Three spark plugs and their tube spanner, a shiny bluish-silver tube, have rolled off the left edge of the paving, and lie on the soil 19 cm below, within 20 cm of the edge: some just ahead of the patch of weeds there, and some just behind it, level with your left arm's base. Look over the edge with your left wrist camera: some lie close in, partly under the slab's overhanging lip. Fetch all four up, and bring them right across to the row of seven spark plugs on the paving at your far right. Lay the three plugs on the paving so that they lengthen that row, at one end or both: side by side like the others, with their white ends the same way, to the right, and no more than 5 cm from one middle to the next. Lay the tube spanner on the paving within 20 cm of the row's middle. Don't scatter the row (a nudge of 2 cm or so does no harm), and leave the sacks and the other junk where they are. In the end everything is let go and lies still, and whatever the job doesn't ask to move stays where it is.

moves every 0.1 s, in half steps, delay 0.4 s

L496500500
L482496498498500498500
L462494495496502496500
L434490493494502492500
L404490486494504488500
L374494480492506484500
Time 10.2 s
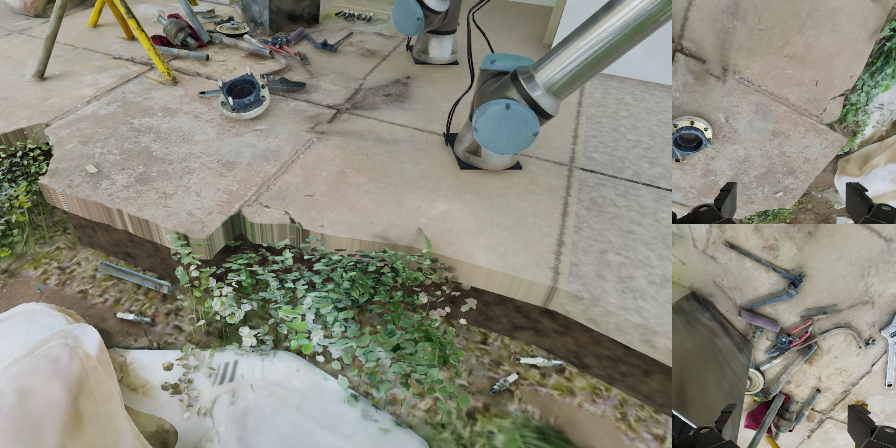C541 R491549659454589499505501400088 L499550474454589497507500400088

L345504469492506482500
L317520457490508478500
L293540442492508476500
L275566424492510474500
L262598406495510472500
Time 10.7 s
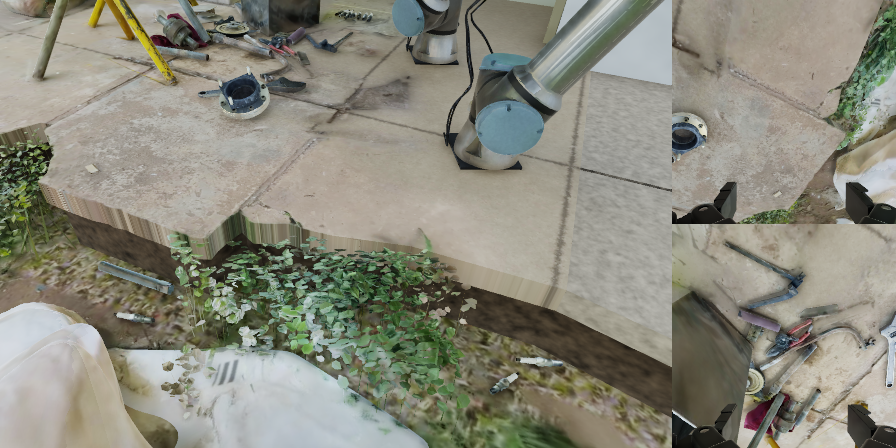C541 R491549659454589499505501400088 L486549472459591494505496400088

L315586421496508478500
L312612404496508478500
L312640386498508478500
L352618405498508482500
L344650385500508480500
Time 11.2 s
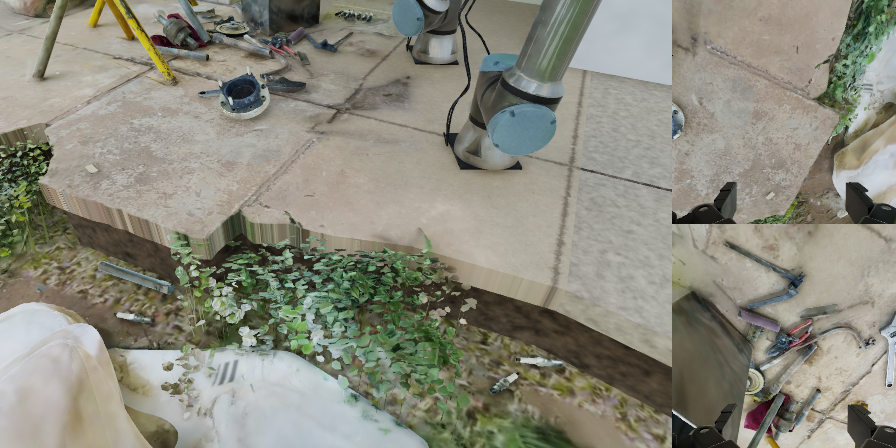C541 R491549659454589499505501400088 L457555464470595492500492400088

L346680367502508480500
L380650390502506484500
L380680372504508482500
L389704360504508480500
L414668386504506484500
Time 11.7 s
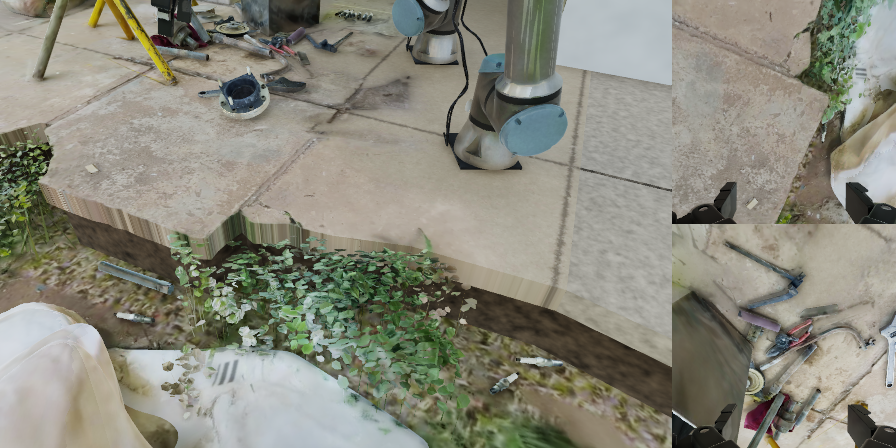C541 R491549659454589499505501400088 L429576447481598492494491401088

L420692374504506484500
L432706369506506484500
L450664395504506488500
L458676391506506488500
L470676395506506488500
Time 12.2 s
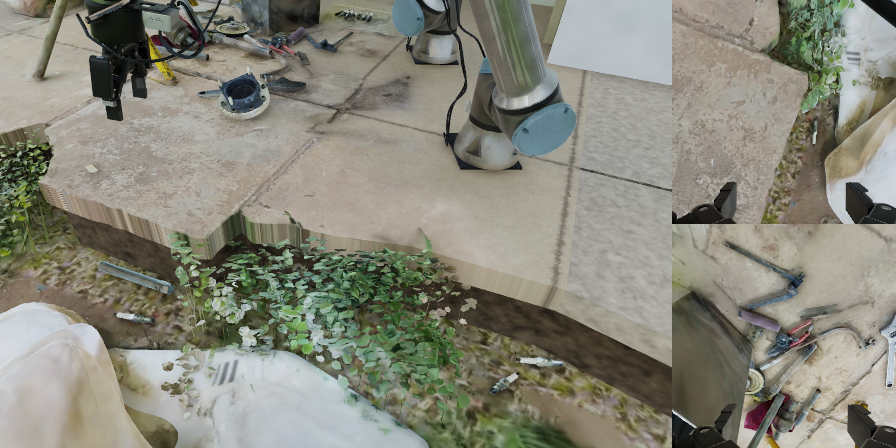C541 R491549659454589499505501400088 L414600430490599495490494401088

L476674400506504490500
L484658410506504490500
L491622432504504492500
L495582454504502496500
L498548474
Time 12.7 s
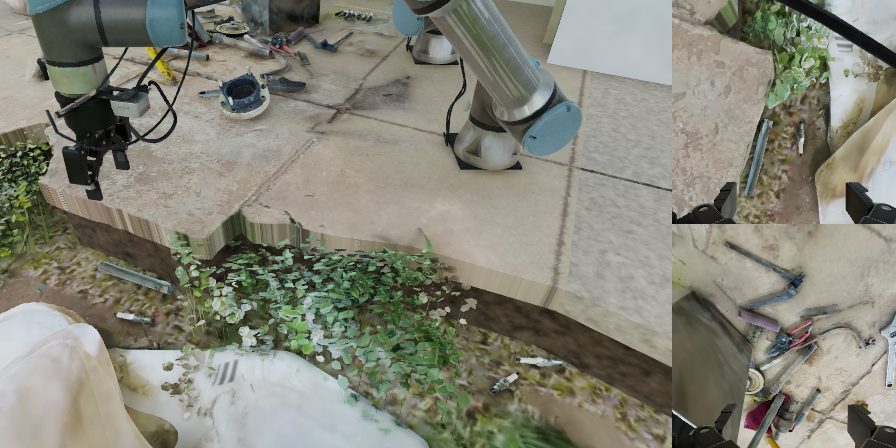C541 R491549659454589499505501400088 L405629412497600498487498401088

L500526486
L500514492
L500508496
L500504498
hold
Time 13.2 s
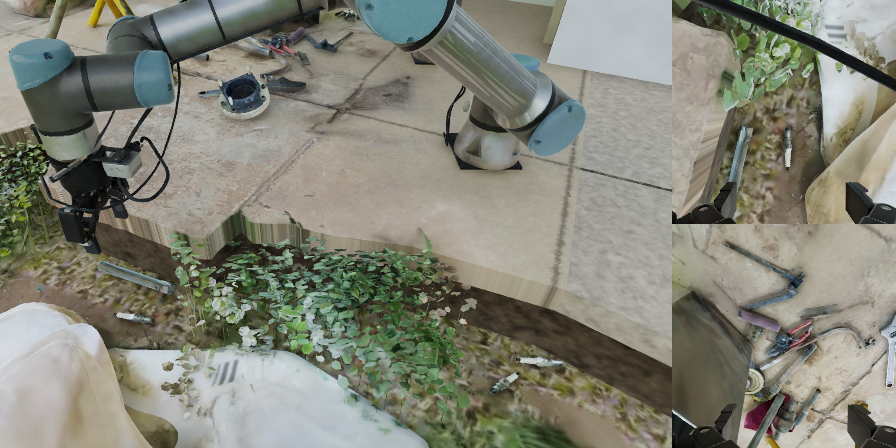C541 R491549659454589499505501400088 L404643404500600500485500401088

hold
hold
hold
L492552498
L482670496500498500500
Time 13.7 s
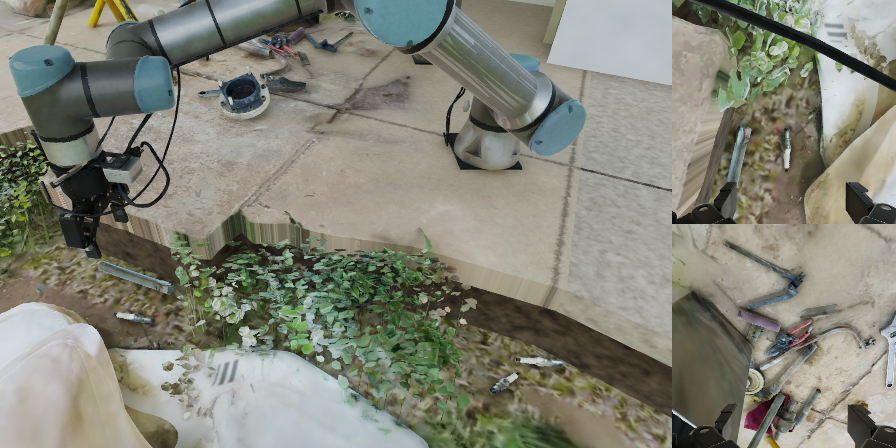C541 R491549659454589499505501400088 L404645403500600500485500401088

L480786498
L484762498
L494704502
L502676504500496498500
L504618504
L504580504
L502548504
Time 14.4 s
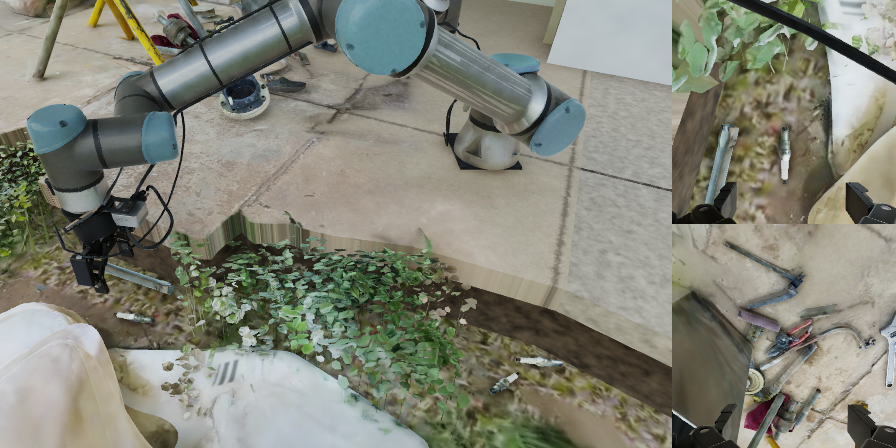C541 R491549659454589499505501400088 L402673403500600500486500401088

L500522502
L500510502
L500504502
hold
hold
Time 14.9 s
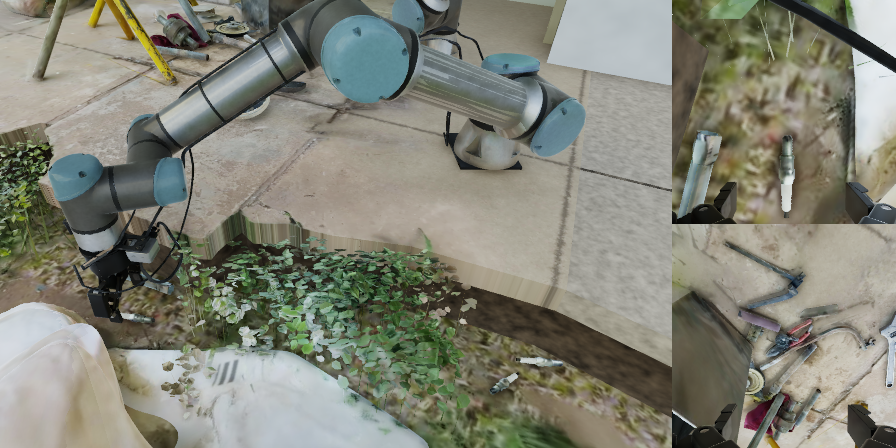C541 R491549659454589499505501400088 L402687403500600500488500401088

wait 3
L502510502500502500460
L500520502500502500460
L500528502498504500460
L500536502
L500540500498504500462
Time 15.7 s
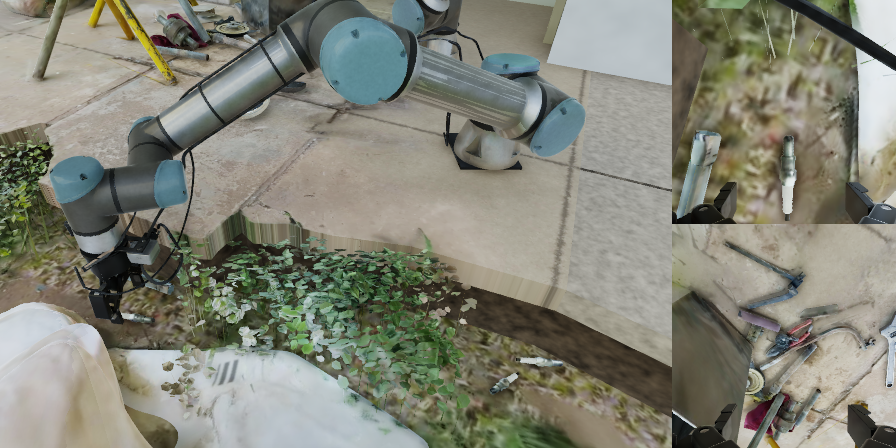C541 R491549659454589499505501400088 L402688403500600500488500401088

L500542500500504502478
L500540500500504502492
L500536500500502500495
L502528500
L502522498
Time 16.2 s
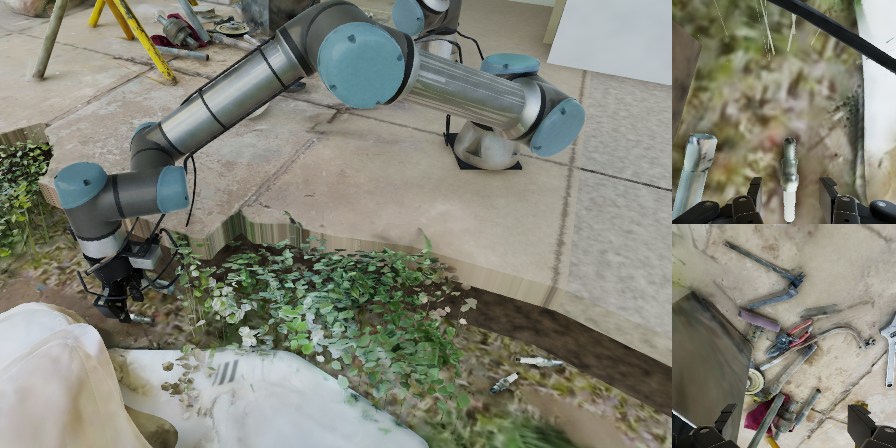C541 R491549659454589499505501400088 L402692403500600500486500401049

L498514498500500500460
L498508498500500500460
L498506498500500502460
hold
L498502498500500502467
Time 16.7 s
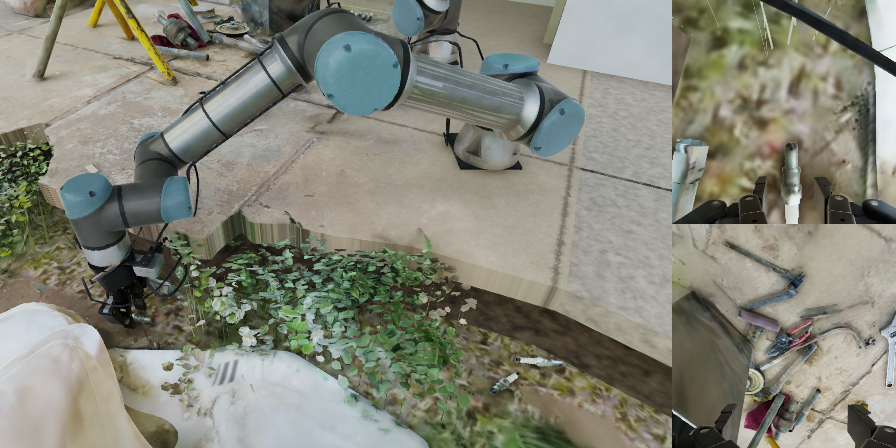C541 R491549659454589499505501400088 L402697404500600500485500401042

L500502500500500500481
L502492500500500500483
L502482500500500500483
L502452500500500500483
L500422500
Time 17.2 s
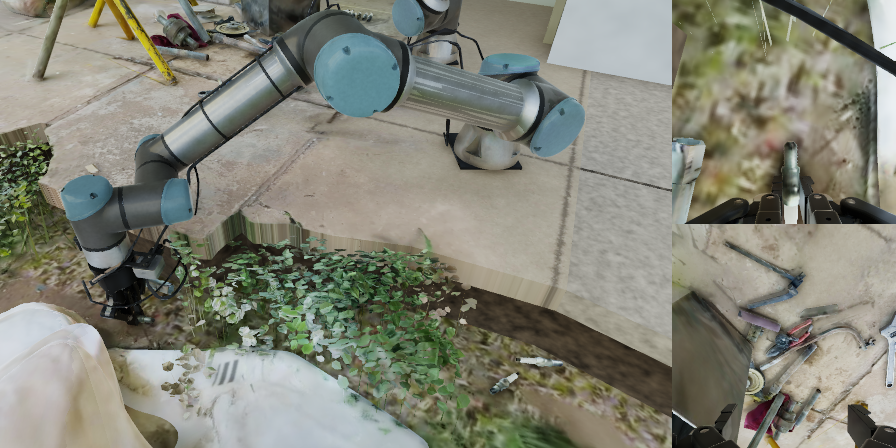C541 R491549659454589499505501400088 L402697403500600499485499401017

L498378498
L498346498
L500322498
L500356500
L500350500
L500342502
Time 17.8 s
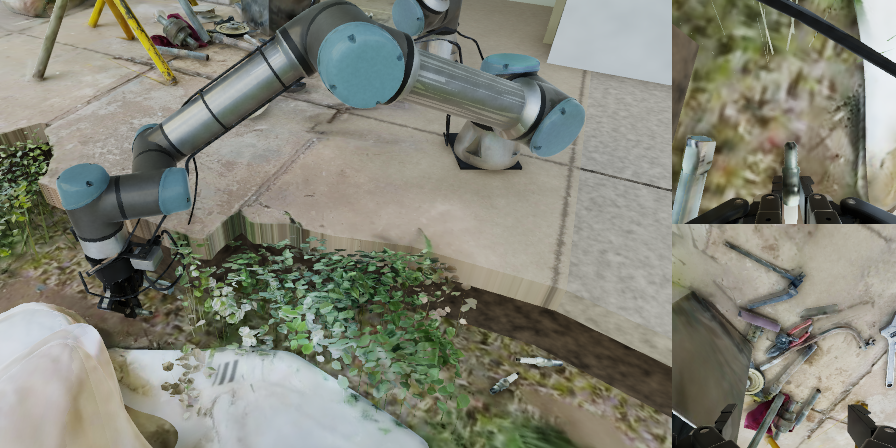C541 R491549659454589499505501400088 L402690404500600499485499401017

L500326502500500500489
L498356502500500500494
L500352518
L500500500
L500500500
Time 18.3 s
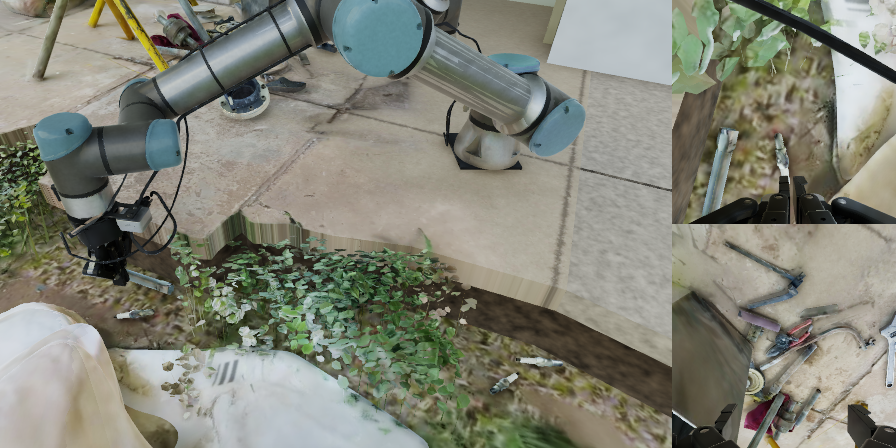C541 R491549659454589499505501400088 L402665404500600500485500401001

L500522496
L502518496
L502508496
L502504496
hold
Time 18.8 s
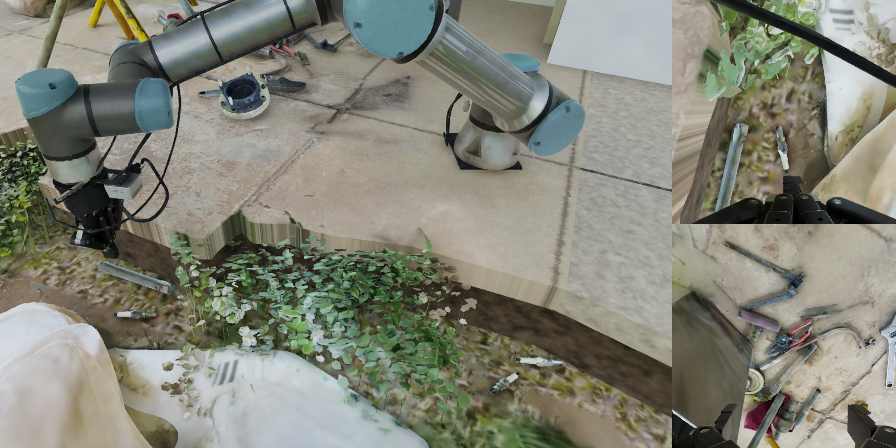C541 R491549659454589499505501400088 L402654404500600499485499401000

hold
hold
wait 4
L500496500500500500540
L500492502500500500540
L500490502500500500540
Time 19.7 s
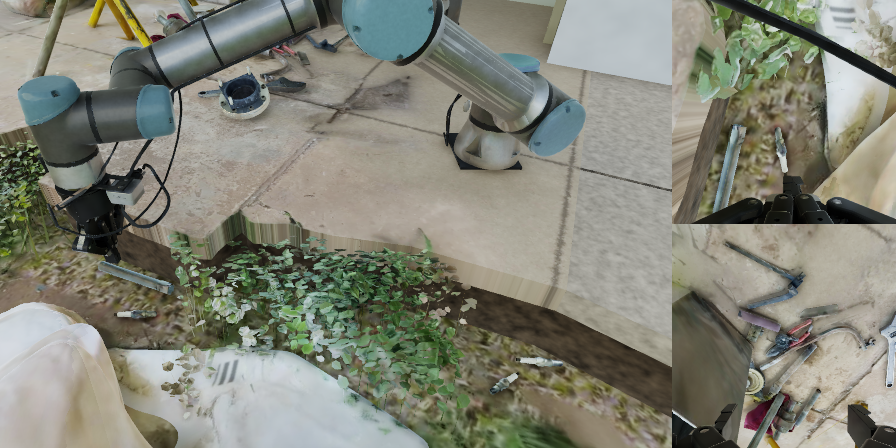C541 R491549659454589499505501400088 L402656404500600500485500401000

L500488502500500500540
L498484500500500500533
L498480500500500500519
L496482500
L496484500
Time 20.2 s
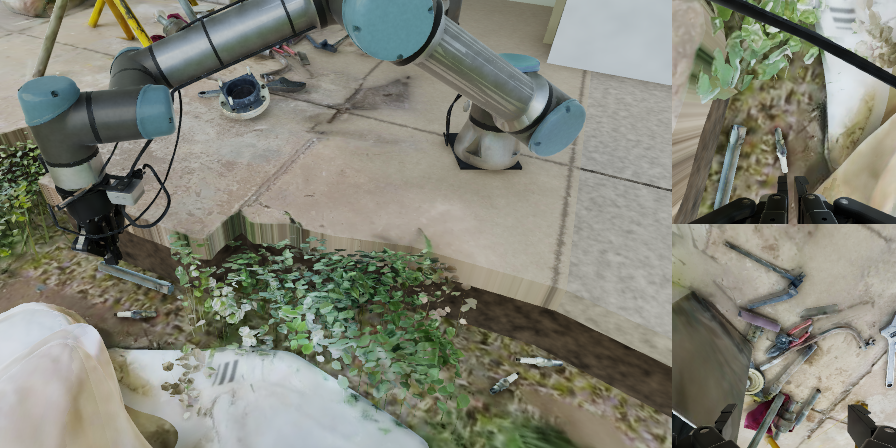C541 R491549659454589499505501400088 L403656404500600500485500401023

L496488500
L498490500
L498492500
L498492500
L498494500
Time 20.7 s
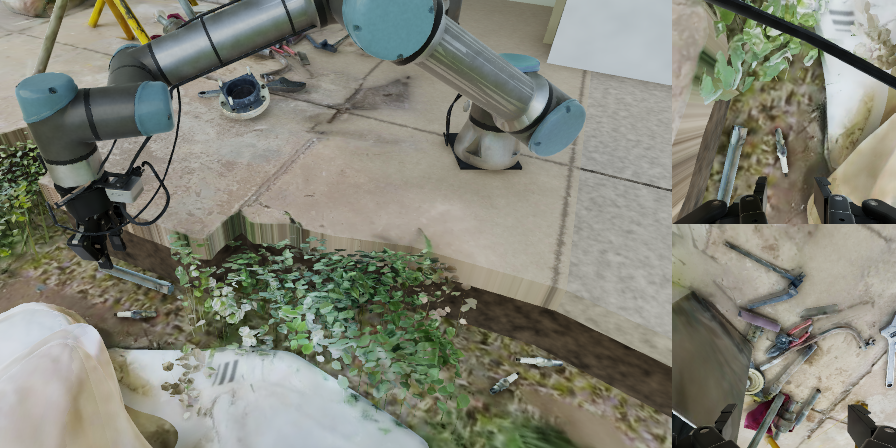C541 R491549659454589499505501400088 L403654404501600500485500401042

hold
hold
hold
hold
hold
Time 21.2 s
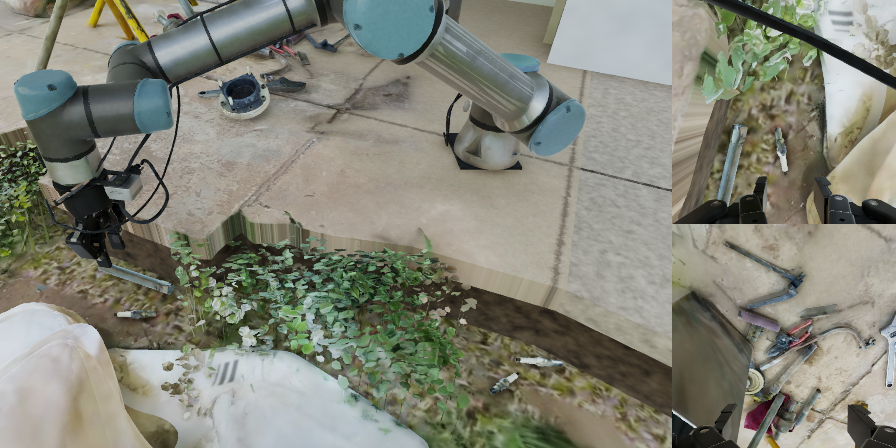C541 R491549659454589499505501400088 L402653404500600500485500401042

L496522502500496498500
L490572502500488490500
L486636506500478480500
L488696510501468472500
L494722514499464468500
L502700514499468472500
L506646512498476478500
L506594508498486486500
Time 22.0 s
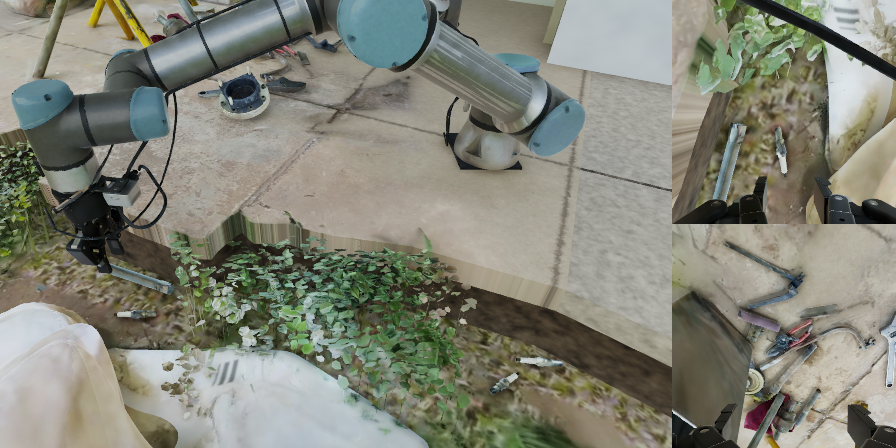C541 R491549659454589499505501400088 L401662404505600500491500400042

L506552504500492492500
L504528502
L502516502
L502510502
L502506502
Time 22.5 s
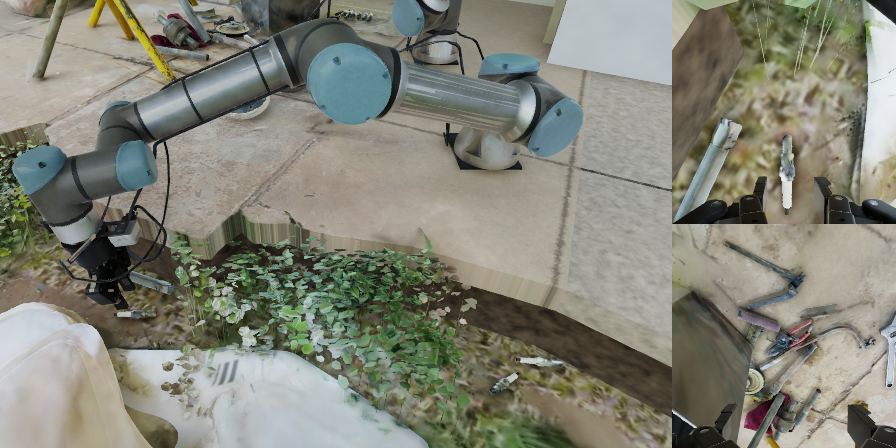C541 R491549659454589499505501400088 L401685405516599501504500400042

L502504500
hold
hold
hold
hold
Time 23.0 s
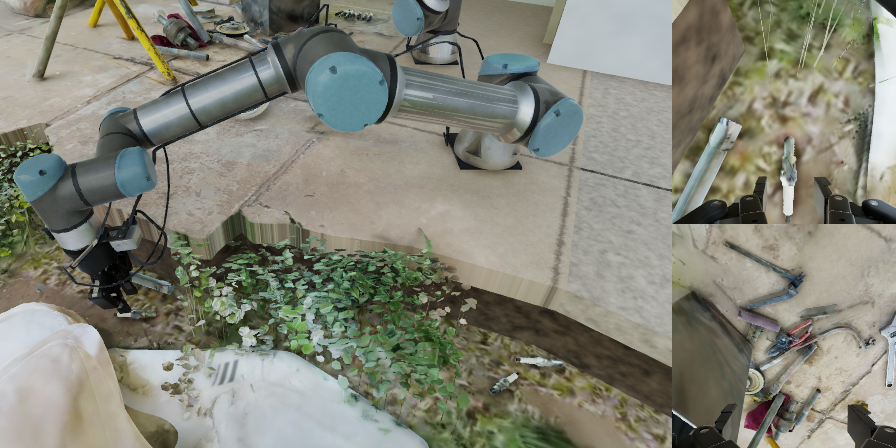C541 R491549659454589499505501400088 L401687406517598501505500400042

L502508500
L504518500
L504528500
L506534500
L508540500
L508542498
L508538498
L506534498
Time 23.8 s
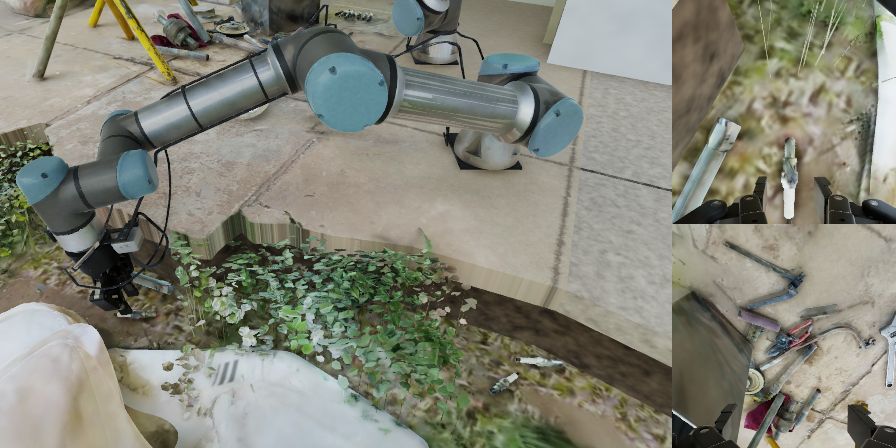C541 R491549659454589499505501400088 L401689406517598501505500400042

L506528498
L504522500
L504516500500500500460
L502512500500500500460
L502508500500500500460
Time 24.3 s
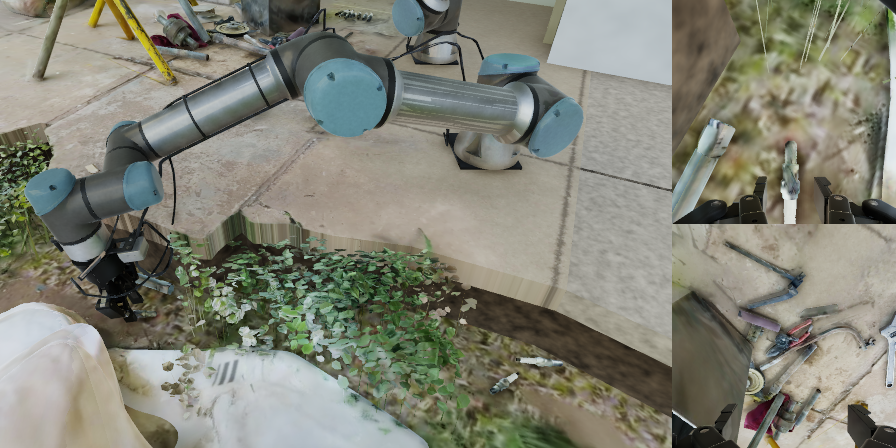C541 R491549659454589499505501400088 L402695406517598501505500400042

L502504500
L502502500500500500467
L502502500500500500481
L500492500500500500484
L498482500500500500484
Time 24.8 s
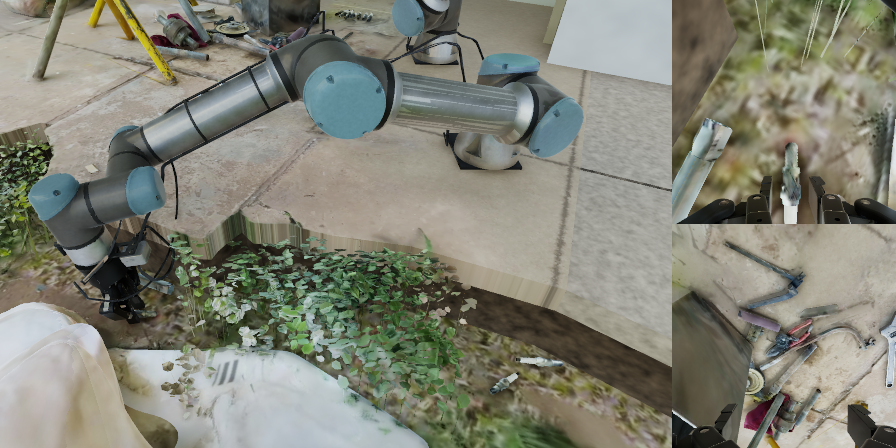C541 R491549659454589499505501400088 L403697406517598501505500400019

L494456498500500500484
L492428498
L488386498
L486354498
L490332500
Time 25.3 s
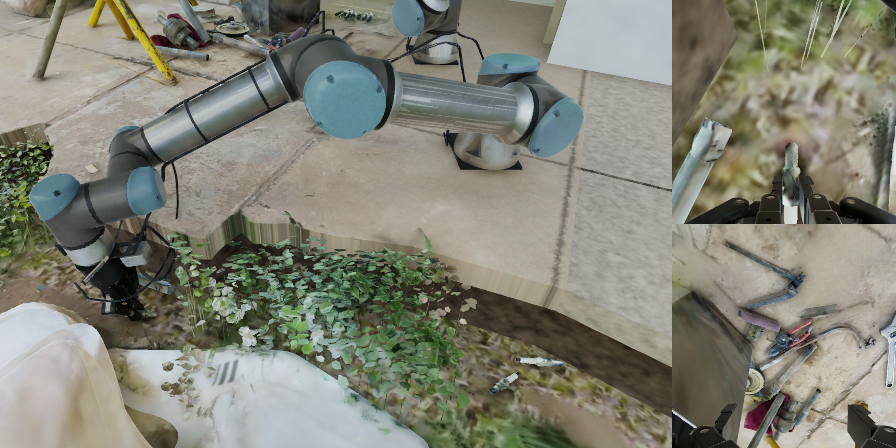C541 R491549659454589499505501400088 L403696406518598501505500400017

L492318500
L494356500
L496352500
L496348502
L498336512
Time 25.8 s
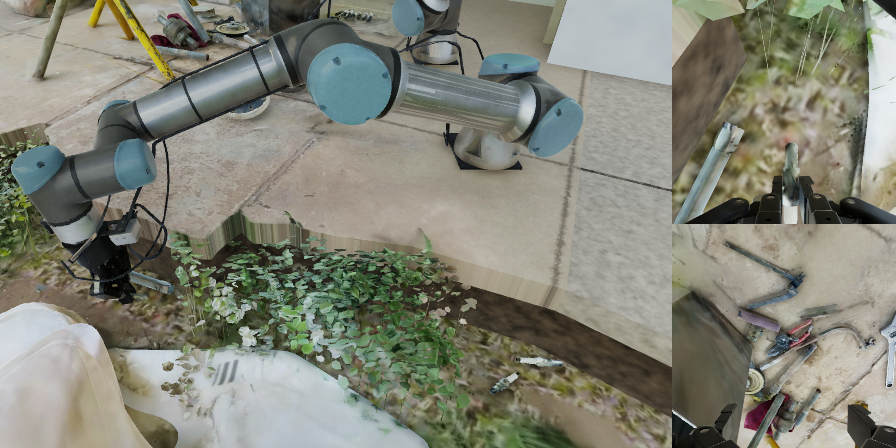C541 R491549659454589499505501400088 L402681406518598501505500400017

L500324524
L500360524
L501364544
L503366562
L504360584
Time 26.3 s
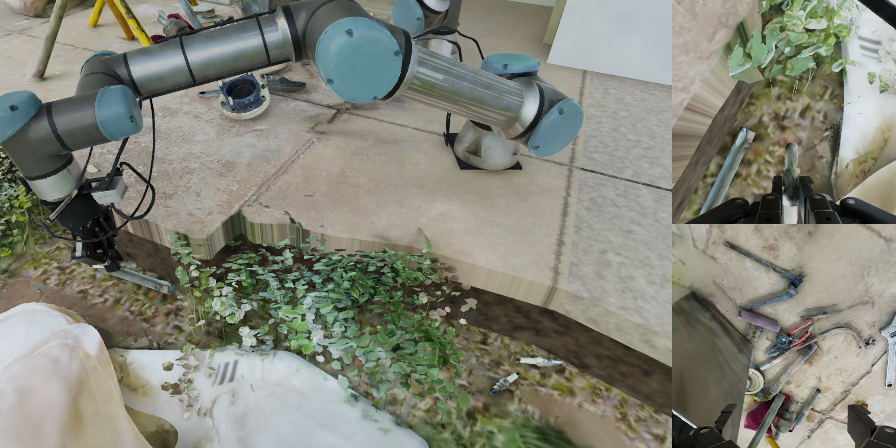C541 R491549659454589499505501400088 L401658406518598501505500400017

L506356602
L504388584
L506388590
L506384594
L508374606
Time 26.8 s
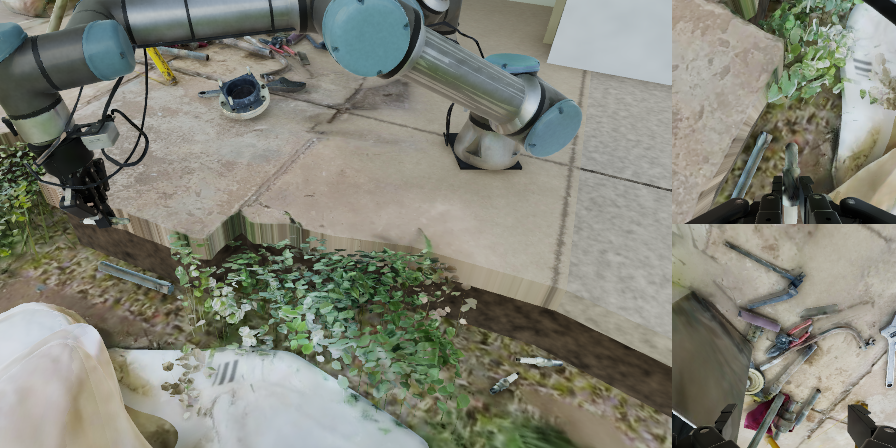C541 R491549659454589499505501400088 L401637413517598501505500400017

L508364614
L506394590
L506390594
L506384596
L508374606
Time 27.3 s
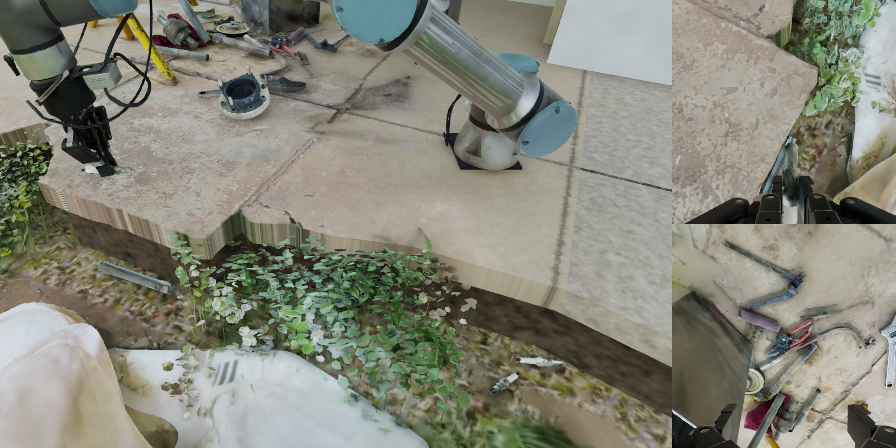C541 R491549659454589499505501400088 L402618429517598501505500400017

L508362614
L506390590
L506398584
L507406578
L505428560
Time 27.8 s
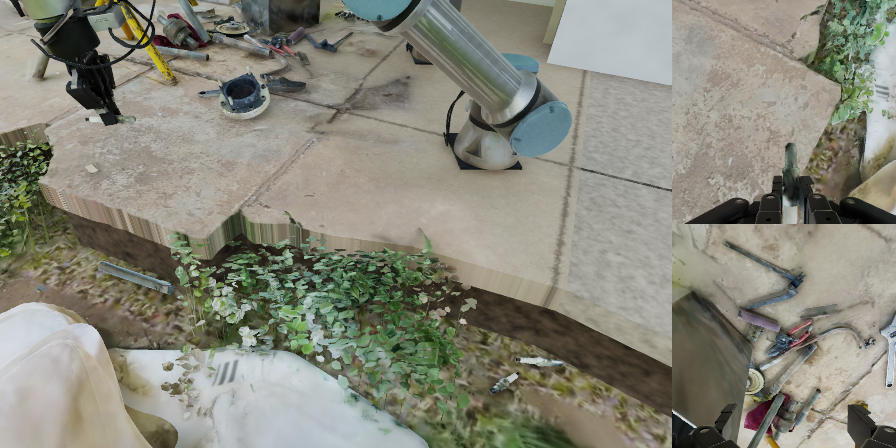C541 R491549659454589499505501400088 L403603442518598501505500400017

L503448542
L502466524
L502480512
L502488506
L500494504
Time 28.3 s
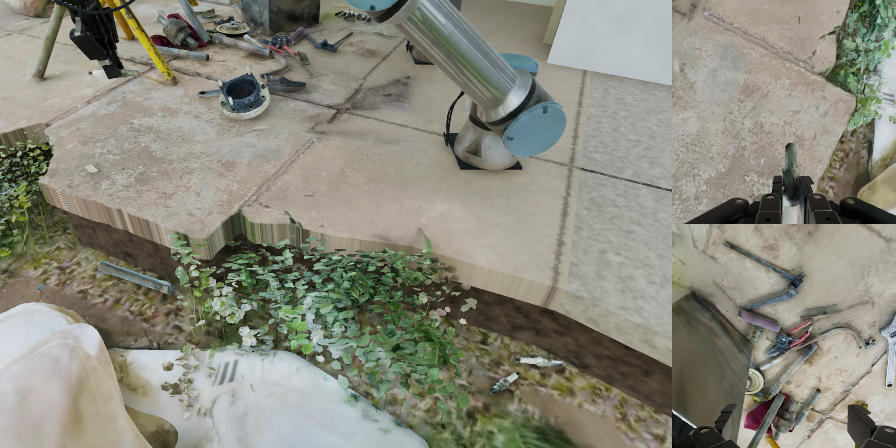C541 R491549659454589499505501400088 L404588455517598501505500400017

L500496504
hold
hold
hold
hold
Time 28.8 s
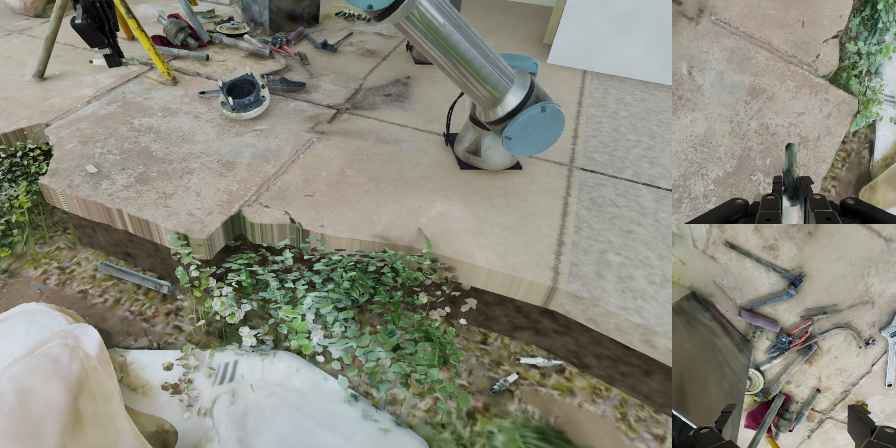C541 R491549659454589499505501400088 L404586456517598501505500400017

hold
L500502504
L498504524
L493512554
L490520592498498500490
L492528634498496502490
L495536672498494502490
L506546708498492502490
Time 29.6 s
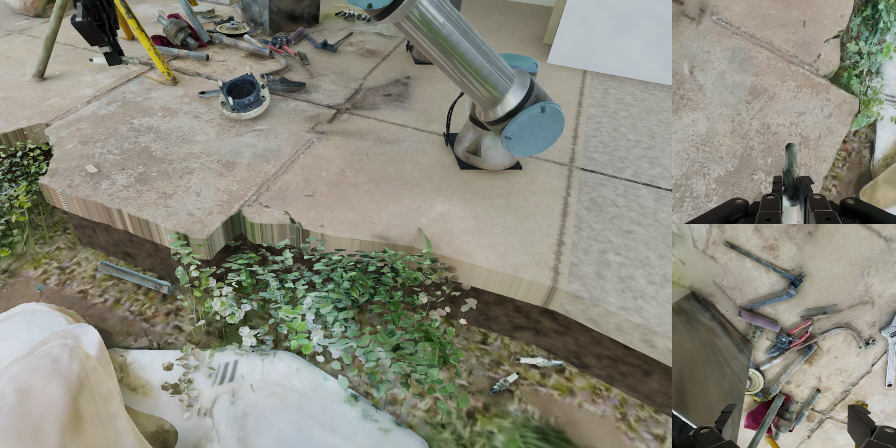C541 R491549659454589499505501400088 L404586458517599501505500400017

L522554740500490502490
L541564765500490504490
L540552711500492502490
L560558721500492502490
L586566732500490502490
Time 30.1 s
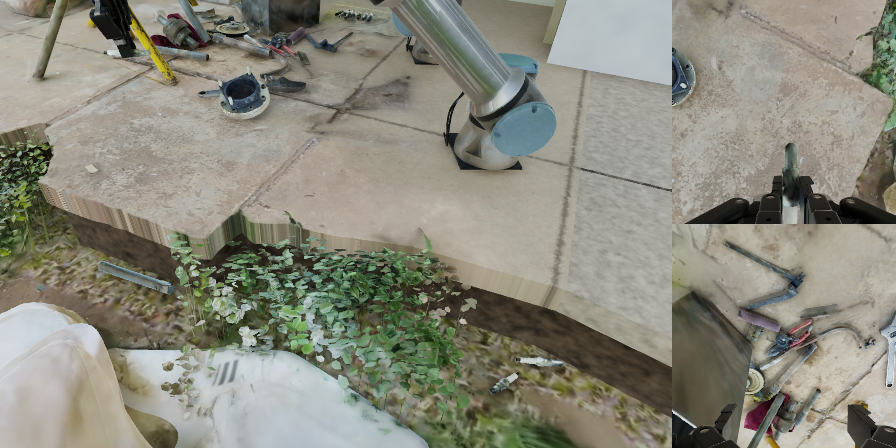C541 R491549659454589499505501400088 L403591482516599501508499400017

L575554685500492502490
L602564704500490502490
L632574716500490502490
L611562672500492500490
L643572685500492500490
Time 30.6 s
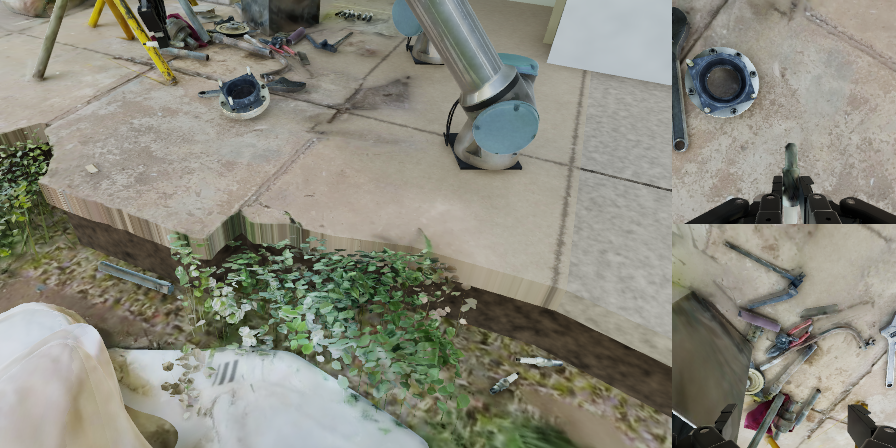C541 R491549659454589499505501400088 L410598514515599501512499401017

L673580685502490500490
L643566645502492500490
L673574647502492500490
L697580640502490498490
L662566607500492498490
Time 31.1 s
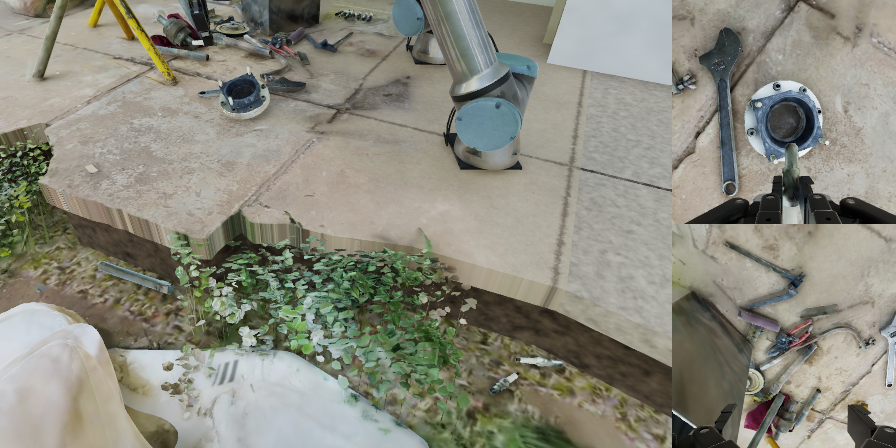C541 R491549659454589499505501400088 L427608543514599502517500401017

L688572604500492498490
L704576592500492498490
L727582582500490498490
L681566559500492498490
L685566543500492498490
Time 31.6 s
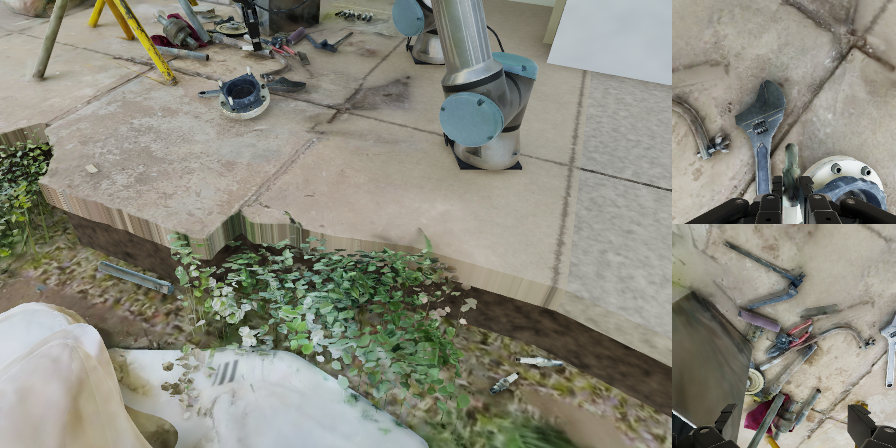C541 R491549659454589499505501400088 L455620567514599504522500402017

L679564529500492496490
L682564517500492496490
L676562507500494496490
L656556499500494496490
L628546494
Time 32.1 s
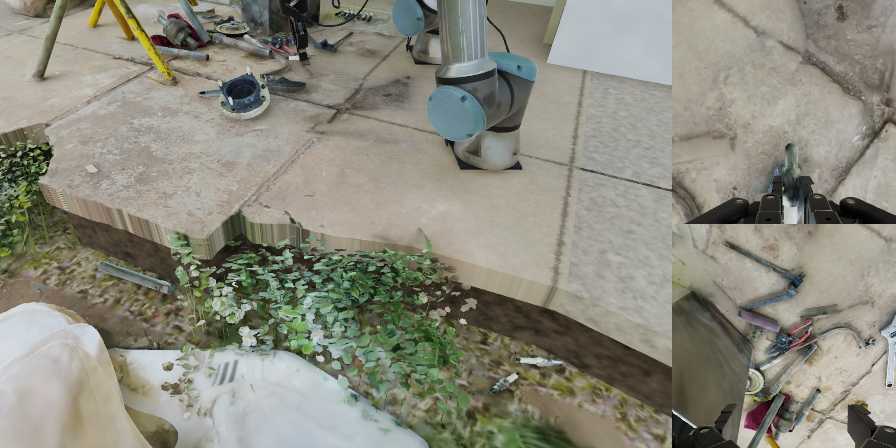C541 R491549659454589499505501400088 L484630578515599504526500404016

L594534492
L560522493
L534512495
L518508496
L508504498
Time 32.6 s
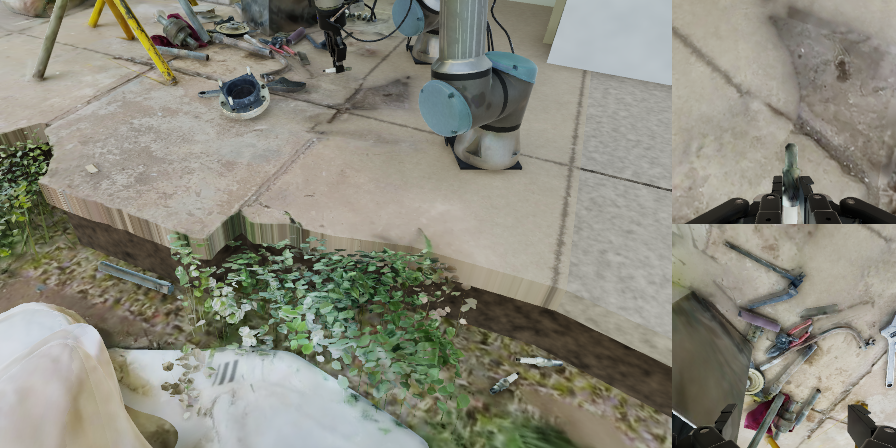C541 R491549659454589499505501400088 L506638579516599505529500404016

L504504498
hold
hold
hold
hold
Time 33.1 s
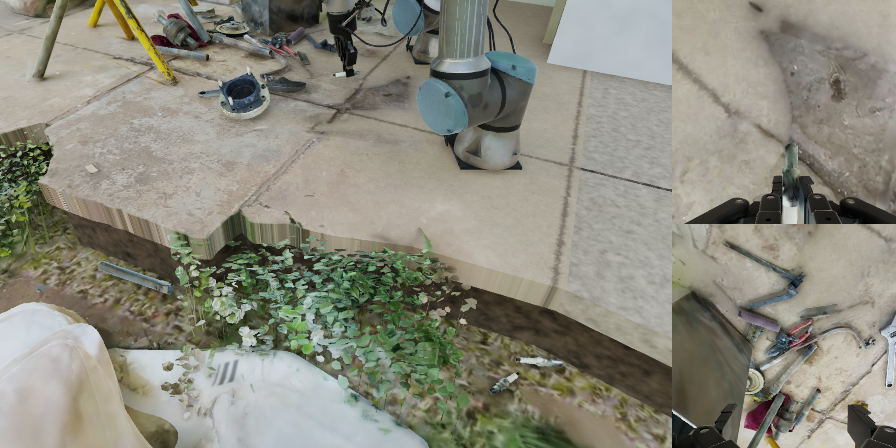C541 R491549659454589499505501400088 L512640578517598505530500404016

hold
L498508500
L496518498
L496526498
L496532498
L498536498
L500536498
L502534498
L502532500
L502526500
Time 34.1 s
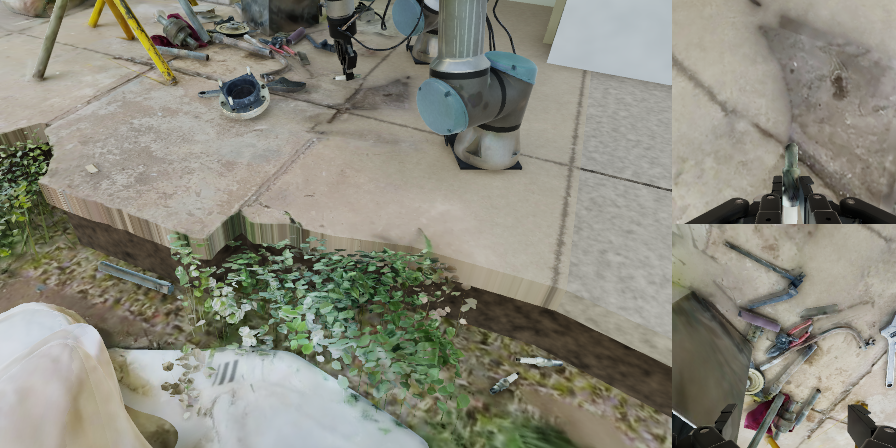C541 R491549659454589499505501400088 L512643578517598505530500404016

L502520500
L502514500
L502510500
L502506500500498500518
L500504500500498500518
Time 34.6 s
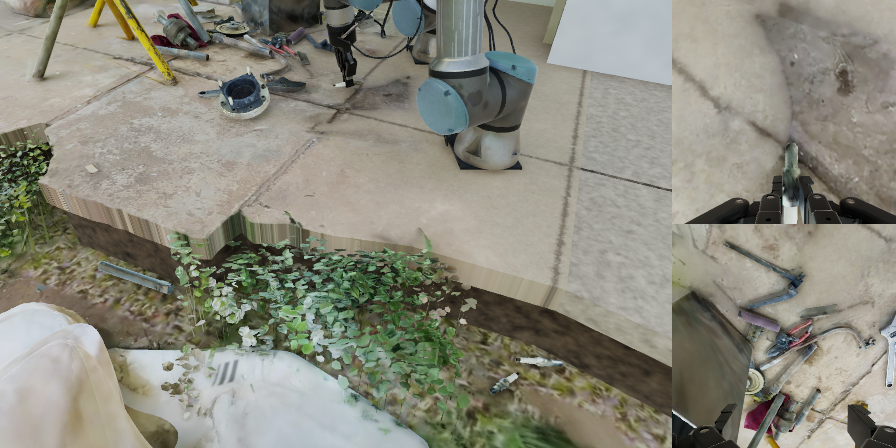C541 R491549659454589499505501400088 L512647578517598505530500404016

L500502500500498500518
L500500500500500500518
L500492500500500500517
L500482500
L500458492
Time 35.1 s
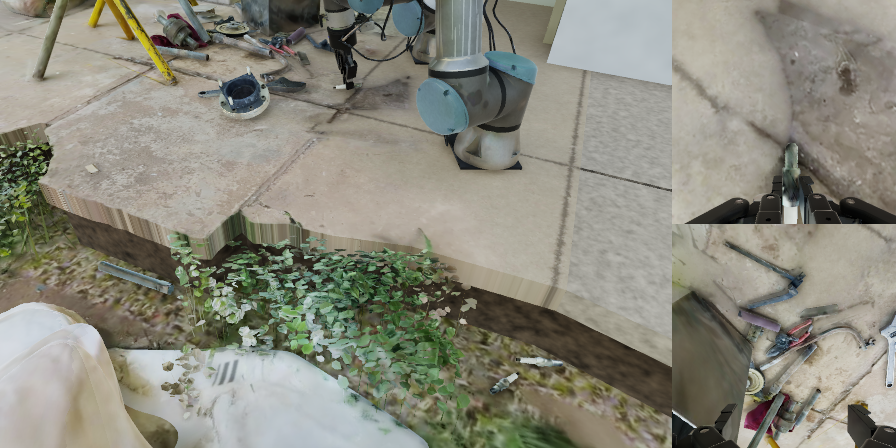C541 R491549659454589499505501400088 L512649578517598505530500405017

L500434488
L501410460
L503390436
L504380410
L506374394
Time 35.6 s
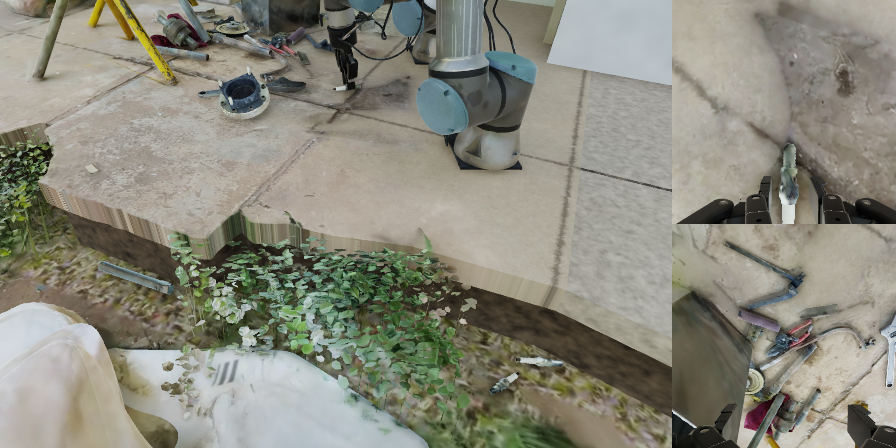C541 R491549659454589499505501400088 L513646577517598505530500405034

L508374384
L508376378
L508376376
L508376374
L508382384
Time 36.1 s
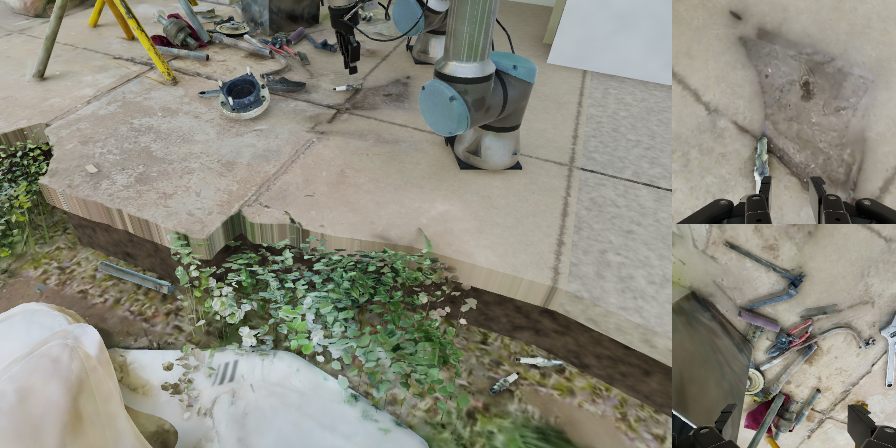C541 R491549659454589499505501400088 L513631568517598505530500405034

L508392394
L505420422
L503446448
L501470470
L500484486
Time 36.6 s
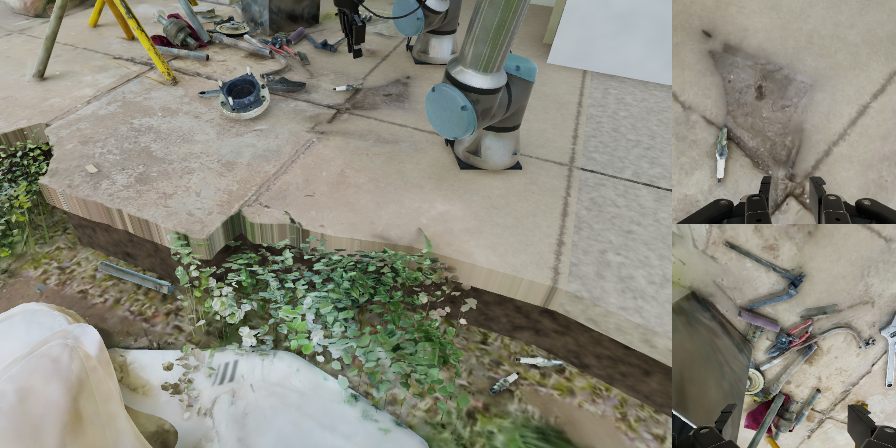C541 R491549659454589499505501400088 L514612548517598505530500405034

L500490494
L500494498
hold
hold
hold
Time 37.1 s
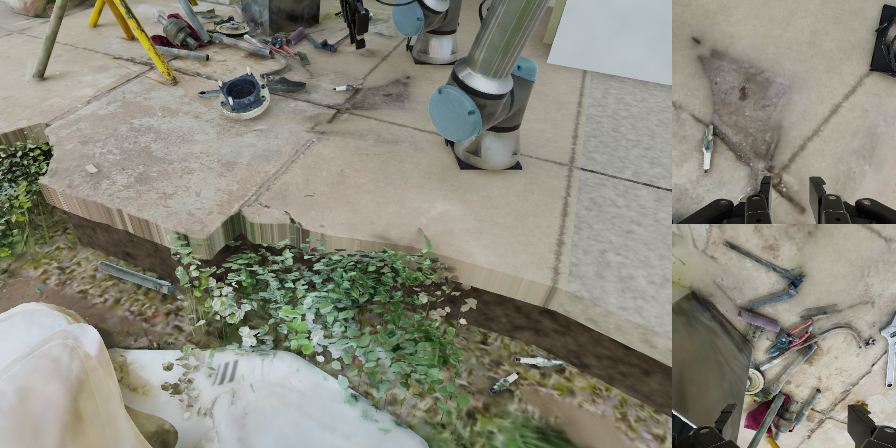C541 R491549659454589499505501400088 L515605542517598505530500405034

hold
hold
hold
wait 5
L496500498
L486494502502502498500
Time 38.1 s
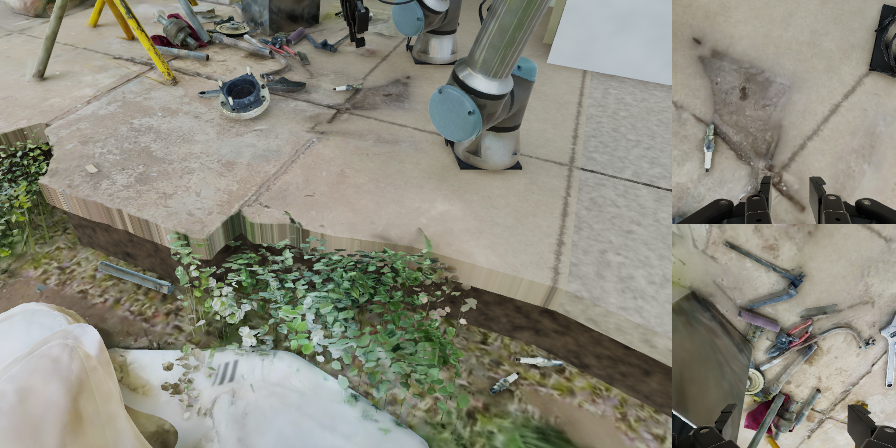C541 R491549659454589499505501400088 L515605542517598505530500405034

L468488505504504498500
L446478509506508498500
L420472513508512496500
L394466512512514496500
L368464510514518494500
L342464503518520494500
L316468491522522496500
L292474476524524496500
L271482456528526499500
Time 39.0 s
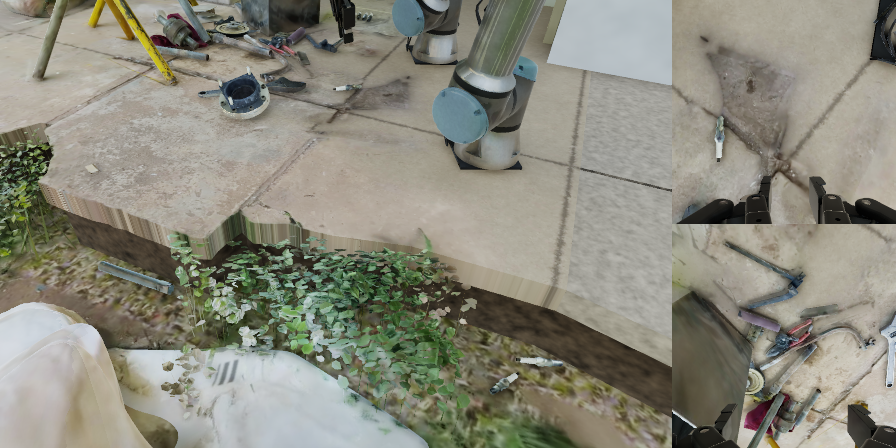C541 R491549659454589499505501400088 L506602543519598508526503403034

L253494431530528501500
L307500438524522502500
L300512416526522504500
L292524392528522509500
L273538358532524511500
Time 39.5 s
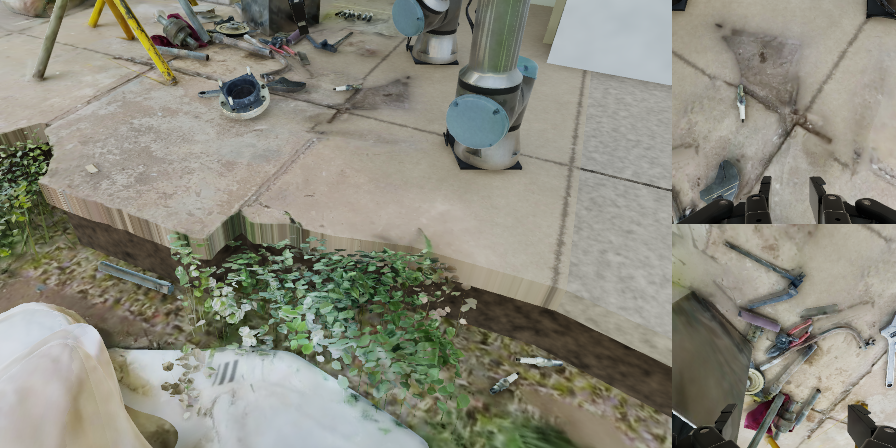C541 R491549659454589499505501400088 L478598542522596516515513402034

L318532379526518510500
L313546350528520513500
L315558323530520517500
L355550351524516512500
L349564319526518516500
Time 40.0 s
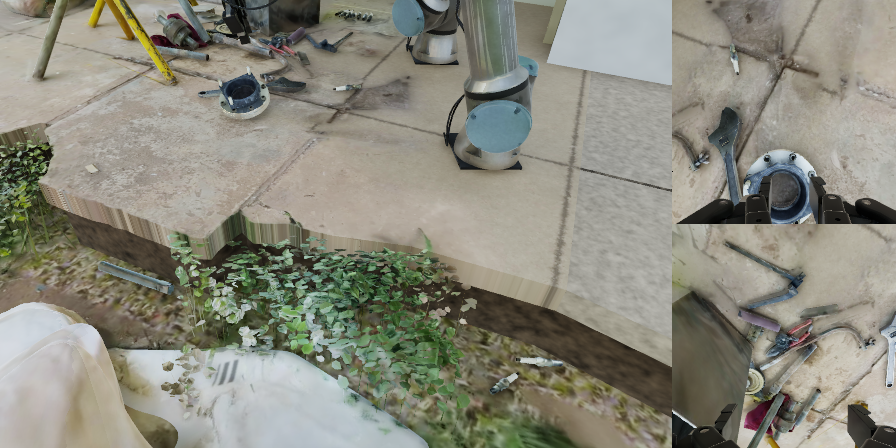C541 R491549659454589499505501400088 L446600528523594527502527404034

L354576291526518520500
L387564330522514518500
L390576300522516522500
L398588278524516524500
L423572319518512520500
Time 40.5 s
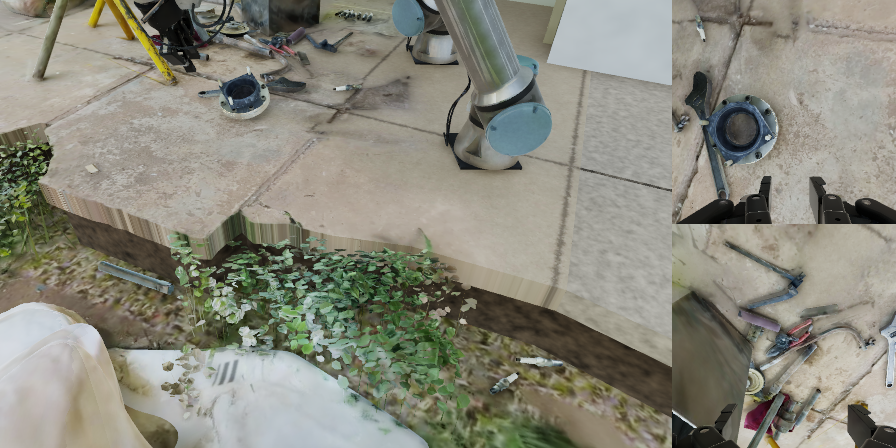C541 R491549659454589499505501400088 L421608505519591538491540409034

L430584297520512522500
L442590285518512526500
L452600267517512528500
L467580313514510524500
L479582314514510524500
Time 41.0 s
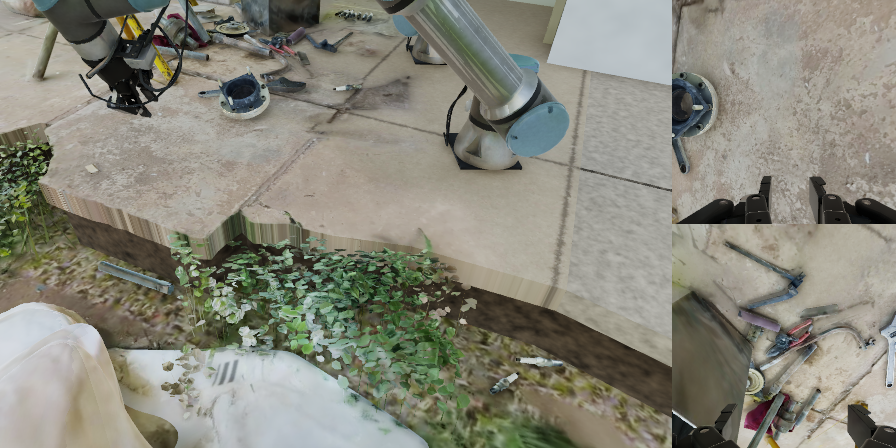C541 R491549659454589499505501400088 L404619476513587547479548415034

L489580322512508524500
L497578326512508524500
L503574338510508522500
L509562364508506518500
L508546398506504514500
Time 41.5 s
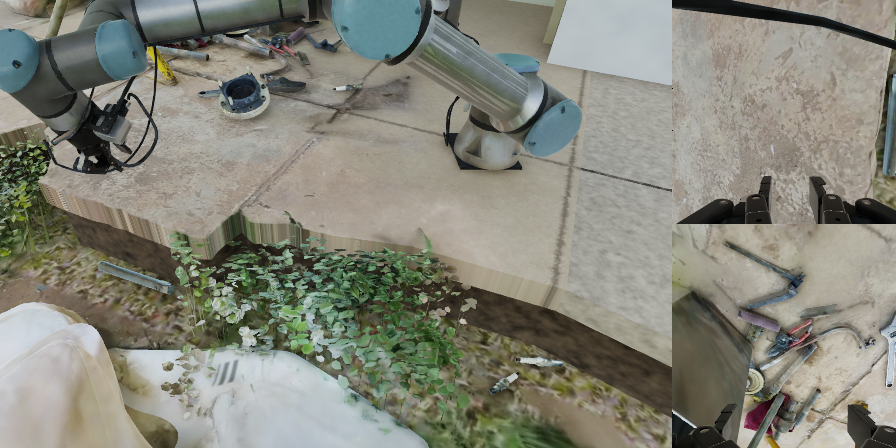C541 R491549659454589499505501400088 L397632446505584553468552421034

L507530434504502508500
L505518460
L502508478
L502504488
L500502494
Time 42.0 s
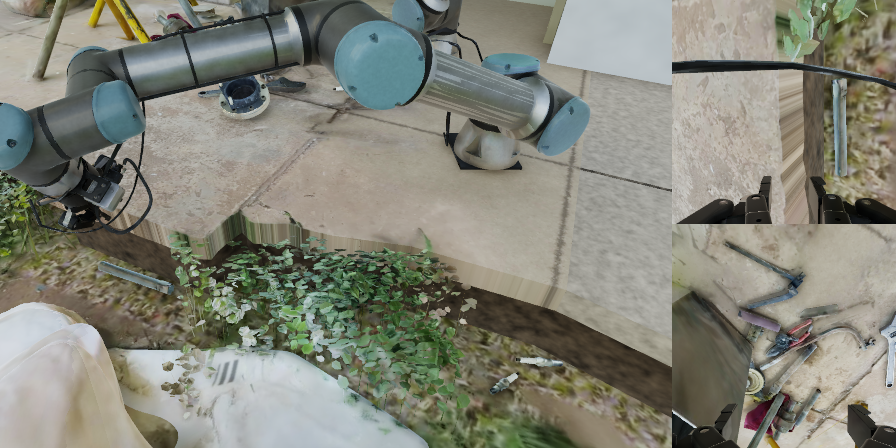C541 R491549659454589499505501400088 L398643423498582557459552425034

hold
hold
hold
hold
hold
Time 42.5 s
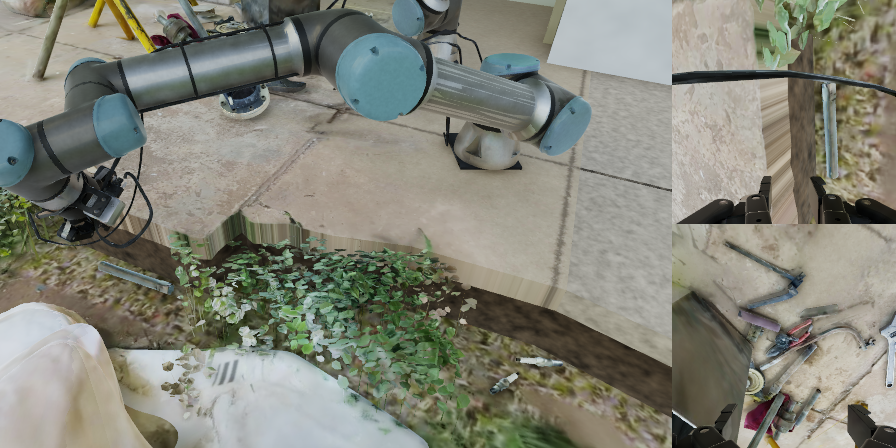C541 R491549659454589499505501400088 L398644421497581558459552425034

hold
L492550498
L476662494
L470774493500502502500
L474750496
L482746500
L492668502
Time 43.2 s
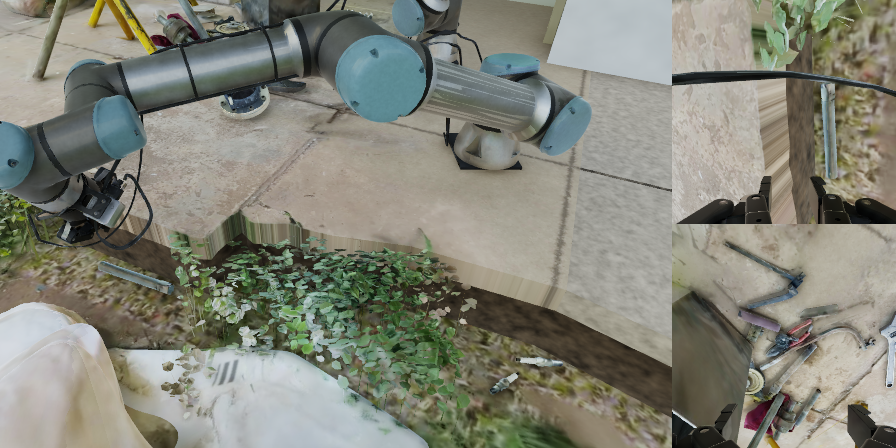C541 R491549659454589499505501400088 L397648420497581558459552425034

L496608504
L498560504
L498530502
L498514502
L498506502
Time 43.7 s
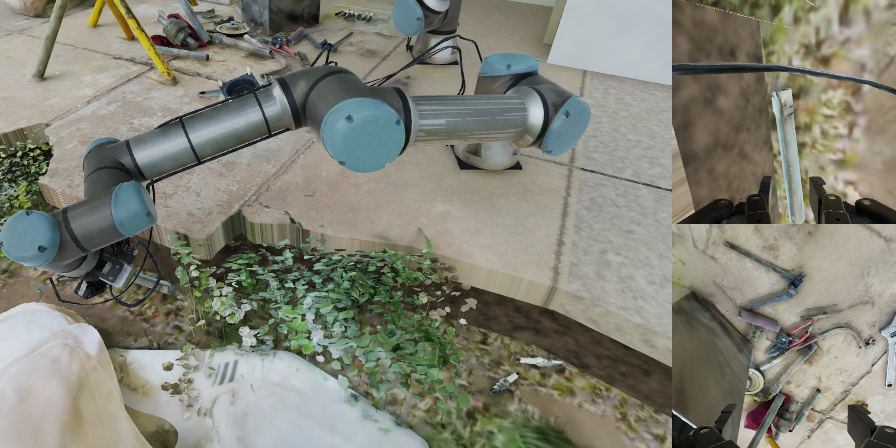C541 R491549659454589499505501400088 L394680419497581558458552426034

hold
hold
hold
hold
hold
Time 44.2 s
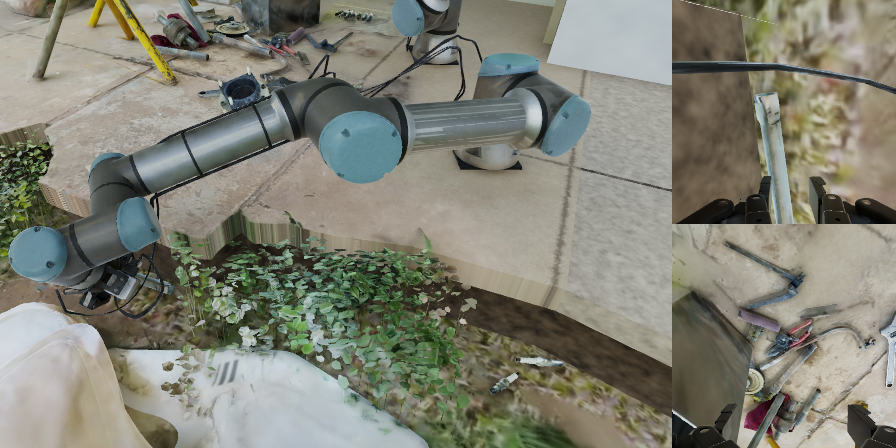C541 R491549659454589499505501400088 L394686420497581558458552426034

hold
R496506496
R486524486498498498500
R471552467496494494500
R455588443494492490500
R442626413492488484500
R436662379490486480500
R441694341492484476500
R458658365494486482500
R473678337496486480500
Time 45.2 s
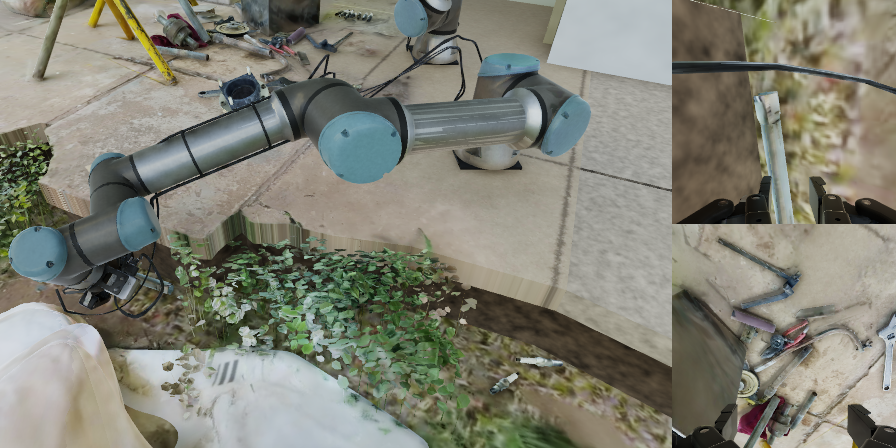C541 R487556655456590496507499400088 L394686420497581558457552426034

R495694314500484480500
R503658346500488484500
R529680321502486482500
R560692305504484482500
R555656343504488486500
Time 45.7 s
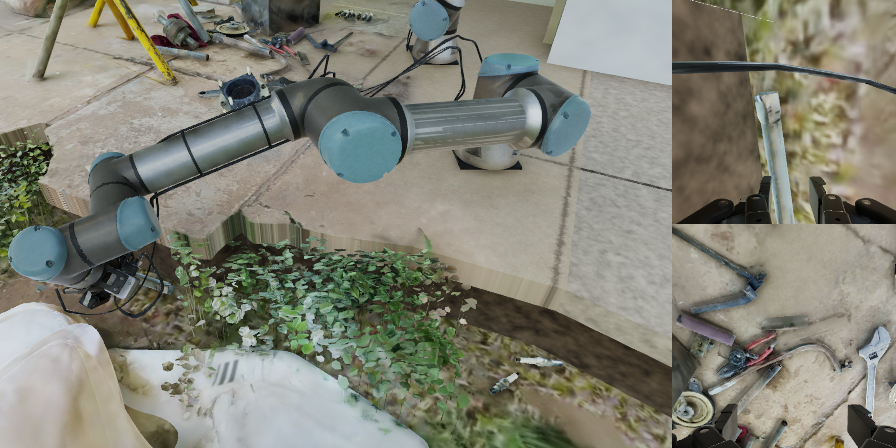C541 R479579636466593490514494401088 L394686420497581558457552426034

R583668332506486486500
R609672332510486486500
R594636370508488490500
R614640370510488490500
R626632384510488492500
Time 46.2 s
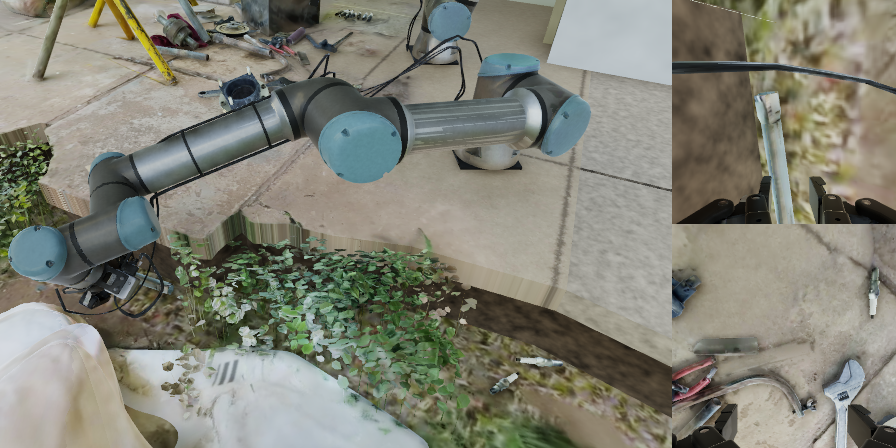C541 R483606609475596489521494402088 L394686420497581558457552426034

R632628394510488494500
R626612412508490494500
R601586436506492496500
R569556461504494498500
R542532479
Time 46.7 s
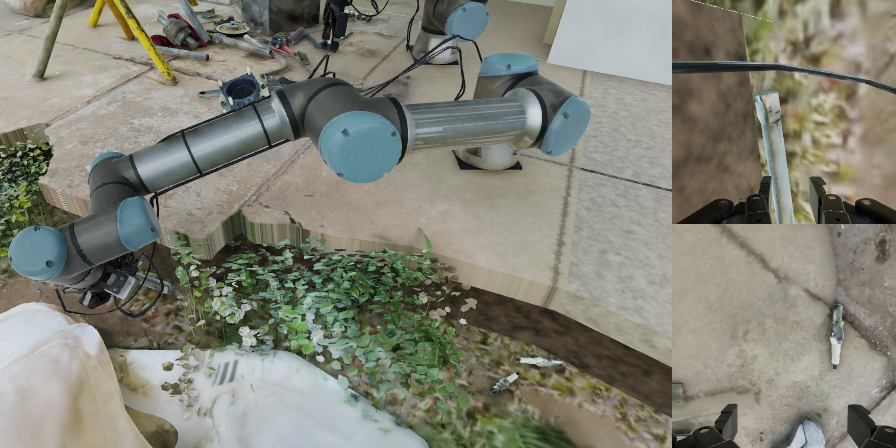C541 R499628588482598492527497404088 L394686420497581558457552426034

R522516490
R510508496
R506504498
hold
hold
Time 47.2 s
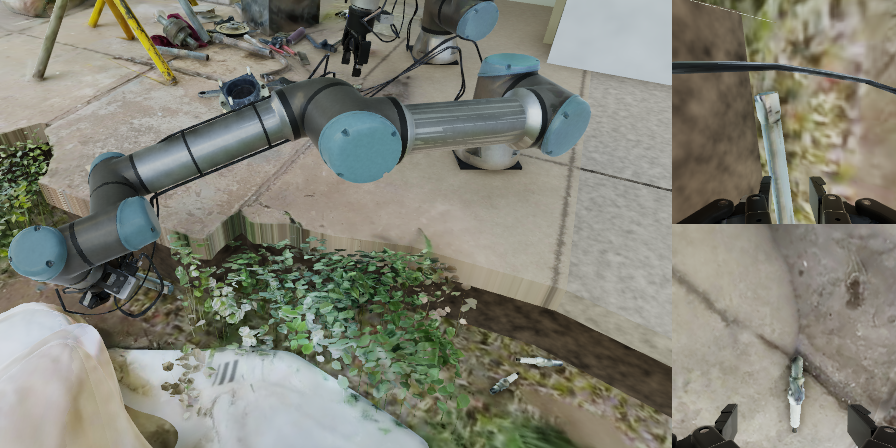C541 R513640578484598494531499405088 L394686420497581558457552426034

hold
hold
hold
hold
L500506510
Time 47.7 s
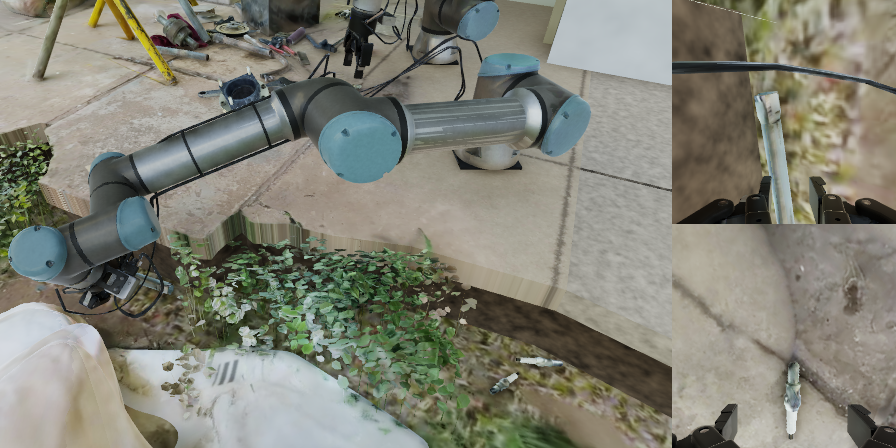C541 R514640578484598494531500405088 L394685420497581558457551426034

L500510518
L499516528
L497516536
L495518538
L495520538
L495522536498500498500
L497524534
L497524530
L498522526
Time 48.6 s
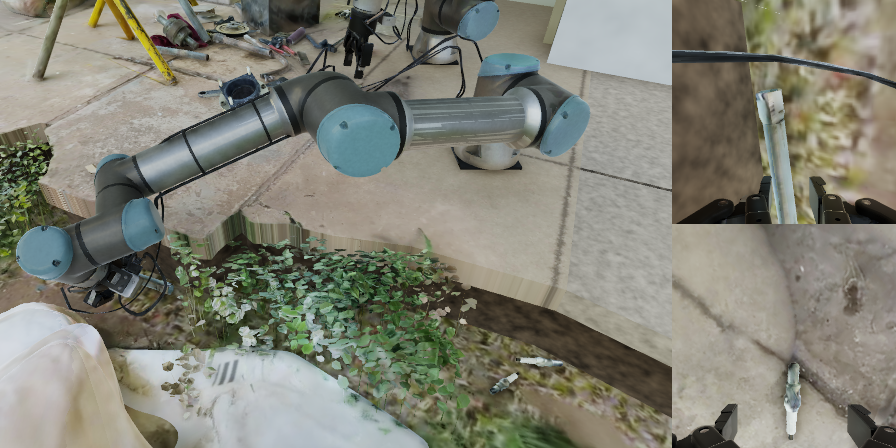C541 R514640578484598494531500405088 L394688423497581558458552426034

L498518520
L498514516
L498508510500500500493
L500506508500500500493
L500504506500500500493
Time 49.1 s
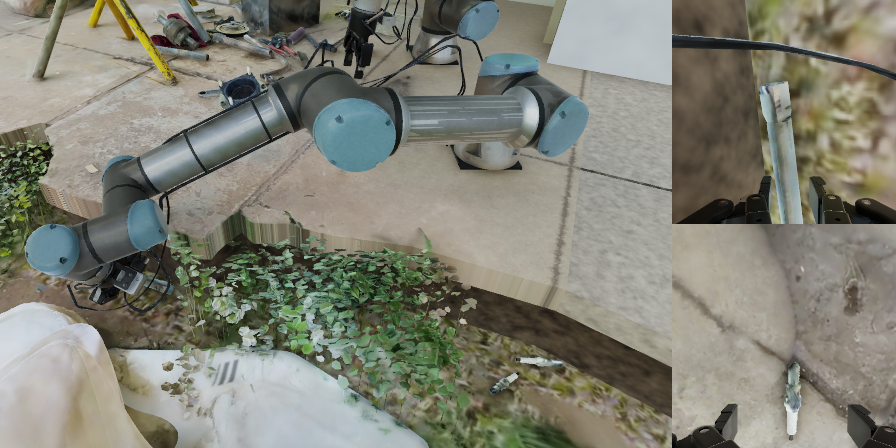C541 R514640578484598494531500405088 L394692428498582557458551425034

L500504504
L500502504500502500469
L500500504500502500473
L500500504500502500473
L500500502500500500473
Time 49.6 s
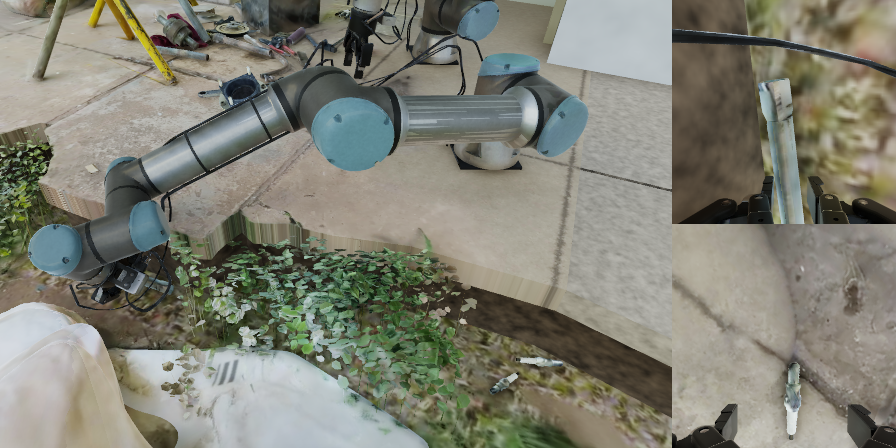C541 R514640578484598494531500405088 L394694429498582557458551425029

L502500500500500500481
L500500500
L500500500
hold
L500500500500500500514
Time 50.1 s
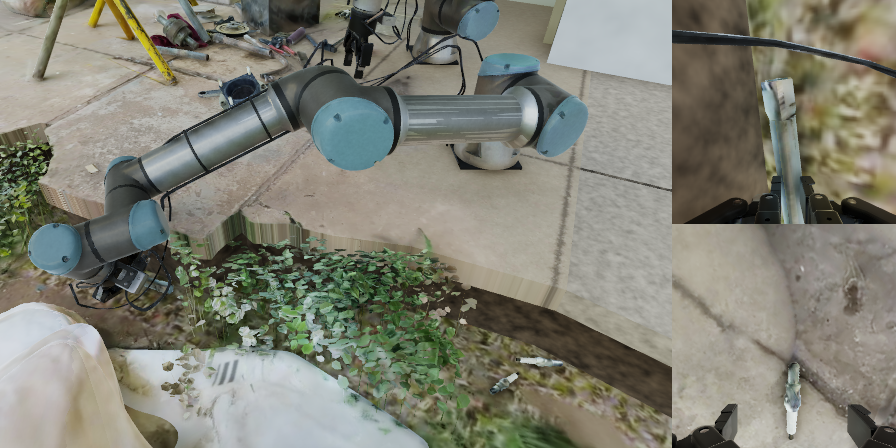C541 R514640578484598494531500405088 L393693429498582557458551425018

L498500494498500502482
L496500490496500502482
L492498480490500504482
L490498474486500506490
L492496478488500504478
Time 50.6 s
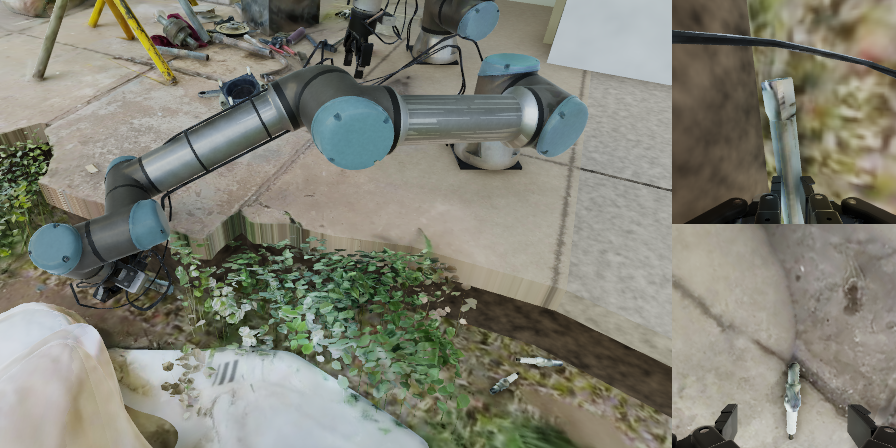C541 R514640578484598494531500405088 L394693429498582557458551425018

L500500500500500500486
L500500500
L502498504502500500508
L502496506502500500508
L502498502502500500508
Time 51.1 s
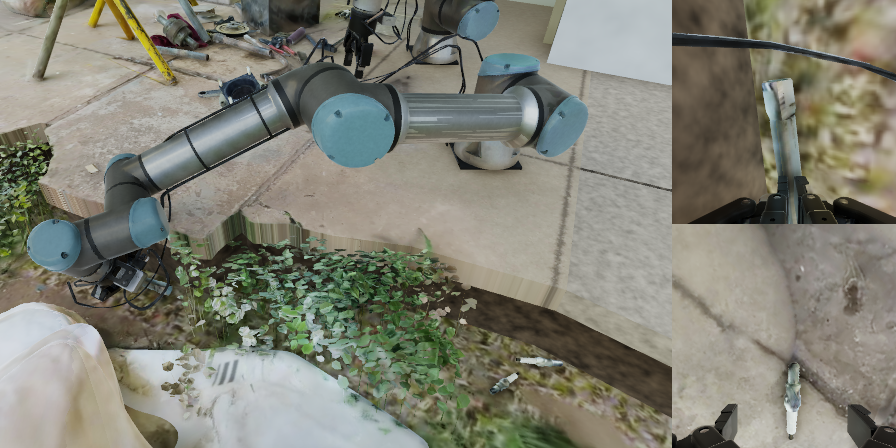C541 R514640578484598494531500405088 L393693428497583555457549424004

L502498502502500500508
hold
hold
hold
hold
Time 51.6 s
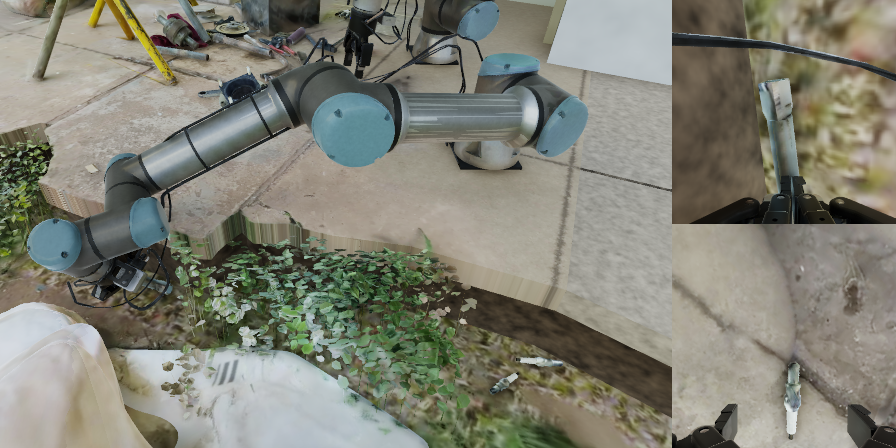C541 R514640578484598494531500405088 L393692428497583556457549424006

hold
hold
hold
hold
hold
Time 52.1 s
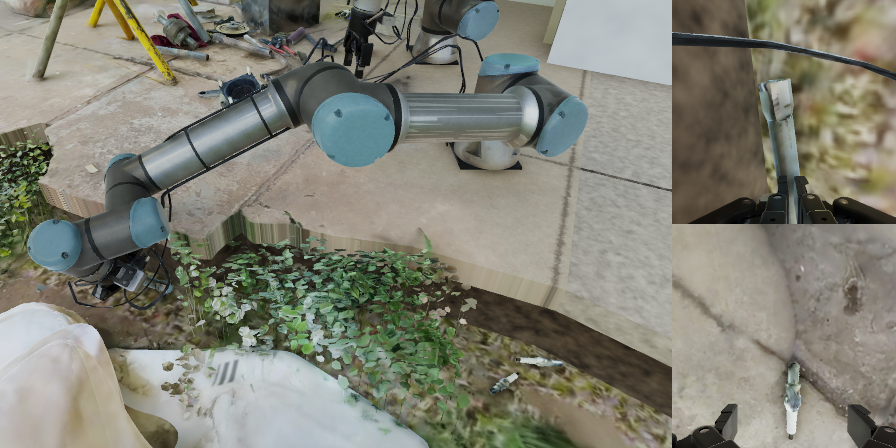C541 R514640578484598494531500405088 L393692429497583556457550425008

L498498498498500500522
L498496496498500500522
L502496498500498498522
L504496500500496498522
L506496502500494496514
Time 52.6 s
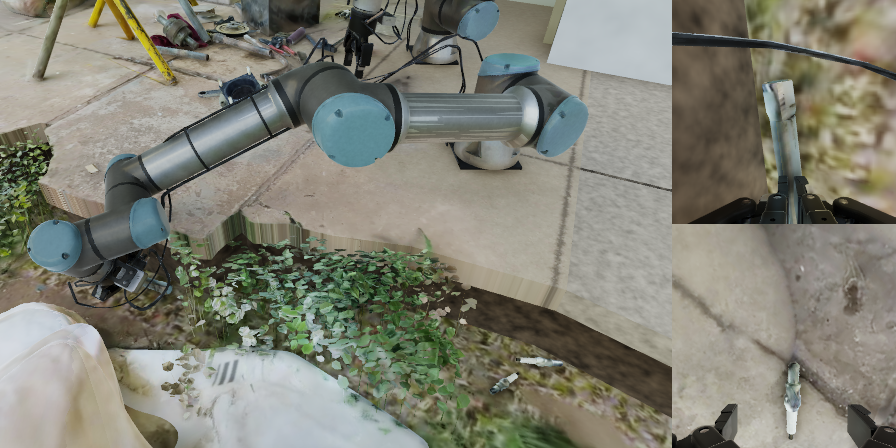C541 R514640578484598494531500405088 L393692428497583556457550425008

L508496502500494496500
L510498502502494496500
L508500504502494496500
L506502504502494496500
L502504504502494496500
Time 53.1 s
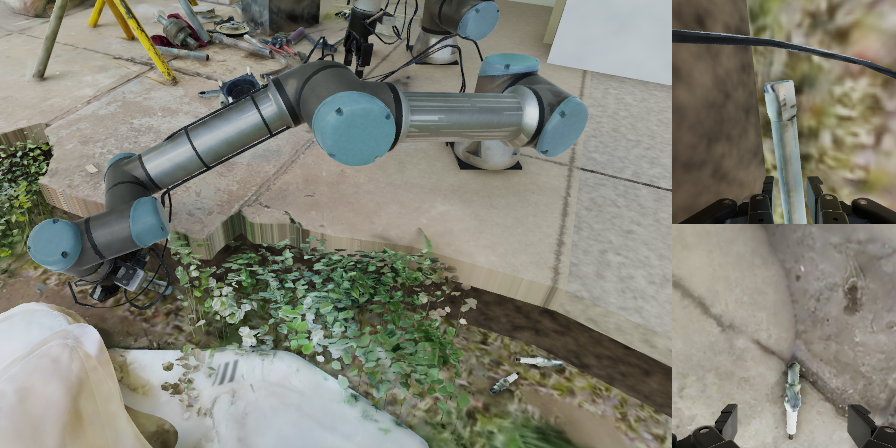C541 R514640578484598494531500405088 L394692428497583556459550424030

L502504504
L500504504
L500506504
L502508506
L502508506
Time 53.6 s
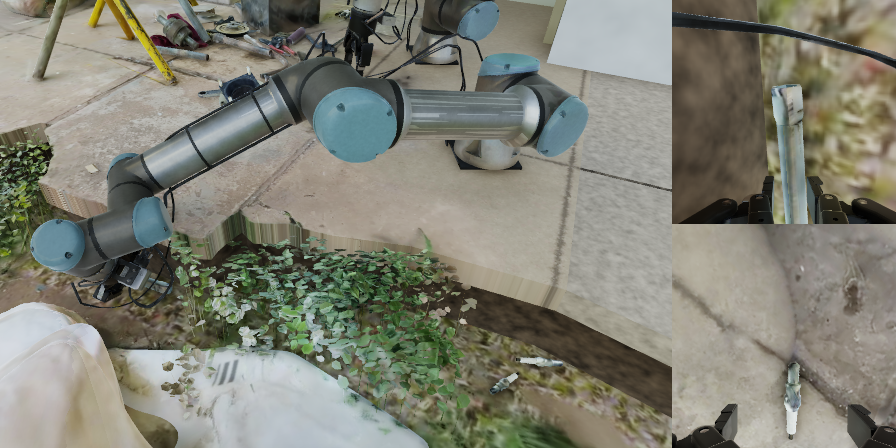C541 R514640578484598494531500405088 L394692429497583556461551423030

L502510506
L502510508
L500510508
L502510506
L502508506
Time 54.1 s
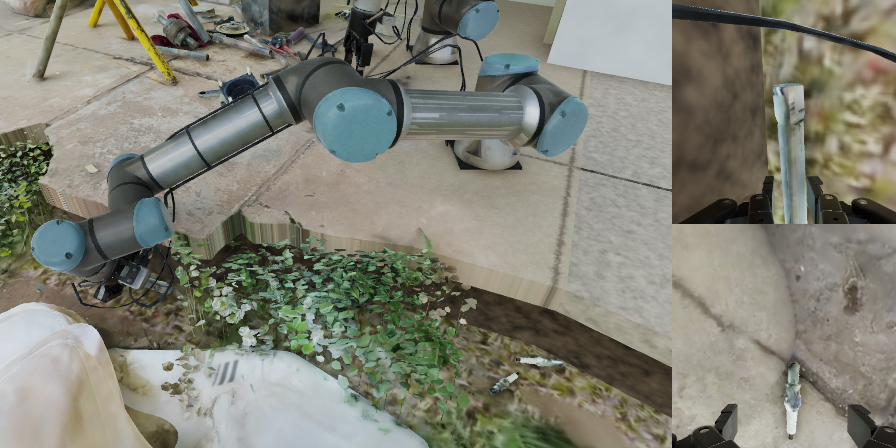C541 R514640578484598494531500405088 L394692429497582556463551423030

L502508504
L502506504
L502506504
L502506504
L502504504
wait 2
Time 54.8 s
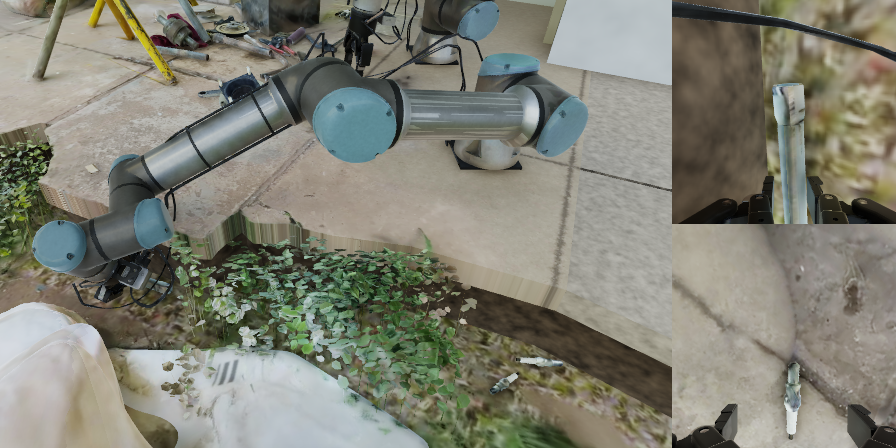C541 R514640578484598494531500405088 L394693429497582556463551423030

hold
hold
hold
hold
hold
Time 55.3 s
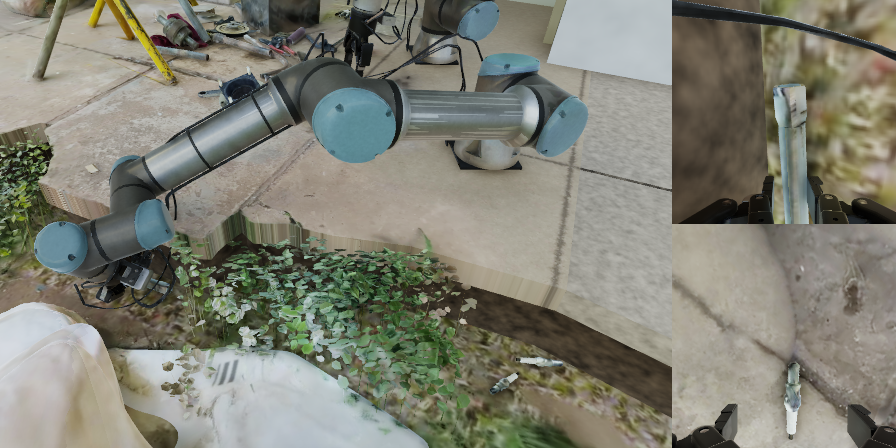C541 R514640578484598494531500405088 L395694430497582557463552423030

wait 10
L498502500
hold
L498504500
L500508500
L502510502
L502510502
L502508502
L502508502
L502508504
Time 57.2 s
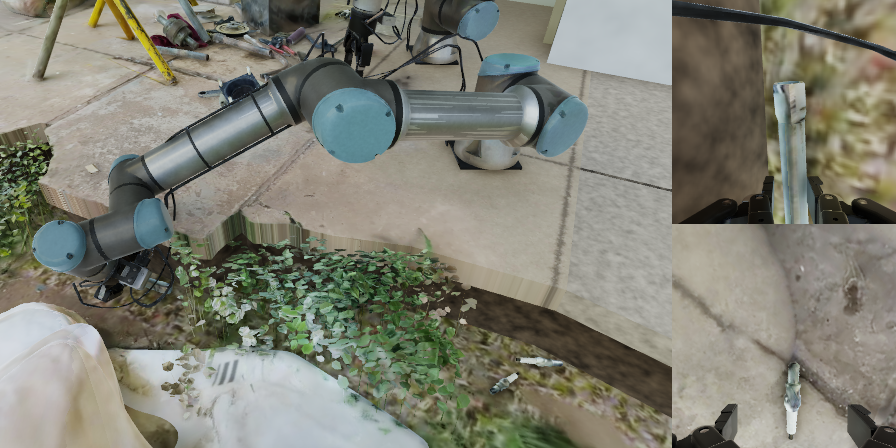C541 R514640578484598494531500405088 L394693430497582557463551423030

L502508504
L502506504
L502506504
L502506504
L502506504
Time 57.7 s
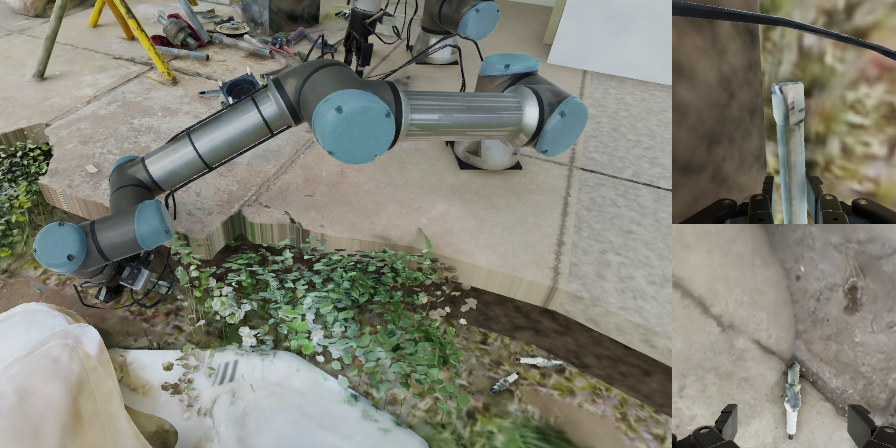C541 R514640578484598494531500405088 L394694430497582557463551423030

L502504504
L500504502
hold
L500500500
hold
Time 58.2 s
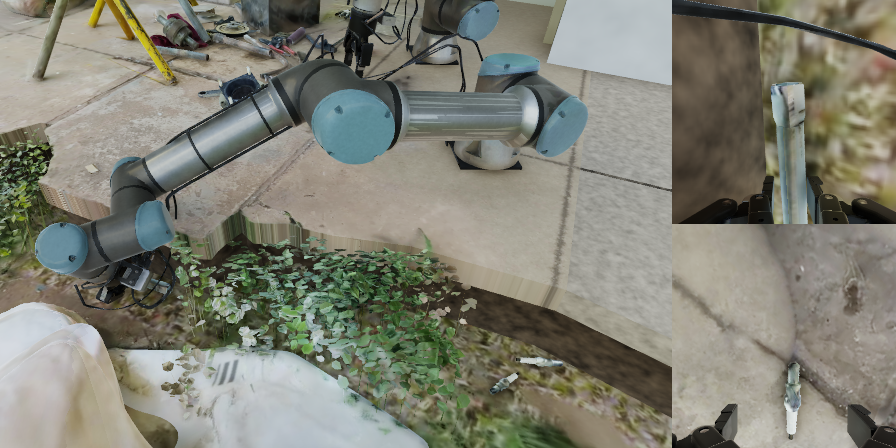C541 R514640578484598494531500405088 L394695430497582557463552423030

L500498500
L500496498
L502494498
L502492498
L502492498
L502492498500500500494
L500494498500500500494
L498494498500500500494
L498494498
L498494498
L498494498
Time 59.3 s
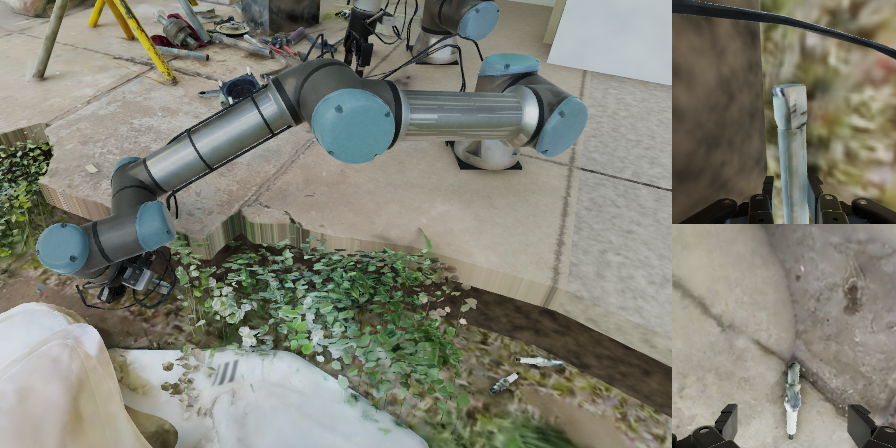C541 R514640578484598494531500405088 L395695430497582557463552423030

L498496498
hold
hold
hold
hold
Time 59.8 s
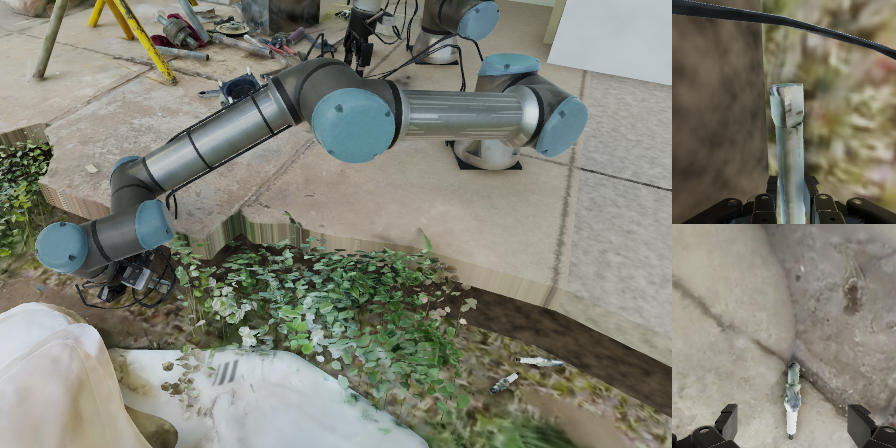C541 R514640578484598494531500405088 L395694430497582557463552423024

hold
L502502500500500500476
L502502500500500500476
L502502500500500500476
hold
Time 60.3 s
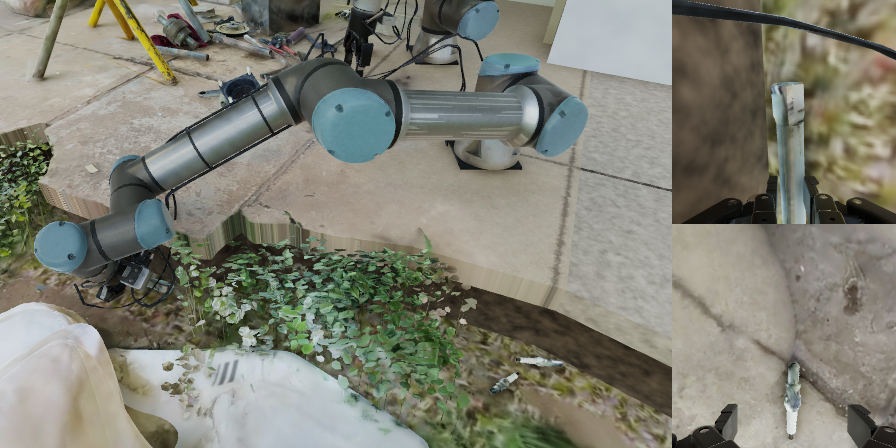C541 R514640578484598494531500405088 L394694430497582557463552423024

L500502500500500500480
L500502500500500500480
L500502500500500500480
hold
hold
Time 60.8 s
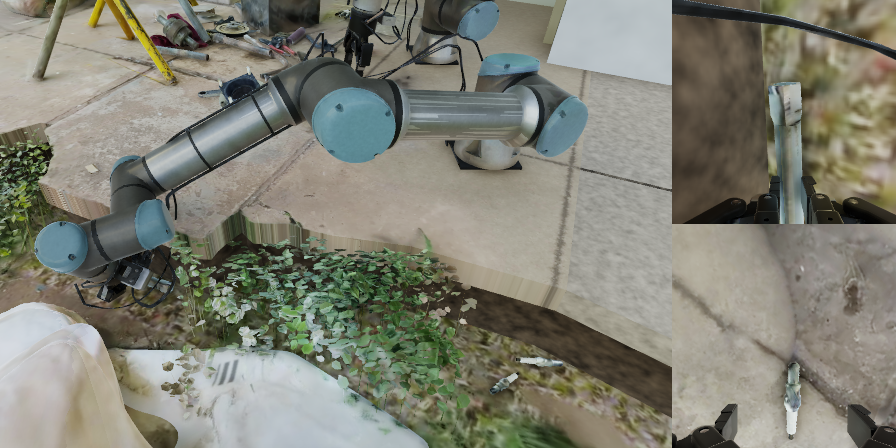C541 R514640578484598494531500405088 L394694430497582557463552423020

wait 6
L500500500500500500514
L500500500500500500506
L500500500500500500506
L500500500500500500506
L500500500500500500506
L500500500500500500495
hold
hold
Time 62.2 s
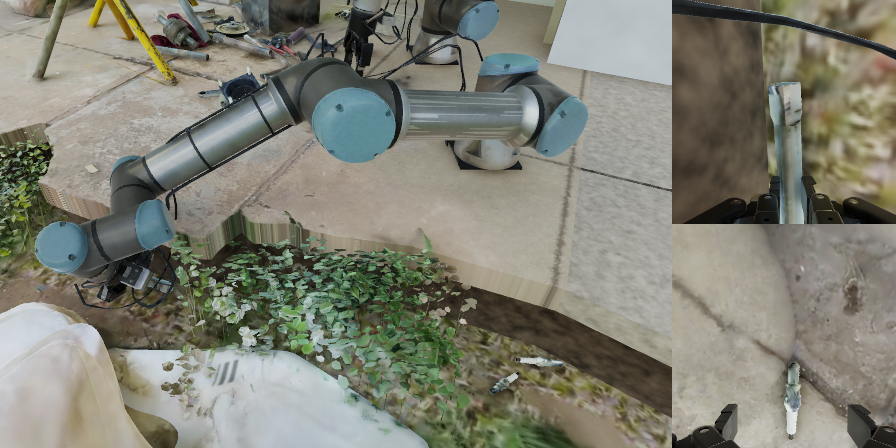C541 R514640578484598494531500405088 L394694430497582557463552423025

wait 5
L500500502
L500502502
hold
L500504504
L500504504
L500504504
L500502504
hold
hold
hold
hold
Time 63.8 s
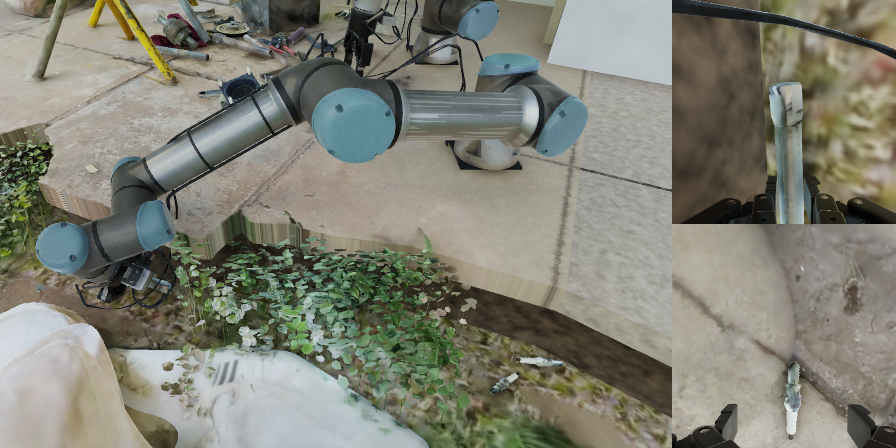C541 R514640578484598494531500405088 L395695430497582557463552423026

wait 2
L498500498498500500500
L498500496494500502500
L498502494494500502500
L496500492492500502500
L496498492492500502500
L496498490494500502500
L496498490494500502500
L496500490494502502500
L496500490494502502500
L500500500500500500500
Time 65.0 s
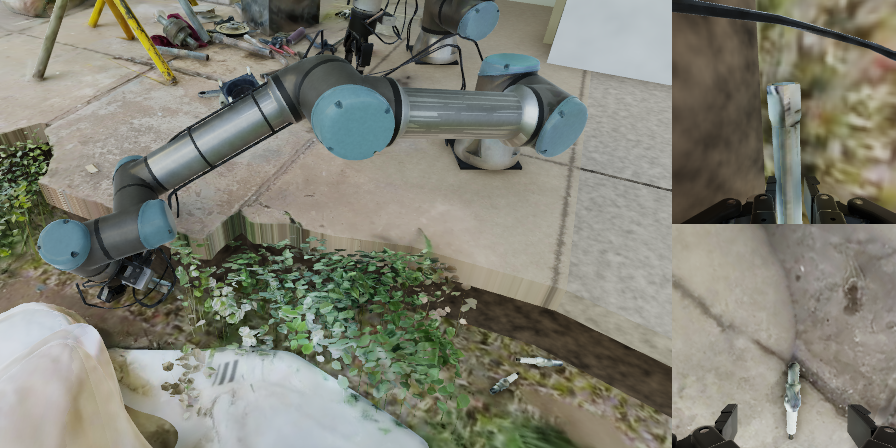C541 R514640578484598494531500405088 L394695430496584554463549421026

hold
hold
hold
hold
hold
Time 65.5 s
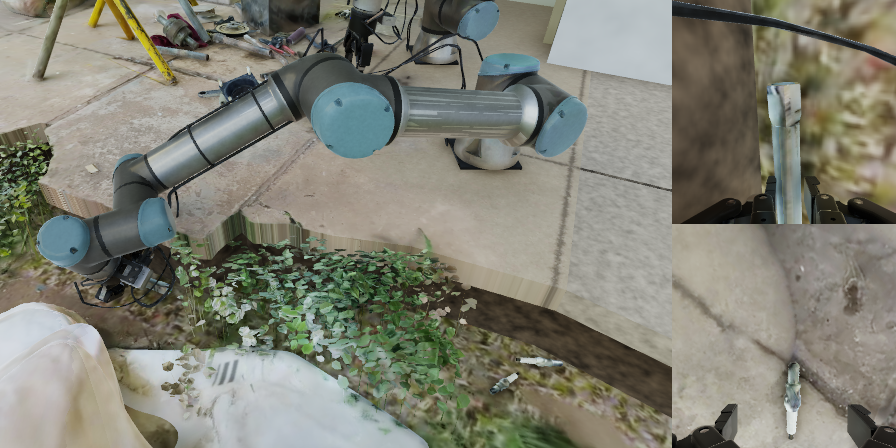C541 R514640578484598494531500405088 L394695429496585552462547421026

hold
hold
hold
hold
hold
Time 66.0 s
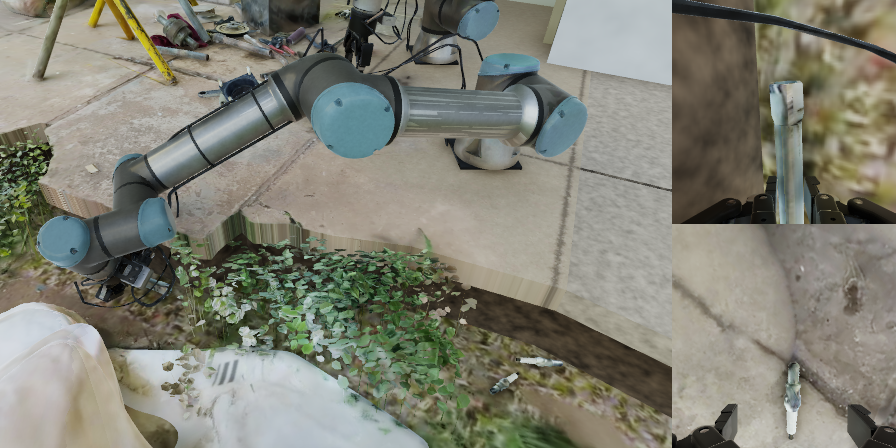C541 R514640578484598494531500405088 L394695430496585553462548421026

hold
L500500502
L500500504
L500500506
L500498504
L500498504
L500498504
L500498504
L500498504
L500498504
L500498504
L500498504
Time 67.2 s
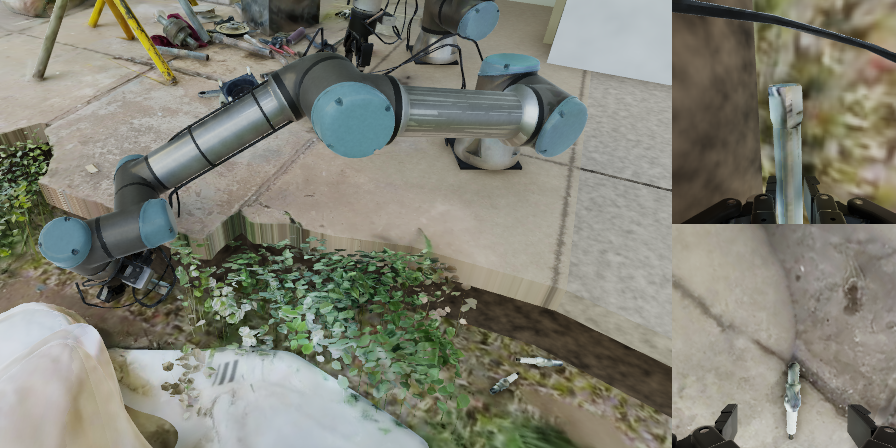C541 R514640578484598494531500405088 L394695430496585553462548421025

L500496504
L500494504
L500494504
L498494504
L498494504500500500475
L498494502498500500475
L498492502498500500475
L496492500
L494490492496500502478
L490490486494500504478
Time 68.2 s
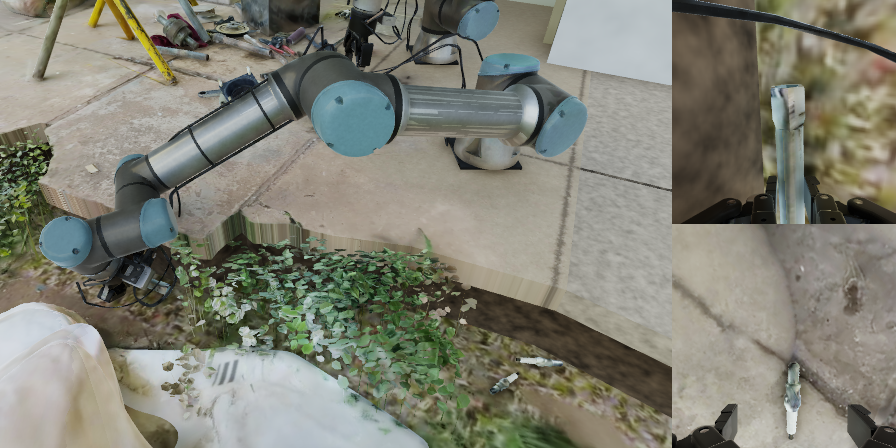C541 R514640578484598494531500405088 L395695430496585553463548421025

L488492476488500506478
L487494470486500508490
L489496472486500506490
L489498472486500508490
L488498474484500506490
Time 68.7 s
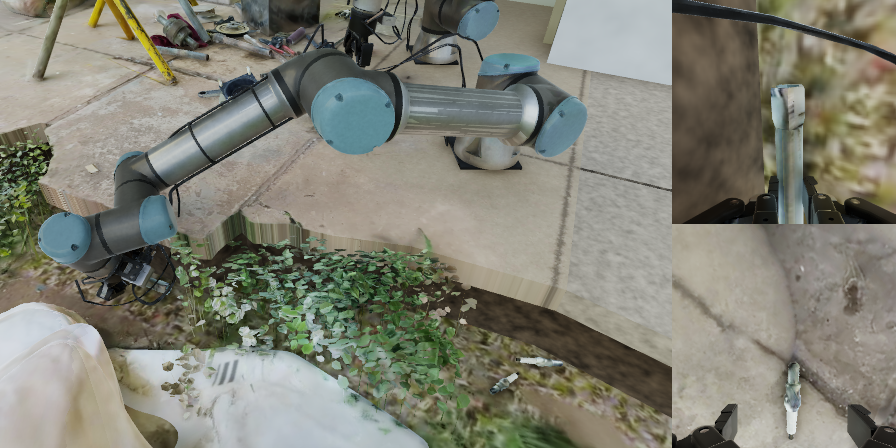C541 R514640578484598494531500405088 L394694429496586551462546420022

L490500474484500508490
L492500478488500506490
L492500480488500506490
L492500480488500506490
L492500480488500506490
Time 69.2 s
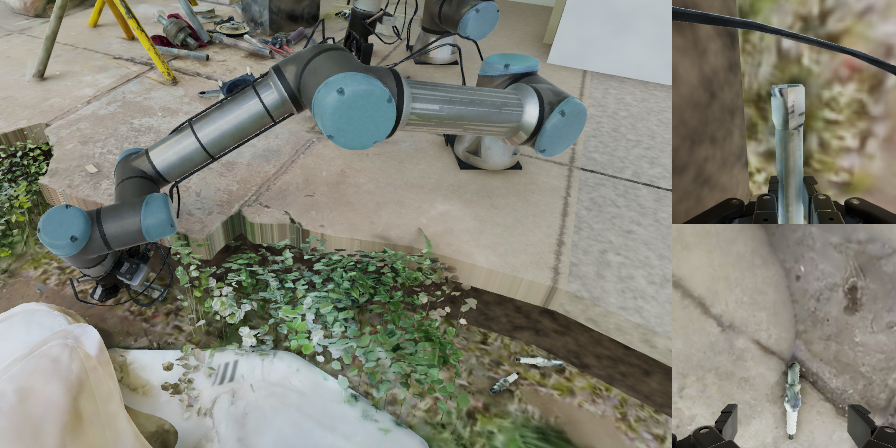C541 R514640578484598494531500405088 L392694425493589545461539417022

L492500480488500506490
L492500484488500504490
L492500484490500504490
L494500486490500504490
L494500486490500504490
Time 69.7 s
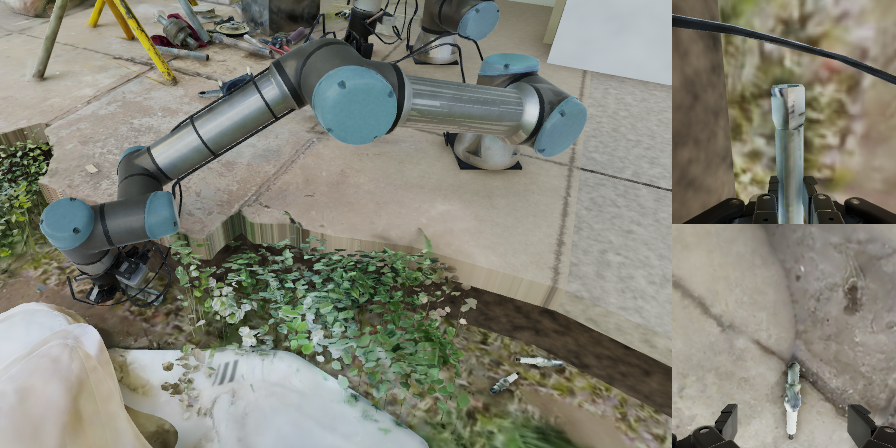C541 R514640578484598494531500405088 L391694422490592538460531414022

L494500488492500504490
L494500488492500504490
L494500490494500504490
L496500490494500504490
L496500490494500504490
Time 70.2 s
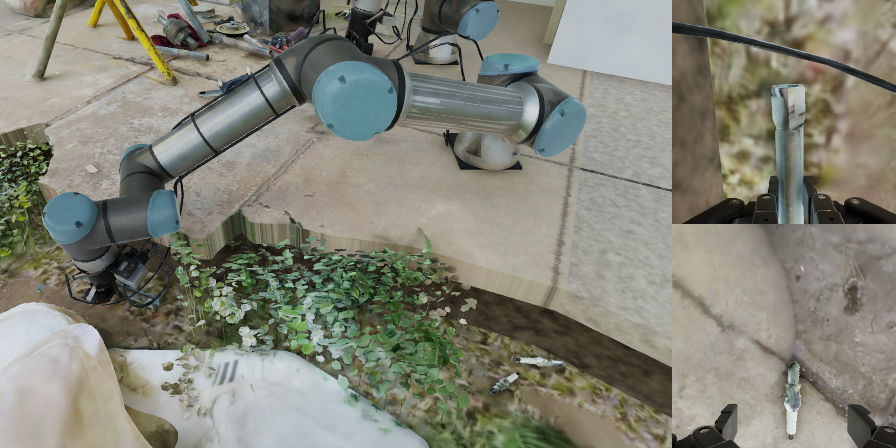C541 R514640578484598494531500405088 L390694420489594534459526413022

L496500492
L496500492494500502490
L496500492
L496500492494500502490
L496500492494500502490
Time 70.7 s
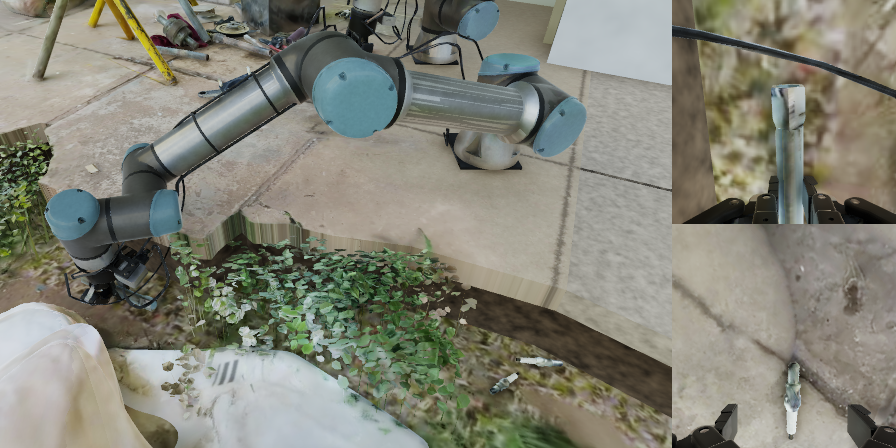C541 R514640578484598494531500405088 L390694418487595530459522412022

L496500492494500502490
L496500492494500504490
L496500492494500504490
L496498494
L498498496
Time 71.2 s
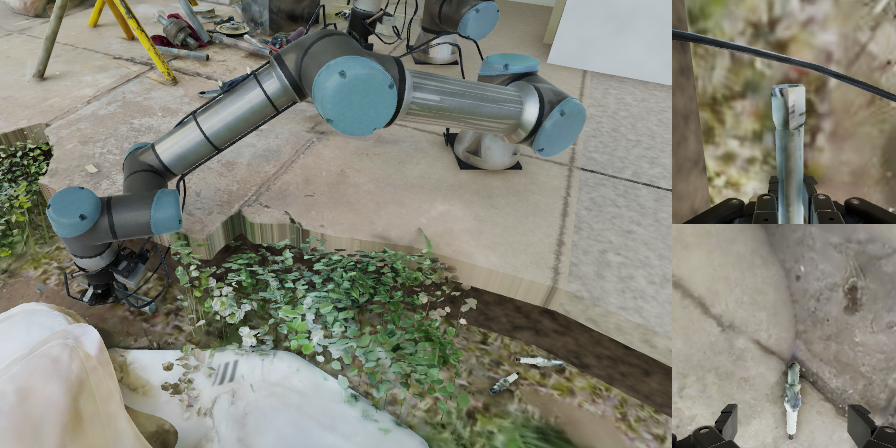C541 R514640578484598494531500405088 L389694417486595527459519411022

hold
hold
hold
hold
R496508496500500500460 L498502500498500498514
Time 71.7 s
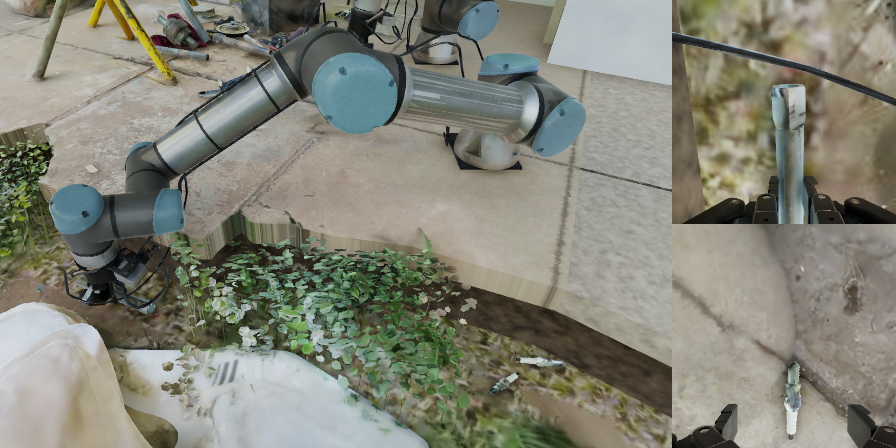C541 R514640578484598494531500405088 L389694416485596525458517411022

R492518494500500500460 L496504500494500496514
R490526492502500500460 L496506500492500496514
R490532492 L494508500488500494514
R490534492502500500466 L498512500488500494514
R490536494500500500482 L498514500488498494500
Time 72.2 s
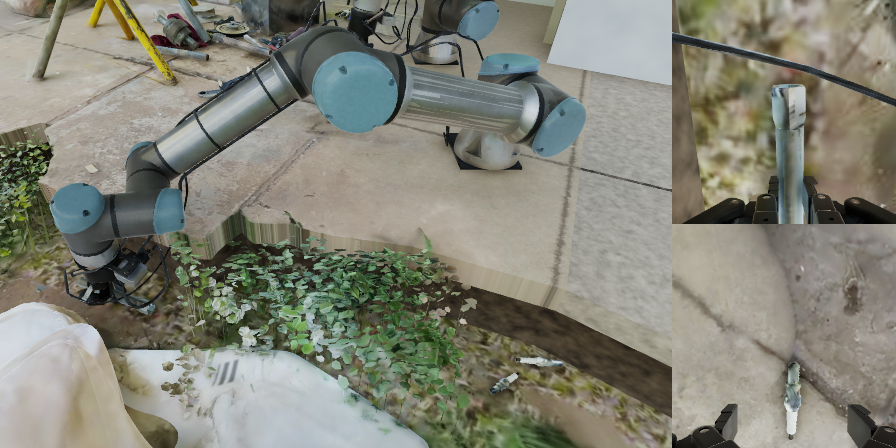C541 R513641578484598494531500405088 L389694416485596524458516410022

R492534496500500500495 L500514500490498494500
R494532498500500500495 L500516500494498496500
R496528498 L502514502
R498522500 L502514502
R498516500500500500460 L502512502500500498464
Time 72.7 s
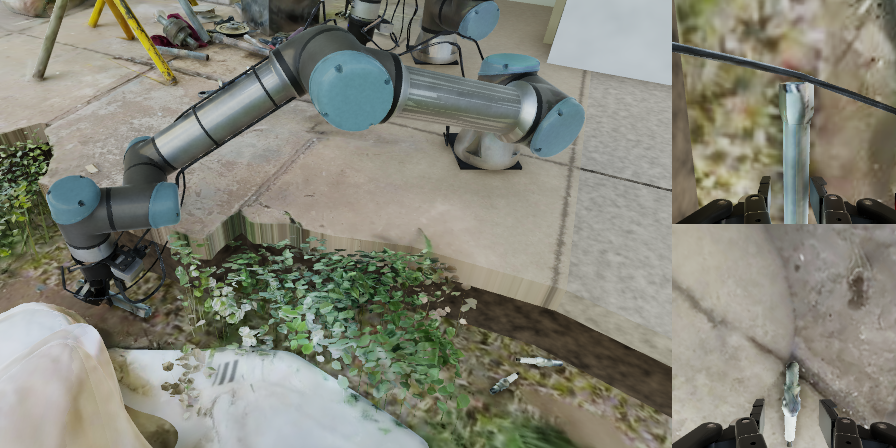C541 R512645577484598495531500405044 L388694416487598518459511409036

R500510500500500500460 L502510502500500500464
R500506500500500500460 L502508500500500500464
R500504500 L502508500
R500502500500500500470 L502508500500500500473
R500502500500500500484 L504504502500500498479
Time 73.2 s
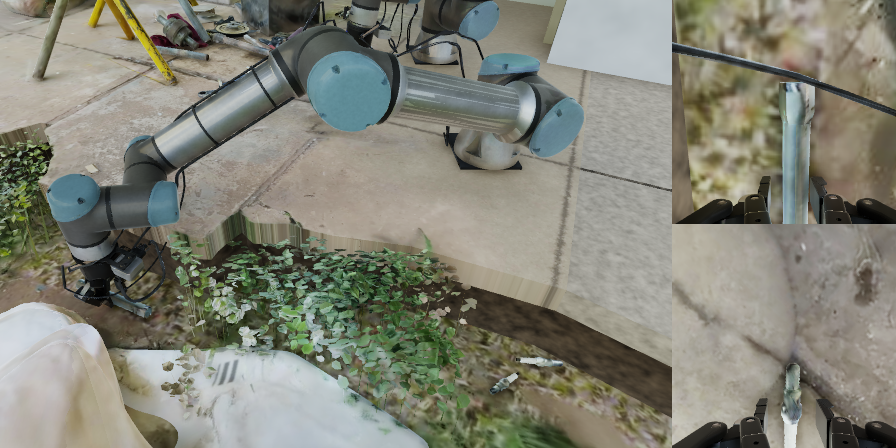C541 R511649577484599495531500405043 L388696416488598517460510409036

R502494500500500500484 L508490500500500498479
R502488500500500500484 L510480498500500498479
R502468502 L510452494
R502450504 L510422490
R502426516 L508380490
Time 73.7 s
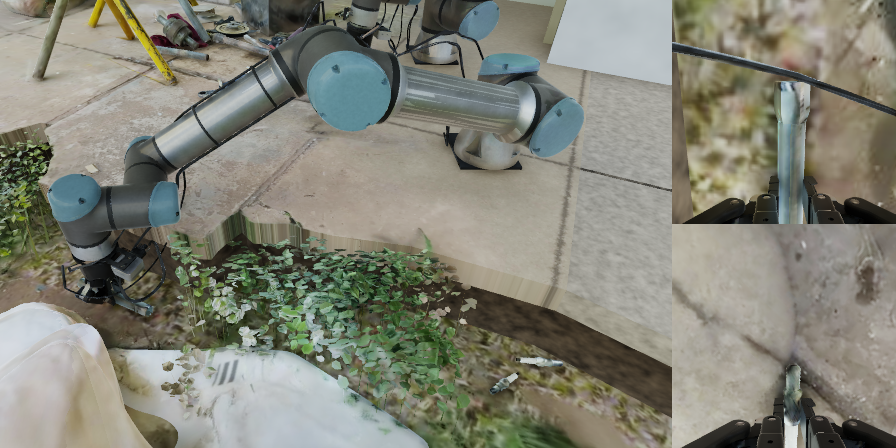C541 R511649576483598495531500405017 L388696416488598516460510409022

R503406528 L508348488
R507394542 L506324490
R505416536 L504358492
R507412542 L504350494
R509410546 L504344498
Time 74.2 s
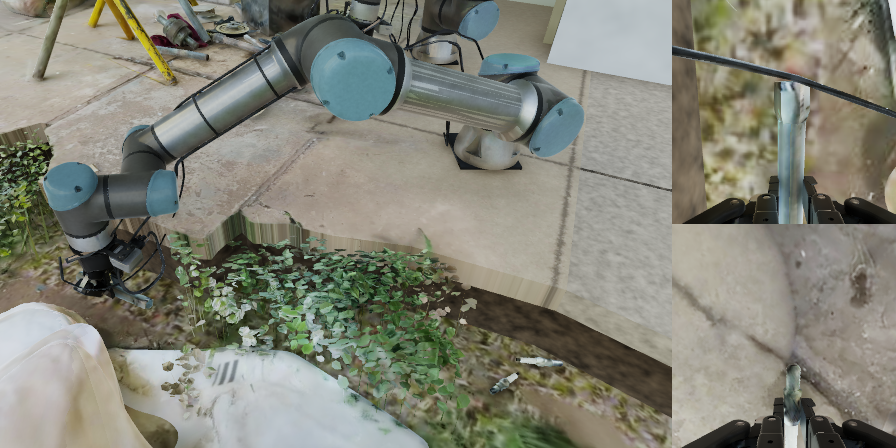C541 R512644577484599495531500405017 L389688416489598516460511409022

R511402554 L504328500
R509420542 L502358500
R509416546 L512352514
R511412548 L522348526
R511402554 L537342551
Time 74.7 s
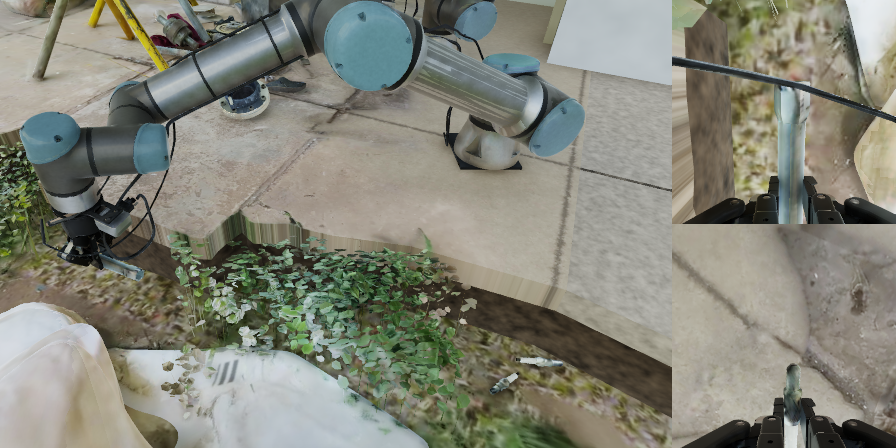C541 R513631583484599495531500405017 L390665415489598516460511409022

R513394560 L553340571
R509416548 L547376561
R511414548 L555378571
R511410550 L561378577
R513402556 L568368587
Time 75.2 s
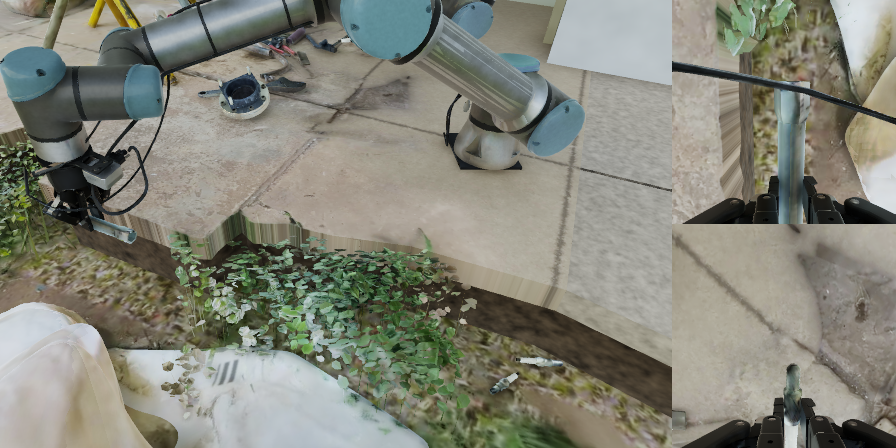C541 R514616592484599495531500405017 L393640419489598516460510409022

R513392560 L574358597
R511416548 L559390575
R511412548 L561388579
R511410550 L563384581
R513402556 L568372589
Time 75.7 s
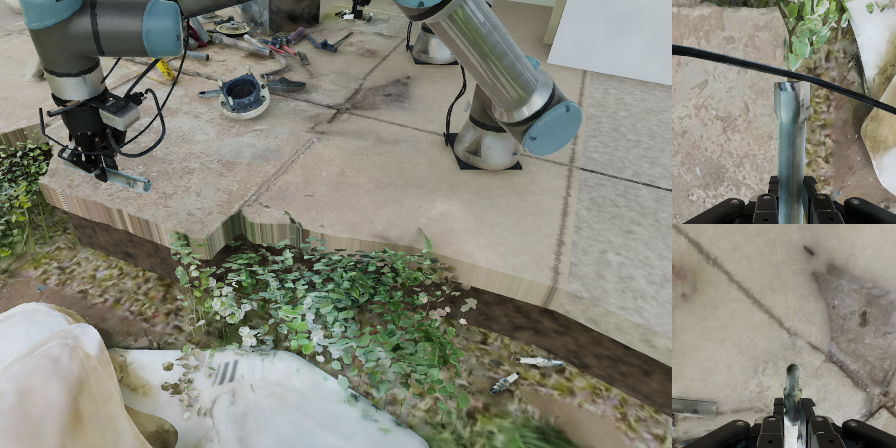C541 R516604599484599495531500405017 L400623429489598516460510409022

R513394560 L574360597
R511416546 L559390577
R513414548 L563386579
R513410550 L565382581
R513410550 L565382581
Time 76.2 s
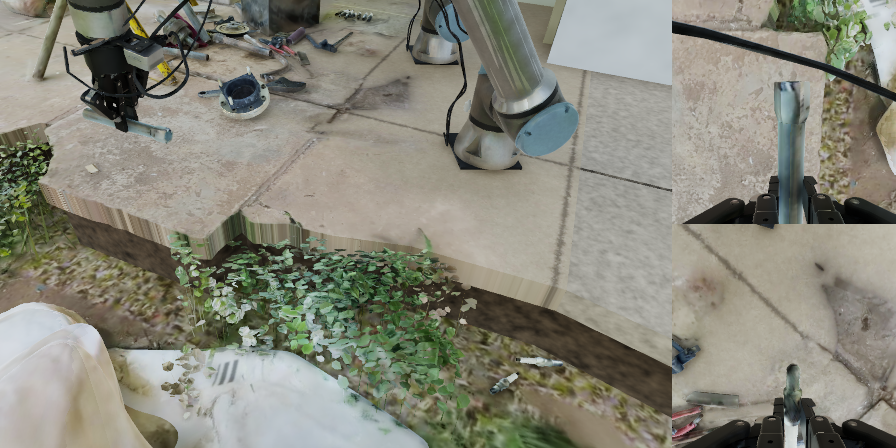C541 R517589608484599495531500405017 L411603443488598516460510409022

R513410550 L565382581
R509432536 L549412561
R508452524 L533440541
R506472514 L520466522
R504484506 L510482512
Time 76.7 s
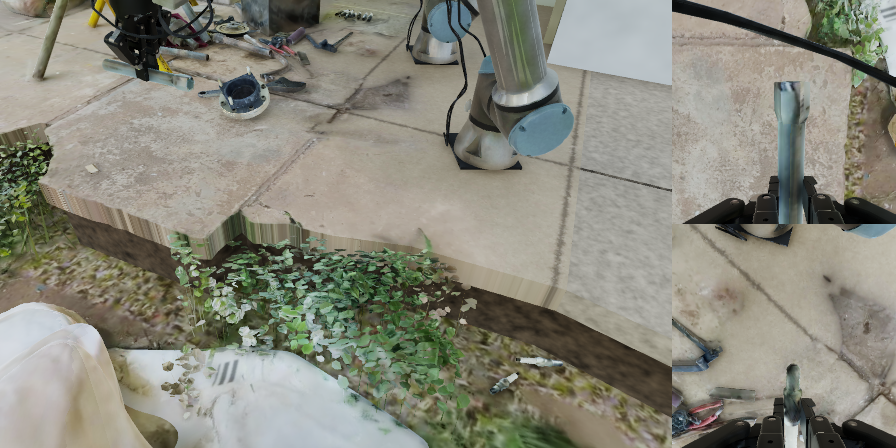C541 R519578615484599495531500405017 L419588454488598516460510409022

R502490502 L506490506
R502494500 L504494502
R502496500 L502496500
hold
hold
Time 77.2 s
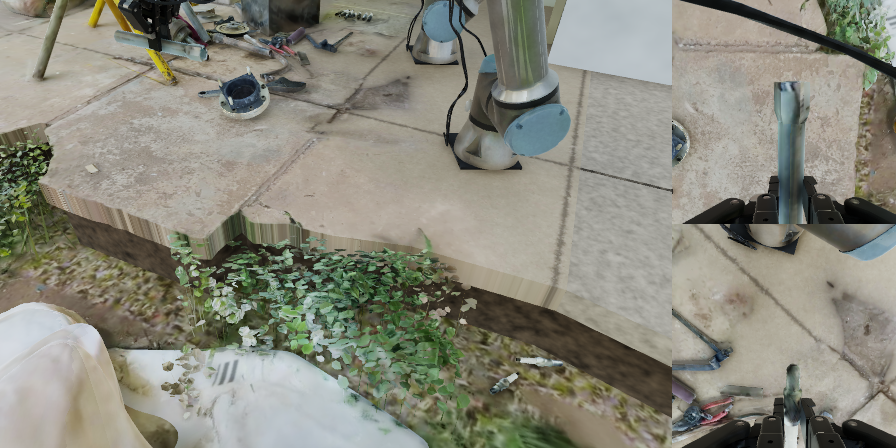C541 R520571618484599495531500405017 L424579461488598516460510409022

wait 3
R492506506500504500490
R471516527500516500490
R445532561500534498490
R414554606500556498490
R393578656500578496490
R382600708500600496490
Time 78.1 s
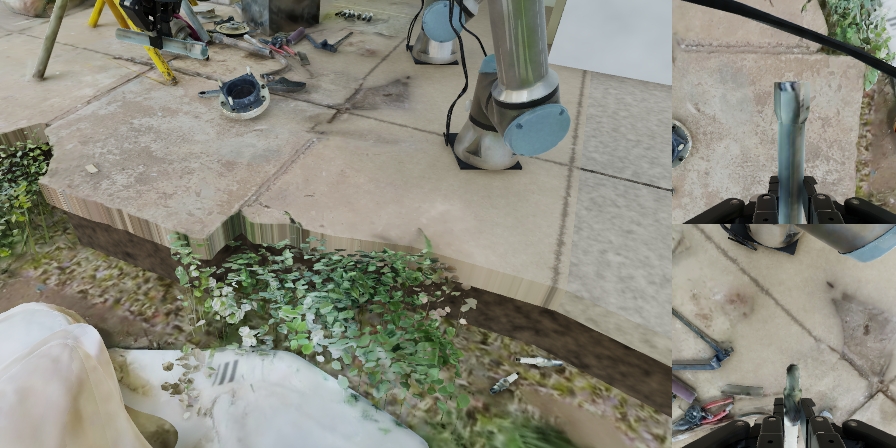C541 R520570619483598495531500405017 L424578461488598516460510409022

R409586676500582498490
R420602715500596498490
R443620751500608498490
R462600707500590498490
R487620746500606498490
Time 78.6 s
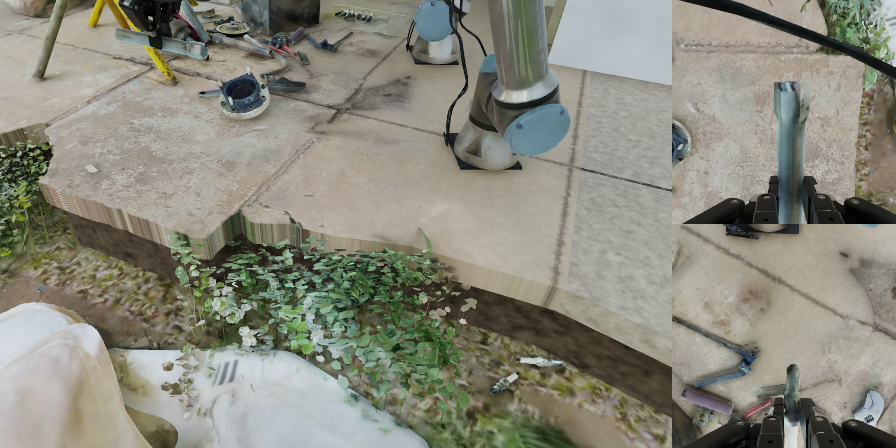C541 R505580639483599501495500400017 L424578461488598516460510409022

R501590682500578498490
R528612723500596500490
R565632751500612500490
R562610707500594500490
R600628724500608500490
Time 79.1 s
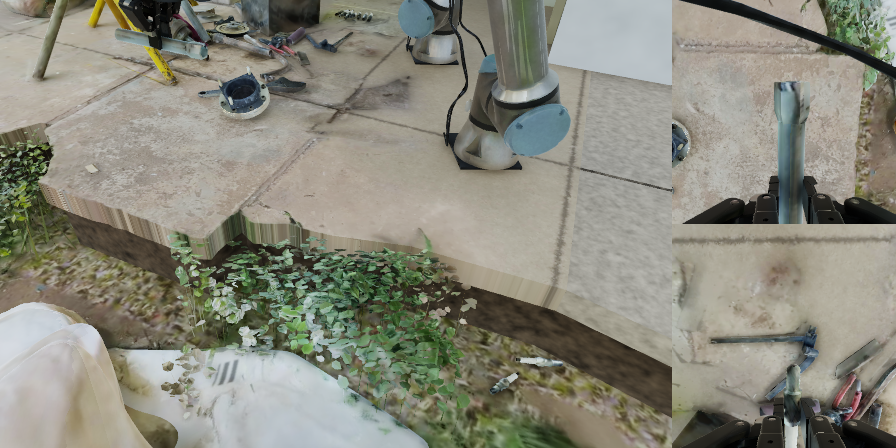C541 R498596672487599509448500415017 L424578461488598516460510409022

R583594660500580500490
R617610674500592500490
R647620675500602500490
R625598638500584500490
R648604635502590500490
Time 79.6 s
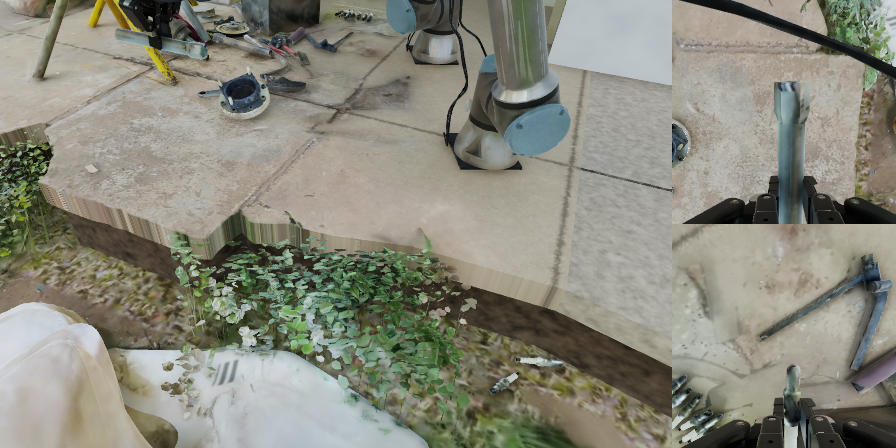C541 R505611701492599514415500447017 L424578461488598516460510409022

R656600617502588500490
R660598603502586500490
R648588583502578500490
R619568558502560500490
R579546535500540500490
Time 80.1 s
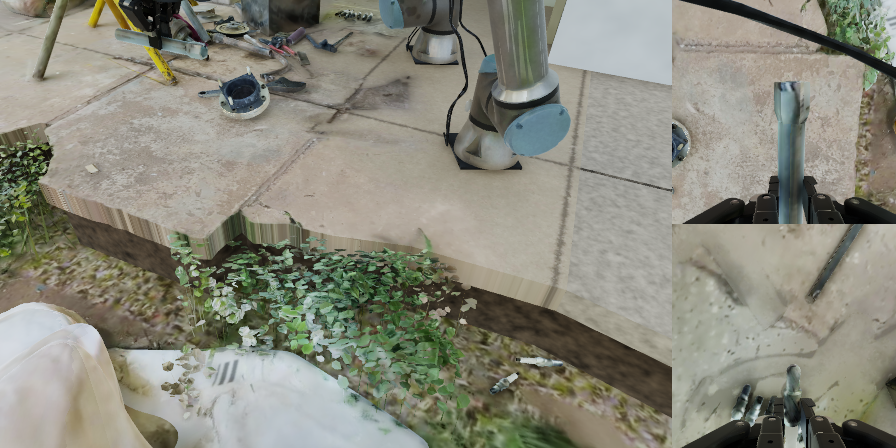C541 R523626725498599516400500491017 L424578461488598516460510409022

R548526519500524500490
R526514508500512500490
R512508502500506500490
R506504500
R504504500
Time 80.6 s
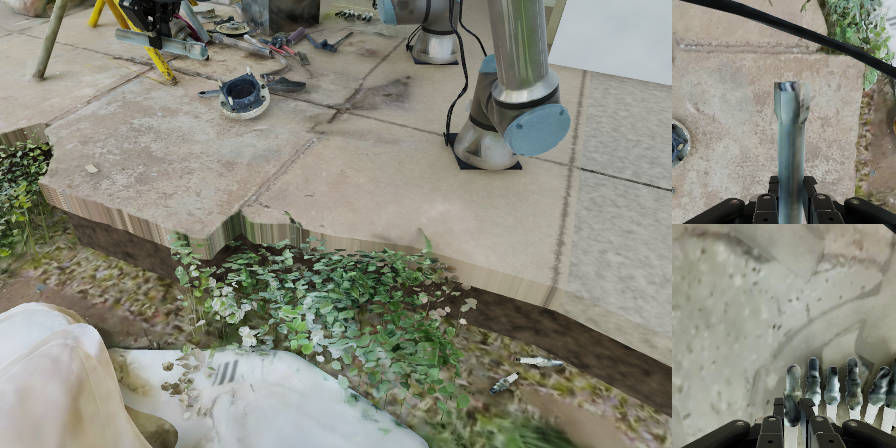C541 R543638737504598517404500526017 L424578461488598516460510409022

hold
hold
hold
hold
hold
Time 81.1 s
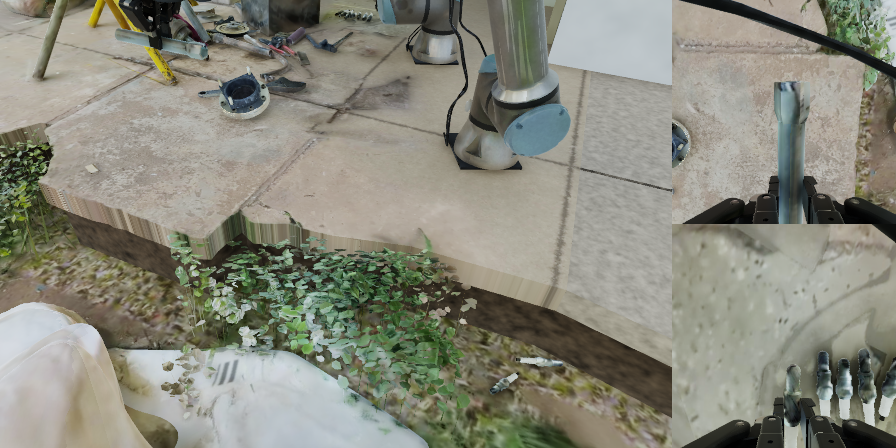C541 R545639738505598517405499530017 L424578461488598516460510409022

hold
L500506516500506500490
L501522562500520500490
L506548630498540500490
L518580712498566500490
L519572688498558500490
L541596745498578500490
L537574687498560500490
L569598745498582500490
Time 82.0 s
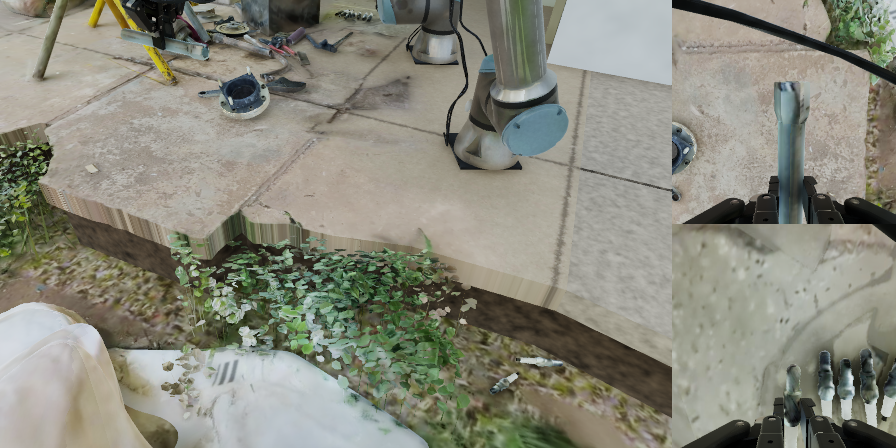C541 R545639738505598517405500530017 L424581468490598517453510412022

L560576689498566500490
L603604748500590500490
L586582692500570500490
L638608743500594500490
L613584684500572500490
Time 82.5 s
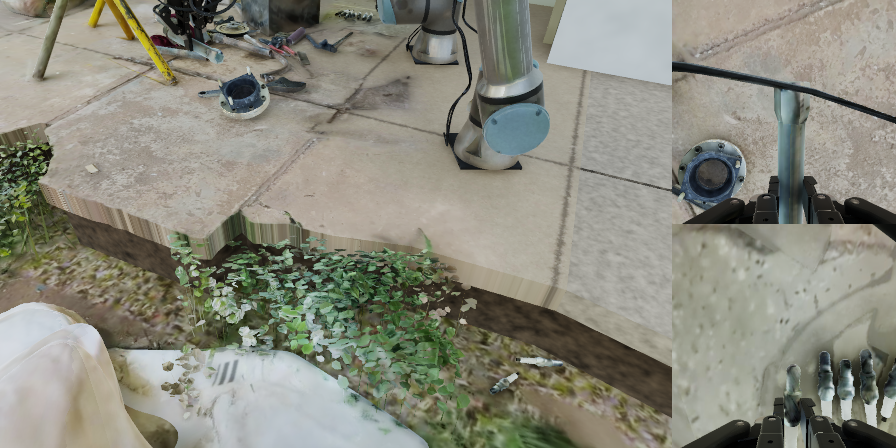C541 R545639738505598517405500530017 L431595504497598518423510437022

L666610723500596500490
L633584666500574500490
L686606691500594500490
L647580641500572500490
L695600656502592500490
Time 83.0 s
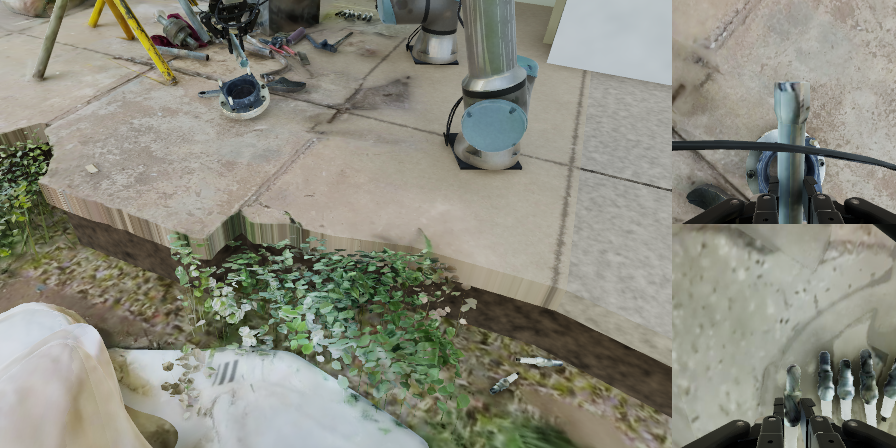C541 R545639738505598517405500530017 L447609536505598518404510475022

L652576613502570500490
L692590618502586500490
L716594608502592498490
L677576581502574498490
L681574569502576498490
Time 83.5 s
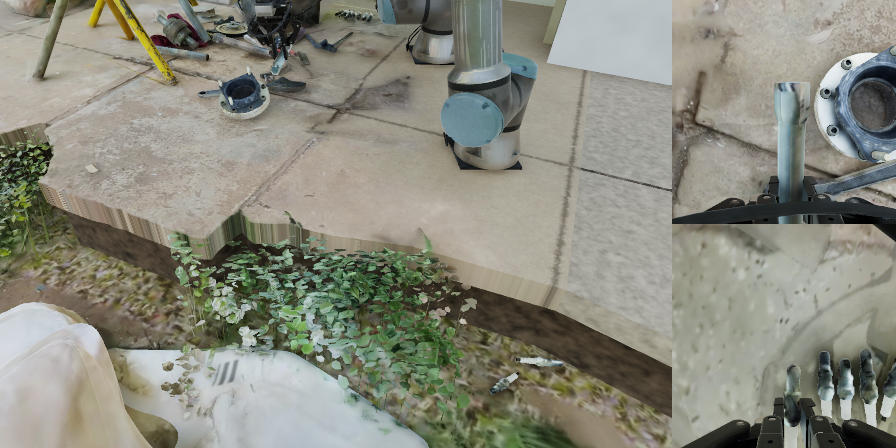C541 R545639738505598517405500530017 L472623561512598514402510518022

L661566549502566498490
L631552536500556498490
L594536522500538500490
L556522513500524500490
L530512507500512500490
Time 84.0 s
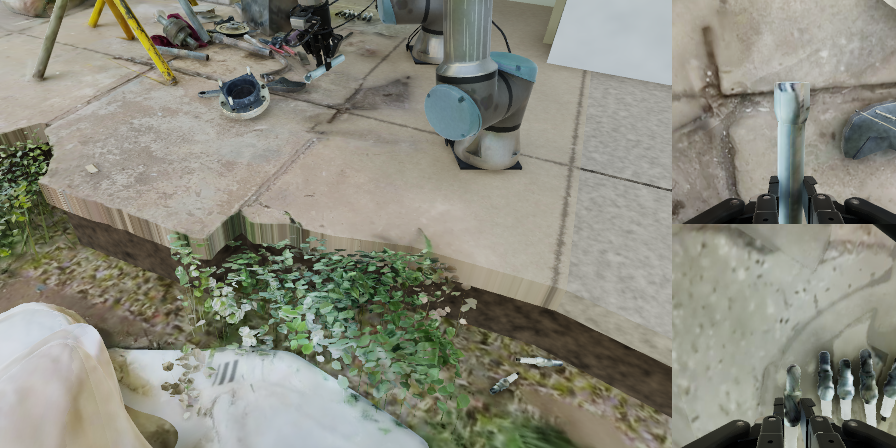C541 R545639738505598517405500530017 L497634574517598509416510553022

L514506502500506500490
L506502502
hold
hold
hold
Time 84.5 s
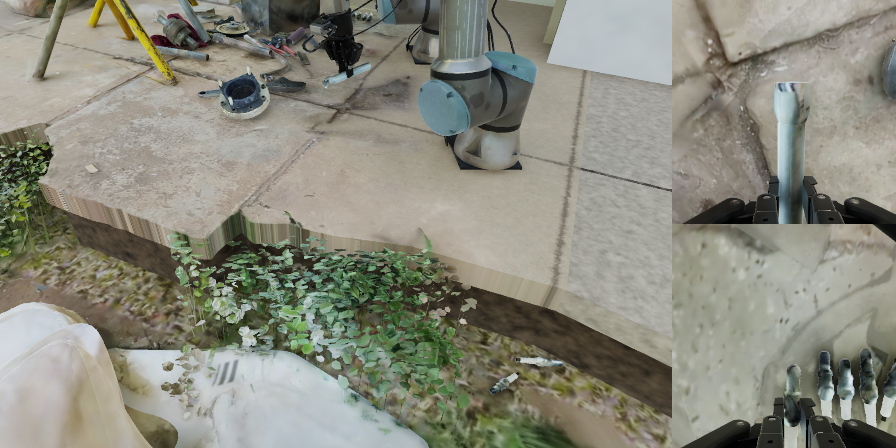C541 R545639738505598517405500530017 L511640577519598506427511568022

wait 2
R498508494 L496508498
R496516490 L492518498
R496524488 L492526498
R496532488 L492534496
R496536492 L496538498
R498538496498500498490 L500538498500502500490
R500536498 L502536498
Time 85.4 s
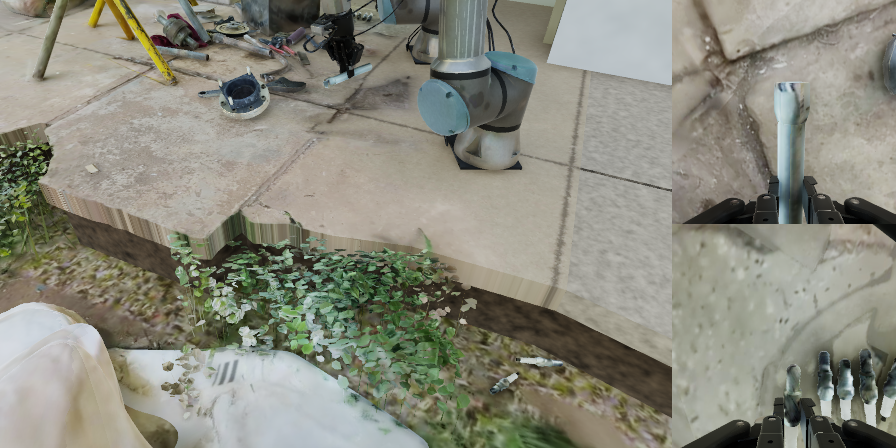C541 R545640738505598517405499530017 L511640578519598506428510569022

R502534500 L504534500
R502528500 L504528500
R502522500 L504522500
R500516500 L504516500
R500510498 L504512498
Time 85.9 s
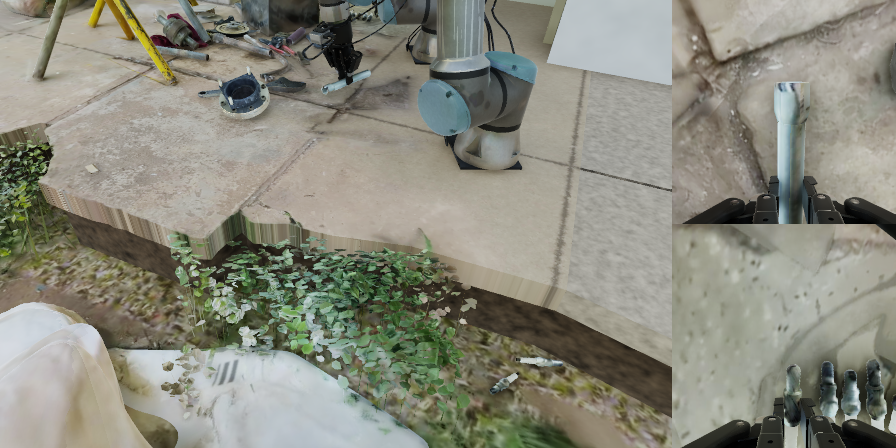C541 R544645737505598517405500530017 L510646578519598506428510569022

R500508498500500500514 L502508498500500500518
R500506498500500500512 L502506498500498500518
R502504498500500500512 L502504500500498500518
R502502498500500500512 L500502500500498500518
R500492498500500500509 L500494500500500500518
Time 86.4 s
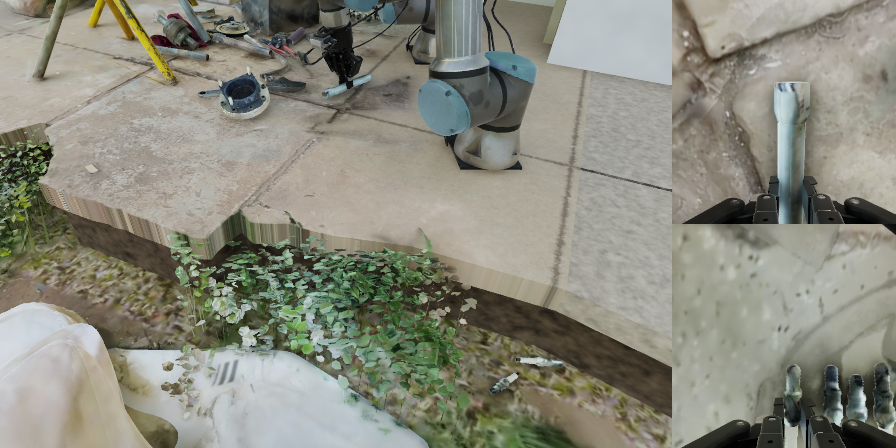C541 R545647737505599516405500530017 L511648578519598506429510569022

R500484500 L500486500
R500464496 L502464494
R498444492 L502444490
R495420472500500500524 L509420472
R489404452500500500524 L515404452
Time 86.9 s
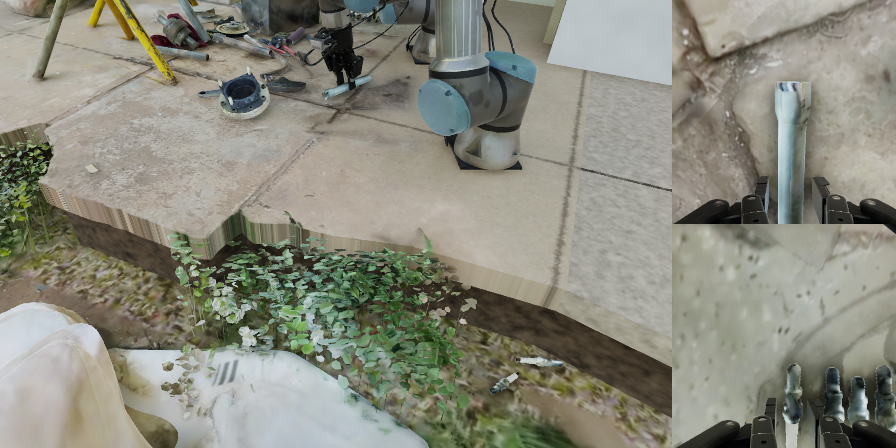C541 R545648737505598516405500530029 L511649578519598506428510569039

R485394430500500500524 L521394430
R482390416500500500524 L528390416
R482398414500500500513 L528400412
R484406416 L528408416
R487432438 L519434436
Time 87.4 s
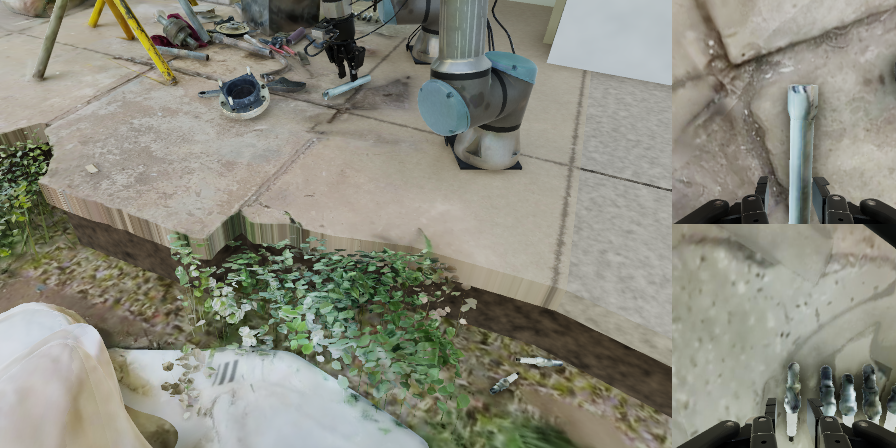C541 R544638733505599516405500530040 L512639574519598506428510569040

R493454458 L513456458
R494472478 L506474476
R498484490 L504486486
R498490496 L502494492
R500494498 L500496496
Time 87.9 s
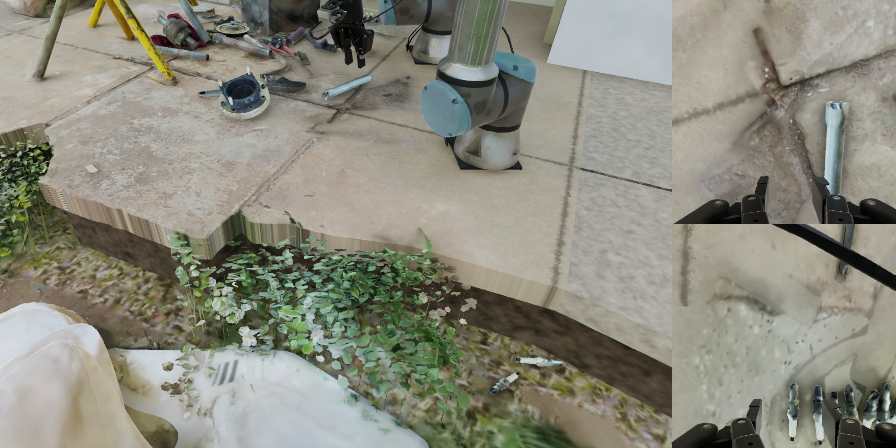C541 R542626722505599516405500530053 L516626563519598506428510569040

R500496500
hold
hold
hold
hold
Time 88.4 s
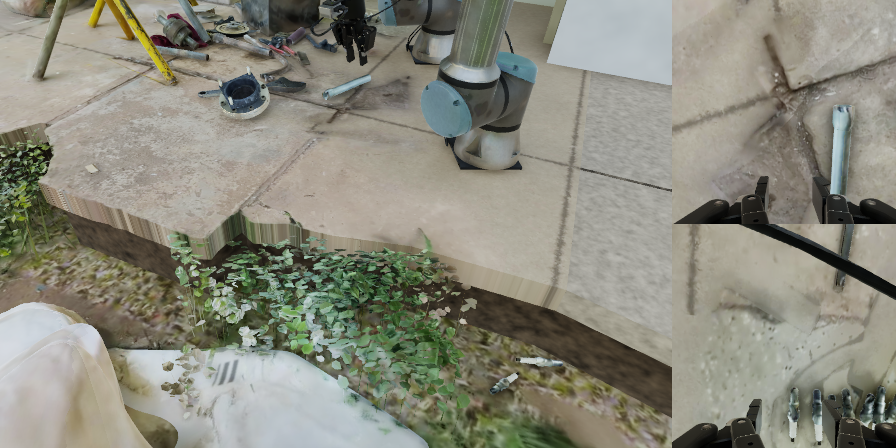C541 R541623720505599516405500530053 L517624561519598506429510569040

hold
L496500498500498500500
L484502486498492500500
L467504467496482500500
L445508443494470502500
L422510415492458502500
L402514384490444502500
L387516354488432502500
L377518320488422502500
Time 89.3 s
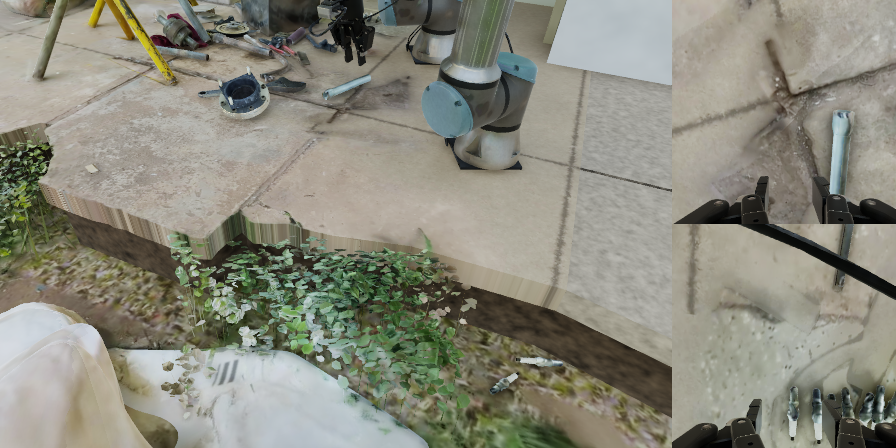C541 R541623720505599516405500530053 L514624559519598506426510566040

L376522286486412500500
L381524252484402500500
L412518300488422500500
L424520277486416498500
L439522249484410498500
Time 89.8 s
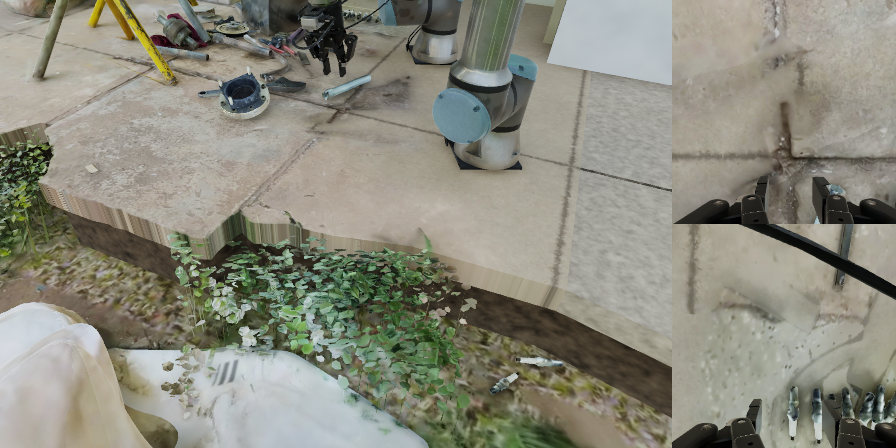C541 R541623720505599516405500530053 L498626538516599506408512538040

L458518295488428498500
L471520257486418496500
L493524226484408496500
L500520276488424496500
L523522240486412496500
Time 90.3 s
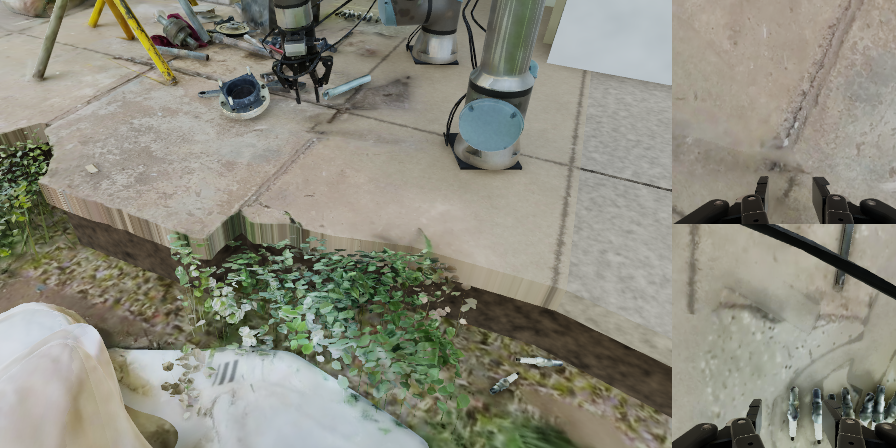C541 R541623720505599516405500530053 L485629508514599505401514497040

L551524217484404494500
L548520271488422494500
L579522243486412494500
L611526228486404492500
L598520282488422492500
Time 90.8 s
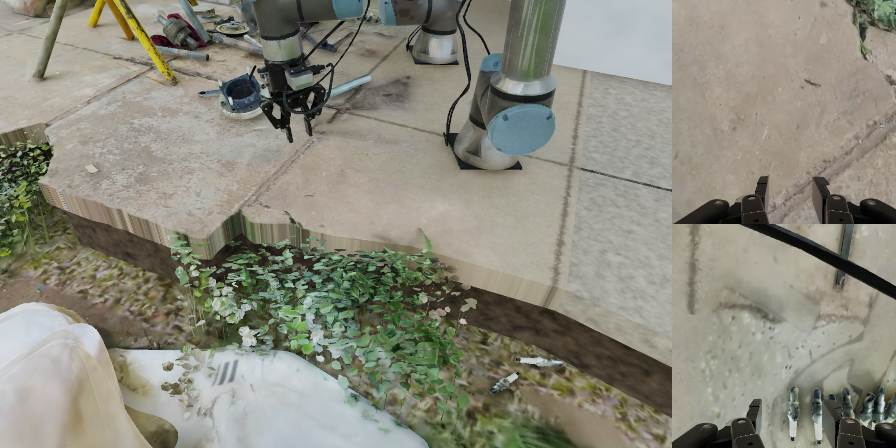C541 R541623720505599516405500530053 L484632467514599504414514451040

L630524264488412492500
L663526259488406490500
L640520311490426492500
L672522301490418490500
L698524306490414490500
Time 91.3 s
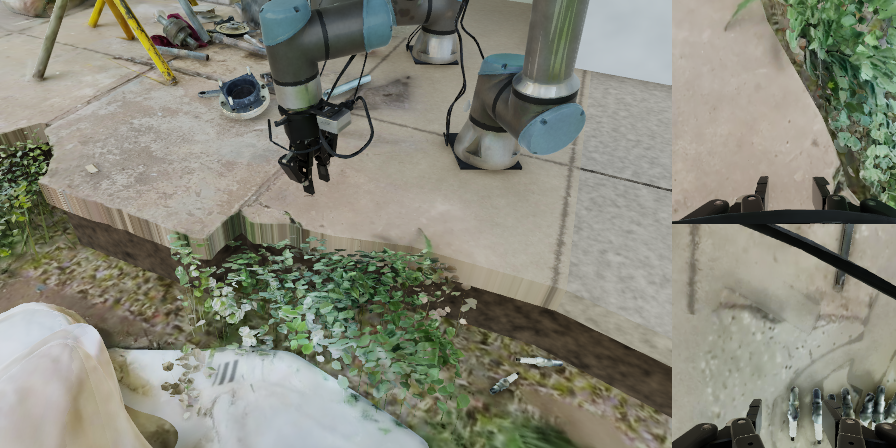C541 R541623720505599516405500530053 L495635432515599504442512420040

L663520349492430492500
L691522350492424490500
L709522358492422488500
L668518393494438490500
L686518397494436490500
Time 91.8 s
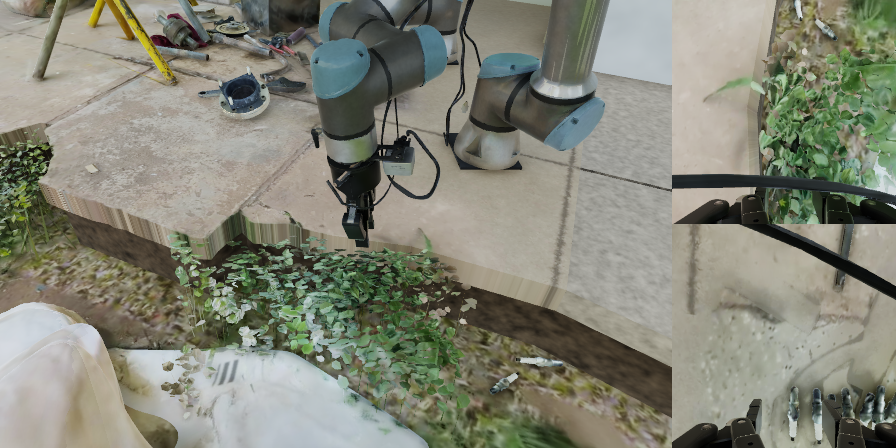C541 R541623720505599516405500530053 L518638401518598506481509402040

L694518410494436490500
L704518416494434490500
L701518428494436490500
L683518443496442490500
L651514459496452492500
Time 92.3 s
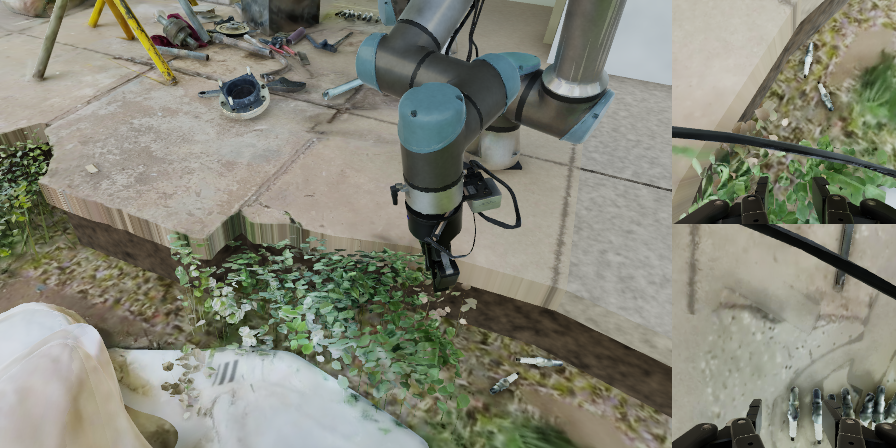C541 R541623720505599516405500530053 L548641380521597509521505402040

L611512472498466494500
L572508485498478496500
L542504493500488498500
L522502496500494500500
L510502498
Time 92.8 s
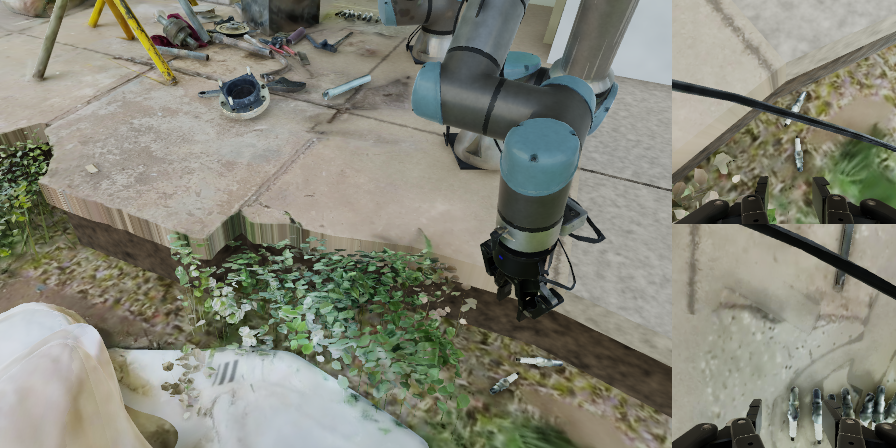C541 R541623720505599516405500530053 L575644370522597513549501413040

L504502500
hold
hold
hold
hold
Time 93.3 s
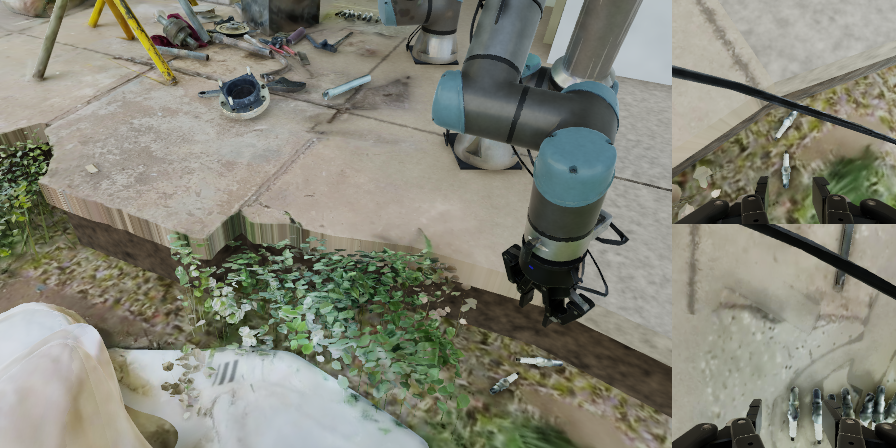C541 R541623720505599516405500530053 L580644369522597514553500415040

L498514498
L496546494498500500500
L492592486498500504500
L490642484496500506500
L490682484494502508500
L494706492494502510500
L498708502494502510500
L502688510494502510500
L504646512496502508500
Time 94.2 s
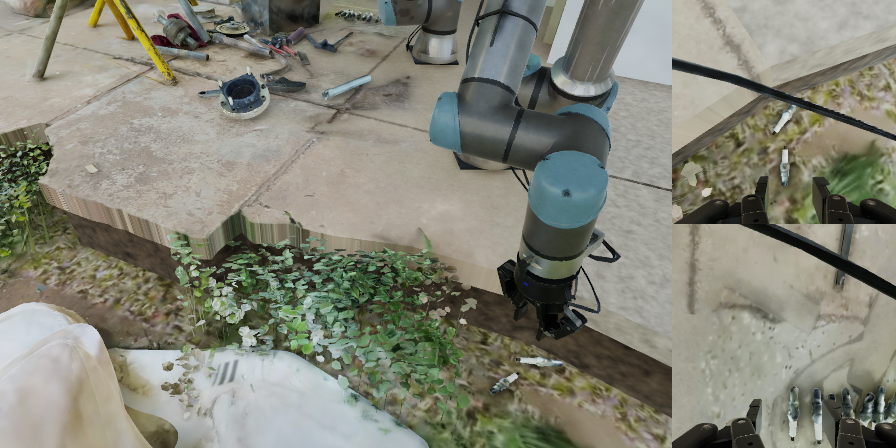C541 R541623720505599516405500530053 L579654368520597513553500415040

L504598510
L504558508
L502530504
L502514502
L500506502
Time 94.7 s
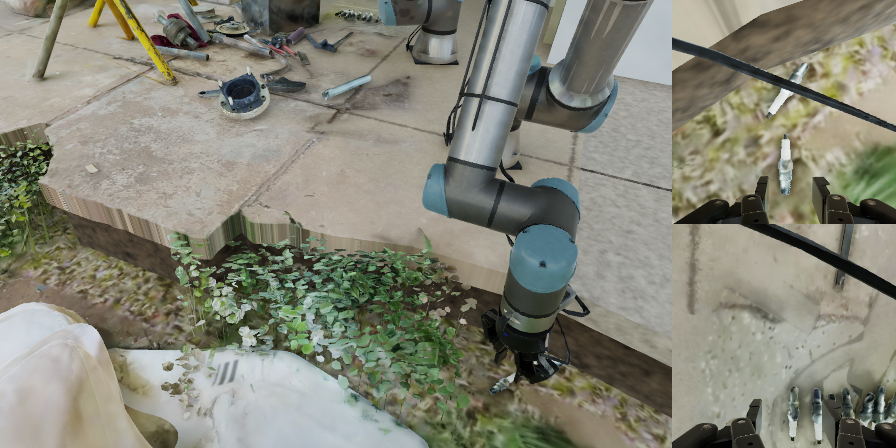C541 R541623720505599516405500530053 L579682367516598510553500415040

hold
hold
hold
hold
R494500498500496500500
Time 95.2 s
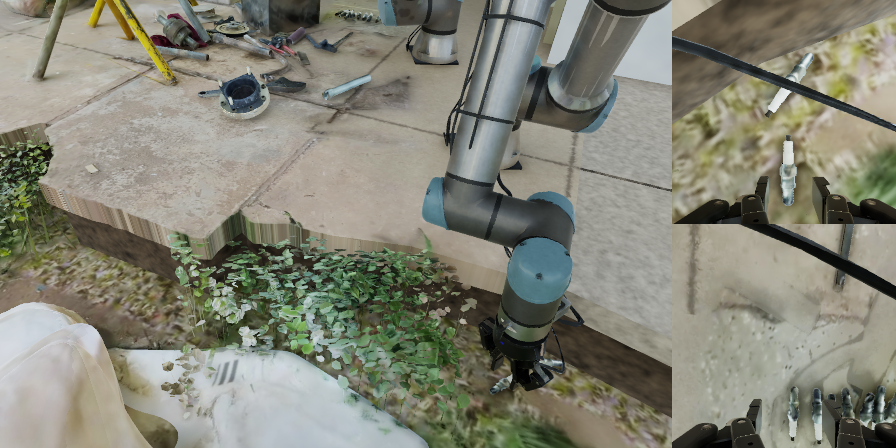C541 R541623720505599516405500530053 L579687368515598509552500415040

R480502490500488500500
R456504477500474500500
R427508461500458500500
R399512440498442500500
R374518414498424500500
R354522387498408500500
R339524357498394498500
R331526325498382498500
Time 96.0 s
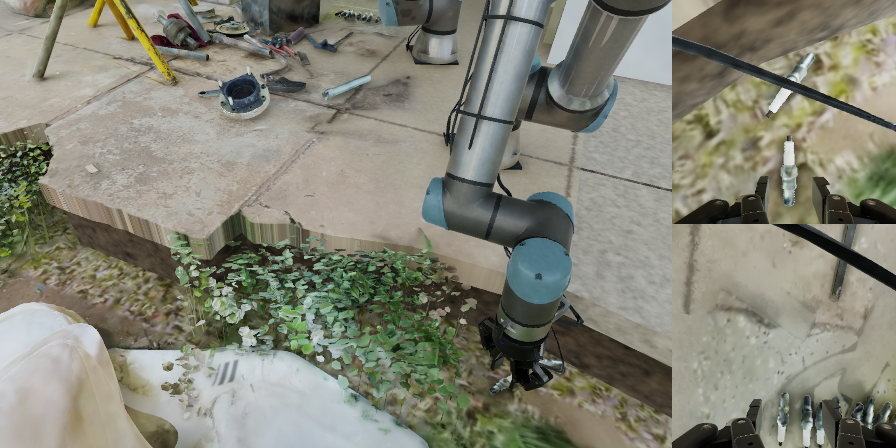C541 R535623717503599517402500519053 L579688368515598509552500415040

R334528293498370498500
R375522332498398500500
R386524308498392500500
R398526282498386500500
R405530244498372500500
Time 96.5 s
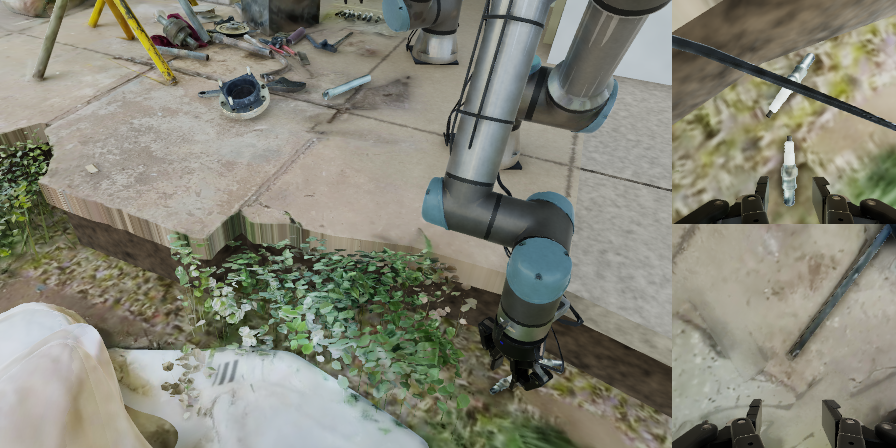C541 R512626698495599515406501467053 L579687368515598509552500415040

R430524291498396500500
R448526269498390500500
R469526251500384500500
R482522300500408500500
R500522276500398500500
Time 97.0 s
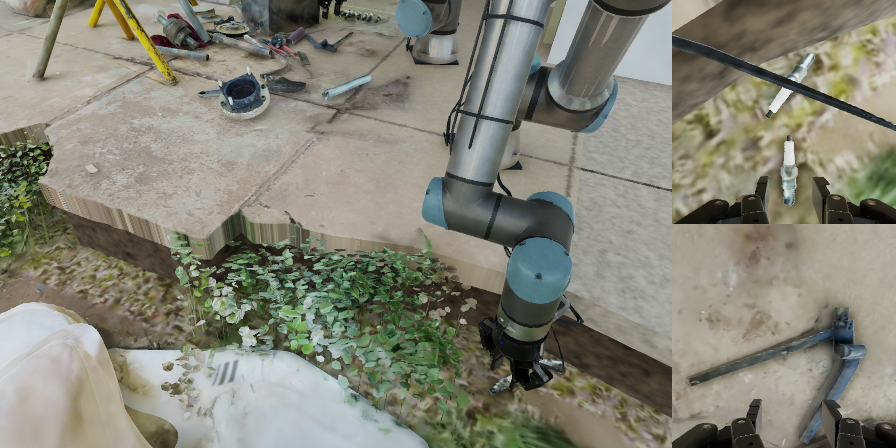C541 R495630666488599509441500419052 L579687368515598509552500415040

R520524264500392500500
R543526245500382502500
R542522297500406502500
R560522299500406502500
R574522307498408502500
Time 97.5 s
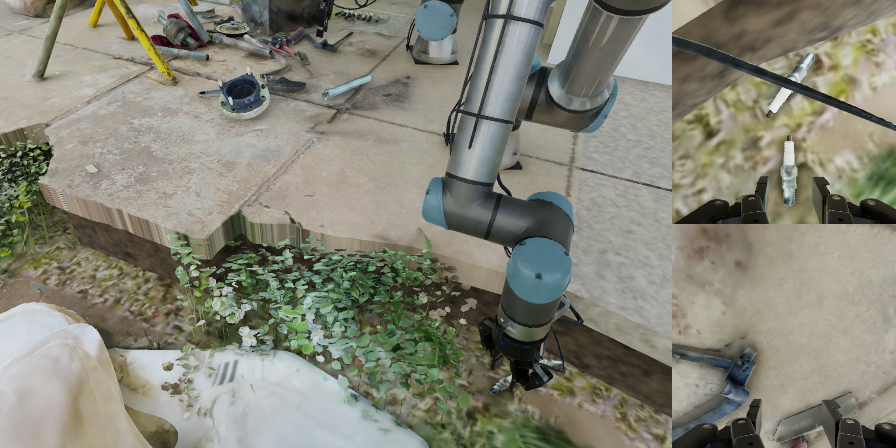C541 R490633637485599502485500401053 L579687368515598509552500415040

R588522308498408502500
R595520318498410500500
R593518342500420500500
R584516372500432500500
R564512407500450502500
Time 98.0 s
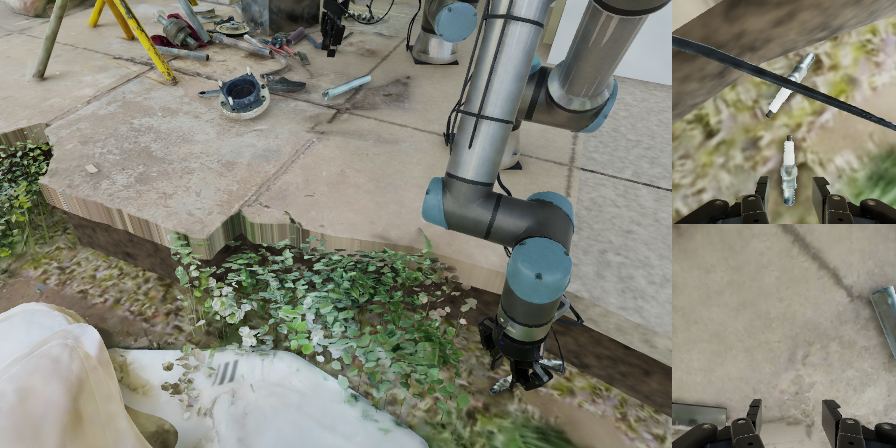C541 R498637601485599493541500409052 L579687368515598509552500415040

R541506441500468502500
R525504466500482502500
R514502484500490500500
R508502492
R504502496
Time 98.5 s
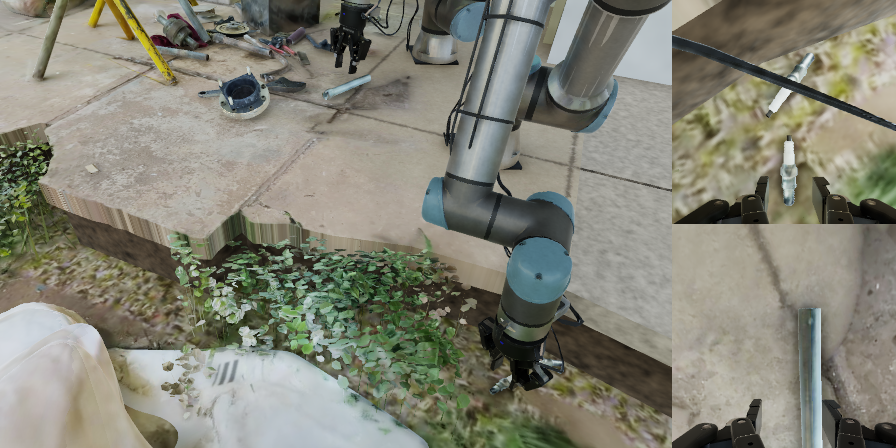C541 R510639581488599488571500429052 L579687368515598509552500415040

R504502498
hold
hold
hold
hold
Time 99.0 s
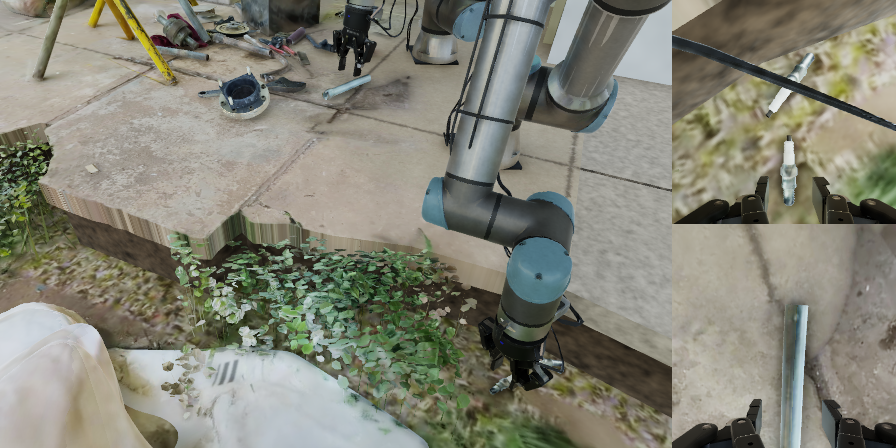C541 R512639579488598487574500432052 L579687368515598509552500415040

hold
R502510502 L502510500
R506520504 L504520502
R506530504500502500500 L506530502
R506536502 L506536502
R504540500 L508538504
R502542500500504500500 L508540504498500498500
R500538498 L506538504
R498534498 L506534504
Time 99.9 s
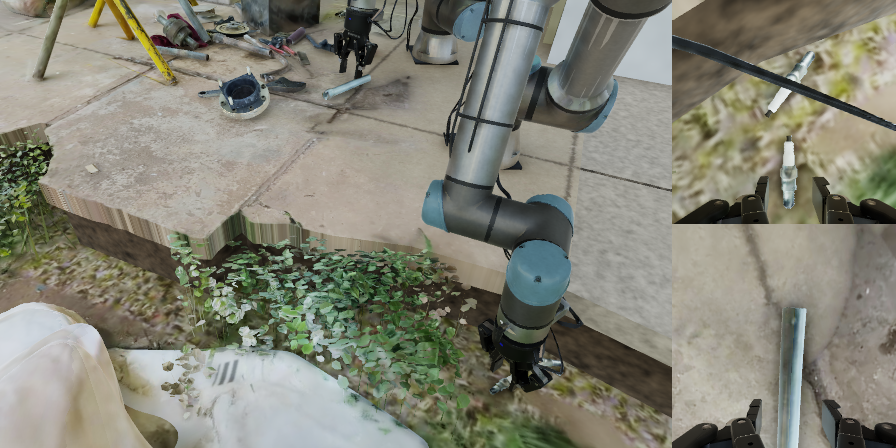C541 R513641579489599487574500433052 L579689368515598509552500415040

R498528498 L504528504
R498522498 L504522504
R498514500500500500460 L502516504500500500461
R498510500500500500460 L502510504502500500461
R498506500500500500460 L502506502502500500461
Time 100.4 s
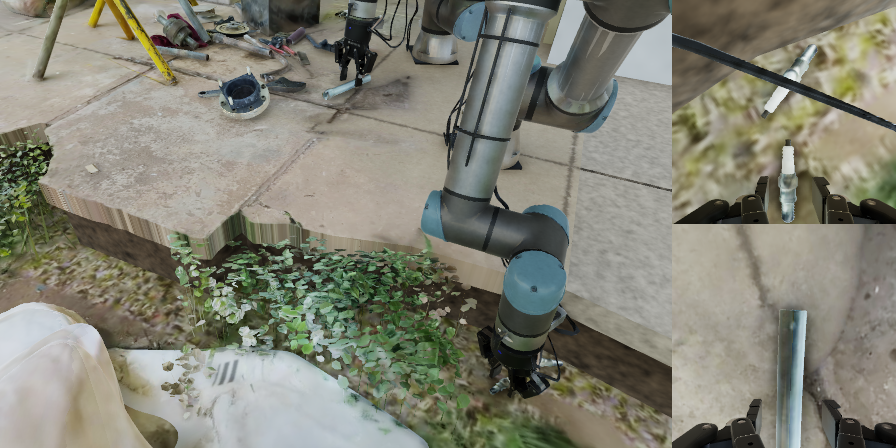C541 R513647579489599487573500432052 L580695368515598509552499415040

L500504502
R500502500500500500460 L500502502500500500469
R500500500500500500475 L500502502500500500483
R500492500500500500479 L498492500500500500483
R500486500500500500479 L498484500500498500483
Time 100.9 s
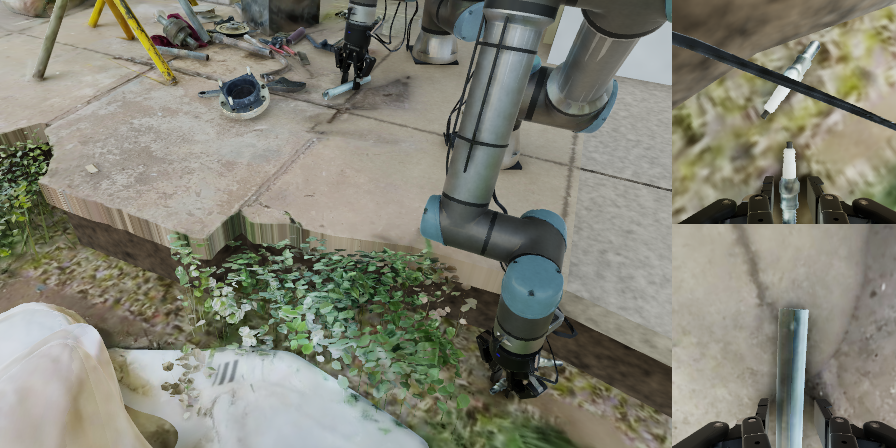C541 R513649578489599488573500432025 L581697369515598509552500415017

R500466504500500500479 L496458498
R498448508 L492434496
R500426526 L492398496
R503410546 L490368496
R505400564 L492346498
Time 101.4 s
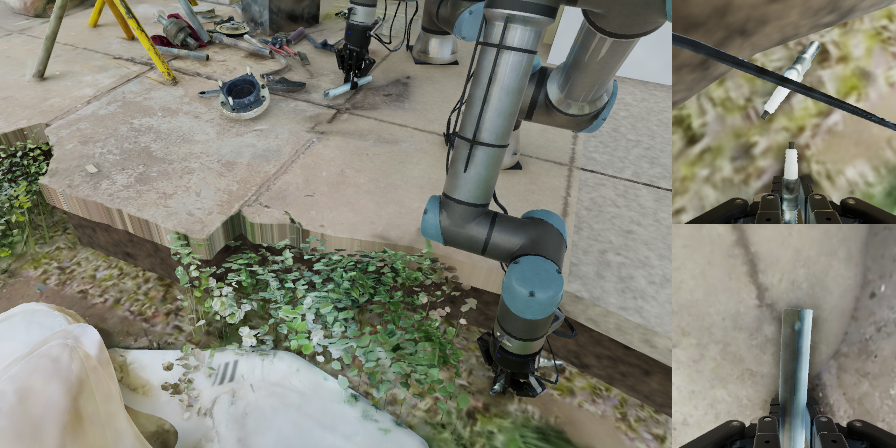C541 R513649578489599488573499432022 L581696369515598509552500415017

R507398578 L494334500
R508398588 L496326500
R510398594 L498322500
R510398596 L498322504
R510398596 L496320508
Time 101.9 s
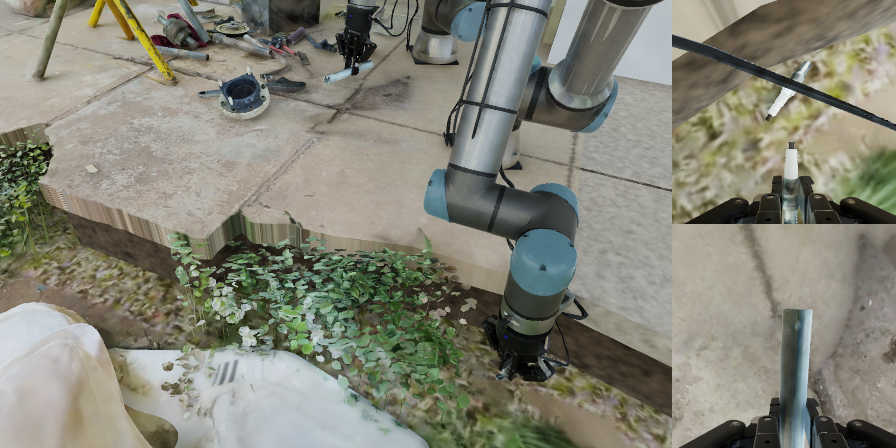C541 R513638583489599488573499432022 L580681368515598509553500415017

R510400596 L492324520
R510400596 L489324532
R510406590 L485342542
R510414584 L485356548
R509436560 L487396538
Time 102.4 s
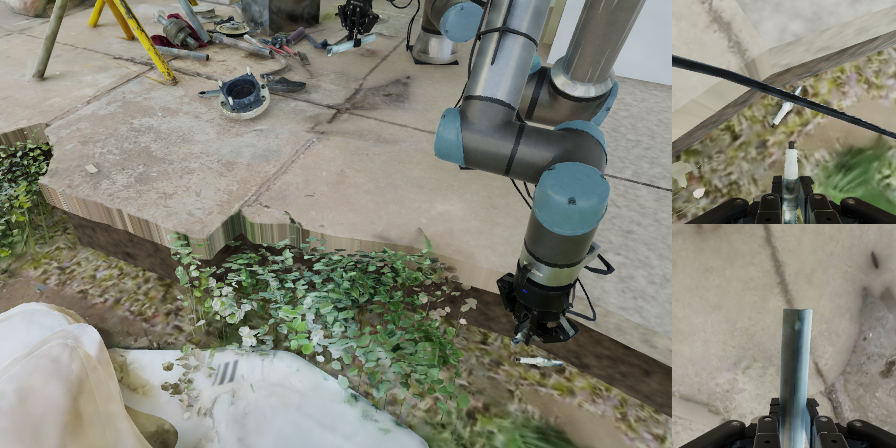C541 R515622599489599488573499432022 L579652368515598509553500415017

R505458540 L491432528
R504476522 L494462516
R500486510 L496480508
R500492504 L498490504
R498494502 L498494502
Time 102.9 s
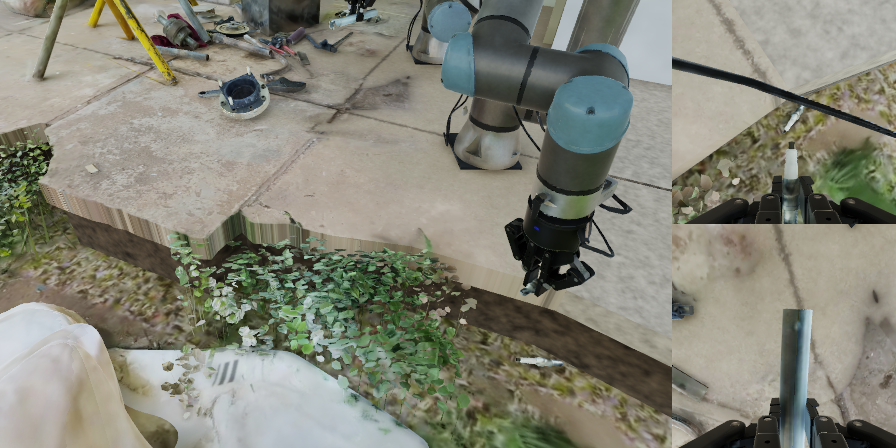C541 R516611610489599487573499432022 L578633374515598509553500415017

R498496502
hold
hold
hold
hold
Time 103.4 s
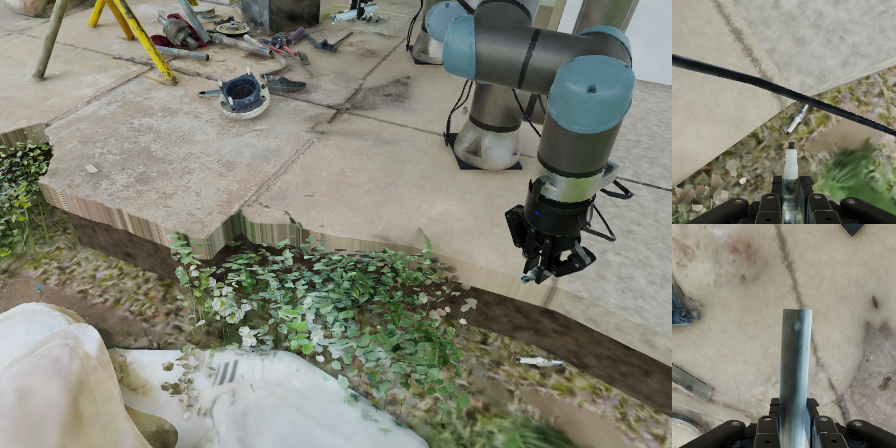C541 R516608612489599487573499432022 L577629375515598509553500415017

hold
R496504504500502500490
R484508522500510500490
R467518549500520500490
R448528585500532500490
R434540623500544500490
R425550663500556500490
R426560699500566500490
R438568733500574500490
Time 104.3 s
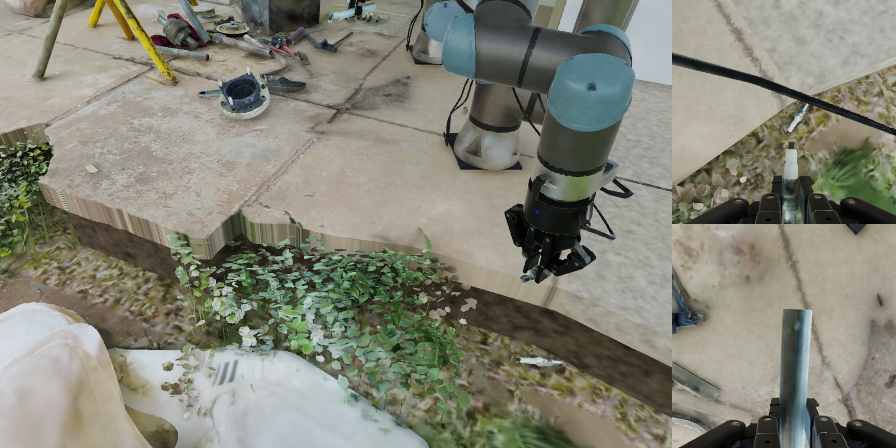C541 R514609615488599488570500428022 L577629375515598509553500415017

R456556689500560500490
R476560708500564500490
R498564724500568500490
R521572750500576500490
R526560701498562500490
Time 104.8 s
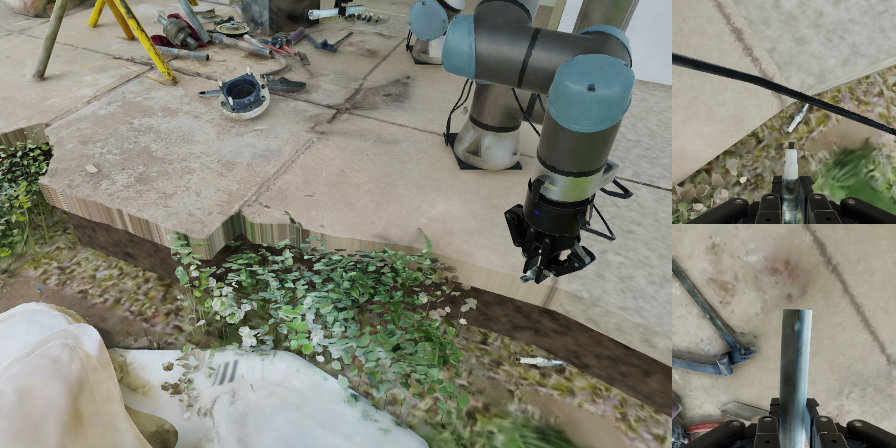C541 R502617642484598493544500410022 L577629375515598509553500415017

R550562707498564500490
R572564705498566500490
R594568712500570500490
R612568706500572500490
R623564688500568500490
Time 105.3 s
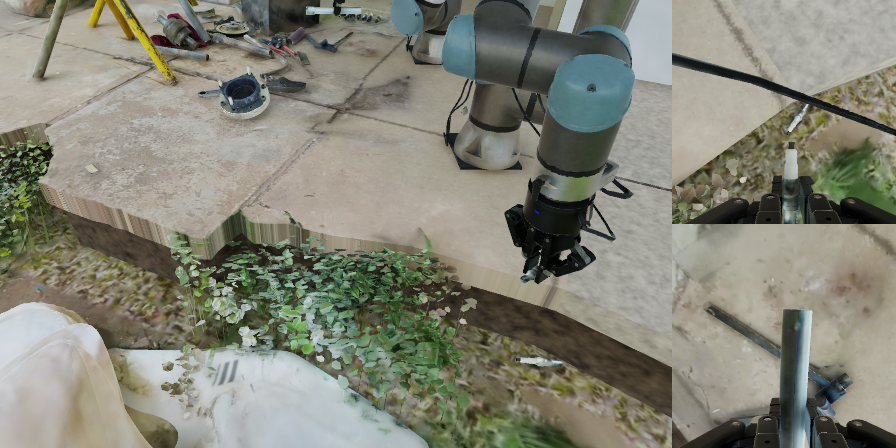C541 R502625672483598498514500401022 L577629375515598509553500415017

R621558658500560500490
R608548624500550500490
R582536586500538500490
R555524553500524500490
R531514529498514500490
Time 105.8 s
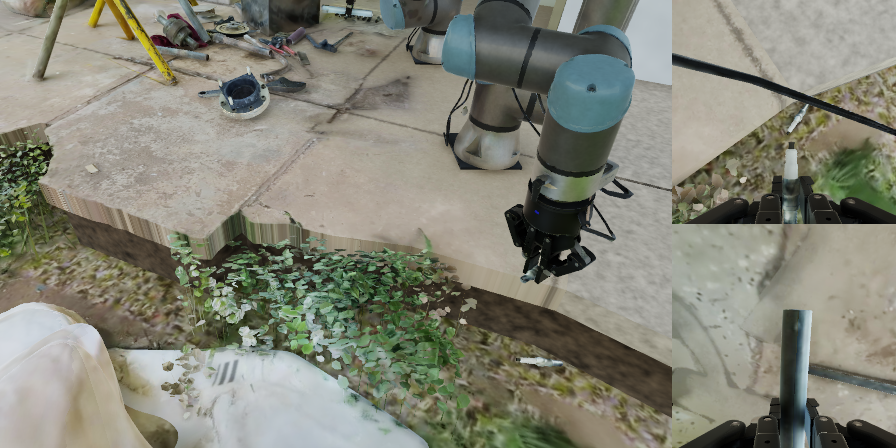C541 R515634703483598504479500402022 L577629375515598509553500415017

R518508512498508500490
R508504504
R504504502
hold
hold
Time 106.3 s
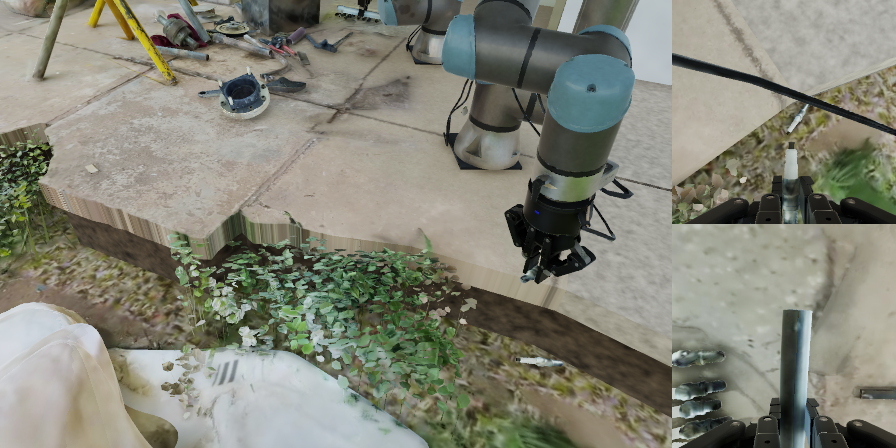C541 R527639716484598507461500408022 L577629375515598509553500415017

hold
hold
hold
hold
L494500500500502500490
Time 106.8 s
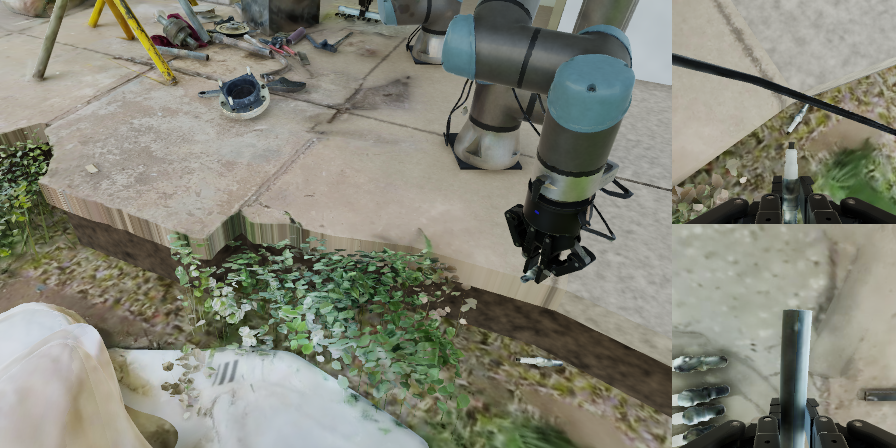C541 R528640716484598507460499408022 L577629375515598509553500415017

L480502502500508500490
L458502505500516500490
L428504513500524500490
L398506520500536500490
L367508532500546500490
L339508545500556502490
L315510561500566502490
L292510580500574502490
L276512604500582502490
L262512628500590502490
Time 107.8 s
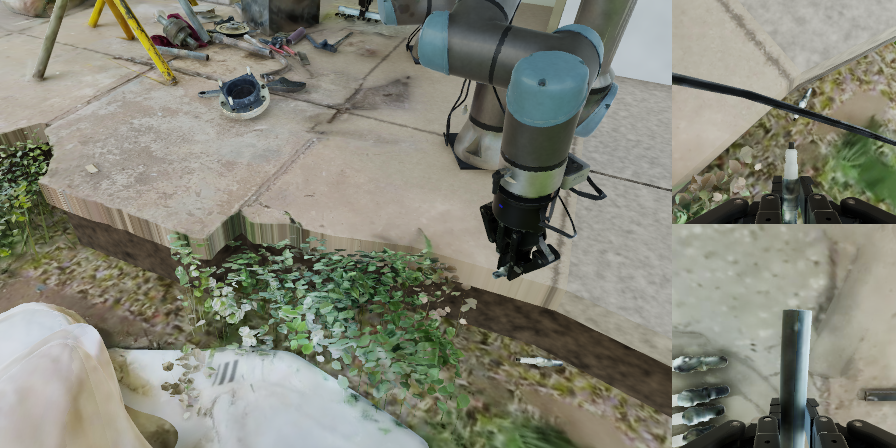C541 R527640716484598507460499408022 L565630377516598507540500409017

L316510607500572500490
L312510629500576500490
L309512652500582500490
L294514690500594500490
L337510659500576502490
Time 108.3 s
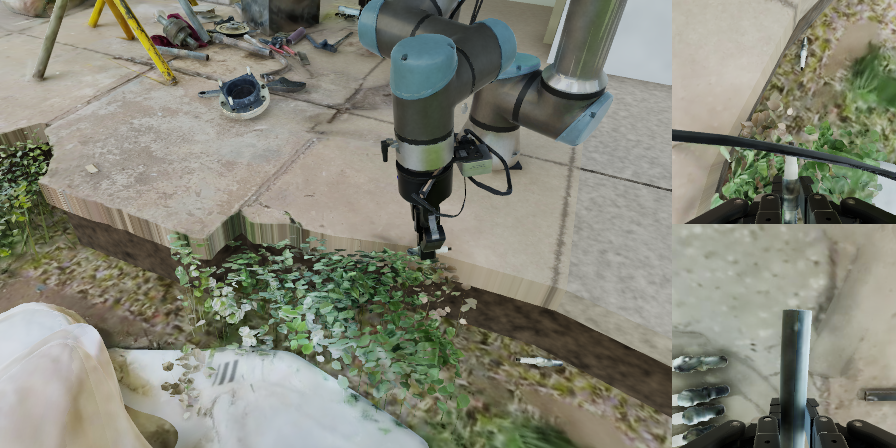C541 R527640716484598507460499408022 L531632392517599500498500400017

L336512687500584502490
L342512715500590502490
L377510676500572500490
L376510712500582500490
L383512742500590500490
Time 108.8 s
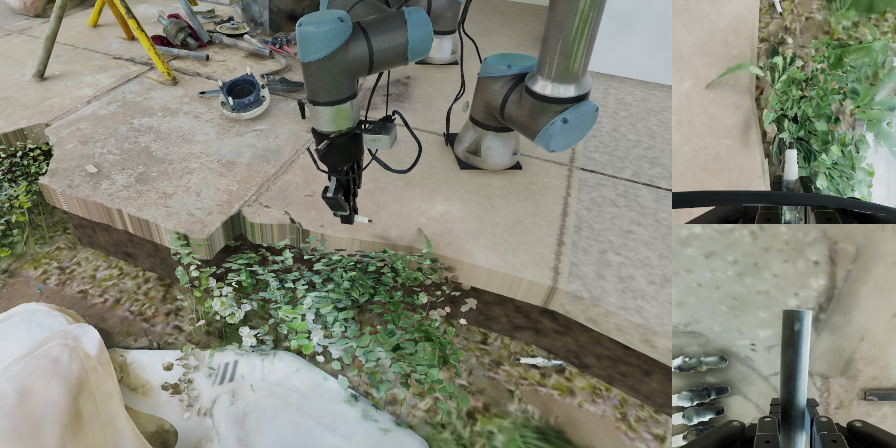C541 R527640716484598507460499408022 L506633412515599494461500408017

L410510698500574500490
L418510733500584500490
L431512761500592500490
L450508711500574500490
L461510743500584500490
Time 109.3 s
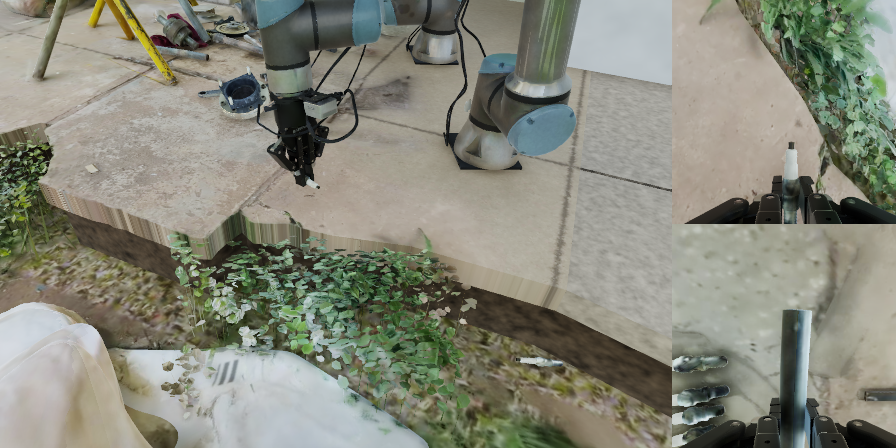C541 R527640716484598507460499408022 L485635442511599488427500432017

L479510764500590500490
L488508712500572500490
L506510736500580502490
L525510751500586502490
L526508701500570502490
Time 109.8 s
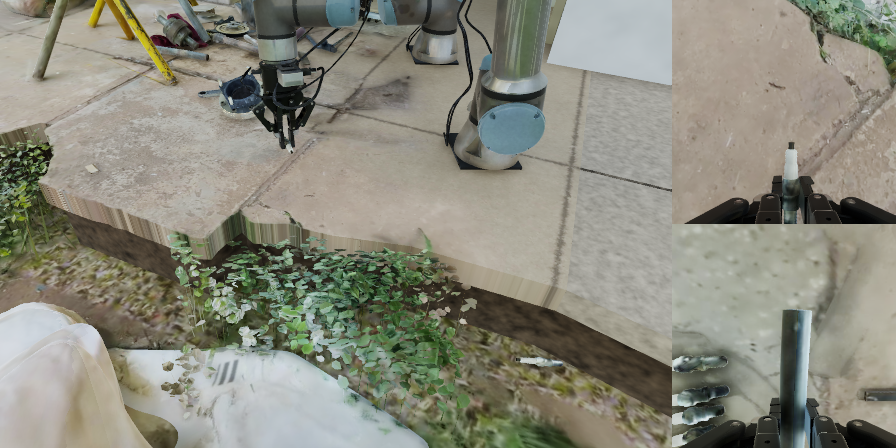C541 R527640716484598507460499408022 L475636477505599485405500469017

L544510719498576500490
L562510725498580500490
L584510742498588500490
L570508691500570500490
L585508688500570500490
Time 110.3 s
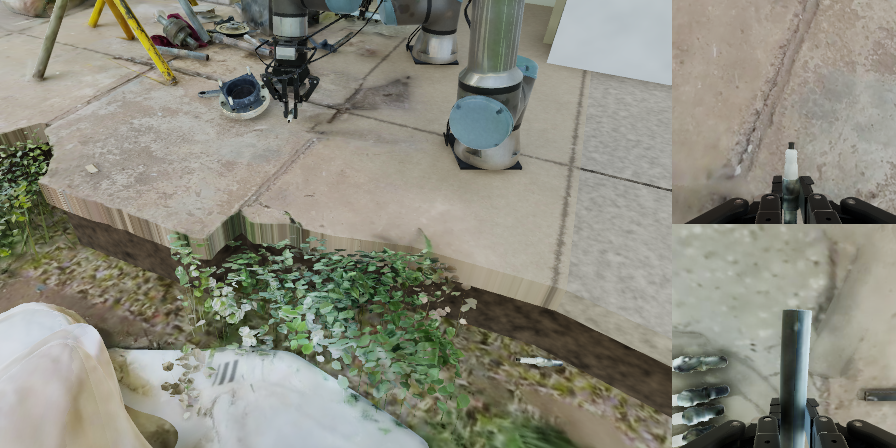C541 R527640716484598507460499408022 L476638512498599484401500510017

L595508678500570500490
L607508678500572500490
L617508672498572502490
L617508658498568502490
L609506636498560502490
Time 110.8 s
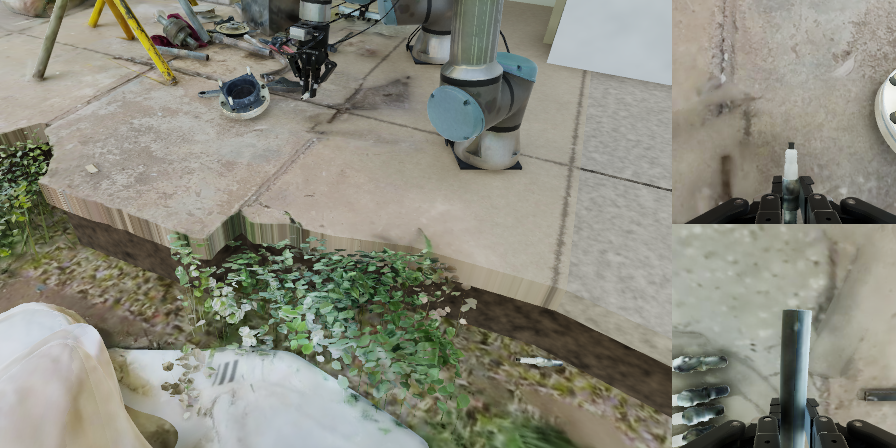C541 R527640716484598507460499408022 L487639546492599486414500551017

L598506612500550500490
L580504588500540500490
L559504561500530500490
L539502539500518500490
L522502522500512500490
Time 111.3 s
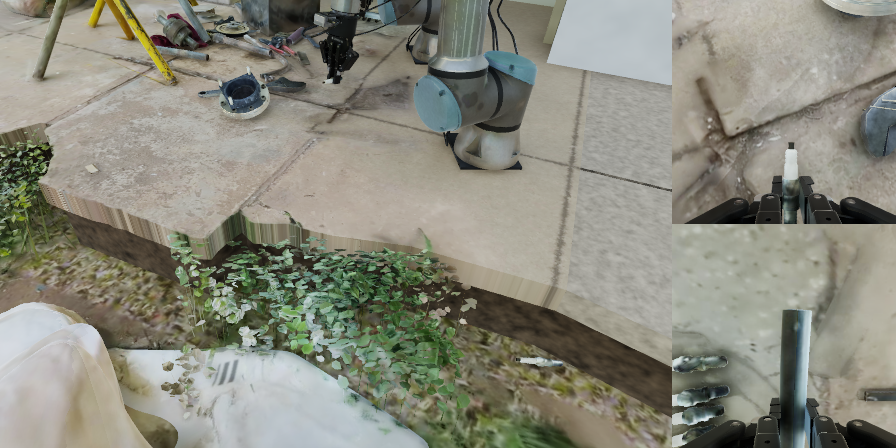C541 R527640716484598507460499408022 L502640568487598488434500575017

L512500512
L506500506
L502500504
hold
hold
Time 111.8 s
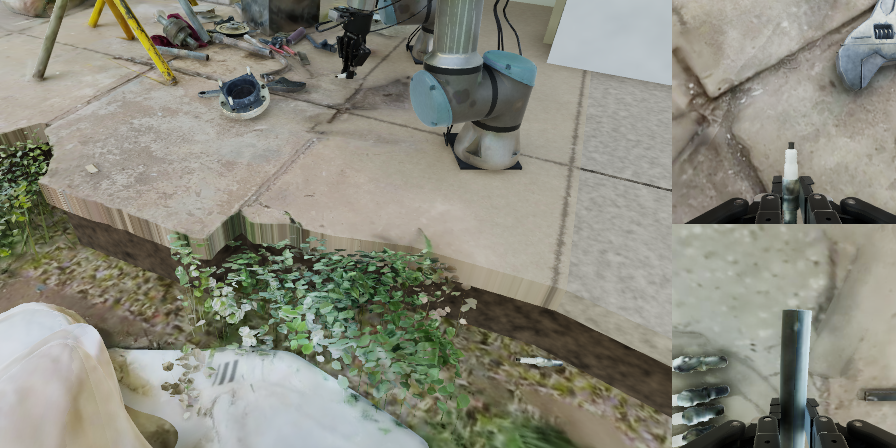C541 R527640716484598507460499408022 L511641577485598491446500584017

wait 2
R502508498 L502508502
R504516496 L504518502
R506524496502498498490 L504526502
R506530498 L504532502
R502532498 L502536500
R500534500 L500538498
R498532500 L500536498
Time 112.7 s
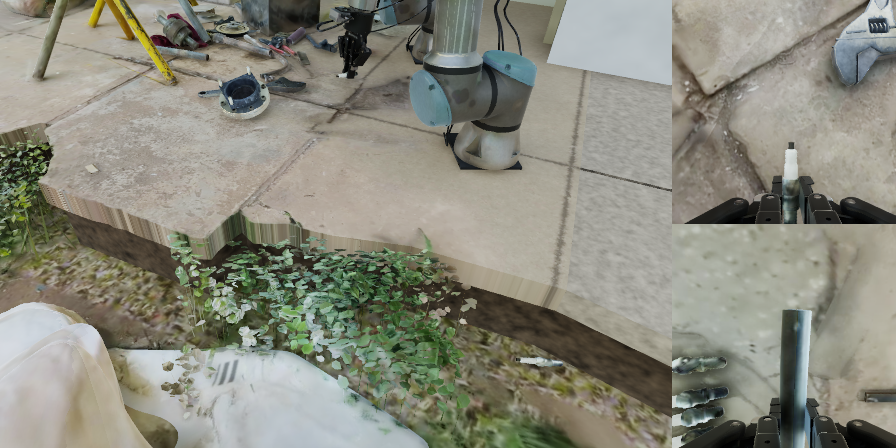C541 R528640716484598506460499408022 L511641578485598491447500585017

R496530502 L498532496
R496526502 L498526496
R496522502 L498522496
R498514500 L498516496
R498510500 L498510496
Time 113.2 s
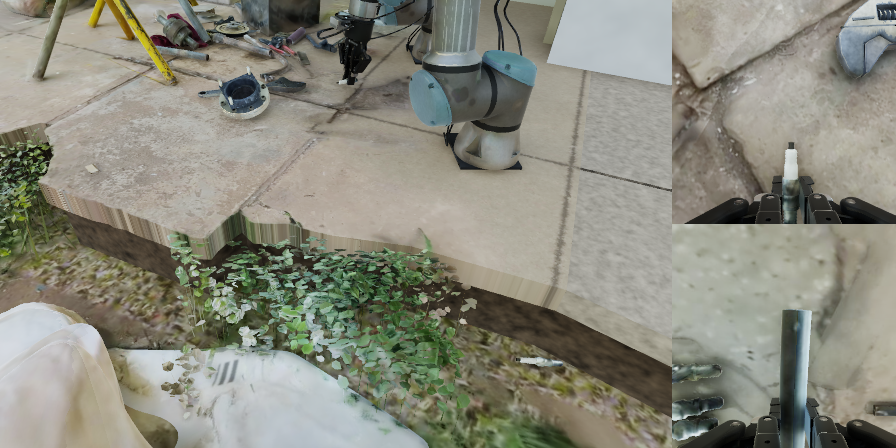C541 R528645716484599507460500408022 L512646579485598491447500585017

R500506500500500500518 L498506496500498500518
R500504500500500500518 L498504496500498500518
R500502500500500500518 L498502496500498500518
R500500500500500500518 L500502498500498500518
R500492498500500500516 L500494498500498500517
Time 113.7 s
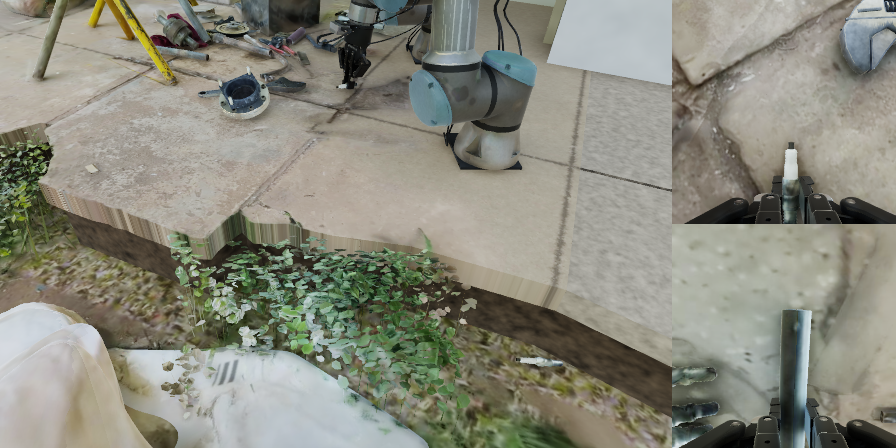C541 R528648716485599507461500408022 L512649578485598491447500585017

R500484498 L500486498
R498464494 L502466494
R496444492 L502444492
R484422474 L511420472500500500490
R475404456 L517404454500500500490
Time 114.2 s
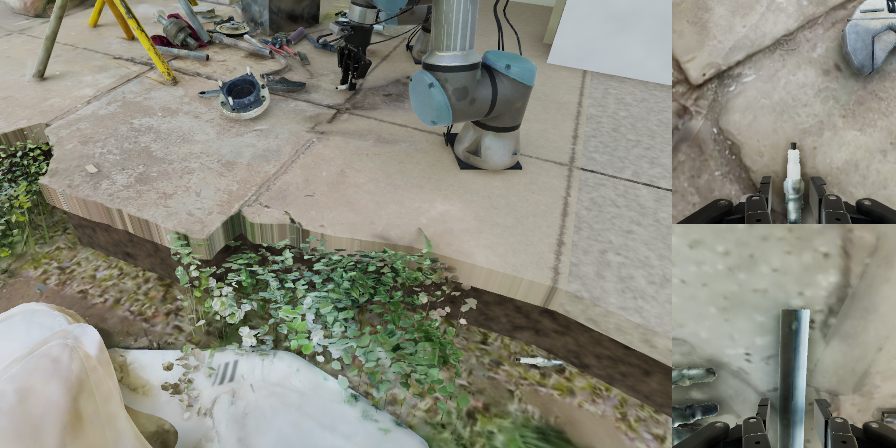C541 R528648716485599507461500408040 L511649578485598491446500584035

R465396437 L525394432500500500490
R457390423 L532392419
R457398421 L532400415500500500495
R459406423 L532408419
R471432443 L523434438
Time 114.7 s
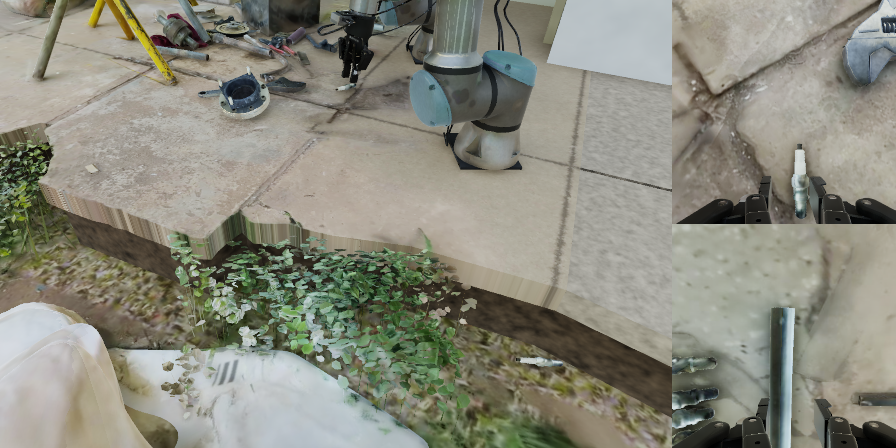C541 R526640713485599507461500408040 L512641575485598491446500584032

R481454462 L515456460
R490474480 L508476476
R494486490 L504488488
R498492496 L502494494
R498494498 L502496498
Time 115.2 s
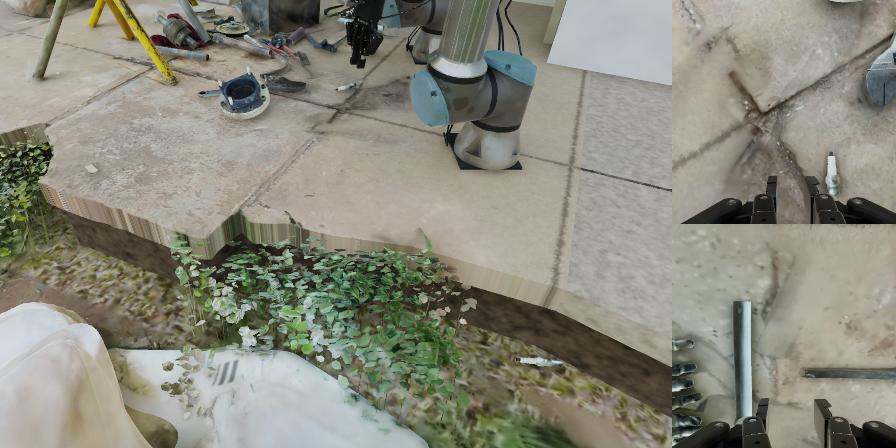C541 R520626703485599507461500408040 L517627564485598491446500584025

hold
hold
hold
hold
hold
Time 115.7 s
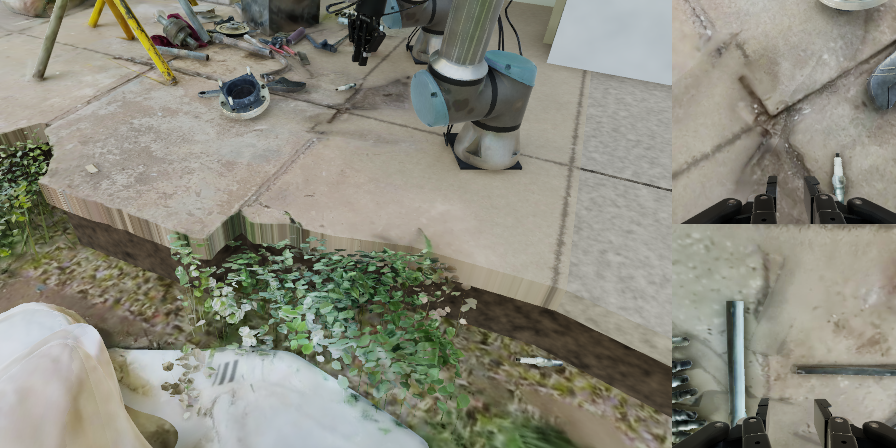C541 R519623701485599507461500408040 L518624562485598491446500584025

hold
L496502498
L486502488500494500500
L471504471498488502500
L451506451496478502500
L431506427494468502500
L414508400492458502500
L400510372490448500500
L391512344490438500500
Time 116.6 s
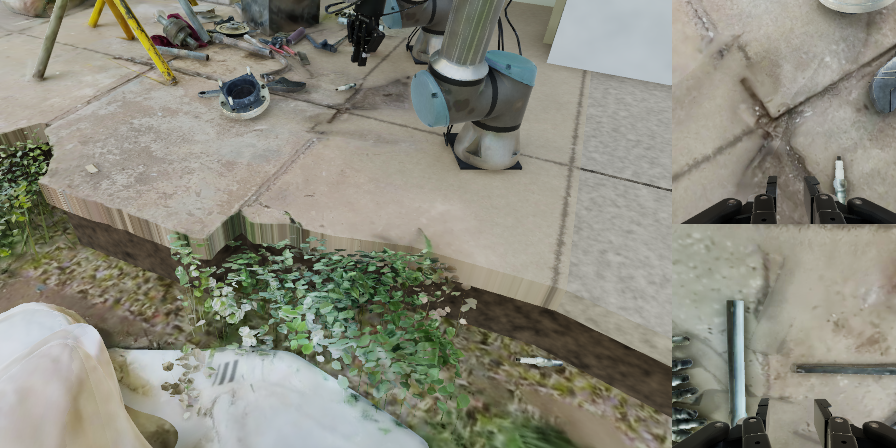C541 R519623701485599507461501408040 L516625560485598490445500583025

L387514316488430500500
L388516288488422500500
L396518258486416498500
L424514307488434498500
L436516287488430498500
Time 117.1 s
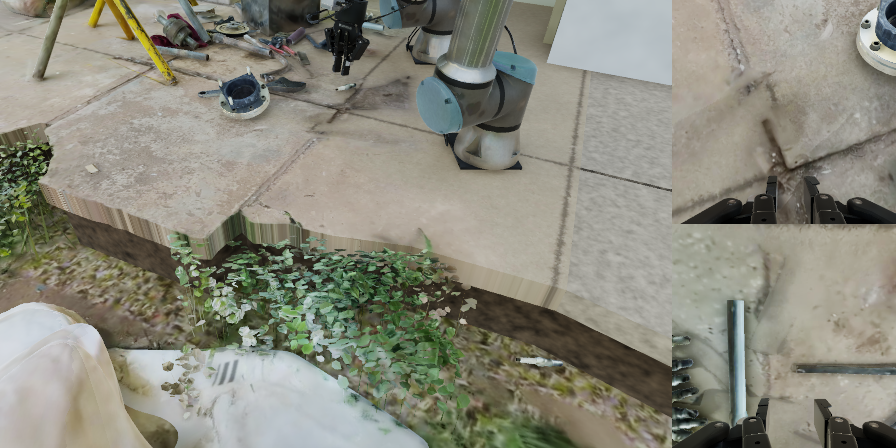C541 R519623701485599507461501408040 L503626545488598483427503569025

L450516265488424496500
L465520225486414496500
L478516276488430496500
L497518254488424494500
L521520234486420492500
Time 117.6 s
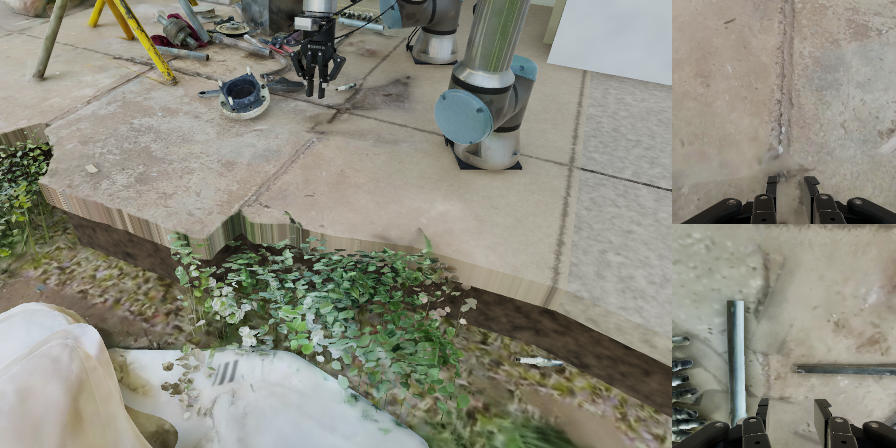C541 R519623701485599507461501408040 L489628514497596474407507536025

L524516286490436494500
L546518259488428492500
L575520241488420492500
L568516291490436494500
L596518270490426492500
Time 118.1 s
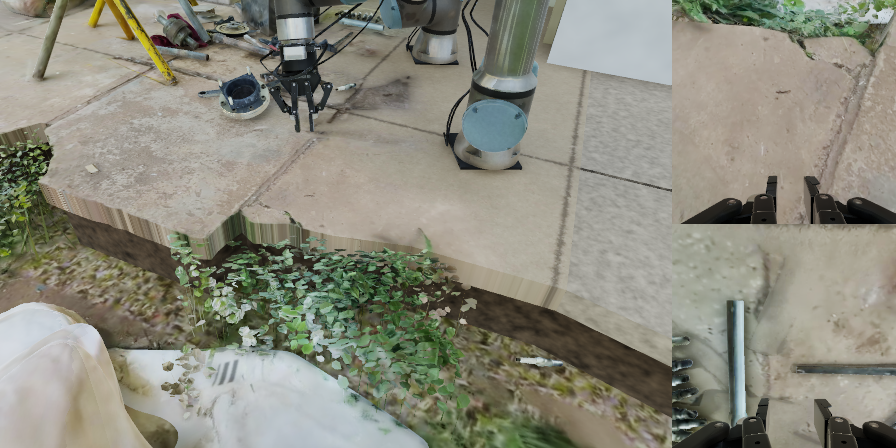C541 R519623701485599507461501408040 L486631477511594469401511496025

L626522260490420490500
L608518308492436492500
L638520295492428490500
L668522293492424488500
L639518337494440490500
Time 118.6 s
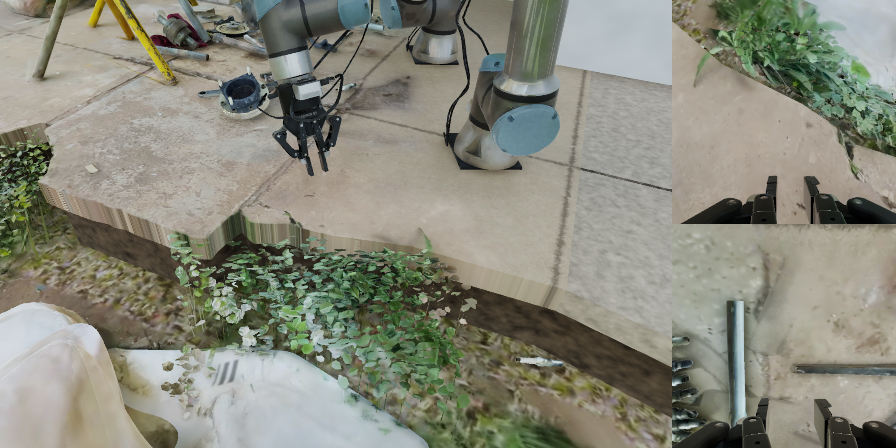C541 R519623701485599507461500408040 L496634439528592471411513457025

L669520331494432488500
L693520336494430488500
L658516373496444490500
L682518373496438488500
L700520384496436488500
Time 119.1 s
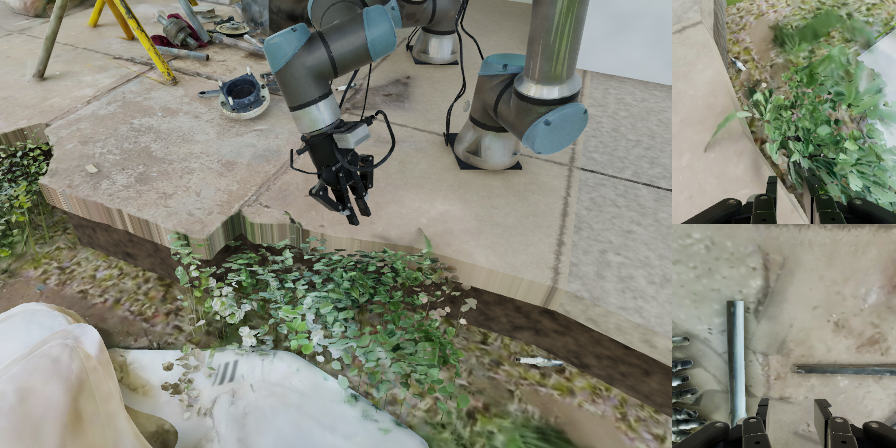C541 R519623701485599507461500408040 L515637411540589479431515430025

L722522388496432488500
L734522398498430488500
L734522414498432488500
L719520432500438488500
L697518450500446488500
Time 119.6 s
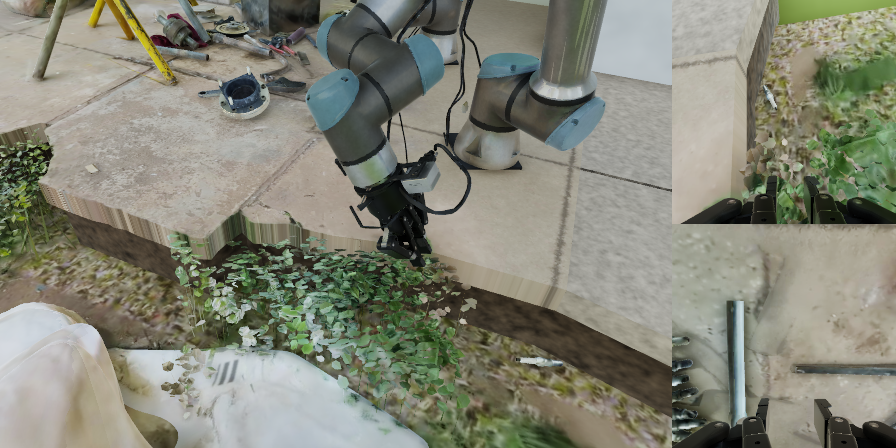C541 R519623701485599507461500408040 L545640389551586494461517409025

L669516465500454490500
L636512479500464492500
L598510488500474494500
L564506493500484496500
L536504497500490498500
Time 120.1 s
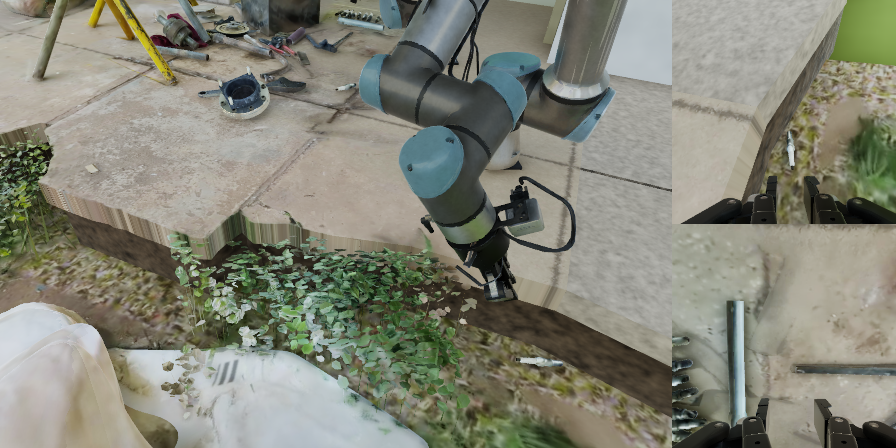C541 R519623701485599507461500408040 L577643377556582511493517402025

L520502498
L510500498
L506500500
hold
hold
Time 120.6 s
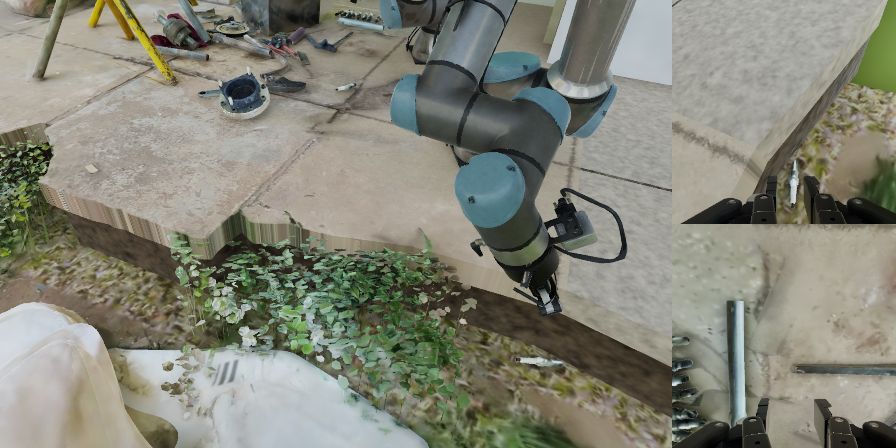C541 R519623701485599507461500408040 L589644376556581517504517402025

hold
hold
hold
hold
L498520496
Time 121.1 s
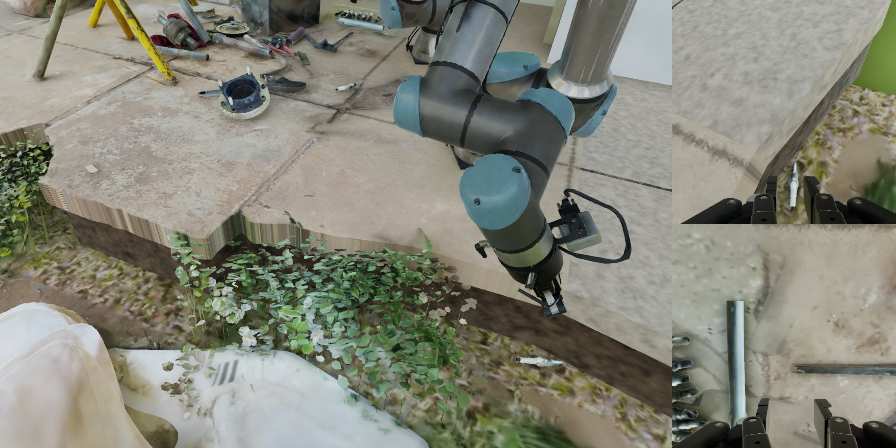C541 R519623701485599507461500408040 L589644376556581517505517402025

L494570490
L490638486
L492704488
L498746498
L500702502
L506692512
L508650514
L508606512
L506568510
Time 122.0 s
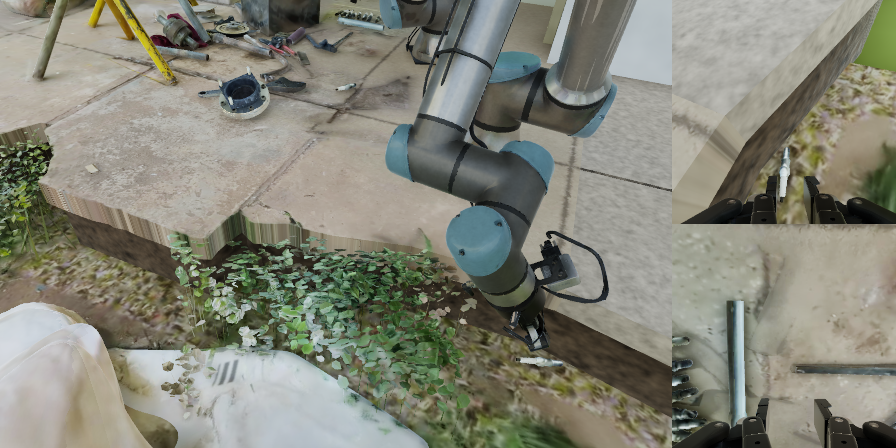C541 R519623701485599507461500408040 L588665374556581517505517402025

L504536506
L502518504
L502508502
L500504502
hold
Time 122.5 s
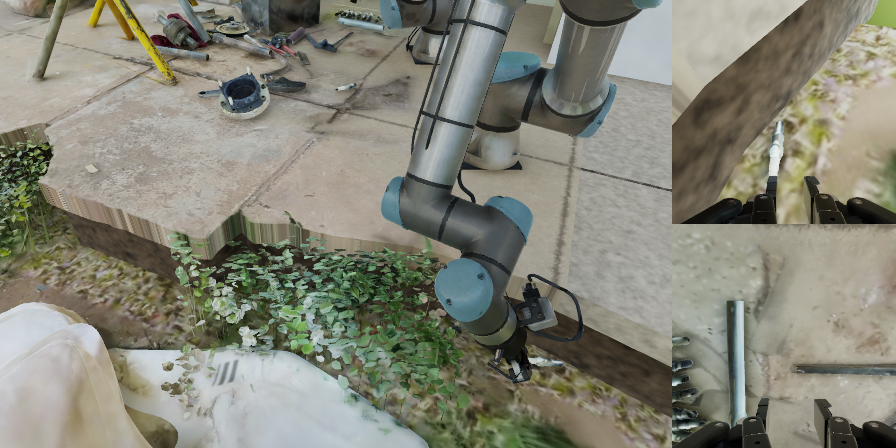C541 R519623701485599507461500408040 L589686375556581517505517402025

hold
hold
hold
R498502498
R486502488500496500500
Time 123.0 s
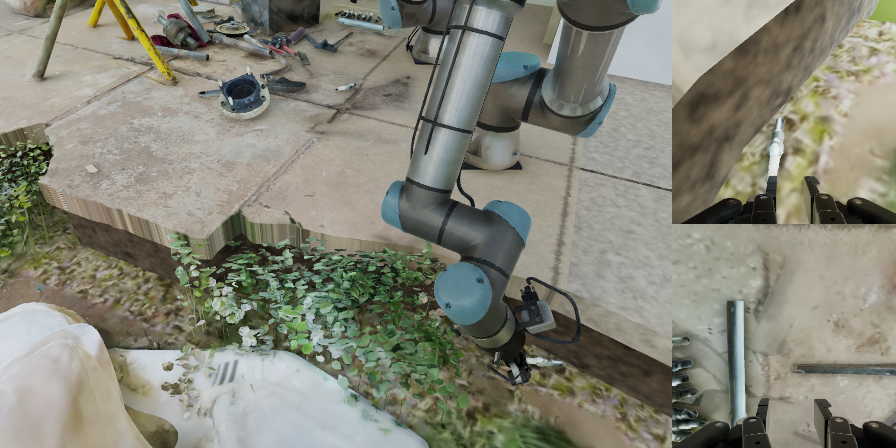C541 R519623701484599507461501408040 L589688376556581517505517402025

R471506471500492500500
R453510449500484500500
R435512425500478500500
R420516398500470500500
R408520370498464498500
R403524344498458498500
R403528318498454498500
R408528294500450500500
R418530272500448500500
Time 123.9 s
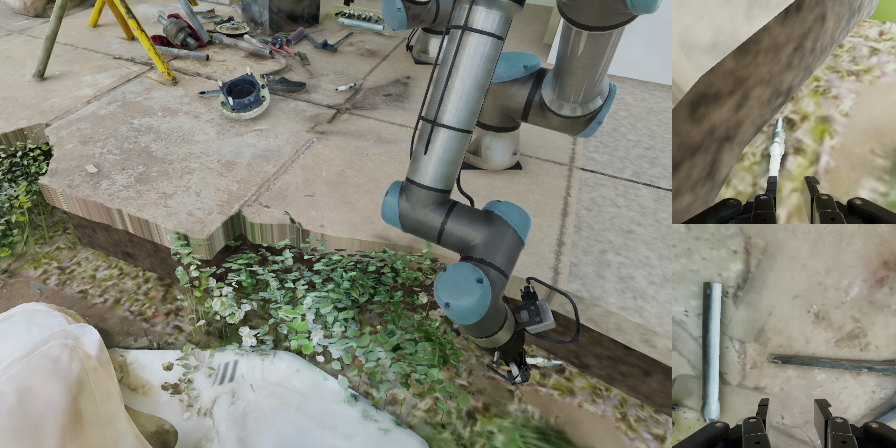C541 R511624692484598506469501405040 L589688376556581517505518402025

R435532253500446500500
R458526305500458500500
R476528296500458500500
R494528286500456500500
R510532264500452500500
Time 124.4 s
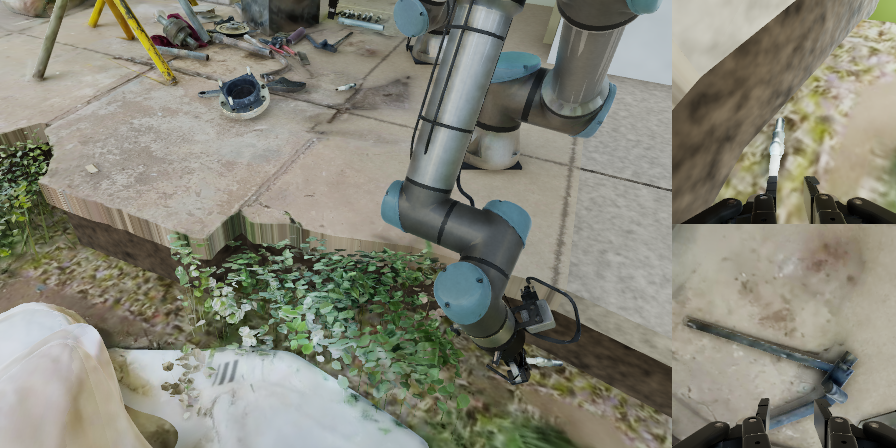C541 R497628665483599501493500400040 L589688376556581517505518402025

R531534249500448500500
R551534247500448500500
R569534257500450500500
R582532273500452500500
R592530296500456500500
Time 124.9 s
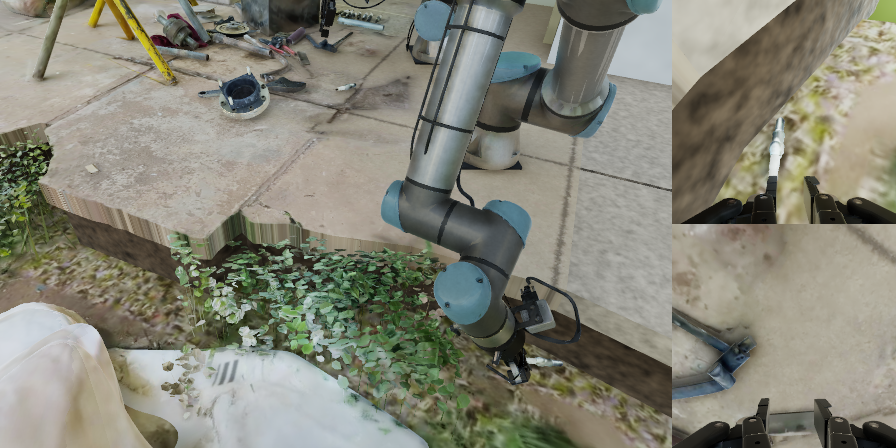C541 R492632632483599497517500401040 L589688376556581517505517402025

R593528324500462500500
R589524352500466500500
R576520385500474500500
R558514419500480500500
R539510449500488500500
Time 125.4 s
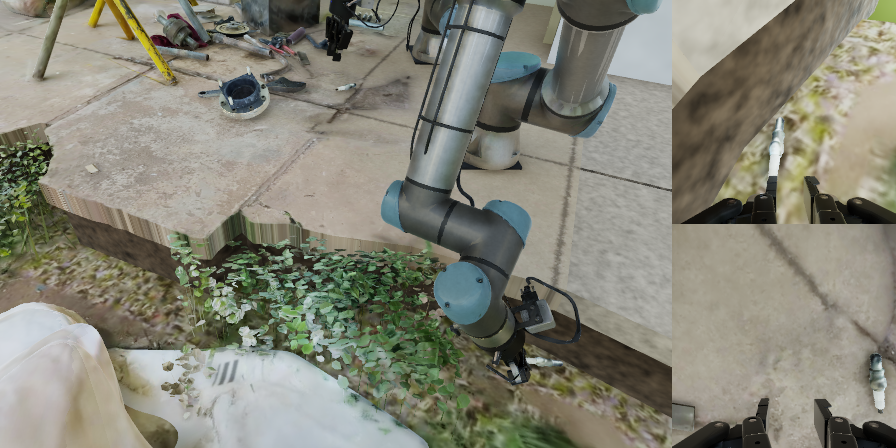C541 R502637597484598493541500409040 L589688376556581517505517402025

R523506470500494498500
R512504486
R506502494
hold
hold
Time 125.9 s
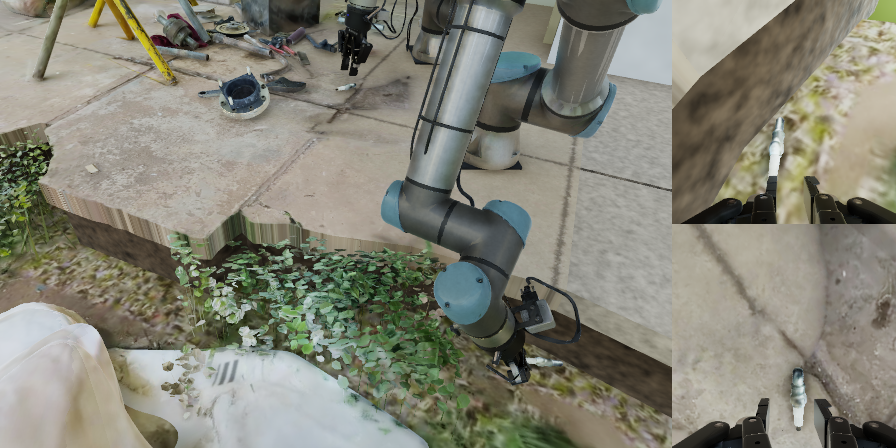C541 R512639580485598491553500415040 L589688376556581517505517402025

hold
R498506498 L506504504
R496512496500498500500 L510508508
R494518496 L514512514
R492522494 L518516518
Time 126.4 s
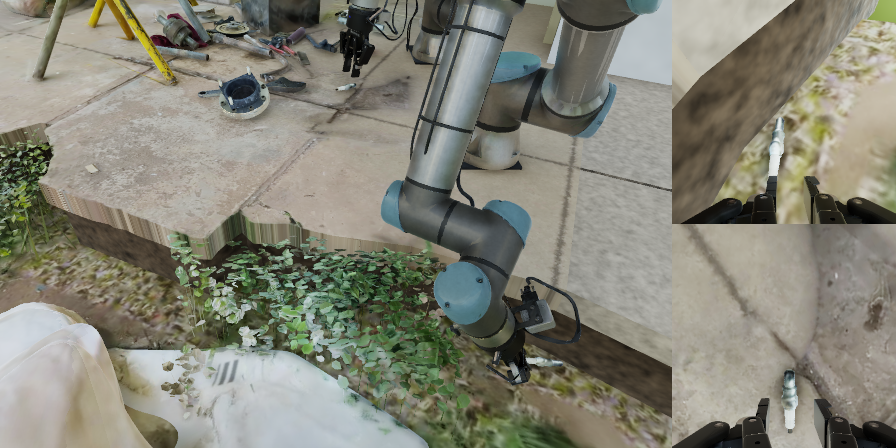C541 R513639579486599491553500415040 L589688376556581517505517402025

R492524494500496502500 L520518520
R494526494 L520520520
R494526496 L522520520
R496526496 L522520520
R496528498500496500500 L522520518
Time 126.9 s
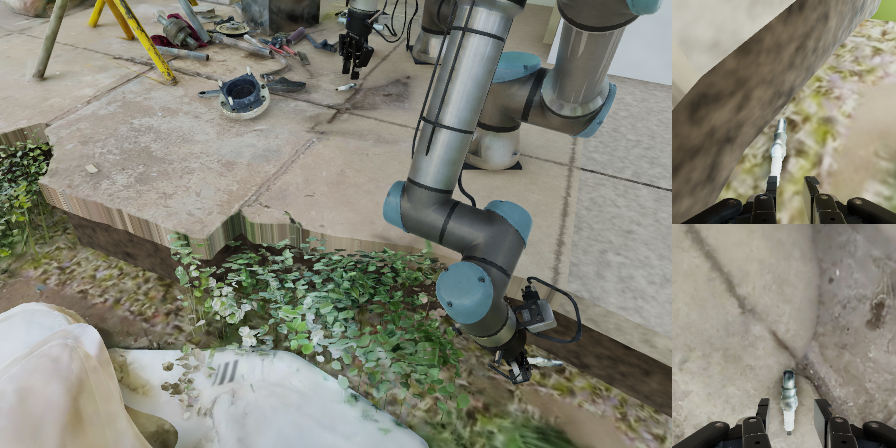C541 R512642578486599491554500416040 L591689377556581517505517402025

R496528498 L522522518
R496528498 L520522514
R496526500 L518522512
R498522500 L514518508
R498520500 L512516506
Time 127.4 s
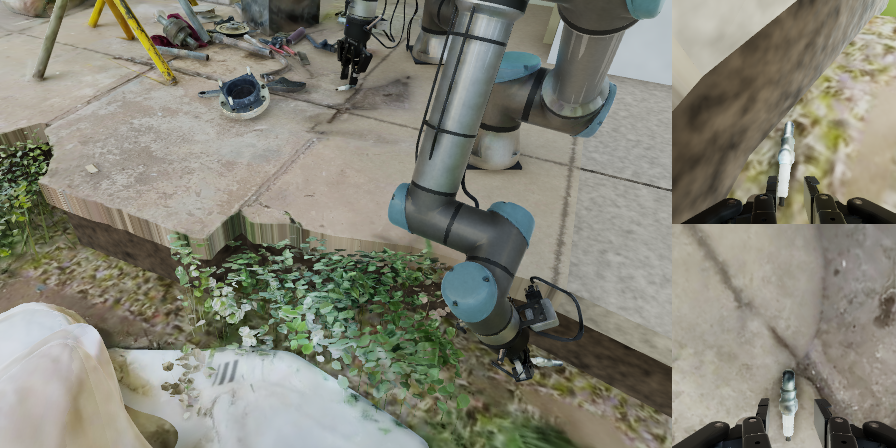C541 R511645577486598490555500416040 L593691380556581517505517402025

R498514500500500500461 L508512504500500500475
R498510502500500500461 L506508504500500500475
R500506502500500500461 L504506504500500500475
R500504502 L504504504
R500502502500500500473 L502502502500500500484
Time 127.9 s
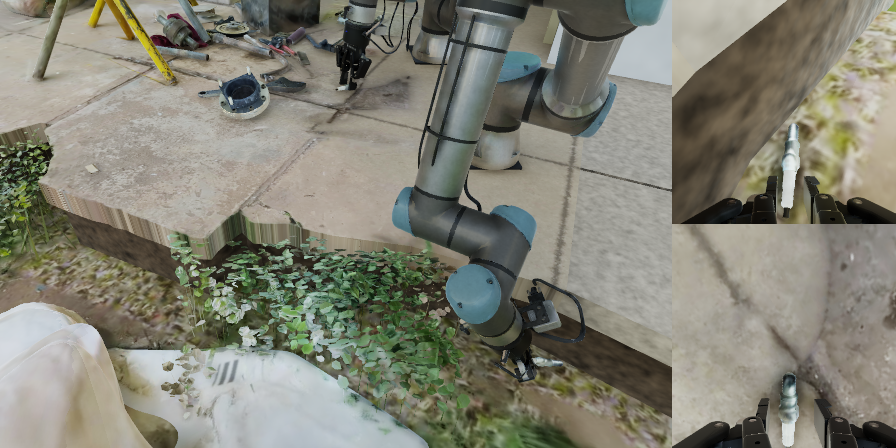C541 R511649577486599490556500417040 L596694381556581517505517402025

R500500502500500500484 L502500502500500500488
R500494502500500500484 L496494498502500500489
R500486502500500500484 L492488494502500500489
R502466506 L478468484
R502446508 L467446471
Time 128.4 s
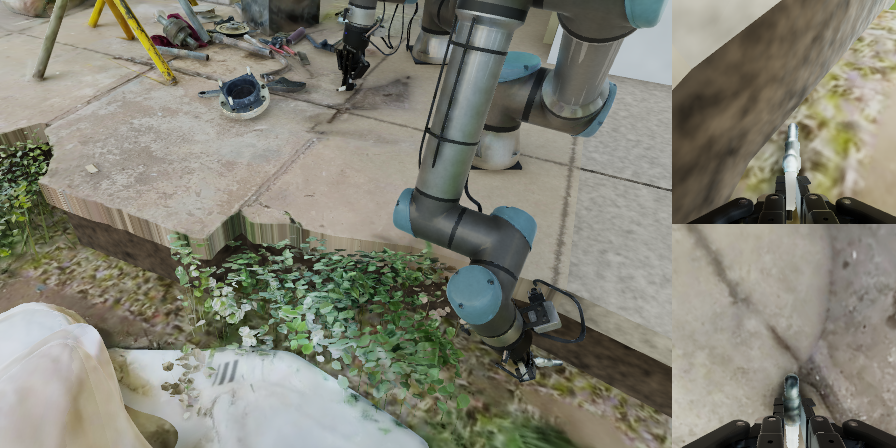C541 R511649577486599490556500417017 L596695381556581517505517402012

R505422528 L461408467
R511406548 L459374465
R517396568 L466348473
R522394582 L476330482
R524394590 L484320490
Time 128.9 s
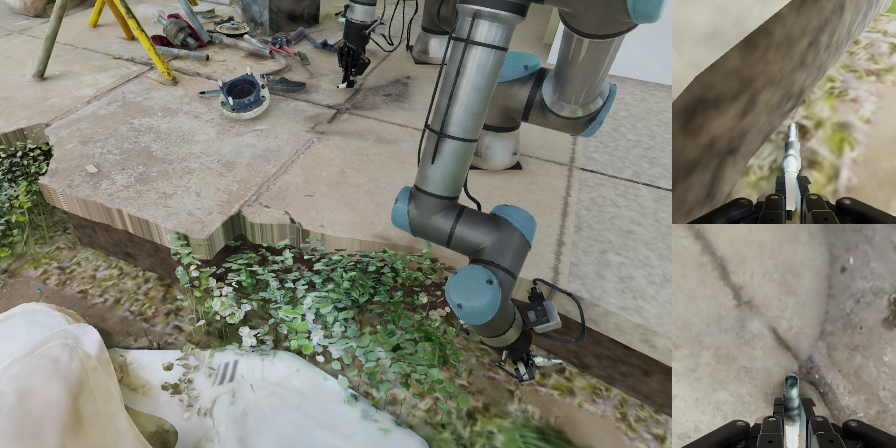C541 R511645578486599490556500417017 L594691379556581518505518402012

R523420572 L492360496
R523422574 L494358500
R525420576 L494354508
R524412584 L492340516
R526402593 L483332536
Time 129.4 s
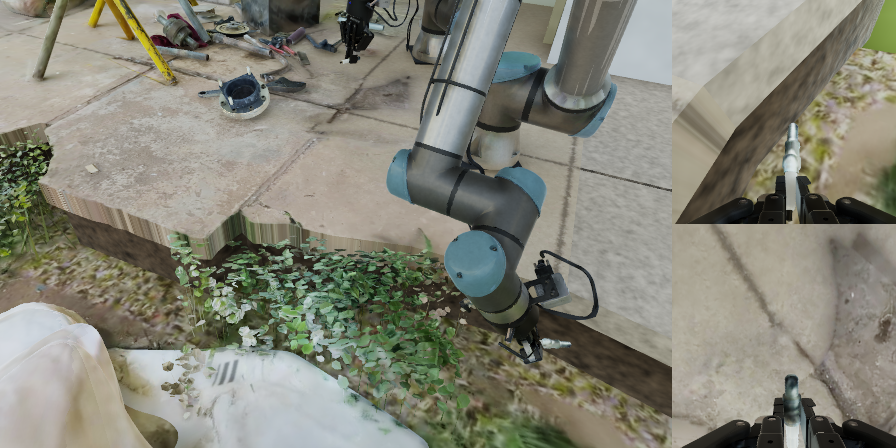C541 R513631587486599490556500417017 L590670376556581518505518402012

R526398597 L477330554
R528396599 L469336573
R523420574 L475378562
R523420574 L471382571
R523418576 L469384579
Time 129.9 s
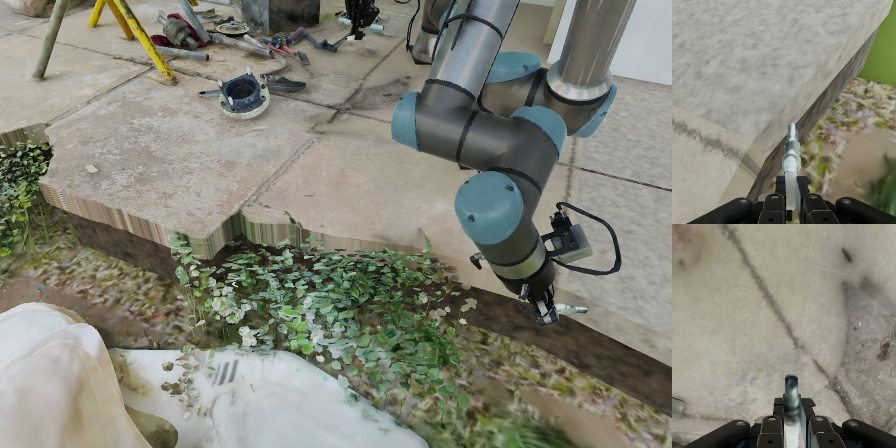C541 R517619600486599490556499417017 L589647377556581518505518402012

R524410584 L464374591
R524410584 L462374591
R525414580 L464380589
R519436558 L475410566
R513456538 L483440544
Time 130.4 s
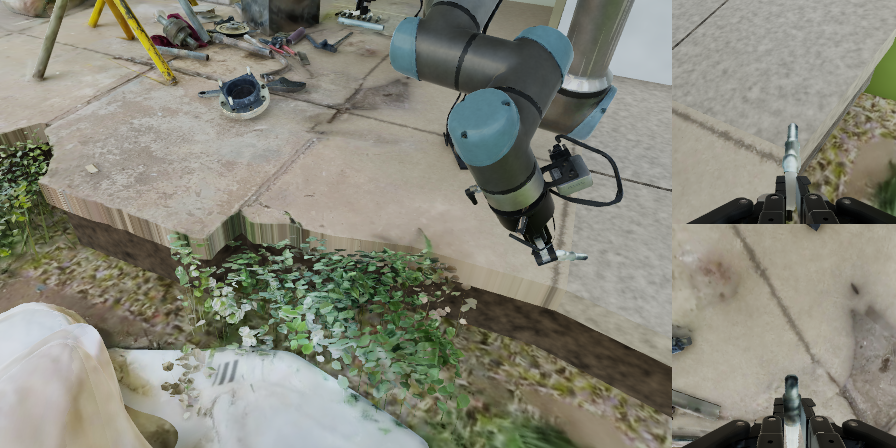C541 R520606612486599490556499417017 L584627387556581517505518402012

R508474520 L490466526
R504486510 L494482514
R502492504 L496492506
R500496502 L498496502
hold
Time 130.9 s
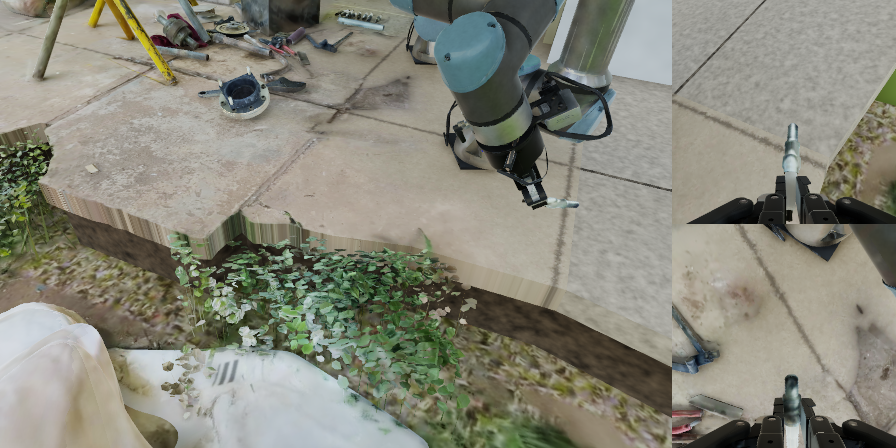C541 R523595623486599490556499417017 L580611399556581518505518402012

hold
hold
hold
hold
hold
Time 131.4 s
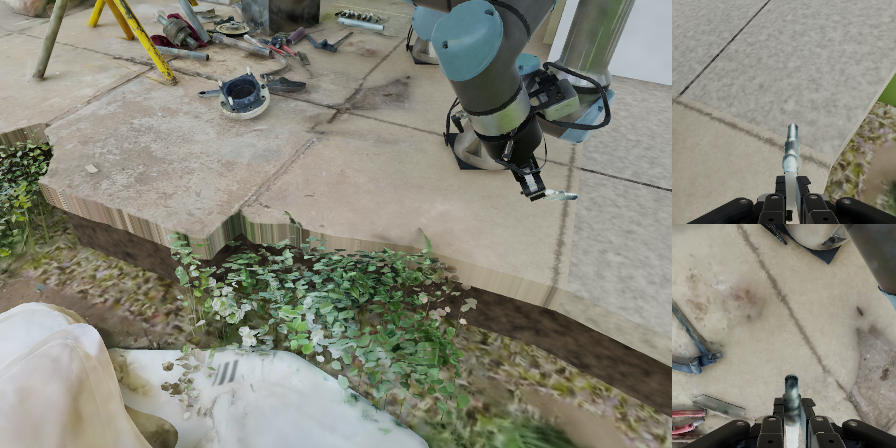C541 R523594624486599490556500417017 L579610400556581517505518402012

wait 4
R498502506500504500490
R486508522500514500490
R469516549500532498490
R448528585500552498490
R434540623500574496490
R427552663500596496490
R428564701500616494490
R442576735500632494490
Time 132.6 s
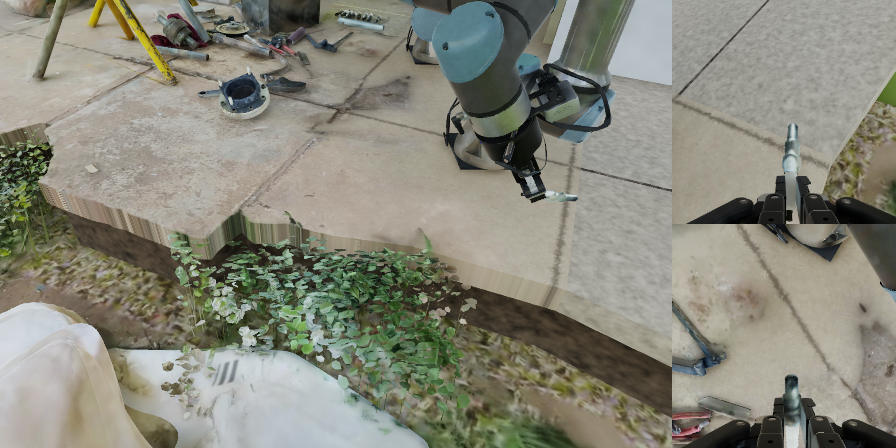C541 R522594626485598491551500414017 L579610400556581517505518402012

R460562689500606496490
R482570710500614496490
R506580726500624498490
R533592755502640498490
R536576705502614498490
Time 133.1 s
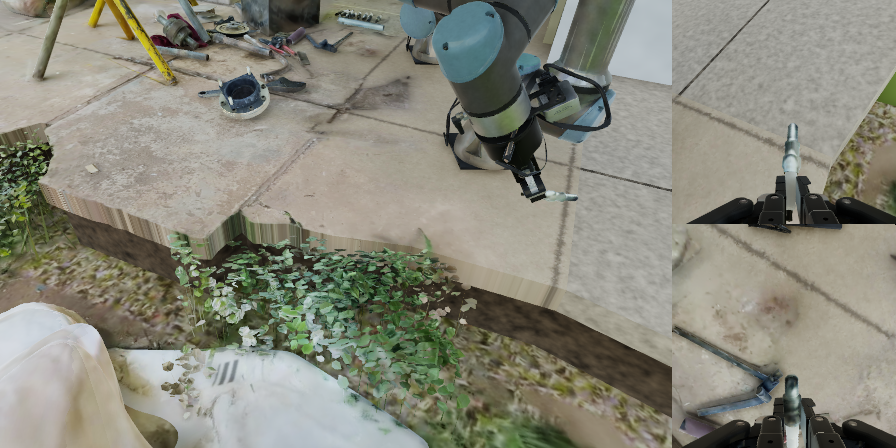C541 R510603654485599500496499400017 L579610400556581517505518402012

R562582713502622498490
R590586712502628498490
R620596720502640500490
R605576672502612500490
R623578662502614500490
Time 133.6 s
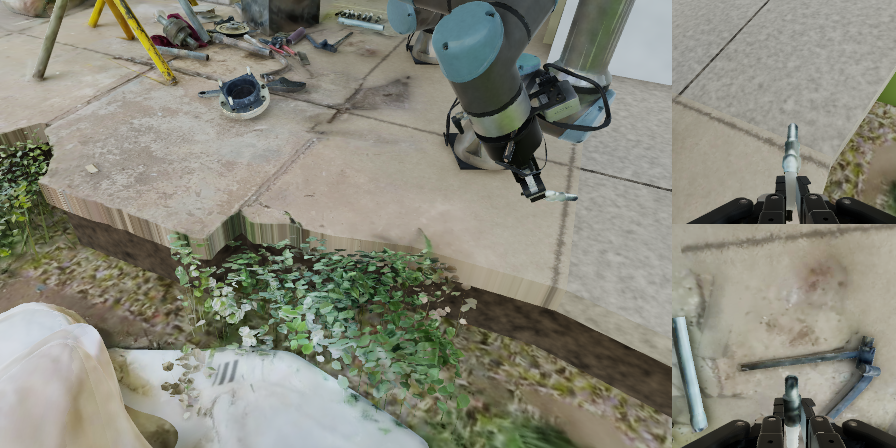C541 R511614684488599508443500418017 L579610400556581517505518402012

R637578647504612500490
R651580639504616500490
R658578625504614500490
R650570603504602500490
R629558578504584500490
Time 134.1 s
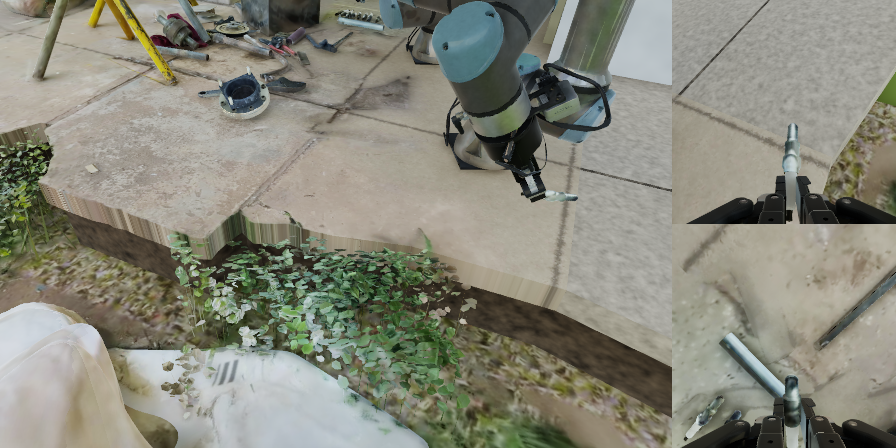C541 R525626713496599514405500468017 L579610400556581517505518402012

R597542554504562500490
R565528531502540500490
R538516517502524500490
R522508508500512500490
R510504504500506500490
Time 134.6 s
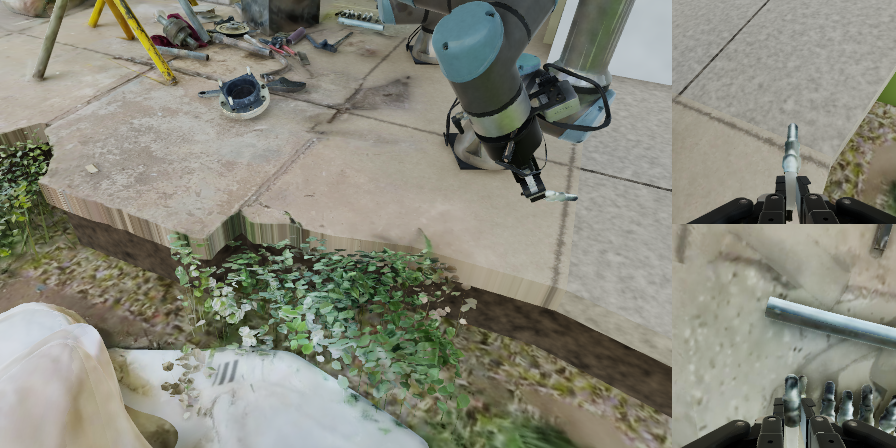C541 R548638732505599516403500525017 L579610400556581517505518402012

R506502502
hold
hold
hold
hold
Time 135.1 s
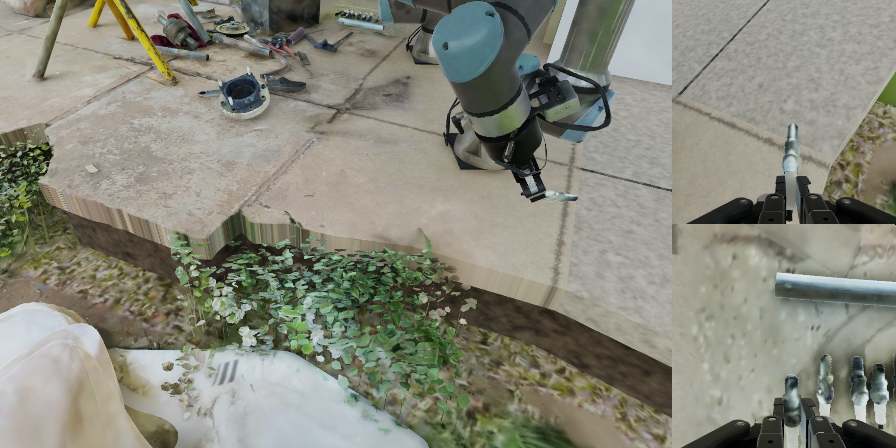C541 R553640734506599516406500535017 L579610400556581517505518402012

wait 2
L492502502
L470508505496500502490
L434518515494498506490
L387530526490496508490
L341540545488494512490
L299552568486492514490
L260560600486490518490
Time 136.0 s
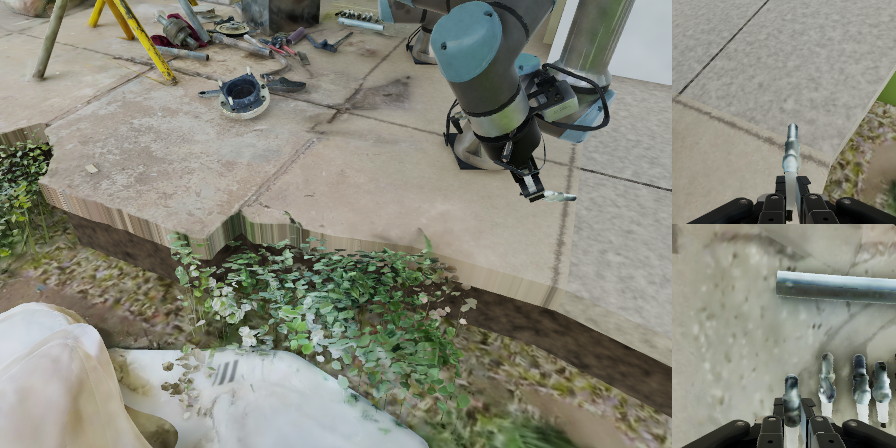C541 R553640734506599516406500535017 L577610400555581517505517402012

L306548586490492514490
L288552616492490516490
L273556654494488516490
L320546631496490514490
L299552674496488514490
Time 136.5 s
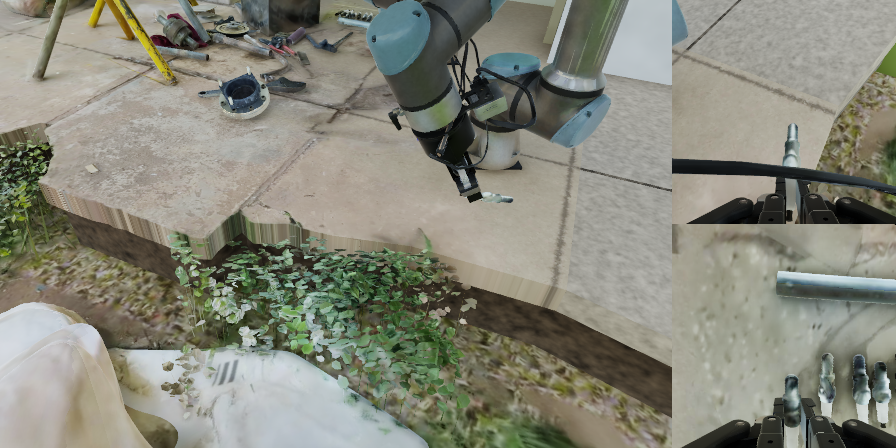C541 R553640734506599516406500535017 L554616407550586513507511401012

L355538635498492510490
L335544685500490510490
L324548739502488510490
L356540705502490508490
L355544757506488508490
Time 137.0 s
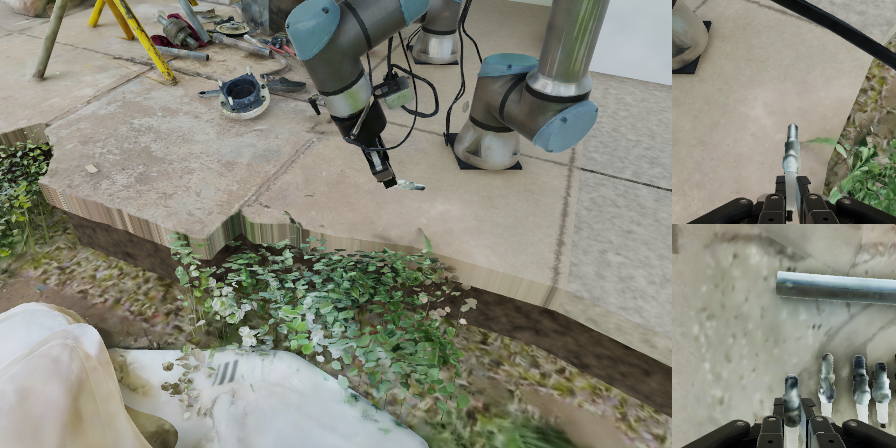C541 R553640734506599516406500535017 L521625429542590513512508401012

L400532696506492504490
L401534748508490502490
L432524691506492502490
L435528749508490498490
L450530797510490496490
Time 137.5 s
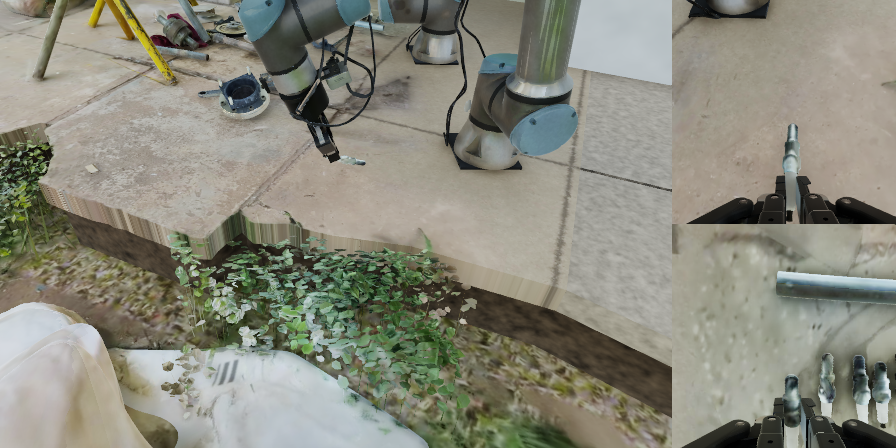C541 R553640734506599516406500535017 L497631461537592516517510402012

L465524747510492496490
L487524784510492492490
L500516710508494492490
L519516742508494488490
L543516765510494484490
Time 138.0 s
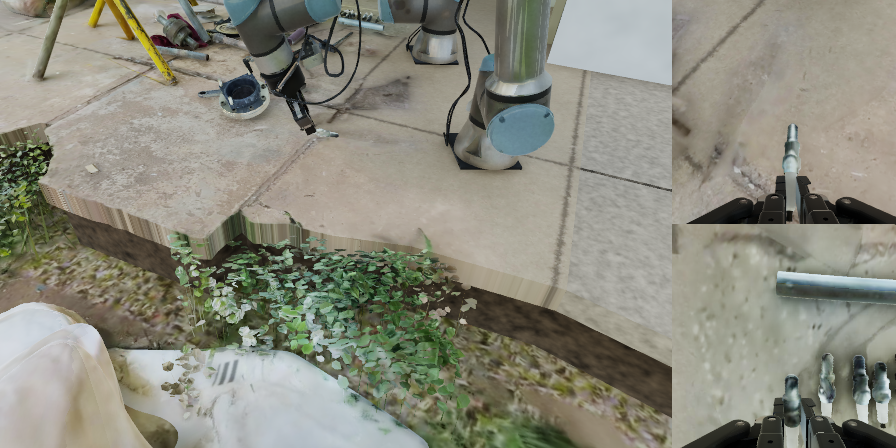C541 R553640734506599516406500535017 L487635492535591520521513403012

L542512715508496488490
L562512729508496484490
L578508723506498482490
L592506722506498480490
L596504706504498480490
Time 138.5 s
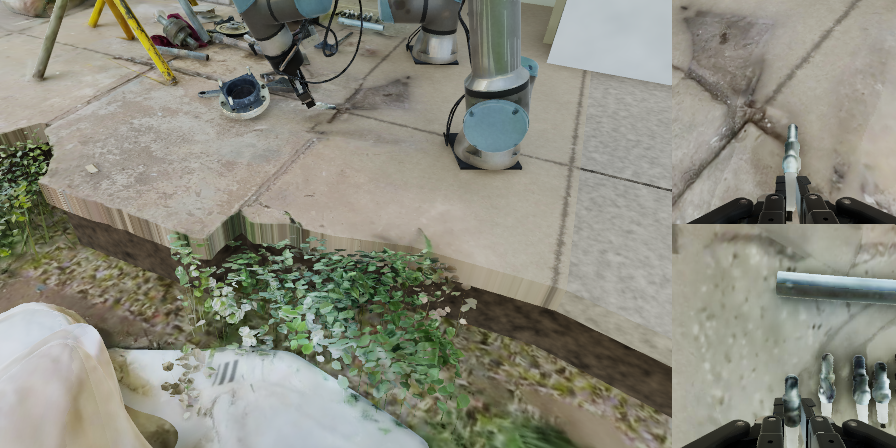C541 R553640734506599516406500535017 L488638534539588527526517405012

L591504672502500482490
L572502625502500486490
L549502581500500492490
L529502547
L516502522
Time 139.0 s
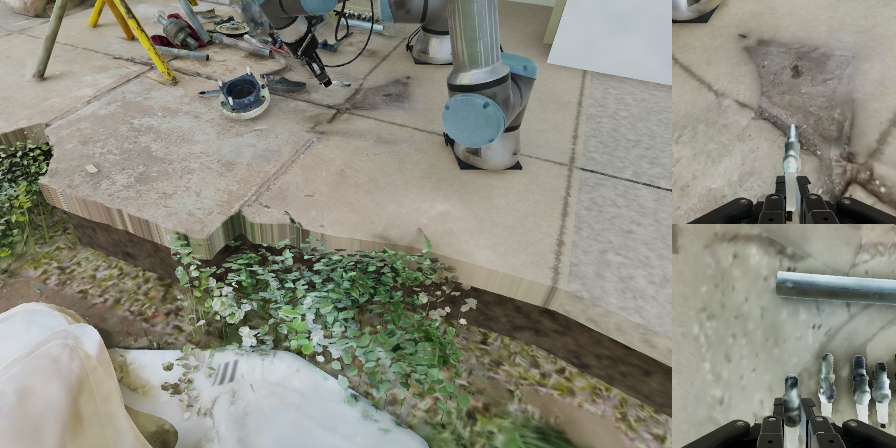C541 R553640734506599516406500535017 L500639566547583530529518406012

L508500510
L504500504
hold
hold
hold
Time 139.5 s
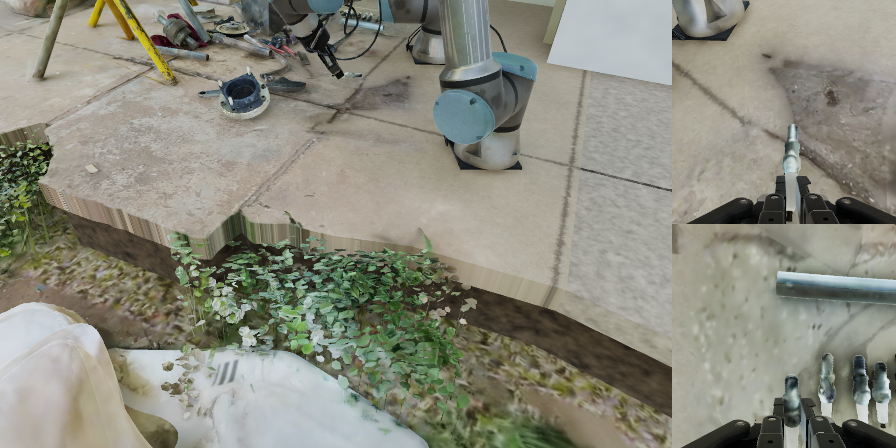C541 R553640734506599516406500535017 L506639576550581530529517406012

hold
R498508498 L496510496
R498516496 L492518494
R498526494 L488528492
R498530496 L486534490
R498534498 L492536494
R500536500 L496538496
R500534502 L502534500
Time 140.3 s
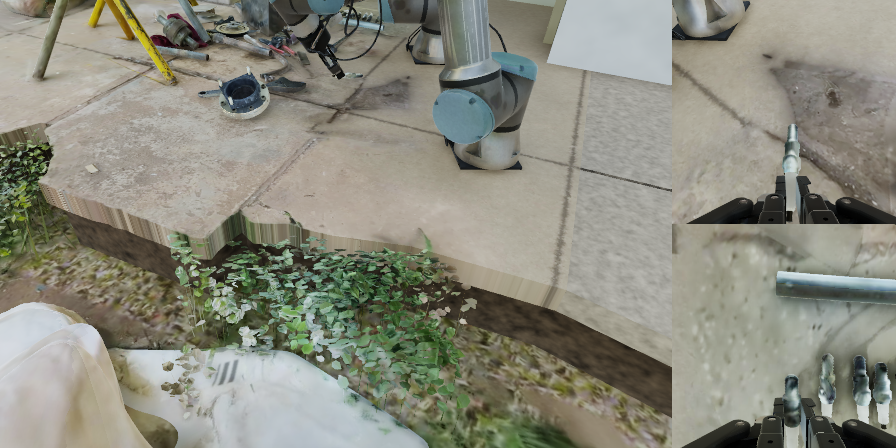C541 R553641734506599516406500535017 L506640576550581530529517406012

R500530502 L506530502
R500526502 L508524504
R500520502 L508520504
R500514502 L506514504
R500510502 L504508502
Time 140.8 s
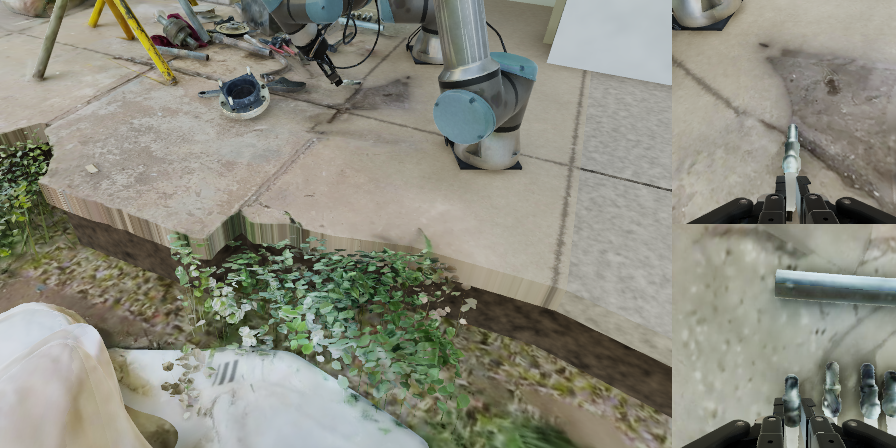C541 R553645733506599516406500535017 L505645575550581530529517406012

R500506500500500500514 L502506502502500500518
R500504500500500500512 L502504502502500500518
R500502500500500500512 L500502500502500500518
R500500500500500500512 L500500500500500500518
R500492500500500500509 L500490500500500500516
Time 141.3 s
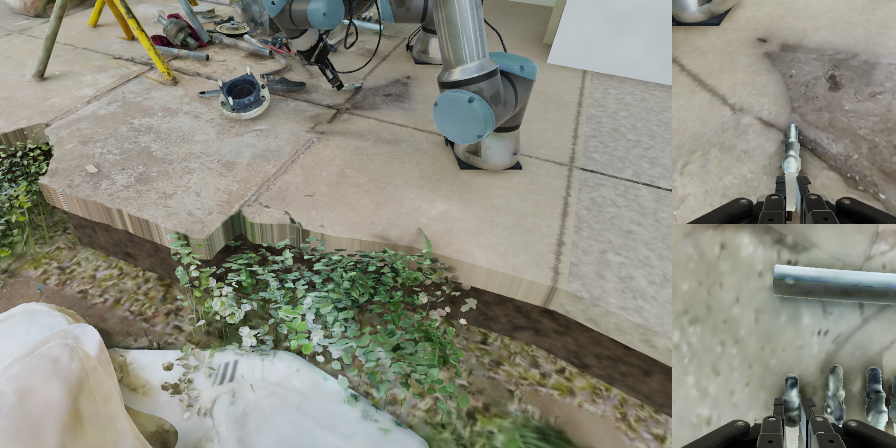C541 R553648734506599516406500535017 L506648576550581530529517406012

R500486500 L500480500
R500466496 L492456492
R498446494 L486434486
R494424474502500500514 L463412461500500500513
R489408454502500500514 L443396437500500500513
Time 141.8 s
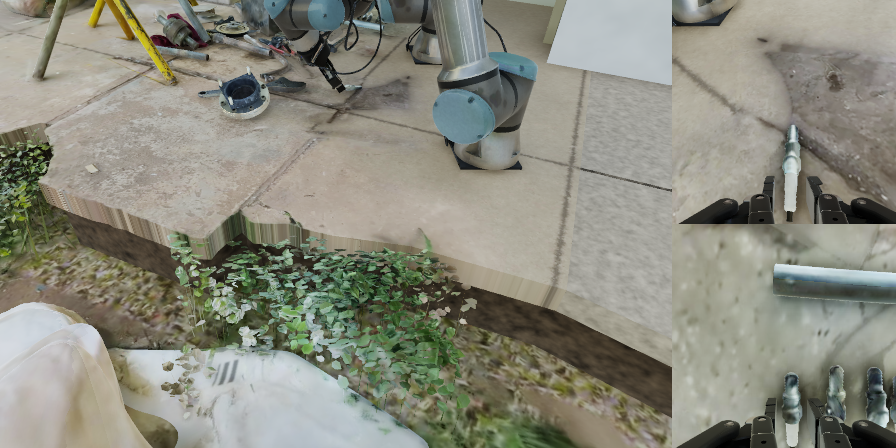C541 R553648734506599516406500535029 L506648576550581531529518406029

R483400434500500500514 L426390417500500500513
R479396420500500500514 L416386402500500500513
R478396412500500500505 L410386394500500500506
R483420430 L430412417
R481420428 L428412415
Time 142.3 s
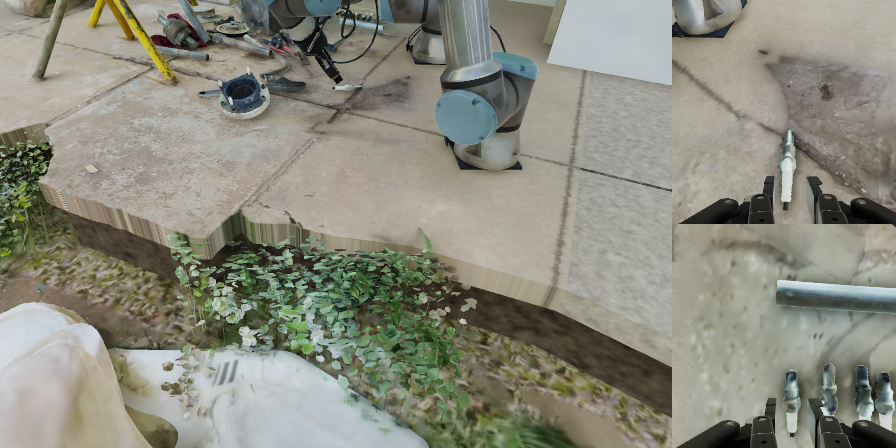C541 R552639730506598516406500535038 L502637571550581531529517406036

R481418424 L426410413
R480410416 L418402402
R478404410 L410394394
R478400406 L406390390
R478398404 L406390388
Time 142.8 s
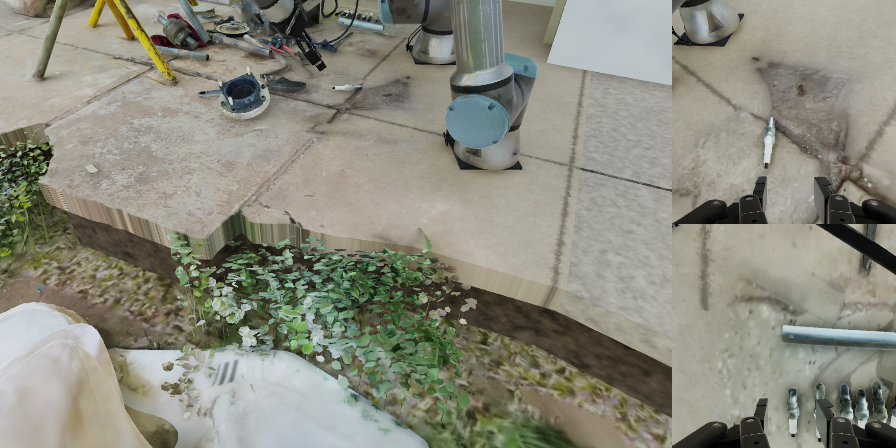C541 R549626718506599516406500535043 L490623557550581531529517406042

R483422426 L428416413
R483420424 L428414413
R483426430 L433420419
R483426430 L433420419
R487442446 L449438437
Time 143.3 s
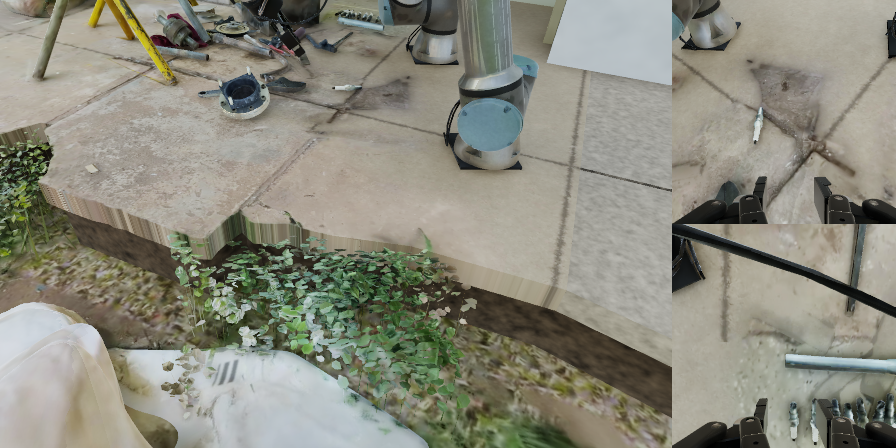C541 R546613706506599516406500535043 L478609543550581531529517406042

R491460462 L465458455
R496476478 L480476474
R498486490 L490486486
R500492494 L496494494
R500494498
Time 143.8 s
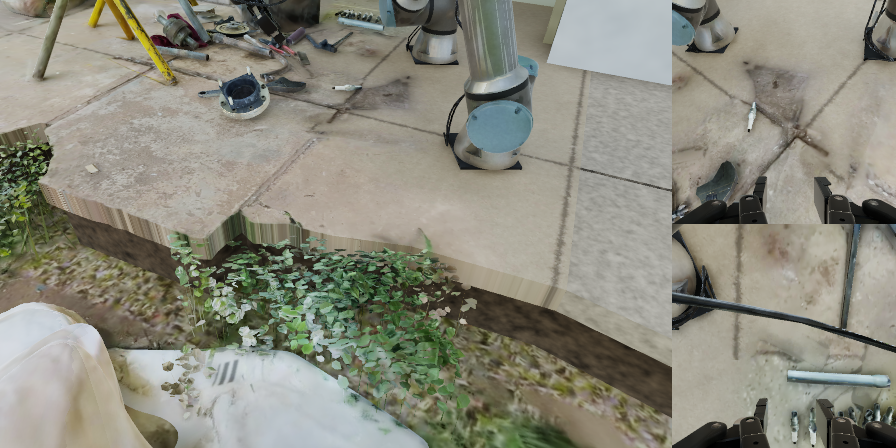C541 R543602695506598516406500535043 L467597531550581531529517406042

L502502504
L504504504
L504504506
L504504504
L504502504
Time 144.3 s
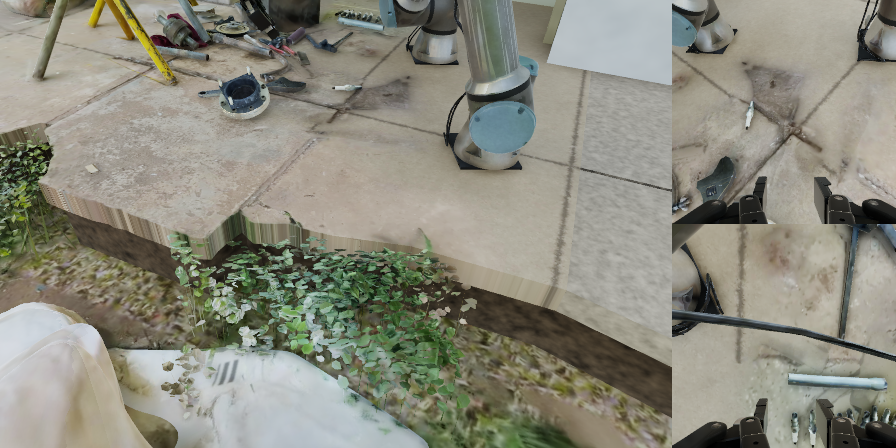C541 R543600694506598516406500535043 L466595529550581531529517406042

hold
hold
hold
hold
hold
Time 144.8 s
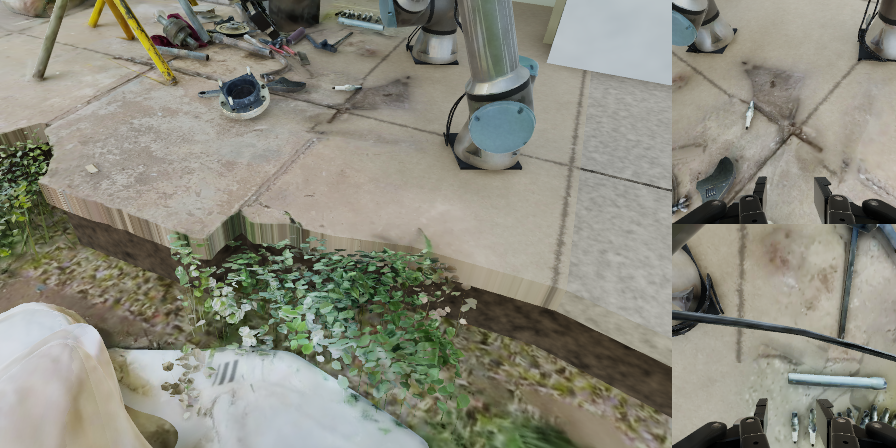C541 R543600694506598516406500535043 L466595529550581531529517406042

R496504500500498500500
R488506496500492500500
R472510491500482500500
R452514483500472500500
R432520475500458500500
R411526462498448500500
R393532448498436500500
R377538430498426500500
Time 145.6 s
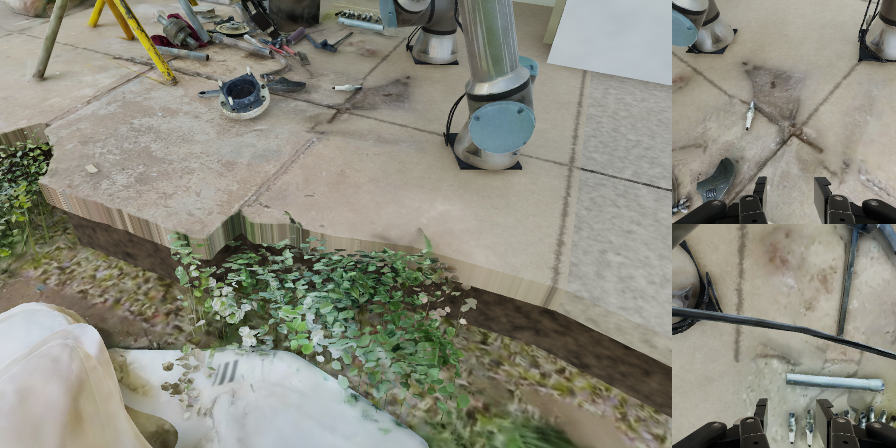C541 R541600694505598517405500531043 L466595529550581531529517406042

R366544409498416500500
R360550385500408500500
R359556359500402500500
R361562331500396500500
R372566306500392500500
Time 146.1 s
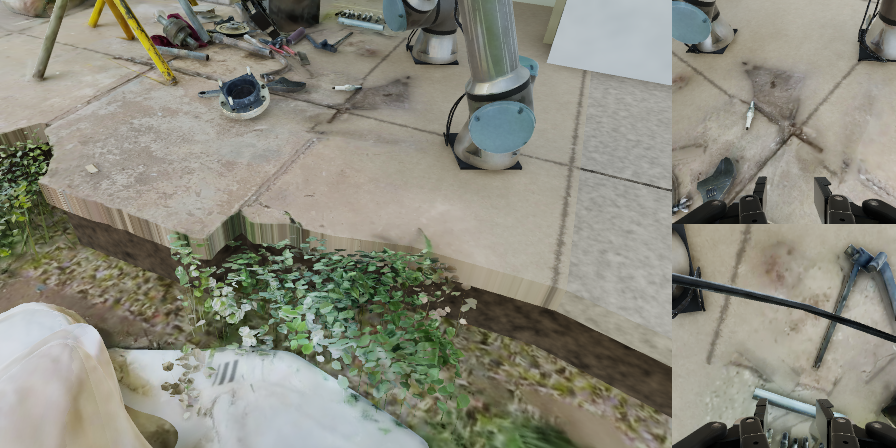C541 R528604688501598517400500505043 L466595529550581531529517406042

R386570282500388500500
R404574262500388500500
R436558311500414500500
R456560301500414500500
R476560292500414500500
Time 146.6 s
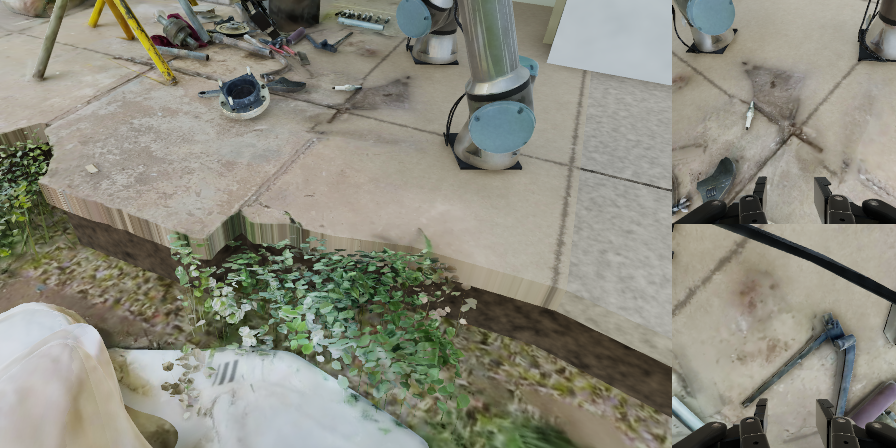C541 R505613664491598515413500450043 L466595529550581531529517406042

R492566270500406500500
R513570254500402500500
R535570253500402500500
R556570261500406500500
R572566279500412500500
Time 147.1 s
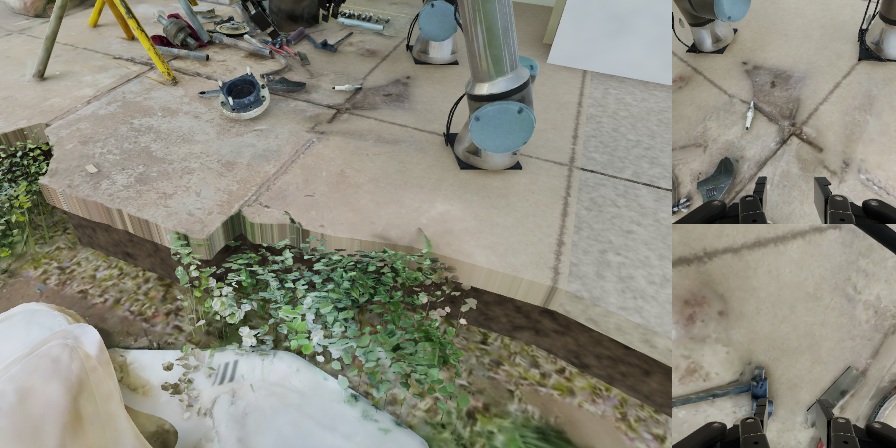C541 R496623633485598509447500415043 L466595529550581531529517406042

R582560301500420500500
R583554328500428500500
R581546357500440500500
R570536387500452498500
R553526421500466498500
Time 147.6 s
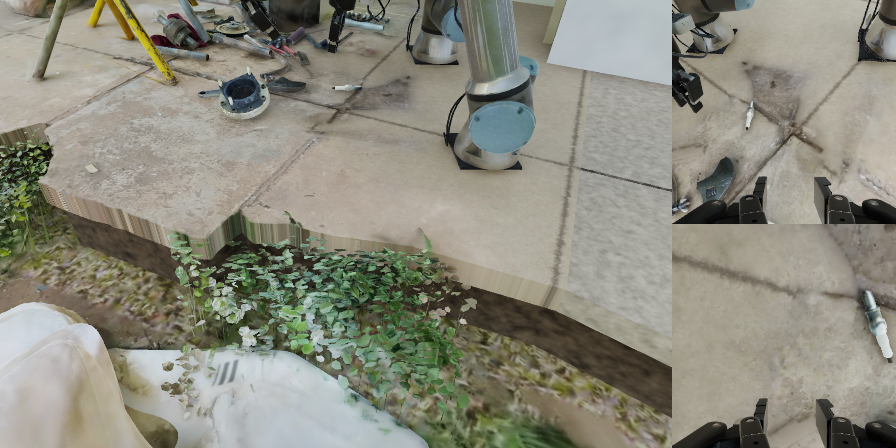C541 R501632601482598502489500401043 L466595529550581531529517406042

R537516451500478498500
R523510470500486500500
R512506484500492500500
R506502492
R504502496
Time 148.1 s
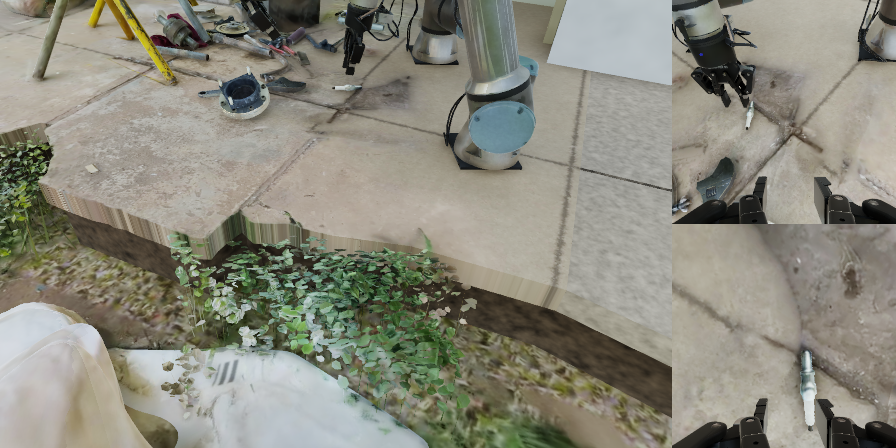C541 R512639580483599497520500402043 L466595529550581531529517406042

hold
hold
hold
hold
hold
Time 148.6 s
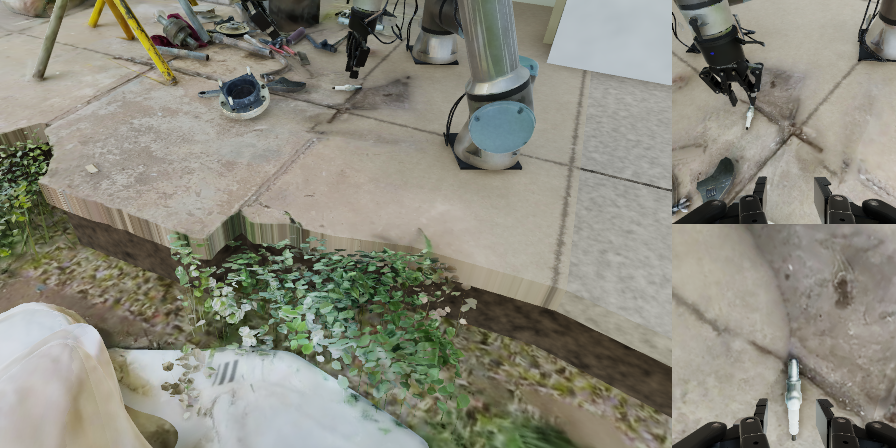C541 R513640578483599496523500403043 L466595529550581531529517406042

hold
R496510498
R492520494
R490530492500498500500
R490536492
R490540492500496500500
R490542494
R492538496
R494534498
R494526498
R496522500
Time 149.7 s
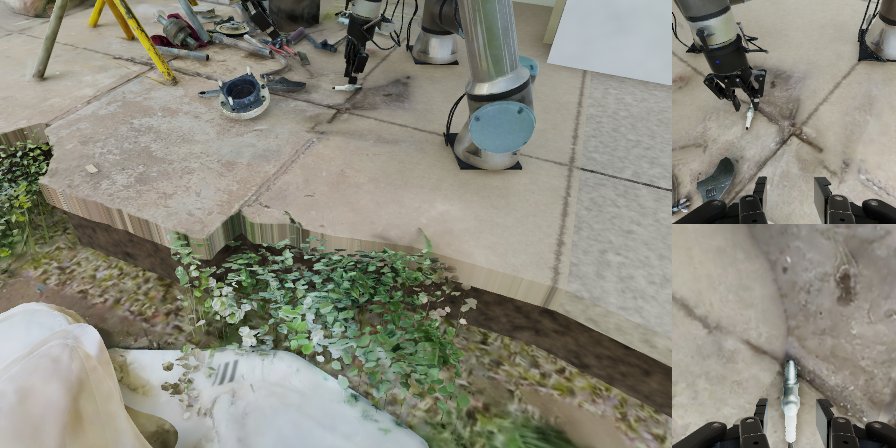C541 R512644577483599496524500403043 L466595529550581531529517406042

R496514500500498500460
R498510500500500500460
R498506500500500500460
hold
R498502500500500500470
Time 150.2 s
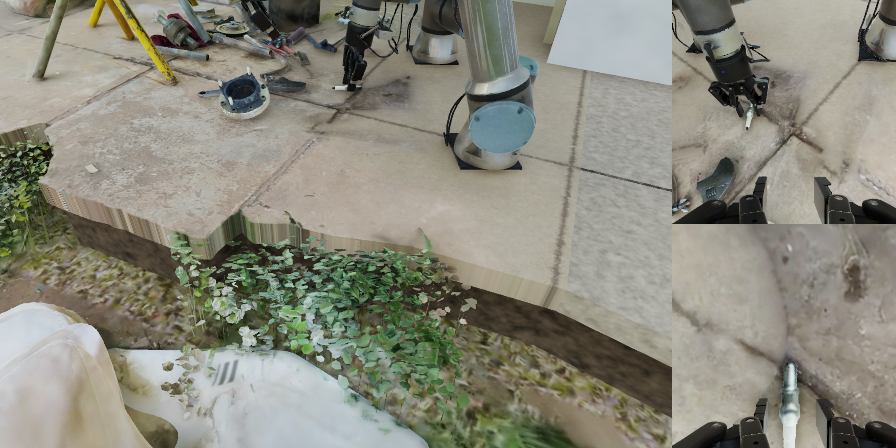C541 R512649576483599496525500403043 L466595529550581531529517406042

R498500500500500500484
R498492500500500500484
R500484502500500500484
R500464506
R500444510
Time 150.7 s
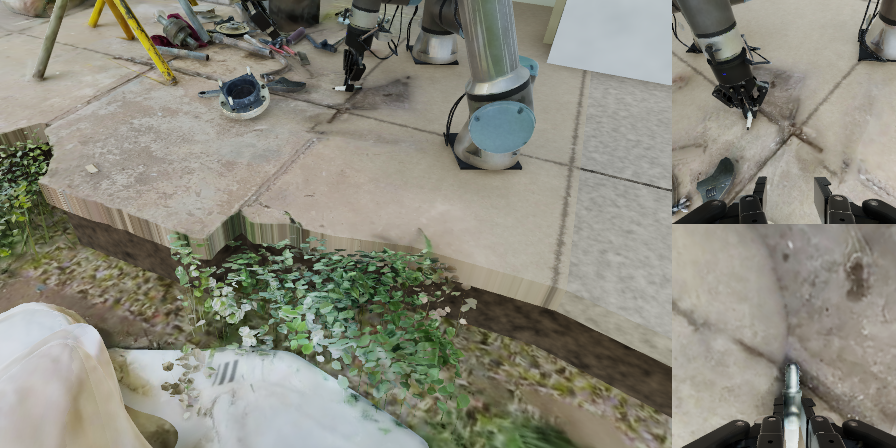C541 R511650576483599496526500403017 L466595529550581531529517406042

R507420530
R513404548
R521394568
R526390583
R528400585
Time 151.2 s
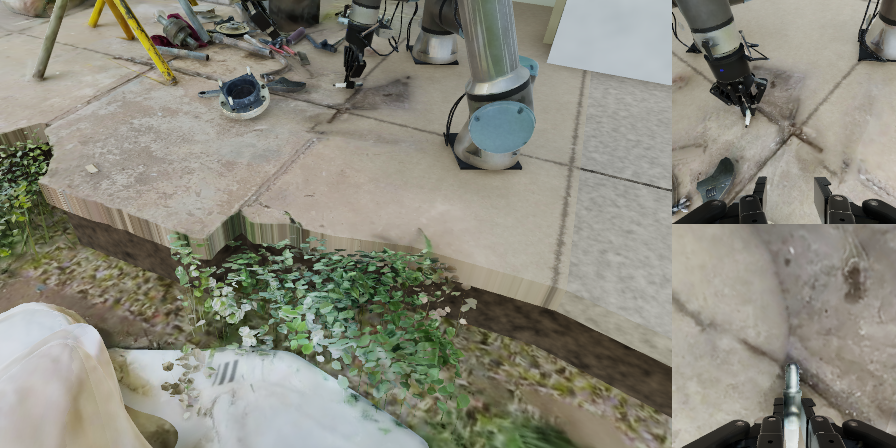C541 R512645577484599496526500403017 L466595529550581531529517406042

R528410583
R521436560
R515458540
R510476522
R506488512
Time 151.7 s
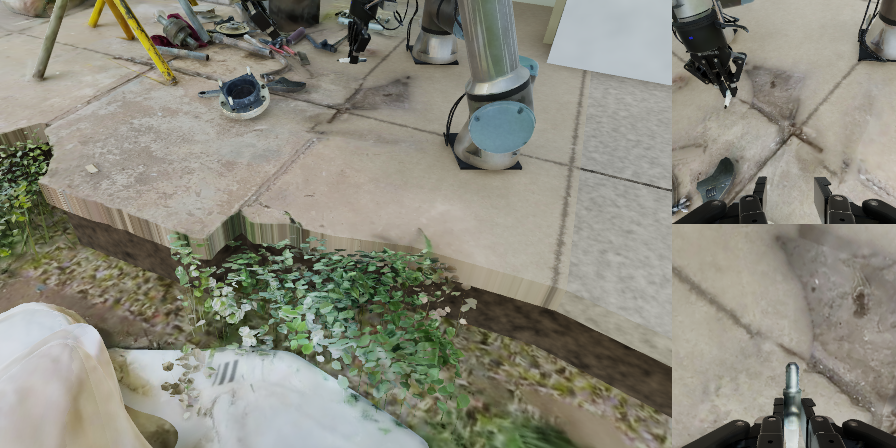C541 R514631586483599496526500403017 L466595529550581531529517406042

R502494506
R500498504
hold
hold
hold
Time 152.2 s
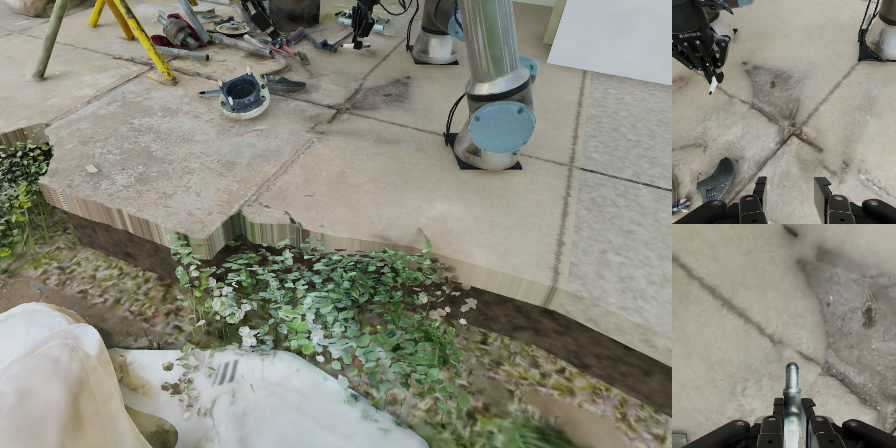C541 R517625592483599496526500403017 L466595529550581531529517406042

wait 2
R498500502
R490502512500506500490
R477502530500514500490
R463506551500524500490
R449508577500534500490
R436512603500544500490
R428514631500554500490
R425516657500564500490
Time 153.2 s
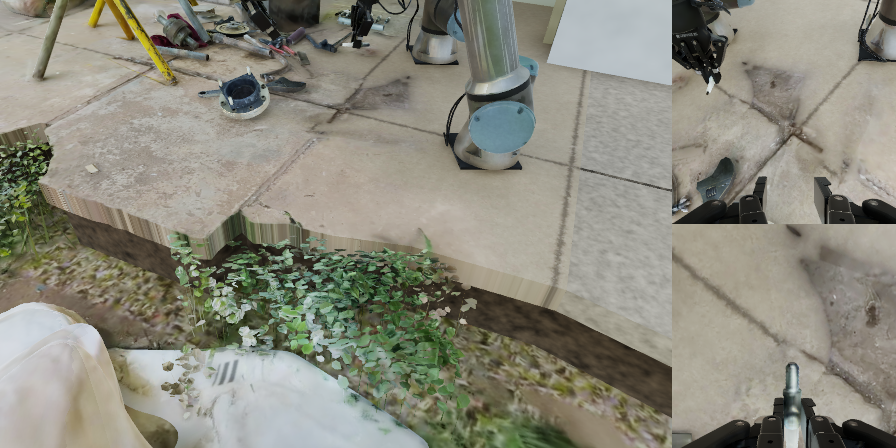C541 R515625595483599496522500403017 L466595529550581531529517406042

R427518681500572500490
R434520705500580500490
R446520725500586500490
R463522743500590500490
R483522756500594500490
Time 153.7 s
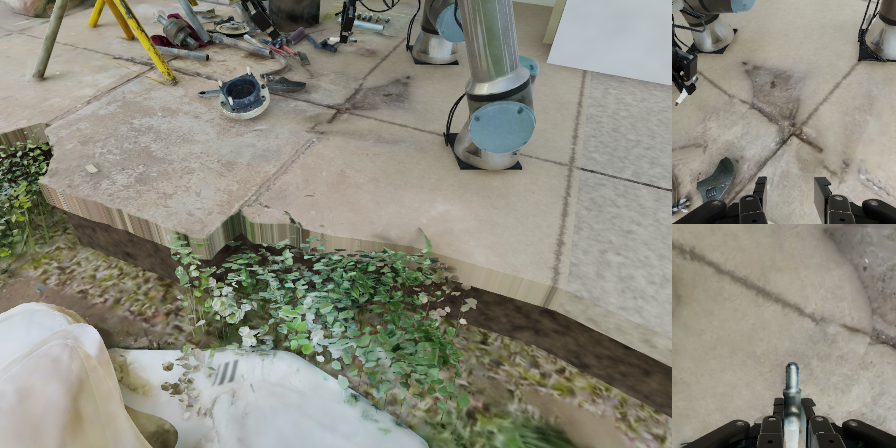C541 R505627613483599501496500400017 L466595529550581531529517406042

R507524766500598500490
R514518706500576500490
R536520709500578500490
R556520711500580500490
R582522726502590500490
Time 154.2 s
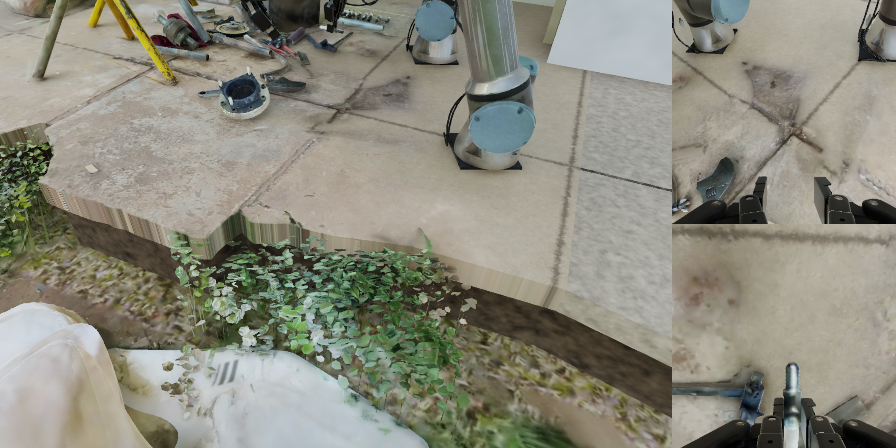C541 R498630648485599508452500412017 L466595529550581531529517406042

R606522734502596500490
R591518680502576500490
R609518674500576500490
R623518664500576500490
R645520667500582500490
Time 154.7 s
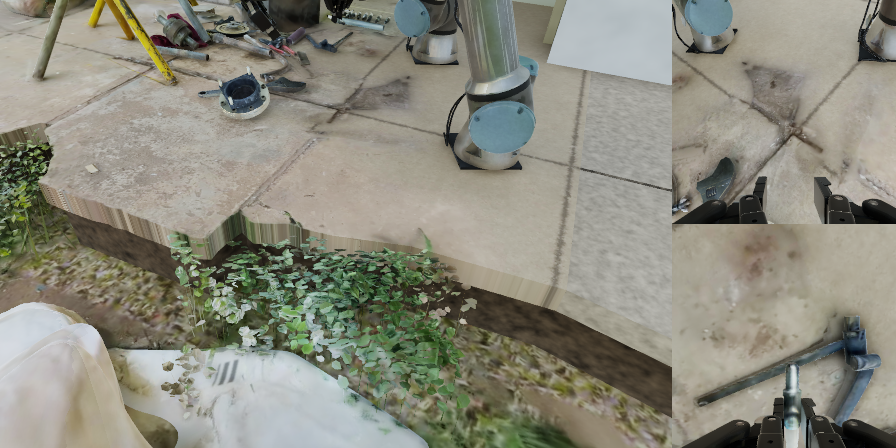C541 R504633677489599513423500437017 L466595529550581531529517406042

R663520661500586500490
R673520647500584500490
R678518629500582500490
R672518609500576500490
R662516587500568500490
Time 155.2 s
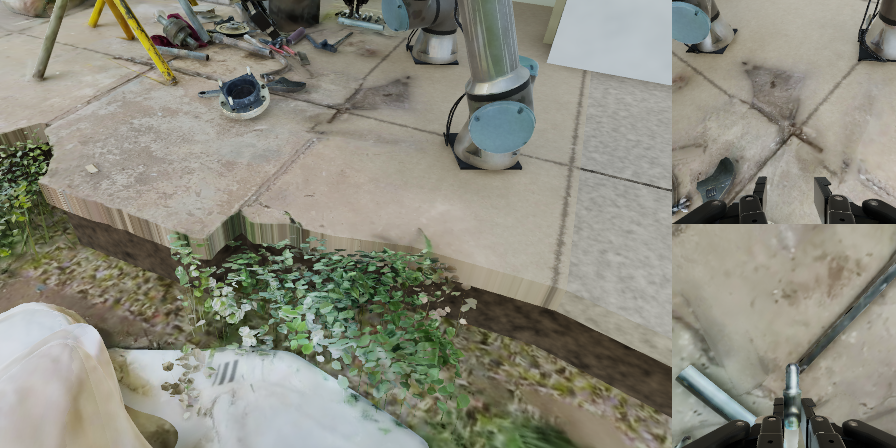C541 R521636705495599516403500474017 L466595529550581531529517406042

R647514569500560500490
R625512552500550500490
R601508538500540500490
R574506525500530500490
R548504515500518498490
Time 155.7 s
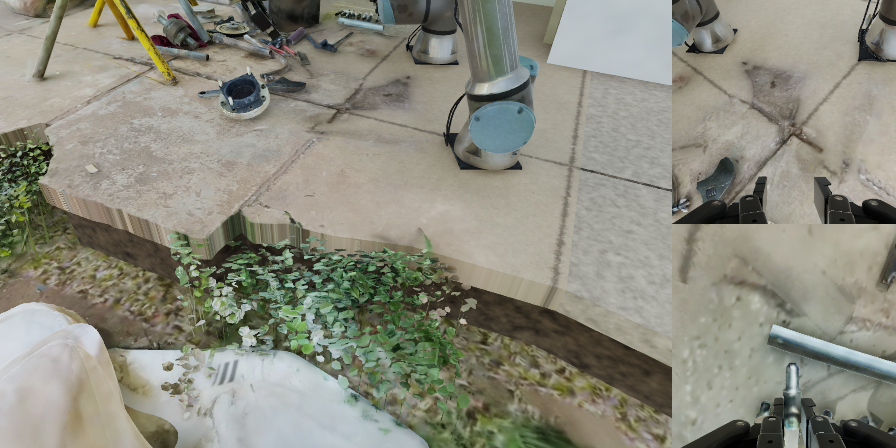C541 R546639724502599517401500515017 L466595529550581531529517406042

R528502509500512498490
R514500504
R508500502
R504500502
hold
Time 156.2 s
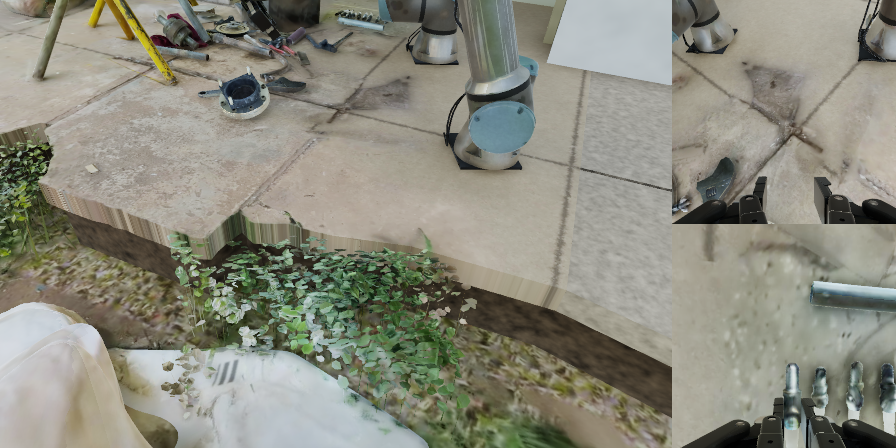C541 R560640729506599516406500534017 L466595529550581531529517406042

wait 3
R498506500
R498516498502498500490
R498524496
R498532494
R498534496
R498536498
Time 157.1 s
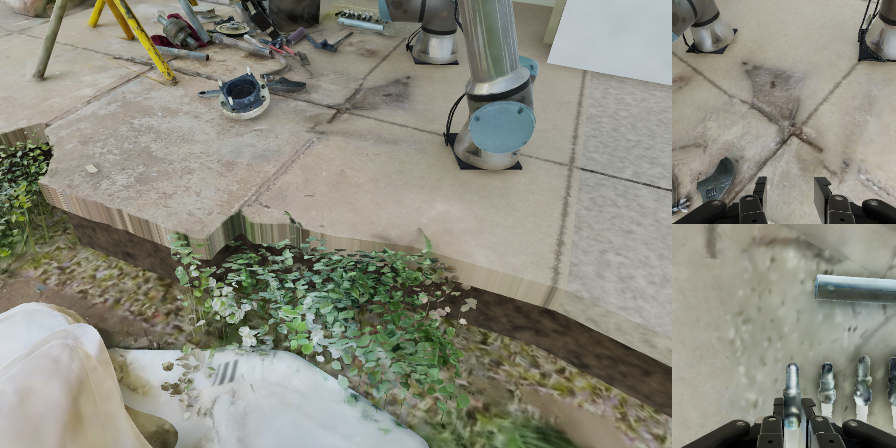C541 R561640730507599516407501536017 L466595529550581531529517406042

R500534500
R500532500
R500528500
R500522500
R500516498
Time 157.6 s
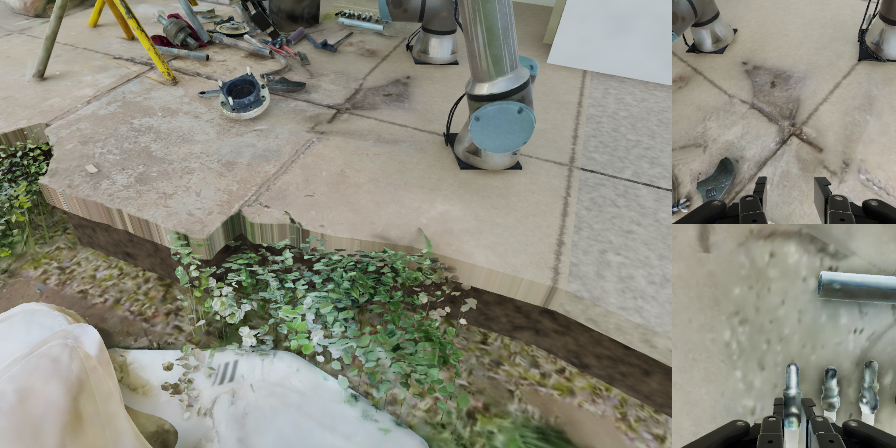C541 R561644730507598517407500536017 L466595529550581531529517406042

R498512498
R498508498500500502514
R498506498500500502512
R498504498500500502512
R498502496500500502512
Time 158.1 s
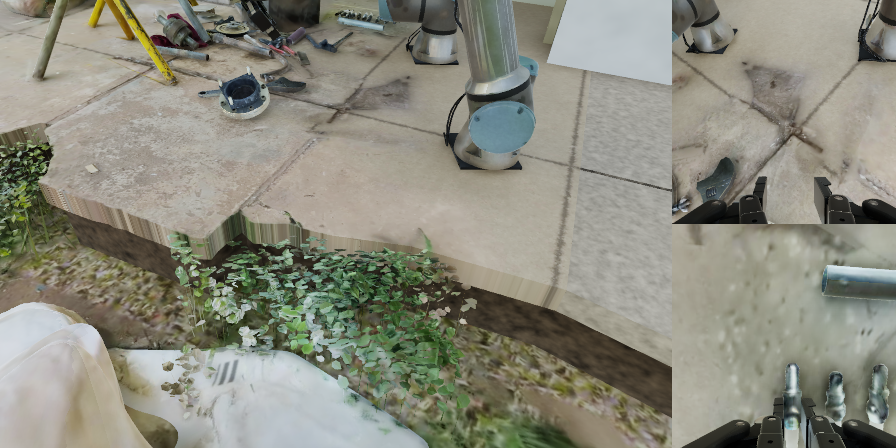C541 R562648730507598517407500536017 L466595529550581531529517406042

R498492496500500500510
R500480498
R500450498
R500424500
R500384502500500500514
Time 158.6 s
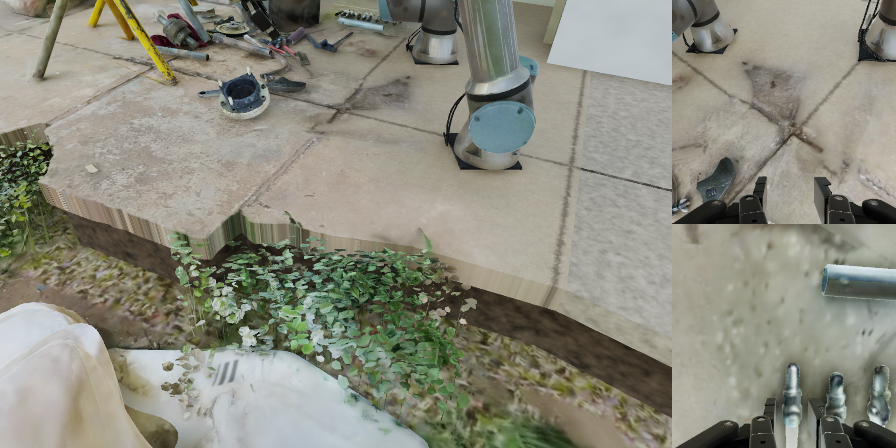C541 R562649730506598517407500536029 L466595529550581531529517406042

R500352500500500500514
R500342500500500500514
R500340498500500500514
R500378498
R500418498
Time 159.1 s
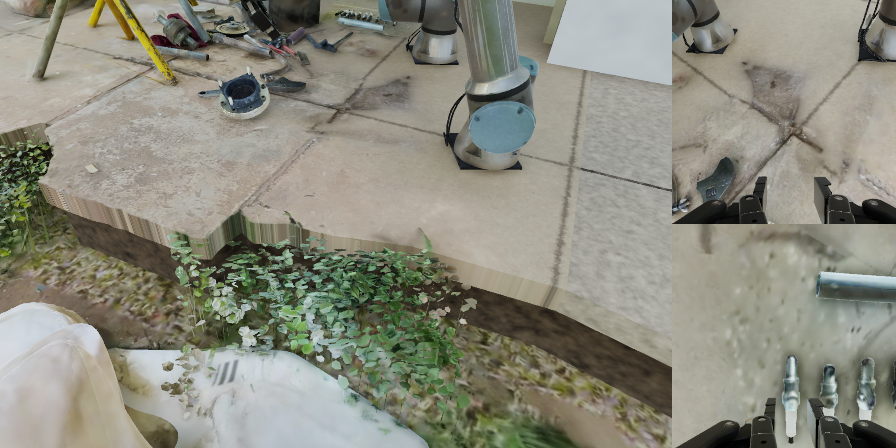C541 R561640730506598517407500536029 L466595529550581531529517406042

R500452498
R500474500
R500486500
R500492500
R500496500
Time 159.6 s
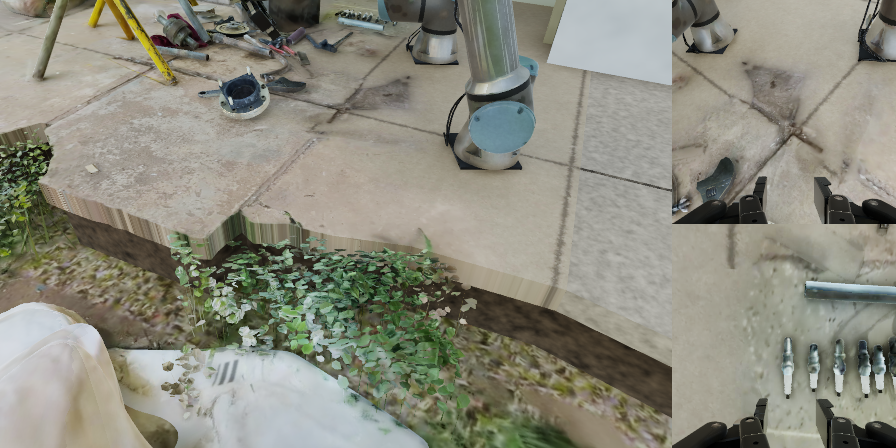C541 R561620730506598517407500536043 L466595529550581531529517406042

hold
hold
hold
hold
hold
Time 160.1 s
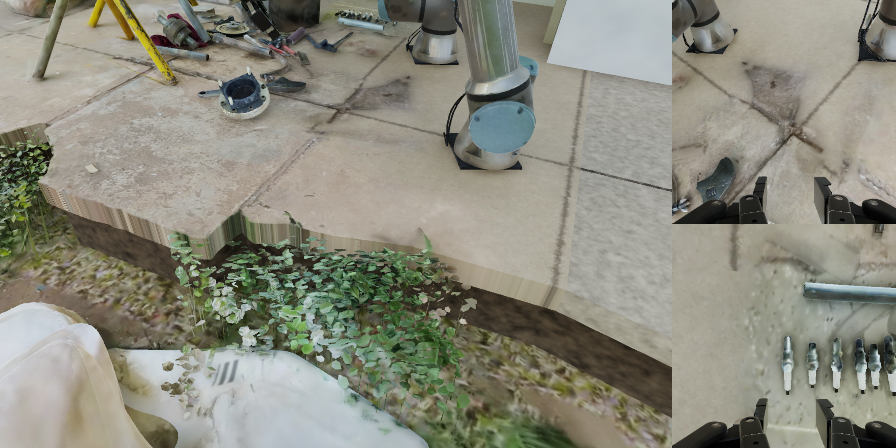C541 R561618730506598517407500536043 L466595529550581531529517406042

hold
hold
hold
hold
hold
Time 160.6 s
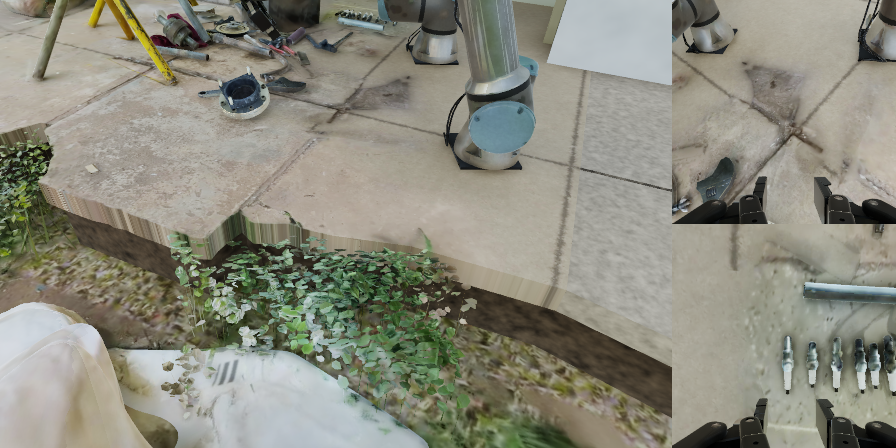C541 R561618730506598517407500536043 L466595529550581531529517406042

hold
hold
hold
hold
hold
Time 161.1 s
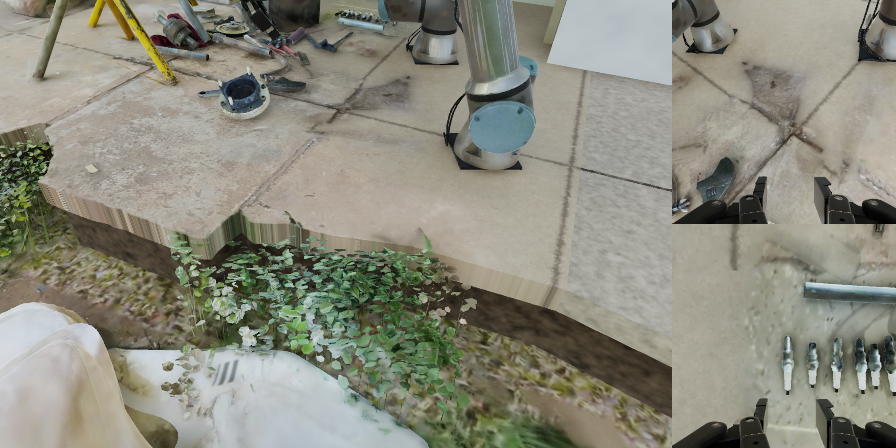C541 R561619730506598517407500536043 L466595529550581531529517406042

done
